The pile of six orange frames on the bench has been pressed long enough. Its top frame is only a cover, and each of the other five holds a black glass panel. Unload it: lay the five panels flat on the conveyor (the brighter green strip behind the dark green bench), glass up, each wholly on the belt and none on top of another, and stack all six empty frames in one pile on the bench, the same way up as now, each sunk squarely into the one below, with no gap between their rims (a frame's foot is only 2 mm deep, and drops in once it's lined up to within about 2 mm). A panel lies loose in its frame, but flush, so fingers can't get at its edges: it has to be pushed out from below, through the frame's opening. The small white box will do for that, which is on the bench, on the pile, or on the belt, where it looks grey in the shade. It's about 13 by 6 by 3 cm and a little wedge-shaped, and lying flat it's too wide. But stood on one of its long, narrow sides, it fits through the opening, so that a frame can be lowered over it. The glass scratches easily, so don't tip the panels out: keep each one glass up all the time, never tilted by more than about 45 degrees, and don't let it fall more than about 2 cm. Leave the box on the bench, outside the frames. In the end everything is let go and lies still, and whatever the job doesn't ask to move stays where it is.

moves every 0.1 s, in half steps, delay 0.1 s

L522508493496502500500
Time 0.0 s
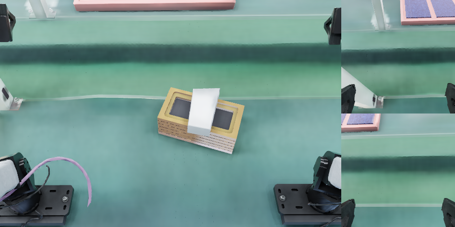C554 R596603382497558582600502502090 L407597381499553585600501500090

L545516486494502500500
L567524477490504499500
L570530471488498499500
L566530467488494501500
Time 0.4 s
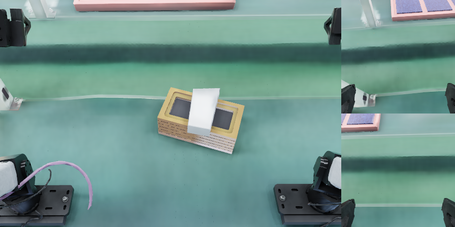C554 R596603382497558582600502502090 L419600379506556582600501492090

L533524478490488501500
L527528477490484501500
L529526477490482501500
L555532473488490501500
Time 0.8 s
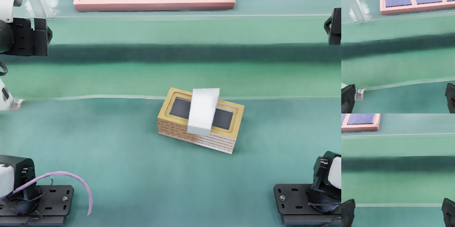C554 R596603382497558582600502502090 L430603375507560580599502489090

L533526480490486501500
L527526483490482503500
L533526482490482503500
L553526477490488503500
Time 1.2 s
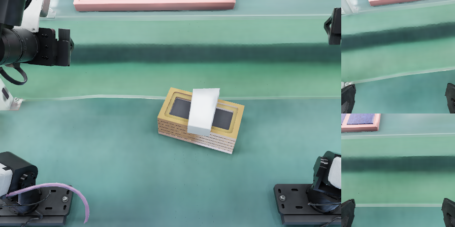C554 R596603382497558582600502502090 L439607371508564576599502488090

L535514484494486502500
L531508486498484500500
L537502486498484498500
L555504481498490498500
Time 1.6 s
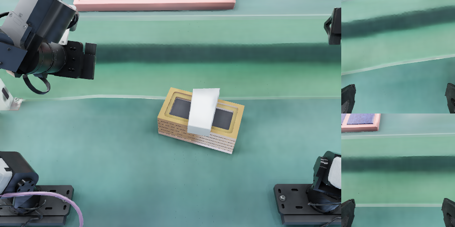C554 R596603382497558582600502502090 L450614367507571571599504486090

L539500488498488498500
L539504488498488500500
L543504484496488500500
L559506481496492500500
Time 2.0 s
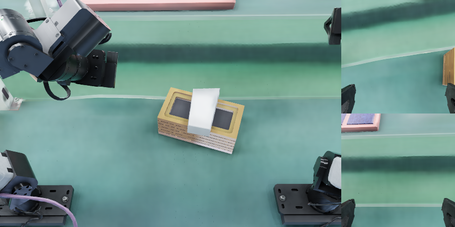C554 R596603382497558582600502502090 L459616364507573567599504485090

L543504486498492500500
L541506488498492500500
L547504486496492500500
L565508483496494502500
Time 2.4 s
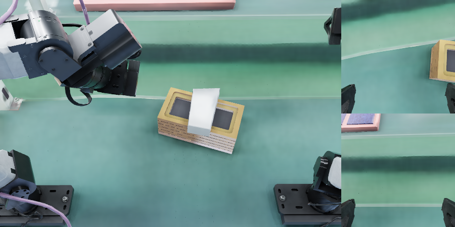C554 R596603382497558582600502502090 L470619361508577564599503484090

L549506486496494502500
L545510486496494502500
L549508484496496502500
L565512479494498502500
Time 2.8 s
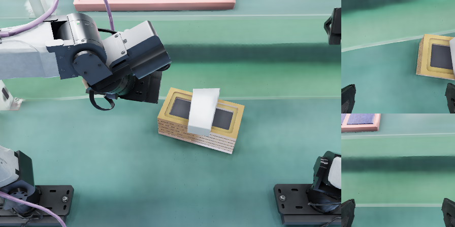C554 R596603382497558582600502502090 L480622358508579561599503484090

L551512483494498502500
L549514480492498502500
L553514479490498501500
L571516474488500501500
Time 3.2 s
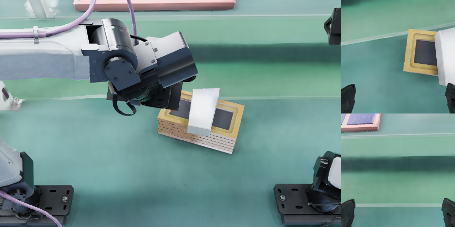C554 R596603382497558582600502502090 L492625355508581558598502483090

L553516477490500503500
L549520476490500503500
L551520477490500505500
L567522473488502505500
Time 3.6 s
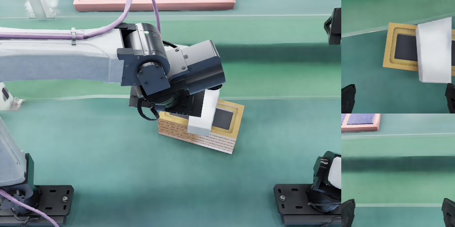C554 R596603382497558582600502502090 L502628352509584554598501481090

L551520477490502505500
L539520478490500505500
L531518482492500506500
L537516482492500506500
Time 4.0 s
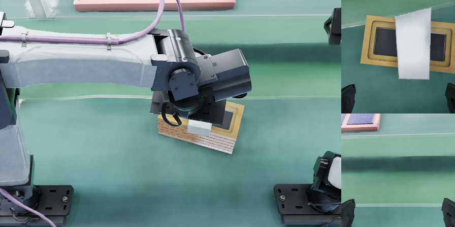C554 R596603382497558582600502502090 L511631349510586550598500479090

L533518482492502508500
L516522491494500508500
L502524500496498508500
L494524506498498506500
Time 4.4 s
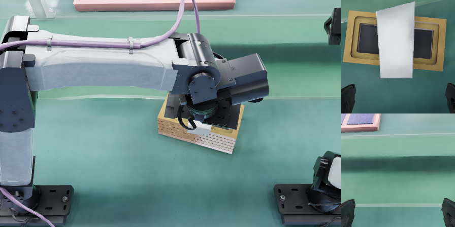C554 R596603382497558582600502502090 L518633347511588547598500478090

L496526508500498506500
L496530506500500506500
L494532510500500508500
L493532512500498508500
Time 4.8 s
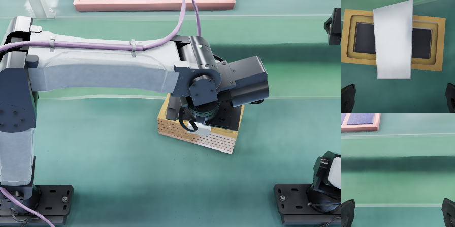C554 R596603382497558582600502502090 L519635347512588547598498478090

L494528510500498508500
L492524508500500508500
L490520505499500510500
L488518505499500510500
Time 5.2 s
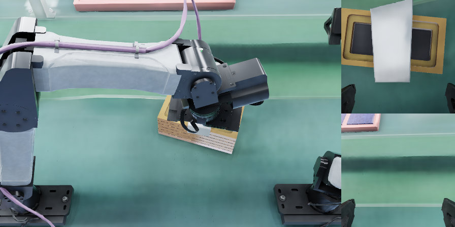C554 R596603382497558582600502502090 L519636348512587547598498478090

L488516505499500510500
L488516505499500510500
L488514505500500508500
L488510503500500508500
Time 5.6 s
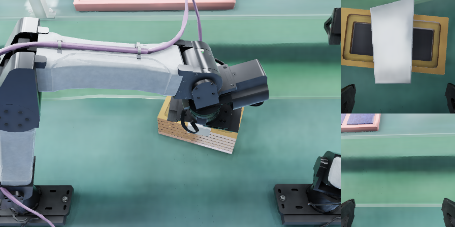C554 R596603382497558582600502502090 L519638348511588547598500478090

L490504501
L494502500
hold
hold
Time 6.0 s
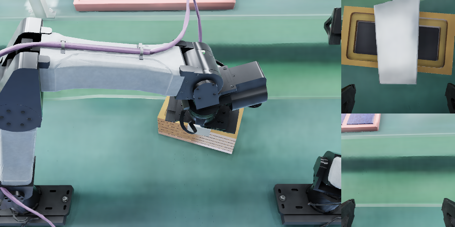C554 R596603382497558582600502502090 L518639348508588546598502478090

hold
hold
L502496500
L502496500
hold
L502496500
L502496500
L502496500
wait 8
L503520516
L506542532500498498500
L508560540
L506576544
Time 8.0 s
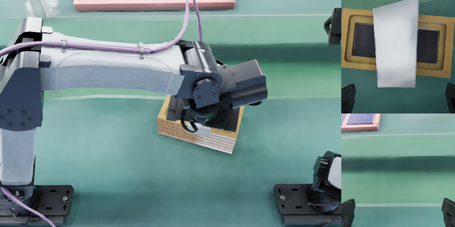C554 R596603382497558582600502502089 L518641352509588547598501480090

L508578538
L512572533
L513550521498502498476
L509532510498502498476
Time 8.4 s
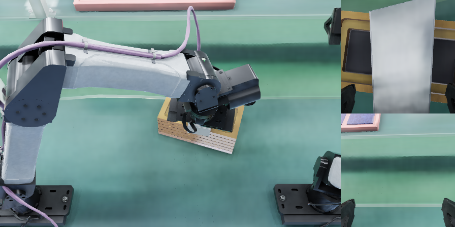C554 R596603382497558582600502502089 L518651357507588548598503481080

L506518502498502498486
L502514500
L500514498
L498514498
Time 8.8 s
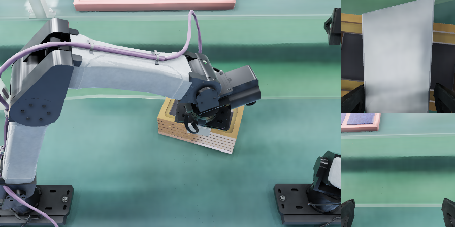C554 R596603382497558582600502502089 L520651358508587548598502480067

L496514498496502502478
L496512498496502502478
R482508491494486500500 L500508498496502500487
R463514482488474499500 L500508498496502500494
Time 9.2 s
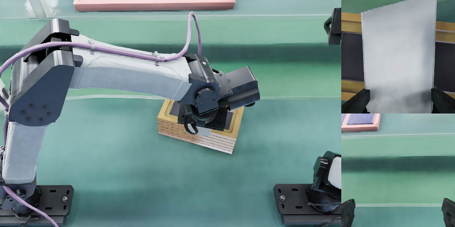C554 R596603382497558582600502502089 L519652358508587548598502480051

R445520475482460499500 L500480498496502500494
R433522471480452501500 L500454498496502500494
R428518468480448501500 L496448494502508504504
R422518464480446501500 L494444492512514509500
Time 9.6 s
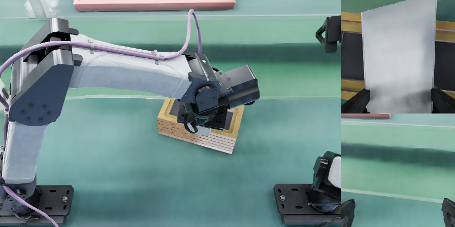C554 R589607379484565574598503519089 L519651358507589546598503479051

R422518462480444501495 L493452490521524513500
R424518460480444501495 L490452492531532516500
R426518458478446501500 L491452490537536518500
R426518456478446501500 L490450494541538518500
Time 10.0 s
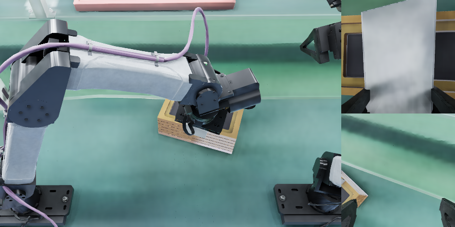C554 R580610375469572562592505540085 L517651356505587549594513468051

R426516456478446503500 L496446498545538514500
R428516456478446503500 L496448500545540514500
R428516454478448503500 L494448500545540514500
R428516454478448503500 L496450500545538516500
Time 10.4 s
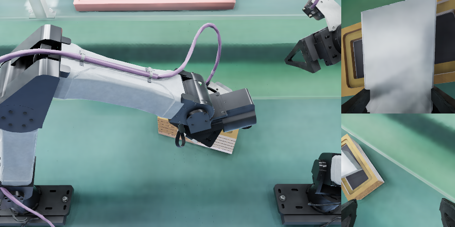C554 R569614371456578544579510561085 L516650353508580560583528452051

R430514452478448505495 L496450498545538516500
R432512455478450505495 L496450498545538516500
R434512455478450505500 L496452496543538516500
R434512453476450505500 L496452496543538516500
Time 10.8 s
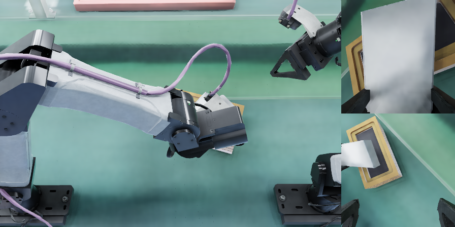C554 R559618366448582523561517577081 L514649351513570570567545442051

R434512453476450505500 L498452494543538516500
R436510451476450505500 L498452492543540516500
R436510451476450505500 L500452492543540516500
R438508451474452505500 L502452492543538516500
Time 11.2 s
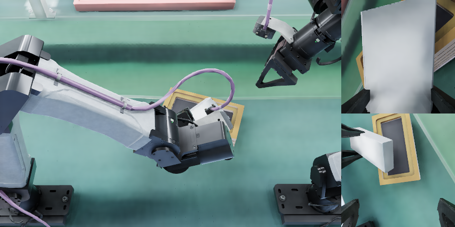C554 R549622362445584501540525588081 L512649349521561576548562437051

R438508451472452505495 L505452490543538514500
R441508449472452505495 L505452488541538514500
R445506449472454505495 L505454486539536512500
R452504452474458505500 L507454486536534510500
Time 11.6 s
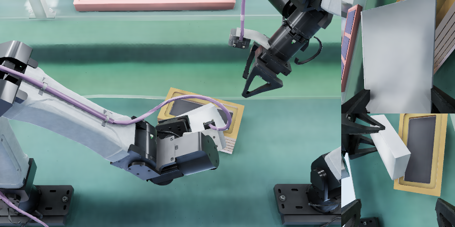C554 R538626357449583477515535593076 L510648347533550580523578442051

R462500456476466505500 L511456489530528508500
R474502461482478505500 L513458489524522503500
R482502463484488503500 L513460489520518501500
R486504465486494503500 L511462489516516499500
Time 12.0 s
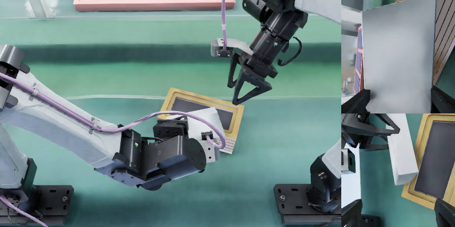C554 R534628354453582467503539592074 L510647347538544581511585449051

R488508467486498503500 L511464487514516497500
R488512469486500501500 L511466487512514497500
R487510471488500501500 L511468487510514497500
R487506471488500501500 L511468485510512497500
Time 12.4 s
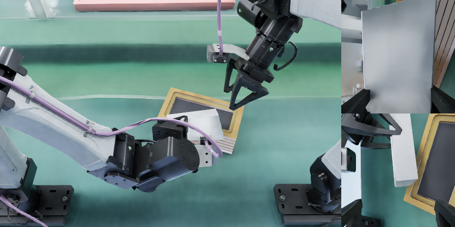C554 R531630352453581465501540592074 L510646346542540581504589454051

R491502474488502501500 L511470485506510494500
R495498476488502501500 L511472487504508492500
R497494478488502503500 L511472489503506490500
R499492476488500503500 L511472489501506490500
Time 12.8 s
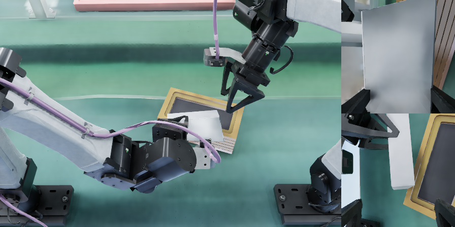C554 R530632352453581465501540592074 L510646346544539581501590457051

R499492474488500501500 L511474489501504490500
R499492474488500501500 L510476491499502490500
R501492476488500501500 L508480496499500490500
R503492480492500500500 L506484502498498492500
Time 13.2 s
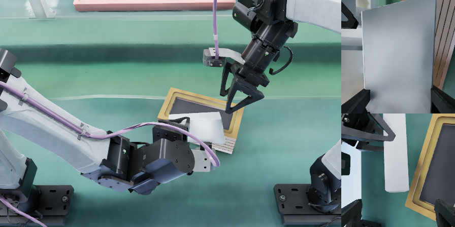C554 R530632351452580464501542591074 L510644344547538580500590457051

R503494486 L506488502498498492500
R502496492 L504490502500498494500
L504492502
L504492502
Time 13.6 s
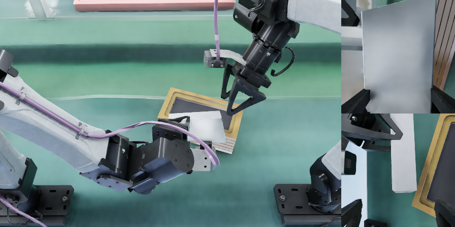C554 R530630349452579461501544590074 L510643344547538580501590457051

L504492502
L504494500
L502496500
L502496502
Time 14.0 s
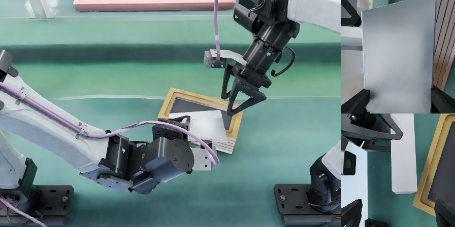C554 R530630349452579461501544590074 L511643344548537580503590457051

L502496502
hold
hold
hold
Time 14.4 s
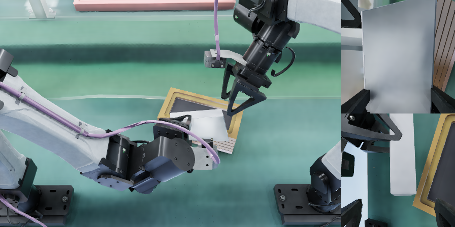C554 R530630349452579461501544590074 L511642344548537580504590456051

L496502502
L496502502
L496504502
L498504500
L498504500
L498504500
R484518499504498502495 L498504502
R470532496508498504495 L498504500
R472530497508498504500 L498504500
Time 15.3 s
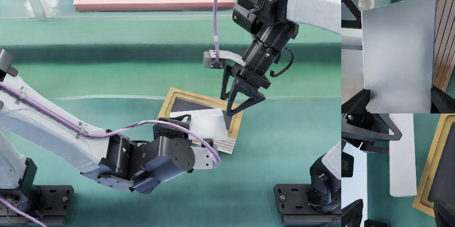C554 R529632348453579461500544590071 L511642344548536580504590457051

R472526501508500504494 L498504500
R474520505508502506494 L498504500
R476522501506502504500
R482514501504502504500
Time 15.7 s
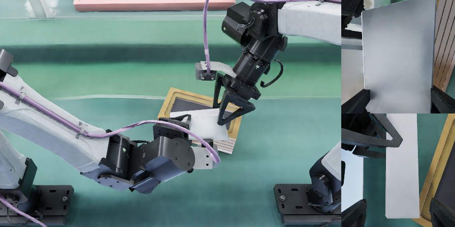C554 R525638346453579461498543590065 L511642344548536580504590457051

R484510503504502504495
R486510503504502504495
R486512499
R486512497
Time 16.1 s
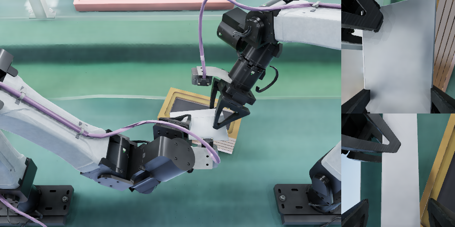C554 R524640345453579462498542591060 L511642344548536580504590457051

R486512499
R486512499
R490506501
R492502504502502502478
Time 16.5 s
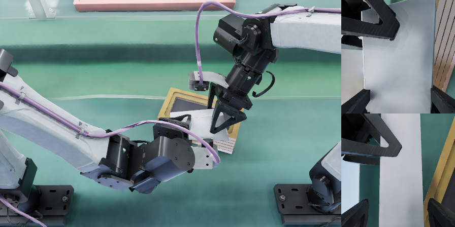C554 R522642344453579462498542591060 L511642344548536580504590457051

R494500506502502502478
R496498504502502502487
R496498504
R498498502
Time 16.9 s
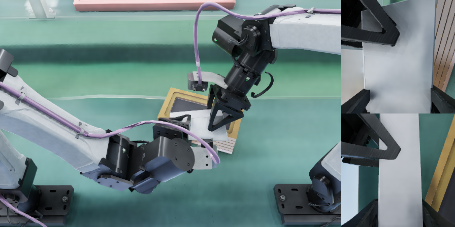C554 R522642345452579463499542591038 L511642344547536580504590457051

hold
R498498500502500502479
R498498500502500502479
R498496500500500502487
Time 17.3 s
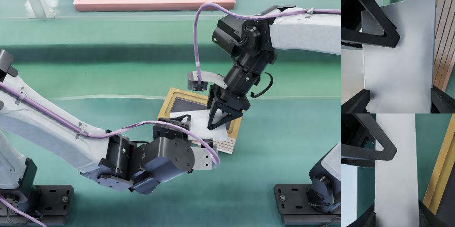C554 R522642345452580464499541591028 L511642344547536580504590457051

R500496500500500502491
R500496500500500502491
R500496500500500502491
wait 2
L502500500498500500517
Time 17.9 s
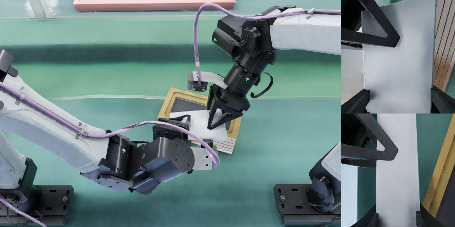C554 R522642345452580464499541591026 L511642344547536580504590457051

L502500500498500500517
L502502498498500500512
L502500498
hold
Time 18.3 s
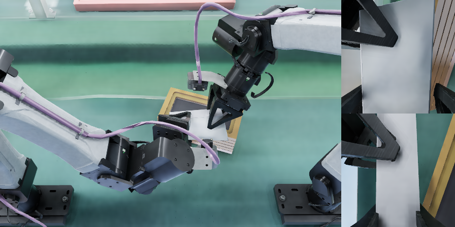C554 R522642345451580464499541591026 L511642344547536580504590457067

hold
L502500498500502500523
L504498498500502500523
L504498498500502500513
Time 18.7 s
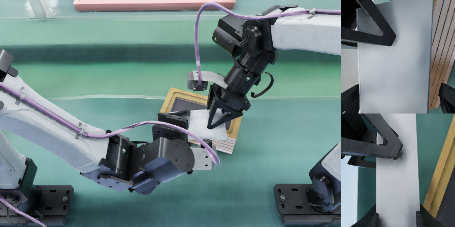C554 R521642345451579464498541591026 L511643344547537580504590457083

hold
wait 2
L489490479
L476480459
L461470442
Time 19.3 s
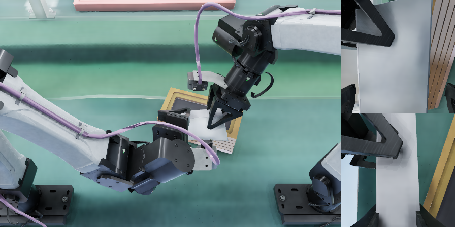C554 R521642345451579464498541591026 L511643342548538579501590456089

L445460441500494496500
L434466467490492501500
L424476490477492511500
R501516482508508496490 L417486510467494518491
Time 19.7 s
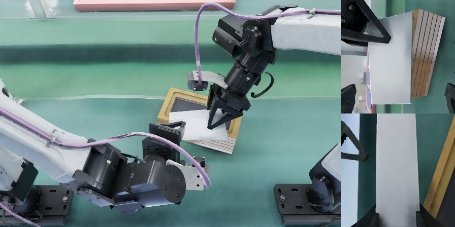C554 R521642345451579464498541591026 L506638332552540576501588453089

R500528464518514495490 L415496516459500522491
R501538448528524493490 L413506516453504528489
R496536456538532494490 L413514510450508530494
R489536471544540496490 L424516504448510529491
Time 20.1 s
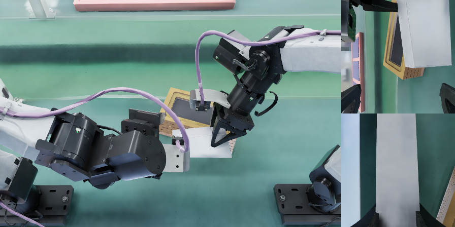C554 R524647334453582468501537593026 L495633335548557567497578437077

R485540481546544496490 L432516501446514529494
R483538487548548498490 L444518499446516531491
R480536491548552500490 L456516498446518529494
R478530503544552504490 L476514507451520526490
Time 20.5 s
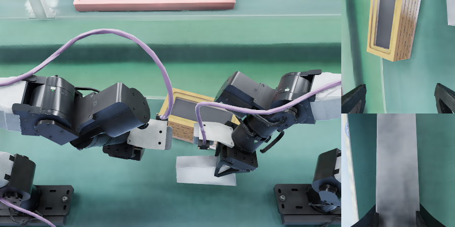C554 R526656320458590489511517598026 L486633340541578548489556418065

R475526513540552508490 L491516516457520524493
R472522531531544512490 L521520525463520520489
R470520541523536515490 L543518528469520516492
R472520541517528515490 L555514529473518511495
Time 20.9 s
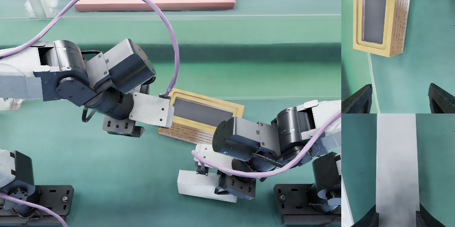C554 R526663317460592504522505597026 L488634346534588533483540410054

R470506535515520517490 L558510533476516507492
R470492531513516517490 L558506537476514507492
R471488529513514515490 L560506539476512509500
R475488527513512513490 L539508522482510507500
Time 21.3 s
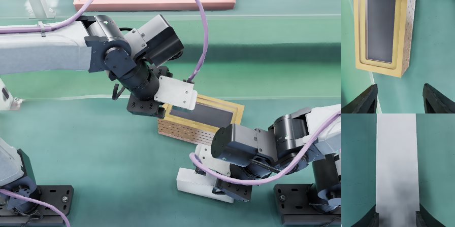C554 R526666318459591508528504596026 L501636356532593520477528407045

R479488525511510511490 L535510520480508507493
R479488525511510511490 L533512522477508511493
R483488521509508510490 L550510539475508511495
R487492515508506506490 L533514526480506509500
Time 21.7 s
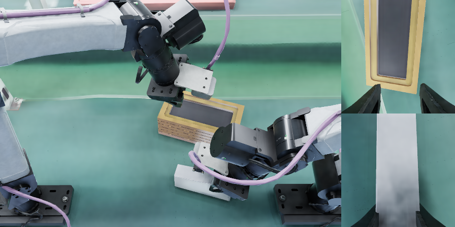C554 R524665320457590511529502596026 L509636362531594514474522406038

R494494510506504504490 L527516519477506511492
R498498504 L529514518475508513493
L545512530475508513500
L527516519477506513500
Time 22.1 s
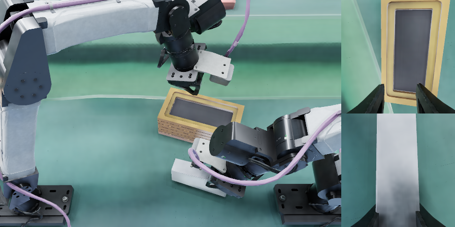C554 R523664322455588515532500595026 L520636371530595507472515405031

L512520509477506515494
L504518500477506515494
L510514505477504513500
L504518502477504513500
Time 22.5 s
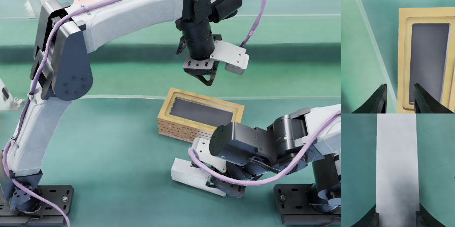C554 R523664322455588516532500595026 L527637376528596502471510405026

L494520498479504513500
L483520487481504513500
L477524483483502513500
L479526483483502511500
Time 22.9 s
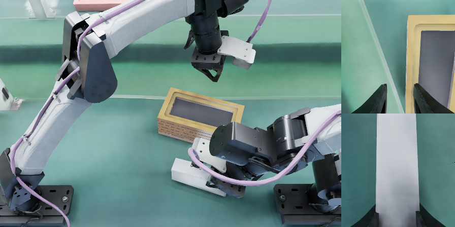C554 R523664322455588516532500595026 L529638378526597498470506405026

L487530487486502509500
L490534492488502507500
L490534492488502507500
L490530492488502505500
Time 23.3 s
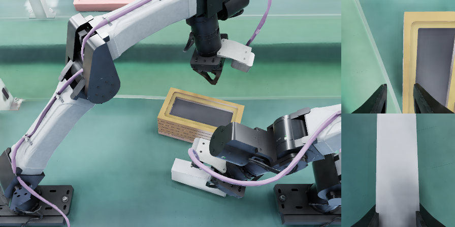C554 R523664322455588515532500595026 L529640378524597496470504405026

L490528492490502505500
L490526492490502505500
L488524491490502505500
L488522491490502505500
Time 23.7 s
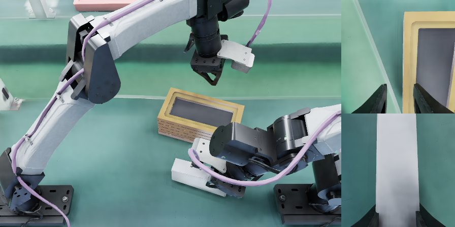C554 R523664322455588515532500595026 L529640378524597496469503405026

L488522491490502505500
L490520492492500506500
L490518492492500506500
L494510492496500504500
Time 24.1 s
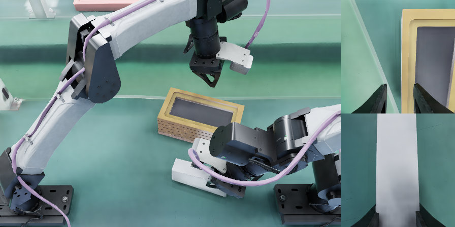C554 R523664322455588515532500595026 L528642378523597493469500405026

L496502496
L496498498
L500494500
L500494500
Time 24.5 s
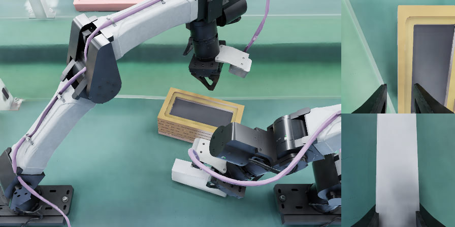C554 R523664322455588515532500595026 L527644377521597491469498405026

L500492500
L502492500
L500492500
L502490502
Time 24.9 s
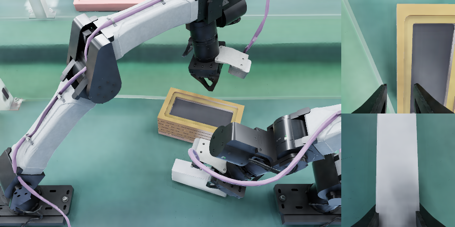C554 R523664322455588515532500595026 L527644377521597491469497405026

L502490502
L502490502
L502492502
L502492502
L502492502
L502492502
L502492502
L502492502
L502492502
L502512498
L502532496500502498500
L502534494
L506540498
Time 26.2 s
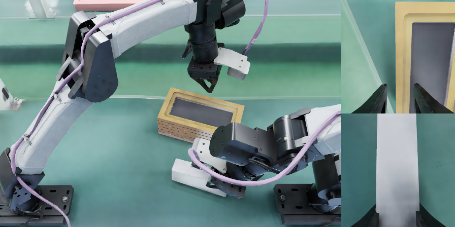C554 R523664322455588515532500595026 L526646376521597490469497405026

L510540501
L506542498
L508528498
L508522498
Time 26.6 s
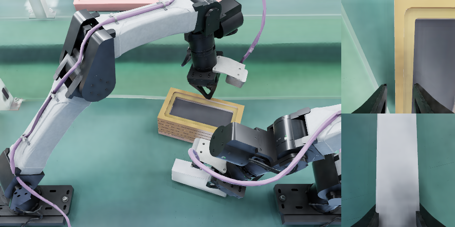C554 R523664322455588515532500595026 L527653376520597490469497405026

L506518498
L502522496
L502524496
L502524496
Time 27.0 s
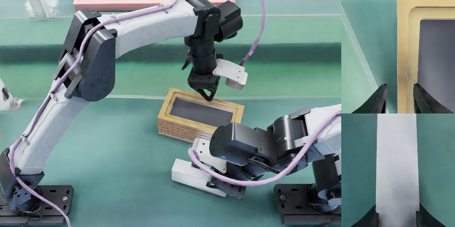C554 R523664322455588515532500595026 L527655377522597491469498405026

L500526494
L500522494
L500514494
L502508494
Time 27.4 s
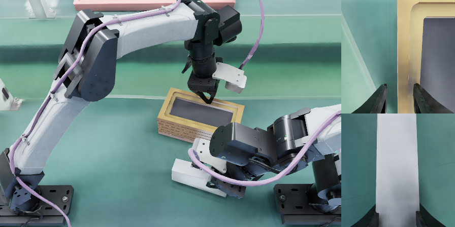C554 R523664322455588515532500595026 L527657377522597491469498405026

L500508494
L498508494
L496508492
L496508492
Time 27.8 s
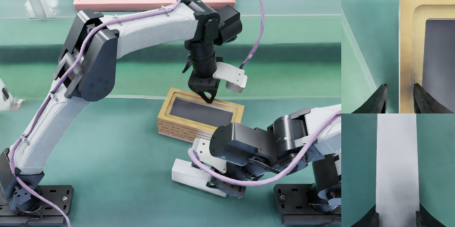C554 R523664322455588515532500595026 L528657377522597492469499405026

L496508494
L496508494
L496508496
L496508494
L496508496
L496506496
L496506496
L498506496
L498506496
L498506498
L498506498
L498506498
L498506498
L498504498
L498506498
L498504498
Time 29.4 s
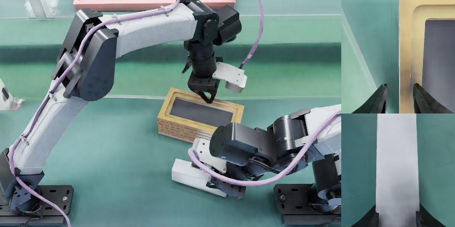C554 R523664322455588515532500595026 L528657377523597492469499405026

L498504500
L498504500
L498504500
R500506500 L498504498
R500512500 L498504500
R500512502 L498504500
R498516502 L498504500
R496518502 L498504498
R496516502 L498504498
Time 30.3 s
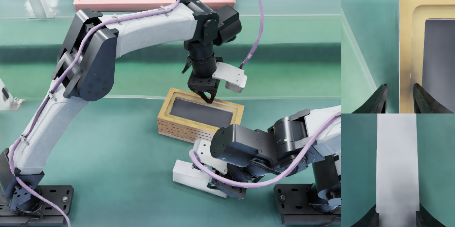C554 R524666322456588515532500595026 L528657377523597492469499405026

R496516502 L498504500
R494516502 L498504500
R500500500 L498504500
L498504498
R500498500 L498504498
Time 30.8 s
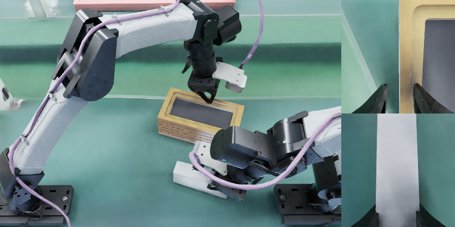C554 R524667321456588515532500595026 L528657377523597492469499405026

L498504500
L498504500
L498504500
hold
R500506500 L498504500500500502475
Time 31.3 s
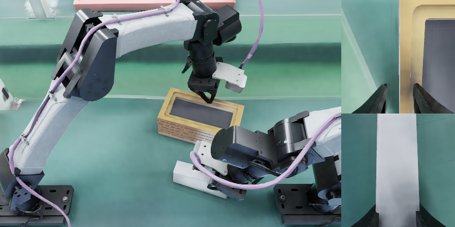C554 R524667321455588515532500595026 L528657377523597492469499405026

R500510500 L498502498500500502475
R500508500500500498518 L502502506504500500490
R500508500500500498518 L502502508506500500492
R500506500500500498540 L500476506506500500492
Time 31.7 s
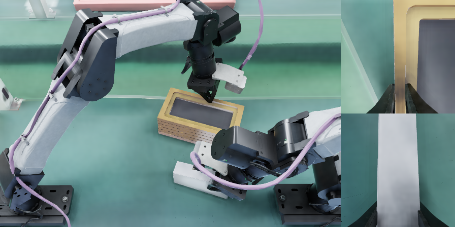C554 R524667321455588515532500595036 L527657376523597489468497405010

R502506500500500498527 L496450502506500500492
R504506500500500498515 L492426502
R504506500 L490402501506500498492
R504480500 L480406503510504493492
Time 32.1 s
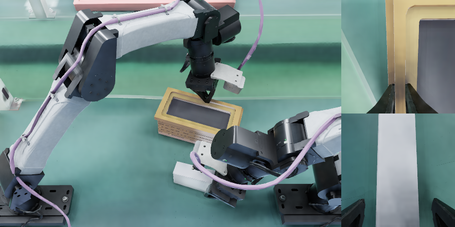C554 R523667321455588515532500595069 L525655374519597487469493405010

R502454500 L464420500510510491492
R502432500 L440448493510516491492
R494416502 L432446497515518485492
R502422500 L438442507519518477492
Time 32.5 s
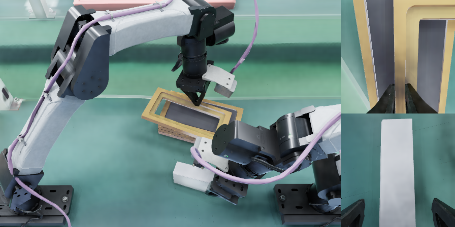C554 R522659322453587515532501595069 L514655368510598480464485408010

R514436505500500494500 L447444513521520471492
R519444511500500492500 L455452514522522469492
R521444515500500492500 L453460510519524471492
R517456513 L477458515519518473492
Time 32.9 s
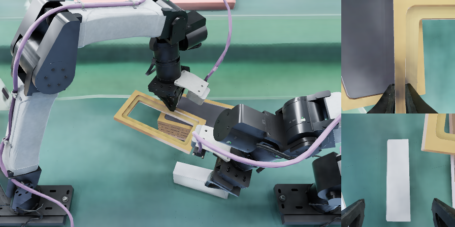C554 R523650323455588516532500595069 L499655365509597479456485412010

R519466521500490494500 L475458515519518473492
R525474529500480492500 L469462512519520473492
R528472537501472490500 L450468503517520475492
R517472523500472494500 L465464510517516477492
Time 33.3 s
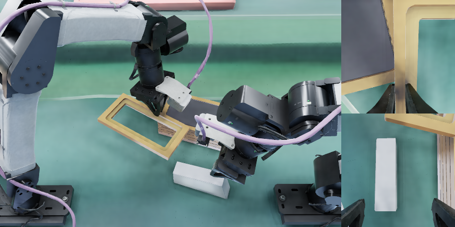C554 R527647328458590515530498595069 L489657363510597478448486415010

R517478525502466496494 L467466512517518477492
R522486531502462494494 L467470510517520475492
R530490546502460492500 L448478503517522477492
R518488531500464496500 L464472508517516479492
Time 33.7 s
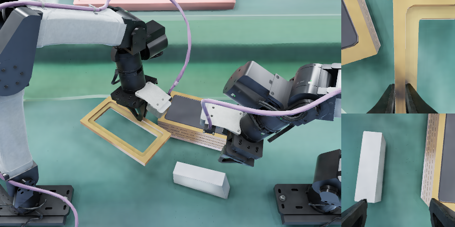C554 R530646334460591512521497598064 L481659361510597477443487419010

R517488529500460496500 L465474510519518479492
R520488535500456496500 L463480512519520479492
R526488545500458494500 L452486506517520481492
R529490554502452494494 L461496510517518483492
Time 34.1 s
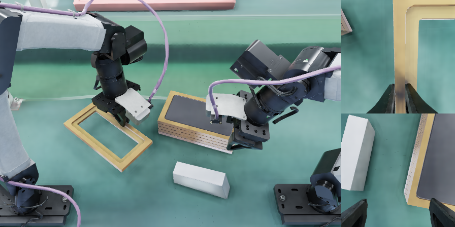C554 R534647342463592507508496600064 L470660358511596476437488423010

R533490556502446494494 L477504515519516481492
R528490543500452496500 L493502520519514483492
R528490543500450496500 L505506524519510483492
R530490546500448494500 L514510531521506483492
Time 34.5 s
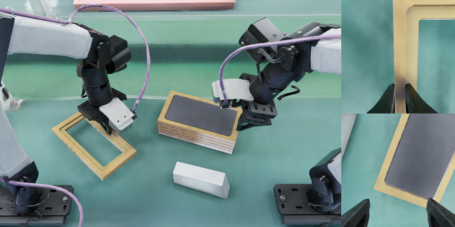C554 R539647354466594503491494599058 L463665355510596473432487428010

R526490539498454496500 L516510531519502485492
R532496544498452494493 L517520529517500487492
R532502540498450494493 L519526529517500487492
R527500527496460494500 L517520527515500489492
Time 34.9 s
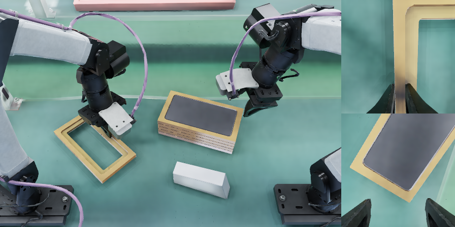C554 R544648364471596497468493595052 L463671355512596476430491429010

R519516513496472498500 L517510529515500489492
R514524501494482498500 L520498533515500487492
R512530499494488500500 L520496533517500487492
R510536495492494500500 L520498533517500487492
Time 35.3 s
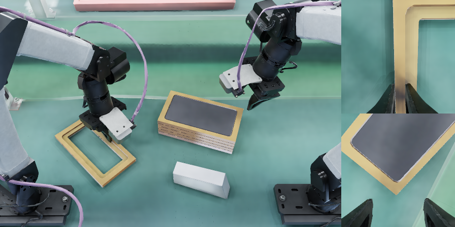C554 R546650368473596496458492591052 L462673355511596475430490429010

R509536488492496500500 L520498533517500487492
R507530488494498500500 L520498533517500487492
R506526490494498500500 L520500533515500487492
R505522490494498500500 L520500531515500489492
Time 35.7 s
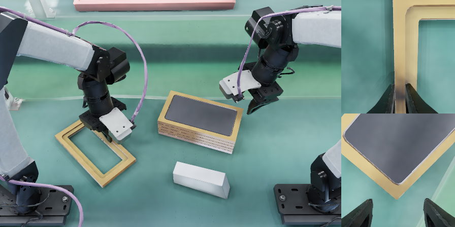C554 R546655368473596495457493590052 L462673355512596475430490429010

R506522490492500500500 L520500531515500489492
R507522488492500500500 L520502533515500487492
R507516486492500500500 L520502533517500487492
R507510486492500500500 L520506533515500487492
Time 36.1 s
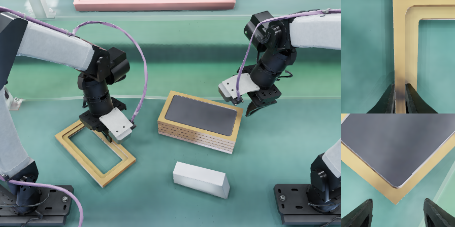C554 R546658369473596496456492590052 L462673355512596475430490429010

R507506486492500500500 L518504531515500489492
R507506486490500499500 L518504531515500489492
R509506484490500499500 L518504531515500489492
R507504484490500499500 L518504531515500489492
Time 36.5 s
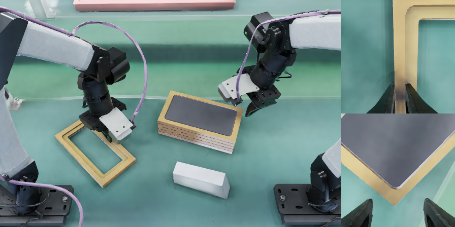C554 R546658369473596496456492590052 L462673355512596475430490429010

R505502484492500500500 L518504531515500489492
R501500486494500500500 L518504531515500489492
R501500490 L518504531515500489492
R498500494 L518504531515500489492
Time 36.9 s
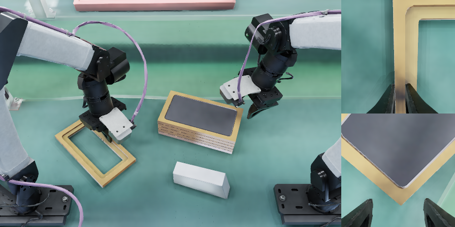C554 R547659367473596493456495590052 L462673355512596475430490429010

L518504531515500489492
L518504531515500489492
L518504531515500489492
L518504531515500489492
L509502514508500494514
L500498500500500500510
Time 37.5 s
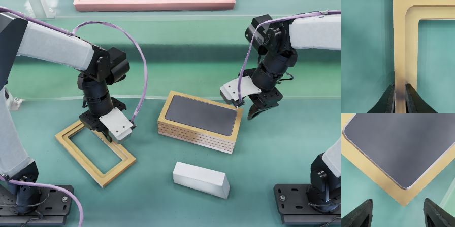C554 R547659367473596492456495590052 L462673355512596475430490429010

L502496502500500500509
L496496498
L498472498
L500448500
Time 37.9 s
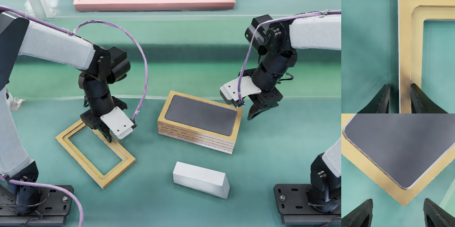C554 R547659367473596492456495590052 L463673355512596475430490429020

L514440503504484498500
L535436520510468493500
L549440525514454491507
L563442529517446489507
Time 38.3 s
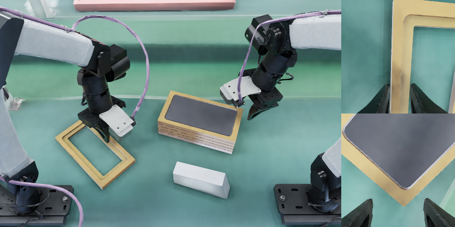C554 R547659367473596492457495590052 L462669353510595472436485425021

L568444532517442487508
L572444536519438485500
L576444542521436483506
L580442546523436483500
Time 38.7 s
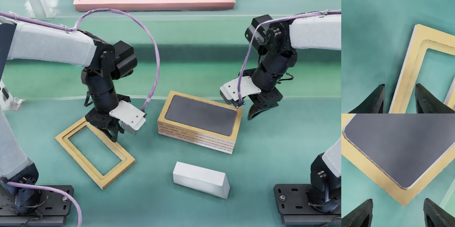C554 R547659367473596492457495590052 L468666353514596476457484411030

L582440548523436481507
L582436550523436481505
L579436552525434481506
L579434552527434481500
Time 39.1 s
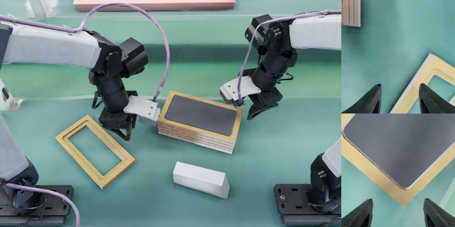C554 R547659367473596492457495590052 L476663354519597483483486402038

L577432554527434481507
L577430556527434481505
L577428558529432479507
L579428556529432479500
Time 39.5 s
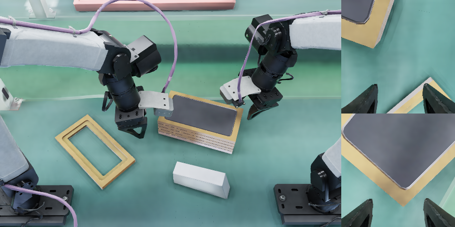C554 R547659367473596492457495590052 L484660355521598494514491401046

L573436554527436481505
L569444554527440479500
L555462551523456481500
L540478546521470483500
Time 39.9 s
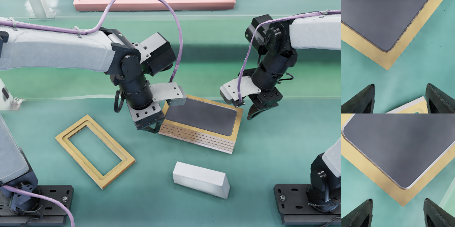C554 R547659367473596492457495590052 L490657357521598504537495407050

L534482544521482483500
L532480540521488483500
L530484536519492483500
L528488533519494485500
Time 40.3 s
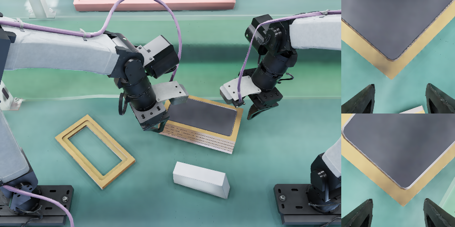C554 R547659367473596492457495590052 L491659358522597506543496410050

L528490533519494485500
L528482533519494485500
L528474533519496483500
L528470533519496483500
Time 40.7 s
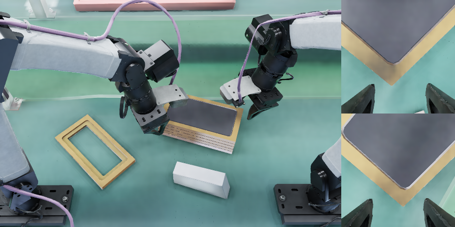C554 R547659367473596492457495590052 L491662358521598506543496410050

L526470531519496485500
L526468531519496485500
L526468531519496485500
L525468527517496485500
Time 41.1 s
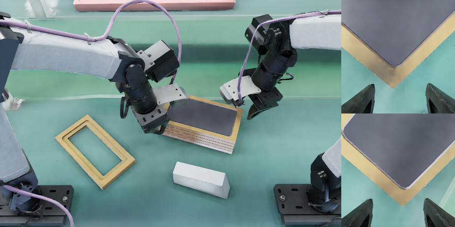C554 R547659367473596492457495590052 L492662359522597507544497410050

L521470521513498487500
L515476515510498491500
L510484508506500494500
L504494502
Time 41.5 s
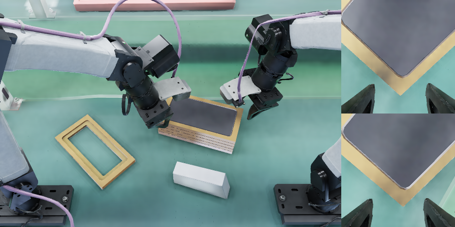C554 R547659367473596492457495590052 L494658362528595514545500411050

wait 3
R496500506498498500500 L498508498498502502500
R490502509 L496516498496502506500
R490514509494498498500 L498522498496502506500
R488524507488498495500 L498526500494502508500
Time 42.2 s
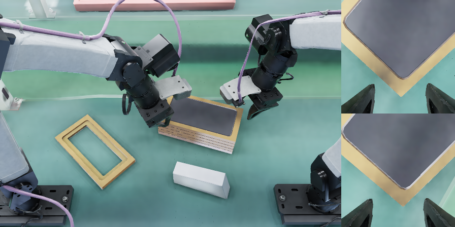C554 R547659367473596492457495590052 L494658362528595515545501411051

R486522505488498495491 L502526500494502508494
R486514503492498498491 L506524502496502506494
R486502503498498500483 L508514504496502504484
R488500503498500500488 L510508505498502502487
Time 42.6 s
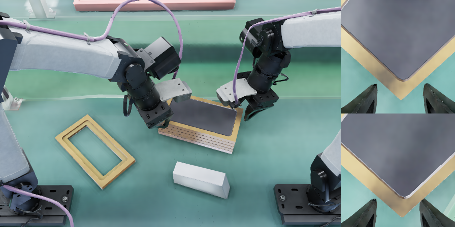C554 R546662367475596488456500590041 L494660362526596513545500411043

R488500501498500502488 L514504505498502500488
R484498501496498504492 L518504507500502498493
R476494501495498510491 L531494512503504490492
R466490500495496516493 L547486516505506482494
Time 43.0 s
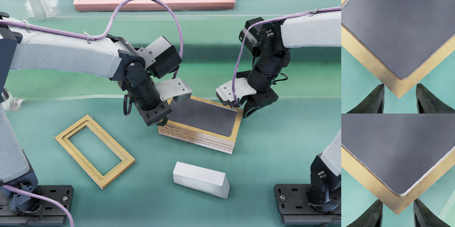C554 R546662368476596489456500590030 L494660362525596513545500411028

R458488502495496520492 L559478521507506476495
R450484503495496526493 L571470524510508470500
R450484503495496526493 L571470522510508470500
R450484503495496526495 L569472522508508470500
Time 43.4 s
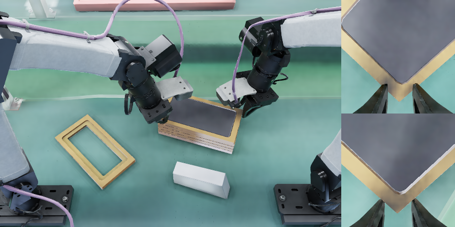C554 R545661367474596488456500590024 L497658363530594515544501410024

R454466508497496522500 L557456515507506476500
R459448510501496518500 L536444510503504484500
R466430508501496516500 L524430505501504490500
R478422501499498512500 L512420499500504492500
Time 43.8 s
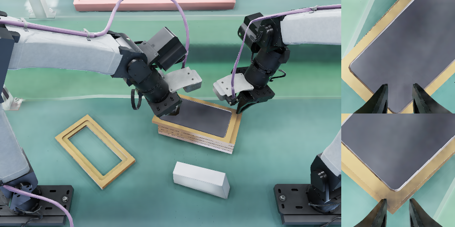C554 R542657369468594488456496590022 L503653366538591519543500410024

R485430487500500508500 L507428486498502494500
R485440477500500506500 L501444476496500496500
R488468451 L498476452494496500500
R491486435494502504500 L493498436492494502500
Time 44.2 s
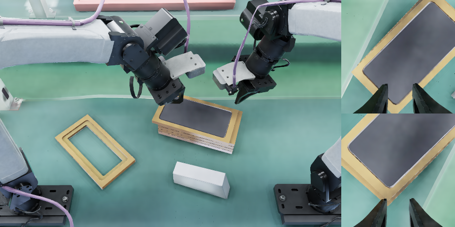C554 R539648368465593491455492589022 L505642365542588520543500410024

R496500418492504502500 L492508419492492502500
R496504412490504501500 L486514413492490502500
R493500434494504504500 L489512437494488502500
R491498437496506504500 L491508439494488502500
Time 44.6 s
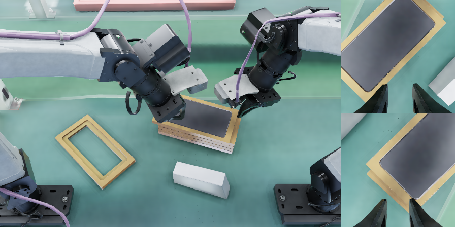C554 R539647356465593490455493589022 L505642351543589518543497410024

R491500433496506504500 L493506438494488500500
R491502441496506502500 L491510445496488502500
R491498441496508502500 L491510435496490502500
R491498445496508502500 L491508441496488502500
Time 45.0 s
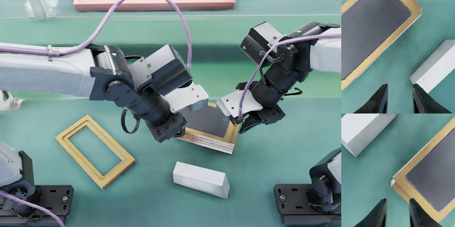C554 R539647345463592489456493589022 L505641340543589517544495410024

R493502446496508502500 L489510445496488504500
R494500454498504502500 L490510451496492504500
R494500466 L490510463498494504500
R493500472500500500500 L489512471500496504500
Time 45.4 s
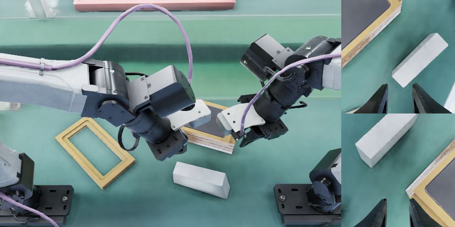C554 R538646336462592488456493590022 L506641330544588516545493411024

R495502478 L489512475500498506500
R497502482502500500500 L491510482
R497502486 L491510486500500506500
R497502488502498500500 L491510488
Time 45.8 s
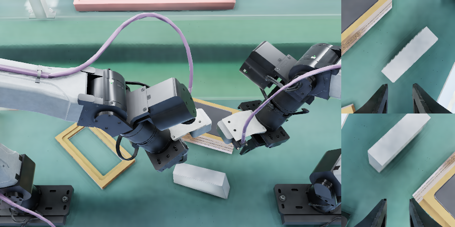C554 R537646331461591488455493589022 L506642325544589515545492411024

R497502490 L491508488
R497502488 L491508486502500504500
R496502492500498500500 L491508490
R496502496 L490510497
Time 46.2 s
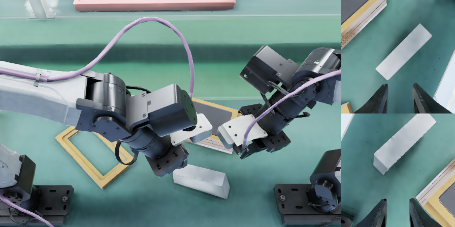C554 R537646328461591488454492588022 L506641322544589514543492410024

L490510503
R498504500 L490510505
L492510504
L492510504
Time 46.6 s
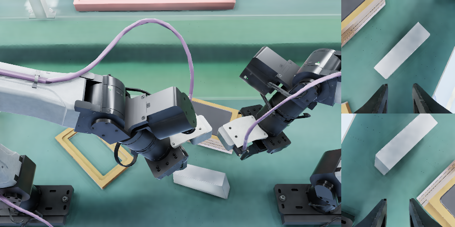C554 R537646328461591488454492588022 L505642322544589514544492410024

R496500502 L492508504
R496500502 L494506502
R496500502 L498504502
hold
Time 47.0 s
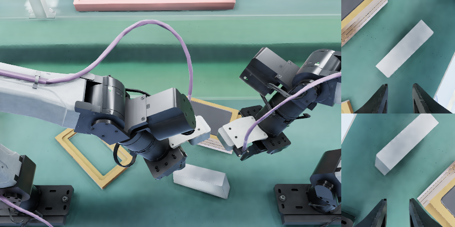C554 R537646328461591488453492588022 L505642322543589515545494411024

hold
hold
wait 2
R505502526502502498500 L491508526500500504500
R507504550502504496500 L483512549500502506500
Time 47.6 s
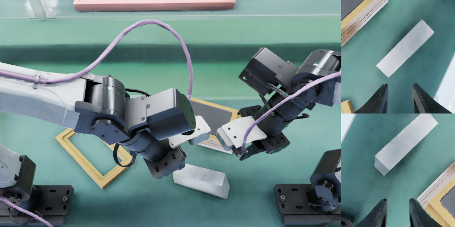C554 R537647328461591487453492588022 L504642322543589515545494411024

R510506575502504494511 L474518571499504510511
R506498586506500496511 L472520577499506512511
R504494586508496496507 L472520571497512512507
R506494586508494496509 L474524569497514512508
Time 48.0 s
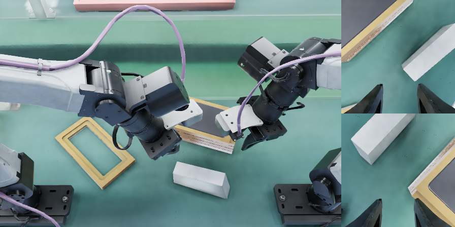C554 R539649339466593488459496591032 L500644335538590519549497413034

R510498587508494496509 L476522569495516512508
R512500587508494494505 L479520567495516510505
R512500585506494494507 L480516569495516510508
R510498581506494494507 L488506570498516506508
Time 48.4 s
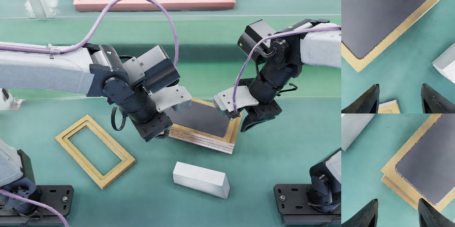C554 R540650352468594490460496592042 L494649348531594517548500413043

R510498573506496494500 L495502564498516504500
R510498545504494496500 L502498538498514500500
R508504532504496496500 L503504528498514500500
R509510528 L505508522498512500500
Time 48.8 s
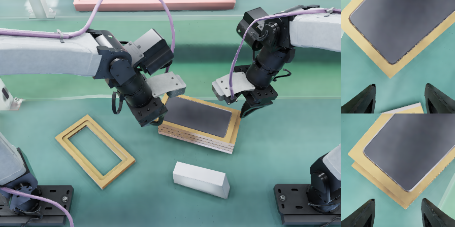C554 R541651363471595492460495591047 L490651358527595517546502411048

R509510526 L505510524496510498500
R505514522 L511512517496508496500
R503512516 L518510509498506494500
R501514510 L520512505498506492500
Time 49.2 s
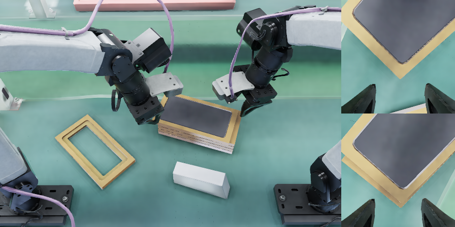C554 R542654366472596493459495591047 L489654361525596515544503410049

R504518504 L518516503498506492500
R506522500 L514520499496506494500
R508526496 L512524499496504496500
R508526496 L512522499496504496500
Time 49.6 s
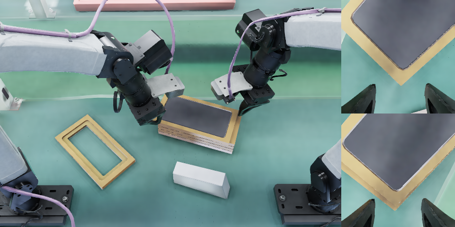C554 R541655367471596494459493591047 L490655362526595516544503410049

R508520496 L512516499496504494500
R508514496 L510510499496504494500
R508508496 L510506499496504494500
R510508495 L510504499496504496500
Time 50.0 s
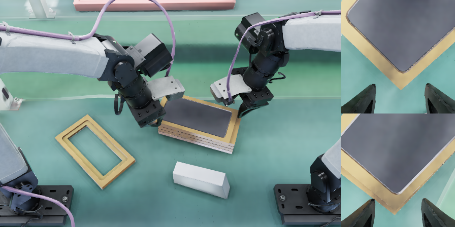C554 R541657367471596494459493591047 L490657362526595516544503410049

R510508495 L510506497496504496500
R508508494 L508506496496504496500
R506504494 L508504498
R504502494 L504502498
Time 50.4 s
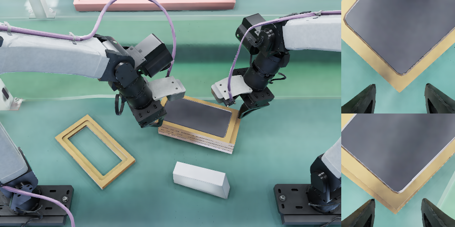C554 R542658367471596493458494591047 L491658361527595515543502410049

R502500496
R502500496
hold
hold
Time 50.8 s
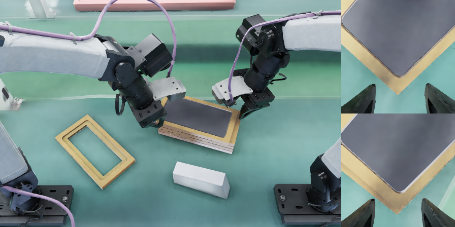C554 R542658366472596493458494591047 L491658361528595514542501409049

hold
hold
hold
R502510504496500498493 L498514504498500504500
R502520506492500496493 L496526506496500508500
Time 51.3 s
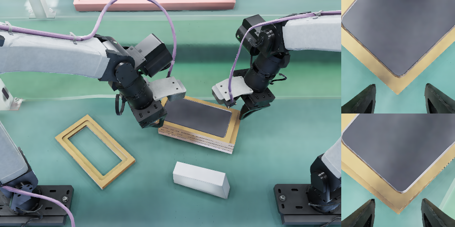C554 R542658366472596492458495591045 L491658361528595514542501409049

R502524506490500495500 L498530506496500508500
R498520508492500496500 L502522506498502506500
R494508506 L508506506
R490500505 L510498508
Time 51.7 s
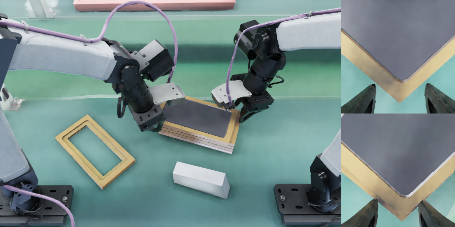C554 R543662366475596487459502591041 L490663361523597510542500409049

R488500505500498500495 L514492509502500498489
R486498503500498500495 L515490511502500498489
R486498503500500500490 L517488511502500498486
R486498499500500500493 L516488509502500498492
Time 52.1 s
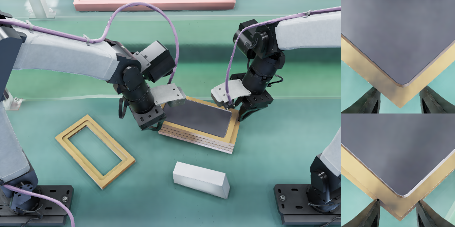C554 R543662367475596487459501591034 L490664362523597510542500409036

R484496499498498502492 L518484509504500494491
R482496497498498504494 L523482511505500490493
R476492499497498510492 L535474514507502484492
R468490500499498514493 L545468518509502478493
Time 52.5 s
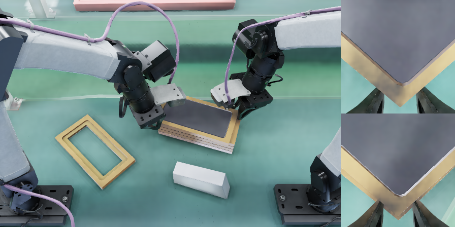C554 R543662367476596488459501591029 L490664362522597509542499409031

R466490500499498516494 L549466519509504478494
R462488500499498518493 L555462521511504475492
R460486502499496520490 L559458521511504473490
R458486502499496522490 L565456523514504469490
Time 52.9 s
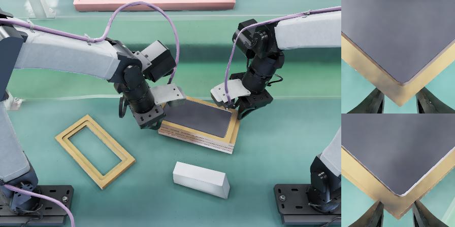C554 R543662367476596488459501591029 L490664362522597509542499409031

R454484504499496522490 L569452524514506467490
R452484502499496524495 L569452526514504467490
R448482503499496524495 L575448526514506465490
R446480503501496526495 L579446528516506461490
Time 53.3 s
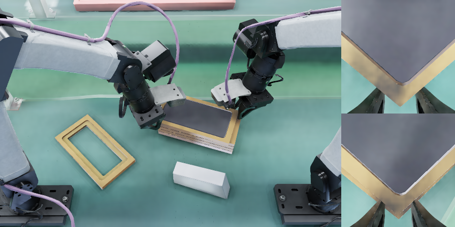C554 R544662367476596488459501591027 L490664361522597509542499409030

R446480503501496526505 L579446528516506461490
R446482503501496526500 L577446530516506461490
R446482503501494526500 L577446530516506461490
R446482503501494526500 L579446528516506461490
R446480503501494526500 L579446528516506461490
R446480503499496526500 L579446528516504461504
R446482503499496526500 L577446530516504461500
R446480503501496526500 L577446530516504461490
R446468501501496528500 L579438530516504461490
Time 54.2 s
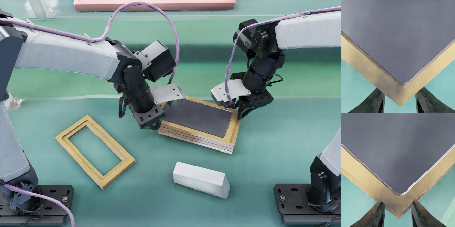C554 R544662367476596488459501591027 L490664361522597509541499409030

R446454499501494528500 L581428530516504461504
R444446503503494528500 L582420532518504459500
R444438507504494530500 L584410534518504459490
R441442509504494530500 L584410534518506459504
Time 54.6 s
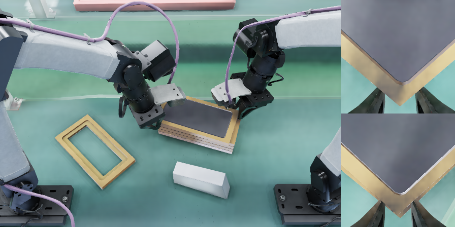C554 R544661366477596486459503591026 L490664362522597509542499409029

R441446511506494530500 L582412534518506459500
R439452511506494532500 L582416532518506459500
R441456511508494532500 L584420532518506459500
R441456509506494532500 L585420530518506459500
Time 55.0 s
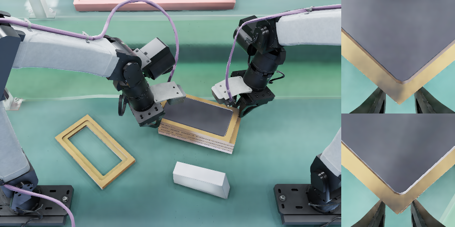C554 R544660366477596486459503591026 L490663362522597509542499409028

R441456509506494532500 L585420530518506459500
R439456511508494532500 L585420530518504459500
R439456511508494532500 L585420530518504459500
R444438503504496530500 L579400526518504461500
R446420497501496528500 L575380522516504463500
R444416489502496530500 L579368514518502459500
R445422479504496530500 L586368506520500455500
R446442457504496530500 L587390480520496455500
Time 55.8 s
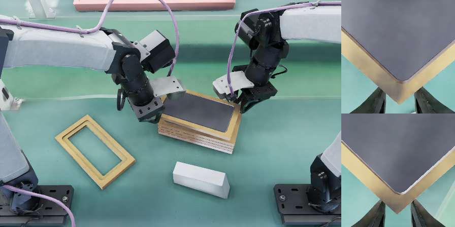C554 R544654366477596487459503591025 L490656361523597510542499409027

R445454439504496530500 L586408458516494457500
R448468421502498530500 L587422442514492457500
R448472417502498530500 L589430434514492455500
R445472441502498530500 L588432460514490455500
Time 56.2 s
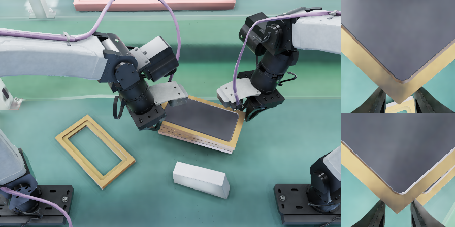C554 R545651355477596487459502591025 L491653351523597511543500410027

R445472445502498530500 L588432462514490455500
R445474445502500530500 L588432460512488455500
R444474453502500532500 L588434466512490455500
R445472449502500532500 L588432460512488453500
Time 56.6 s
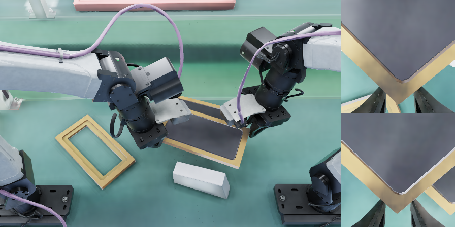C554 R546652343477596486458503591025 L492652338522597511544500410027

R442470455502502532500 L588432462512488453500
R442472455502502532500 L588434460510488452500
R442470463502500534500 L590434467510492452500
R439470475504498534500 L589434477510494452500
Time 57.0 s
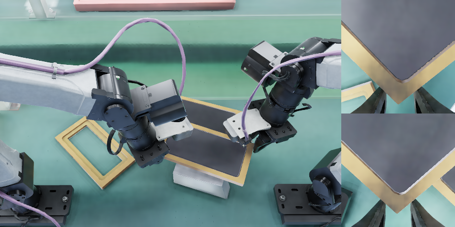C554 R547652334478596486458503591025 L492652329522597511545500411027

R435470481506496536500 L589434482510496452500
R435470487506496536500 L589434486510498452500
R434468493506496536500 L588434492510498452500
R432468499506494536500 L588434494510498452500
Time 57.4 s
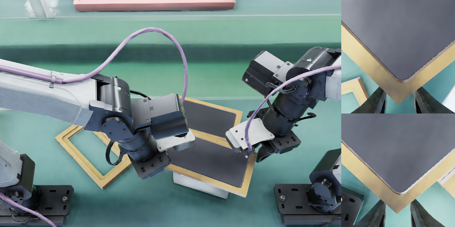C554 R547652329478596486458503590025 L493652324522597511545499411027

R432468499506494536500 L588434494508498452500
R430468498508492538500 L588434494508500452500
R430468498508492538500 L588434494508500452500
R430466504508494538500 L588434498510500452500
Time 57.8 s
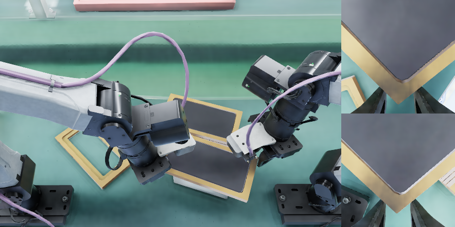C554 R547652327478596485457504590025 L493652322522597510545499411027

R429466510508494538500 L588434502510500452500
R427466514508496538500 L588434506510498452500
R427466514508496538500 L588434508510500452500
R427466514508496538500 L588434508510500452500
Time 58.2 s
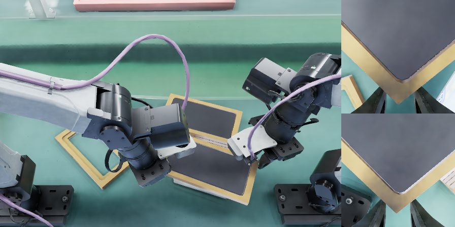C554 R548652326478596485456504590025 L493652321523597510545499411027

R427466516508496538500 L588434508510500452500
R427466516508496540500 L588434508510500452500
R427466516508496540500 L588434508510500452500
R427466516508494540500 L588434508510500452500
R415476526508490540500 L588450510508492452500
R402486535510486543500 L588466510508486452500
R400500537510486543500 L588478510509488450500
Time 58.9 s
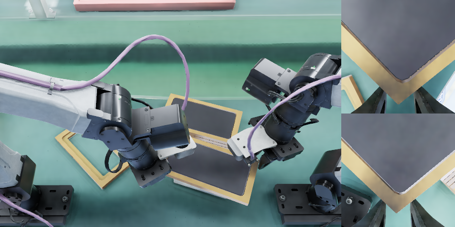C554 R547652326479597485455504589025 L493653321522597510546499411027

R402506535512488545500 L594482511511490450500
R408506529512492547500 L600482511511494448500
R412508528510494545500 L606482511511496448500
R410506527512494547500 L608484511511496448500
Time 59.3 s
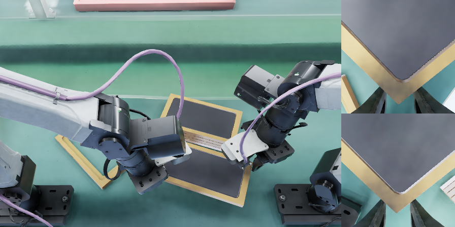C554 R546659327480597484453504588024 L491659320522597512548499412026

R408506529512494547500 L610484512511496448500
R408512531512492547500 L612488512511494448500
R408518533512488547500 L612492510509490448500
R408514533510490545500 L610488510509490448500
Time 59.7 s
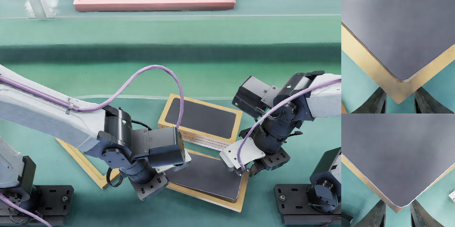C554 R546667327480597484452504588024 L491667320522597512549499413026

R410508529510490545500 L608482509511492450500
R417502524508492542500 L602474511510494452500
R423500518504494540500 L598472511510496454500
R423488518504494540500 L597462513510496454500
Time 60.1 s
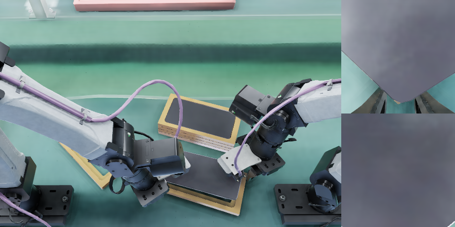C554 R546674328480597484450504587024 L491674319522597512550499414026

R421478518504494540500 L597456513510496454500
R441480517504496532514 L568464507510496466514
R461486516503498524511 L540476502507498478511
R473490517503498518507 L520486499507498486506
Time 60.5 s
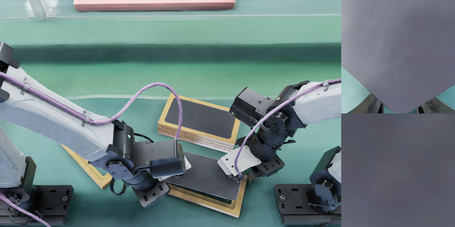C554 R545675328479596483450504586036 L493674320525596513551499414038

R487494513503500510514 L494494496504500496514
R501498510504500504514 L476502495504500504514
R502474506504500502509 L476472497504498506509
R500446504 L478446499504498506500
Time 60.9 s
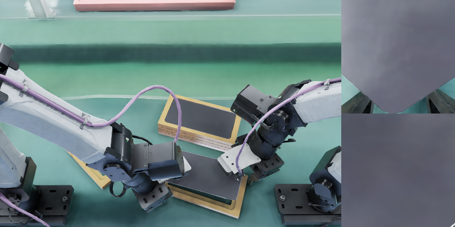C554 R546675329477596484451503587049 L492675319525596513550499413051

R496418504 L484414501504498504500
R492398508 L498392502
R492398502 L494396506504502500500
R494404492 L479412511504508504500
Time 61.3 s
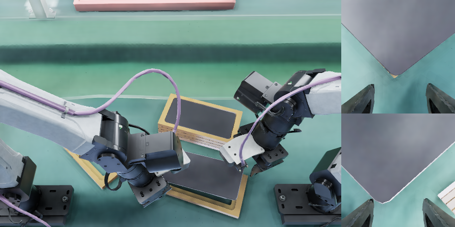C554 R544664331475596486451500587050 L492664319525596513550498413051

R487428485498510498505 L459436524504522508495
R477446483500524500505 L448446535503536510495
R465468480502538502509 L446450541504548508490
R453476488504550506507 L450450538504556506493
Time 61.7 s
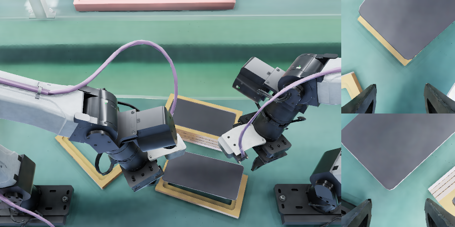C554 R542654328476596487455501589057 L487654324524596511541500409044

R438480495507558510510 L454448534502562504490
R428482500511564513507 L456448532502564504494
R422484502511566515510 L458446532500566502491
R418484504511568517507 L456446530500568502493
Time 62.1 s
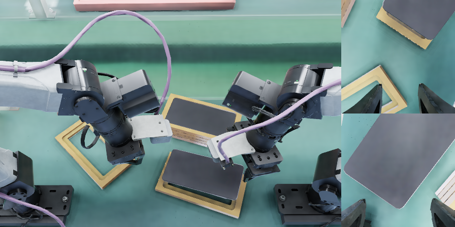C554 R537654324476597493472500596068 L481649331524597505521500402034

R416484506511568519519 L457446528500568502491
R412480506513568521516 L455446526500568500495
R408474507513566523509 L455448522500568500500
R410472507513562525500 L457452518498564502500
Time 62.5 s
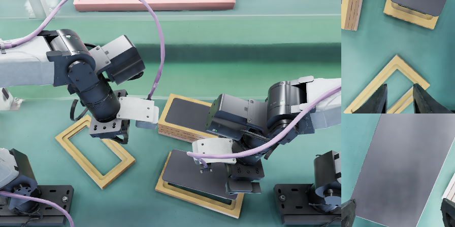C554 R529655321476597504498495600088 L475642339524597499494500400025

R423472510511552525500 L468462506498554502500
R431478511511546523500 L480476493496540502500
R437484511509542522500 L487486483496526502500
R441484509507532520500 L493488484496514500500
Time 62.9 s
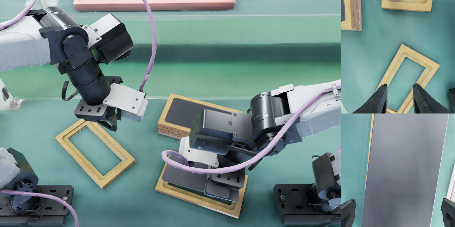C554 R522656321476596515522490597088 L471638342522597494471500404025

R451488512507522520500 L497488488496508500500
R457486512505514520500 L499488490
R461490512505510518500 L500488492
R469496510505506516500 L500488494
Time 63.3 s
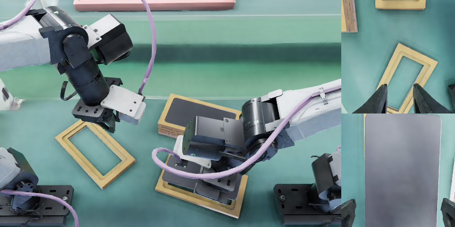C554 R520657322475595518529490595088 L470638342522597492468500405025

R473504511505506514500 L500492496
R477506511505504512500 L500496496
R478502509503504510500
R478496509503504512500
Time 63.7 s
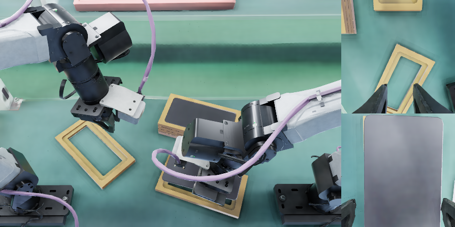C554 R519659322474595518530490595088 L470637341522597491468499405025

R478492509503504512500
R480490509503504512500
R480490507503502510500
R480490507503502510500
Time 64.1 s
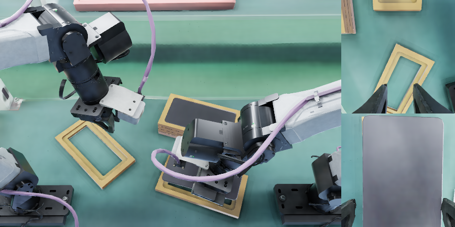C554 R519659322473595518530490595088 L470637341522597491468498405025

R482490507503502510500
R486492505504502508500
R492494504
R498496502
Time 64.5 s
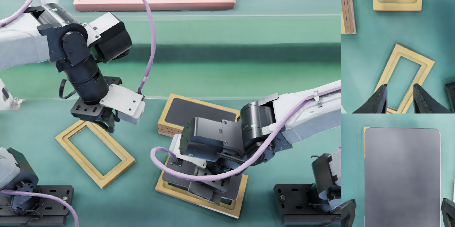C554 R516658323470593520531490594088 L470637341522597491468499405025

hold
hold
hold
hold
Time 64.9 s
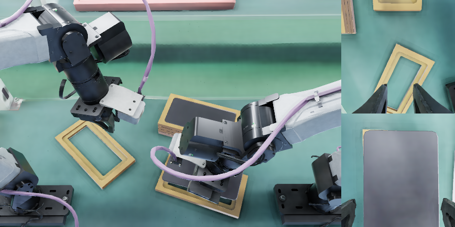C554 R516658323470593520532490594088 L470637341522597491468499405025

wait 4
R500504502500500496500
R498508506500502494500
R500508508500502494500
R499508510500502494500
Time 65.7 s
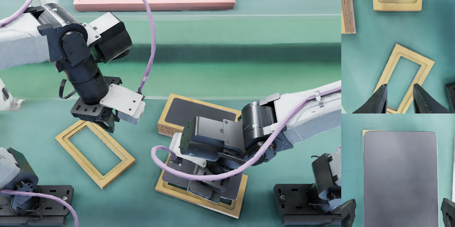C554 R517659323470593520532490594088 L470637341522597491468498405025

R497504510
R497504510
R498504506
R498504504
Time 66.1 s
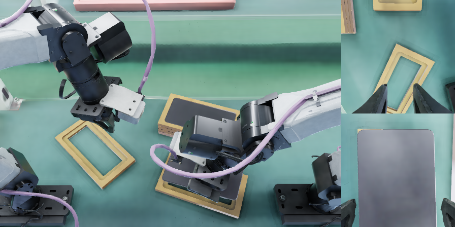C554 R517659324471593521534489594088 L470637341522597491468498405025

R496504502
R498506502500498494500
R498512502500498492500
R498516502501498490500
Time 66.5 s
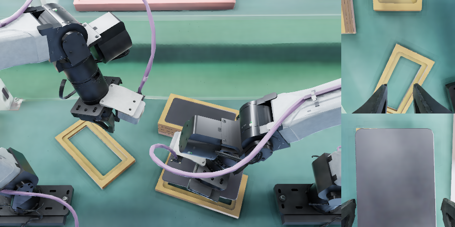C554 R517660324473594521533489594088 L470637341522597491468498405025

R494508502500498494500
R492498504
R492492504
R492492502
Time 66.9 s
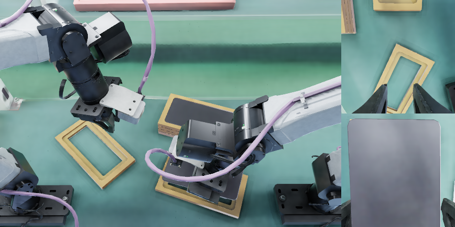C554 R518662325476595521533488594088 L470637341522597491468498405025

R492492502
R492492502
R494494500
R498498500
hold
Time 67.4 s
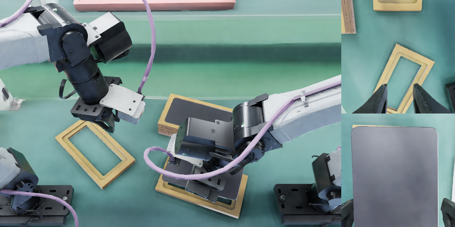C554 R517661325475595521532488594088 L470637341522597491468498405025

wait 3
R498506498500500498500
R498512498498500496500
R498510498
R498506498
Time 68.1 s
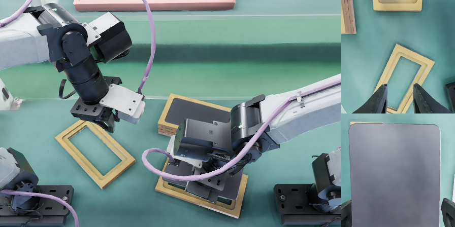C554 R517662325477595521532487594088 L470637341522597491468499405025

R498500498500500500487
R496498498500500502487
R498498498500500502491
R498498498500500502492
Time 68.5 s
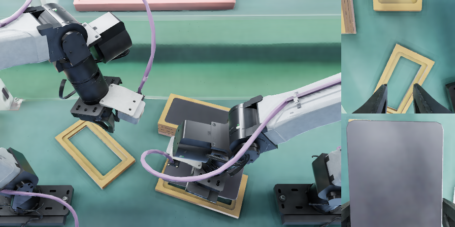C554 R517663325478595520532487594084 L470637341522597491468499405025

R498476498500500502492
R498456498
R498438500
R500426502
R505430512500502500490
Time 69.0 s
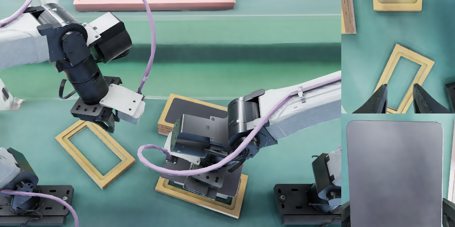C554 R515656325476595521532487594084 L470637341522597491468499405025

R511438521500504498490
R512460549498514498490
R512478571498520500490
R509490555498516502490
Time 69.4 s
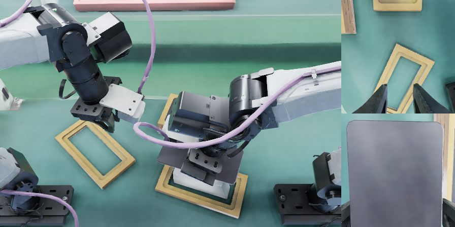C554 R515648330477595522537487592084 L470637341522597491468499405025

R503502554498514504490
R495508558498514504490
R490510572498518506490
R486510581498520508490 L500482500
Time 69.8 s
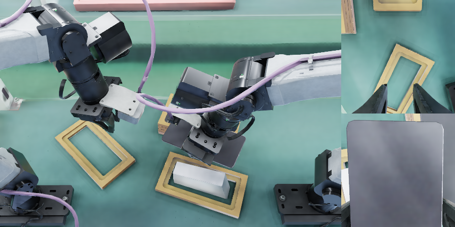C554 R518649341481595525548487587084 L470637341522597491468499405025

R480506581499520512490 L500466500
R480504581499518512490 L500454500
R478504583499520512490 L502464496
R478506583499520512490 L504478492
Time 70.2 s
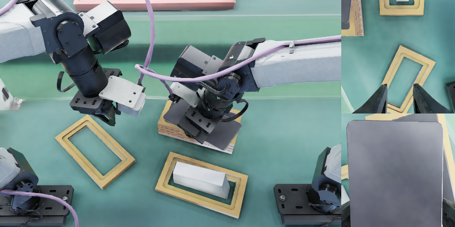C554 R518651357483595527561488579084 L472629342525597493468502405025

R478506581499518512490 L508490492496500506500
R482506583499520512490 L524510491496498506500
R482506585501520512490 L538524492496498506500
R482506583501520512490 L546534494
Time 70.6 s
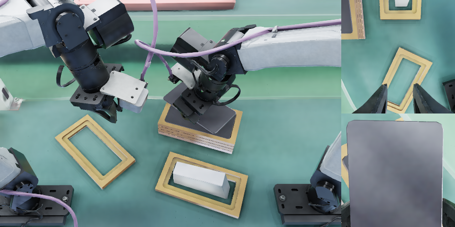C554 R517653370485594529571490570084 L474628340523597492467500406025

R482506583501522512490 L564542499
R482506583499522512490 L576546502
R482506585499524512490 L584550500
R484508587499524512490 L588550502502494496500
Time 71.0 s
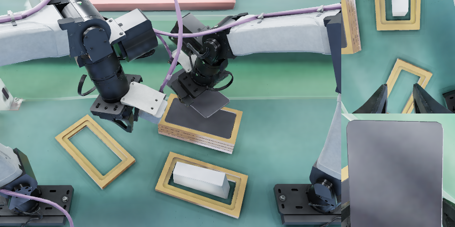C554 R516655382486594531577491563084 L482633338521597490466497406025

R486510585499526512490 L590548505504494494500
R486510583499526512490 L592544505504494494500
R486510583499526512490 L594546505504494494500
R488510585499526510490 L596546505504494496500
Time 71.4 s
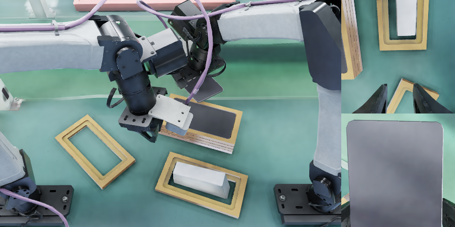C554 R515657396487593533585493552084 L494641337521597490466498406025

R490512584499526510490 L592548503502494496500
R492514580498528508490 L592550503502496496500
R496516578496528508490 L590552501502496496500
R498516576496528508490 L588552498502496496500
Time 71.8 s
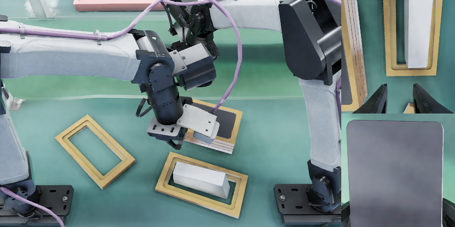C554 R513658411488592536591496540084 L508647336522597490467498406025

R501528564496524506490 L586556498502496496500
R503540552496522504490 L582562498
R502540532496516502490 L564554501
R501548518496512502490 L544560502
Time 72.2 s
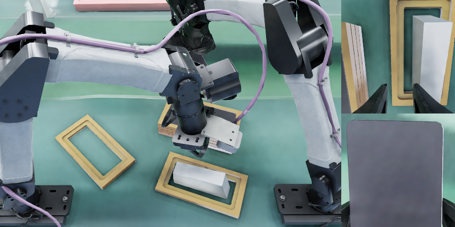C554 R513663423490592537596499529084 L521656335523597491467499406025

R501550510498508502490 L528562503
R499540510500506502490 L520556505
R500542508 L510562503
R502544504 L500564500
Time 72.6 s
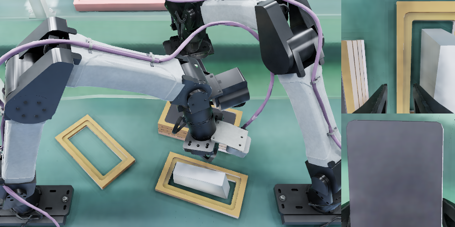C554 R512667424490593536596499527084 L525660335526596492468500405025

R504546502 L496564500
R506546500 L496560500
R506542500 L496554500
R506536500 L496548498
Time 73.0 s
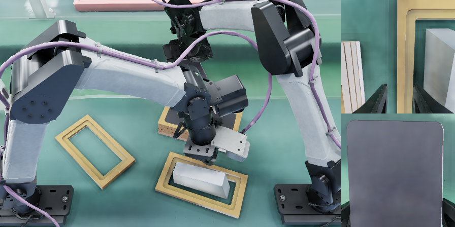C554 R512671424490593536596499527084 L525665335525596492468500405025

R506534500 L494542498
R506538500 L494538498
R506538498 L492536498502500506500
R508538498 L490536497502500508500
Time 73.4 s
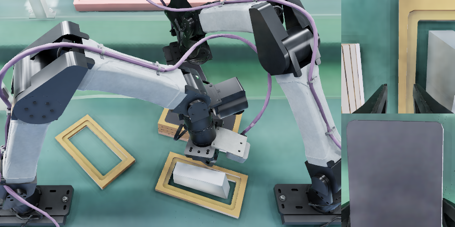C554 R512673424490592537596500527084 L526666336527596492468501405025

R508532498 L490536497500500508500
R508526498 L488536497500498508500
R506522498 L488530497500498506500
R506522496 L492516500
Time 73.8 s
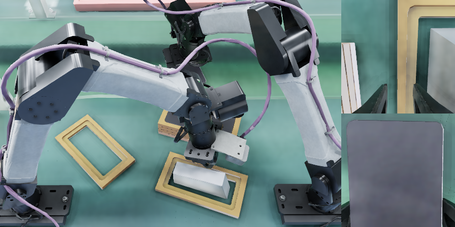C554 R512674424490592537596500527084 L524670335523597492468500405025

R508522496 L502504500
R508522496 L506498500
R508520496 L504498500
R504514498
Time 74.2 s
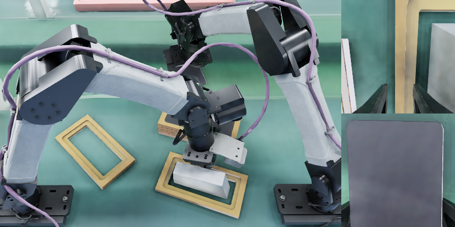C554 R512675424490593537596500527084 L524671335523597493469500405025

R504510498
R504510496
R504510496
R504510496
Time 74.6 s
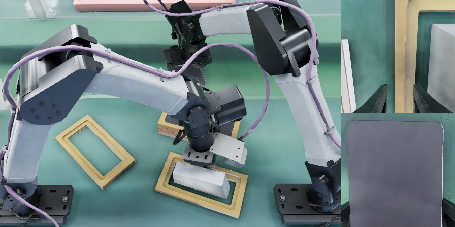C554 R512676424490592537597500526084 L524671335523597493469500405025

R504510496498500498514
R504508496498500498505
R504504496
R502500494
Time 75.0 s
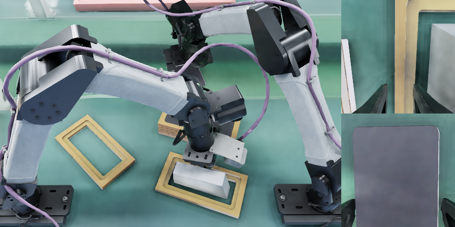C554 R512676425490592537597501525088 L524671335523597493469500405025

R502486494
R502472492
R504452492
R505432490
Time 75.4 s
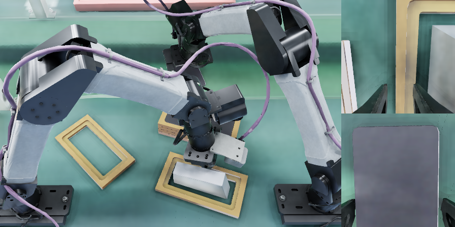C554 R513676424490592537597500525088 L525670335524597493469500405025

R507420476500484500500
R508410464504470502500
R509400450508458506500
R505396448510450508500
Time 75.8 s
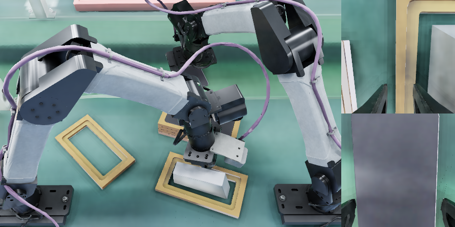C554 R516674419492594532595498531088 L525670335524597493469500405025

R496396452513444513484
R492402454513442515484
R490408455513442515474
R488414461513448515483
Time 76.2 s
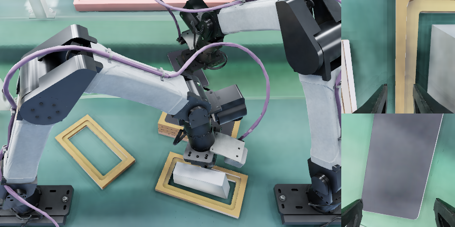C554 R520666409484594529586499551069 L524670335523597493469500405025

R486420467513454515491
R481430479511466515500
R483434483509470512493
R485436485509474512493
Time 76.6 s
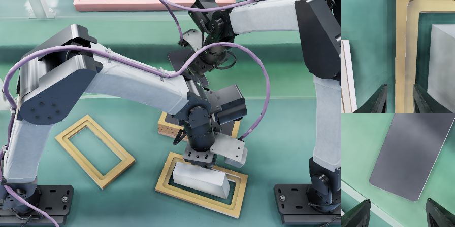C554 R521662404477594527575499566054 L524670335523597493469500405025

R489438483509476512500
R489438481509476512500
R487436483509478512500
R487438483507478512500
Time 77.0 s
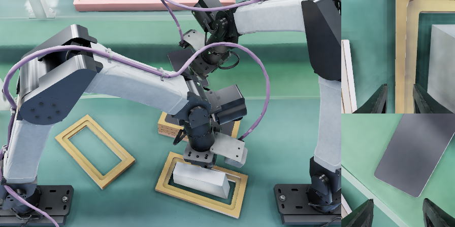C554 R521660402474593525569500572050 L524670335523597493469500405025

R489438481507478512500
R489444483507482512500
R489448487505486510500
R486450491505490510500
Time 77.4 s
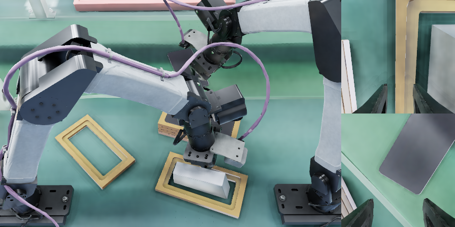C554 R521658400472593524566500576050 L524670335524597493469500405025

R486450495505492510500
R486450497505492510500
R486450497505492510500
R486454499507494510500
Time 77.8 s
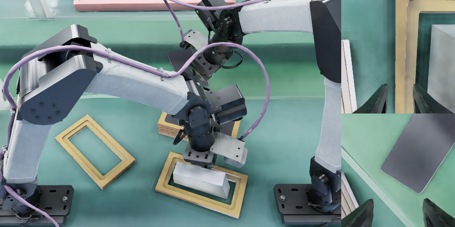C554 R521657399471593524564501577050 L524670335524597493469500405025

R488464503506496508500
R492478504504498504500
R494492504
hold
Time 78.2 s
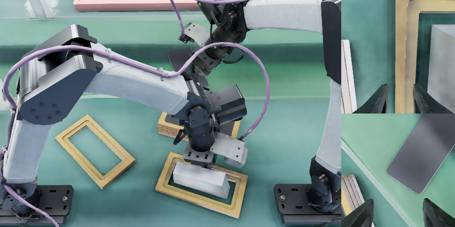C554 R520652399467591525562501578050 L524670335524597493469500405025

hold
R500504500
R500504500
R500504500
R500504502
R500504502
R500504502
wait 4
R502504502
R502504502
R500504500
hold
L500500498500504500500
L502500496500506500500
L502500496500506500500
L500500496
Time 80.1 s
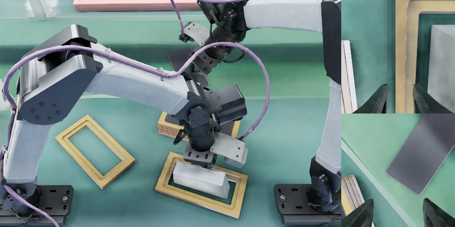C554 R520652400467591525562501578050 L525670335524597493468501405025

L498502496
L498504496
L498504496
L498502496
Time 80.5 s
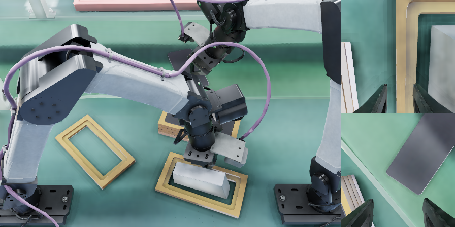C554 R520652400467591525562501578050 L525670335524597493467501406025

L500502496
L500500496
hold
hold
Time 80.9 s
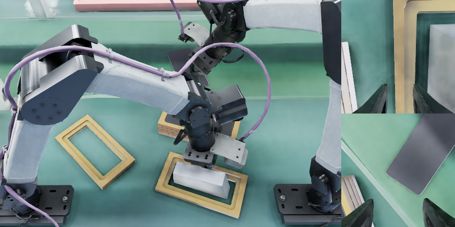C554 R520652400467591525562501578050 L525670335523597492466500406025

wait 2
L504504504
L508508508
L508508508
L506510508
L504512506500500502500
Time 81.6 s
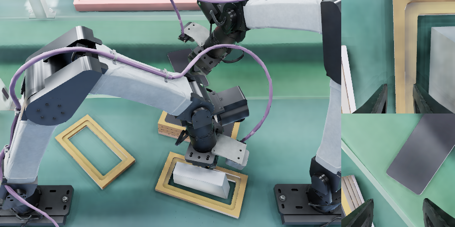C554 R520652400467591525562501578050 L525672335523597492466500406025

L504512504
L504512504
L500508504
L500506504
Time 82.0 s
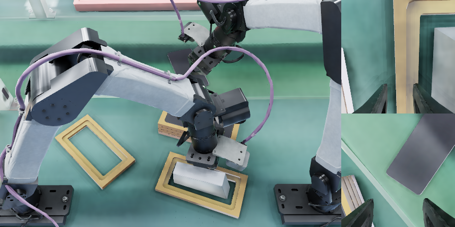C554 R520652400467591525562501578050 L526673335522597491465499406025

L500506504
L500506504
L500506504
L500506504
L500506502
L500506502
L500504502
L500504502
L500504502
L500504502
L500504502
L500504502
R513502485500486498500 L500504502500498502476
R525504471502470496500 L500504502500498502476
R536504456502458494500 L502504506502498500489
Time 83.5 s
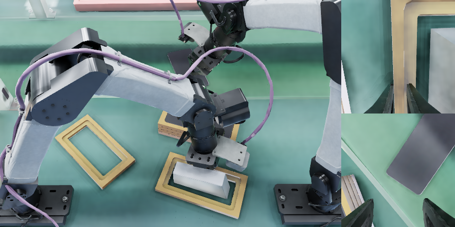C554 R520653399467591525561501579050 L526673334522597490465498406011

R541492450504450496500 L500504506502498502492
R537476450506444498500 L500480504502500502492
R533472446506442498500 L498456504502500502492
R535480442504440496500 L498430504
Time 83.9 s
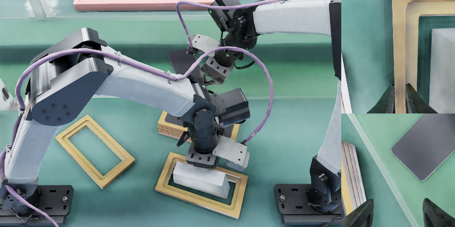C554 R527655393467593517541498591050 L526673335522597490465498406010

R537488436502440496500 L498404504
R539490434502440496500 L498384504
R539488434500440496500 L494372502
R539486434500438496500 L490362501
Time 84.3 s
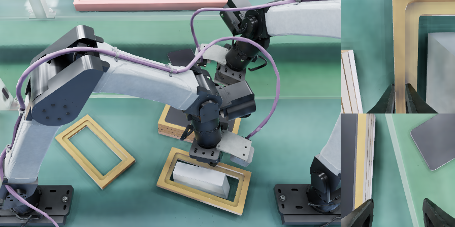C554 R533655386467594510520496598050 L527667335520597490465497406010

R539488434500438496500 L486358499
R542490430500440496500 L484356499
R542492428498440496500 L478360499
R542492428498440496500 L474388497
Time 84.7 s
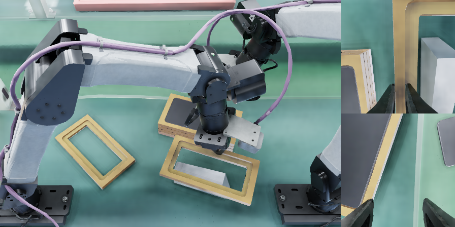C554 R539655378469595503490494599050 L530651336521597490465498406010

R542492428498440496500 L470416494
R538498432498446498500 L444446499502504502492
R533506438496452498500 L424460506502508500492
R522518453496466500500 L403466513502512496492
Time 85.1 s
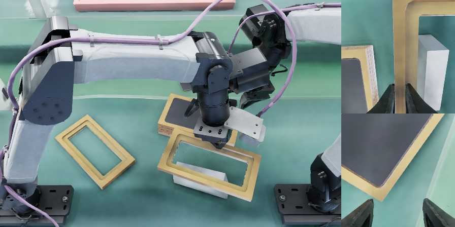C554 R544656372472596497468494595050 L527648335519598489464497407010

R514528465496478500500 L401466517502516494492
R507534476496486502500 L409468515503518490492
R503524484498492504500 L444464505503516488492
R501512490498494504500 L442468501501518488492
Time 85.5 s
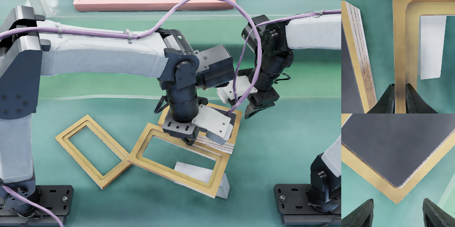C554 R546661368474596494458495591050 L509650339515598489459496409010

R501504488496496502500 L438472501499520488492
R501500488496496502500 L418478504499520490492
R503500484494496502500 L436472503498516492492
R503502484494496502500 L438474501498518492492
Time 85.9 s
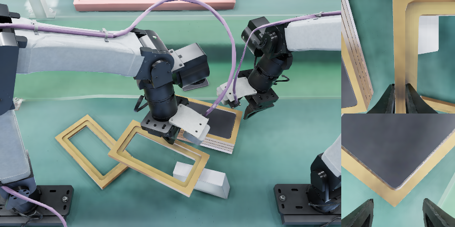C554 R546661369473596495458493590050 L500652341516598488453497412010

R503502484494498502500 L436478499499520490492
R503502484494498502500 L414486500498522494492
R503500486494498502500 L432480497498518494492
R500498492 L436480497498520494492
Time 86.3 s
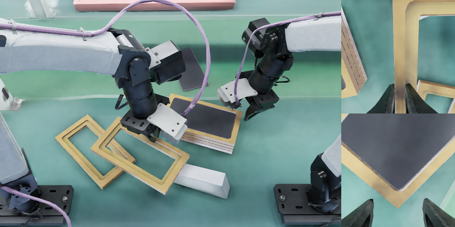C554 R546662368473596493457495590050 L489654344517598487446498416010

R500498496 L430484494496520494492
L412490498496522494492
L430486492496518496492
L434486491496520494492
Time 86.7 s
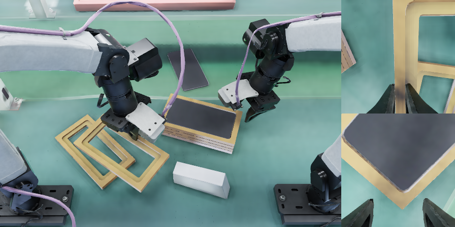C554 R546662367473596491456496590050 L478656347517598486441498419010

L430488490496522494492
L432490489496520496492
L448500489496518498492
L469512484496520498492
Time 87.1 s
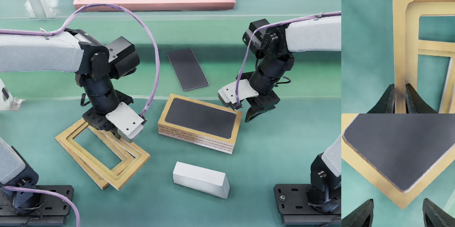C554 R546662367472596491456496590050 L469658348517597485435499424010

L475522489496516498492
L478522497494510498492
L484516503496506498492
L492504500496504498492
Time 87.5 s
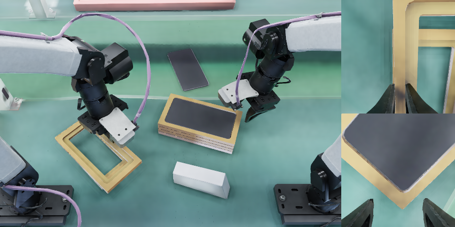C554 R546662367472596491456496590050 L466663349516597484431499428010

L492500496496504498492
L490498494494502500492
L486500493492500500492
L486500493492500500492
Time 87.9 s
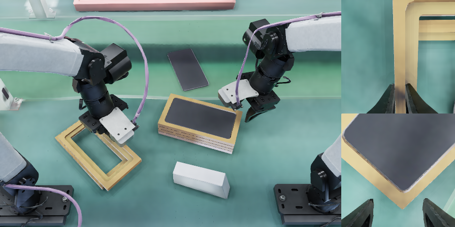C554 R546662367472596491456496590050 L466666351517597485430501429010

L486500491492500500492
L488500491492500500492
L491496488492502500492
L491492484492500500492
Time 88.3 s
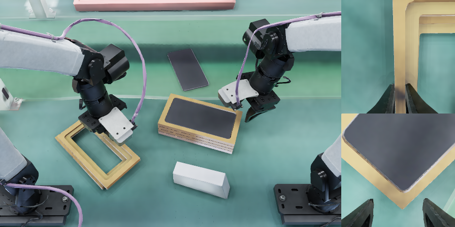C554 R546662367472596491456496590050 L465668353517597485430501429010

L493488482492500500492
L491486480492500502492
L493484480492500502492
L493484480492500502492
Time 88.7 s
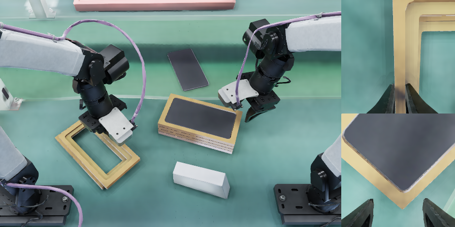C554 R546662367472596491456496590050 L465669353517597485430501429010

L493486480492500502492
L493486484494500500492
L497486490
L498490496
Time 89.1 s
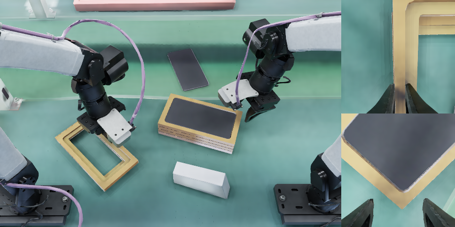C554 R546662367472596491456496590050 L464667351517597482429499429010

L500496500
hold
hold
L502500504
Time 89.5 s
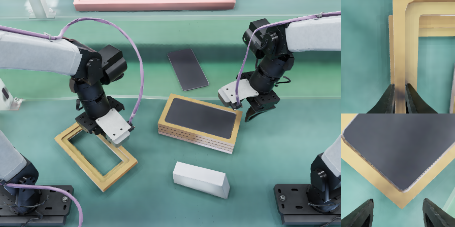C554 R546662367472596491456496590050 L464667351517597481429498429010

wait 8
L497504510
L495506514
L493508516504500498492
L491510516
L491512514
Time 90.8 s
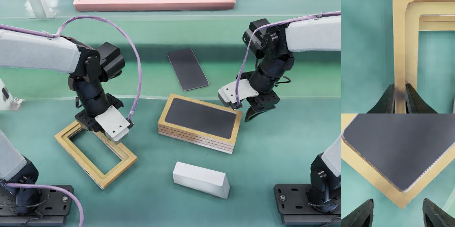C554 R546662367472596491456496590050 L463667353518597483430501429010

L489514511502502500492
L492514508
L494512504
L494512498
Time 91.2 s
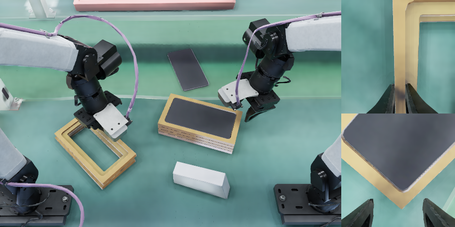C554 R546662367472596491456495590050 L463667355520597485430503429010

L494510496
L494510496
L494510496
L494508494
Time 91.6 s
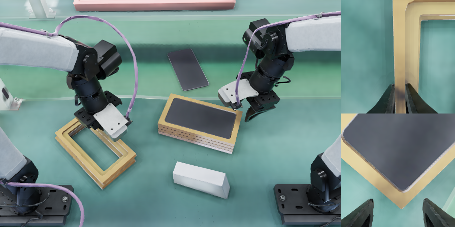C554 R546662367472596491456495590050 L463668356520597484429503429010

L494506496
L494504496
L496502498
hold
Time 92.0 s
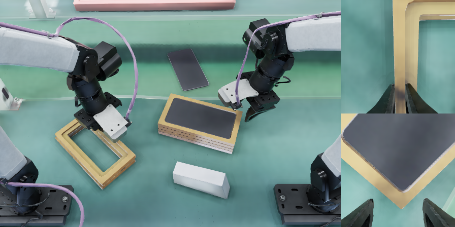C554 R546662367472596491456495590050 L462668355519597484429502429010

hold
L496504498
L496506496
L496508498498500504492
L498510502496500504492
L500512504496500504492
L502512504496500504492
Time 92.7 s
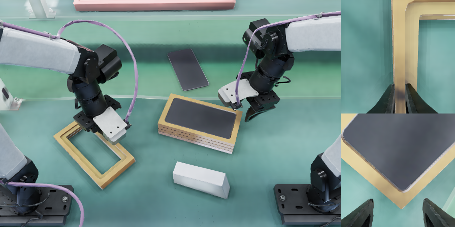C554 R546662367472596491456495590050 L461670354518597482429500429010

L502508504
L502508504
L502506504
L502506504
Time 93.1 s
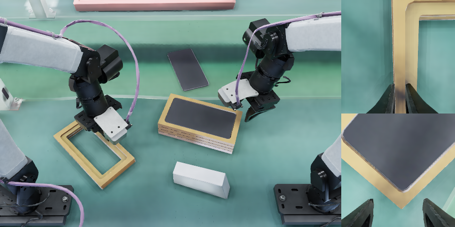C554 R546662367472596491456495590050 L461670354517597481429498429010

L502506504
L502506504
L502506504
L502506504
L500502504500500502524
L500496502500500500524
L500498502500500502537
L498498498498500502519
L496498498498500502510
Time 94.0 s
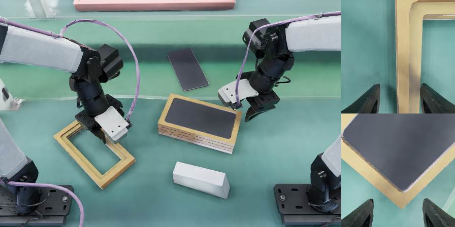C554 R546662367472596491456495590050 L462670355517597481429499429050

hold
hold
hold
L492512494
L487524485
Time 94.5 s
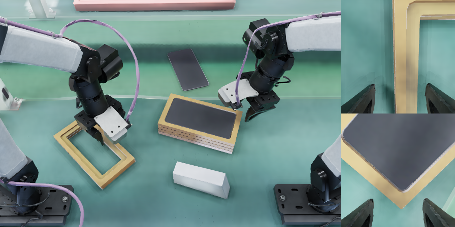C554 R546662367472596491456495590050 L461670354517597480430498429050

L487532487
L492530494
L504520508
L505514510
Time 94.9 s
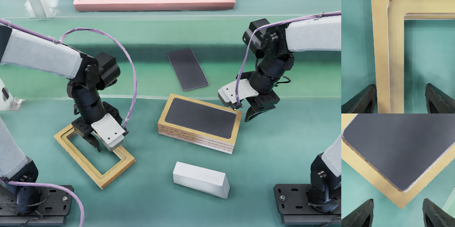C554 R546662367472596491456495590050 L459674352516596478430496429050

L506510508
L504508506
L502506504502500500460
L502506504502500500460
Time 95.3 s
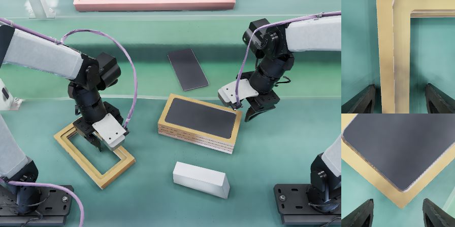C554 R546662367472596491456495590050 L460675352517596480430497429041

L500506502502500500469
L498506498500500502479
L498506498500500502479
L498506498500500502479
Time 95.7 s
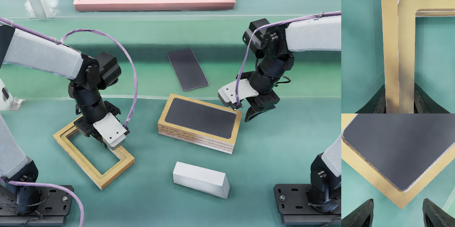C554 R546662367472596491456495590050 L460675353517597480429498429022

L498506498500500502517
L498506498500500502517
L498506498500500502516
L502506502
L504506504
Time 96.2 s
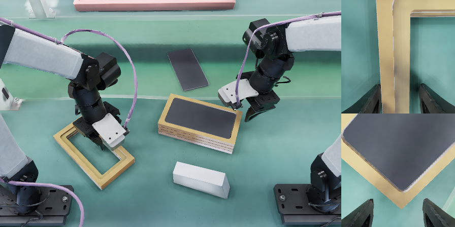C554 R546662367472596491456495590050 L460675352516596479430496429038

L504506504
L504478504
L504450504
L506428504
L512412509504498498500
L524428507502482496500
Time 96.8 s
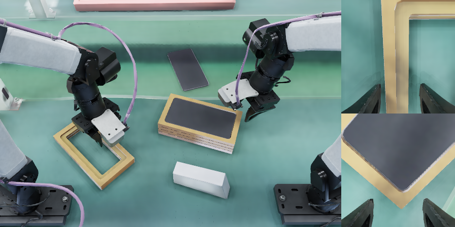C554 R546662367472596491456495590050 L460668354517597480430498429038

L530450502500466498500
L540468500498452498500
L554470505498446496500
L563468515502442492505
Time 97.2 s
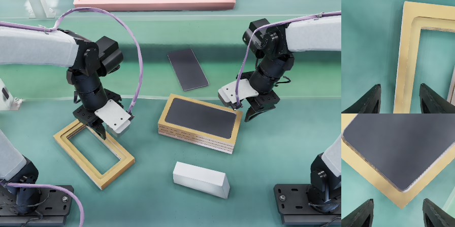C554 R546662367472596491456495590050 L464663353517597482442495418038

L569466524505438490505
L571466526507436488500
L573466528507436486500
L573466530509436486500
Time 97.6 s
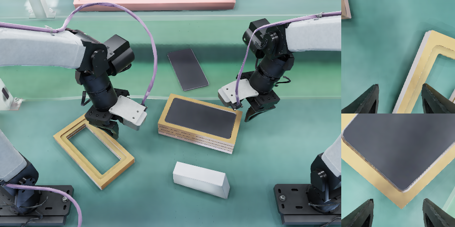C554 R546662367472596491456495590050 L471662354521597487466495406042

L572464534509436486500
L572464536511436487505
L572464536511436489505
L572466536511436489505
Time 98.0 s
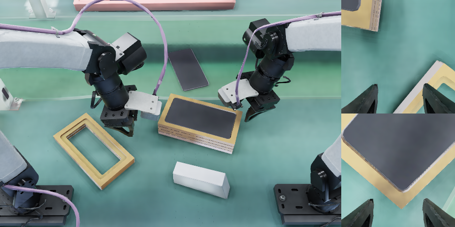C554 R546662367472596491456495590050 L479659356525597495493496400047

L572468536509436488500
L570470538509434488500
L568472536509434488500
L564478535509440488500
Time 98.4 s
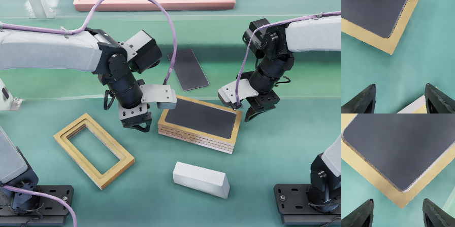C554 R546662367472596491456495590050 L487657358525597503521498402049

L560484533509444488500
L545488530508460490500
L535496526508472490500
L527498523510484491500
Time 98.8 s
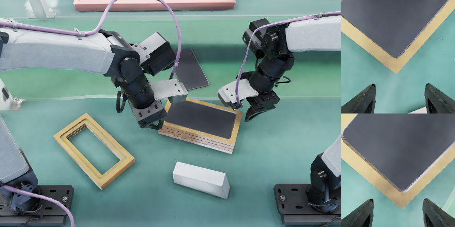C554 R546662367472596491456495590050 L491657359524597508539498408049

L527502521511490489500
L523506517510494491500
L519512513508496492500
L517514511506498492500
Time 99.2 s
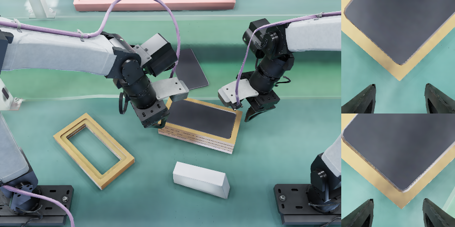C554 R546662367472596491456495590050 L492659361525596511543499410049

L519514511506498492500
L519506511508498492500
L519500513508498492500
L517496511508498492500
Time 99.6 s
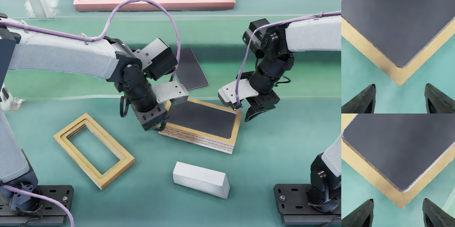C554 R546662367472596491456495590050 L492661361525596510543499410049

L518496509506498492500
L516496509506498494500
L516496509506498494500
L514496509506498494500
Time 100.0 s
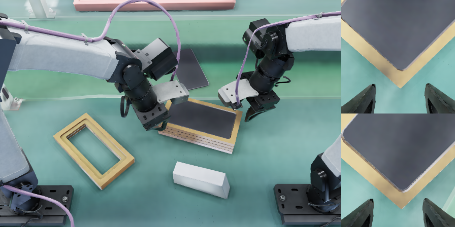C554 R546662367472596491456495590050 L493661361526596511543499410049

L510498506
L504498504
hold
hold
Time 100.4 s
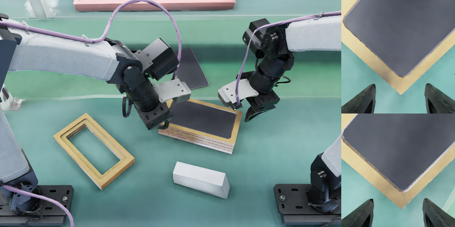C554 R546662367472596491456495590050 L494661362528595514544500410049

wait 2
R500510504496500498500 L500510498498500504500
R500520508492498496500 L498522498496500506500
R500526508490498495500 L500526498494500508500
R500526504490498495500 L502524502496500506500
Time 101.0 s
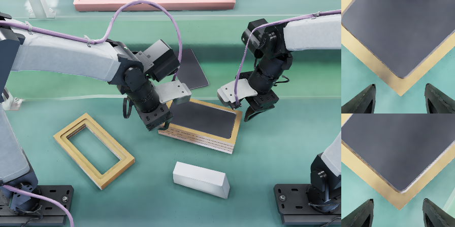C554 R546664368474596489456498590050 L494664362526596512544500410049

R500516498494498498500 L506512504
R498508498 L508500506
R496504498498498498487 L512496509500500498490
R492504498498498498487 L514494509500500498490
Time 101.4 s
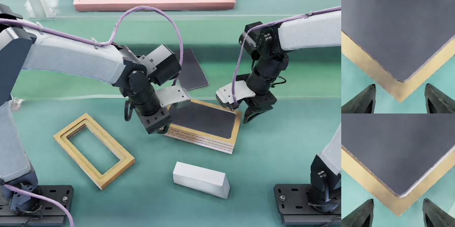C554 R546665368474596487456501590047 L493666361524596511544499410047

R492504496498498498486 L514494509500500498487
R494504496498500498492 L516490509500500498492
R492504494498500500491 L518486509502500494491
R488502497498498504494 L523484511502500492494
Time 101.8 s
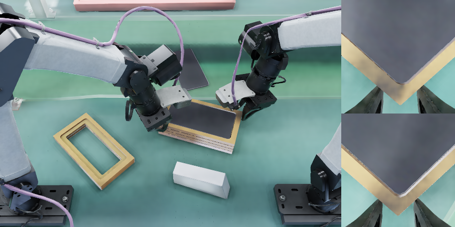C554 R546665368475596487456501590031 L494666362523597511544499410033

R480500497498498508492 L535476514505502486492
R472496499497498514494 L547468518509504480493
R464492498497496518493 L561458523511504473490
R456490498497496524494 L575450528514506467490
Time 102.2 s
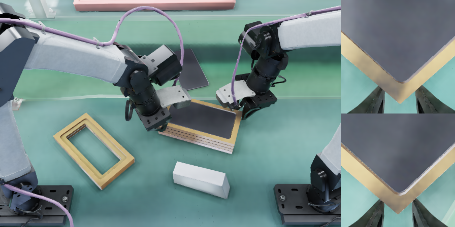C554 R547665368476596487457501590028 L493666361523597511544499410030

R454488500497496524504 L579448528514506465490
R452488500497496526500 L581446530516506463504
R452474500497496526500 L583430530516506461500
R450460499499496526500 L584414532518506461500
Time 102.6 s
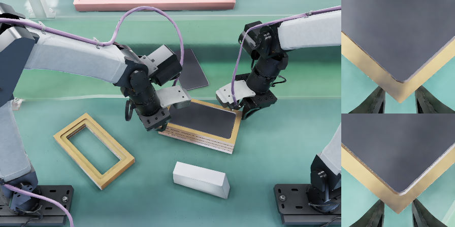C554 R547665368476596487457501590028 L493666361523597511544499410029

R448444505503496528500 L590394535520506457500
R445432511506496530500 L596374539522506453500
R445438509506496530500 L596378539522508453500
R446450507504494530500 L596390537520508453500
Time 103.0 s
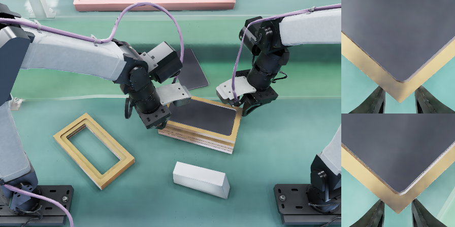C554 R547661369476596488457500590027 L493663362522597512545500411029

R446464501503494528500 L594404533518508453500
R446470501503494528500 L594412533518508453500
R446472501503494528500 L594412533518508453500
R446472503503494528500 L594412533518508453500
R446472503503494528500 L595412531518510453500
R446472503503494528500 L595412531518508453500
R448450493499496526500 L589392527516508457500
R453430482493496524500 L581372522514508459500
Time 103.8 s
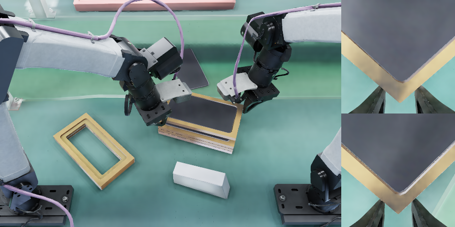C554 R547659370476596489457500590027 L493661362522597512545501411029

R453434482495496524500 L581374522514508459500
R451436475497496526500 L585372516516506455500
R449446469497496526500 L592376509518506453500
R449462445495498526500 L587394486516502455500
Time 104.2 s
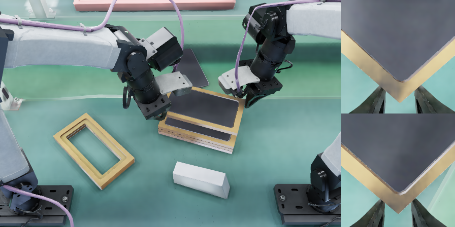C554 R547653369476596488457500590027 L493654362522597512546501411028

R450478425493498524500 L584406468516500455500
R449486405493500524500 L583418448514500455500
R449492397493502524500 L583428438512498453500
R448488421493502526500 L584432460512496453500
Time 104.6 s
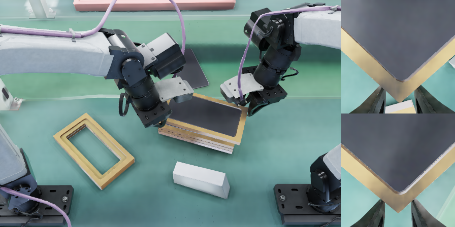C554 R547651359476596488457501590026 L493650352522597513546502411028

R448486427495502526500 L584432462513494451500
R448486427495502526500 L584432458511492450500
R447488433495502526500 L584432462511494450500
R449484431497504526500 L588432458509494450500
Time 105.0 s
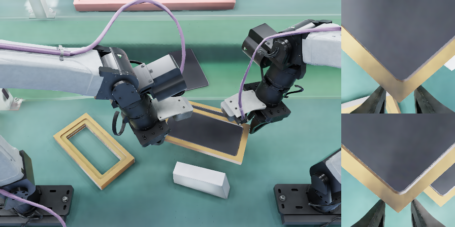C554 R546652347477596487458502591026 L492650340522597513546501411028

R447484437497504526500 L586432460509494450500
R447486437497504528500 L586434458508492452500
R445484447496502530500 L588434464507494450500
R444482459498498530500 L589434475507498450500
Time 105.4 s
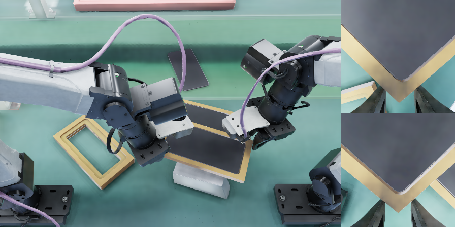C554 R546652337477597487458502591026 L492650330522597513546501411027

R441482469498498530500 L589436482507498450500
R441482475500496530500 L589434486506500452500
R441482481500494532500 L591434491506500452500
R441480485500494532500 L590434495506500452500
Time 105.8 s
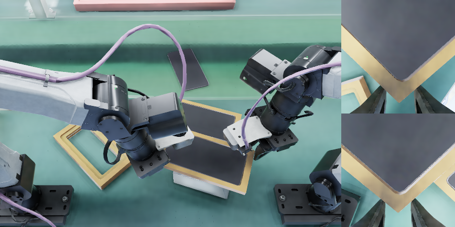C554 R546652331478597487458503591026 L492650324523597513546501411027

R441480487502492534500 L590434495506502452500
R439480487502492534500 L590434495506502452500
R437480487502492534500 L590434495506504452500
R436478493502492534500 L590434499506502452500
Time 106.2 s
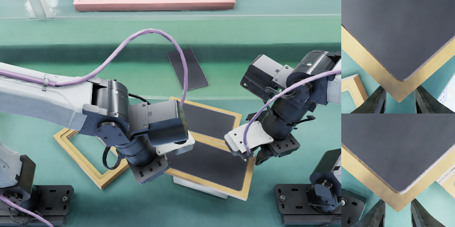C554 R546652328478597486458503591026 L492650321523597512545501411027

R436478499502492534500 L590434503506502452500
R436478503502494534500 L590434507507500450500
R436478505502494534500 L590434509506500452500
R436478505502492534500 L590436509506500452500
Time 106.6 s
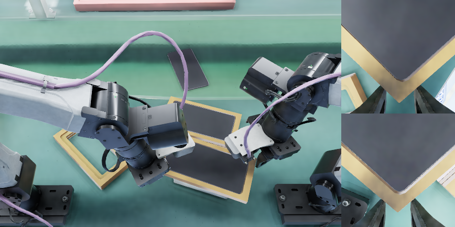C554 R546652327478597486457503590025 L492650321523597512545501411027

R436478505502492534500 L590436511506502452500
R436478505502494534500 L590436511506502452500
R436478505502494534500 L590436511506502452500
R436478505502494534500 L590436511506500452500
R429498510502492534500 L592454511507498450500
R423516518504490536500 L593474513507494450500
R423528518504490536500 L593488513507496450500
R425528514504492536500 L598492511506498452500
R429522512504492536500 L600492511506498454500
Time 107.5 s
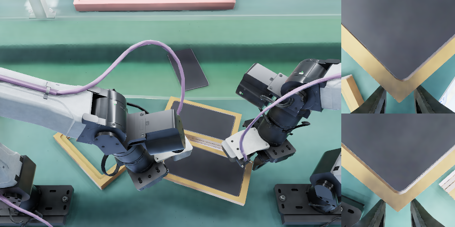C554 R546657327479597486456504590025 L492655321524596513546500411027

R429520512504492538500 L602490511506498454500
R425518514506492538500 L601490513506498452500
R423518516506490540500 L603488513507496450500
R423524518506488540500 L604494511506492452500
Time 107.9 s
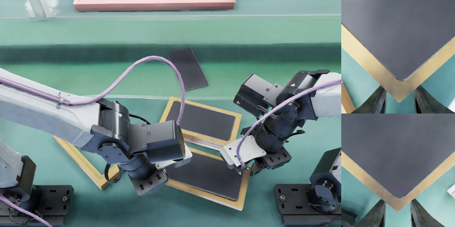C554 R546665327479597485456504590025 L492663320524596513546500411027

R423530520506486540500 L602498507504490452500
R425526518506486538500 L600496507504490454500
R427520516504488538500 L598490509506492454500
R433512509502490536500 L594484509506494456500
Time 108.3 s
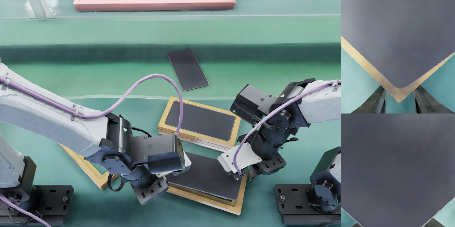C554 R546673328480597485454504589025 L492671319524596513549500413027

R440510505500492534500 L590482511506496460500
R440500503498494534500 L589472513506498460500
R440498503500494532500 L589464513506498460500
R456500506501494526514 L564472507506498470514
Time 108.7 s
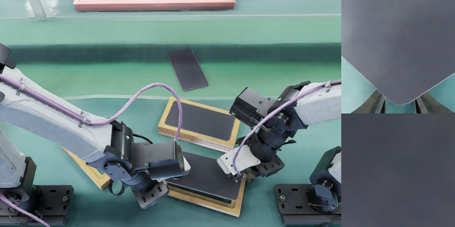C554 R546675328479597484454505588025 L492674319523596514549500413027

R472502507501494518511 L534482504503500480510
R482500507501496514506 L518488499503500488506
R494502506502496508514 L494498496500500498514
R506502506502498502514 L476502493500500506514
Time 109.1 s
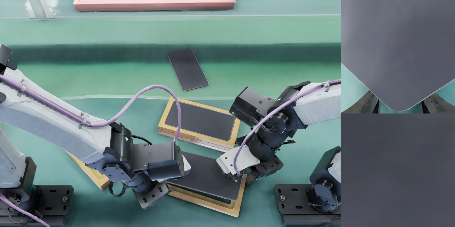C554 R544675328477596484452503588039 L493674319526596514550500413040

R508476500502498500509 L476476497500500508509
R508450496 L482444499
R504420494 L488414501
R504406494 L500392500
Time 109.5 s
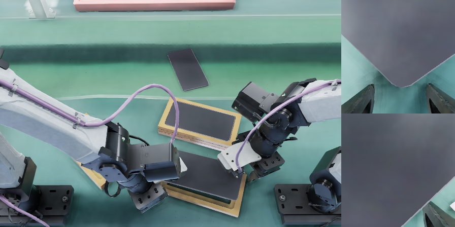C554 R544670330475596487453500588050 L490672318523596514549501413051

R511406487496496496500 L494404504500504502500
R517410481492496492500 L480424509500506506500
R507424474492502492500 L459456522499522510495
R495436472492508492500 L450474532499536510495
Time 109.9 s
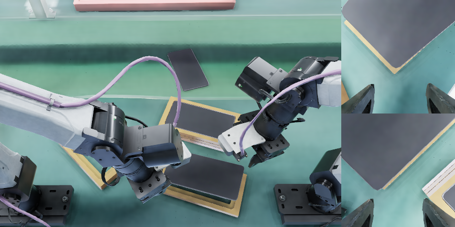C554 R542654332472595489453496588050 L491658319526596514548500412051

R483458471494524496509 L450482542500548508490
R475472477498540498509 L448490537500558508493
R463484482500552500511 L448496533498564508490
R451488487504558504507 L450494532498566506494
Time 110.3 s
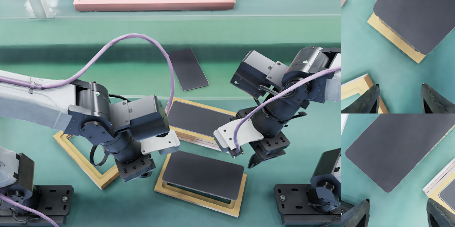C554 R539648327474596490462499592061 L484656328525596510530502405038

R438492495506562506510 L450494530498568504491
R430492500507566510507 L453492528496570504493
R426492502509568510522 L453492526496570504491
R424490504509568512518 L455492524496570502495
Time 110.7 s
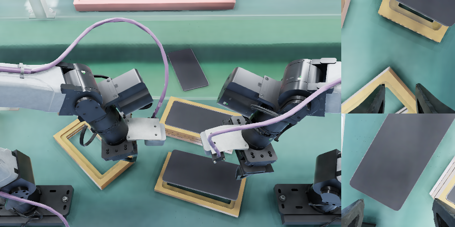C554 R531648323473596499485497599078 L477656336523597503505502400027

R422490504511568515510 L459488524496572500500
R422488506511568517500 L461486526494572500500
R428496506511564517500 L477486513494556498500
R433502509511562517500 L492486498494540496500
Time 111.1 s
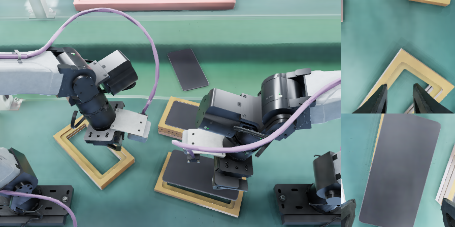C554 R523648322473596509509493599088 L470656342521598497482501402025

R449514513509548516500 L503486486494526496500
R463520516507532514500 L505486486494516496500
R471522517505518514500 L507486488494510496500
R481520511506510508500 L506486490494506496500
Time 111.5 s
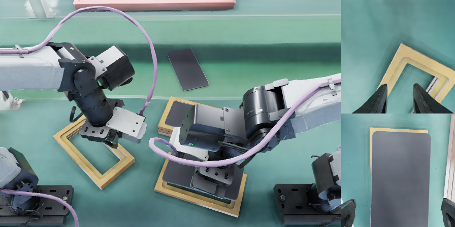C554 R517651322472594518529491595088 L469656342520598494471501404025

R490524507504506504500 L506488492494504496500
R492522508504504504500 L504492494
R495524510504504504500 L502496496
R498526508504502504500
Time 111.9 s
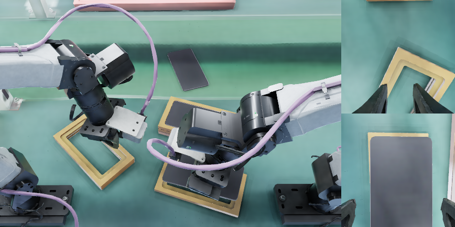C554 R516653323471594519531491595088 L470654341522597492468499405025

R495526510
R495526510
R494520508
R494514506
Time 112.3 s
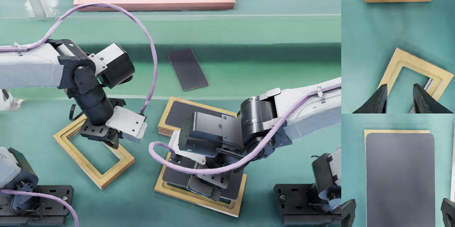C554 R516656323470594519532491594088 L470654341522597491468499405025

R494508506
R496508506
R498508506
R500508506
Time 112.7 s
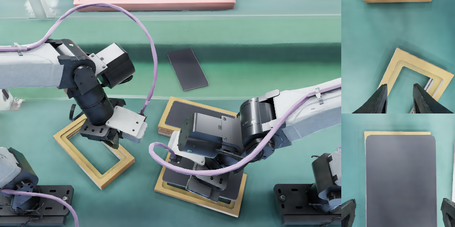C554 R516657323469593519532491594088 L470654341522597491468499405025

R500504506
R498500504
hold
hold
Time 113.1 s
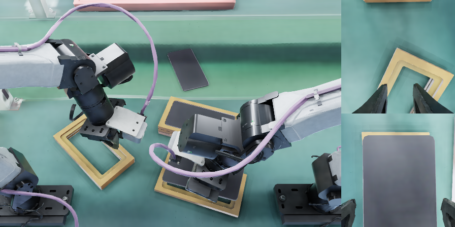C554 R516658324469593520532490594088 L470654341522597491468499405025

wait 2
R504506500500500496500
R506512500500500494500
R506512498500500494500
R504508502
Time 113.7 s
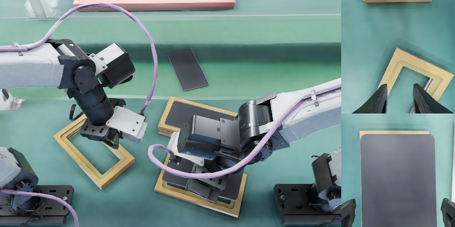C554 R516659324471593521532489594088 L470654341522597491468499405025

R504504504
R504502504
R506502504
R504504502500498498500
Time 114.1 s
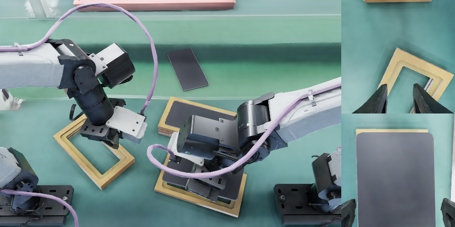C554 R516659325471594521533489594088 L470654341522597491468499405025

R504504500
R504504500
R504504500500500496500
R504510498498500494500
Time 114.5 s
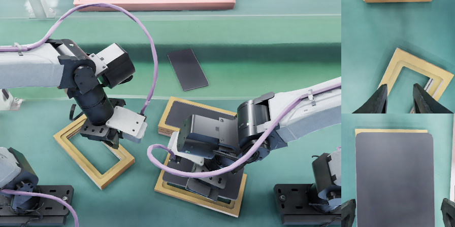C554 R516659325472594521532489594088 L470654341522597491468499405025

R504516498498500492500
R504514500498500492500
R502506500
hold
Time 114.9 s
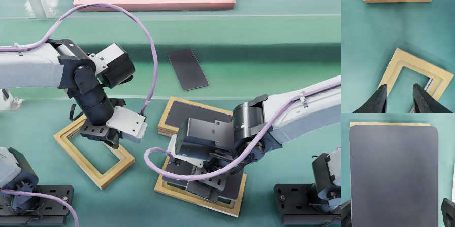C554 R517662325476595521532488594088 L470654341522597491468499405025

R498496498
R498496498
R498496498
R498496498
R498496498
R496496498
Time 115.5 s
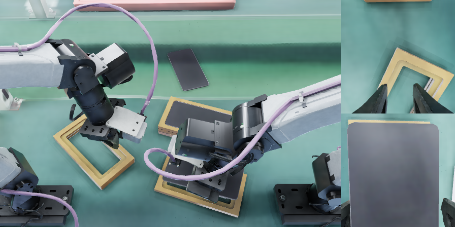C554 R517662325476595521532487594088 L470654341522597491468499405025

R496496498
R496498498
hold
hold
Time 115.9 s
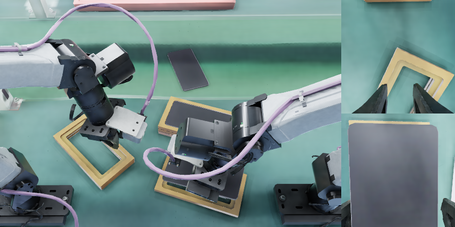C554 R517662325476595521532487594088 L470654341522597491468499405025

R498506498500500498500
R498512496498500496500
R498510498
R498504498
R496500498500500502487
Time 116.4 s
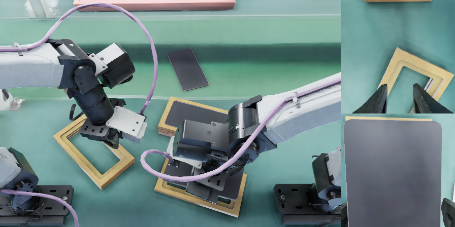C554 R517663325479595521531487594088 L470654341522597491468499405025

R496498498500500502487
R498500500500500502492
R498498498500500502492
R498480498500500502492
R498460500
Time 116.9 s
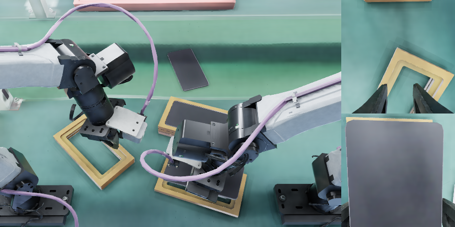C554 R517663325479596520531487594084 L470654341522597491468499405025

R498440500
R500426500
R508428508
R517436519500504498490
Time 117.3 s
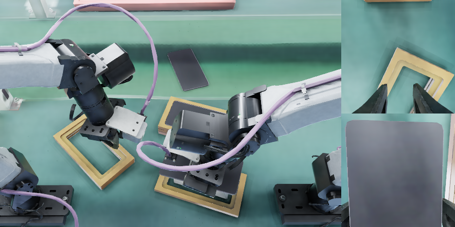C554 R515655325476595521532487594084 L470654341522597491468499405025

R526460543500512498490
R531478566500520498490
R534496580500522502490
R530504582500522504490
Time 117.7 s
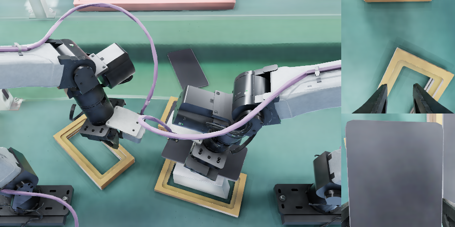C554 R518649333479595522540488591084 L470654341522597491468499405025

R522506573500518506490
R520512573500516506490
R520516575500516506490
R518522573500516506490
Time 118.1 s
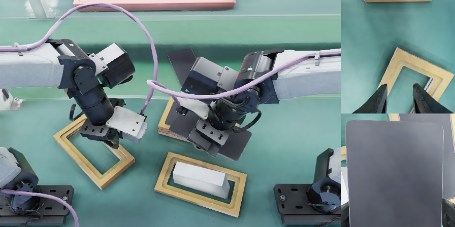C554 R522649348480594526554489583084 L470654341522597491468499405025

R518526573500516504490
R516528573500516504490
R516524573500516504490
R514520577500516506490 L515504513
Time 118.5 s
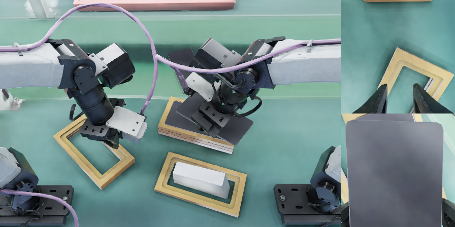C554 R526653359482595527563490577084 L470654341522597491468499405025

R512516581502516508490 L531506526
R506510582503516510490 L540508532
R502504584505516510490 L556508543
R500502584505516510490 L565508551
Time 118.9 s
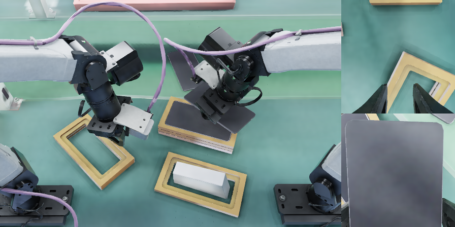C554 R530657370485595528572491569084 L474655344520597490468496405025

R504504588505518510490 L573510560
R501502562504512508490 L554508543
R503504562504512508490 L552508539
R505504566504514508490 L556508539
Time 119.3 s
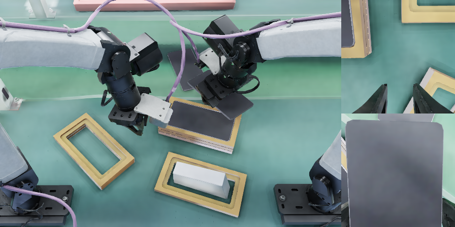C554 R533659383486594530580493560084 L484657353521597491468498405025

R506506580504518508490 L568512547502502498500
R513508593504522508490 L570516536
R513508595504522508490 L567516517
R512508587504522508490 L562514505
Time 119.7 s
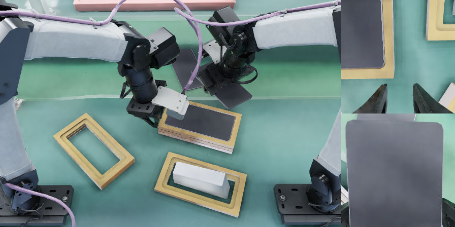C554 R535661395487594532586495551084 L495659359522597491467498405025

R512510587504522508490 L563514483
R514510587504524508490 L564514467500500500500
R514510585504524508490 L562516457
R514510581504524508490 L563516449
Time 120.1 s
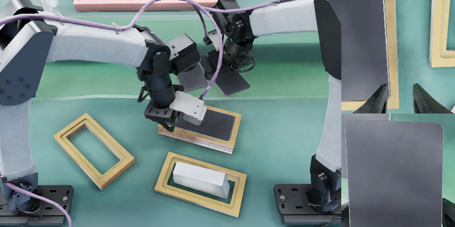C554 R537663407489594533590496542084 L504661356521597490465498406025

R514510577502524508490 L563516449
R514512577502524508490 L565516445
R511510553500518506490 L548512464
R510520533500512504490 L550514466
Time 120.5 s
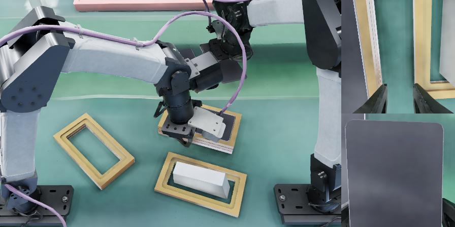C554 R540665421490592537595498530084 L515663344521597490463498407025

R507530520498510504490 L552514463
R505534522498508504490 L558516459
R505544522500508504490 L552522459
R503546518502506504490 L540526468502498498500
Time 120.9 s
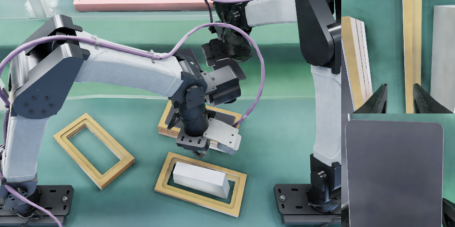C554 R541669422491593535596499528084 L521664339521597490465498406025

R499538514504504504490 L527524483
R500530508 L516528497
R502524502 L512528505
R504522500 L510530506
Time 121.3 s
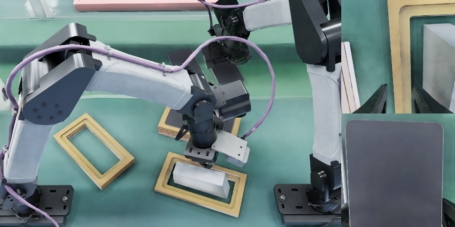C554 R541673424491593536596499526084 L525668335521597490465498406025

R504522498 L504532504
R504524496 L498536502
R504524494 L496536500
R506524494 L494536500
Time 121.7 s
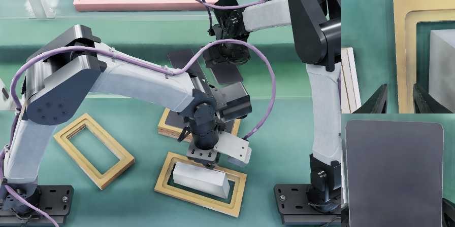C554 R540673425490592537596500526084 L526670335522597491465499406025

R506526492 L494530500
R506528492 L494524500
R506526492 L494520500
R506524494 L494520502
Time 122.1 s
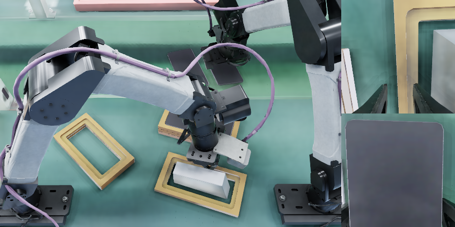C554 R540674425490592537596500526084 L526671335523597491465499406025

R504520494 L492520502
R506520494 L492520500
R506518494 L492516500
R504512496 L496510500
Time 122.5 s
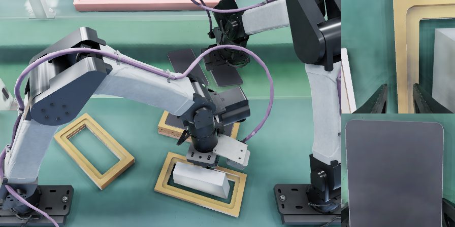C554 R541675424490592537597500526084 L526673335522597491465499406025

R504510496 L498504500
R504510494 L498504500
R504510494 L498504500
R504508494 L498504502
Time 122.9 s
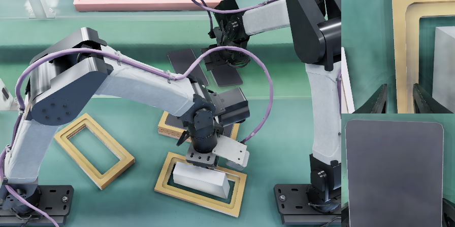C554 R541675425490592537597501526084 L526673335522597491465499406025

R502508494 L498504500
R504508494498500498514 L498504500500500502476
R504508494498500498505 L498504500500500502476
R504504494 L502504506502500500489
R504500492 L500504502502502500492
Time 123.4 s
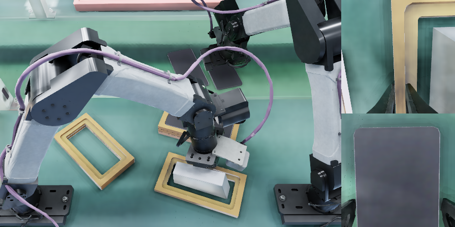C554 R540675425489592538597501526088 L526673335521597491466498406010

R504486492 L498478502500502500492
R505472490 L496452504500502500492
R505452488 L496424502
R505434486496498498500 L498396504
R505430474498482498500 L502372502
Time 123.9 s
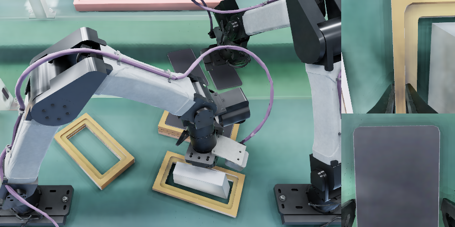C554 R541675424490593535597500525088 L524671335517598491466497406010

R502428466502466498500 L506354502500500492492
R500430460506452498500 L504344500501500490492
R498438452508444498500 L498346498500500492492
R496444452508440498500 L492382496
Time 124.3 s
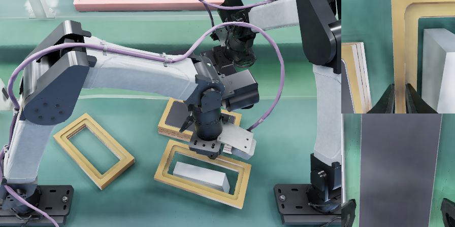C554 R543671417488594531592499540088 L527656336519598492466499406010

R494448452508438498500 L488414495
R492446456510438501493 L458444498496506498492
R492446456510436501493 L438454503498510496492
R492448458510442503491 L417456510498516492492
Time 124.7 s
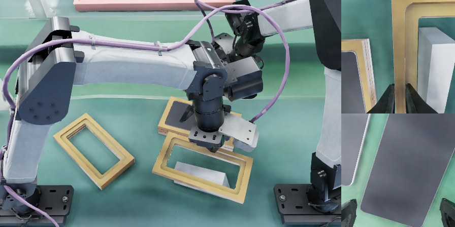C554 R544670409482595527580498560084 L524653336517598492465498406010

R492450464508446502495 L411456512499518488492
R492454466508452502500 L421456512497522484492
R492456466508454502500 L425460508497524484492
R494456462506454502500 L428464504497526484492
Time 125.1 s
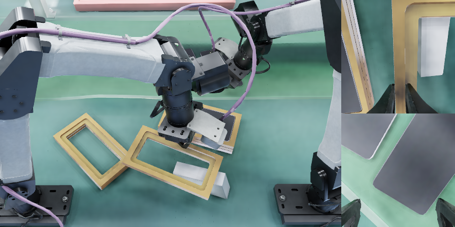C554 R544668403477595522564498577077 L508653339514599491460497409010

R494456462506456502500 L426466502495526484492
R493458474508466502500 L452464498495520484492
R493460472506466502492 L454466498495520484492
R494460470506464502492 L446470497495522486492
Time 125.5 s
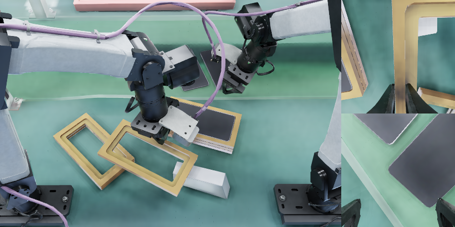C554 R545667398475595518550497586076 L496653342514598489452497412010

R494460464506460502495 L426474498495524488492
R493460472506468504500 L444470497495520488492
R494460470506468504495 L444470495495522488492
R494462468506464504495 L438474493495522488492
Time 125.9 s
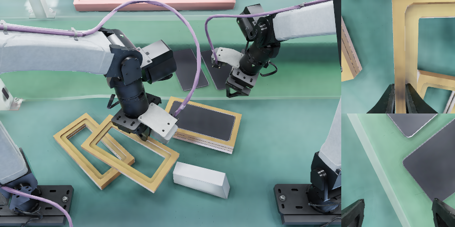C554 R545666394473595514536496593068 L485654345515598488445498417010

R496462460504460504500 L420480494493524490492
R494462470504468504500 L442476491495520490492
R496462464504464504500 L444476489495522490492
R496462454504456502500 L438480489495524490492
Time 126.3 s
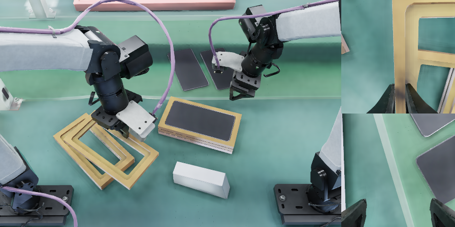C554 R545665390472595511524496597065 L475655347514598487440498420010

R496464458504462502500 L445480487493520490492
R496462452504456502492 L461494486492518492492
R495462448502450502492 L481508481492520492492
R497462436502444502491 L489522489492516492492
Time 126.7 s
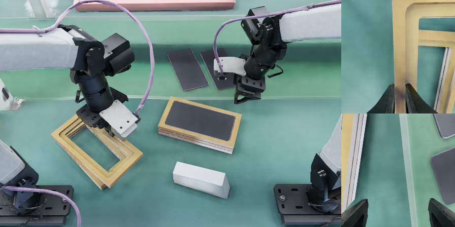C554 R546663384472596506505496600058 L466657348513598485433498426010

R497462432502440502495 L490526503495510490492
R498464426500438502495 L493528518497506490492
R496464426500436502500 L495526522497506490492
R495468442500452502500 L501510514497506490492
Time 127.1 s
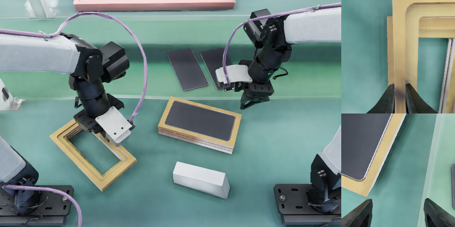C554 R547661376473596499479496598051 L463664350513598483431496428010

R497476446500456502500 L506496504497504490492
R497482450500460504500 L508484492497504490492
R496484458500468504500 L507482488494502492492
R494488468500476504500 L505482486494502492492
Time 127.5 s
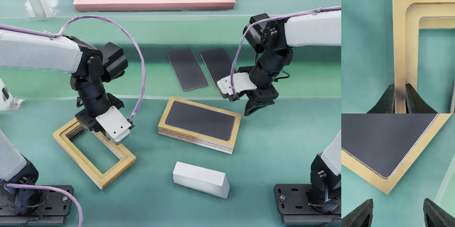C554 R548662371475597494465496594051 L463666352514598484430498429010

R491492480500484506500 L505482484492500494492
R491494484500488506500 L505484486494500494492
R489498487502490506500 L503484488494500496492
R489500489502492506500 L502486494
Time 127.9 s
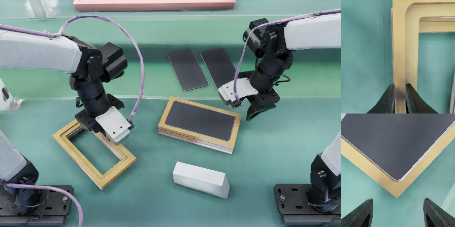C554 R548663369475597492459497591051 L463665351516597482429498429010

R488502491500494506500 L502492498
R488502491500494506500 L502494502
R488498491500494506500 L504496506
R489494489498494504500 L504496506
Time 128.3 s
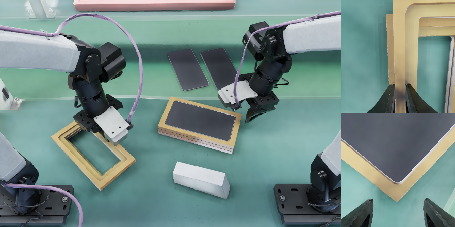C554 R548665369475597493459496591051 L463664350516597480429497429010

R489490489498494504500 L504498506
R488488491498494504500 L502500504
R488488491498494504500
R490486492498494504500
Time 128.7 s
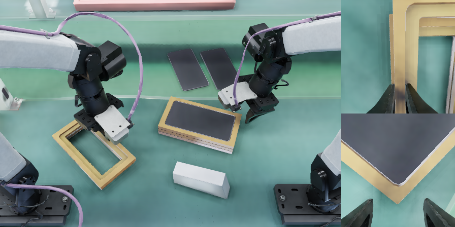C554 R548666369475597493459496591051 L463664350516597480429497429010

R490486492498494504500
R494488494
R496488498
R496490502
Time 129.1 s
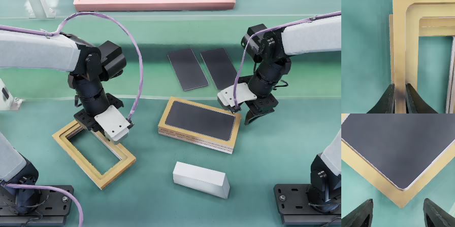C554 R547666367474596490457497590051 L463664350516597480429497429010

R498490504
R498494504
R500494504
R500496504
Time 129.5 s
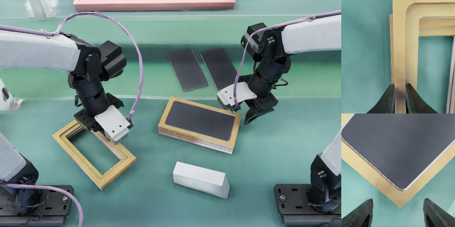C554 R547665368474596490457497590051 L464664351517597480429498429010

R500496502
hold
hold
hold
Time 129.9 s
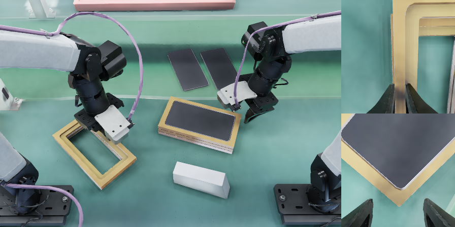C554 R546664368473596491457496590051 L464664351517597481429498429010

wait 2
L496502506502500500492
L493504512504500498492
L491506516
L491508516504500498492
L489510513504502498492
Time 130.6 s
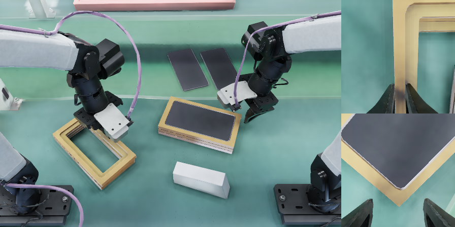C554 R546664368473596491457496590051 L463664353518597482430500428010

L489512513
L490512507
L492512500
L494512496
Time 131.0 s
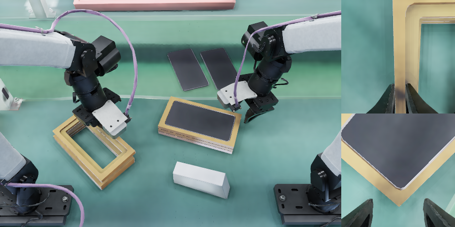C554 R546664368473596491457496590051 L463664355520597485430503429010

L494512494
L492512494
L492512494
L492512494
L492510494
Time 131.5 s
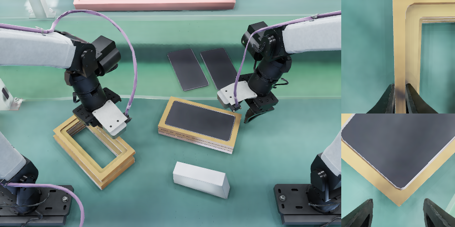C554 R546664368473596491457496590051 L463664355520597485430503429010

L494508496
L496504498
hold
hold
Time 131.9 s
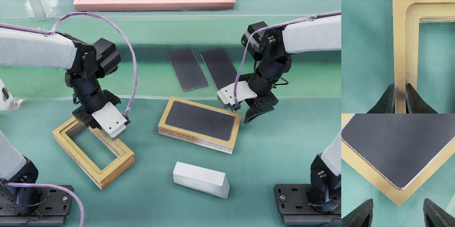C554 R546664368473596491457496590051 L462666355519597484429502429010

hold
L500502498
L500504498
L500508498498500502492
L502510500496500502492
L502512500494500504492
L502512502496500504492
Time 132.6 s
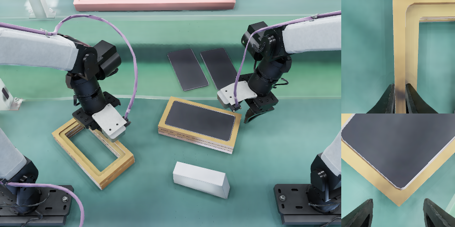C554 R546664368473596491457496590051 L461667354518597482429500429010

L502508502
L502506502
L502504502
L502504502
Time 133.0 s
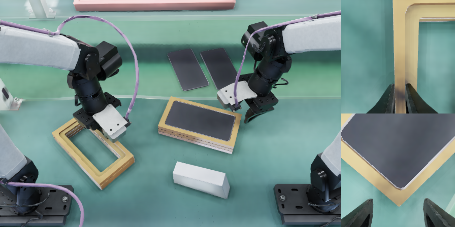C554 R546664368473596491457496590051 L461668354517597481429498429010

L502504502
L504504502
L502504502
L502504502
L502504502
L502500502500500500524
L500496502500500500524
L500496500498500502537
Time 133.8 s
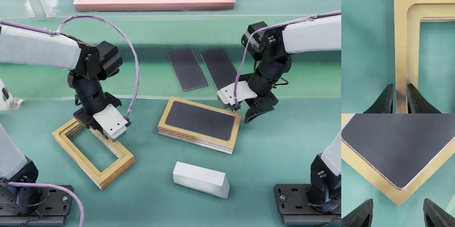C554 R546664368473596491457496590051 L462668355517597481429499429023

L498496496498500502519
L496496496498500502510
L498496498
L500494500
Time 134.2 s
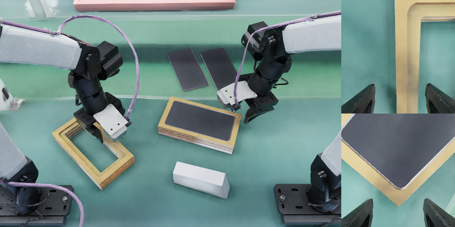C554 R546664368473596491457496590051 L462668354517597481429498429050

L500494500
L492514492
L487532487
L487540487
L492540496
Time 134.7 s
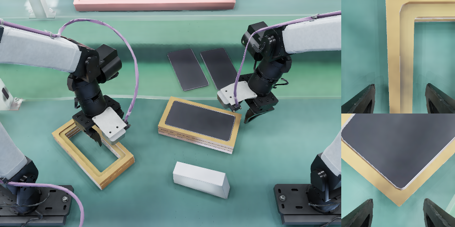C554 R546664368473596491457496590051 L460670352516597479430496429050

L506522508
L507510512
L505502510504500498460
L504502506502500498460
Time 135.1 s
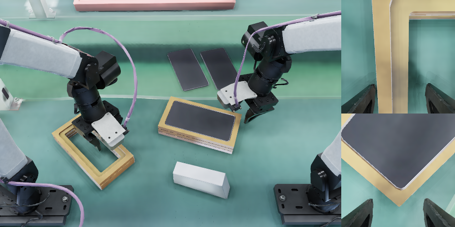C554 R546664368473596491457496590051 L459673352516597479430496429041

L504502506502500498469
L500502500500500500479
L502502500500500500479
L500502500500500500479
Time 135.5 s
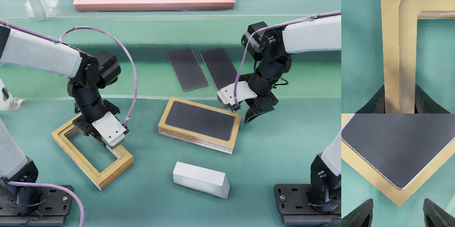C554 R546664368473596491457496590051 L460673353516597480430497429022

L500502500500500500517
L502502500500500500517
L502502500500500500515
hold
hold
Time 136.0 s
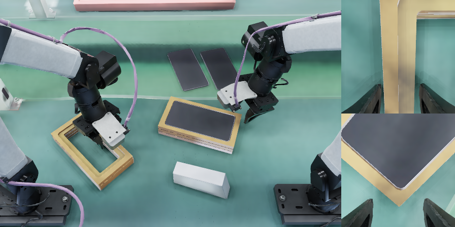C554 R546664368473596491457496590051 L460674353516597480430497429038

hold
L502470502
L500442500
L504418502
L506408502
L514430497498484500500
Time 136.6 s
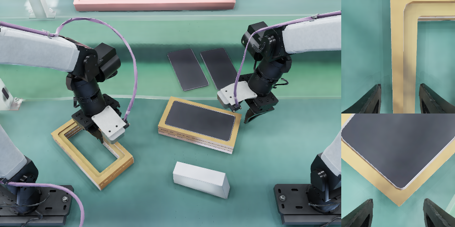C554 R546664368473596491457496590051 L461667354517597482430499429038

L522456493496468500500
L534476494494454500500
L546480500496446496500
L556478511500440494505
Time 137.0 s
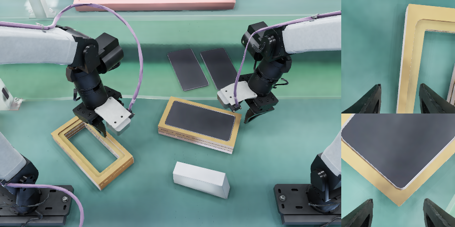C554 R546664368473596491457496590051 L464661354518597483439497421038

L563476519503438490506
L567474525505436488505
L569474528505436488500
L569476528505436488500
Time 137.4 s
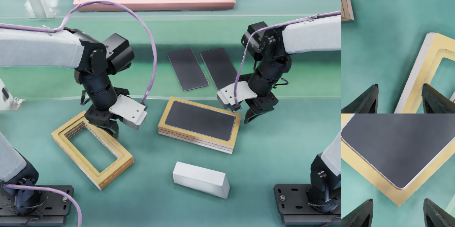C554 R546664368473596491457496590051 L470661355521597488463497407043

L569478530505436488500
L566480531505436490500
L566482533506436490500
L566482533506436492505
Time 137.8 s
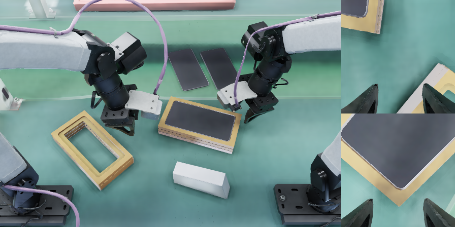C554 R546664368473596491457496590051 L480659356526596496493497400044

L564484533506434492505
L564482535506434490505
L564482535506434490500
L560488535506438490500
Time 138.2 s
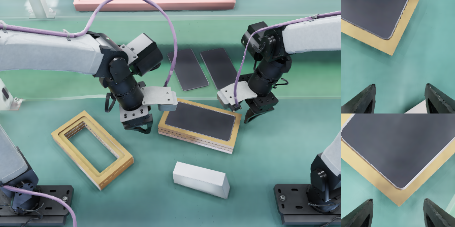C554 R546664368473596491457496590051 L486659358526597503518498402049

L556492533508444490500
L539494530508458490500
L527500525508472492500
L521502523508484492500
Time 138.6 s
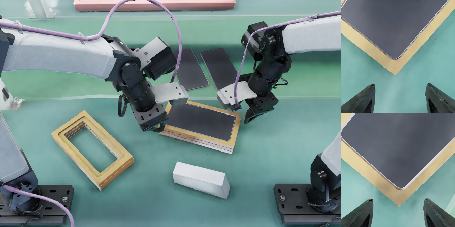C554 R546664368473596491457496590051 L492660360525596510541499409050

L519508521506490492500
L515512517506494492500
L513514513506496494500
L509516510506498496500
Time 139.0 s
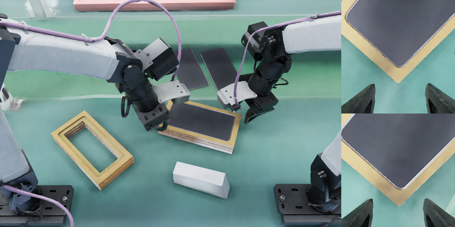C554 R546664368473596491457496590051 L493662361526596511543499410050

L509518510506498496500
L509512510506498496500
L509506510506498496500
L509500510506498494500
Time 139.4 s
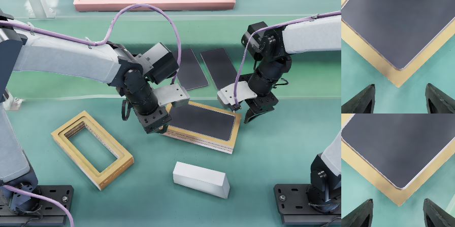C554 R546664368473596491457496590051 L493664361526596511543499410050

L509500510506498496500
L508500508504498496500
L506498508
L504498504
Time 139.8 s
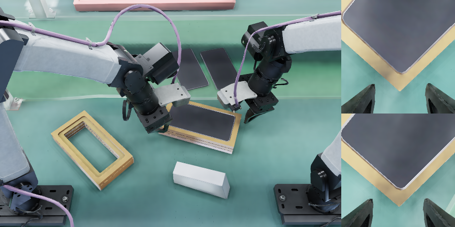C554 R546664368473596491457496590051 L494664362527595513544500410050

L502500502
hold
hold
hold
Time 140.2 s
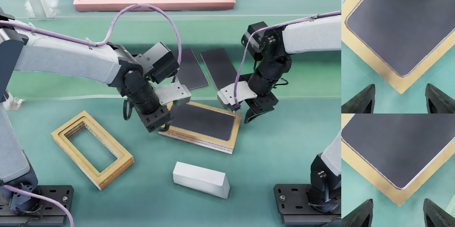C554 R546664368473596491457496590051 L494664362528595514544500410050

hold
R500512502496498500500 L498514498498500504500
R498524502492498498500 L498526498496500506500
R498528502490498495500 L498528500496500508500
R496526504490498497500 L502522500496500506500
R494512508496498500495 L506508504
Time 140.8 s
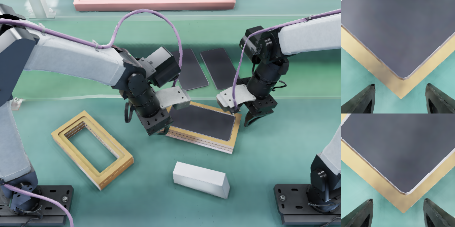C554 R547669366476596486457502590051 L493668362524597511544500410050

R491504512500498500495 L508500504
R487498511502498502488 L514492509502500498489
R486496509502498502490 L518490509502500496489
R488498507500498500487 L518488509502500496486
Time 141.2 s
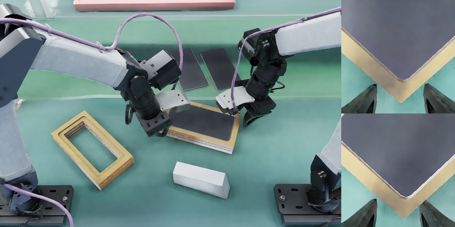C554 R547669367476596486456502590038 L493670361522597510545499410040

R490498503498500500492 L516488509502502496492
R488496501498500502491 L521482511504502492491
R486496499498500506494 L525480513505502490494
R478494501497500510492 L537472516507502484493
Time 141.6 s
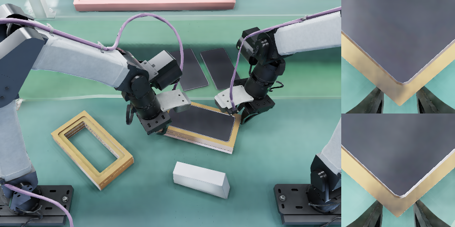C554 R546669368477596487456501590030 L493670361522597510544499410032

R472490501497498514493 L549464521509504478493
R464488502497498520492 L563454525513506473492
R456484504497498524492 L577444530516506465490
R454484504497498526490 L579442530516506463490
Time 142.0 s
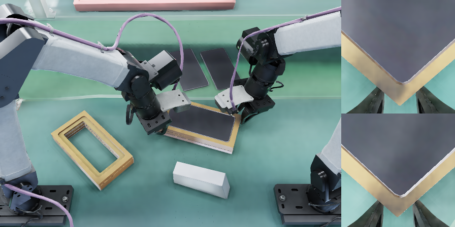C554 R546669368477596487456501590029 L493670361522597510544499410031

R452482504497498526490 L582440532516506463490
R452472502497498526490 L584424532518506461490
R452460500497498526490 L588406535518506459490
R450446505501498528504 L594384539522506455490
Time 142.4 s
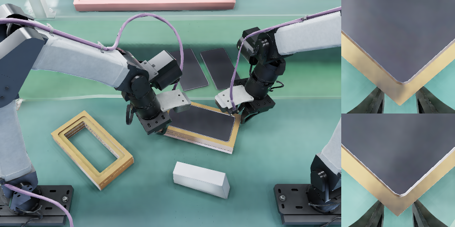C554 R547669368477596487456502590027 L493670361522597510545499410029

R448446505501498528500 L596386541522508453495
R445450509503498528500 L596392539522508453500
R447460509503496528500 L596400539520508453500
R445450513504496530500 L602384543523508451500
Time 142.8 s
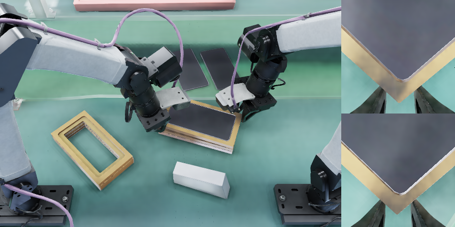C554 R547667367477596486456502590026 L493667361522597511545500411027

R445450513504496530500 L604384543523508449506
R445452513504498530500 L602388543525508449500
R443458513504498530500 L602394543525508449500
R443462513504496530500 L602398541523508449500
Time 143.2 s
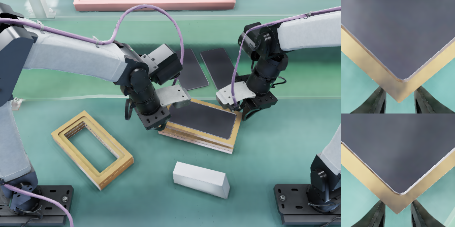C554 R547665367477596487456502590026 L493665362521597511545500411027

R443462513504496530500 L602400541523508449500
R443462513504496530500 L602400541523508449500
R443462513504496530500 L604400541523508449500
R443462513504496530500 L602400541523508449500
R443462513504496530500 L602400541523508449500
R443462513504496530500 L602400541523508449500
R443462513504496530500 L604400541523508449500
R443462513504496530500 L604400541523508449500
R443462513504496530500 L602400541523508449500
R443462513504496530500 L602400541523508449500
R443462513504496530500 L602400541523508449500
R443462513504496530500 L604400541523508449500
R443462513504496530500 L602400541523508449500
R443462513504498530500 L602400541523508449500
R443462513504498530500 L604400541523508449500
R443462513504496530500 L602400541523508449500
R443462513504496530500 L602400541523508449500
R500500500500500500500 L500500500500500500500
hold
L504498500
R496498500 L506496500
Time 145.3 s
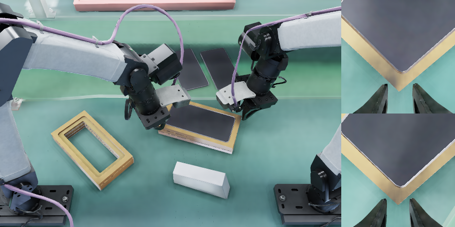C554 R547665367477596487456502590022 L493665362521597511545500411024

R496498500 L504496500
R496498500 L502496498
R496498500 L502496498
R496498500500500502528 L502498500500502498528
R494500498500500502528 L504498500500502498528
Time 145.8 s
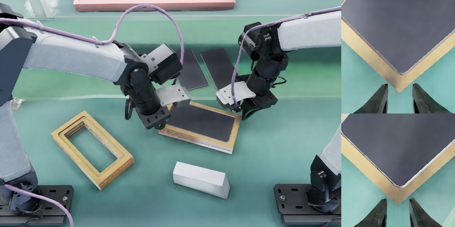C554 R547665367477596487456502590028 L493665362522597511545500411030

R494504498500502504516 L504500502500504496516
R494506498498504504500 L506500502500506496500
R496508498498504504500 L506502502500508494500
R496508498498506504500 L506504500500508494500
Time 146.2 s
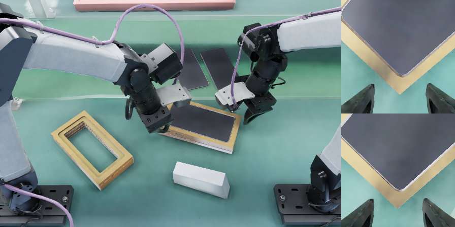C554 R546665367475596487456501590050 L494665362523597512544501410051

R498508498 L504504498500508496500
R500506498 L502502498498506498500
hold
hold
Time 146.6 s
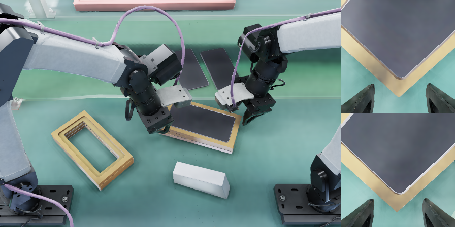C554 R545666367474596487457501590050 L494666362524596512542501409051

R502504498
R502504498
R500504498
R500502498
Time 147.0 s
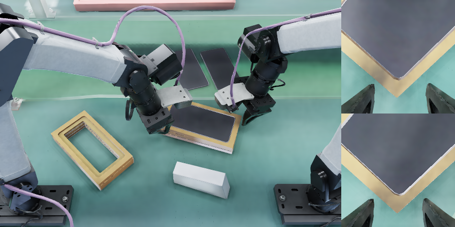C554 R545666367474596487458501591050 L494666362525596511541500409051

hold
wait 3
R502506500 L500502504
R504510500496500498500 L498508506
R502514500494500498500 L500512506500500502500
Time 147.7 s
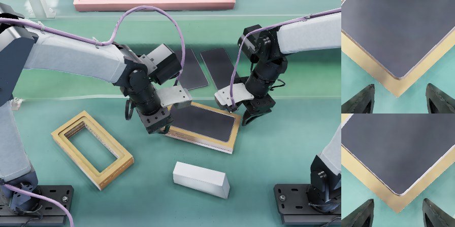C554 R545667367474596487458501591050 L494666362525596510541499409051

R500516500492500498500 L502514506498500504500
R498508502 L504510504
R496500506 L508502504
R492498506500500500488 L510494506502500498488
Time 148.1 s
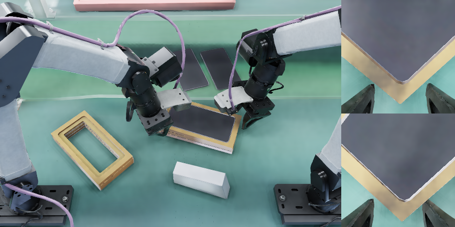C554 R546669366475595483458506591050 L493669362522597508541499409051

R490498503500500500488 L514492509502500498488
R492498502500500500485 L512492507502500498485
R496498498498498498492 L510492506502500498492
R492496498498498500489 L516490507504500494489
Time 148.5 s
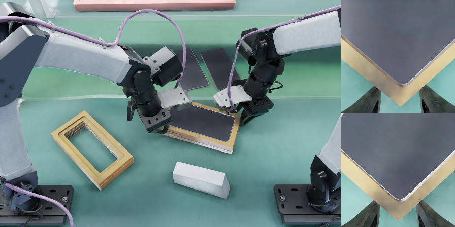C554 R545669367475595484459504591036 L493669362522597508541498409037

R490496497500498502491 L524486509506500490492
R484492497500498508488 L535478514509502484490
R476490499501498512490 L547472516511504477491
R470488500503496516489 L557464521514504471490
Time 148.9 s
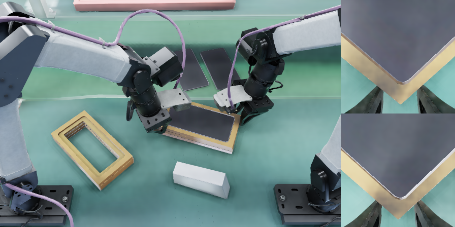C554 R546669367475596484459504591033 L493669362521598508541498409033

R462484500507496522490 L569456524518504463491
R460484502507496522490 L573454524518506463490
R458482502507496524490 L575452526518506461490
R458472500503494522490 L577436530518504461490
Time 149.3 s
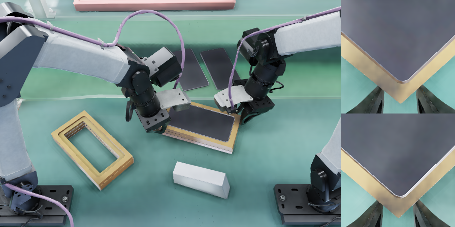C554 R546669367475596486460503592030 L493669362522597508541498409031

R458460496503494522490 L578418532520504459490
R456446504505494524490 L586396536522504455490
R453432510509494526490 L592376541525506451490
R449436513511494527495 L594382541525506451500
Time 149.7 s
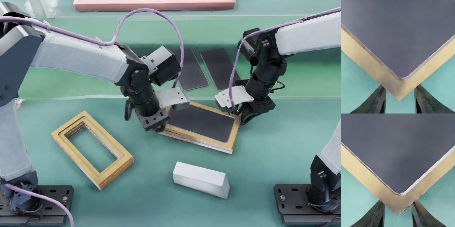C554 R547668366475596485460504592026 L492668362522597508541499409027

R449442517511494527500 L594392539524506453500
R449454517511494527500 L594404537522506453500
R449458517511494527506 L594410537522506455507
R449458517511494527500 L594412537522506455500
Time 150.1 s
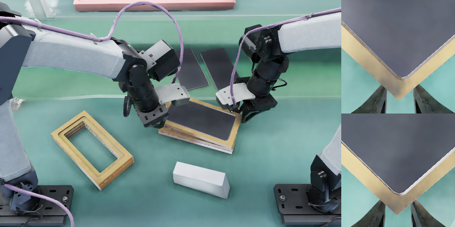C554 R547666366475596485460504592026 L492665362522597509541499409026

R449458517511494527500 L594412537522506455500
R449458517511494527500 L594412537522506453500
R449458517511494527500 L594414537522504453500
R449452515509494526500 L592410535522506455500
R449446515509494526500 L588408533520506457500
R451438514509494526500 L585402530520506457500
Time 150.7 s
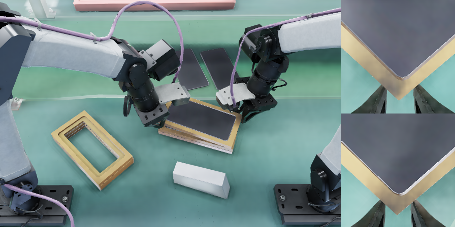C554 R547666366475596485460504592026 L492664362522597509541499409026

R451430510507494526500 L581398528518504459500
R453414510509494526500 L579384526518504459500
R454400508509494524500 L575374524518504461500
R452396504509496526500 L577368516518502459500
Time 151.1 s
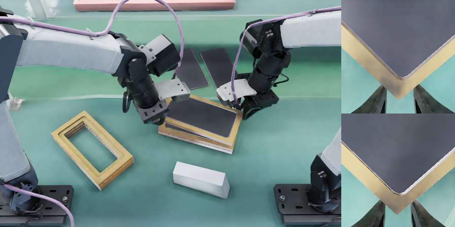C554 R547661366475596485460504592026 L492660363522597509541499409026

R448400499511496527500 L580370510520502457500
R449426473509496526500 L577394486518498459500
R450448453507496526500 L574418464516496461500
R449462433507496526500 L573432442514494461500
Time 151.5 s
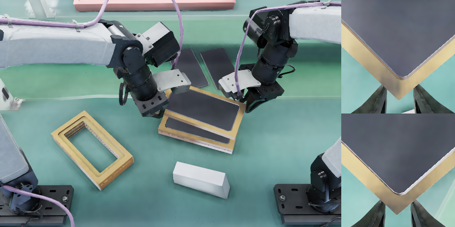C554 R547652363475596487460502592026 L492651359523597511542500409026

R450472421505498526500 L574440432512492459500
R449472441505498526500 L575442452512492459500
R449470447505498526500 L574440456512490457500
R447470447505500526500 L575442452512488457500
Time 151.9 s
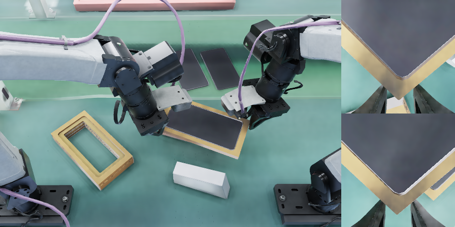C554 R546652350475596486460503591025 L492650346523597511543500410026

R448472451507500526500 L574442456512490457500
R449470447507502528500 L577442450512488457500
R448470451507502528500 L578442454512488457500
R446472455507502528500 L576444454510488454500
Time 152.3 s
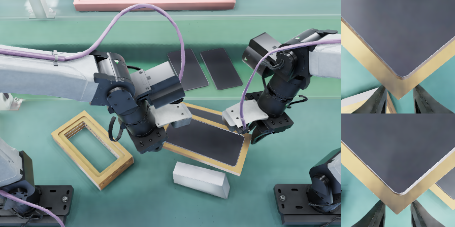C554 R546652339476596486459503591025 L492651334522597511545500411026

R446470465507500528500 L578442462510492454500
R443468477508498530500 L578442472508494454500
R445468485508496530500 L581442480508496454500
R444468491510496533500 L581444484510496454500
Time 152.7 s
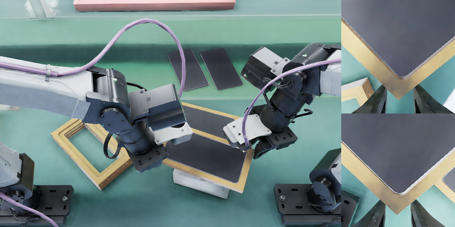C554 R546652331476596485459504591025 L491650326522597510545499411026

R442468497510494533500 L581444488510498454500
R440468501510494533500 L581444492510498454500
R440468503510492533500 L580442494510498454500
R440468505512492533500 L580442494510500454500
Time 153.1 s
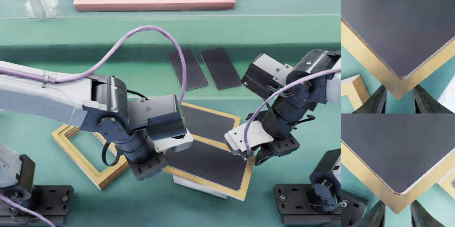C554 R546652327476596484458505591025 L492651323522597510545499411026

R440468503512492535500 L580442494510500454500
R440466507512492535500 L580442498508500454500
R439466513512494535500 L582442502508500454500
R437466519512494535500 L580442506508498454500
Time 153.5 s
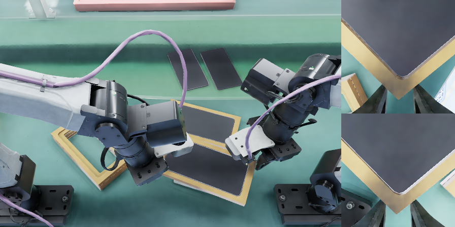C554 R546652325476596484457505590025 L492650321522597510544499410025

R437466519512494535500 L580444506508498454500
R437466519512494535500 L580444506508498454500
R437468521512494535500 L580444508508498454500
R439468521512494535500 L582442508508498454500
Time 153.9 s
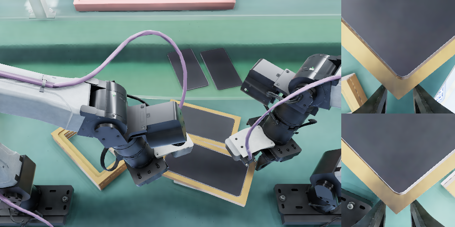C554 R546652325476596484457505590025 L492651321522597510544499410025

R439466521512494535500 L582444508508500454500
R439466521512494535500 L582444508508498454500
R432486535512486535500 L588464510508490454500
R427504548512480535500 L594486511508482456500
R427516548512482535500 L594498511508484454500
R426516542514488537500 L596500511510490454500
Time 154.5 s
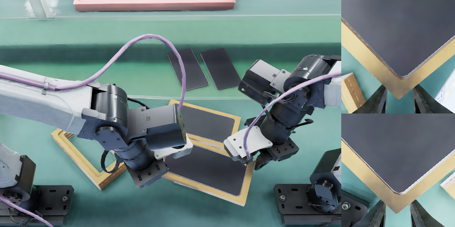C554 R546656327479596481454507589024 L492654320521597511548499412025

R424508534516492541500 L595496513510494452500
R424506532516492541500 L595492513510496454500
R422508532516492541500 L596492511508494452500
R420508534516490543500 L598492511508492452500
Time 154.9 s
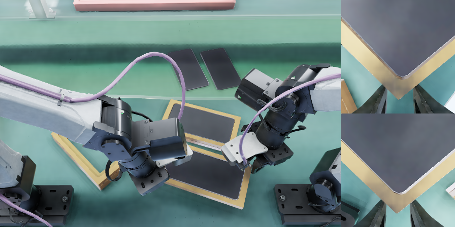C554 R546662327479596482454507589024 L492661320522597512548500413025

R418514536516486541500 L596498507508490452500
R416520536516484541500 L596504505508486452500
R418516534514484541500 L594502505508488452500
R420510530512488539500 L592496507510490454500
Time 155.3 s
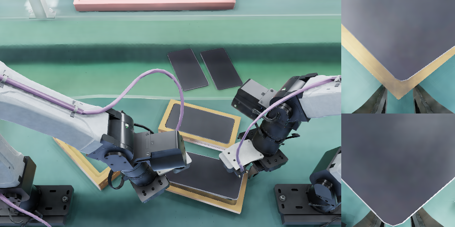C554 R546671328479596482452506587024 L492669319521597512551500414025

R427502526510490537500 L588488508510492456500
R433500521508492534500 L584486510510494460500
R433490521508492534500 L583474512510496460500
R433486521508492534500 L585466512510496460500
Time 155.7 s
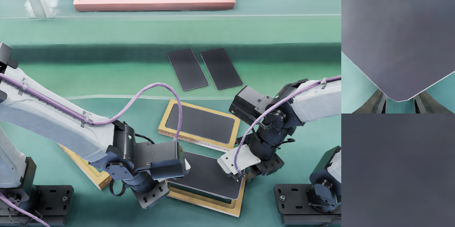C554 R546675328480596481450506587024 L491674319521597512552500415025

R453490520509494526514 L556472507510496470514
R473496519507494518512 L528482501507498482512
R475496521509494516507 L520484501507498484507
R489500519509494510515 L496492498506498494514
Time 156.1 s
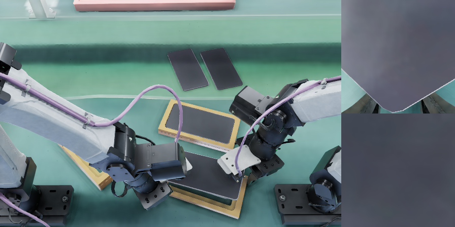C554 R545675327478595480449507586035 L493675319524596513552499415037

R501502518510496505515 L480498495504498502515
R503476518510496503509 L480470497504498502509
R500500500500500500500 L500500500500500500500
R500500500 L500500500
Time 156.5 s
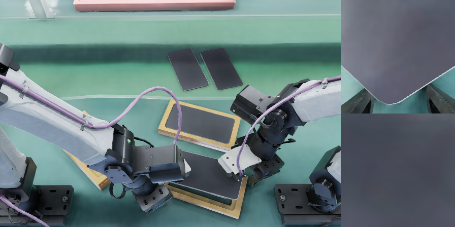C554 R545674327477595480449506586050 L492674318523596513552499414051

L506504498
R498500504
R498500504
R498500502
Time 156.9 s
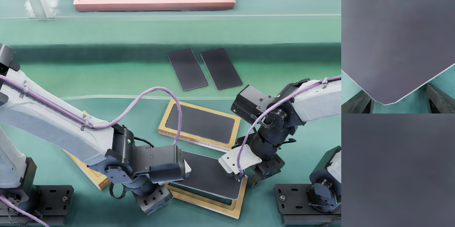C554 R545675327477595479449507586050 L492675317524596512551498414051

hold
R496500502
R498500502
R498500504 L498498504
R498500504 L498498504
L498498504
L498498504
hold
R497500510506498502485 L494498504504498502485
R497502518510498503485 L490498501506498502485
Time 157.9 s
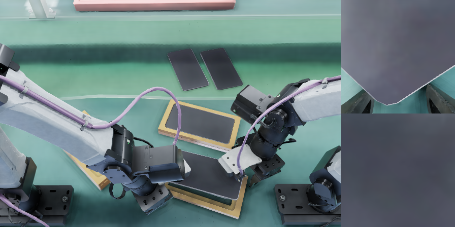C554 R545675327477595479449507586047 L492675318524596513551498414048

R497504520512496503506 L488496501506498502506
R497504524514496503515 L486496499504498502514
R497478524514496503509 L490470501502496502509
R494452530518498505500 L492444500
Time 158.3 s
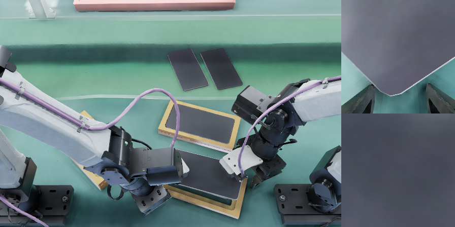C554 R546675327477595478449508585049 L491674318524596515552501414050

R492422530518498505500 L496414498
R495400524512498503500 L504396498
R497396512508498498500 L496408504500504504500
R502402500502498494500 L481430511500510508500
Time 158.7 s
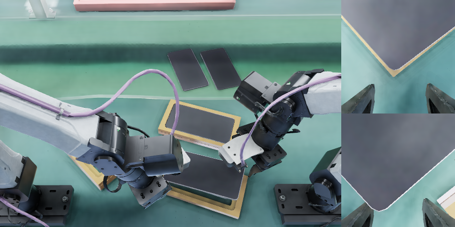C554 R543664330473595484449500586049 L493662318527595516552500415051

R497424490502510494506 L465460528499524512495
R487442485502524494506 L458472542499538512495
R475462485504538496509 L462476548497550510491
R464468492508550500506 L464478544498560508494
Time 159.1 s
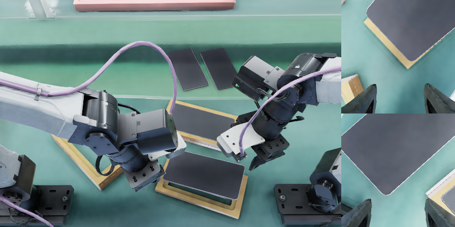C554 R541654328473595485452501588056 L489654324526595515545502411045

R450470499512558505509 L464484538496566508490
R438470507514562509507 L466484536496570508493
R429470510515564513510 L468482534494572508490
R423468514515566515506 L472478535494572504494
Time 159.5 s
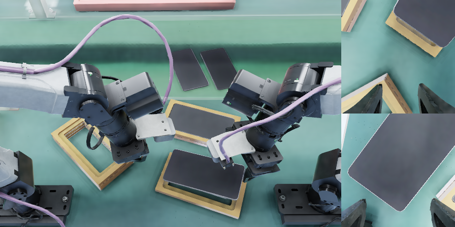C554 R536653323475596491471501596067 L482652334524597510523504403034

R421466514515566515520 L478472537492572502492
R419464516517568517517 L480472537492572500495
R417464514517568519510 L478474535492572502500
R417464514517568521500 L476476533490572501500
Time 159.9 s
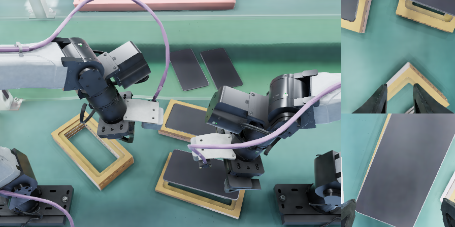C554 R527652320474596503499497600088 L476648345522597502492504400025

R425472516517564521500 L487482515490556499500
R431478521517562521500 L498488496490540497500
R445492523515546519500 L505494482488526495500
R455500526513532519500 L509494482488516495500
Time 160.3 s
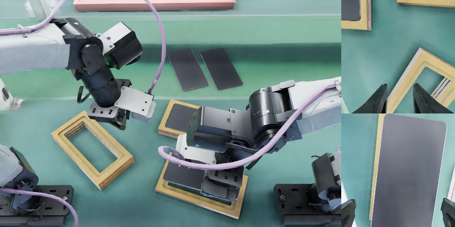C554 R520653320475596514524492597088 L474647349520598498472504404025

R461500526511520519500 L511494485488510495500
R469496522511512517500 L513494487490506495500
R477500521509506512500 L511494489492504496500
R481502521509504510500 L508496492494502496500
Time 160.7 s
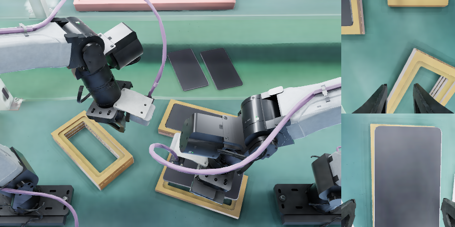C554 R518655321473595516530493595088 L474646348521598494468501405025

R483504519509504510500 L504498496
R483506519509504510500
R483506521509504510500
R481504521509502510500
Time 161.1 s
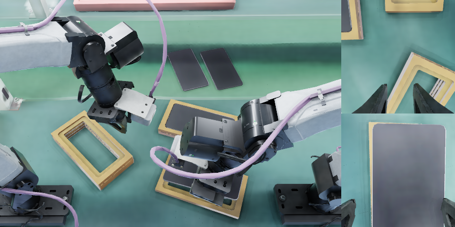C554 R518657321472595516531493595088 L475646347523597492467500405025

R481498521509502510500
R481492519509502510500
R481488517510502508500
R483488517510502508500
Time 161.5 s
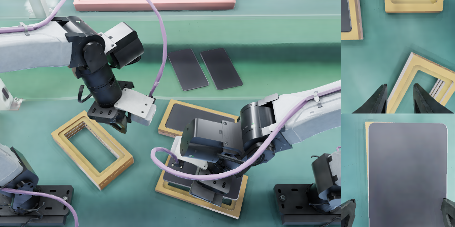C554 R518659321472594517532493595088 L475646347523597492467500405025

R485488517510502508500
R483486515510502508500
R485488515510502506500
R489490511508500504500
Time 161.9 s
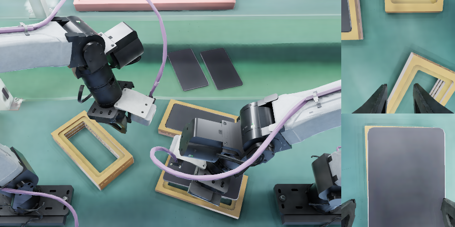C554 R517659322470594519532491594088 L475646347523597492467500405025

R492492508504500504500
R494492504
R496494502
R498494500
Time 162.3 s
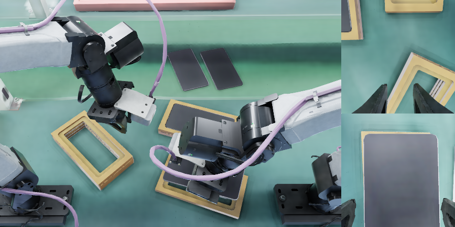C554 R516658323469593521533490594088 L475646347523597492467500405025

R498494498
R498494498
R496494498
R498496500
R498496500
R498496498
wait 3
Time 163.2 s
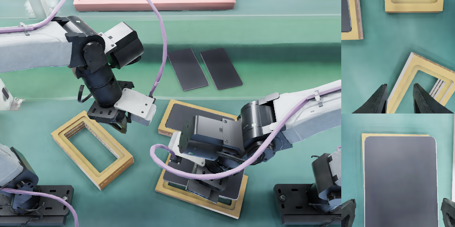C554 R516658324468593521533490594088 L475646347523597492467500405025

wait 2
R504508500500500496500
R508514502500500494500
R508514504500500494500
R510514506500500494500
R510514508500500492500
R510516508500500492500
R510516506500500492500
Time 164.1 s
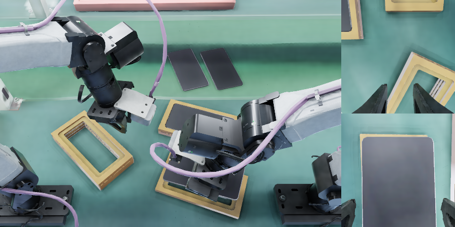C554 R516658324469593521533490594088 L475646347523597492467500405025

R510516505500500494500
R508514502500500494500
R508516502500498492500
R508516500500500492500
R510522501501500490500
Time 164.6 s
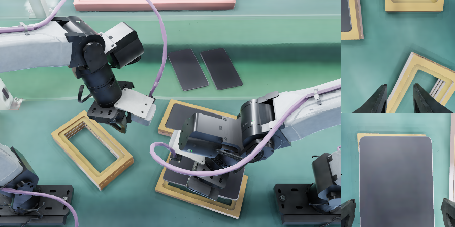C554 R516658325470593521533489594088 L475646347523597492467500405025

R508524500499500488500
R506522502501500490500
R504514502500500494500
R502506502
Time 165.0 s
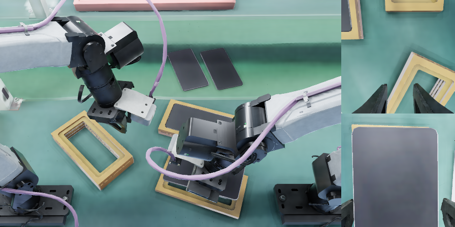C554 R517661325475594521532488594088 L475646347523597492467500405025

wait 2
R500508500500500496500
R500514498
R500512498
R498506498
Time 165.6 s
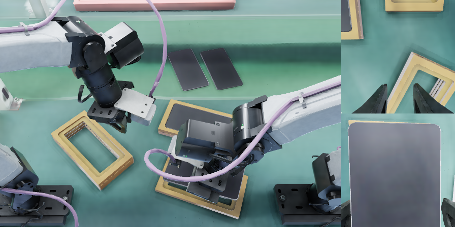C554 R518662325476595521532487594088 L475646347523597492467500405025

R498502498500500498487
R498502500500500498487
R498502500500500500491
R498502500500500500492
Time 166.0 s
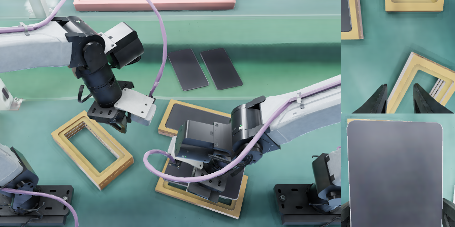C554 R517663325477595521532487594084 L475646347523597492467500405025

R498480498500500500492
R498460500
R498440500
R502428502
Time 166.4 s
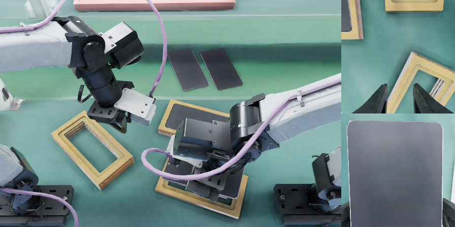C554 R517660325477595521532487594084 L475646347523597492467500405025

R513428513500504500490
R525434523
R540460546500512498490
R551482563500518500490
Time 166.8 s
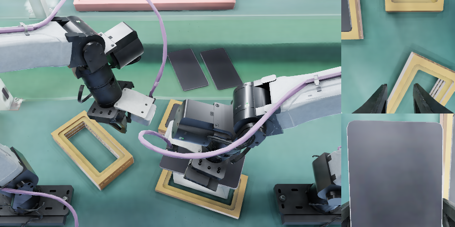C554 R517649329477595522535487593084 L475646347523597492467500405025

R545494552498516502490
R545506552498514502490 L502488500
R543516554496512502490 L504476498
R545518562498514504490 L506466498
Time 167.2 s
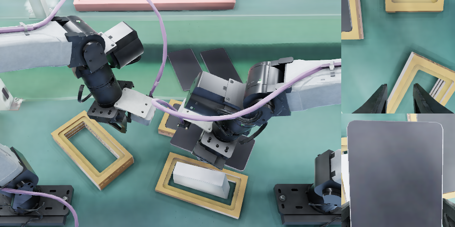C554 R524649339479595525546487588084 L476645347523597492467500405025

R543516568500516506490 L518478493
R537512568500514508490 L527494487
R533510568499514510490 L535506484
R533512570499514510490 L553516483
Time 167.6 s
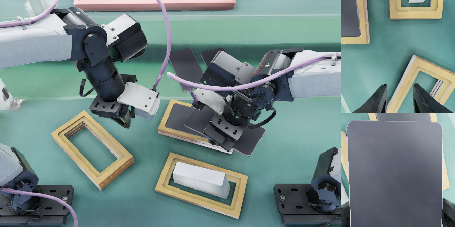C554 R531651350482595526557488582084 L478642347523597493467501406025

R533516570499514510490 L571520486
R531520568500512508490 L585520486
R531522566500512508490 L591522489
R529522566500512508490 L593520489502494496500
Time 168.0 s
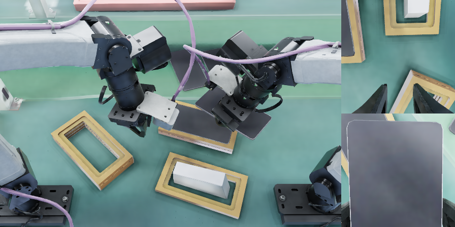C554 R539653365483594529568490573084 L489646343520597490465498406025

R529520568500514508490 L595520489502494496500
R516514547502508508490 L570514494502494496500
R513508551502508508490 L570516494502494496500
R515502563503510510490 L573518490
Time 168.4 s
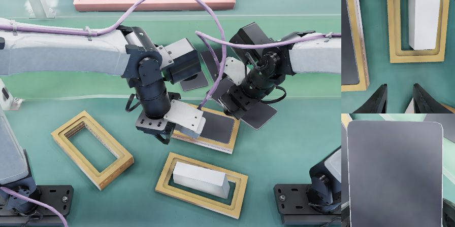C554 R545657372485594529574491567084 L500649341520597490465498406025

R522504577503514510490 L589522486
R513498563505510510490 L569520487
R511496563507508510490 L567520487
R515498569505512510490 L567524489
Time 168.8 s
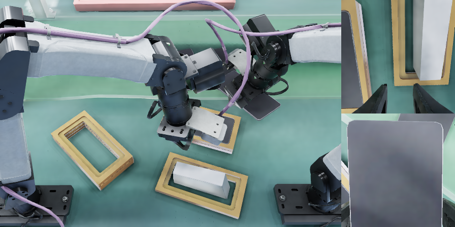C554 R550659382487594530580492560084 L511652338521597491465498406025

R522502579505516510490 L581528488
R530504588505518510490 L569540487
R528502588505518510490 L551544489
R526502587505516510490 L536546494
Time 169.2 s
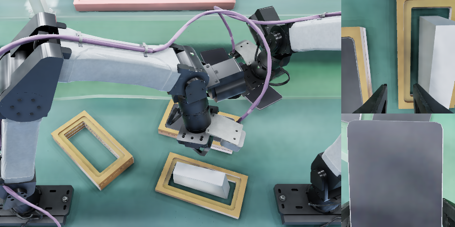C554 R556661392488594532586494551084 L521656337521597491466498406025

R526502587505518510490 L530548498
R528504586505518510490 L526552499
R528506584505520510490 L520554499
R530506584503520510490 L512562497
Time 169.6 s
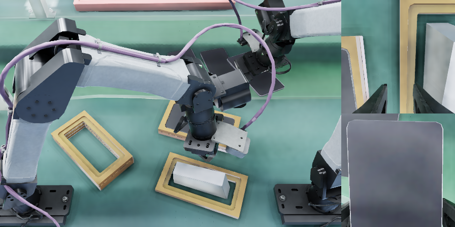C554 R562663406489594534591495542084 L524663337521597491467499405025

R532506584503522510490 L504570494
R530504580503522510490 L502570494
R525518563503518510490 L502552494
R516528547501514510490 L504532494
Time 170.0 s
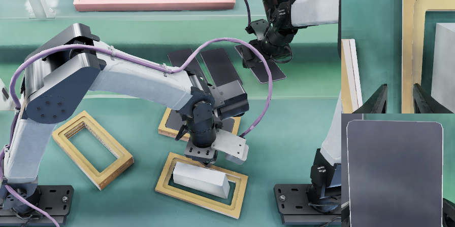C554 R569665420492593537595497530084 L525671337521597491468499405025

R506530530500510508490 L504518496
R499528520502506508490 L502516494
R495522518504504506490 L498516494
R495520516506502506490 L496516494
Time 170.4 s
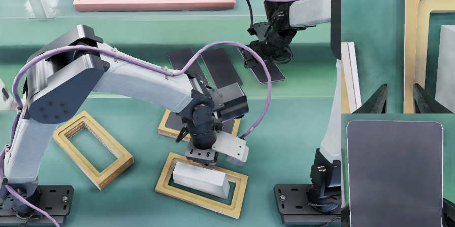C554 R570670422492593535596498527084 L526672337523597492468500405025

R495524510504502506490 L496516494
R496524506504502506490 L496514496
R498522500502502506490 L496514496
R498524498 L496514496
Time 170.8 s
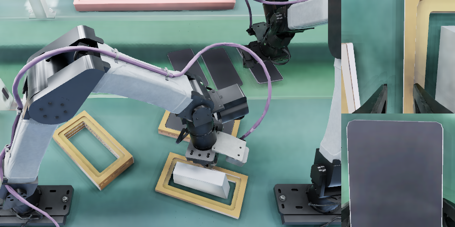C554 R570672424492592537596498526084 L526672337523597492468500405025

R498528496 L496514496
R498528494 L496514496
R498526494 L496514496
R498520494 L496512496
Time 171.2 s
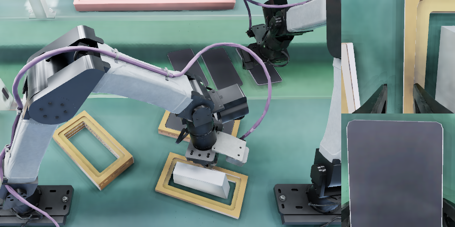C554 R570674424492592538596498526084 L526672337523597492468500405025

R498516496 L496514496
R498514494 L496512496
R498514494 L496514496
R498514492 L496514496
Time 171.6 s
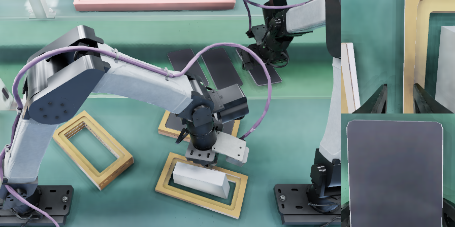C554 R570674425492592538596498526084 L526672337523597492468500405025

R498514492 L496514496
R498512492 L496514496
R498508496 L496514496
R498506496 L496514496
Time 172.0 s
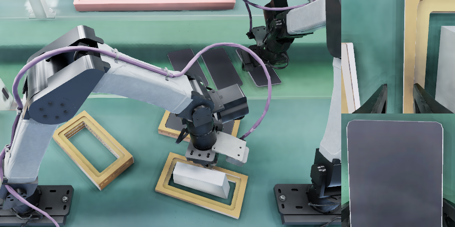C554 R570675424490592538597500526084 L526672337523597492468500405025

R498506496 L496514496
R498506494 L496512496
R498506494 L496512496
R500506494 L496500496500502500500
R502506494 L496488496500502498500
R502506494 L498482492502504496500
R500506494 L499476488502506496500
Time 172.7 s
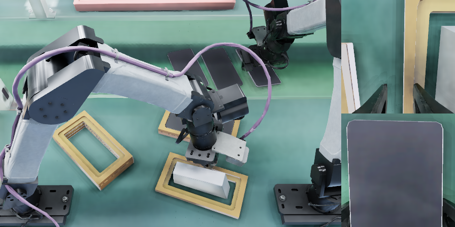C554 R570675424489592538597501525084 L526672337523597492468500405025

R500506494 L499482486502506496500
R500506494 L501486484500504498500
R500506494 L501492486
R500506494 L501498486496504500500
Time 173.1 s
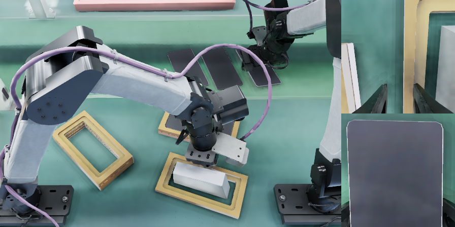C554 R570675424489592538597501525084 L526672337523597494467502405025

R500506494 L499502484496504502500
R502506494 L499508486494504504500
R502506494 L501512486494504504500
R502506494 L501514486494504504500
R500506494 L501514486494504504500
R500506494 L501514486494504504500
R500506494 L501514486494504504500
R500506494 L501514486494504504500
R500506494 L501514486494504504500
R500506494 L501514486494504504500
R502506494 L501514486494504504500
R502506494 L501514486494504504500
R502506494 L501498486494504504500
R500506494 L501482486494504502500
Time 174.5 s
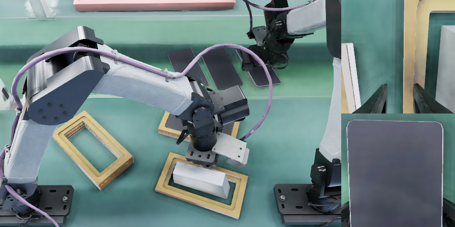C554 R570675424489592538597501525084 L526672337522597494467502405025

R500506494 L501476484496504502500
R500506494 L501470486496504498500
R500506494 L505474490496502496500
R500506494 L508476496498502494500
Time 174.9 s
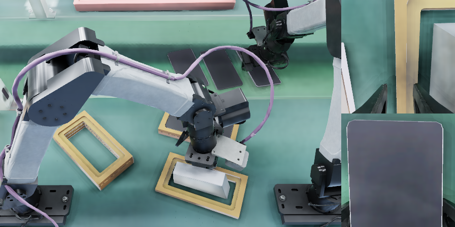C554 R570675424489592538597501525084 L525672335520598493466501406025

R502506494 L508480498498502494500
R502506494 L508484498498502494500
R500506494 L508484498498502494500
R500506494 L506484498496502494500
R500506494 L504484498496502494500
R502506494 L504484496496502494500
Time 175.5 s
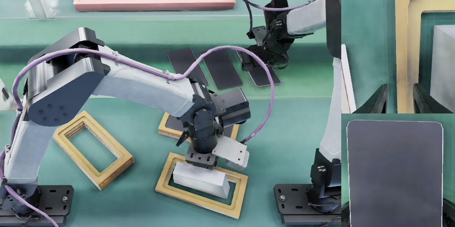C554 R570675424489592538597501525084 L525672335521598494466501406025

R500506494 L504484496496502494500
R500506494 L506482496496502494500
R500506494 L506482496
R502506494 L504482496
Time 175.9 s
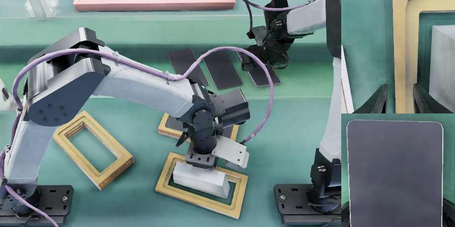C554 R570675424489592538597501525084 L525672334521597492466500406025

R502506494 L504482498
R500506494 L504484500
R500506494 L502492500
R500506494
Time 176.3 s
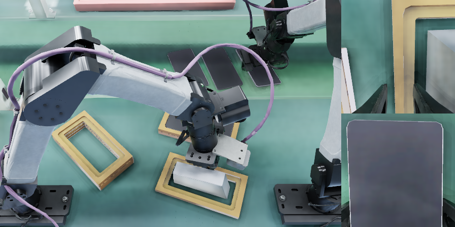C554 R570675424489592538597501525084 L526670334523597492466500406025

R502506494
R500506494
R500506494 L498506506502498502500
R500506494 L497512510
R502506494 L497514512500498504500
R502506494 L497518512
R500506494 L497524512500498506500
R500506494 L497528510500498508500
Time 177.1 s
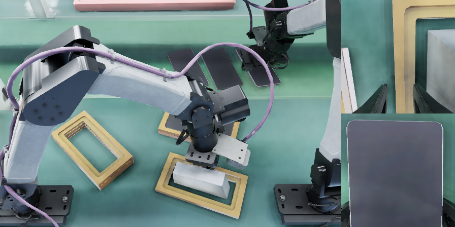C554 R570675424489592538597501525084 L526670334524597492465500406025

R500506494 L500530508500498508500
R502506494 L500530508500498508500
R500506494 L500526508500498506500
R500506494 L500522508500498506500
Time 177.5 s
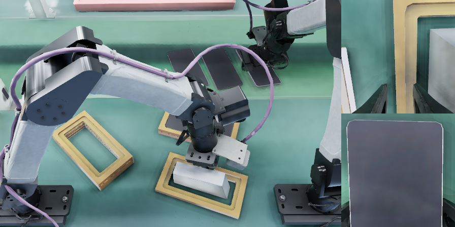C554 R570675424489592538597501525084 L526671335523597491465500406025

R500506494 L500520508500498506500
R502506494 L500520508500498506500
R502506494 L500520508500498506500
R500506494 L498520506
R500506494 L496512506
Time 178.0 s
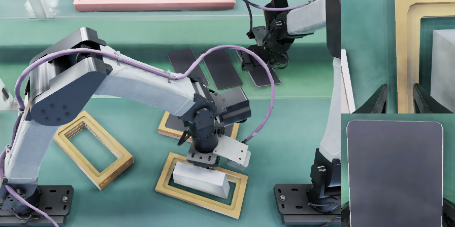C554 R570675424489592538597501525084 L526673335522597491466499406025

R500506494 L498506504
R502506494 L498506504
R500506494 L498506504
R500506494 L498506504
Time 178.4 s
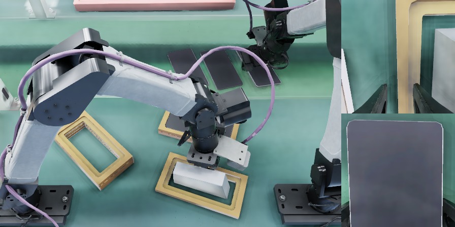C554 R570675424489592538597501525084 L526673335521597491466498406025

R500506494 L498506504
R502506494 L498504504
R502506494 L498504504
R502506494 L498504504
R500506494 L498504502
R500506494 L498504502
R500506494 L498504502
R502506494 L498504502
R500506494 L498504502
R500506494498500498514 L498504502500498500476
R500506494498500498505 L498504502500498500476
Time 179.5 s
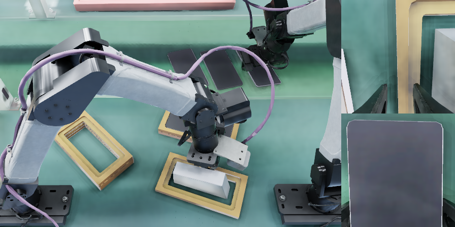C554 R570675424489592538597501525085 L526673334520597488466496406011

R502500494 L502504508506498500490
R502496494 L500504506504500500492
R502482494 L500480506504500500492
R502468494 L498456504504500500492
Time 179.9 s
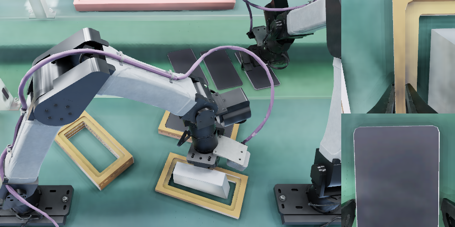C554 R570675425489592539597501525088 L526673334520597489466496406010

R501450490 L498430504
R499432490498498500500 L500404502
R493430478500482498500 L502384494
R485428473504468498500 L505368488498502492492
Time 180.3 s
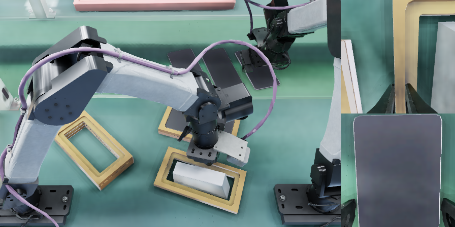C554 R570674421490594533597501526088 L525669337516598493467498406010

R478434467510454497500 L501360484498502492492
R472446455508446496500 L499354482497502490492
R469458446506442496500 L497352480497502490492
R464458450506440496500 L493354478496502492492
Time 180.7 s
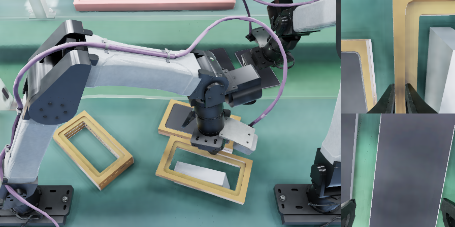C554 R568671415486594531591500542088 L527657338517598493467499405010

R464456450508438498493 L491384478494502492492
R464456450510438499493 L487412475494504494492
R465456448510438499491 L459444478494508494492
R465458448510438499495 L437458485494514494492
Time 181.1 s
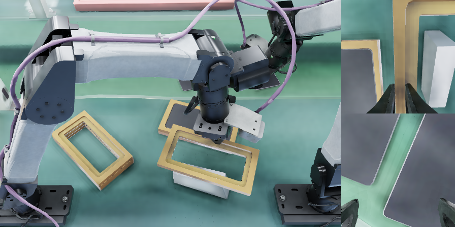C554 R564669407479594526576499564081 L527648338517598494467500406010

R466460454508442498493 L416462490497518490492
R470462458508448500495 L414462494497522486492
R474464461508454500500 L422464494495526482492
R479466471506466502500 L457460488495524482492
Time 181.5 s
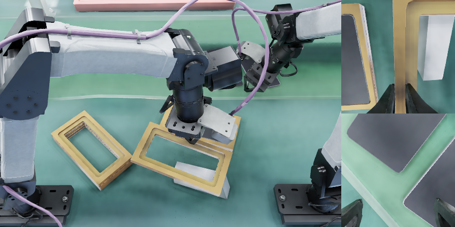C554 R561668399474594520556498583073 L510650340512599492462497407010

R479466471506466502500 L459466486495524482492
R477466473506464502500 L453472484495526482492
R474464465506460500500 L429478482493528484492
R477464471506468502500 L447470483493522484492
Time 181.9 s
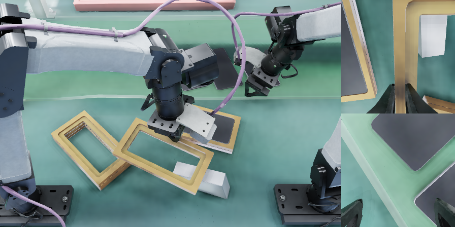C554 R559667395472595517544497590073 L500652342511599491455497411010

R480466469506468502492 L451470485493524482492
R480468467506466502492 L449476483493526482492
R478470461504462500495 L431482484493528484492
R478468469504470502500 L447478481493524486492
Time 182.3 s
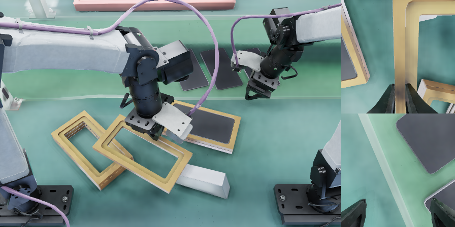C554 R557667391471595514533496594066 L491653344512599490449497414010

R480468467504468502495 L451478481495526484492
R480468465504468502495 L447482483493526484492
R478470459504462502500 L427490484493528486492
R482470465504470502500 L447484483493524486492
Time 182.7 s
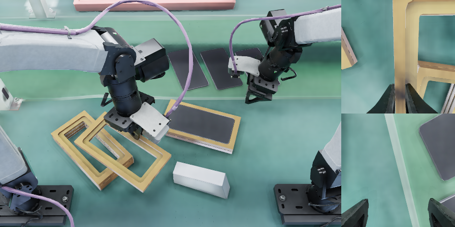C554 R554666386471595509518496598061 L478655346512599488442497419010

R480470461504466502500 L449486479495526486492
R478470457504462502500 L445488481493528486492
R478470457504462502500 L445490479493526486492
R477470449502456502492 L456498490493522488492
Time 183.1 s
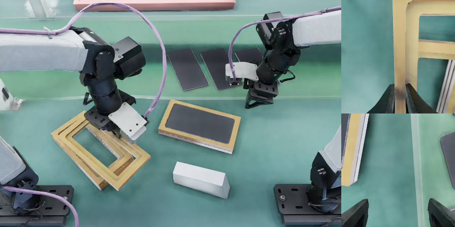C554 R552665381471595505503495600061 L467657348511598486436497423010

R477470443502452500492 L472504491495520488492
R473470435502446500493 L482514499495514488492
R473470433500444500500 L490522505495510488492
R483472449500458502500 L502514500495510488492
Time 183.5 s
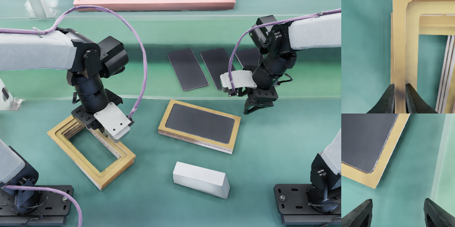C554 R548664374472596499480495598051 L462661351511598485432497427010

R486480455500462502500 L510500491495508488492
R488488457500466502500 L513488483495508488492
R488486461500470502500 L513484479495506488492
R491492474500480502500 L511484477493504490492
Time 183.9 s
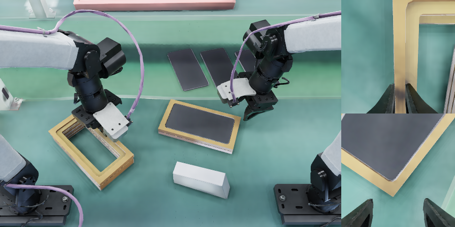C554 R547665369473596494466496594051 L461663353512598486431498428010

R495494484502488504500 L511484475493504490492
R497500488502492504500 L509484476492502492492
R494502492502494504500 L505486480494502494492
R492500498504494504500 L503490486
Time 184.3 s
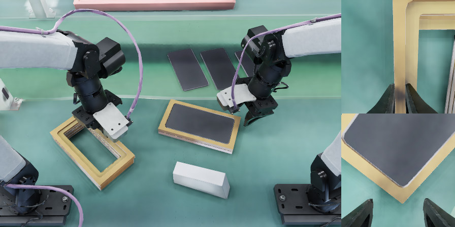C554 R547667367474596492462497592051 L463662351515597484430499429010

R492502498502494504500 L501496490
R494506496500494504500 L498500494
R494502494500494502500
R494496494
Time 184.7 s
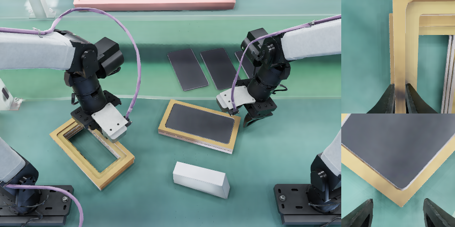C554 R547669367474596493461496592051 L462661350516597482430498429010

R494490494
R494490494
R494490494
R496490494
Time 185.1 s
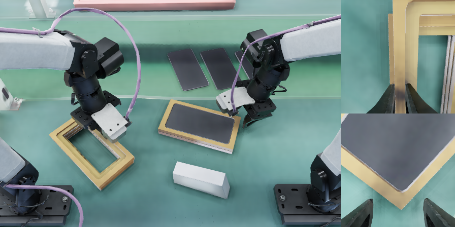C554 R546669367473596493461495592051 L462661350516597482430498429010

R496490494
R498490496
R498490498
R498492502
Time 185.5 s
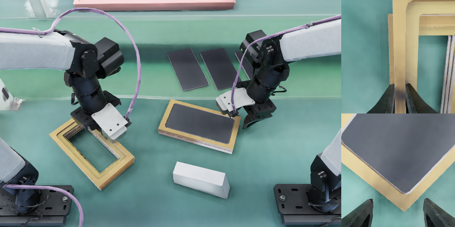C554 R546669366474596492459496591051 L462661350516597482430498429010

R498494504
R498496504
R498496504
R498496504
R498498504
R498498504
R498498504
R498498504
hold
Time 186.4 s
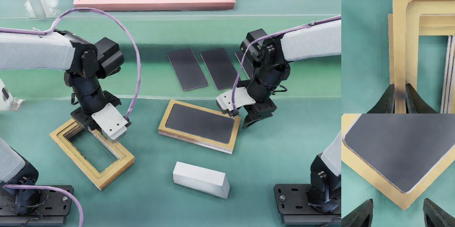C554 R546668366473596492459496591051 L462661350516597482430498429010

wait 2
L497502510502500500492
L495504514504502498492
L493506520
L493508520504502498492
L491508522504500498492
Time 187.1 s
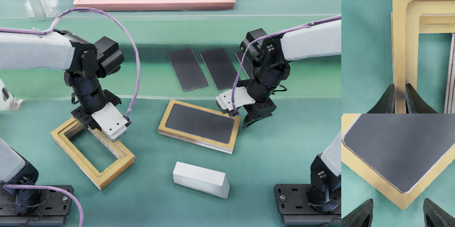C554 R546668366473596492459496591051 L462661352517597484429501430010

L491510520
L491510516502502500492
L492510510
L494510506
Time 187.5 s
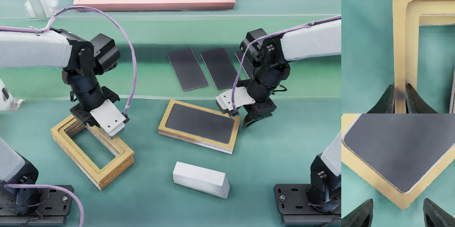C554 R546668366473596492459496591051 L462661354518597486429504430010

L494510504
L494510502
L494510502
L494510502
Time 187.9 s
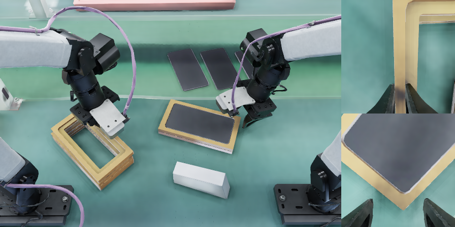C554 R546668366473596492459496591051 L462662354518597486428504430010

L496506500
hold
hold
hold
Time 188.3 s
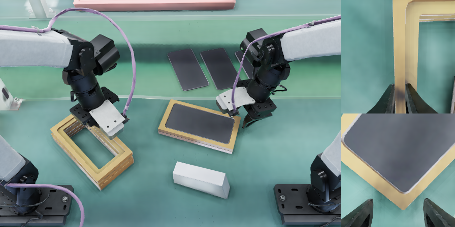C554 R546668367473596493459495591051 L461662355518597486428503430010

L500502500
L500506500498500500492
L500510500496500502492
L500512500494500504492
L502512500494500504492
L504510502494500502492
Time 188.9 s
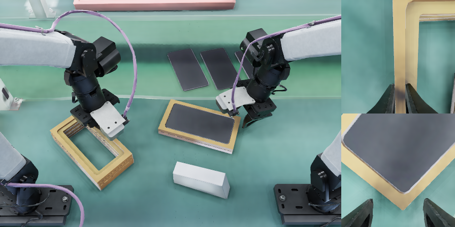C554 R546668367473596493459495591051 L461665354516597482428499430010

L504504504
L504502504
L504502504
L504502504
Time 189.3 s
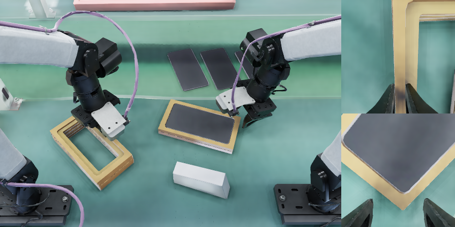C554 R546668367473596493459495591051 L461665354515597481428498430010

L504502504
L504502502
L504502504
L504502504
L504502502
L504502502
L504502502
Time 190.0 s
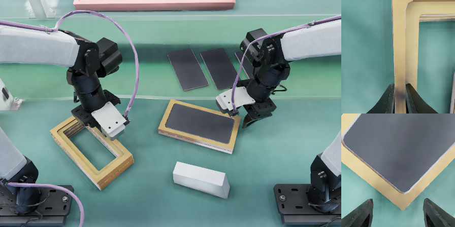C554 R546668367473596493459495591051 L461665354515597481428497430010

L504498502500498498524
L502494502500500498524
L502494502500500498537
L498494496498500500519
L500494494498500500510
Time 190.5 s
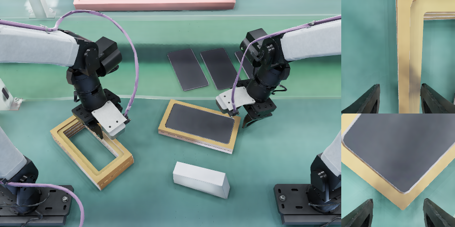C554 R546668367473596493459495591051 L461665355515597482429498430050

L500494494
L500494494
L500494494
L493512488
L487530483
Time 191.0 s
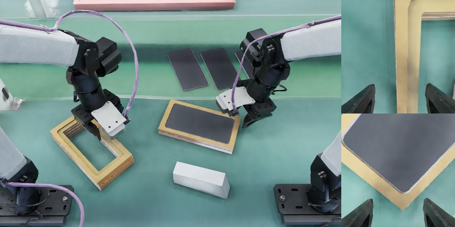C554 R546668367473596493459495591051 L461665354515597481429497430050

L489540483
L494538494
L507520510506500496500
L509508512506500496500
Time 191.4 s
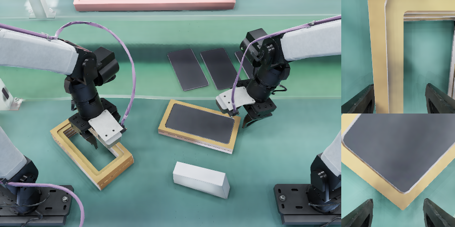C554 R546668367473596493459495591051 L458670351514597479429495430050

L507502510504500496460
L506500506504500498460
L506500506502500498468
L500502500500500500479
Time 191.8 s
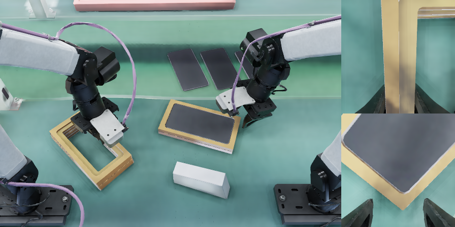C554 R546668367473596493459495591051 L459670353515597481429498430022

L500500500500500500479
L500500500500500500479
L500500500500500500517
L500500500500500500517
L500500500502500500516
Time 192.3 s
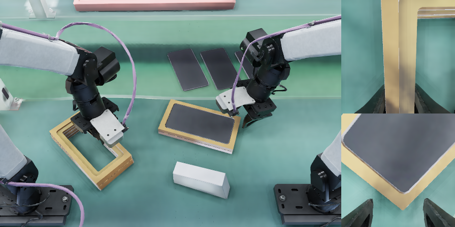C554 R546668367473596493459495591051 L459670353515597481429497430037

L500500500
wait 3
L500472500
L500442500
L502422502
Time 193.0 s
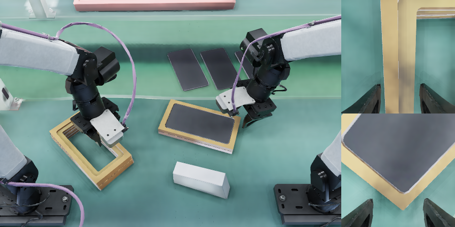C554 R546668367473596493459495591051 L459669352515597481429497430038

L506412506
L516438503498484500500
L524464497494466502500
L536484498494452500500
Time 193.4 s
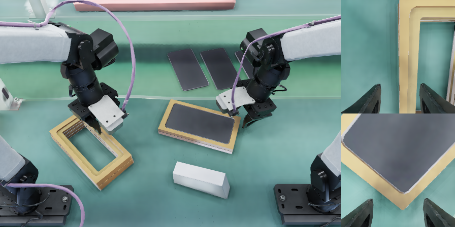C554 R546668367473596493459495591051 L461659355517597484431500428038

L548490504496444496500
L557492515500440494505
L565492521503438490505
L567492523503436490500
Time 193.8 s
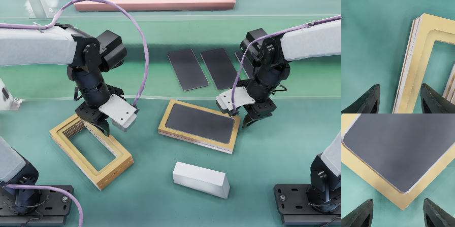C554 R546668367473596493459495591051 L467659354519597487452498412042

L569494528503436488500
L569496530503434490500
L568498532503434490500
L568498534503434490505
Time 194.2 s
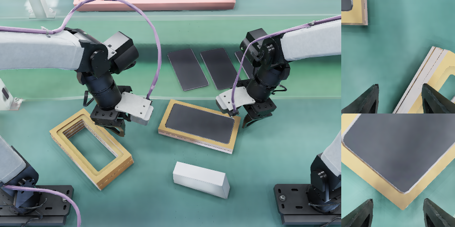C554 R546668367473596493459495591051 L474659354523597492475498403042

L568494538506434490505
L570492542506434490505
L570492542508434490500
L570492542508434490500
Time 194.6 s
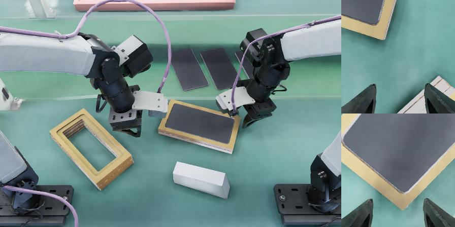C554 R546668367473596493459495591051 L482660356526597500507498400049

L568492542508434490500
L564496541508438490500
L558502541508442490500
L544500534508456490500
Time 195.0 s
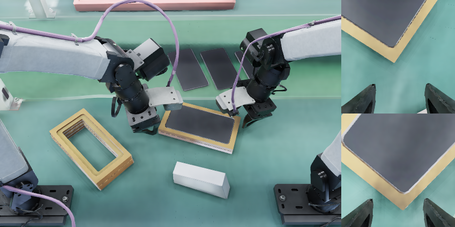C554 R546668367473596493459495591051 L490661359525597508533499406049

L533506530508472492500
L525506527510482493500
L523512525510490493500
L519514521508494494500
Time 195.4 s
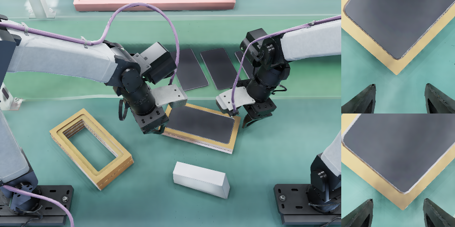C554 R546668367473596493459495591051 L492663360526596511543499410049

L515518517506496494500
L511520515506496496500
L511522515506496496500
L511516515506498496500
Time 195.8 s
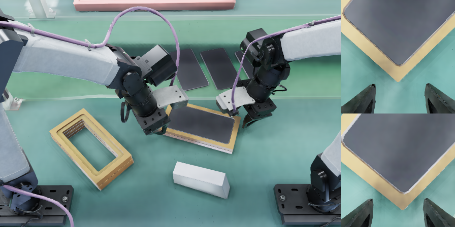C554 R546668367473596493459495591051 L492665360526596511544499410049

L511510515506498496500
L511504515506498496500
L511504513506498496500
L509504512506498498500
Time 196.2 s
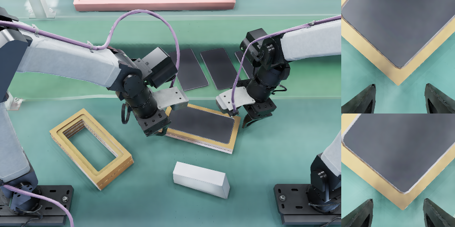C554 R546668367473596493459495591051 L493667361526596512544499410049

L509504512506498498500
L505504510506498498500
L506500508
L504500504
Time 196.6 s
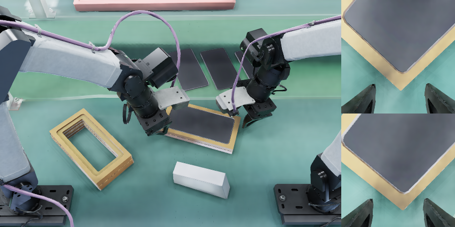C554 R546668367473596493459495591051 L493667362527595514544500410049

hold
hold
hold
hold
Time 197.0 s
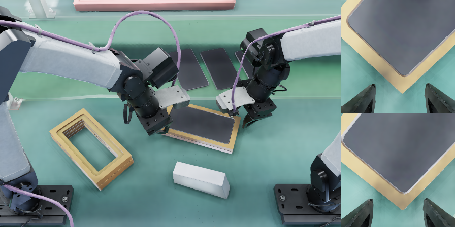C554 R546668367473596493459495591051 L494667362528595515545501411049

hold
R502512506498496500500 L500512498496500504500
R501522514496492498500 L500524498494502506500
R501526512492492498500 L502526498494502508500
R500528508492492498500 L506518502496502504500
R502520502494496498495 L512502505
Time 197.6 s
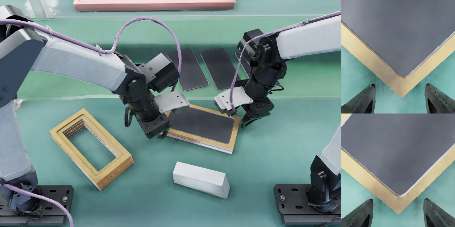C554 R545670368474596490457497590051 L493672361523597512545500411049

R502514500496498500495 L516492509
R498510498496498500488 L519488511502502496490
R496508498496498500490 L521486511502502496490
R496508498496498500488 L520488509502502496487
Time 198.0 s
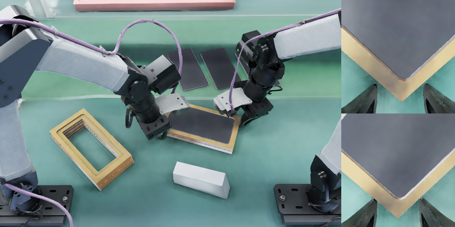C554 R545671368474596489456499590041 L493673361522597511545500410043

R496508498496500500492 L516488507502502496492
R494506498496500502489 L518486509502502494491
R490506497496498504492 L521484511502502492493
R482504499496498508490 L531476514505502486491
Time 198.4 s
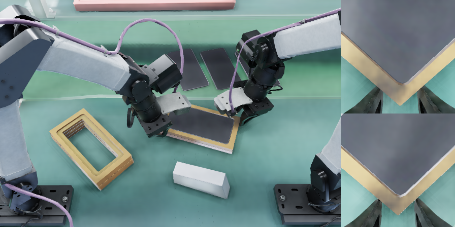C554 R546671368476596489456499590030 L493673362522597511544501410031

R476502499493498514493 L545468518507504480493
R468498498493498518492 L557460523509504474492
R462496500493498522493 L569452526512506469493
R460496500493498522490 L573450528512506467490
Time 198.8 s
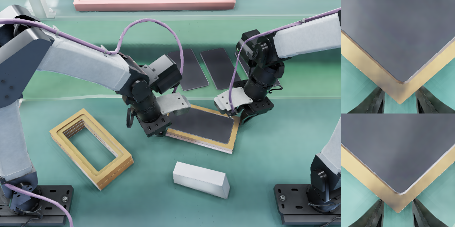C554 R546671368476597489456499590029 L493673362522597511544501410030

R458494500493498524490 L575450528512506465490
R458484498493498524504 L579432530514506465490
R456472496495496524500 L582414532516506463490
R454458502497496526500 L588392537518506459504
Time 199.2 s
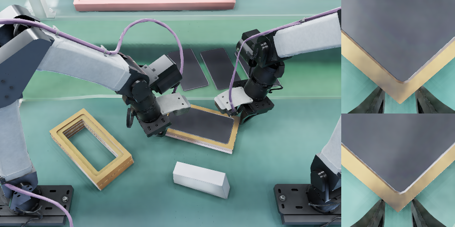C554 R547671368477597488457500590026 L493673361521597511544501410029

R452446506501496528500 L596372541520506453500
R452450506501496528500 L596376541522506453500
R452460506501496528500 L598388541523508451500
R452472504501496528500 L598402539520508453500
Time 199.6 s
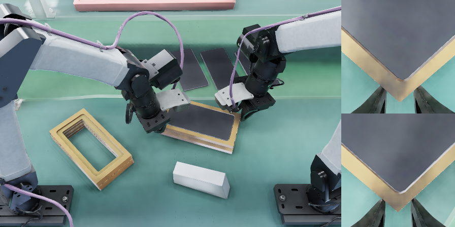C554 R546667369477597488457500590026 L492669362521597512545501411027

R452476502501496528500 L598408539518508453500
R452478502501496528500 L598408539518508453500
R452478502501496526500 L598410539518508453500
R452478502501496526500 L598410539518508453500
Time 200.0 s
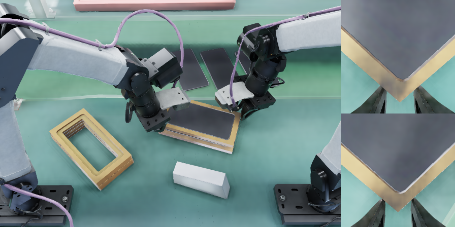C554 R546667369477597488457500590026 L492668362520597512545502411027

R452478502501496528500 L598410539518508453500
R454474500499496526500 L594408537518508455500
R456472496497496526500 L588408535516506457500
R456466492495496526500 L586402532516506457500
R458460490495496524500 L585398530516506459500
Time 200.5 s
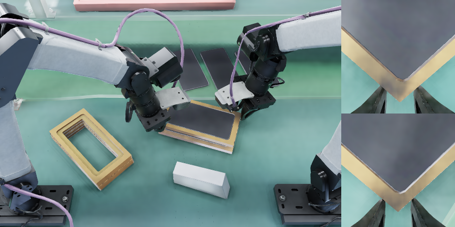C554 R546666369477597488457501590026 L492667362520597512545501411027

R461448486493496524500 L583386528516508459500
R463438482491498524500 L579376526514508459500
R461424480491498524500 L579362522516506459500
R461438480491498524500 L581376522516506459500
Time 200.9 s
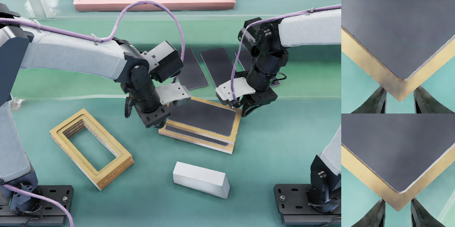C554 R546661369477597488457501590026 L492661362520597512545501411027

R459430478491498524500 L581368520516506457500
R458440468493498524500 L584374510516504455500
R456442462495498524500 L586372502516502453500
R455458440495500526500 L581392478516500455500
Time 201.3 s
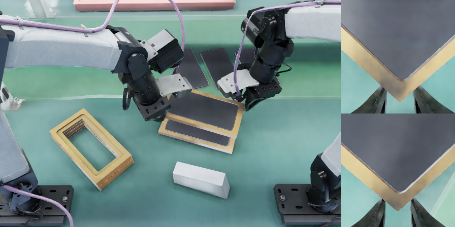C554 R547653367477597488457501590025 L493653360521597512545502411026

R452474423495500526500 L576414458514498457500
R453488407493502524500 L577428442512496457500
R451492403493502524500 L575436434510496454500
R451490431493502524500 L578436462510496454500
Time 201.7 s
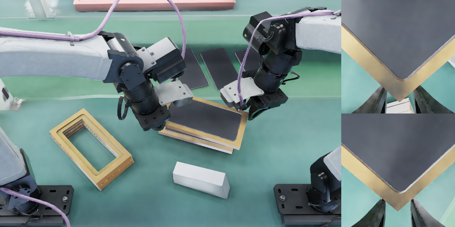C554 R547652354477597488457501590025 L492651348521597513545502411026

R453488436495502526500 L580434464510494454500
R451488435495504526500 L580436460510492454500
R451490443495502526500 L580436466510494454500
R449488441497504526500 L578436460508494452500
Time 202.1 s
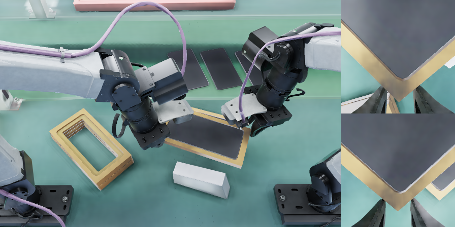C554 R546652345477597487458502591025 L492651339521597513546502411026

R449488447497504526500 L578436464508492452500
R449488447497504526500 L580438460508494452500
R450486457499502526500 L582436466506496452500
R448484467499500528500 L583438476506498454500
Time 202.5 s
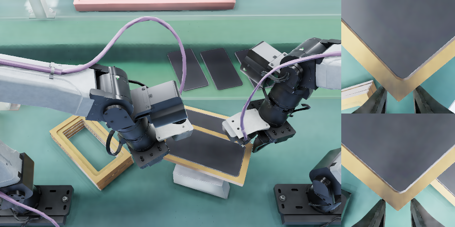C554 R546652334477597487458502591025 L492651328521597513546502411026

R447486475501498528500 L583438482506500454500
R447486483501496528500 L583438488506500454500
R445484487501494528500 L583438492506500454500
R444484491500494530500 L582438494506502454500
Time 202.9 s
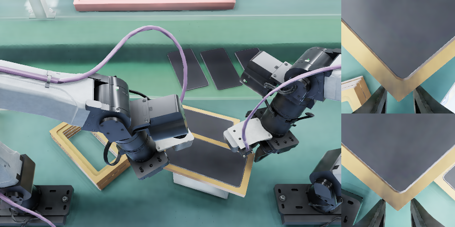C554 R546652330478597487458503591025 L492651324521597513546501411026

R444484491502494530500 L582438494506502454500
R442484491502492530500 L584438494506502454500
R442482493502492530500 L583438492506502454500
R442482499502494530500 L582438498506502454500
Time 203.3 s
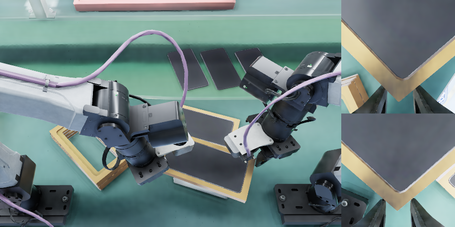C554 R546652327478597486457503590025 L492651321522597512545501411025

R442482505502496532500 L582438504506502454500
R441482509502496532500 L582438508506500454500
R441484509502496532500 L582440508504500454500
R441484509502496532500 L582440508504500454500
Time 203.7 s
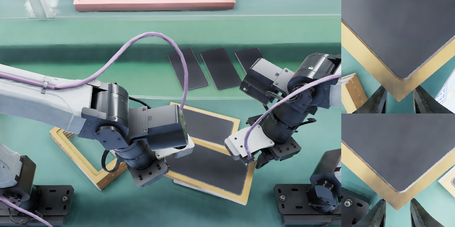C554 R546652326478597486456503590024 L492650321522597512545501411025

R441484509502496532500 L582440508504502454500
R439484509502494532500 L582440508504502456500
R439484509502494530500 L582440508506502456500
R433502521502492532500 L586456510504496454500
R426520530502488532500 L590474511504490452500
R426532530502490532500 L592490511504492452500
R431532527504492532500 L594494511506494454500
R433526521504494534500 L596494511506498454500
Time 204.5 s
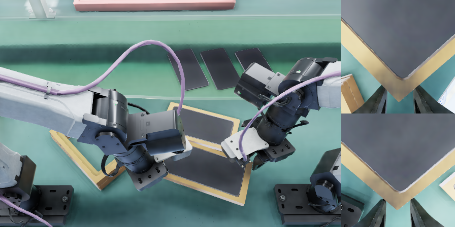C554 R546657327480597484455505589024 L491655320522597513547501412025

R433524519504496536500 L598492511506498454500
R429524520506494536500 L597490513506498454500
R427524522506494538500 L599488513506496454500
R425528522506490538500 L598494509506492454500
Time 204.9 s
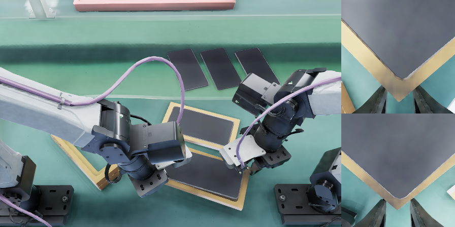C554 R546665327480597484454505589024 L492663320522597513548501412025

R425532522506488538500 L596500505506488452500
R429526518504488536500 L596496505506490454500
R431518517504490534500 L594490507506492454500
R437510511500492532500 L590484509506496458500
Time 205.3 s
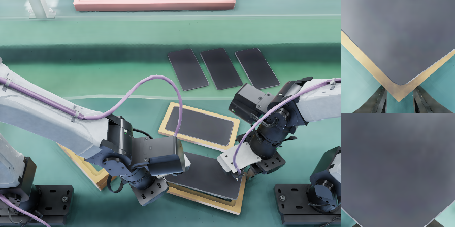C554 R545672328481597484452505588024 L491670319522597514550501414025

R444508507498494530500 L584482510506498460500
R444500507498494532500 L585472512506498462500
R444498507500496532500 L585464512506498462500
R457500510501496524514 L558472507505498472514
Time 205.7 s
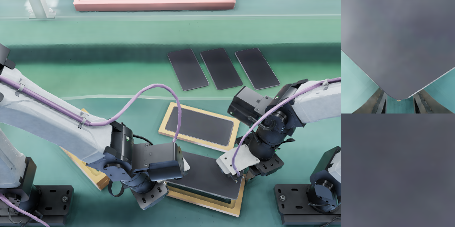C554 R545674328481597483451506587024 L491674319522597514551501414025

R473504511503496518512 L530484502503500482512
R481504511503496516507 L518488499503500488507
R494506508501498510514 L498496496502500496514
R504508508502498504514 L480502495500500504515
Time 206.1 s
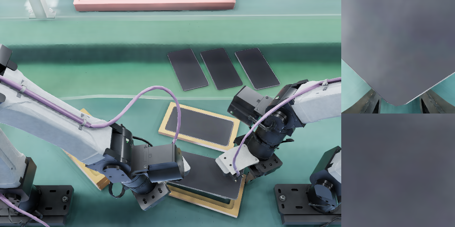C554 R544674329477596484450503587042 L492674318525596514551500414043

R506480504502498502508 L480474499500500504509
R508454498 L484444501
R508424496 L490412501
R506406498 L500390502
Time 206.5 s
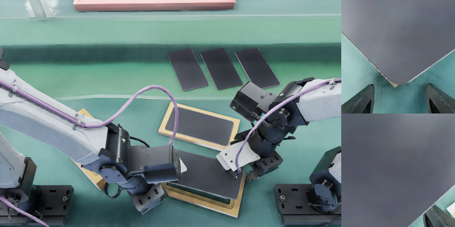C554 R543668331474596487450498587049 L490670318523596514551501414051

R512404491494500494500 L496398508502504502500
R519410483490500492500 L483418513502508506500
R509426476491506490500 L465448528501524510495
R497440472490512492500 L456462544499538510495
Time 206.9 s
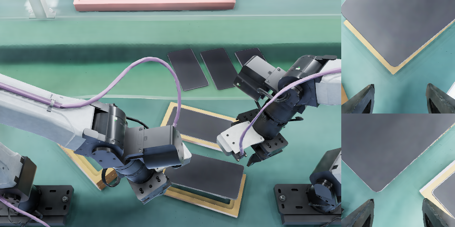C554 R541654332472595489450495587049 L492658319525596514549500413051

R485462473492528494510 L457466554500550508490
R477476479496542496510 L459468552500558506493
R467488486500554498511 L462472544498566504490
R454492492504560502506 L464472542498568504494
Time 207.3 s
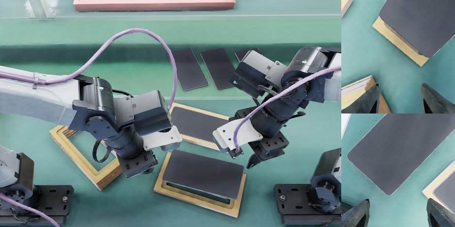C554 R538647326473596489460499592061 L485654330523597510532502405038

R442494499506564506510 L468468540496570502491
R434494503508568508507 L472464541496572500494
R430496506507570510522 L476460543496572498491
R427496508507570510519 L474464541496572498494
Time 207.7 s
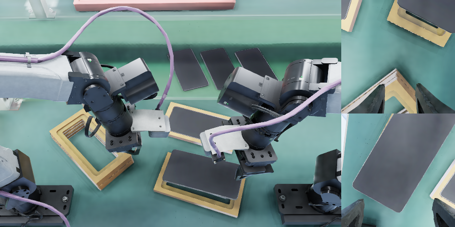C554 R531648323472596498484497599078 L479651340523597503506502400028

R425494510509570512510 L472470539496572500500
R423490510511570513500 L470470537494572500500
R427496510511568515500 L481474519494556498500
R435504515511566515500 L492480500494540496500
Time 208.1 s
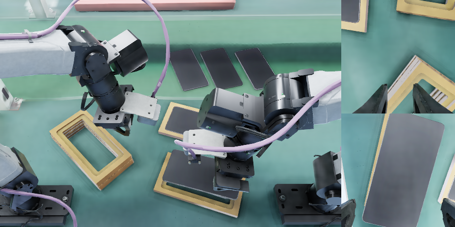C554 R522648320471595509511494599088 L475648349521598497479501402025

R451518520509550512500 L499484484494526496500
R463524522507534512500 L501486482492514496500
R471524523507520510500 L503486486494510496500
R481520519508512508500 L505486488494506496500
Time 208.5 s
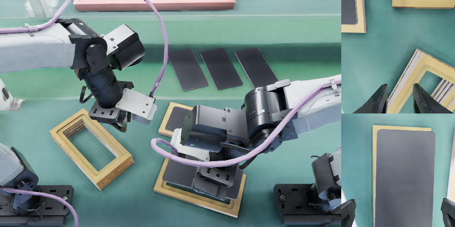C554 R517651321470594516529493595088 L475648349520598494470500405025

R489526515506508504500 L504486492494504496500
R493526516506506502500 L504488494
R495528516506506502500 L502494496
R495530516506504502500
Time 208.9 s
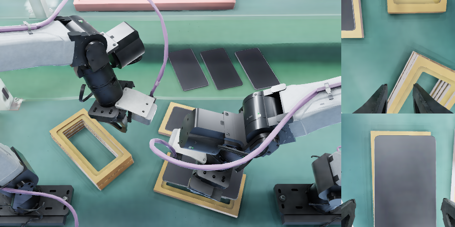C554 R516653321469594517531493595088 L475646347522597491468499405025

R495530516506504502500
R495528516506504502500
R495522516506504502500
R495516516506504502500
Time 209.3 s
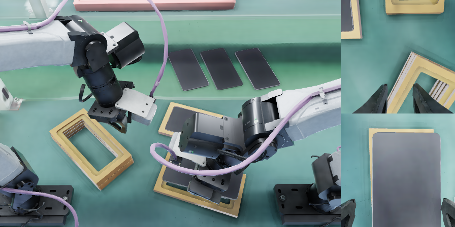C554 R516656321469594517531493595088 L475646347522597491468498405025

R495512516506504500500
R497512516506504500500
R499512516506504500500
R499508512
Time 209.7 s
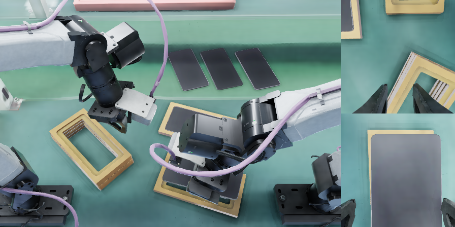C554 R516657322469593518532492594088 L475646347522597491468498405025

R500504508
R498502504
hold
hold
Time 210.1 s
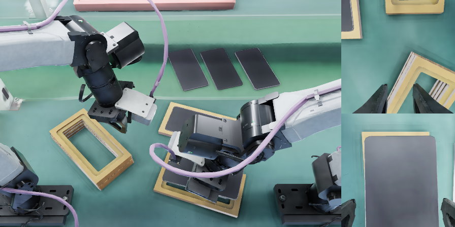C554 R515658323468593520533491594088 L475646347522597491468498405025

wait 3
R506506502498498496500
R508512504500498492500
R508512502500498492500
R506510500500496494500
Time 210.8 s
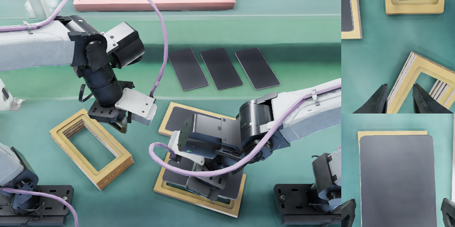C554 R516659324471593520533490594088 L475646347522597491468498405025

R506504502
R506502504
R504500504
hold
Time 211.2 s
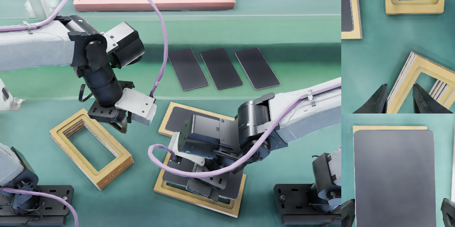C554 R517660325472594521533489594088 L475646347522597491468498405025

R500498500
R500500498500498498500
hold
R502506498498498496500
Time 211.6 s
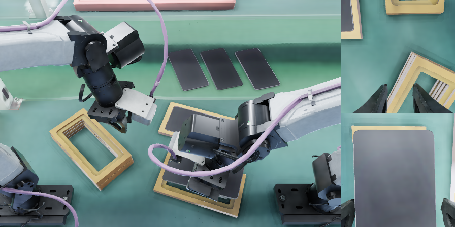C554 R517660325472594521532489594088 L475646347522597491468498405025

R502512498498498492500
R502512498498500492500
R500508498
hold
R496494500
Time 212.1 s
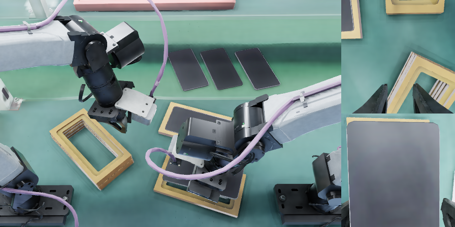C554 R518662325475595520531488594088 L475646347522597491468498405025

R496494500
R496494500
R496494500
R496496500
R494496500
R496498500
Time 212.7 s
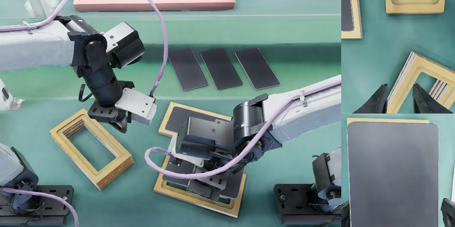C554 R517662325476595520531488594088 L475646347522597491468498405025

hold
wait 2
R500506498498500498500
R500512496498500496500
R500510496
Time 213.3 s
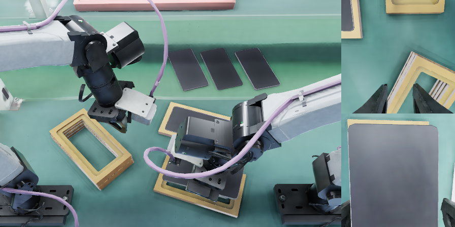C554 R517662325477595520531488594088 L475646347522597491468498405025

R498506496
R496500496500500500487
R496500496500500502487
R498500496500500500492
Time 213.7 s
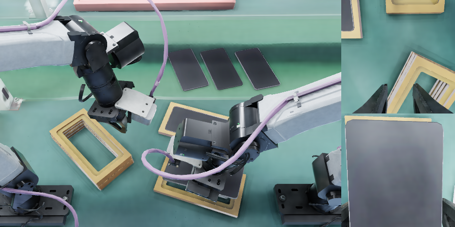C554 R517663325478595520531488594084 L475646347522597491468498405025

R498500498500500500492
R498480498500500500492
R498458498
R500440500
R502430500
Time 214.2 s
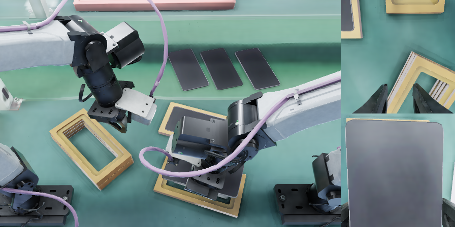C554 R516659325478596520531488594084 L475646347522597491468498405025

R516430509500500502490
R525436515500502500490
R546458536500508500490
R559476555500514500490
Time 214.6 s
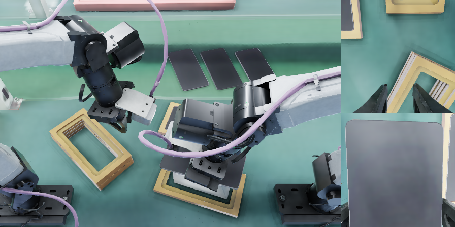C554 R517650327476595520534488593084 L475646347522597491468498405025

R567496565500516500490 L502488500
R571512564500514500490 L504476498
R567522553498510498490 L506466500
R559520553498510500490 L522470499
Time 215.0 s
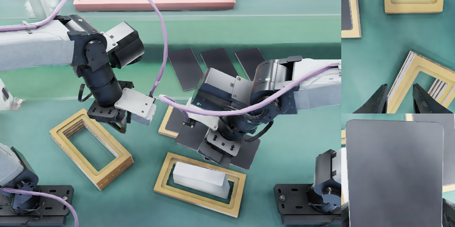C554 R528649340479595523547489587084 L475645347521597490468498405025

R553516557500510504490 L534482496
R547514556502508506490 L540494492
R549514557502508508490 L559506491
R547512558502506508490 L577516492
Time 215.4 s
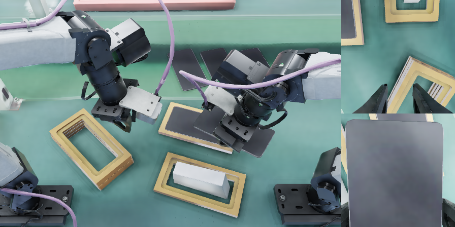C554 R538651350482595525557490581084 L479643345521597490467498406025

R543512558502506508490 L588520492
R541512556504504506490 L594520495504496496500
R539514556504504506490 L596518497504494496500
R541518556502504506490 L600518495504494494500
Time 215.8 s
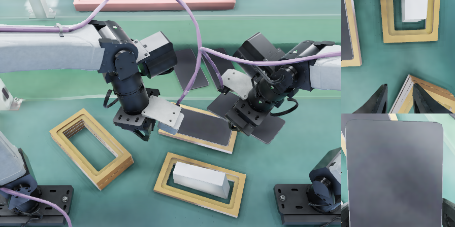C554 R546652361482594528566491575084 L491647341519598489466497406025

R526518537 L578512500504494494500
R526516537502500504490 L576516500502494496500
R528516543502502506490 L582516498502494496500
R539518556502508506490 L598522495502496496500
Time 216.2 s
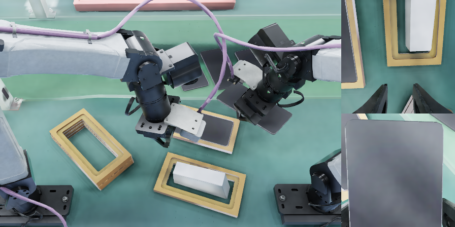C554 R553654368483594528571492570084 L502650339520598490467497406025

R528512543502504506490 L576518494
R524506547504502506490 L572520494
R527500559506504508490 L574524494
R534502570508508508490 L586528494
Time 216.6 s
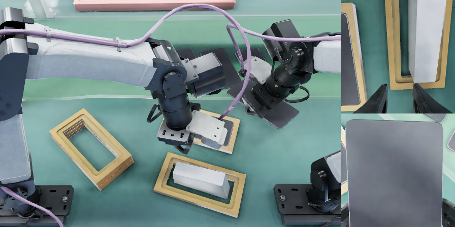C554 R559657373485595527575494565084 L512652337520597490467497406025

R540502578508510508490 L574540494
R538502578510510508490 L558546495
R536500576508508508490 L544548500
R538500578510510508490 L538552506
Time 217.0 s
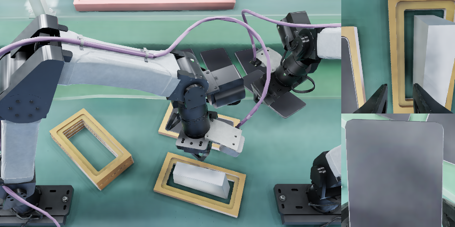C554 R569660385486595528583496556084 L520659335519598490467497405025

R540500578508510506490 L532554506
R540502576508510506490 L526554505
R542502576508510506490 L518564503
R544504574508512506490 L512572503
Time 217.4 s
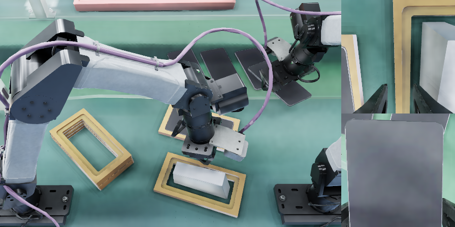C554 R576661395487594530587496548084 L523664335521597491468498405025

R542504572506512506490 L510572503
R542504574506512506490 L510554503
R544504574506514508490 L512534503
R544504572506514508490 L512520503
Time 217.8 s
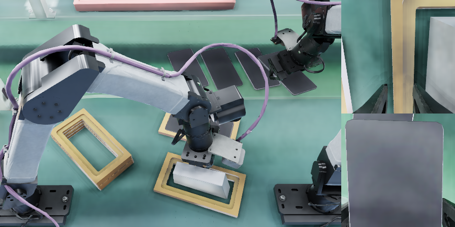C554 R586663408489594532592497539084 L523672335521597491468498405025

R546506570506516508490 L510518503
R544508572504516508490 L506518500
R539508564504514508490 L504518500
R532520550502512506490 L502512500
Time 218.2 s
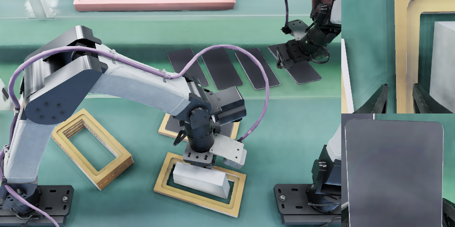C554 R593664418490593535595498531084 L524673335522597492468499405025

R520532531500510506490 L502506500
R509532520500506506490 L502506500
R503532514 L502506500
R501524514506500504490 L502506500
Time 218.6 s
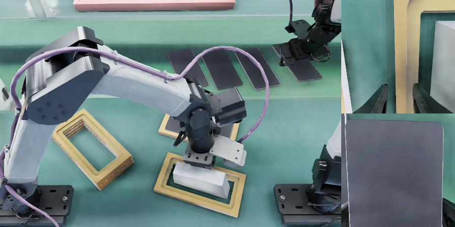C554 R597669422491594533597500526084 L524673335522597492468499405025

R501522514506500502490 L502504500
R499524510506500502490 L502504500
R498528502 L502504500
R496526498 L502504500
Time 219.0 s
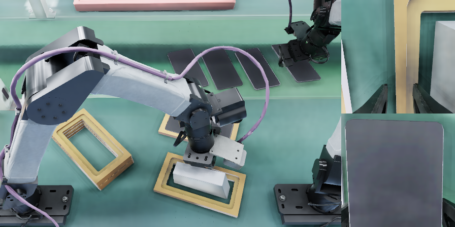C554 R598671424491593536597499526084 L524673335522597492468499405025

R496528496 L502506500
R496530496 L502504500
R496530494 L502504500
R496528494 L502504500
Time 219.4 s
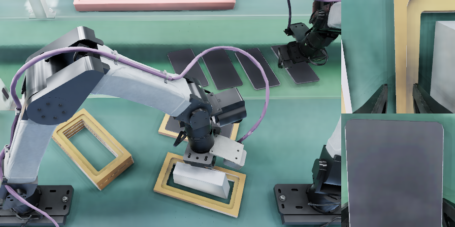C554 R598674425491593537597499525084 L524673335522597492468499405025

R496522494 L502506500
R496518494 L502504500
R494516494 L502504500
R496516492 L502504500
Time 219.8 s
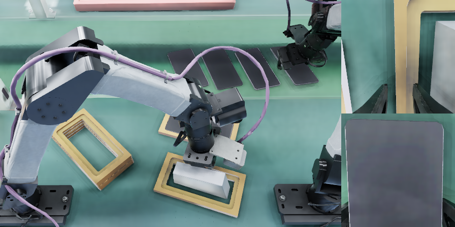C554 R598675425491593537597499525084 L524673335522597492468499405025

R496514492 L502504500
R496510494 L502504500
R496508494 L502504500
R496508494 L502504500
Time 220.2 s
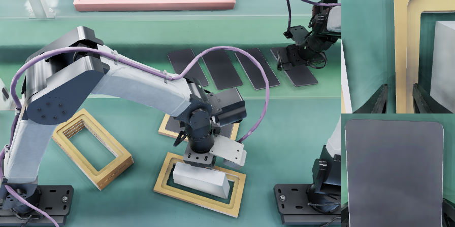C554 R598675424490592537597500525084 L524673335522597492468499405025

R498508494 L502504500
R500508494 L502504500
R500508494496500500514 L502504500502500500476
R500508494496500500505 L502504500502500502476
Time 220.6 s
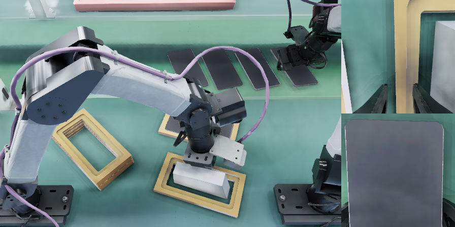C554 R598675424490592538597501525084 L524673335521597491468498405013

R500502494 L504502508502500500489
R498498494 L502502506502500500492
R498484494 L502476504500500500492
R498470494 L502450504500500500492
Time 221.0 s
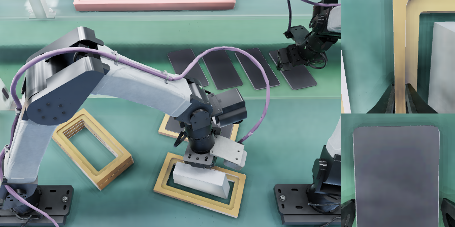C554 R598675425490592538597501525088 L524673335521597491468499405010

R500456494 L502422502
R500442496 L502396502
R500428500 L500380500
R502414506 L496366498
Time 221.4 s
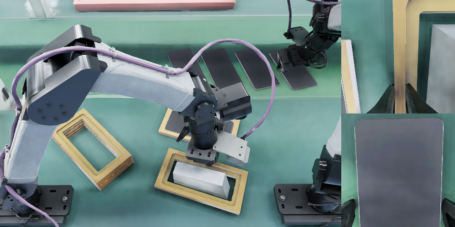C554 R598675423489594533597502525088 L525668336519598492468498405010

R503418510508500498500 L494356498
R503428512510500499500 L490352495
R501442512508500498500 L488384495
R501450512508498498500 L482416493
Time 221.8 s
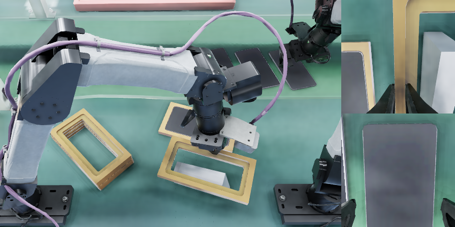C554 R597671422489594533597503525088 L527654336520598492468499405010

R501450514508498498500 L452448496498506498492
R503450516510500497500 L430458500498512498492
R501454516510500497500 L410460507500518494492
R501466510508500498500 L407458513501522490492
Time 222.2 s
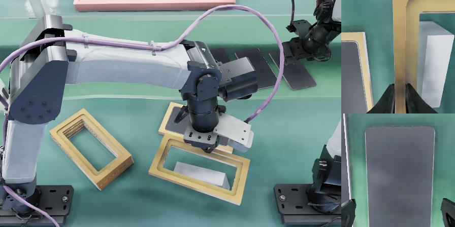C554 R598667423489594534597502525088 L521652335516598491466497406010

R502486504 L411460518499524486492
L415464514499528486492
R500508496 L417468508497530486492
R500508498 L418472506497530486492
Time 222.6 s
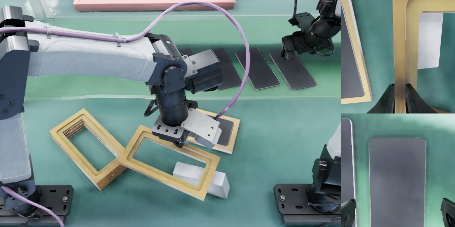C554 R598663424490592537597501525088 L505652339514599491458497409010

R500508498 L444470499497524486492
R500508500 L442472499497524486492
R500508500 L436474499495526488492
R500508500 L416478502495526490492
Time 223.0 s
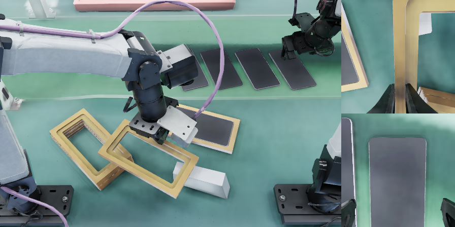C554 R598663424490593537597501525088 L494652341515598489448498414010

R500508500 L436474499495522490492
R500506500 L434476493495524490492
R500506500 L428480490495526490492
R500506500 L410484493492528492492
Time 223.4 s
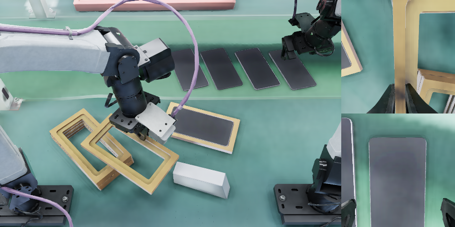C554 R598663424490593537597501525088 L484653344515598488442499418010

R500506500 L430480492494522492492
R500506500 L434482489494524492492
R500506500 L437484487492526492492
R500506500 L433486485492524494492
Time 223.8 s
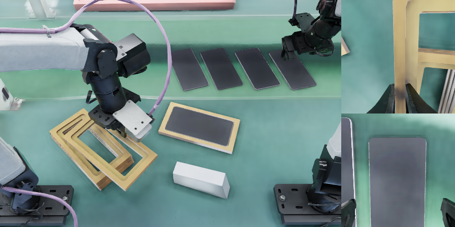C554 R598664424490593536597501525088 L472653346515598486435499424010

L444494493492520494492
L460500492492516494492
L470502492492512494492
L483498489494510492492
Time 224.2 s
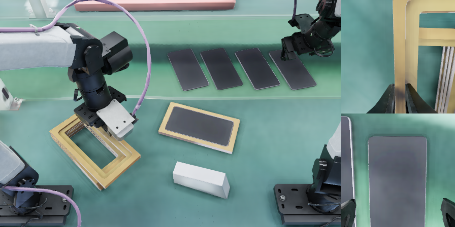C554 R598664424490593536597501525088 L465655348514598485431498428010

L488498491494508492492
L492500492494506494492
L492502494492502494492
L492504494492502494492
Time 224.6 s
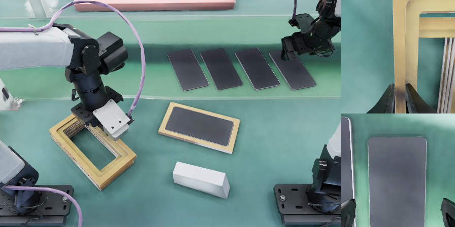C554 R598664424490593536597501525088 L464657350514598485429499430010

L490504494492502494492
L492502494492502494492
L495498490492502494492
L497492486492502494492
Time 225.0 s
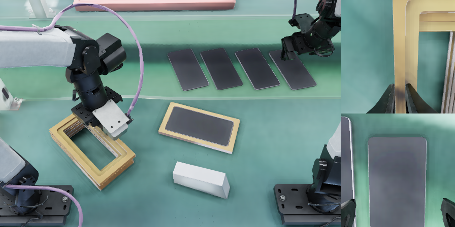C554 R598664424490593536597501525088 L463659352514598485429499430010

L497490482492502494492
L495488482492500494492
L495488480492500496492
L495488480492500496492
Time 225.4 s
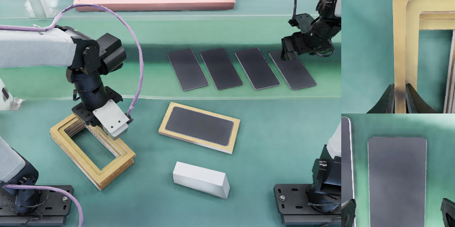C554 R598664424490593536597501525088 L463660352514598485429499430010

L497488482492500496492
L497488484494500496492
L497490490
L498494494
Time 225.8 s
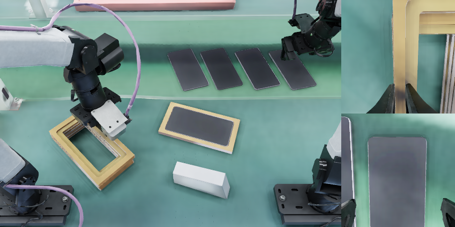C554 R598664424490593536597501525088 L463658350516597482429499430010

hold
hold
hold
hold
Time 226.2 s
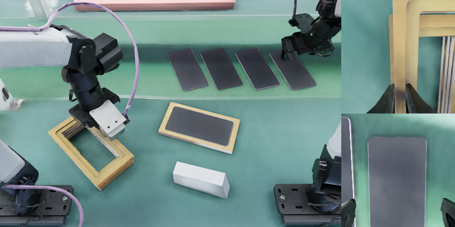C554 R598664424490593536597501525088 L462658350517597481429499430010

L495502510502500500492
L493504516504500498492
L491506522
L495506518
L497508518506502498492
L499508520506502498492
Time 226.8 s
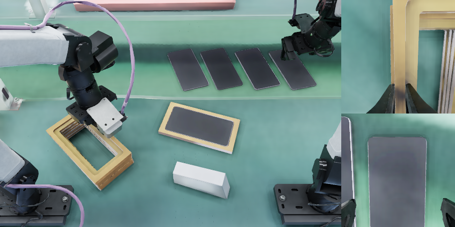C554 R598664424490593536597501525088 L461658351518597482429500429010

L497510522506502498492
L497510524506502498492
L499510518
L499510514
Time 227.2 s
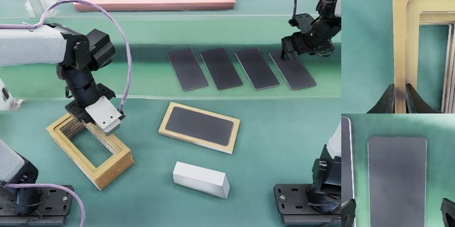C554 R598664424490593536597501525088 L460658353519597484429502429010

L501510510
L502510508
L502508508
L502508508
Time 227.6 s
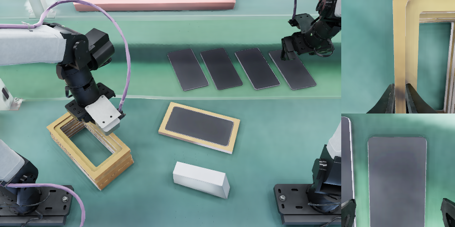C554 R598664424490593536597501525088 L460658354519597484429503430010

L500506506
L500504506
L500502504
hold
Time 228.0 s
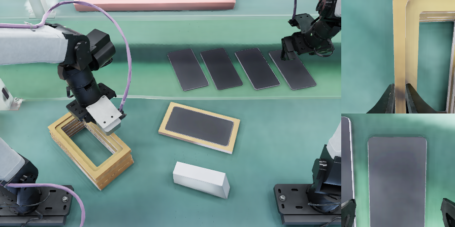C554 R598664424490593536597501525088 L460659355519597485428503430010

hold
hold
hold
L496502500
L496506498498500502492
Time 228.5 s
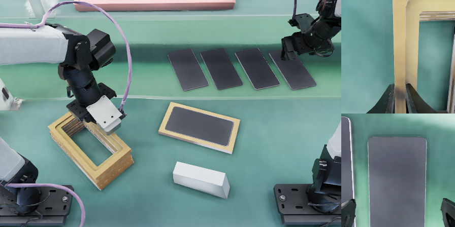C554 R598664424490593536597501525088 L460659355519597485428503430010

L498510498496500504492
L498514498494500504492
L498514500494500504492
L500512502494500504492
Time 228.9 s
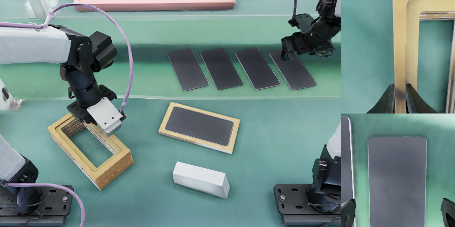C554 R598664424490593536597501525088 L460661354517597482428499430010

L502506502
L502502504
L502502504
L502502504
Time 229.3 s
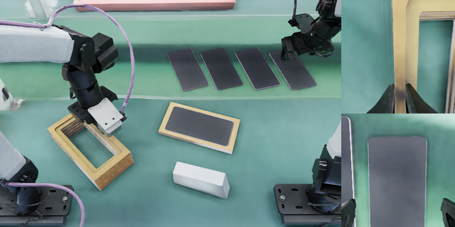C554 R598664424490593536597501525088 L460662354516597480428498430010

L502502504
L502502502
L502502502
L502502502
L502502502
R485500483500484498500 L502496502500500500524
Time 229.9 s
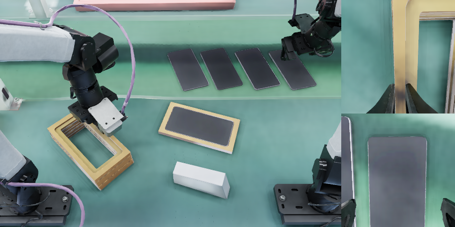C554 R598664424490593536597501525088 L460662354516597480428497430010

R470500466500470498500 L500492502500500500524
R454496452500456496495 L500490502502500498537
R446478453506448496495 L500490502502500498519
R444460459512442497494 L492508494502500498510
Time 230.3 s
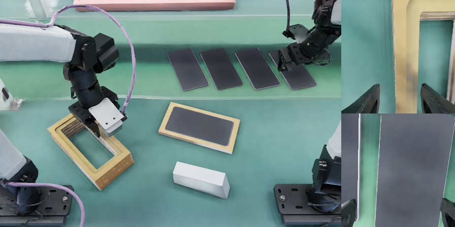C554 R593670416486595529592502539084 L460662354515597480429497430050

R442456461514440499500 L485526487
R442464457510440499494 L487534485
R440472451508440498500 L492532492
R441474447506440500495 L504512506506500496500
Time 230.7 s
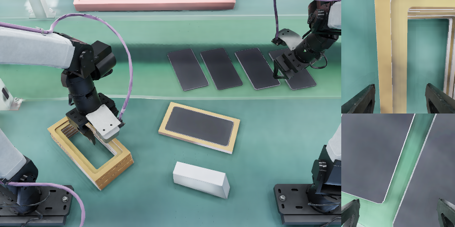C554 R586667410481594527580499560078 L457666352515596478429495430050

R441474445506440500500 L505502510
R441472445506440500495 L504498506502500498460
R441474443506440500500 L502496502502500498460
R441476441506440500494 L502496502502500498506
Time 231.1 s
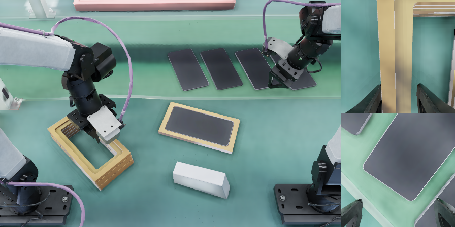C554 R578667402475595521560497580073 L458668353516597480429497430027

R443476441504442500500 L498496498500500500517
R443478439504442500495 L498468498500500500514
R443478439504442502500 L500438498
R443478437502442502495 L502418500
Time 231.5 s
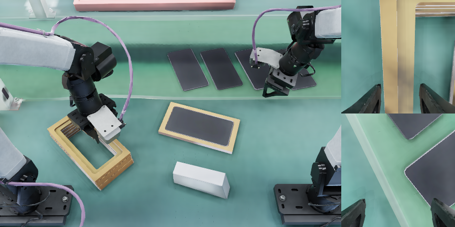C554 R568667392472595514532496595066 L458666353515597479429496430038

R443478437502442502500 L504408500
R445480437502442502494 L514436495500484500500
R445480433502442502500 L524464491496468500500
R447482431500444500494 L536488494496454500500
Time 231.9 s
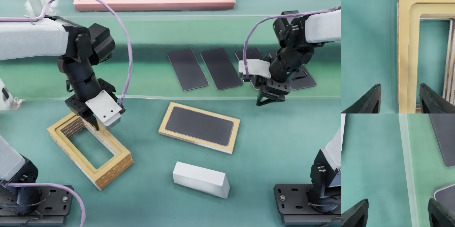C554 R561666385471595507507495600060 L460656356517597482431499428038

R447480433500444500500 L550494501498446496500
R447482433500444500495 L560498509500442492505
R451484431500444500500 L565502515503438490505
R459490436498450500500 L567506515501436490500
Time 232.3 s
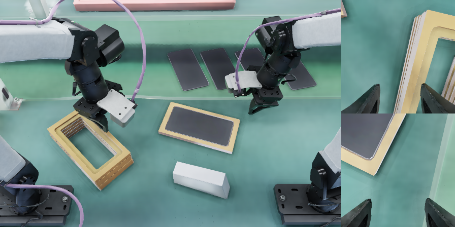C554 R552666376471596499479495598054 L466656356520597486449498414041

R467496442498456500500 L567508513501436490500
R482518461498472500500 L565512515498436492500
R493540474498484500500 L563512517500436492500
R499532488500492500500 L561512521500434492505
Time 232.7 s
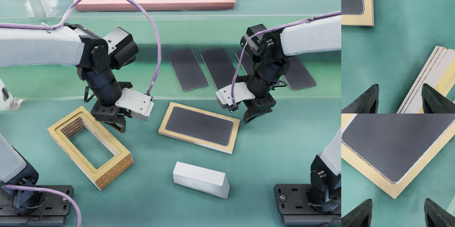C554 R546668369473596492459496591053 L474658357524597492474498403042

R498520496 L563510523504434492505
R496502502 L563508525504434492505
R498496500 L563508525504434492500
R500496496 L565506529506434490500
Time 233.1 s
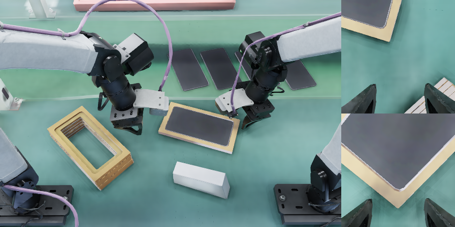C554 R546671368473596493458495591053 L482661358526597499502498400048

R500496492 L568500534508434490500
R500496492 L568500536511438489500
R502496492 L564500535511444487500
R502496494 L548496532511456489500
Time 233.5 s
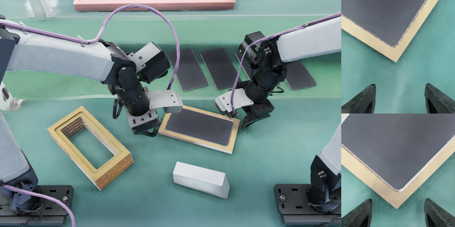C554 R546671368473596492457495590053 L490665359524597507533499405049

R502496496 L535500528509472488500
R500496498 L529500523511482489500
L525504521510490491500
L521508515508494492500
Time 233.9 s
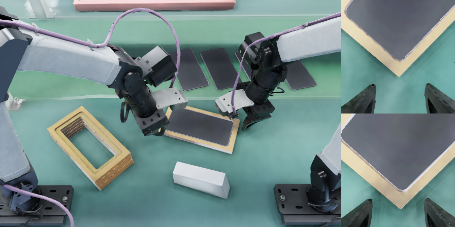C554 R546671367474596491457497590053 L492666361525596511543499409049

R498496502 L515514511506496494500
R498496502 L512516507506498494500
R498496502 L512516507506498494500
L512510507506498494500
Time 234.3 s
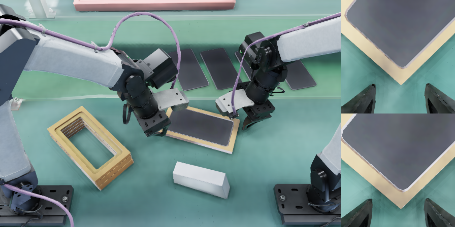C554 R546671367474596491457496590053 L492669361525596511543499410049

L514504509506498494500
L514498507506498494500
L512498507506498494500
L510498506506498496500
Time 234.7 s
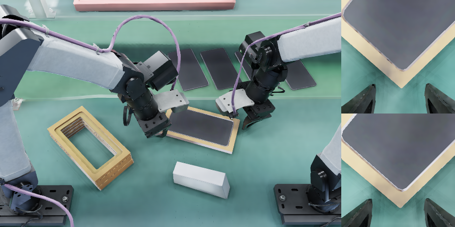C554 R546671367474596492457496590053 L493670362526596511543499410049

L510498505506498496500
L508498504504498496500
L506498502
L502498504
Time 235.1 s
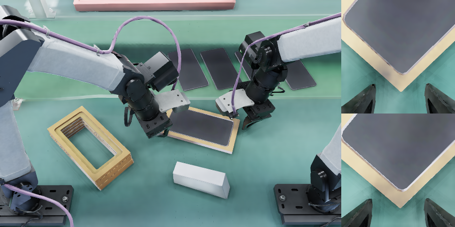C554 R546671367474596492457496590053 L494670362527595513544500410049

L502496502
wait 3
R500512504496498500500 L500506500500500502500
R502522506492498498500 L500514500498500504500
R500526506490498497500 L502518500
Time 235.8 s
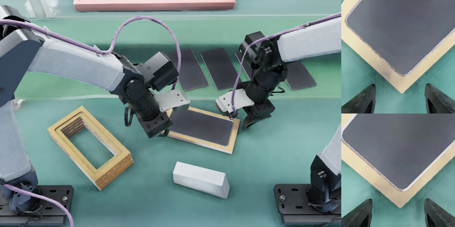C554 R546671367474596491457496590053 L494670362527595514544500410049

R498526506490498497500 L502520500496500506500
R496516506494498500493 L506514502
R496512506496498500493 L508506504
R494510506496498500487 L514500507500502500490
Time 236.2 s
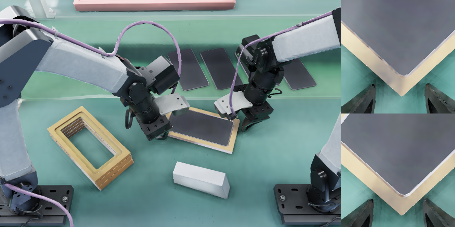C554 R546674367475596488456500590049 L493674362524596512544500410049

R492510504496498500490 L516496509500502498490
R492508502496498500488 L516498509500502498487
R492508500496500500493 L514498507500502500492
R492508500496500502491 L518494507502502496491
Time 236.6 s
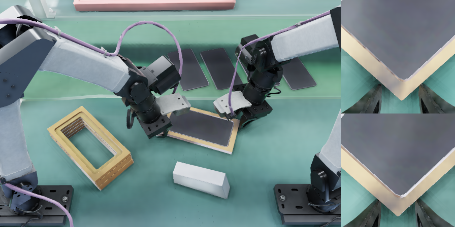C554 R546674368475596488456500590034 L494674362524596512544500410035

R490508499496498504492 L521490511502502494494
R484504499496498506490 L531484514505502488492
R476502501495498512492 L543476518507504482492
R468500500495498516491 L555468523511504479490
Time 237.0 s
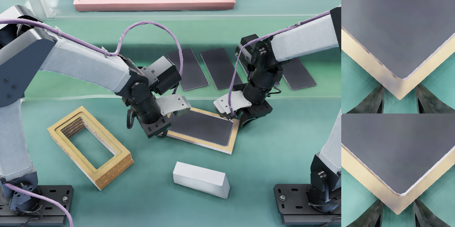C554 R546674368476596488456500590031 L494674362524597511544499410031

R462496502495498520491 L567460527513506473490
R460496502497498522490 L571458528514506471490
R458496502497498522490 L573456528514506469490
R458484500495498522490 L576440532516506467490
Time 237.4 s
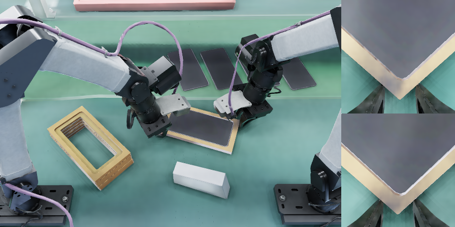C554 R546674368476596488456500590030 L493674362523597511544500410030

R458474500495498524490 L580422534516506465504
R456458504499498524490 L588400539518506461500
R451444512503498526494 L594380543522506457500
R451448516503498526500 L596384543522506455500
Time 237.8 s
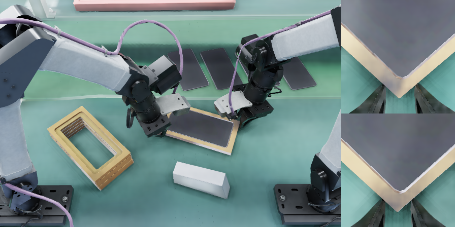C554 R547673367476596487456502590025 L493672362522597511544500410028

R451458516503496526500 L596394543522506455500
R451470514503496526500 L598408539520506455500
R451476512503496526506 L598414539520508455500
R453476512501498526500 L598414539520508455500
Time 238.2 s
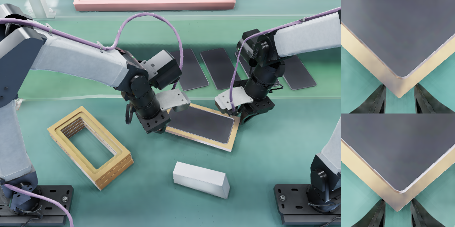C554 R546670368476596487456501590025 L493670362522597512545501411028

R453476512501498526500 L598414539520508455500
R451476512501498526500 L598414539520508455500
R451476512503498526500 L598416539520508455500
R453472510501498524500 L596412537518508457500
R454468508499496524500 L594410537518508457500
R456460504499498524500 L590406535518508459500
R458454502497498524500 L586404532516508459500
R458438498495498524500 L583390528516508461500
R458426494493498522500 L579378526514506463500
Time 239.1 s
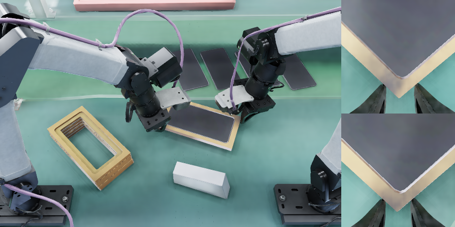C554 R547668368476596487457502590025 L493667362521597511545501410028

R456408494495498524500 L579360522514506463500
R458426494497498524500 L579376522514506461500
R456420494497498524500 L581370520516506461500
R453428486499498526500 L586376510516504457500
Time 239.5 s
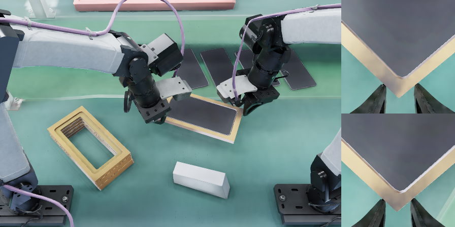C554 R547659367477596486457502590025 L493658362521597511545501411027

R447428479501498526500 L588372500516502455500
R446446453501500526500 L585392474516500455500
R445462435499500526500 L580412454514498455500
R448478419497502526500 L583428440512498455500
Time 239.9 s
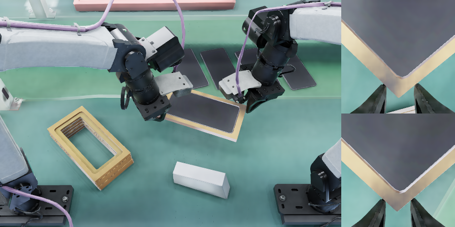C554 R546651361476596488457501590025 L493650356521597513545503411027

R448486415495502526500 L585436434510496452500
R449486443495502526500 L586438462510496452500
R447486447497504526500 L586436462510494452500
R445486443497504528500 L584436458510494452500
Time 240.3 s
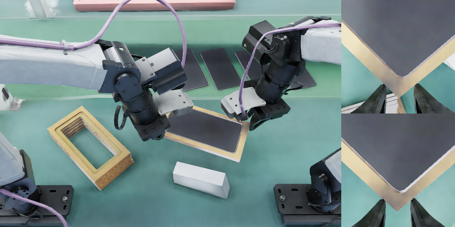C554 R546651350477596487457502590025 L492650344521597513546502411027

R444486451499504528500 L586438464510496452500
R444482451499504528500 L586436460508494452500
R442480457501506528500 L584438462508494452500
R440482459501506528500 L584440460506494452500
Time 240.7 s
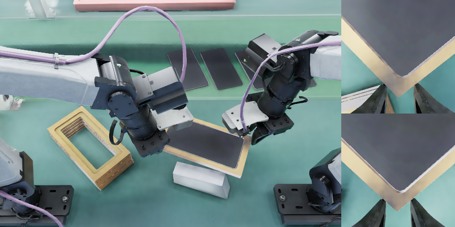C554 R546652338477596487458502591025 L492650333521597513546502411027

R442480467501502528500 L588438466507496450500
R439478479502500530500 L589438475506498452500
R439478487502498530500 L589440482506498452500
R438478493504496530500 L589440486506500452500
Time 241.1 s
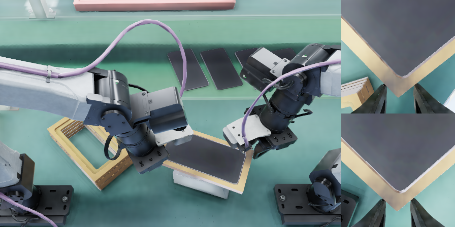C554 R546652331477596486458503591025 L492650326521597513546502411027

R438478497504496532500 L589440490506500452500
R436478501504496532500 L588440494506502452500
R436478501504494532500 L590440495506502452500
R434476503506494532500 L588440492506502452500
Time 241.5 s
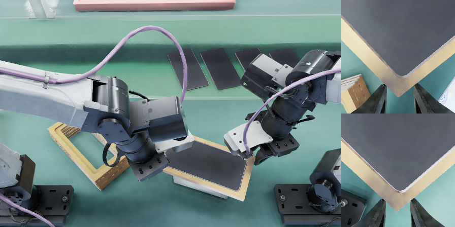C554 R546652328477596485457504590025 L492650323521597512546501411026

R434476501506492532500 L591440491506504452500
R434476507506494534500 L590438497506502452500
R435476515506496534500 L590438505506502452500
R433476519506496534500 L590440509506502452500
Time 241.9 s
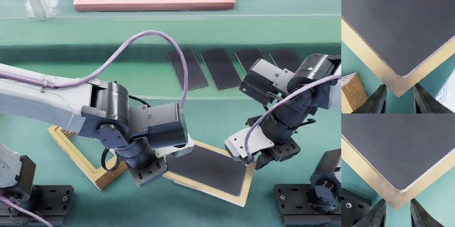C554 R546652325477596485456504590024 L492650321522597512545501411026

R433476521506496534500 L590440509506502454500
R433476521506496534500 L590440509506502454500
R433476521506496534500 L590440509506500454500
R433476521506496534500 L590440509506500454500
R433476521506496534500 L590440509506502454500
R428496532506490532500 L592460511506494452500
R424514544506484532500 L594482511506484452500
R424526544506486532500 L596494511506488452500
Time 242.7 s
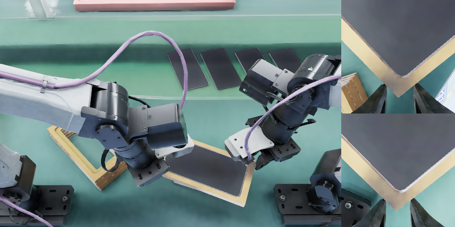C554 R546653326478596484455504589024 L492651321522597513546501411026

R426528536506492534500 L600496511506492454500
R426522528508494536500 L600494511506498454500
R427520526508496538500 L600494511506498454500
R422518530508494538500 L600494511506496452500
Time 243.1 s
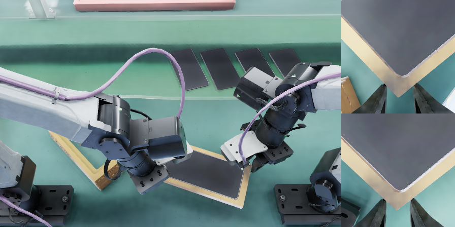C554 R546661327480596483453506588024 L492658321522597514549501413026

R420518530508492540500 L602492511506494452500
R418522530508490538500 L600498507504490452500
R418528530508486538500 L598502505504488454500
R420522528506488538500 L598500503504490454500
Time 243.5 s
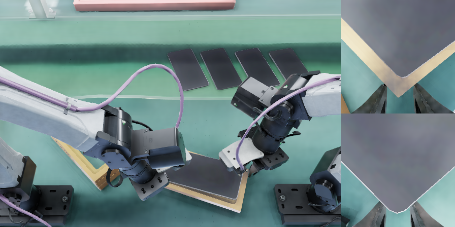C554 R545668328480596483452506587024 L492666320522596514550501414026

R425516524506490536500 L596494505506492456500
R431508521504492536500 L592488509506494458500
R435504517502494534500 L586486510506496460500
R433496517502494534500 L585476512506496462500
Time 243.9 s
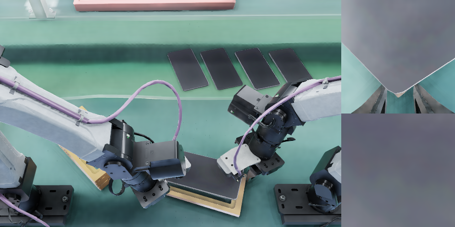C554 R545674328481597482450506586024 L492672319522596514552501415026

R433492517502496532500 L585468512506498462500
R451498518503496526514 L558476507505498472514
R469502518503496518512 L530486502505498484511
R477502517503498516507 L518490499503500488506
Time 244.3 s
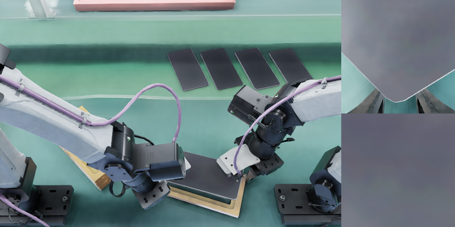C554 R545674328480596482449505586032 L492673319523596515553500415034

R493504514504498508514 L496498496502500498514
R503508514504500502515 L480504493500502504514
R503480512504500502509 L480476495500500506509
R508452506 L482444497
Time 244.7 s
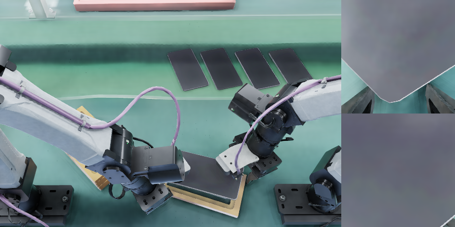C554 R544674330476596483448502586050 L491674318523596515553501415051

R506422504 L492410500
R502402506 L500390500
R504400500 L492404506500506502500
R510404493494500492500 L477426513502512508500
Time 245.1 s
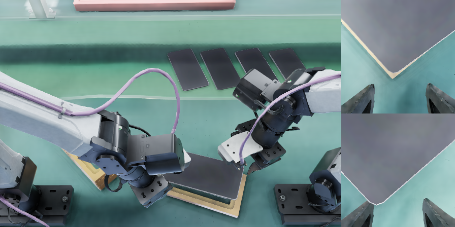C554 R542660332472595487448497585050 L493660318527595515553499415051

R503420486495506490500 L461454528501526512495
R491434482494514492500 L456468544499540512495
R479458481496530494509 L457472552500552508491
R473474487500546496509 L461474550500560506493
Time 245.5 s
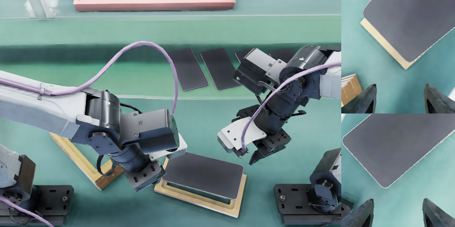C554 R540649329473595486450499587053 L488654325525596513544501410044

R460486494502556500511 L462478544498568506490
R448488499506562502507 L460482540498570508493
R438492505508566506510 L462478540496572506491
R429492508510570508507 L468472538496574502494
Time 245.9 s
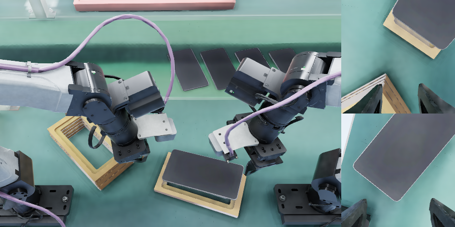C554 R535648324473596491469500595067 L482653335522597507520502402033

R425494512512572509522 L474466541496574500492
R423494512511572511519 L474466539496574500494
R419490514511572513510 L472472537496574502500
R415486516513572517500 L470476537494572502500
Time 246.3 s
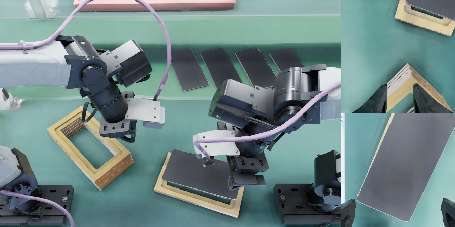C554 R528649321473596501495497600088 L477648345522597500492502400025

R419490518513570517500 L479482517494556500500
R425498518513568517500 L490486497492540498500
R441510523511552517500 L499490482492526498500
R453516526511538515500 L503490482492516498500
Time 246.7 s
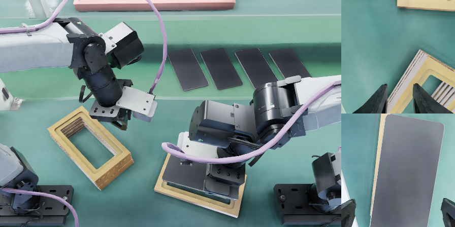C554 R521650320473596511519494598088 L474647349521598496474502403025

R461518528509524514500 L505488486492510496500
R471516523509514510500 L506488490492508496500
R481520519508508506500 L506490492494506496500
R483518519508508506500 L504496492
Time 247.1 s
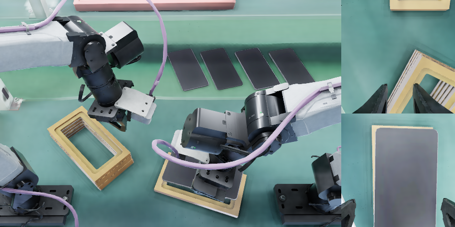C554 R518653321471594515529494595088 L475646348522597493469501405025

R485522519508506504500 L500500494
R485524519508506504500
R485522521508506504500
R485520521508504504500
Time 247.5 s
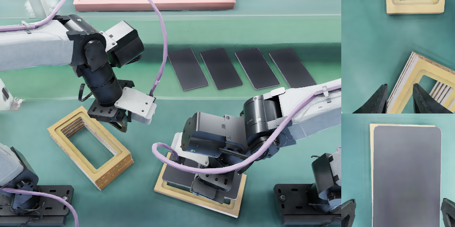C554 R518656321471594515530494595088 L475646347523597491467499405025

R485516519508504504500
R485510519508504504500
R487506519508504504500
R487504519508504504500
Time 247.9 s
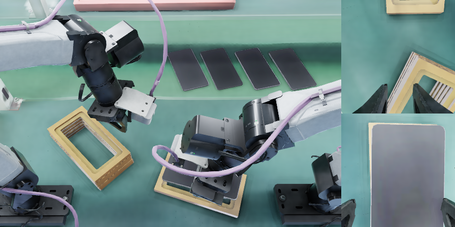C554 R517657321470594516530494595088 L475646347523597491467499405025

R489506519508504504500
R489504519508504502500
R491504516506504502500
R491502512
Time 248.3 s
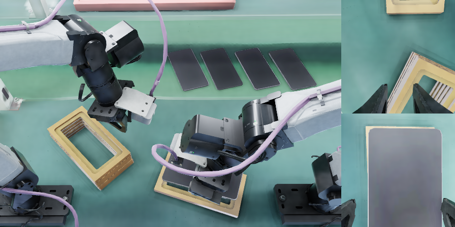C554 R516658323470594518532492595088 L475646347523597491467499405025

R494498506
R498498502
hold
hold
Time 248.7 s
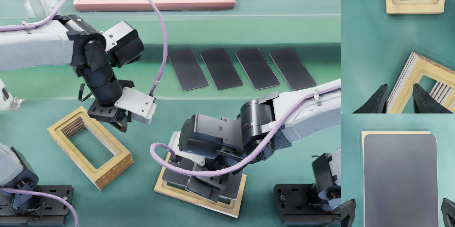C554 R516658324469593519532492594088 L475646347523597491467499405025

hold
R502506502500500496500
R504512504500500494500
R504510504
R504506506
R504502506
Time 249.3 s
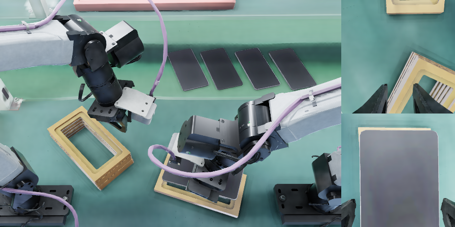C554 R516659324471594519532491594088 L475646347523597491467499405025

R504500506
R504500506
R502502502
R502502500500500498500
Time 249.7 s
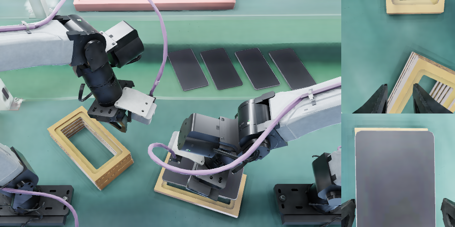C554 R516659325471594520532490594088 L475646347522597491467499405025

hold
R502504500
R504510500500500494500
R504516500498500492500
R502514500498500492500
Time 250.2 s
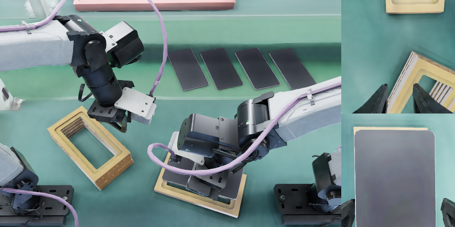C554 R517660325472594520532490594088 L475646347522597491468499405025

R500506500
hold
R496496500
R496494500
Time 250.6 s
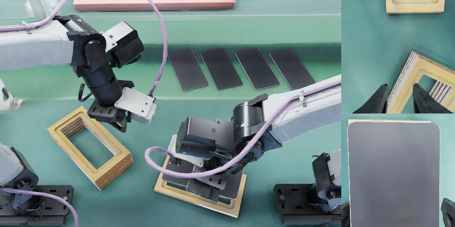C554 R517662325475595519532489594088 L475646347522597491468499405025

R496496500
R496496500
R496496500
R496496500
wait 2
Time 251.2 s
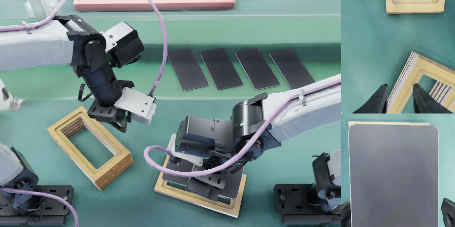C554 R517662325475595519532489594088 L475646347522597491468499405025

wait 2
R500506496
R500512496500500496500
R500512496
R500508496
hold
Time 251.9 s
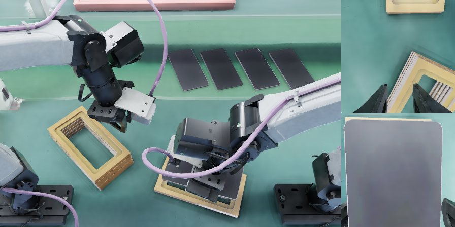C554 R517663325478596519532488594088 L475646347522597491468499405025

R496498498500500502487
R496498498500500502487
R496498498500500502492
R496498498500500502492
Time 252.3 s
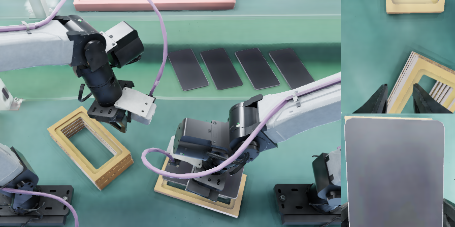C554 R517663325478596519532489594084 L475646347522597491468499405025

R496498498500500502492
R496498500
R498498500
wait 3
R498498500
hold
R500478500
R500458500
R500438500
R504430500
R520436507
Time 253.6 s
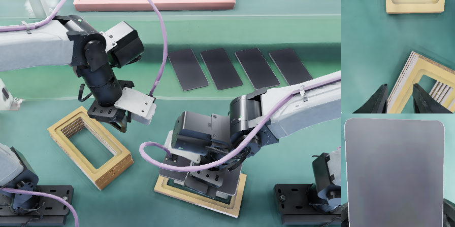C554 R515655325474595519532489594084 L475646347522597491468499405025

R535446512500502492490
R557466531498508492490
R572482548498514494490
R581498558498516494490 L502488500
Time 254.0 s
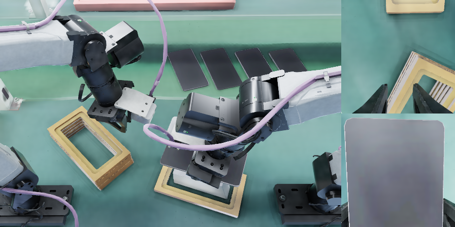C554 R517648328474594520535490593084 L475646347522597491468499405025

R587516557498514494490 L504474498
R584528546498510492490 L506464500
R580528546496508494490 L522468501
R574524548498508496490 L536480496
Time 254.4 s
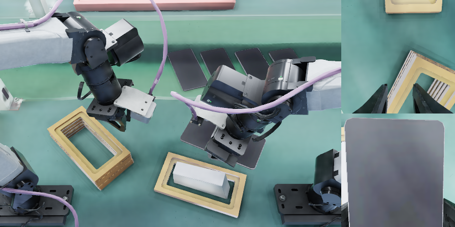C554 R531648339476594524548490587084 L476643347522597491468499405025

R570522548498508498490 L542494492
R566522545498506498490 L559508491
R564522545498504500490 L577516492
R562520545498504500490 L588516492
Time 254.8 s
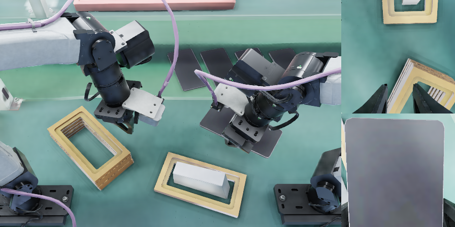C554 R541650348479594526556490582084 L481644344520597490466497406025

R560520545498504502490 L598516495502494496500
R556520543498502502490 L600514497504494494500
R556520543498502504490 L602516497504494494500
R537518526 L576510500504494494500
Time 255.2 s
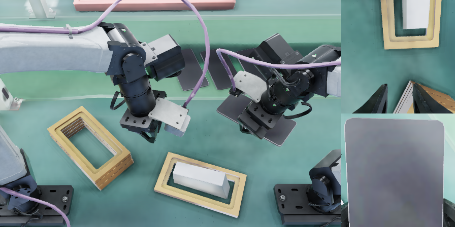C554 R553651358481594528565491576084 L495648340519598489465497406025

R535520528498498502490 L578512500504494496500
R539522530496498502490 L582512498502494496500
R552526541496504502490 L598518495502494496500
R539520530 L576516494502496496500
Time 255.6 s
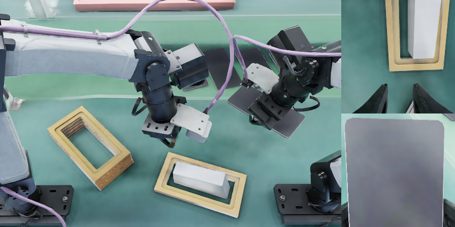C554 R561653365482594529569491572084 L506651338519598490466497406025

R534516532498500504490 L574518494502496496500
R540514540500502506490 L578520494502496496500
R550514549500506506490 L588524494504496496500
R553510559502508506490 L574536494
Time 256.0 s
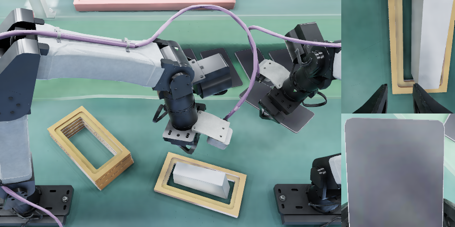C554 R568656369483595528573493568084 L515654337519598490467497406025

R549504565504506506490 L556544495
R549502565504506508490 L544544502
R551504565504506506490 L538550506
R553506563504506508490 L532552508502498494500
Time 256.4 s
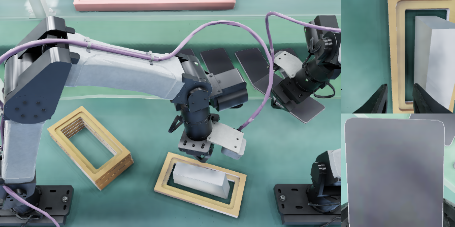C554 R579658380485594529579494561084 L521661335519598491467497406025

R549508561504506506490 L528552505502500494500
R553508561504508508490 L518560503
R553508561504508508490 L514568501
R553508559502510508490 L512568501
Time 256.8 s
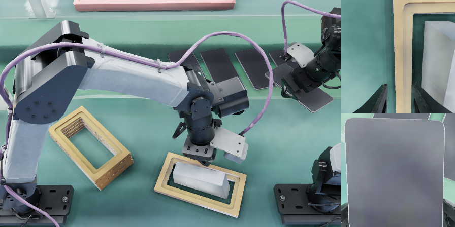C554 R588659388485594531583495555084 L523666335520598491467498405025

R553510559502510506490 L514550501
R553510559502510506490 L516530503
R553512555502510508490 L514516503
R557512555502512508490 L512514501
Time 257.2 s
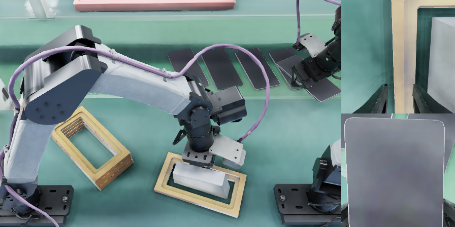C554 R599660399487594533588496547084 L524672335521597492467499405025

R557514557500512508490 L508514500
R553514555500512508490 L506514500
R555516555500512508490 L504514500
R556518549497514510490 L502510500
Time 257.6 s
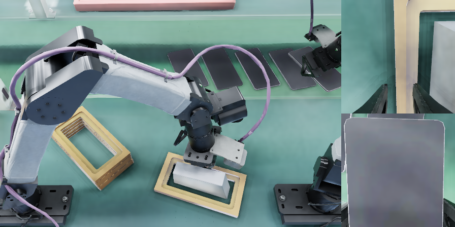C554 R608661408489593535591495541084 L524673335521597492467499406025

R554518547497514510490 L502506500
R554520545495516512490 L502504500
R554522545495516512490 L502504500
R548522538493516512490 L502504500
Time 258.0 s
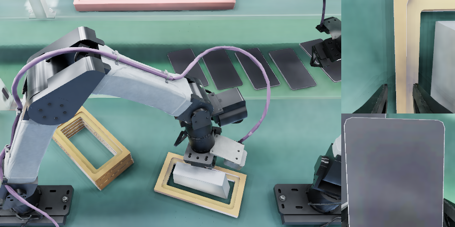C554 R618662418491592538594495534084 L524673335521597492467499406025

R537536528493514512490 L502504500
R523546513493510512490 L502504500
R512548503493506512490 L502504500
R504548496494504510490
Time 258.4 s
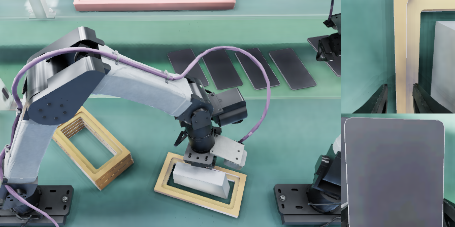C554 R625666424492592537596497527084 L524673335521597492467499406025

R502542500498502508490
R500536502500502506490
R500538500500500506490
R498540496498500508490
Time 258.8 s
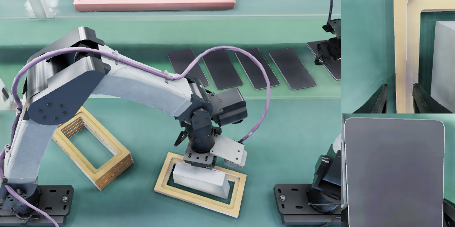C554 R626669425492593537596498526084 L524673335521597492467499406025

R496538492498500508490
R495540488496500508490
R495540488496500508490
R493542486496500508490
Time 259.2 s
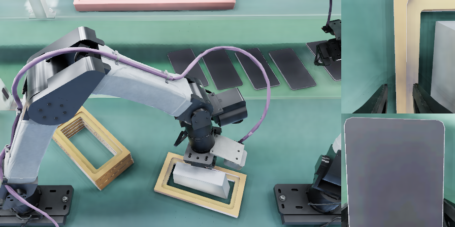C554 R626671426492592538596497526084 L524673335521597492467499405025

R493544484496500508490
R493540482494500510490
R493536484494500510490
R493532486494500508490
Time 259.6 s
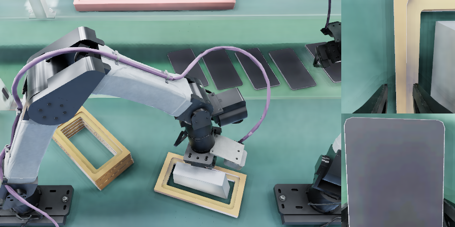C554 R626673425492592538596497526084 L524673335521597492467499405025

R495528486496500508490
R495526486496500508490
R495526486496500508490
R495526486496500508490
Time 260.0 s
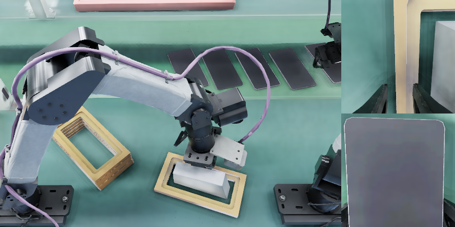C554 R626674425492592538596498526084 L524673335521597492467499405025

R495520488496500506490 L502504500
R494510494
R494508494
R496508494
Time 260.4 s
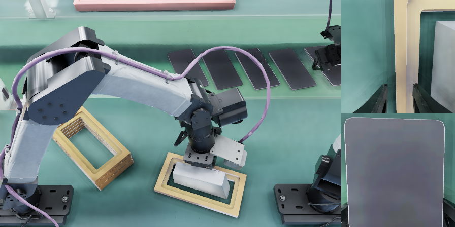C554 R626675424489592537597501526084 L524673335521597492467499405025

R496508494
R496508494496500500514 L502504500500500500476
R496508494496500500505 L502504500500500500476
R496504494 L504500506502498498489
R498500492 L502498506502500500492
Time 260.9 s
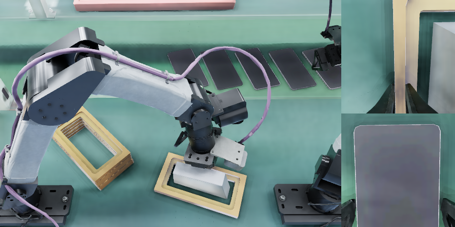C554 R626675425489592538597501526088 L524673335521597491467498405010

R500484492 L504472506502500500492
R500470492 L504446506502500500492
R500458494 L504418506
R500444496 L502394504
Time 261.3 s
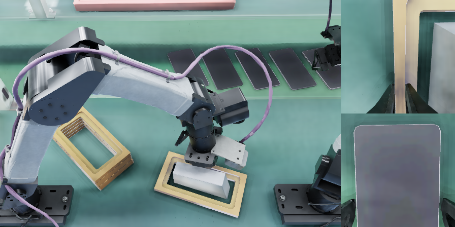C554 R626675424489592537597501526088 L525671336520598492468499405010

R502428498 L498378502
R506414502 L494368500
R508418508506502496500 L490358497
R509424510508502494500 L488352495
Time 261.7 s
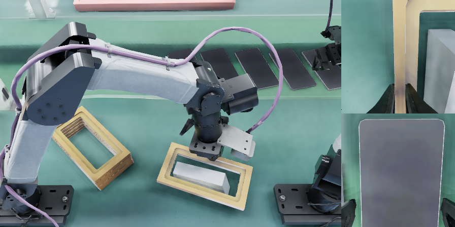C554 R625674422487594532596505526088 L527661336519598492468499405010

R509432514510500495500 L484382495
R509436516512500493500 L480416495
R511436521512500493500 L452446498498506498492
R511436523514500493500 L428458502498512498492
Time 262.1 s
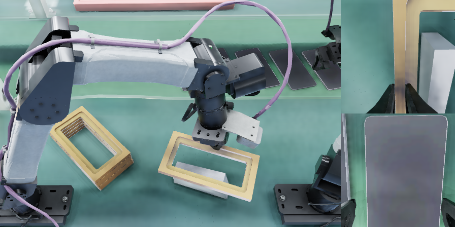C554 R624672421486594530596506526088 L527651336519598493468499405010

R511440521512500493500 L408458507498518494492
R507458514508500494500 L405454515499520490492
R504486504 L409454517499524486492
R500508496 L444456507497520486492
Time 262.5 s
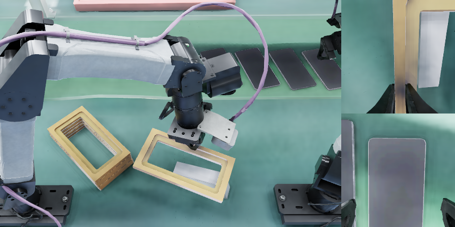C554 R626663424489592537597501526088 L513651338514599491462497407010

R500514492 L444462503497522488492
R500514494 L438466501497524488492
R500514496 L412472504495526490492
R500512498 L432466501497520490492
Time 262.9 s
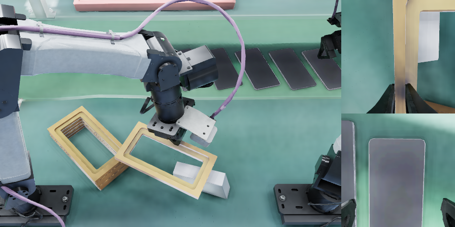C554 R626663424489592537597501526088 L501651340515598490454498411010

R500512498 L434466501497522488492
R500512498 L430470496495524490492
R498512498 L412476496494528492492
R498510498 L430472498494522492492
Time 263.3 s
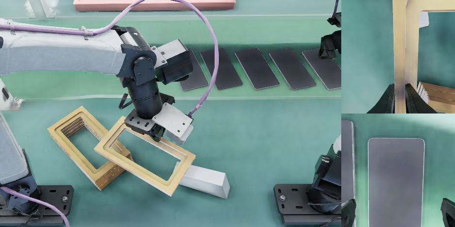C554 R626663424489593536597501526088 L490651343515598489447499415010

R498510498 L430474494494524492492
R500510498 L424476492494526492492
R500508498 L406480493492526494492
R500504498 L427478488492522494492
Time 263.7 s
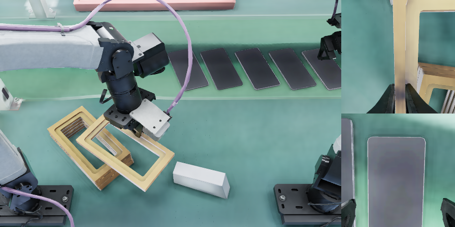C554 R626664424489593536597501526088 L481650345515598488441499420010

L429480486492524494492
L433482485492526494492
L427484484492524494492
L440490489492518494492
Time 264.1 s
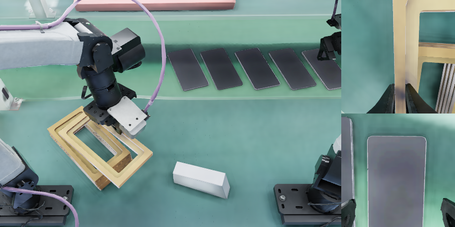C554 R626664424489593536597502526088 L471651347514598486434499425010

L456498490492516494492
L468502492492512494492
L481496489494510494492
L489498489494508494492
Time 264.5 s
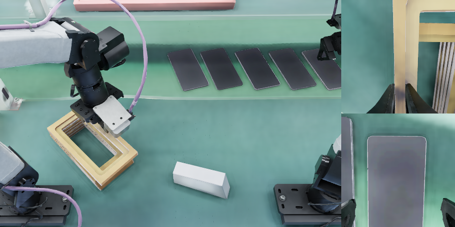C554 R626664424489593535597502526088 L464652349513598485431498428010

L491498490494506494492
L488502491492502494492
L488504493492502496492
L490502494492502496492
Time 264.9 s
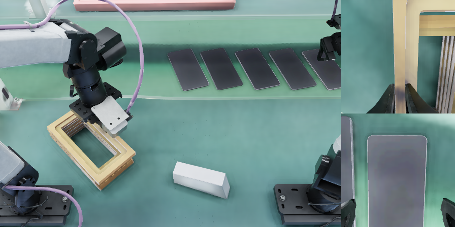C554 R626664424489593535597502526088 L463654351514598485429499429010

L490502494492502496492
L491498490492502496492
L493494486492502496492
L495490482492502496492
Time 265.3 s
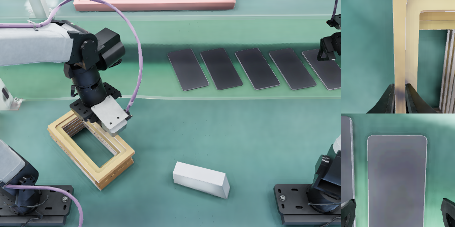C554 R626664424489593535597502526088 L463656352514598485429499430010

L493490482492500496492
L493490482492500496492
L493488480492500496492
L495488482492500496492
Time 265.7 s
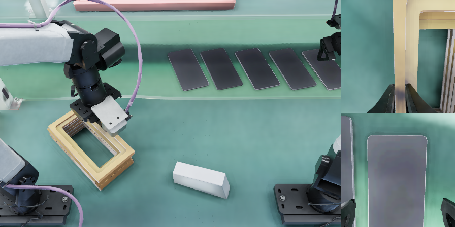C554 R626664424489593535597502526088 L462656352514598485429499430010

L495488484494502496492
L497490488
L498494492
L498498496
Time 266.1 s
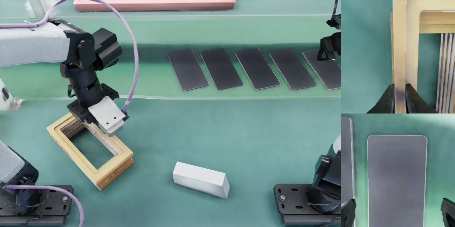C554 R626664424489593535597502526088 L462655350516597482428499430010

hold
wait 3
L497502512504498500492
L495504518
L493504522506500498492
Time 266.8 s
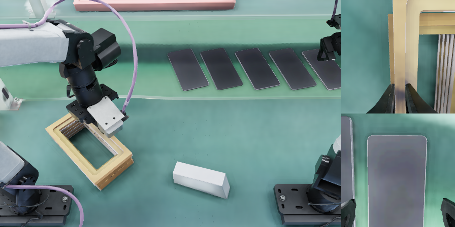C554 R626664424489593535597502526088 L461655350516597481429498430010

L497504520
L497506520506502498492
L497508522506502498492
L497508526506500498492
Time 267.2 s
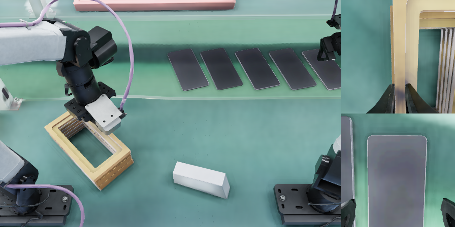C554 R626664424489593535597502526088 L460655352517597483429500430010

L497510526506500498492
L499510520
L501508514
L501508510
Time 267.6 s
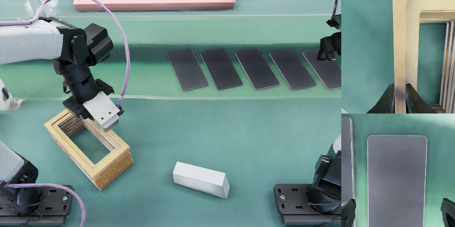C554 R626664424489593535597502526088 L460655354519597485429502429010

L502508508
L502508508
L502508508
L502508508
L500506506
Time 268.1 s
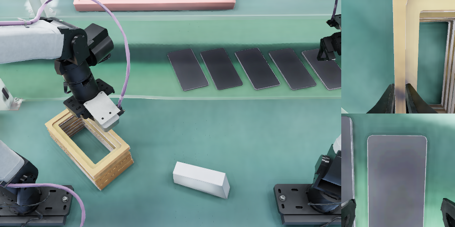C554 R626664424489593535597502526088 L460656355519597485429503430010

L500504504
hold
hold
hold
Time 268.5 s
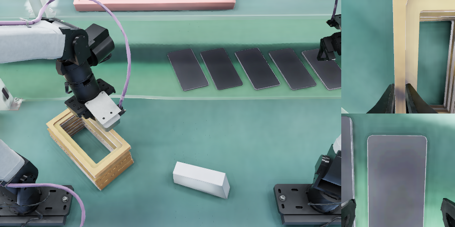C554 R626664424489593535597502526088 L460656355519597485429503430010

hold
L496502498
L496506498498500502492
L496510496496500504492
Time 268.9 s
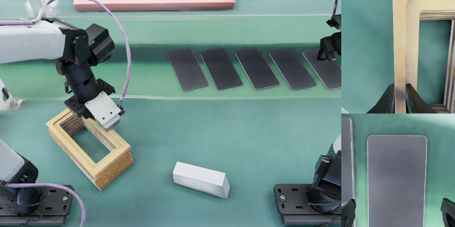C554 R626664424489593535597502526088 L460656355518597485429503430010

L498512498494500504492
L500514500494500504492
L500512500494500504492
L502506502
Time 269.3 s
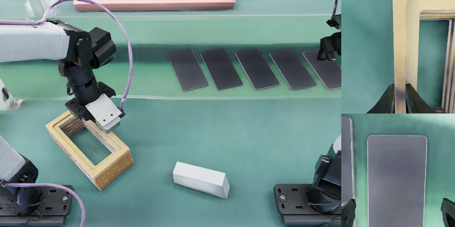C554 R626664424489593535597502526088 L459659354516597481429498430010

L502500504
L502500504
L502498504
L502498504
L502498504
L502498504
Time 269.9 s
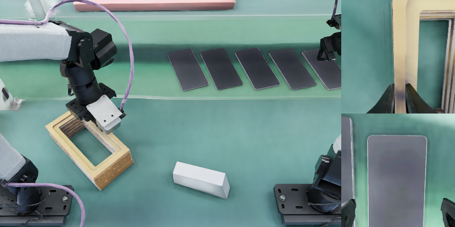C554 R626664424489593535597502526088 L459659354515597481429497430010

L502498504
hold
hold
hold
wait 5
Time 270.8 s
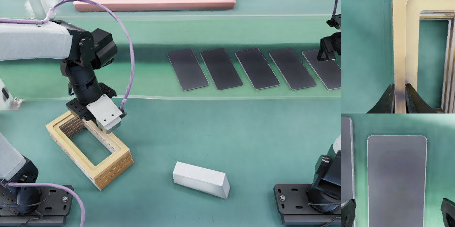C554 R626664424489593535597502526088 L459659355515597481429497430010

hold
hold
hold
hold
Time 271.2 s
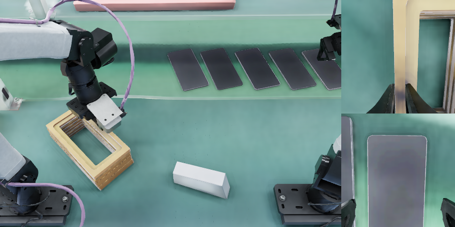C554 R626664424489593535597502526088 L459659355516597481429498430010

L502484494
L505470490
L511458473
L515452451
L517452435
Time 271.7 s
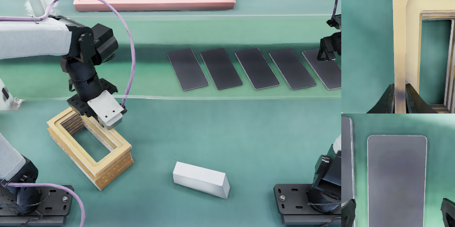C554 R626664424489593535597502526088 L462655354516597483428500431010

L517454433498496502492
L506478458496494502492
L495498482496492502492
L490510497496492502492
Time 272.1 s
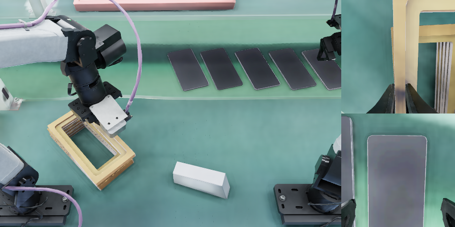C554 R626664424489593535597502526088 L464651348516597483427500432010

L488516501496494502492
L490520501
L490524501
L490524499
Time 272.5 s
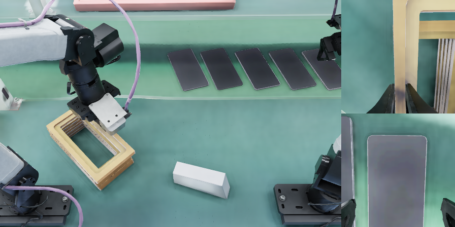C554 R626664424489593535597502526088 L463651350516597483429500430010

L490524499
L490522497
L492518496
L494514492
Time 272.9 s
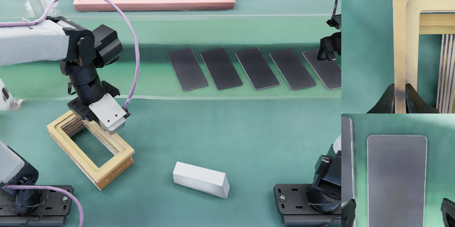C554 R626664424489593535597502526088 L463654351516597483429500429010

L494510492
L493510490
L493510490
L495508490
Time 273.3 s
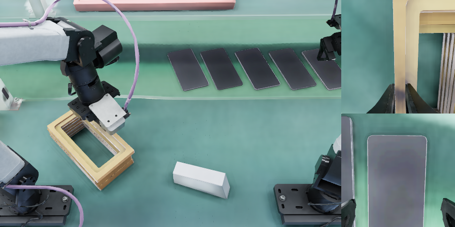C554 R626664424489593535597502526088 L462654351516597483429499430010

L496504494
hold
hold
hold
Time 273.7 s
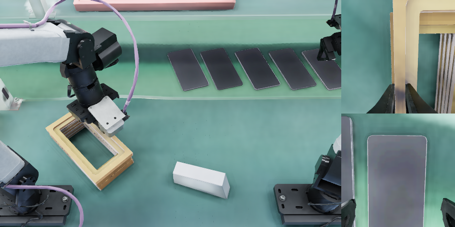C554 R626664424489593535597502526088 L462655350515597482429498430010

hold
L498502506502500498492
L495504514
L495504518504500496492
L497502514
L499502514504502496492
L499502514504502496492
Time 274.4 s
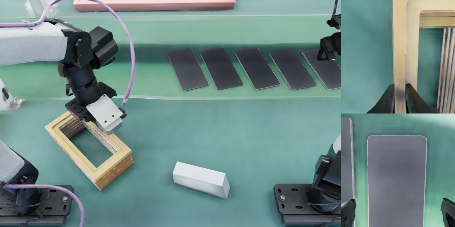C554 R626664424489593535597502526088 L461656352517597483429500429010

L497504518504502496492
L497504516504502496492
L499504510
L502502506
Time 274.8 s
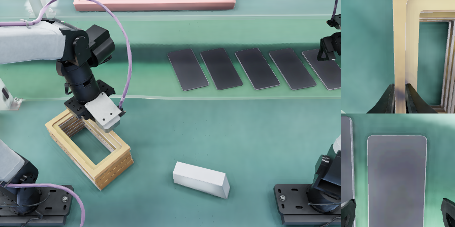C554 R626664424489593535597502526088 L460656355518597485429502429010

L504500502
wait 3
L504502500500502500492
L506506498498504502492
L506510498496504502492
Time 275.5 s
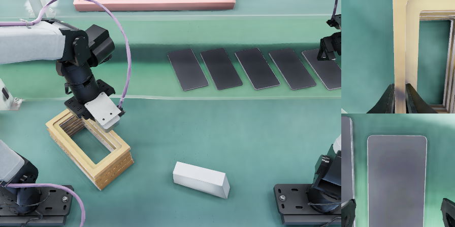C554 R626664424489593535597502526088 L460657355518597485429502430010

L504512500494502504492
L504510502
L506508502496500502492
L508502504
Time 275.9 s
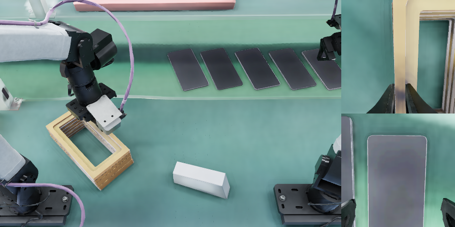C554 R626664424489593535597502526088 L459659354516597481428498430010

L506500504
L506500504
L506500504
L506500504
L508500504
L506500504
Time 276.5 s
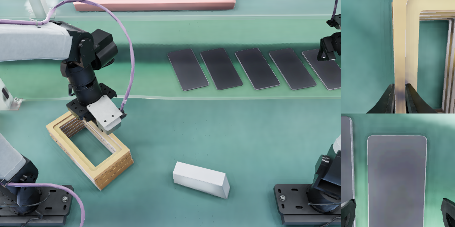C554 R626664424489593535597502526088 L459659354515597481429497430010

L506500504
L506500504
L506500504
L506500504
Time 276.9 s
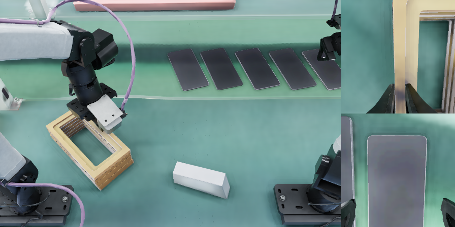C554 R626664424489593535597502526088 L460659355515597480429497430010

L504500502
L504498502
L504500502
L504498502
hold
R498478498 L502494500500502500524
R498456496 L502490502500502500524
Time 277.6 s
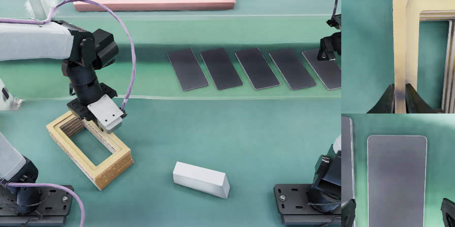C554 R626664424489593535597502526088 L460659355515597481429497430014

R491446476 L500490502500502500537
R486438461 L492492498498498502519
R477444439 L483512487498498504510
R470462420 L473530479496496504500
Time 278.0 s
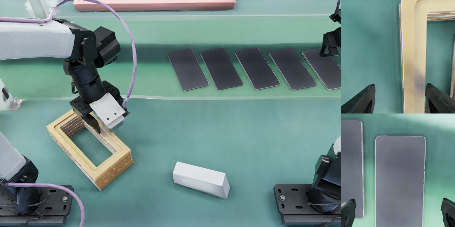C554 R624657420490592537597501526088 L462659356517597482427500431050

R477486437 L471532477496496506500
R481490439 L473536475494496506500
R481486437 L473546475492498510500
R485490445 L473546473489498511500
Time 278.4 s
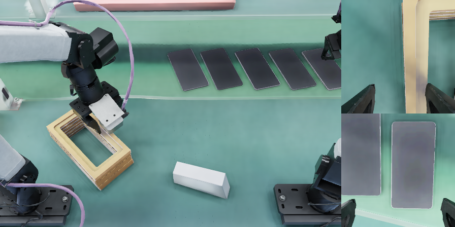C554 R620652409489593536597501525088 L462659356520597485427504432050

R483480441 L473544473487496511500
R481476437 L473540477489496513500
R483488445 L473540477489496513500
R479484441 L473540477487496513460
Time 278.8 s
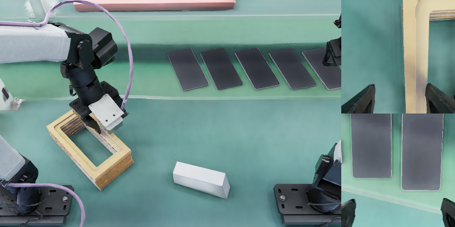C554 R617648401490592537597500525088 L462659356520597485427505432050

R477484437 L473540477487496513460
R479494441 L483538485494496508468
R488496463 L490534494498498504525
R497504486 L489534489496498506529
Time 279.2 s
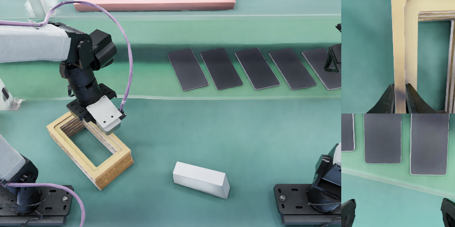C554 R614643392491592538597499525088 L460660355518597483428501431016

R498512492 L485534487496498508523
R498514492 L471536477489498515500
R498514492 L469536472489498515500
R500512494 L467536472489498515500
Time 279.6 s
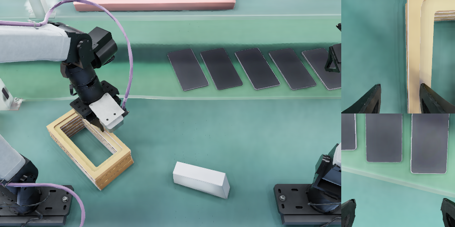C554 R614643392490592538597500526088 L462659357522597485428506431038

R498512494 L467514472489498515500
R498512496 L469492472489498515500
R498510498 L467468474489498515500
R500506500 L467442478489498515500
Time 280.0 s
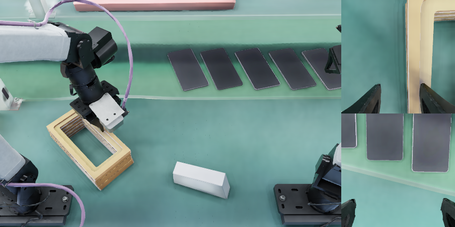C554 R614644391489593536597501526088 L462659356521596484428505431038

L462424490493498514507
L460422496495498512507
L454432492493498512505
L450446491493496514510
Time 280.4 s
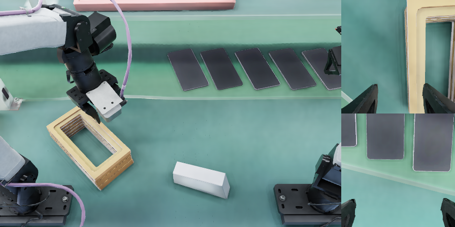C554 R614645391489593535597502526088 L462648358521596483427504432045

L452456490493496514509
L455462488493496514505
L456466490495496512500
L458470490495496512500
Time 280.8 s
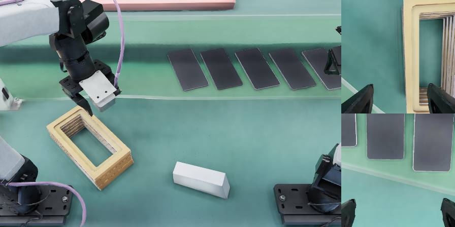C554 R614645391489593535597502526088 L460644359520596482427503432053

L462474490495496512500
L464474490495498512500
L464474492495498512500
L464478490495496512500
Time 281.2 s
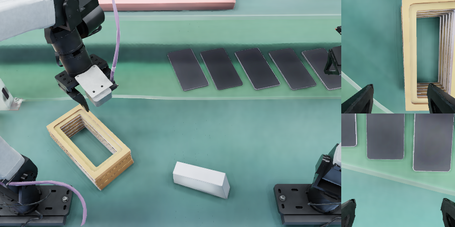C554 R614645391489593535597502526088 L458640360520596482426503432053

L467486488495496514500
L469492484495496514500
L469494486495496514500
L471494486495496512500
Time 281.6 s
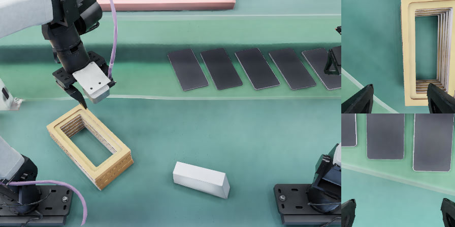C554 R614645391489593535597502526088 L457639360520596482426503432053

L473494487495496512500
L477494489495496510500
L482494493498496506500
L490494495
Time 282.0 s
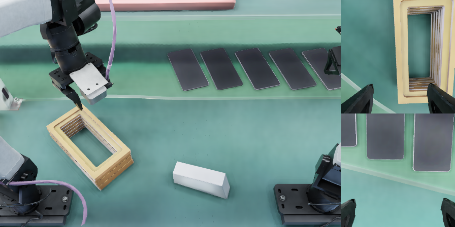C554 R614645391489593535597502526088 L455639359516597480427498432053

L496496498
L500496500
hold
hold
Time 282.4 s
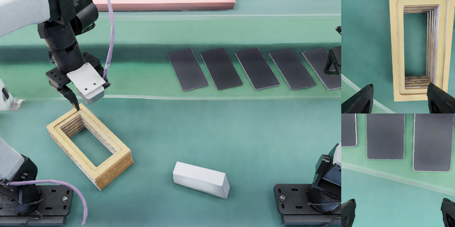C554 R614645391489593535597502526088 L454638359515597480427497431053

hold
hold
hold
hold
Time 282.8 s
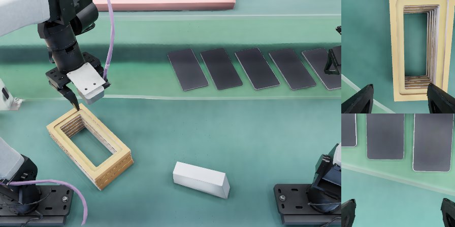C554 R614645391489593536597502526088 L454638359515597480427497431053

hold
hold
hold
hold
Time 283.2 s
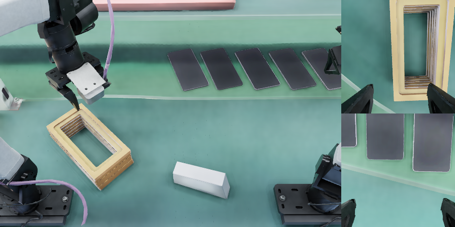C554 R614645391489593536597502526088 L454638359515597480428497431053

hold
hold
hold
hold
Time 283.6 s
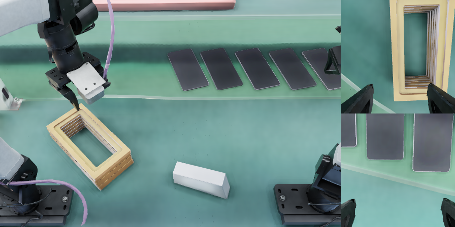C554 R614645391489593536597502526088 L454638359515597480428497431053

done
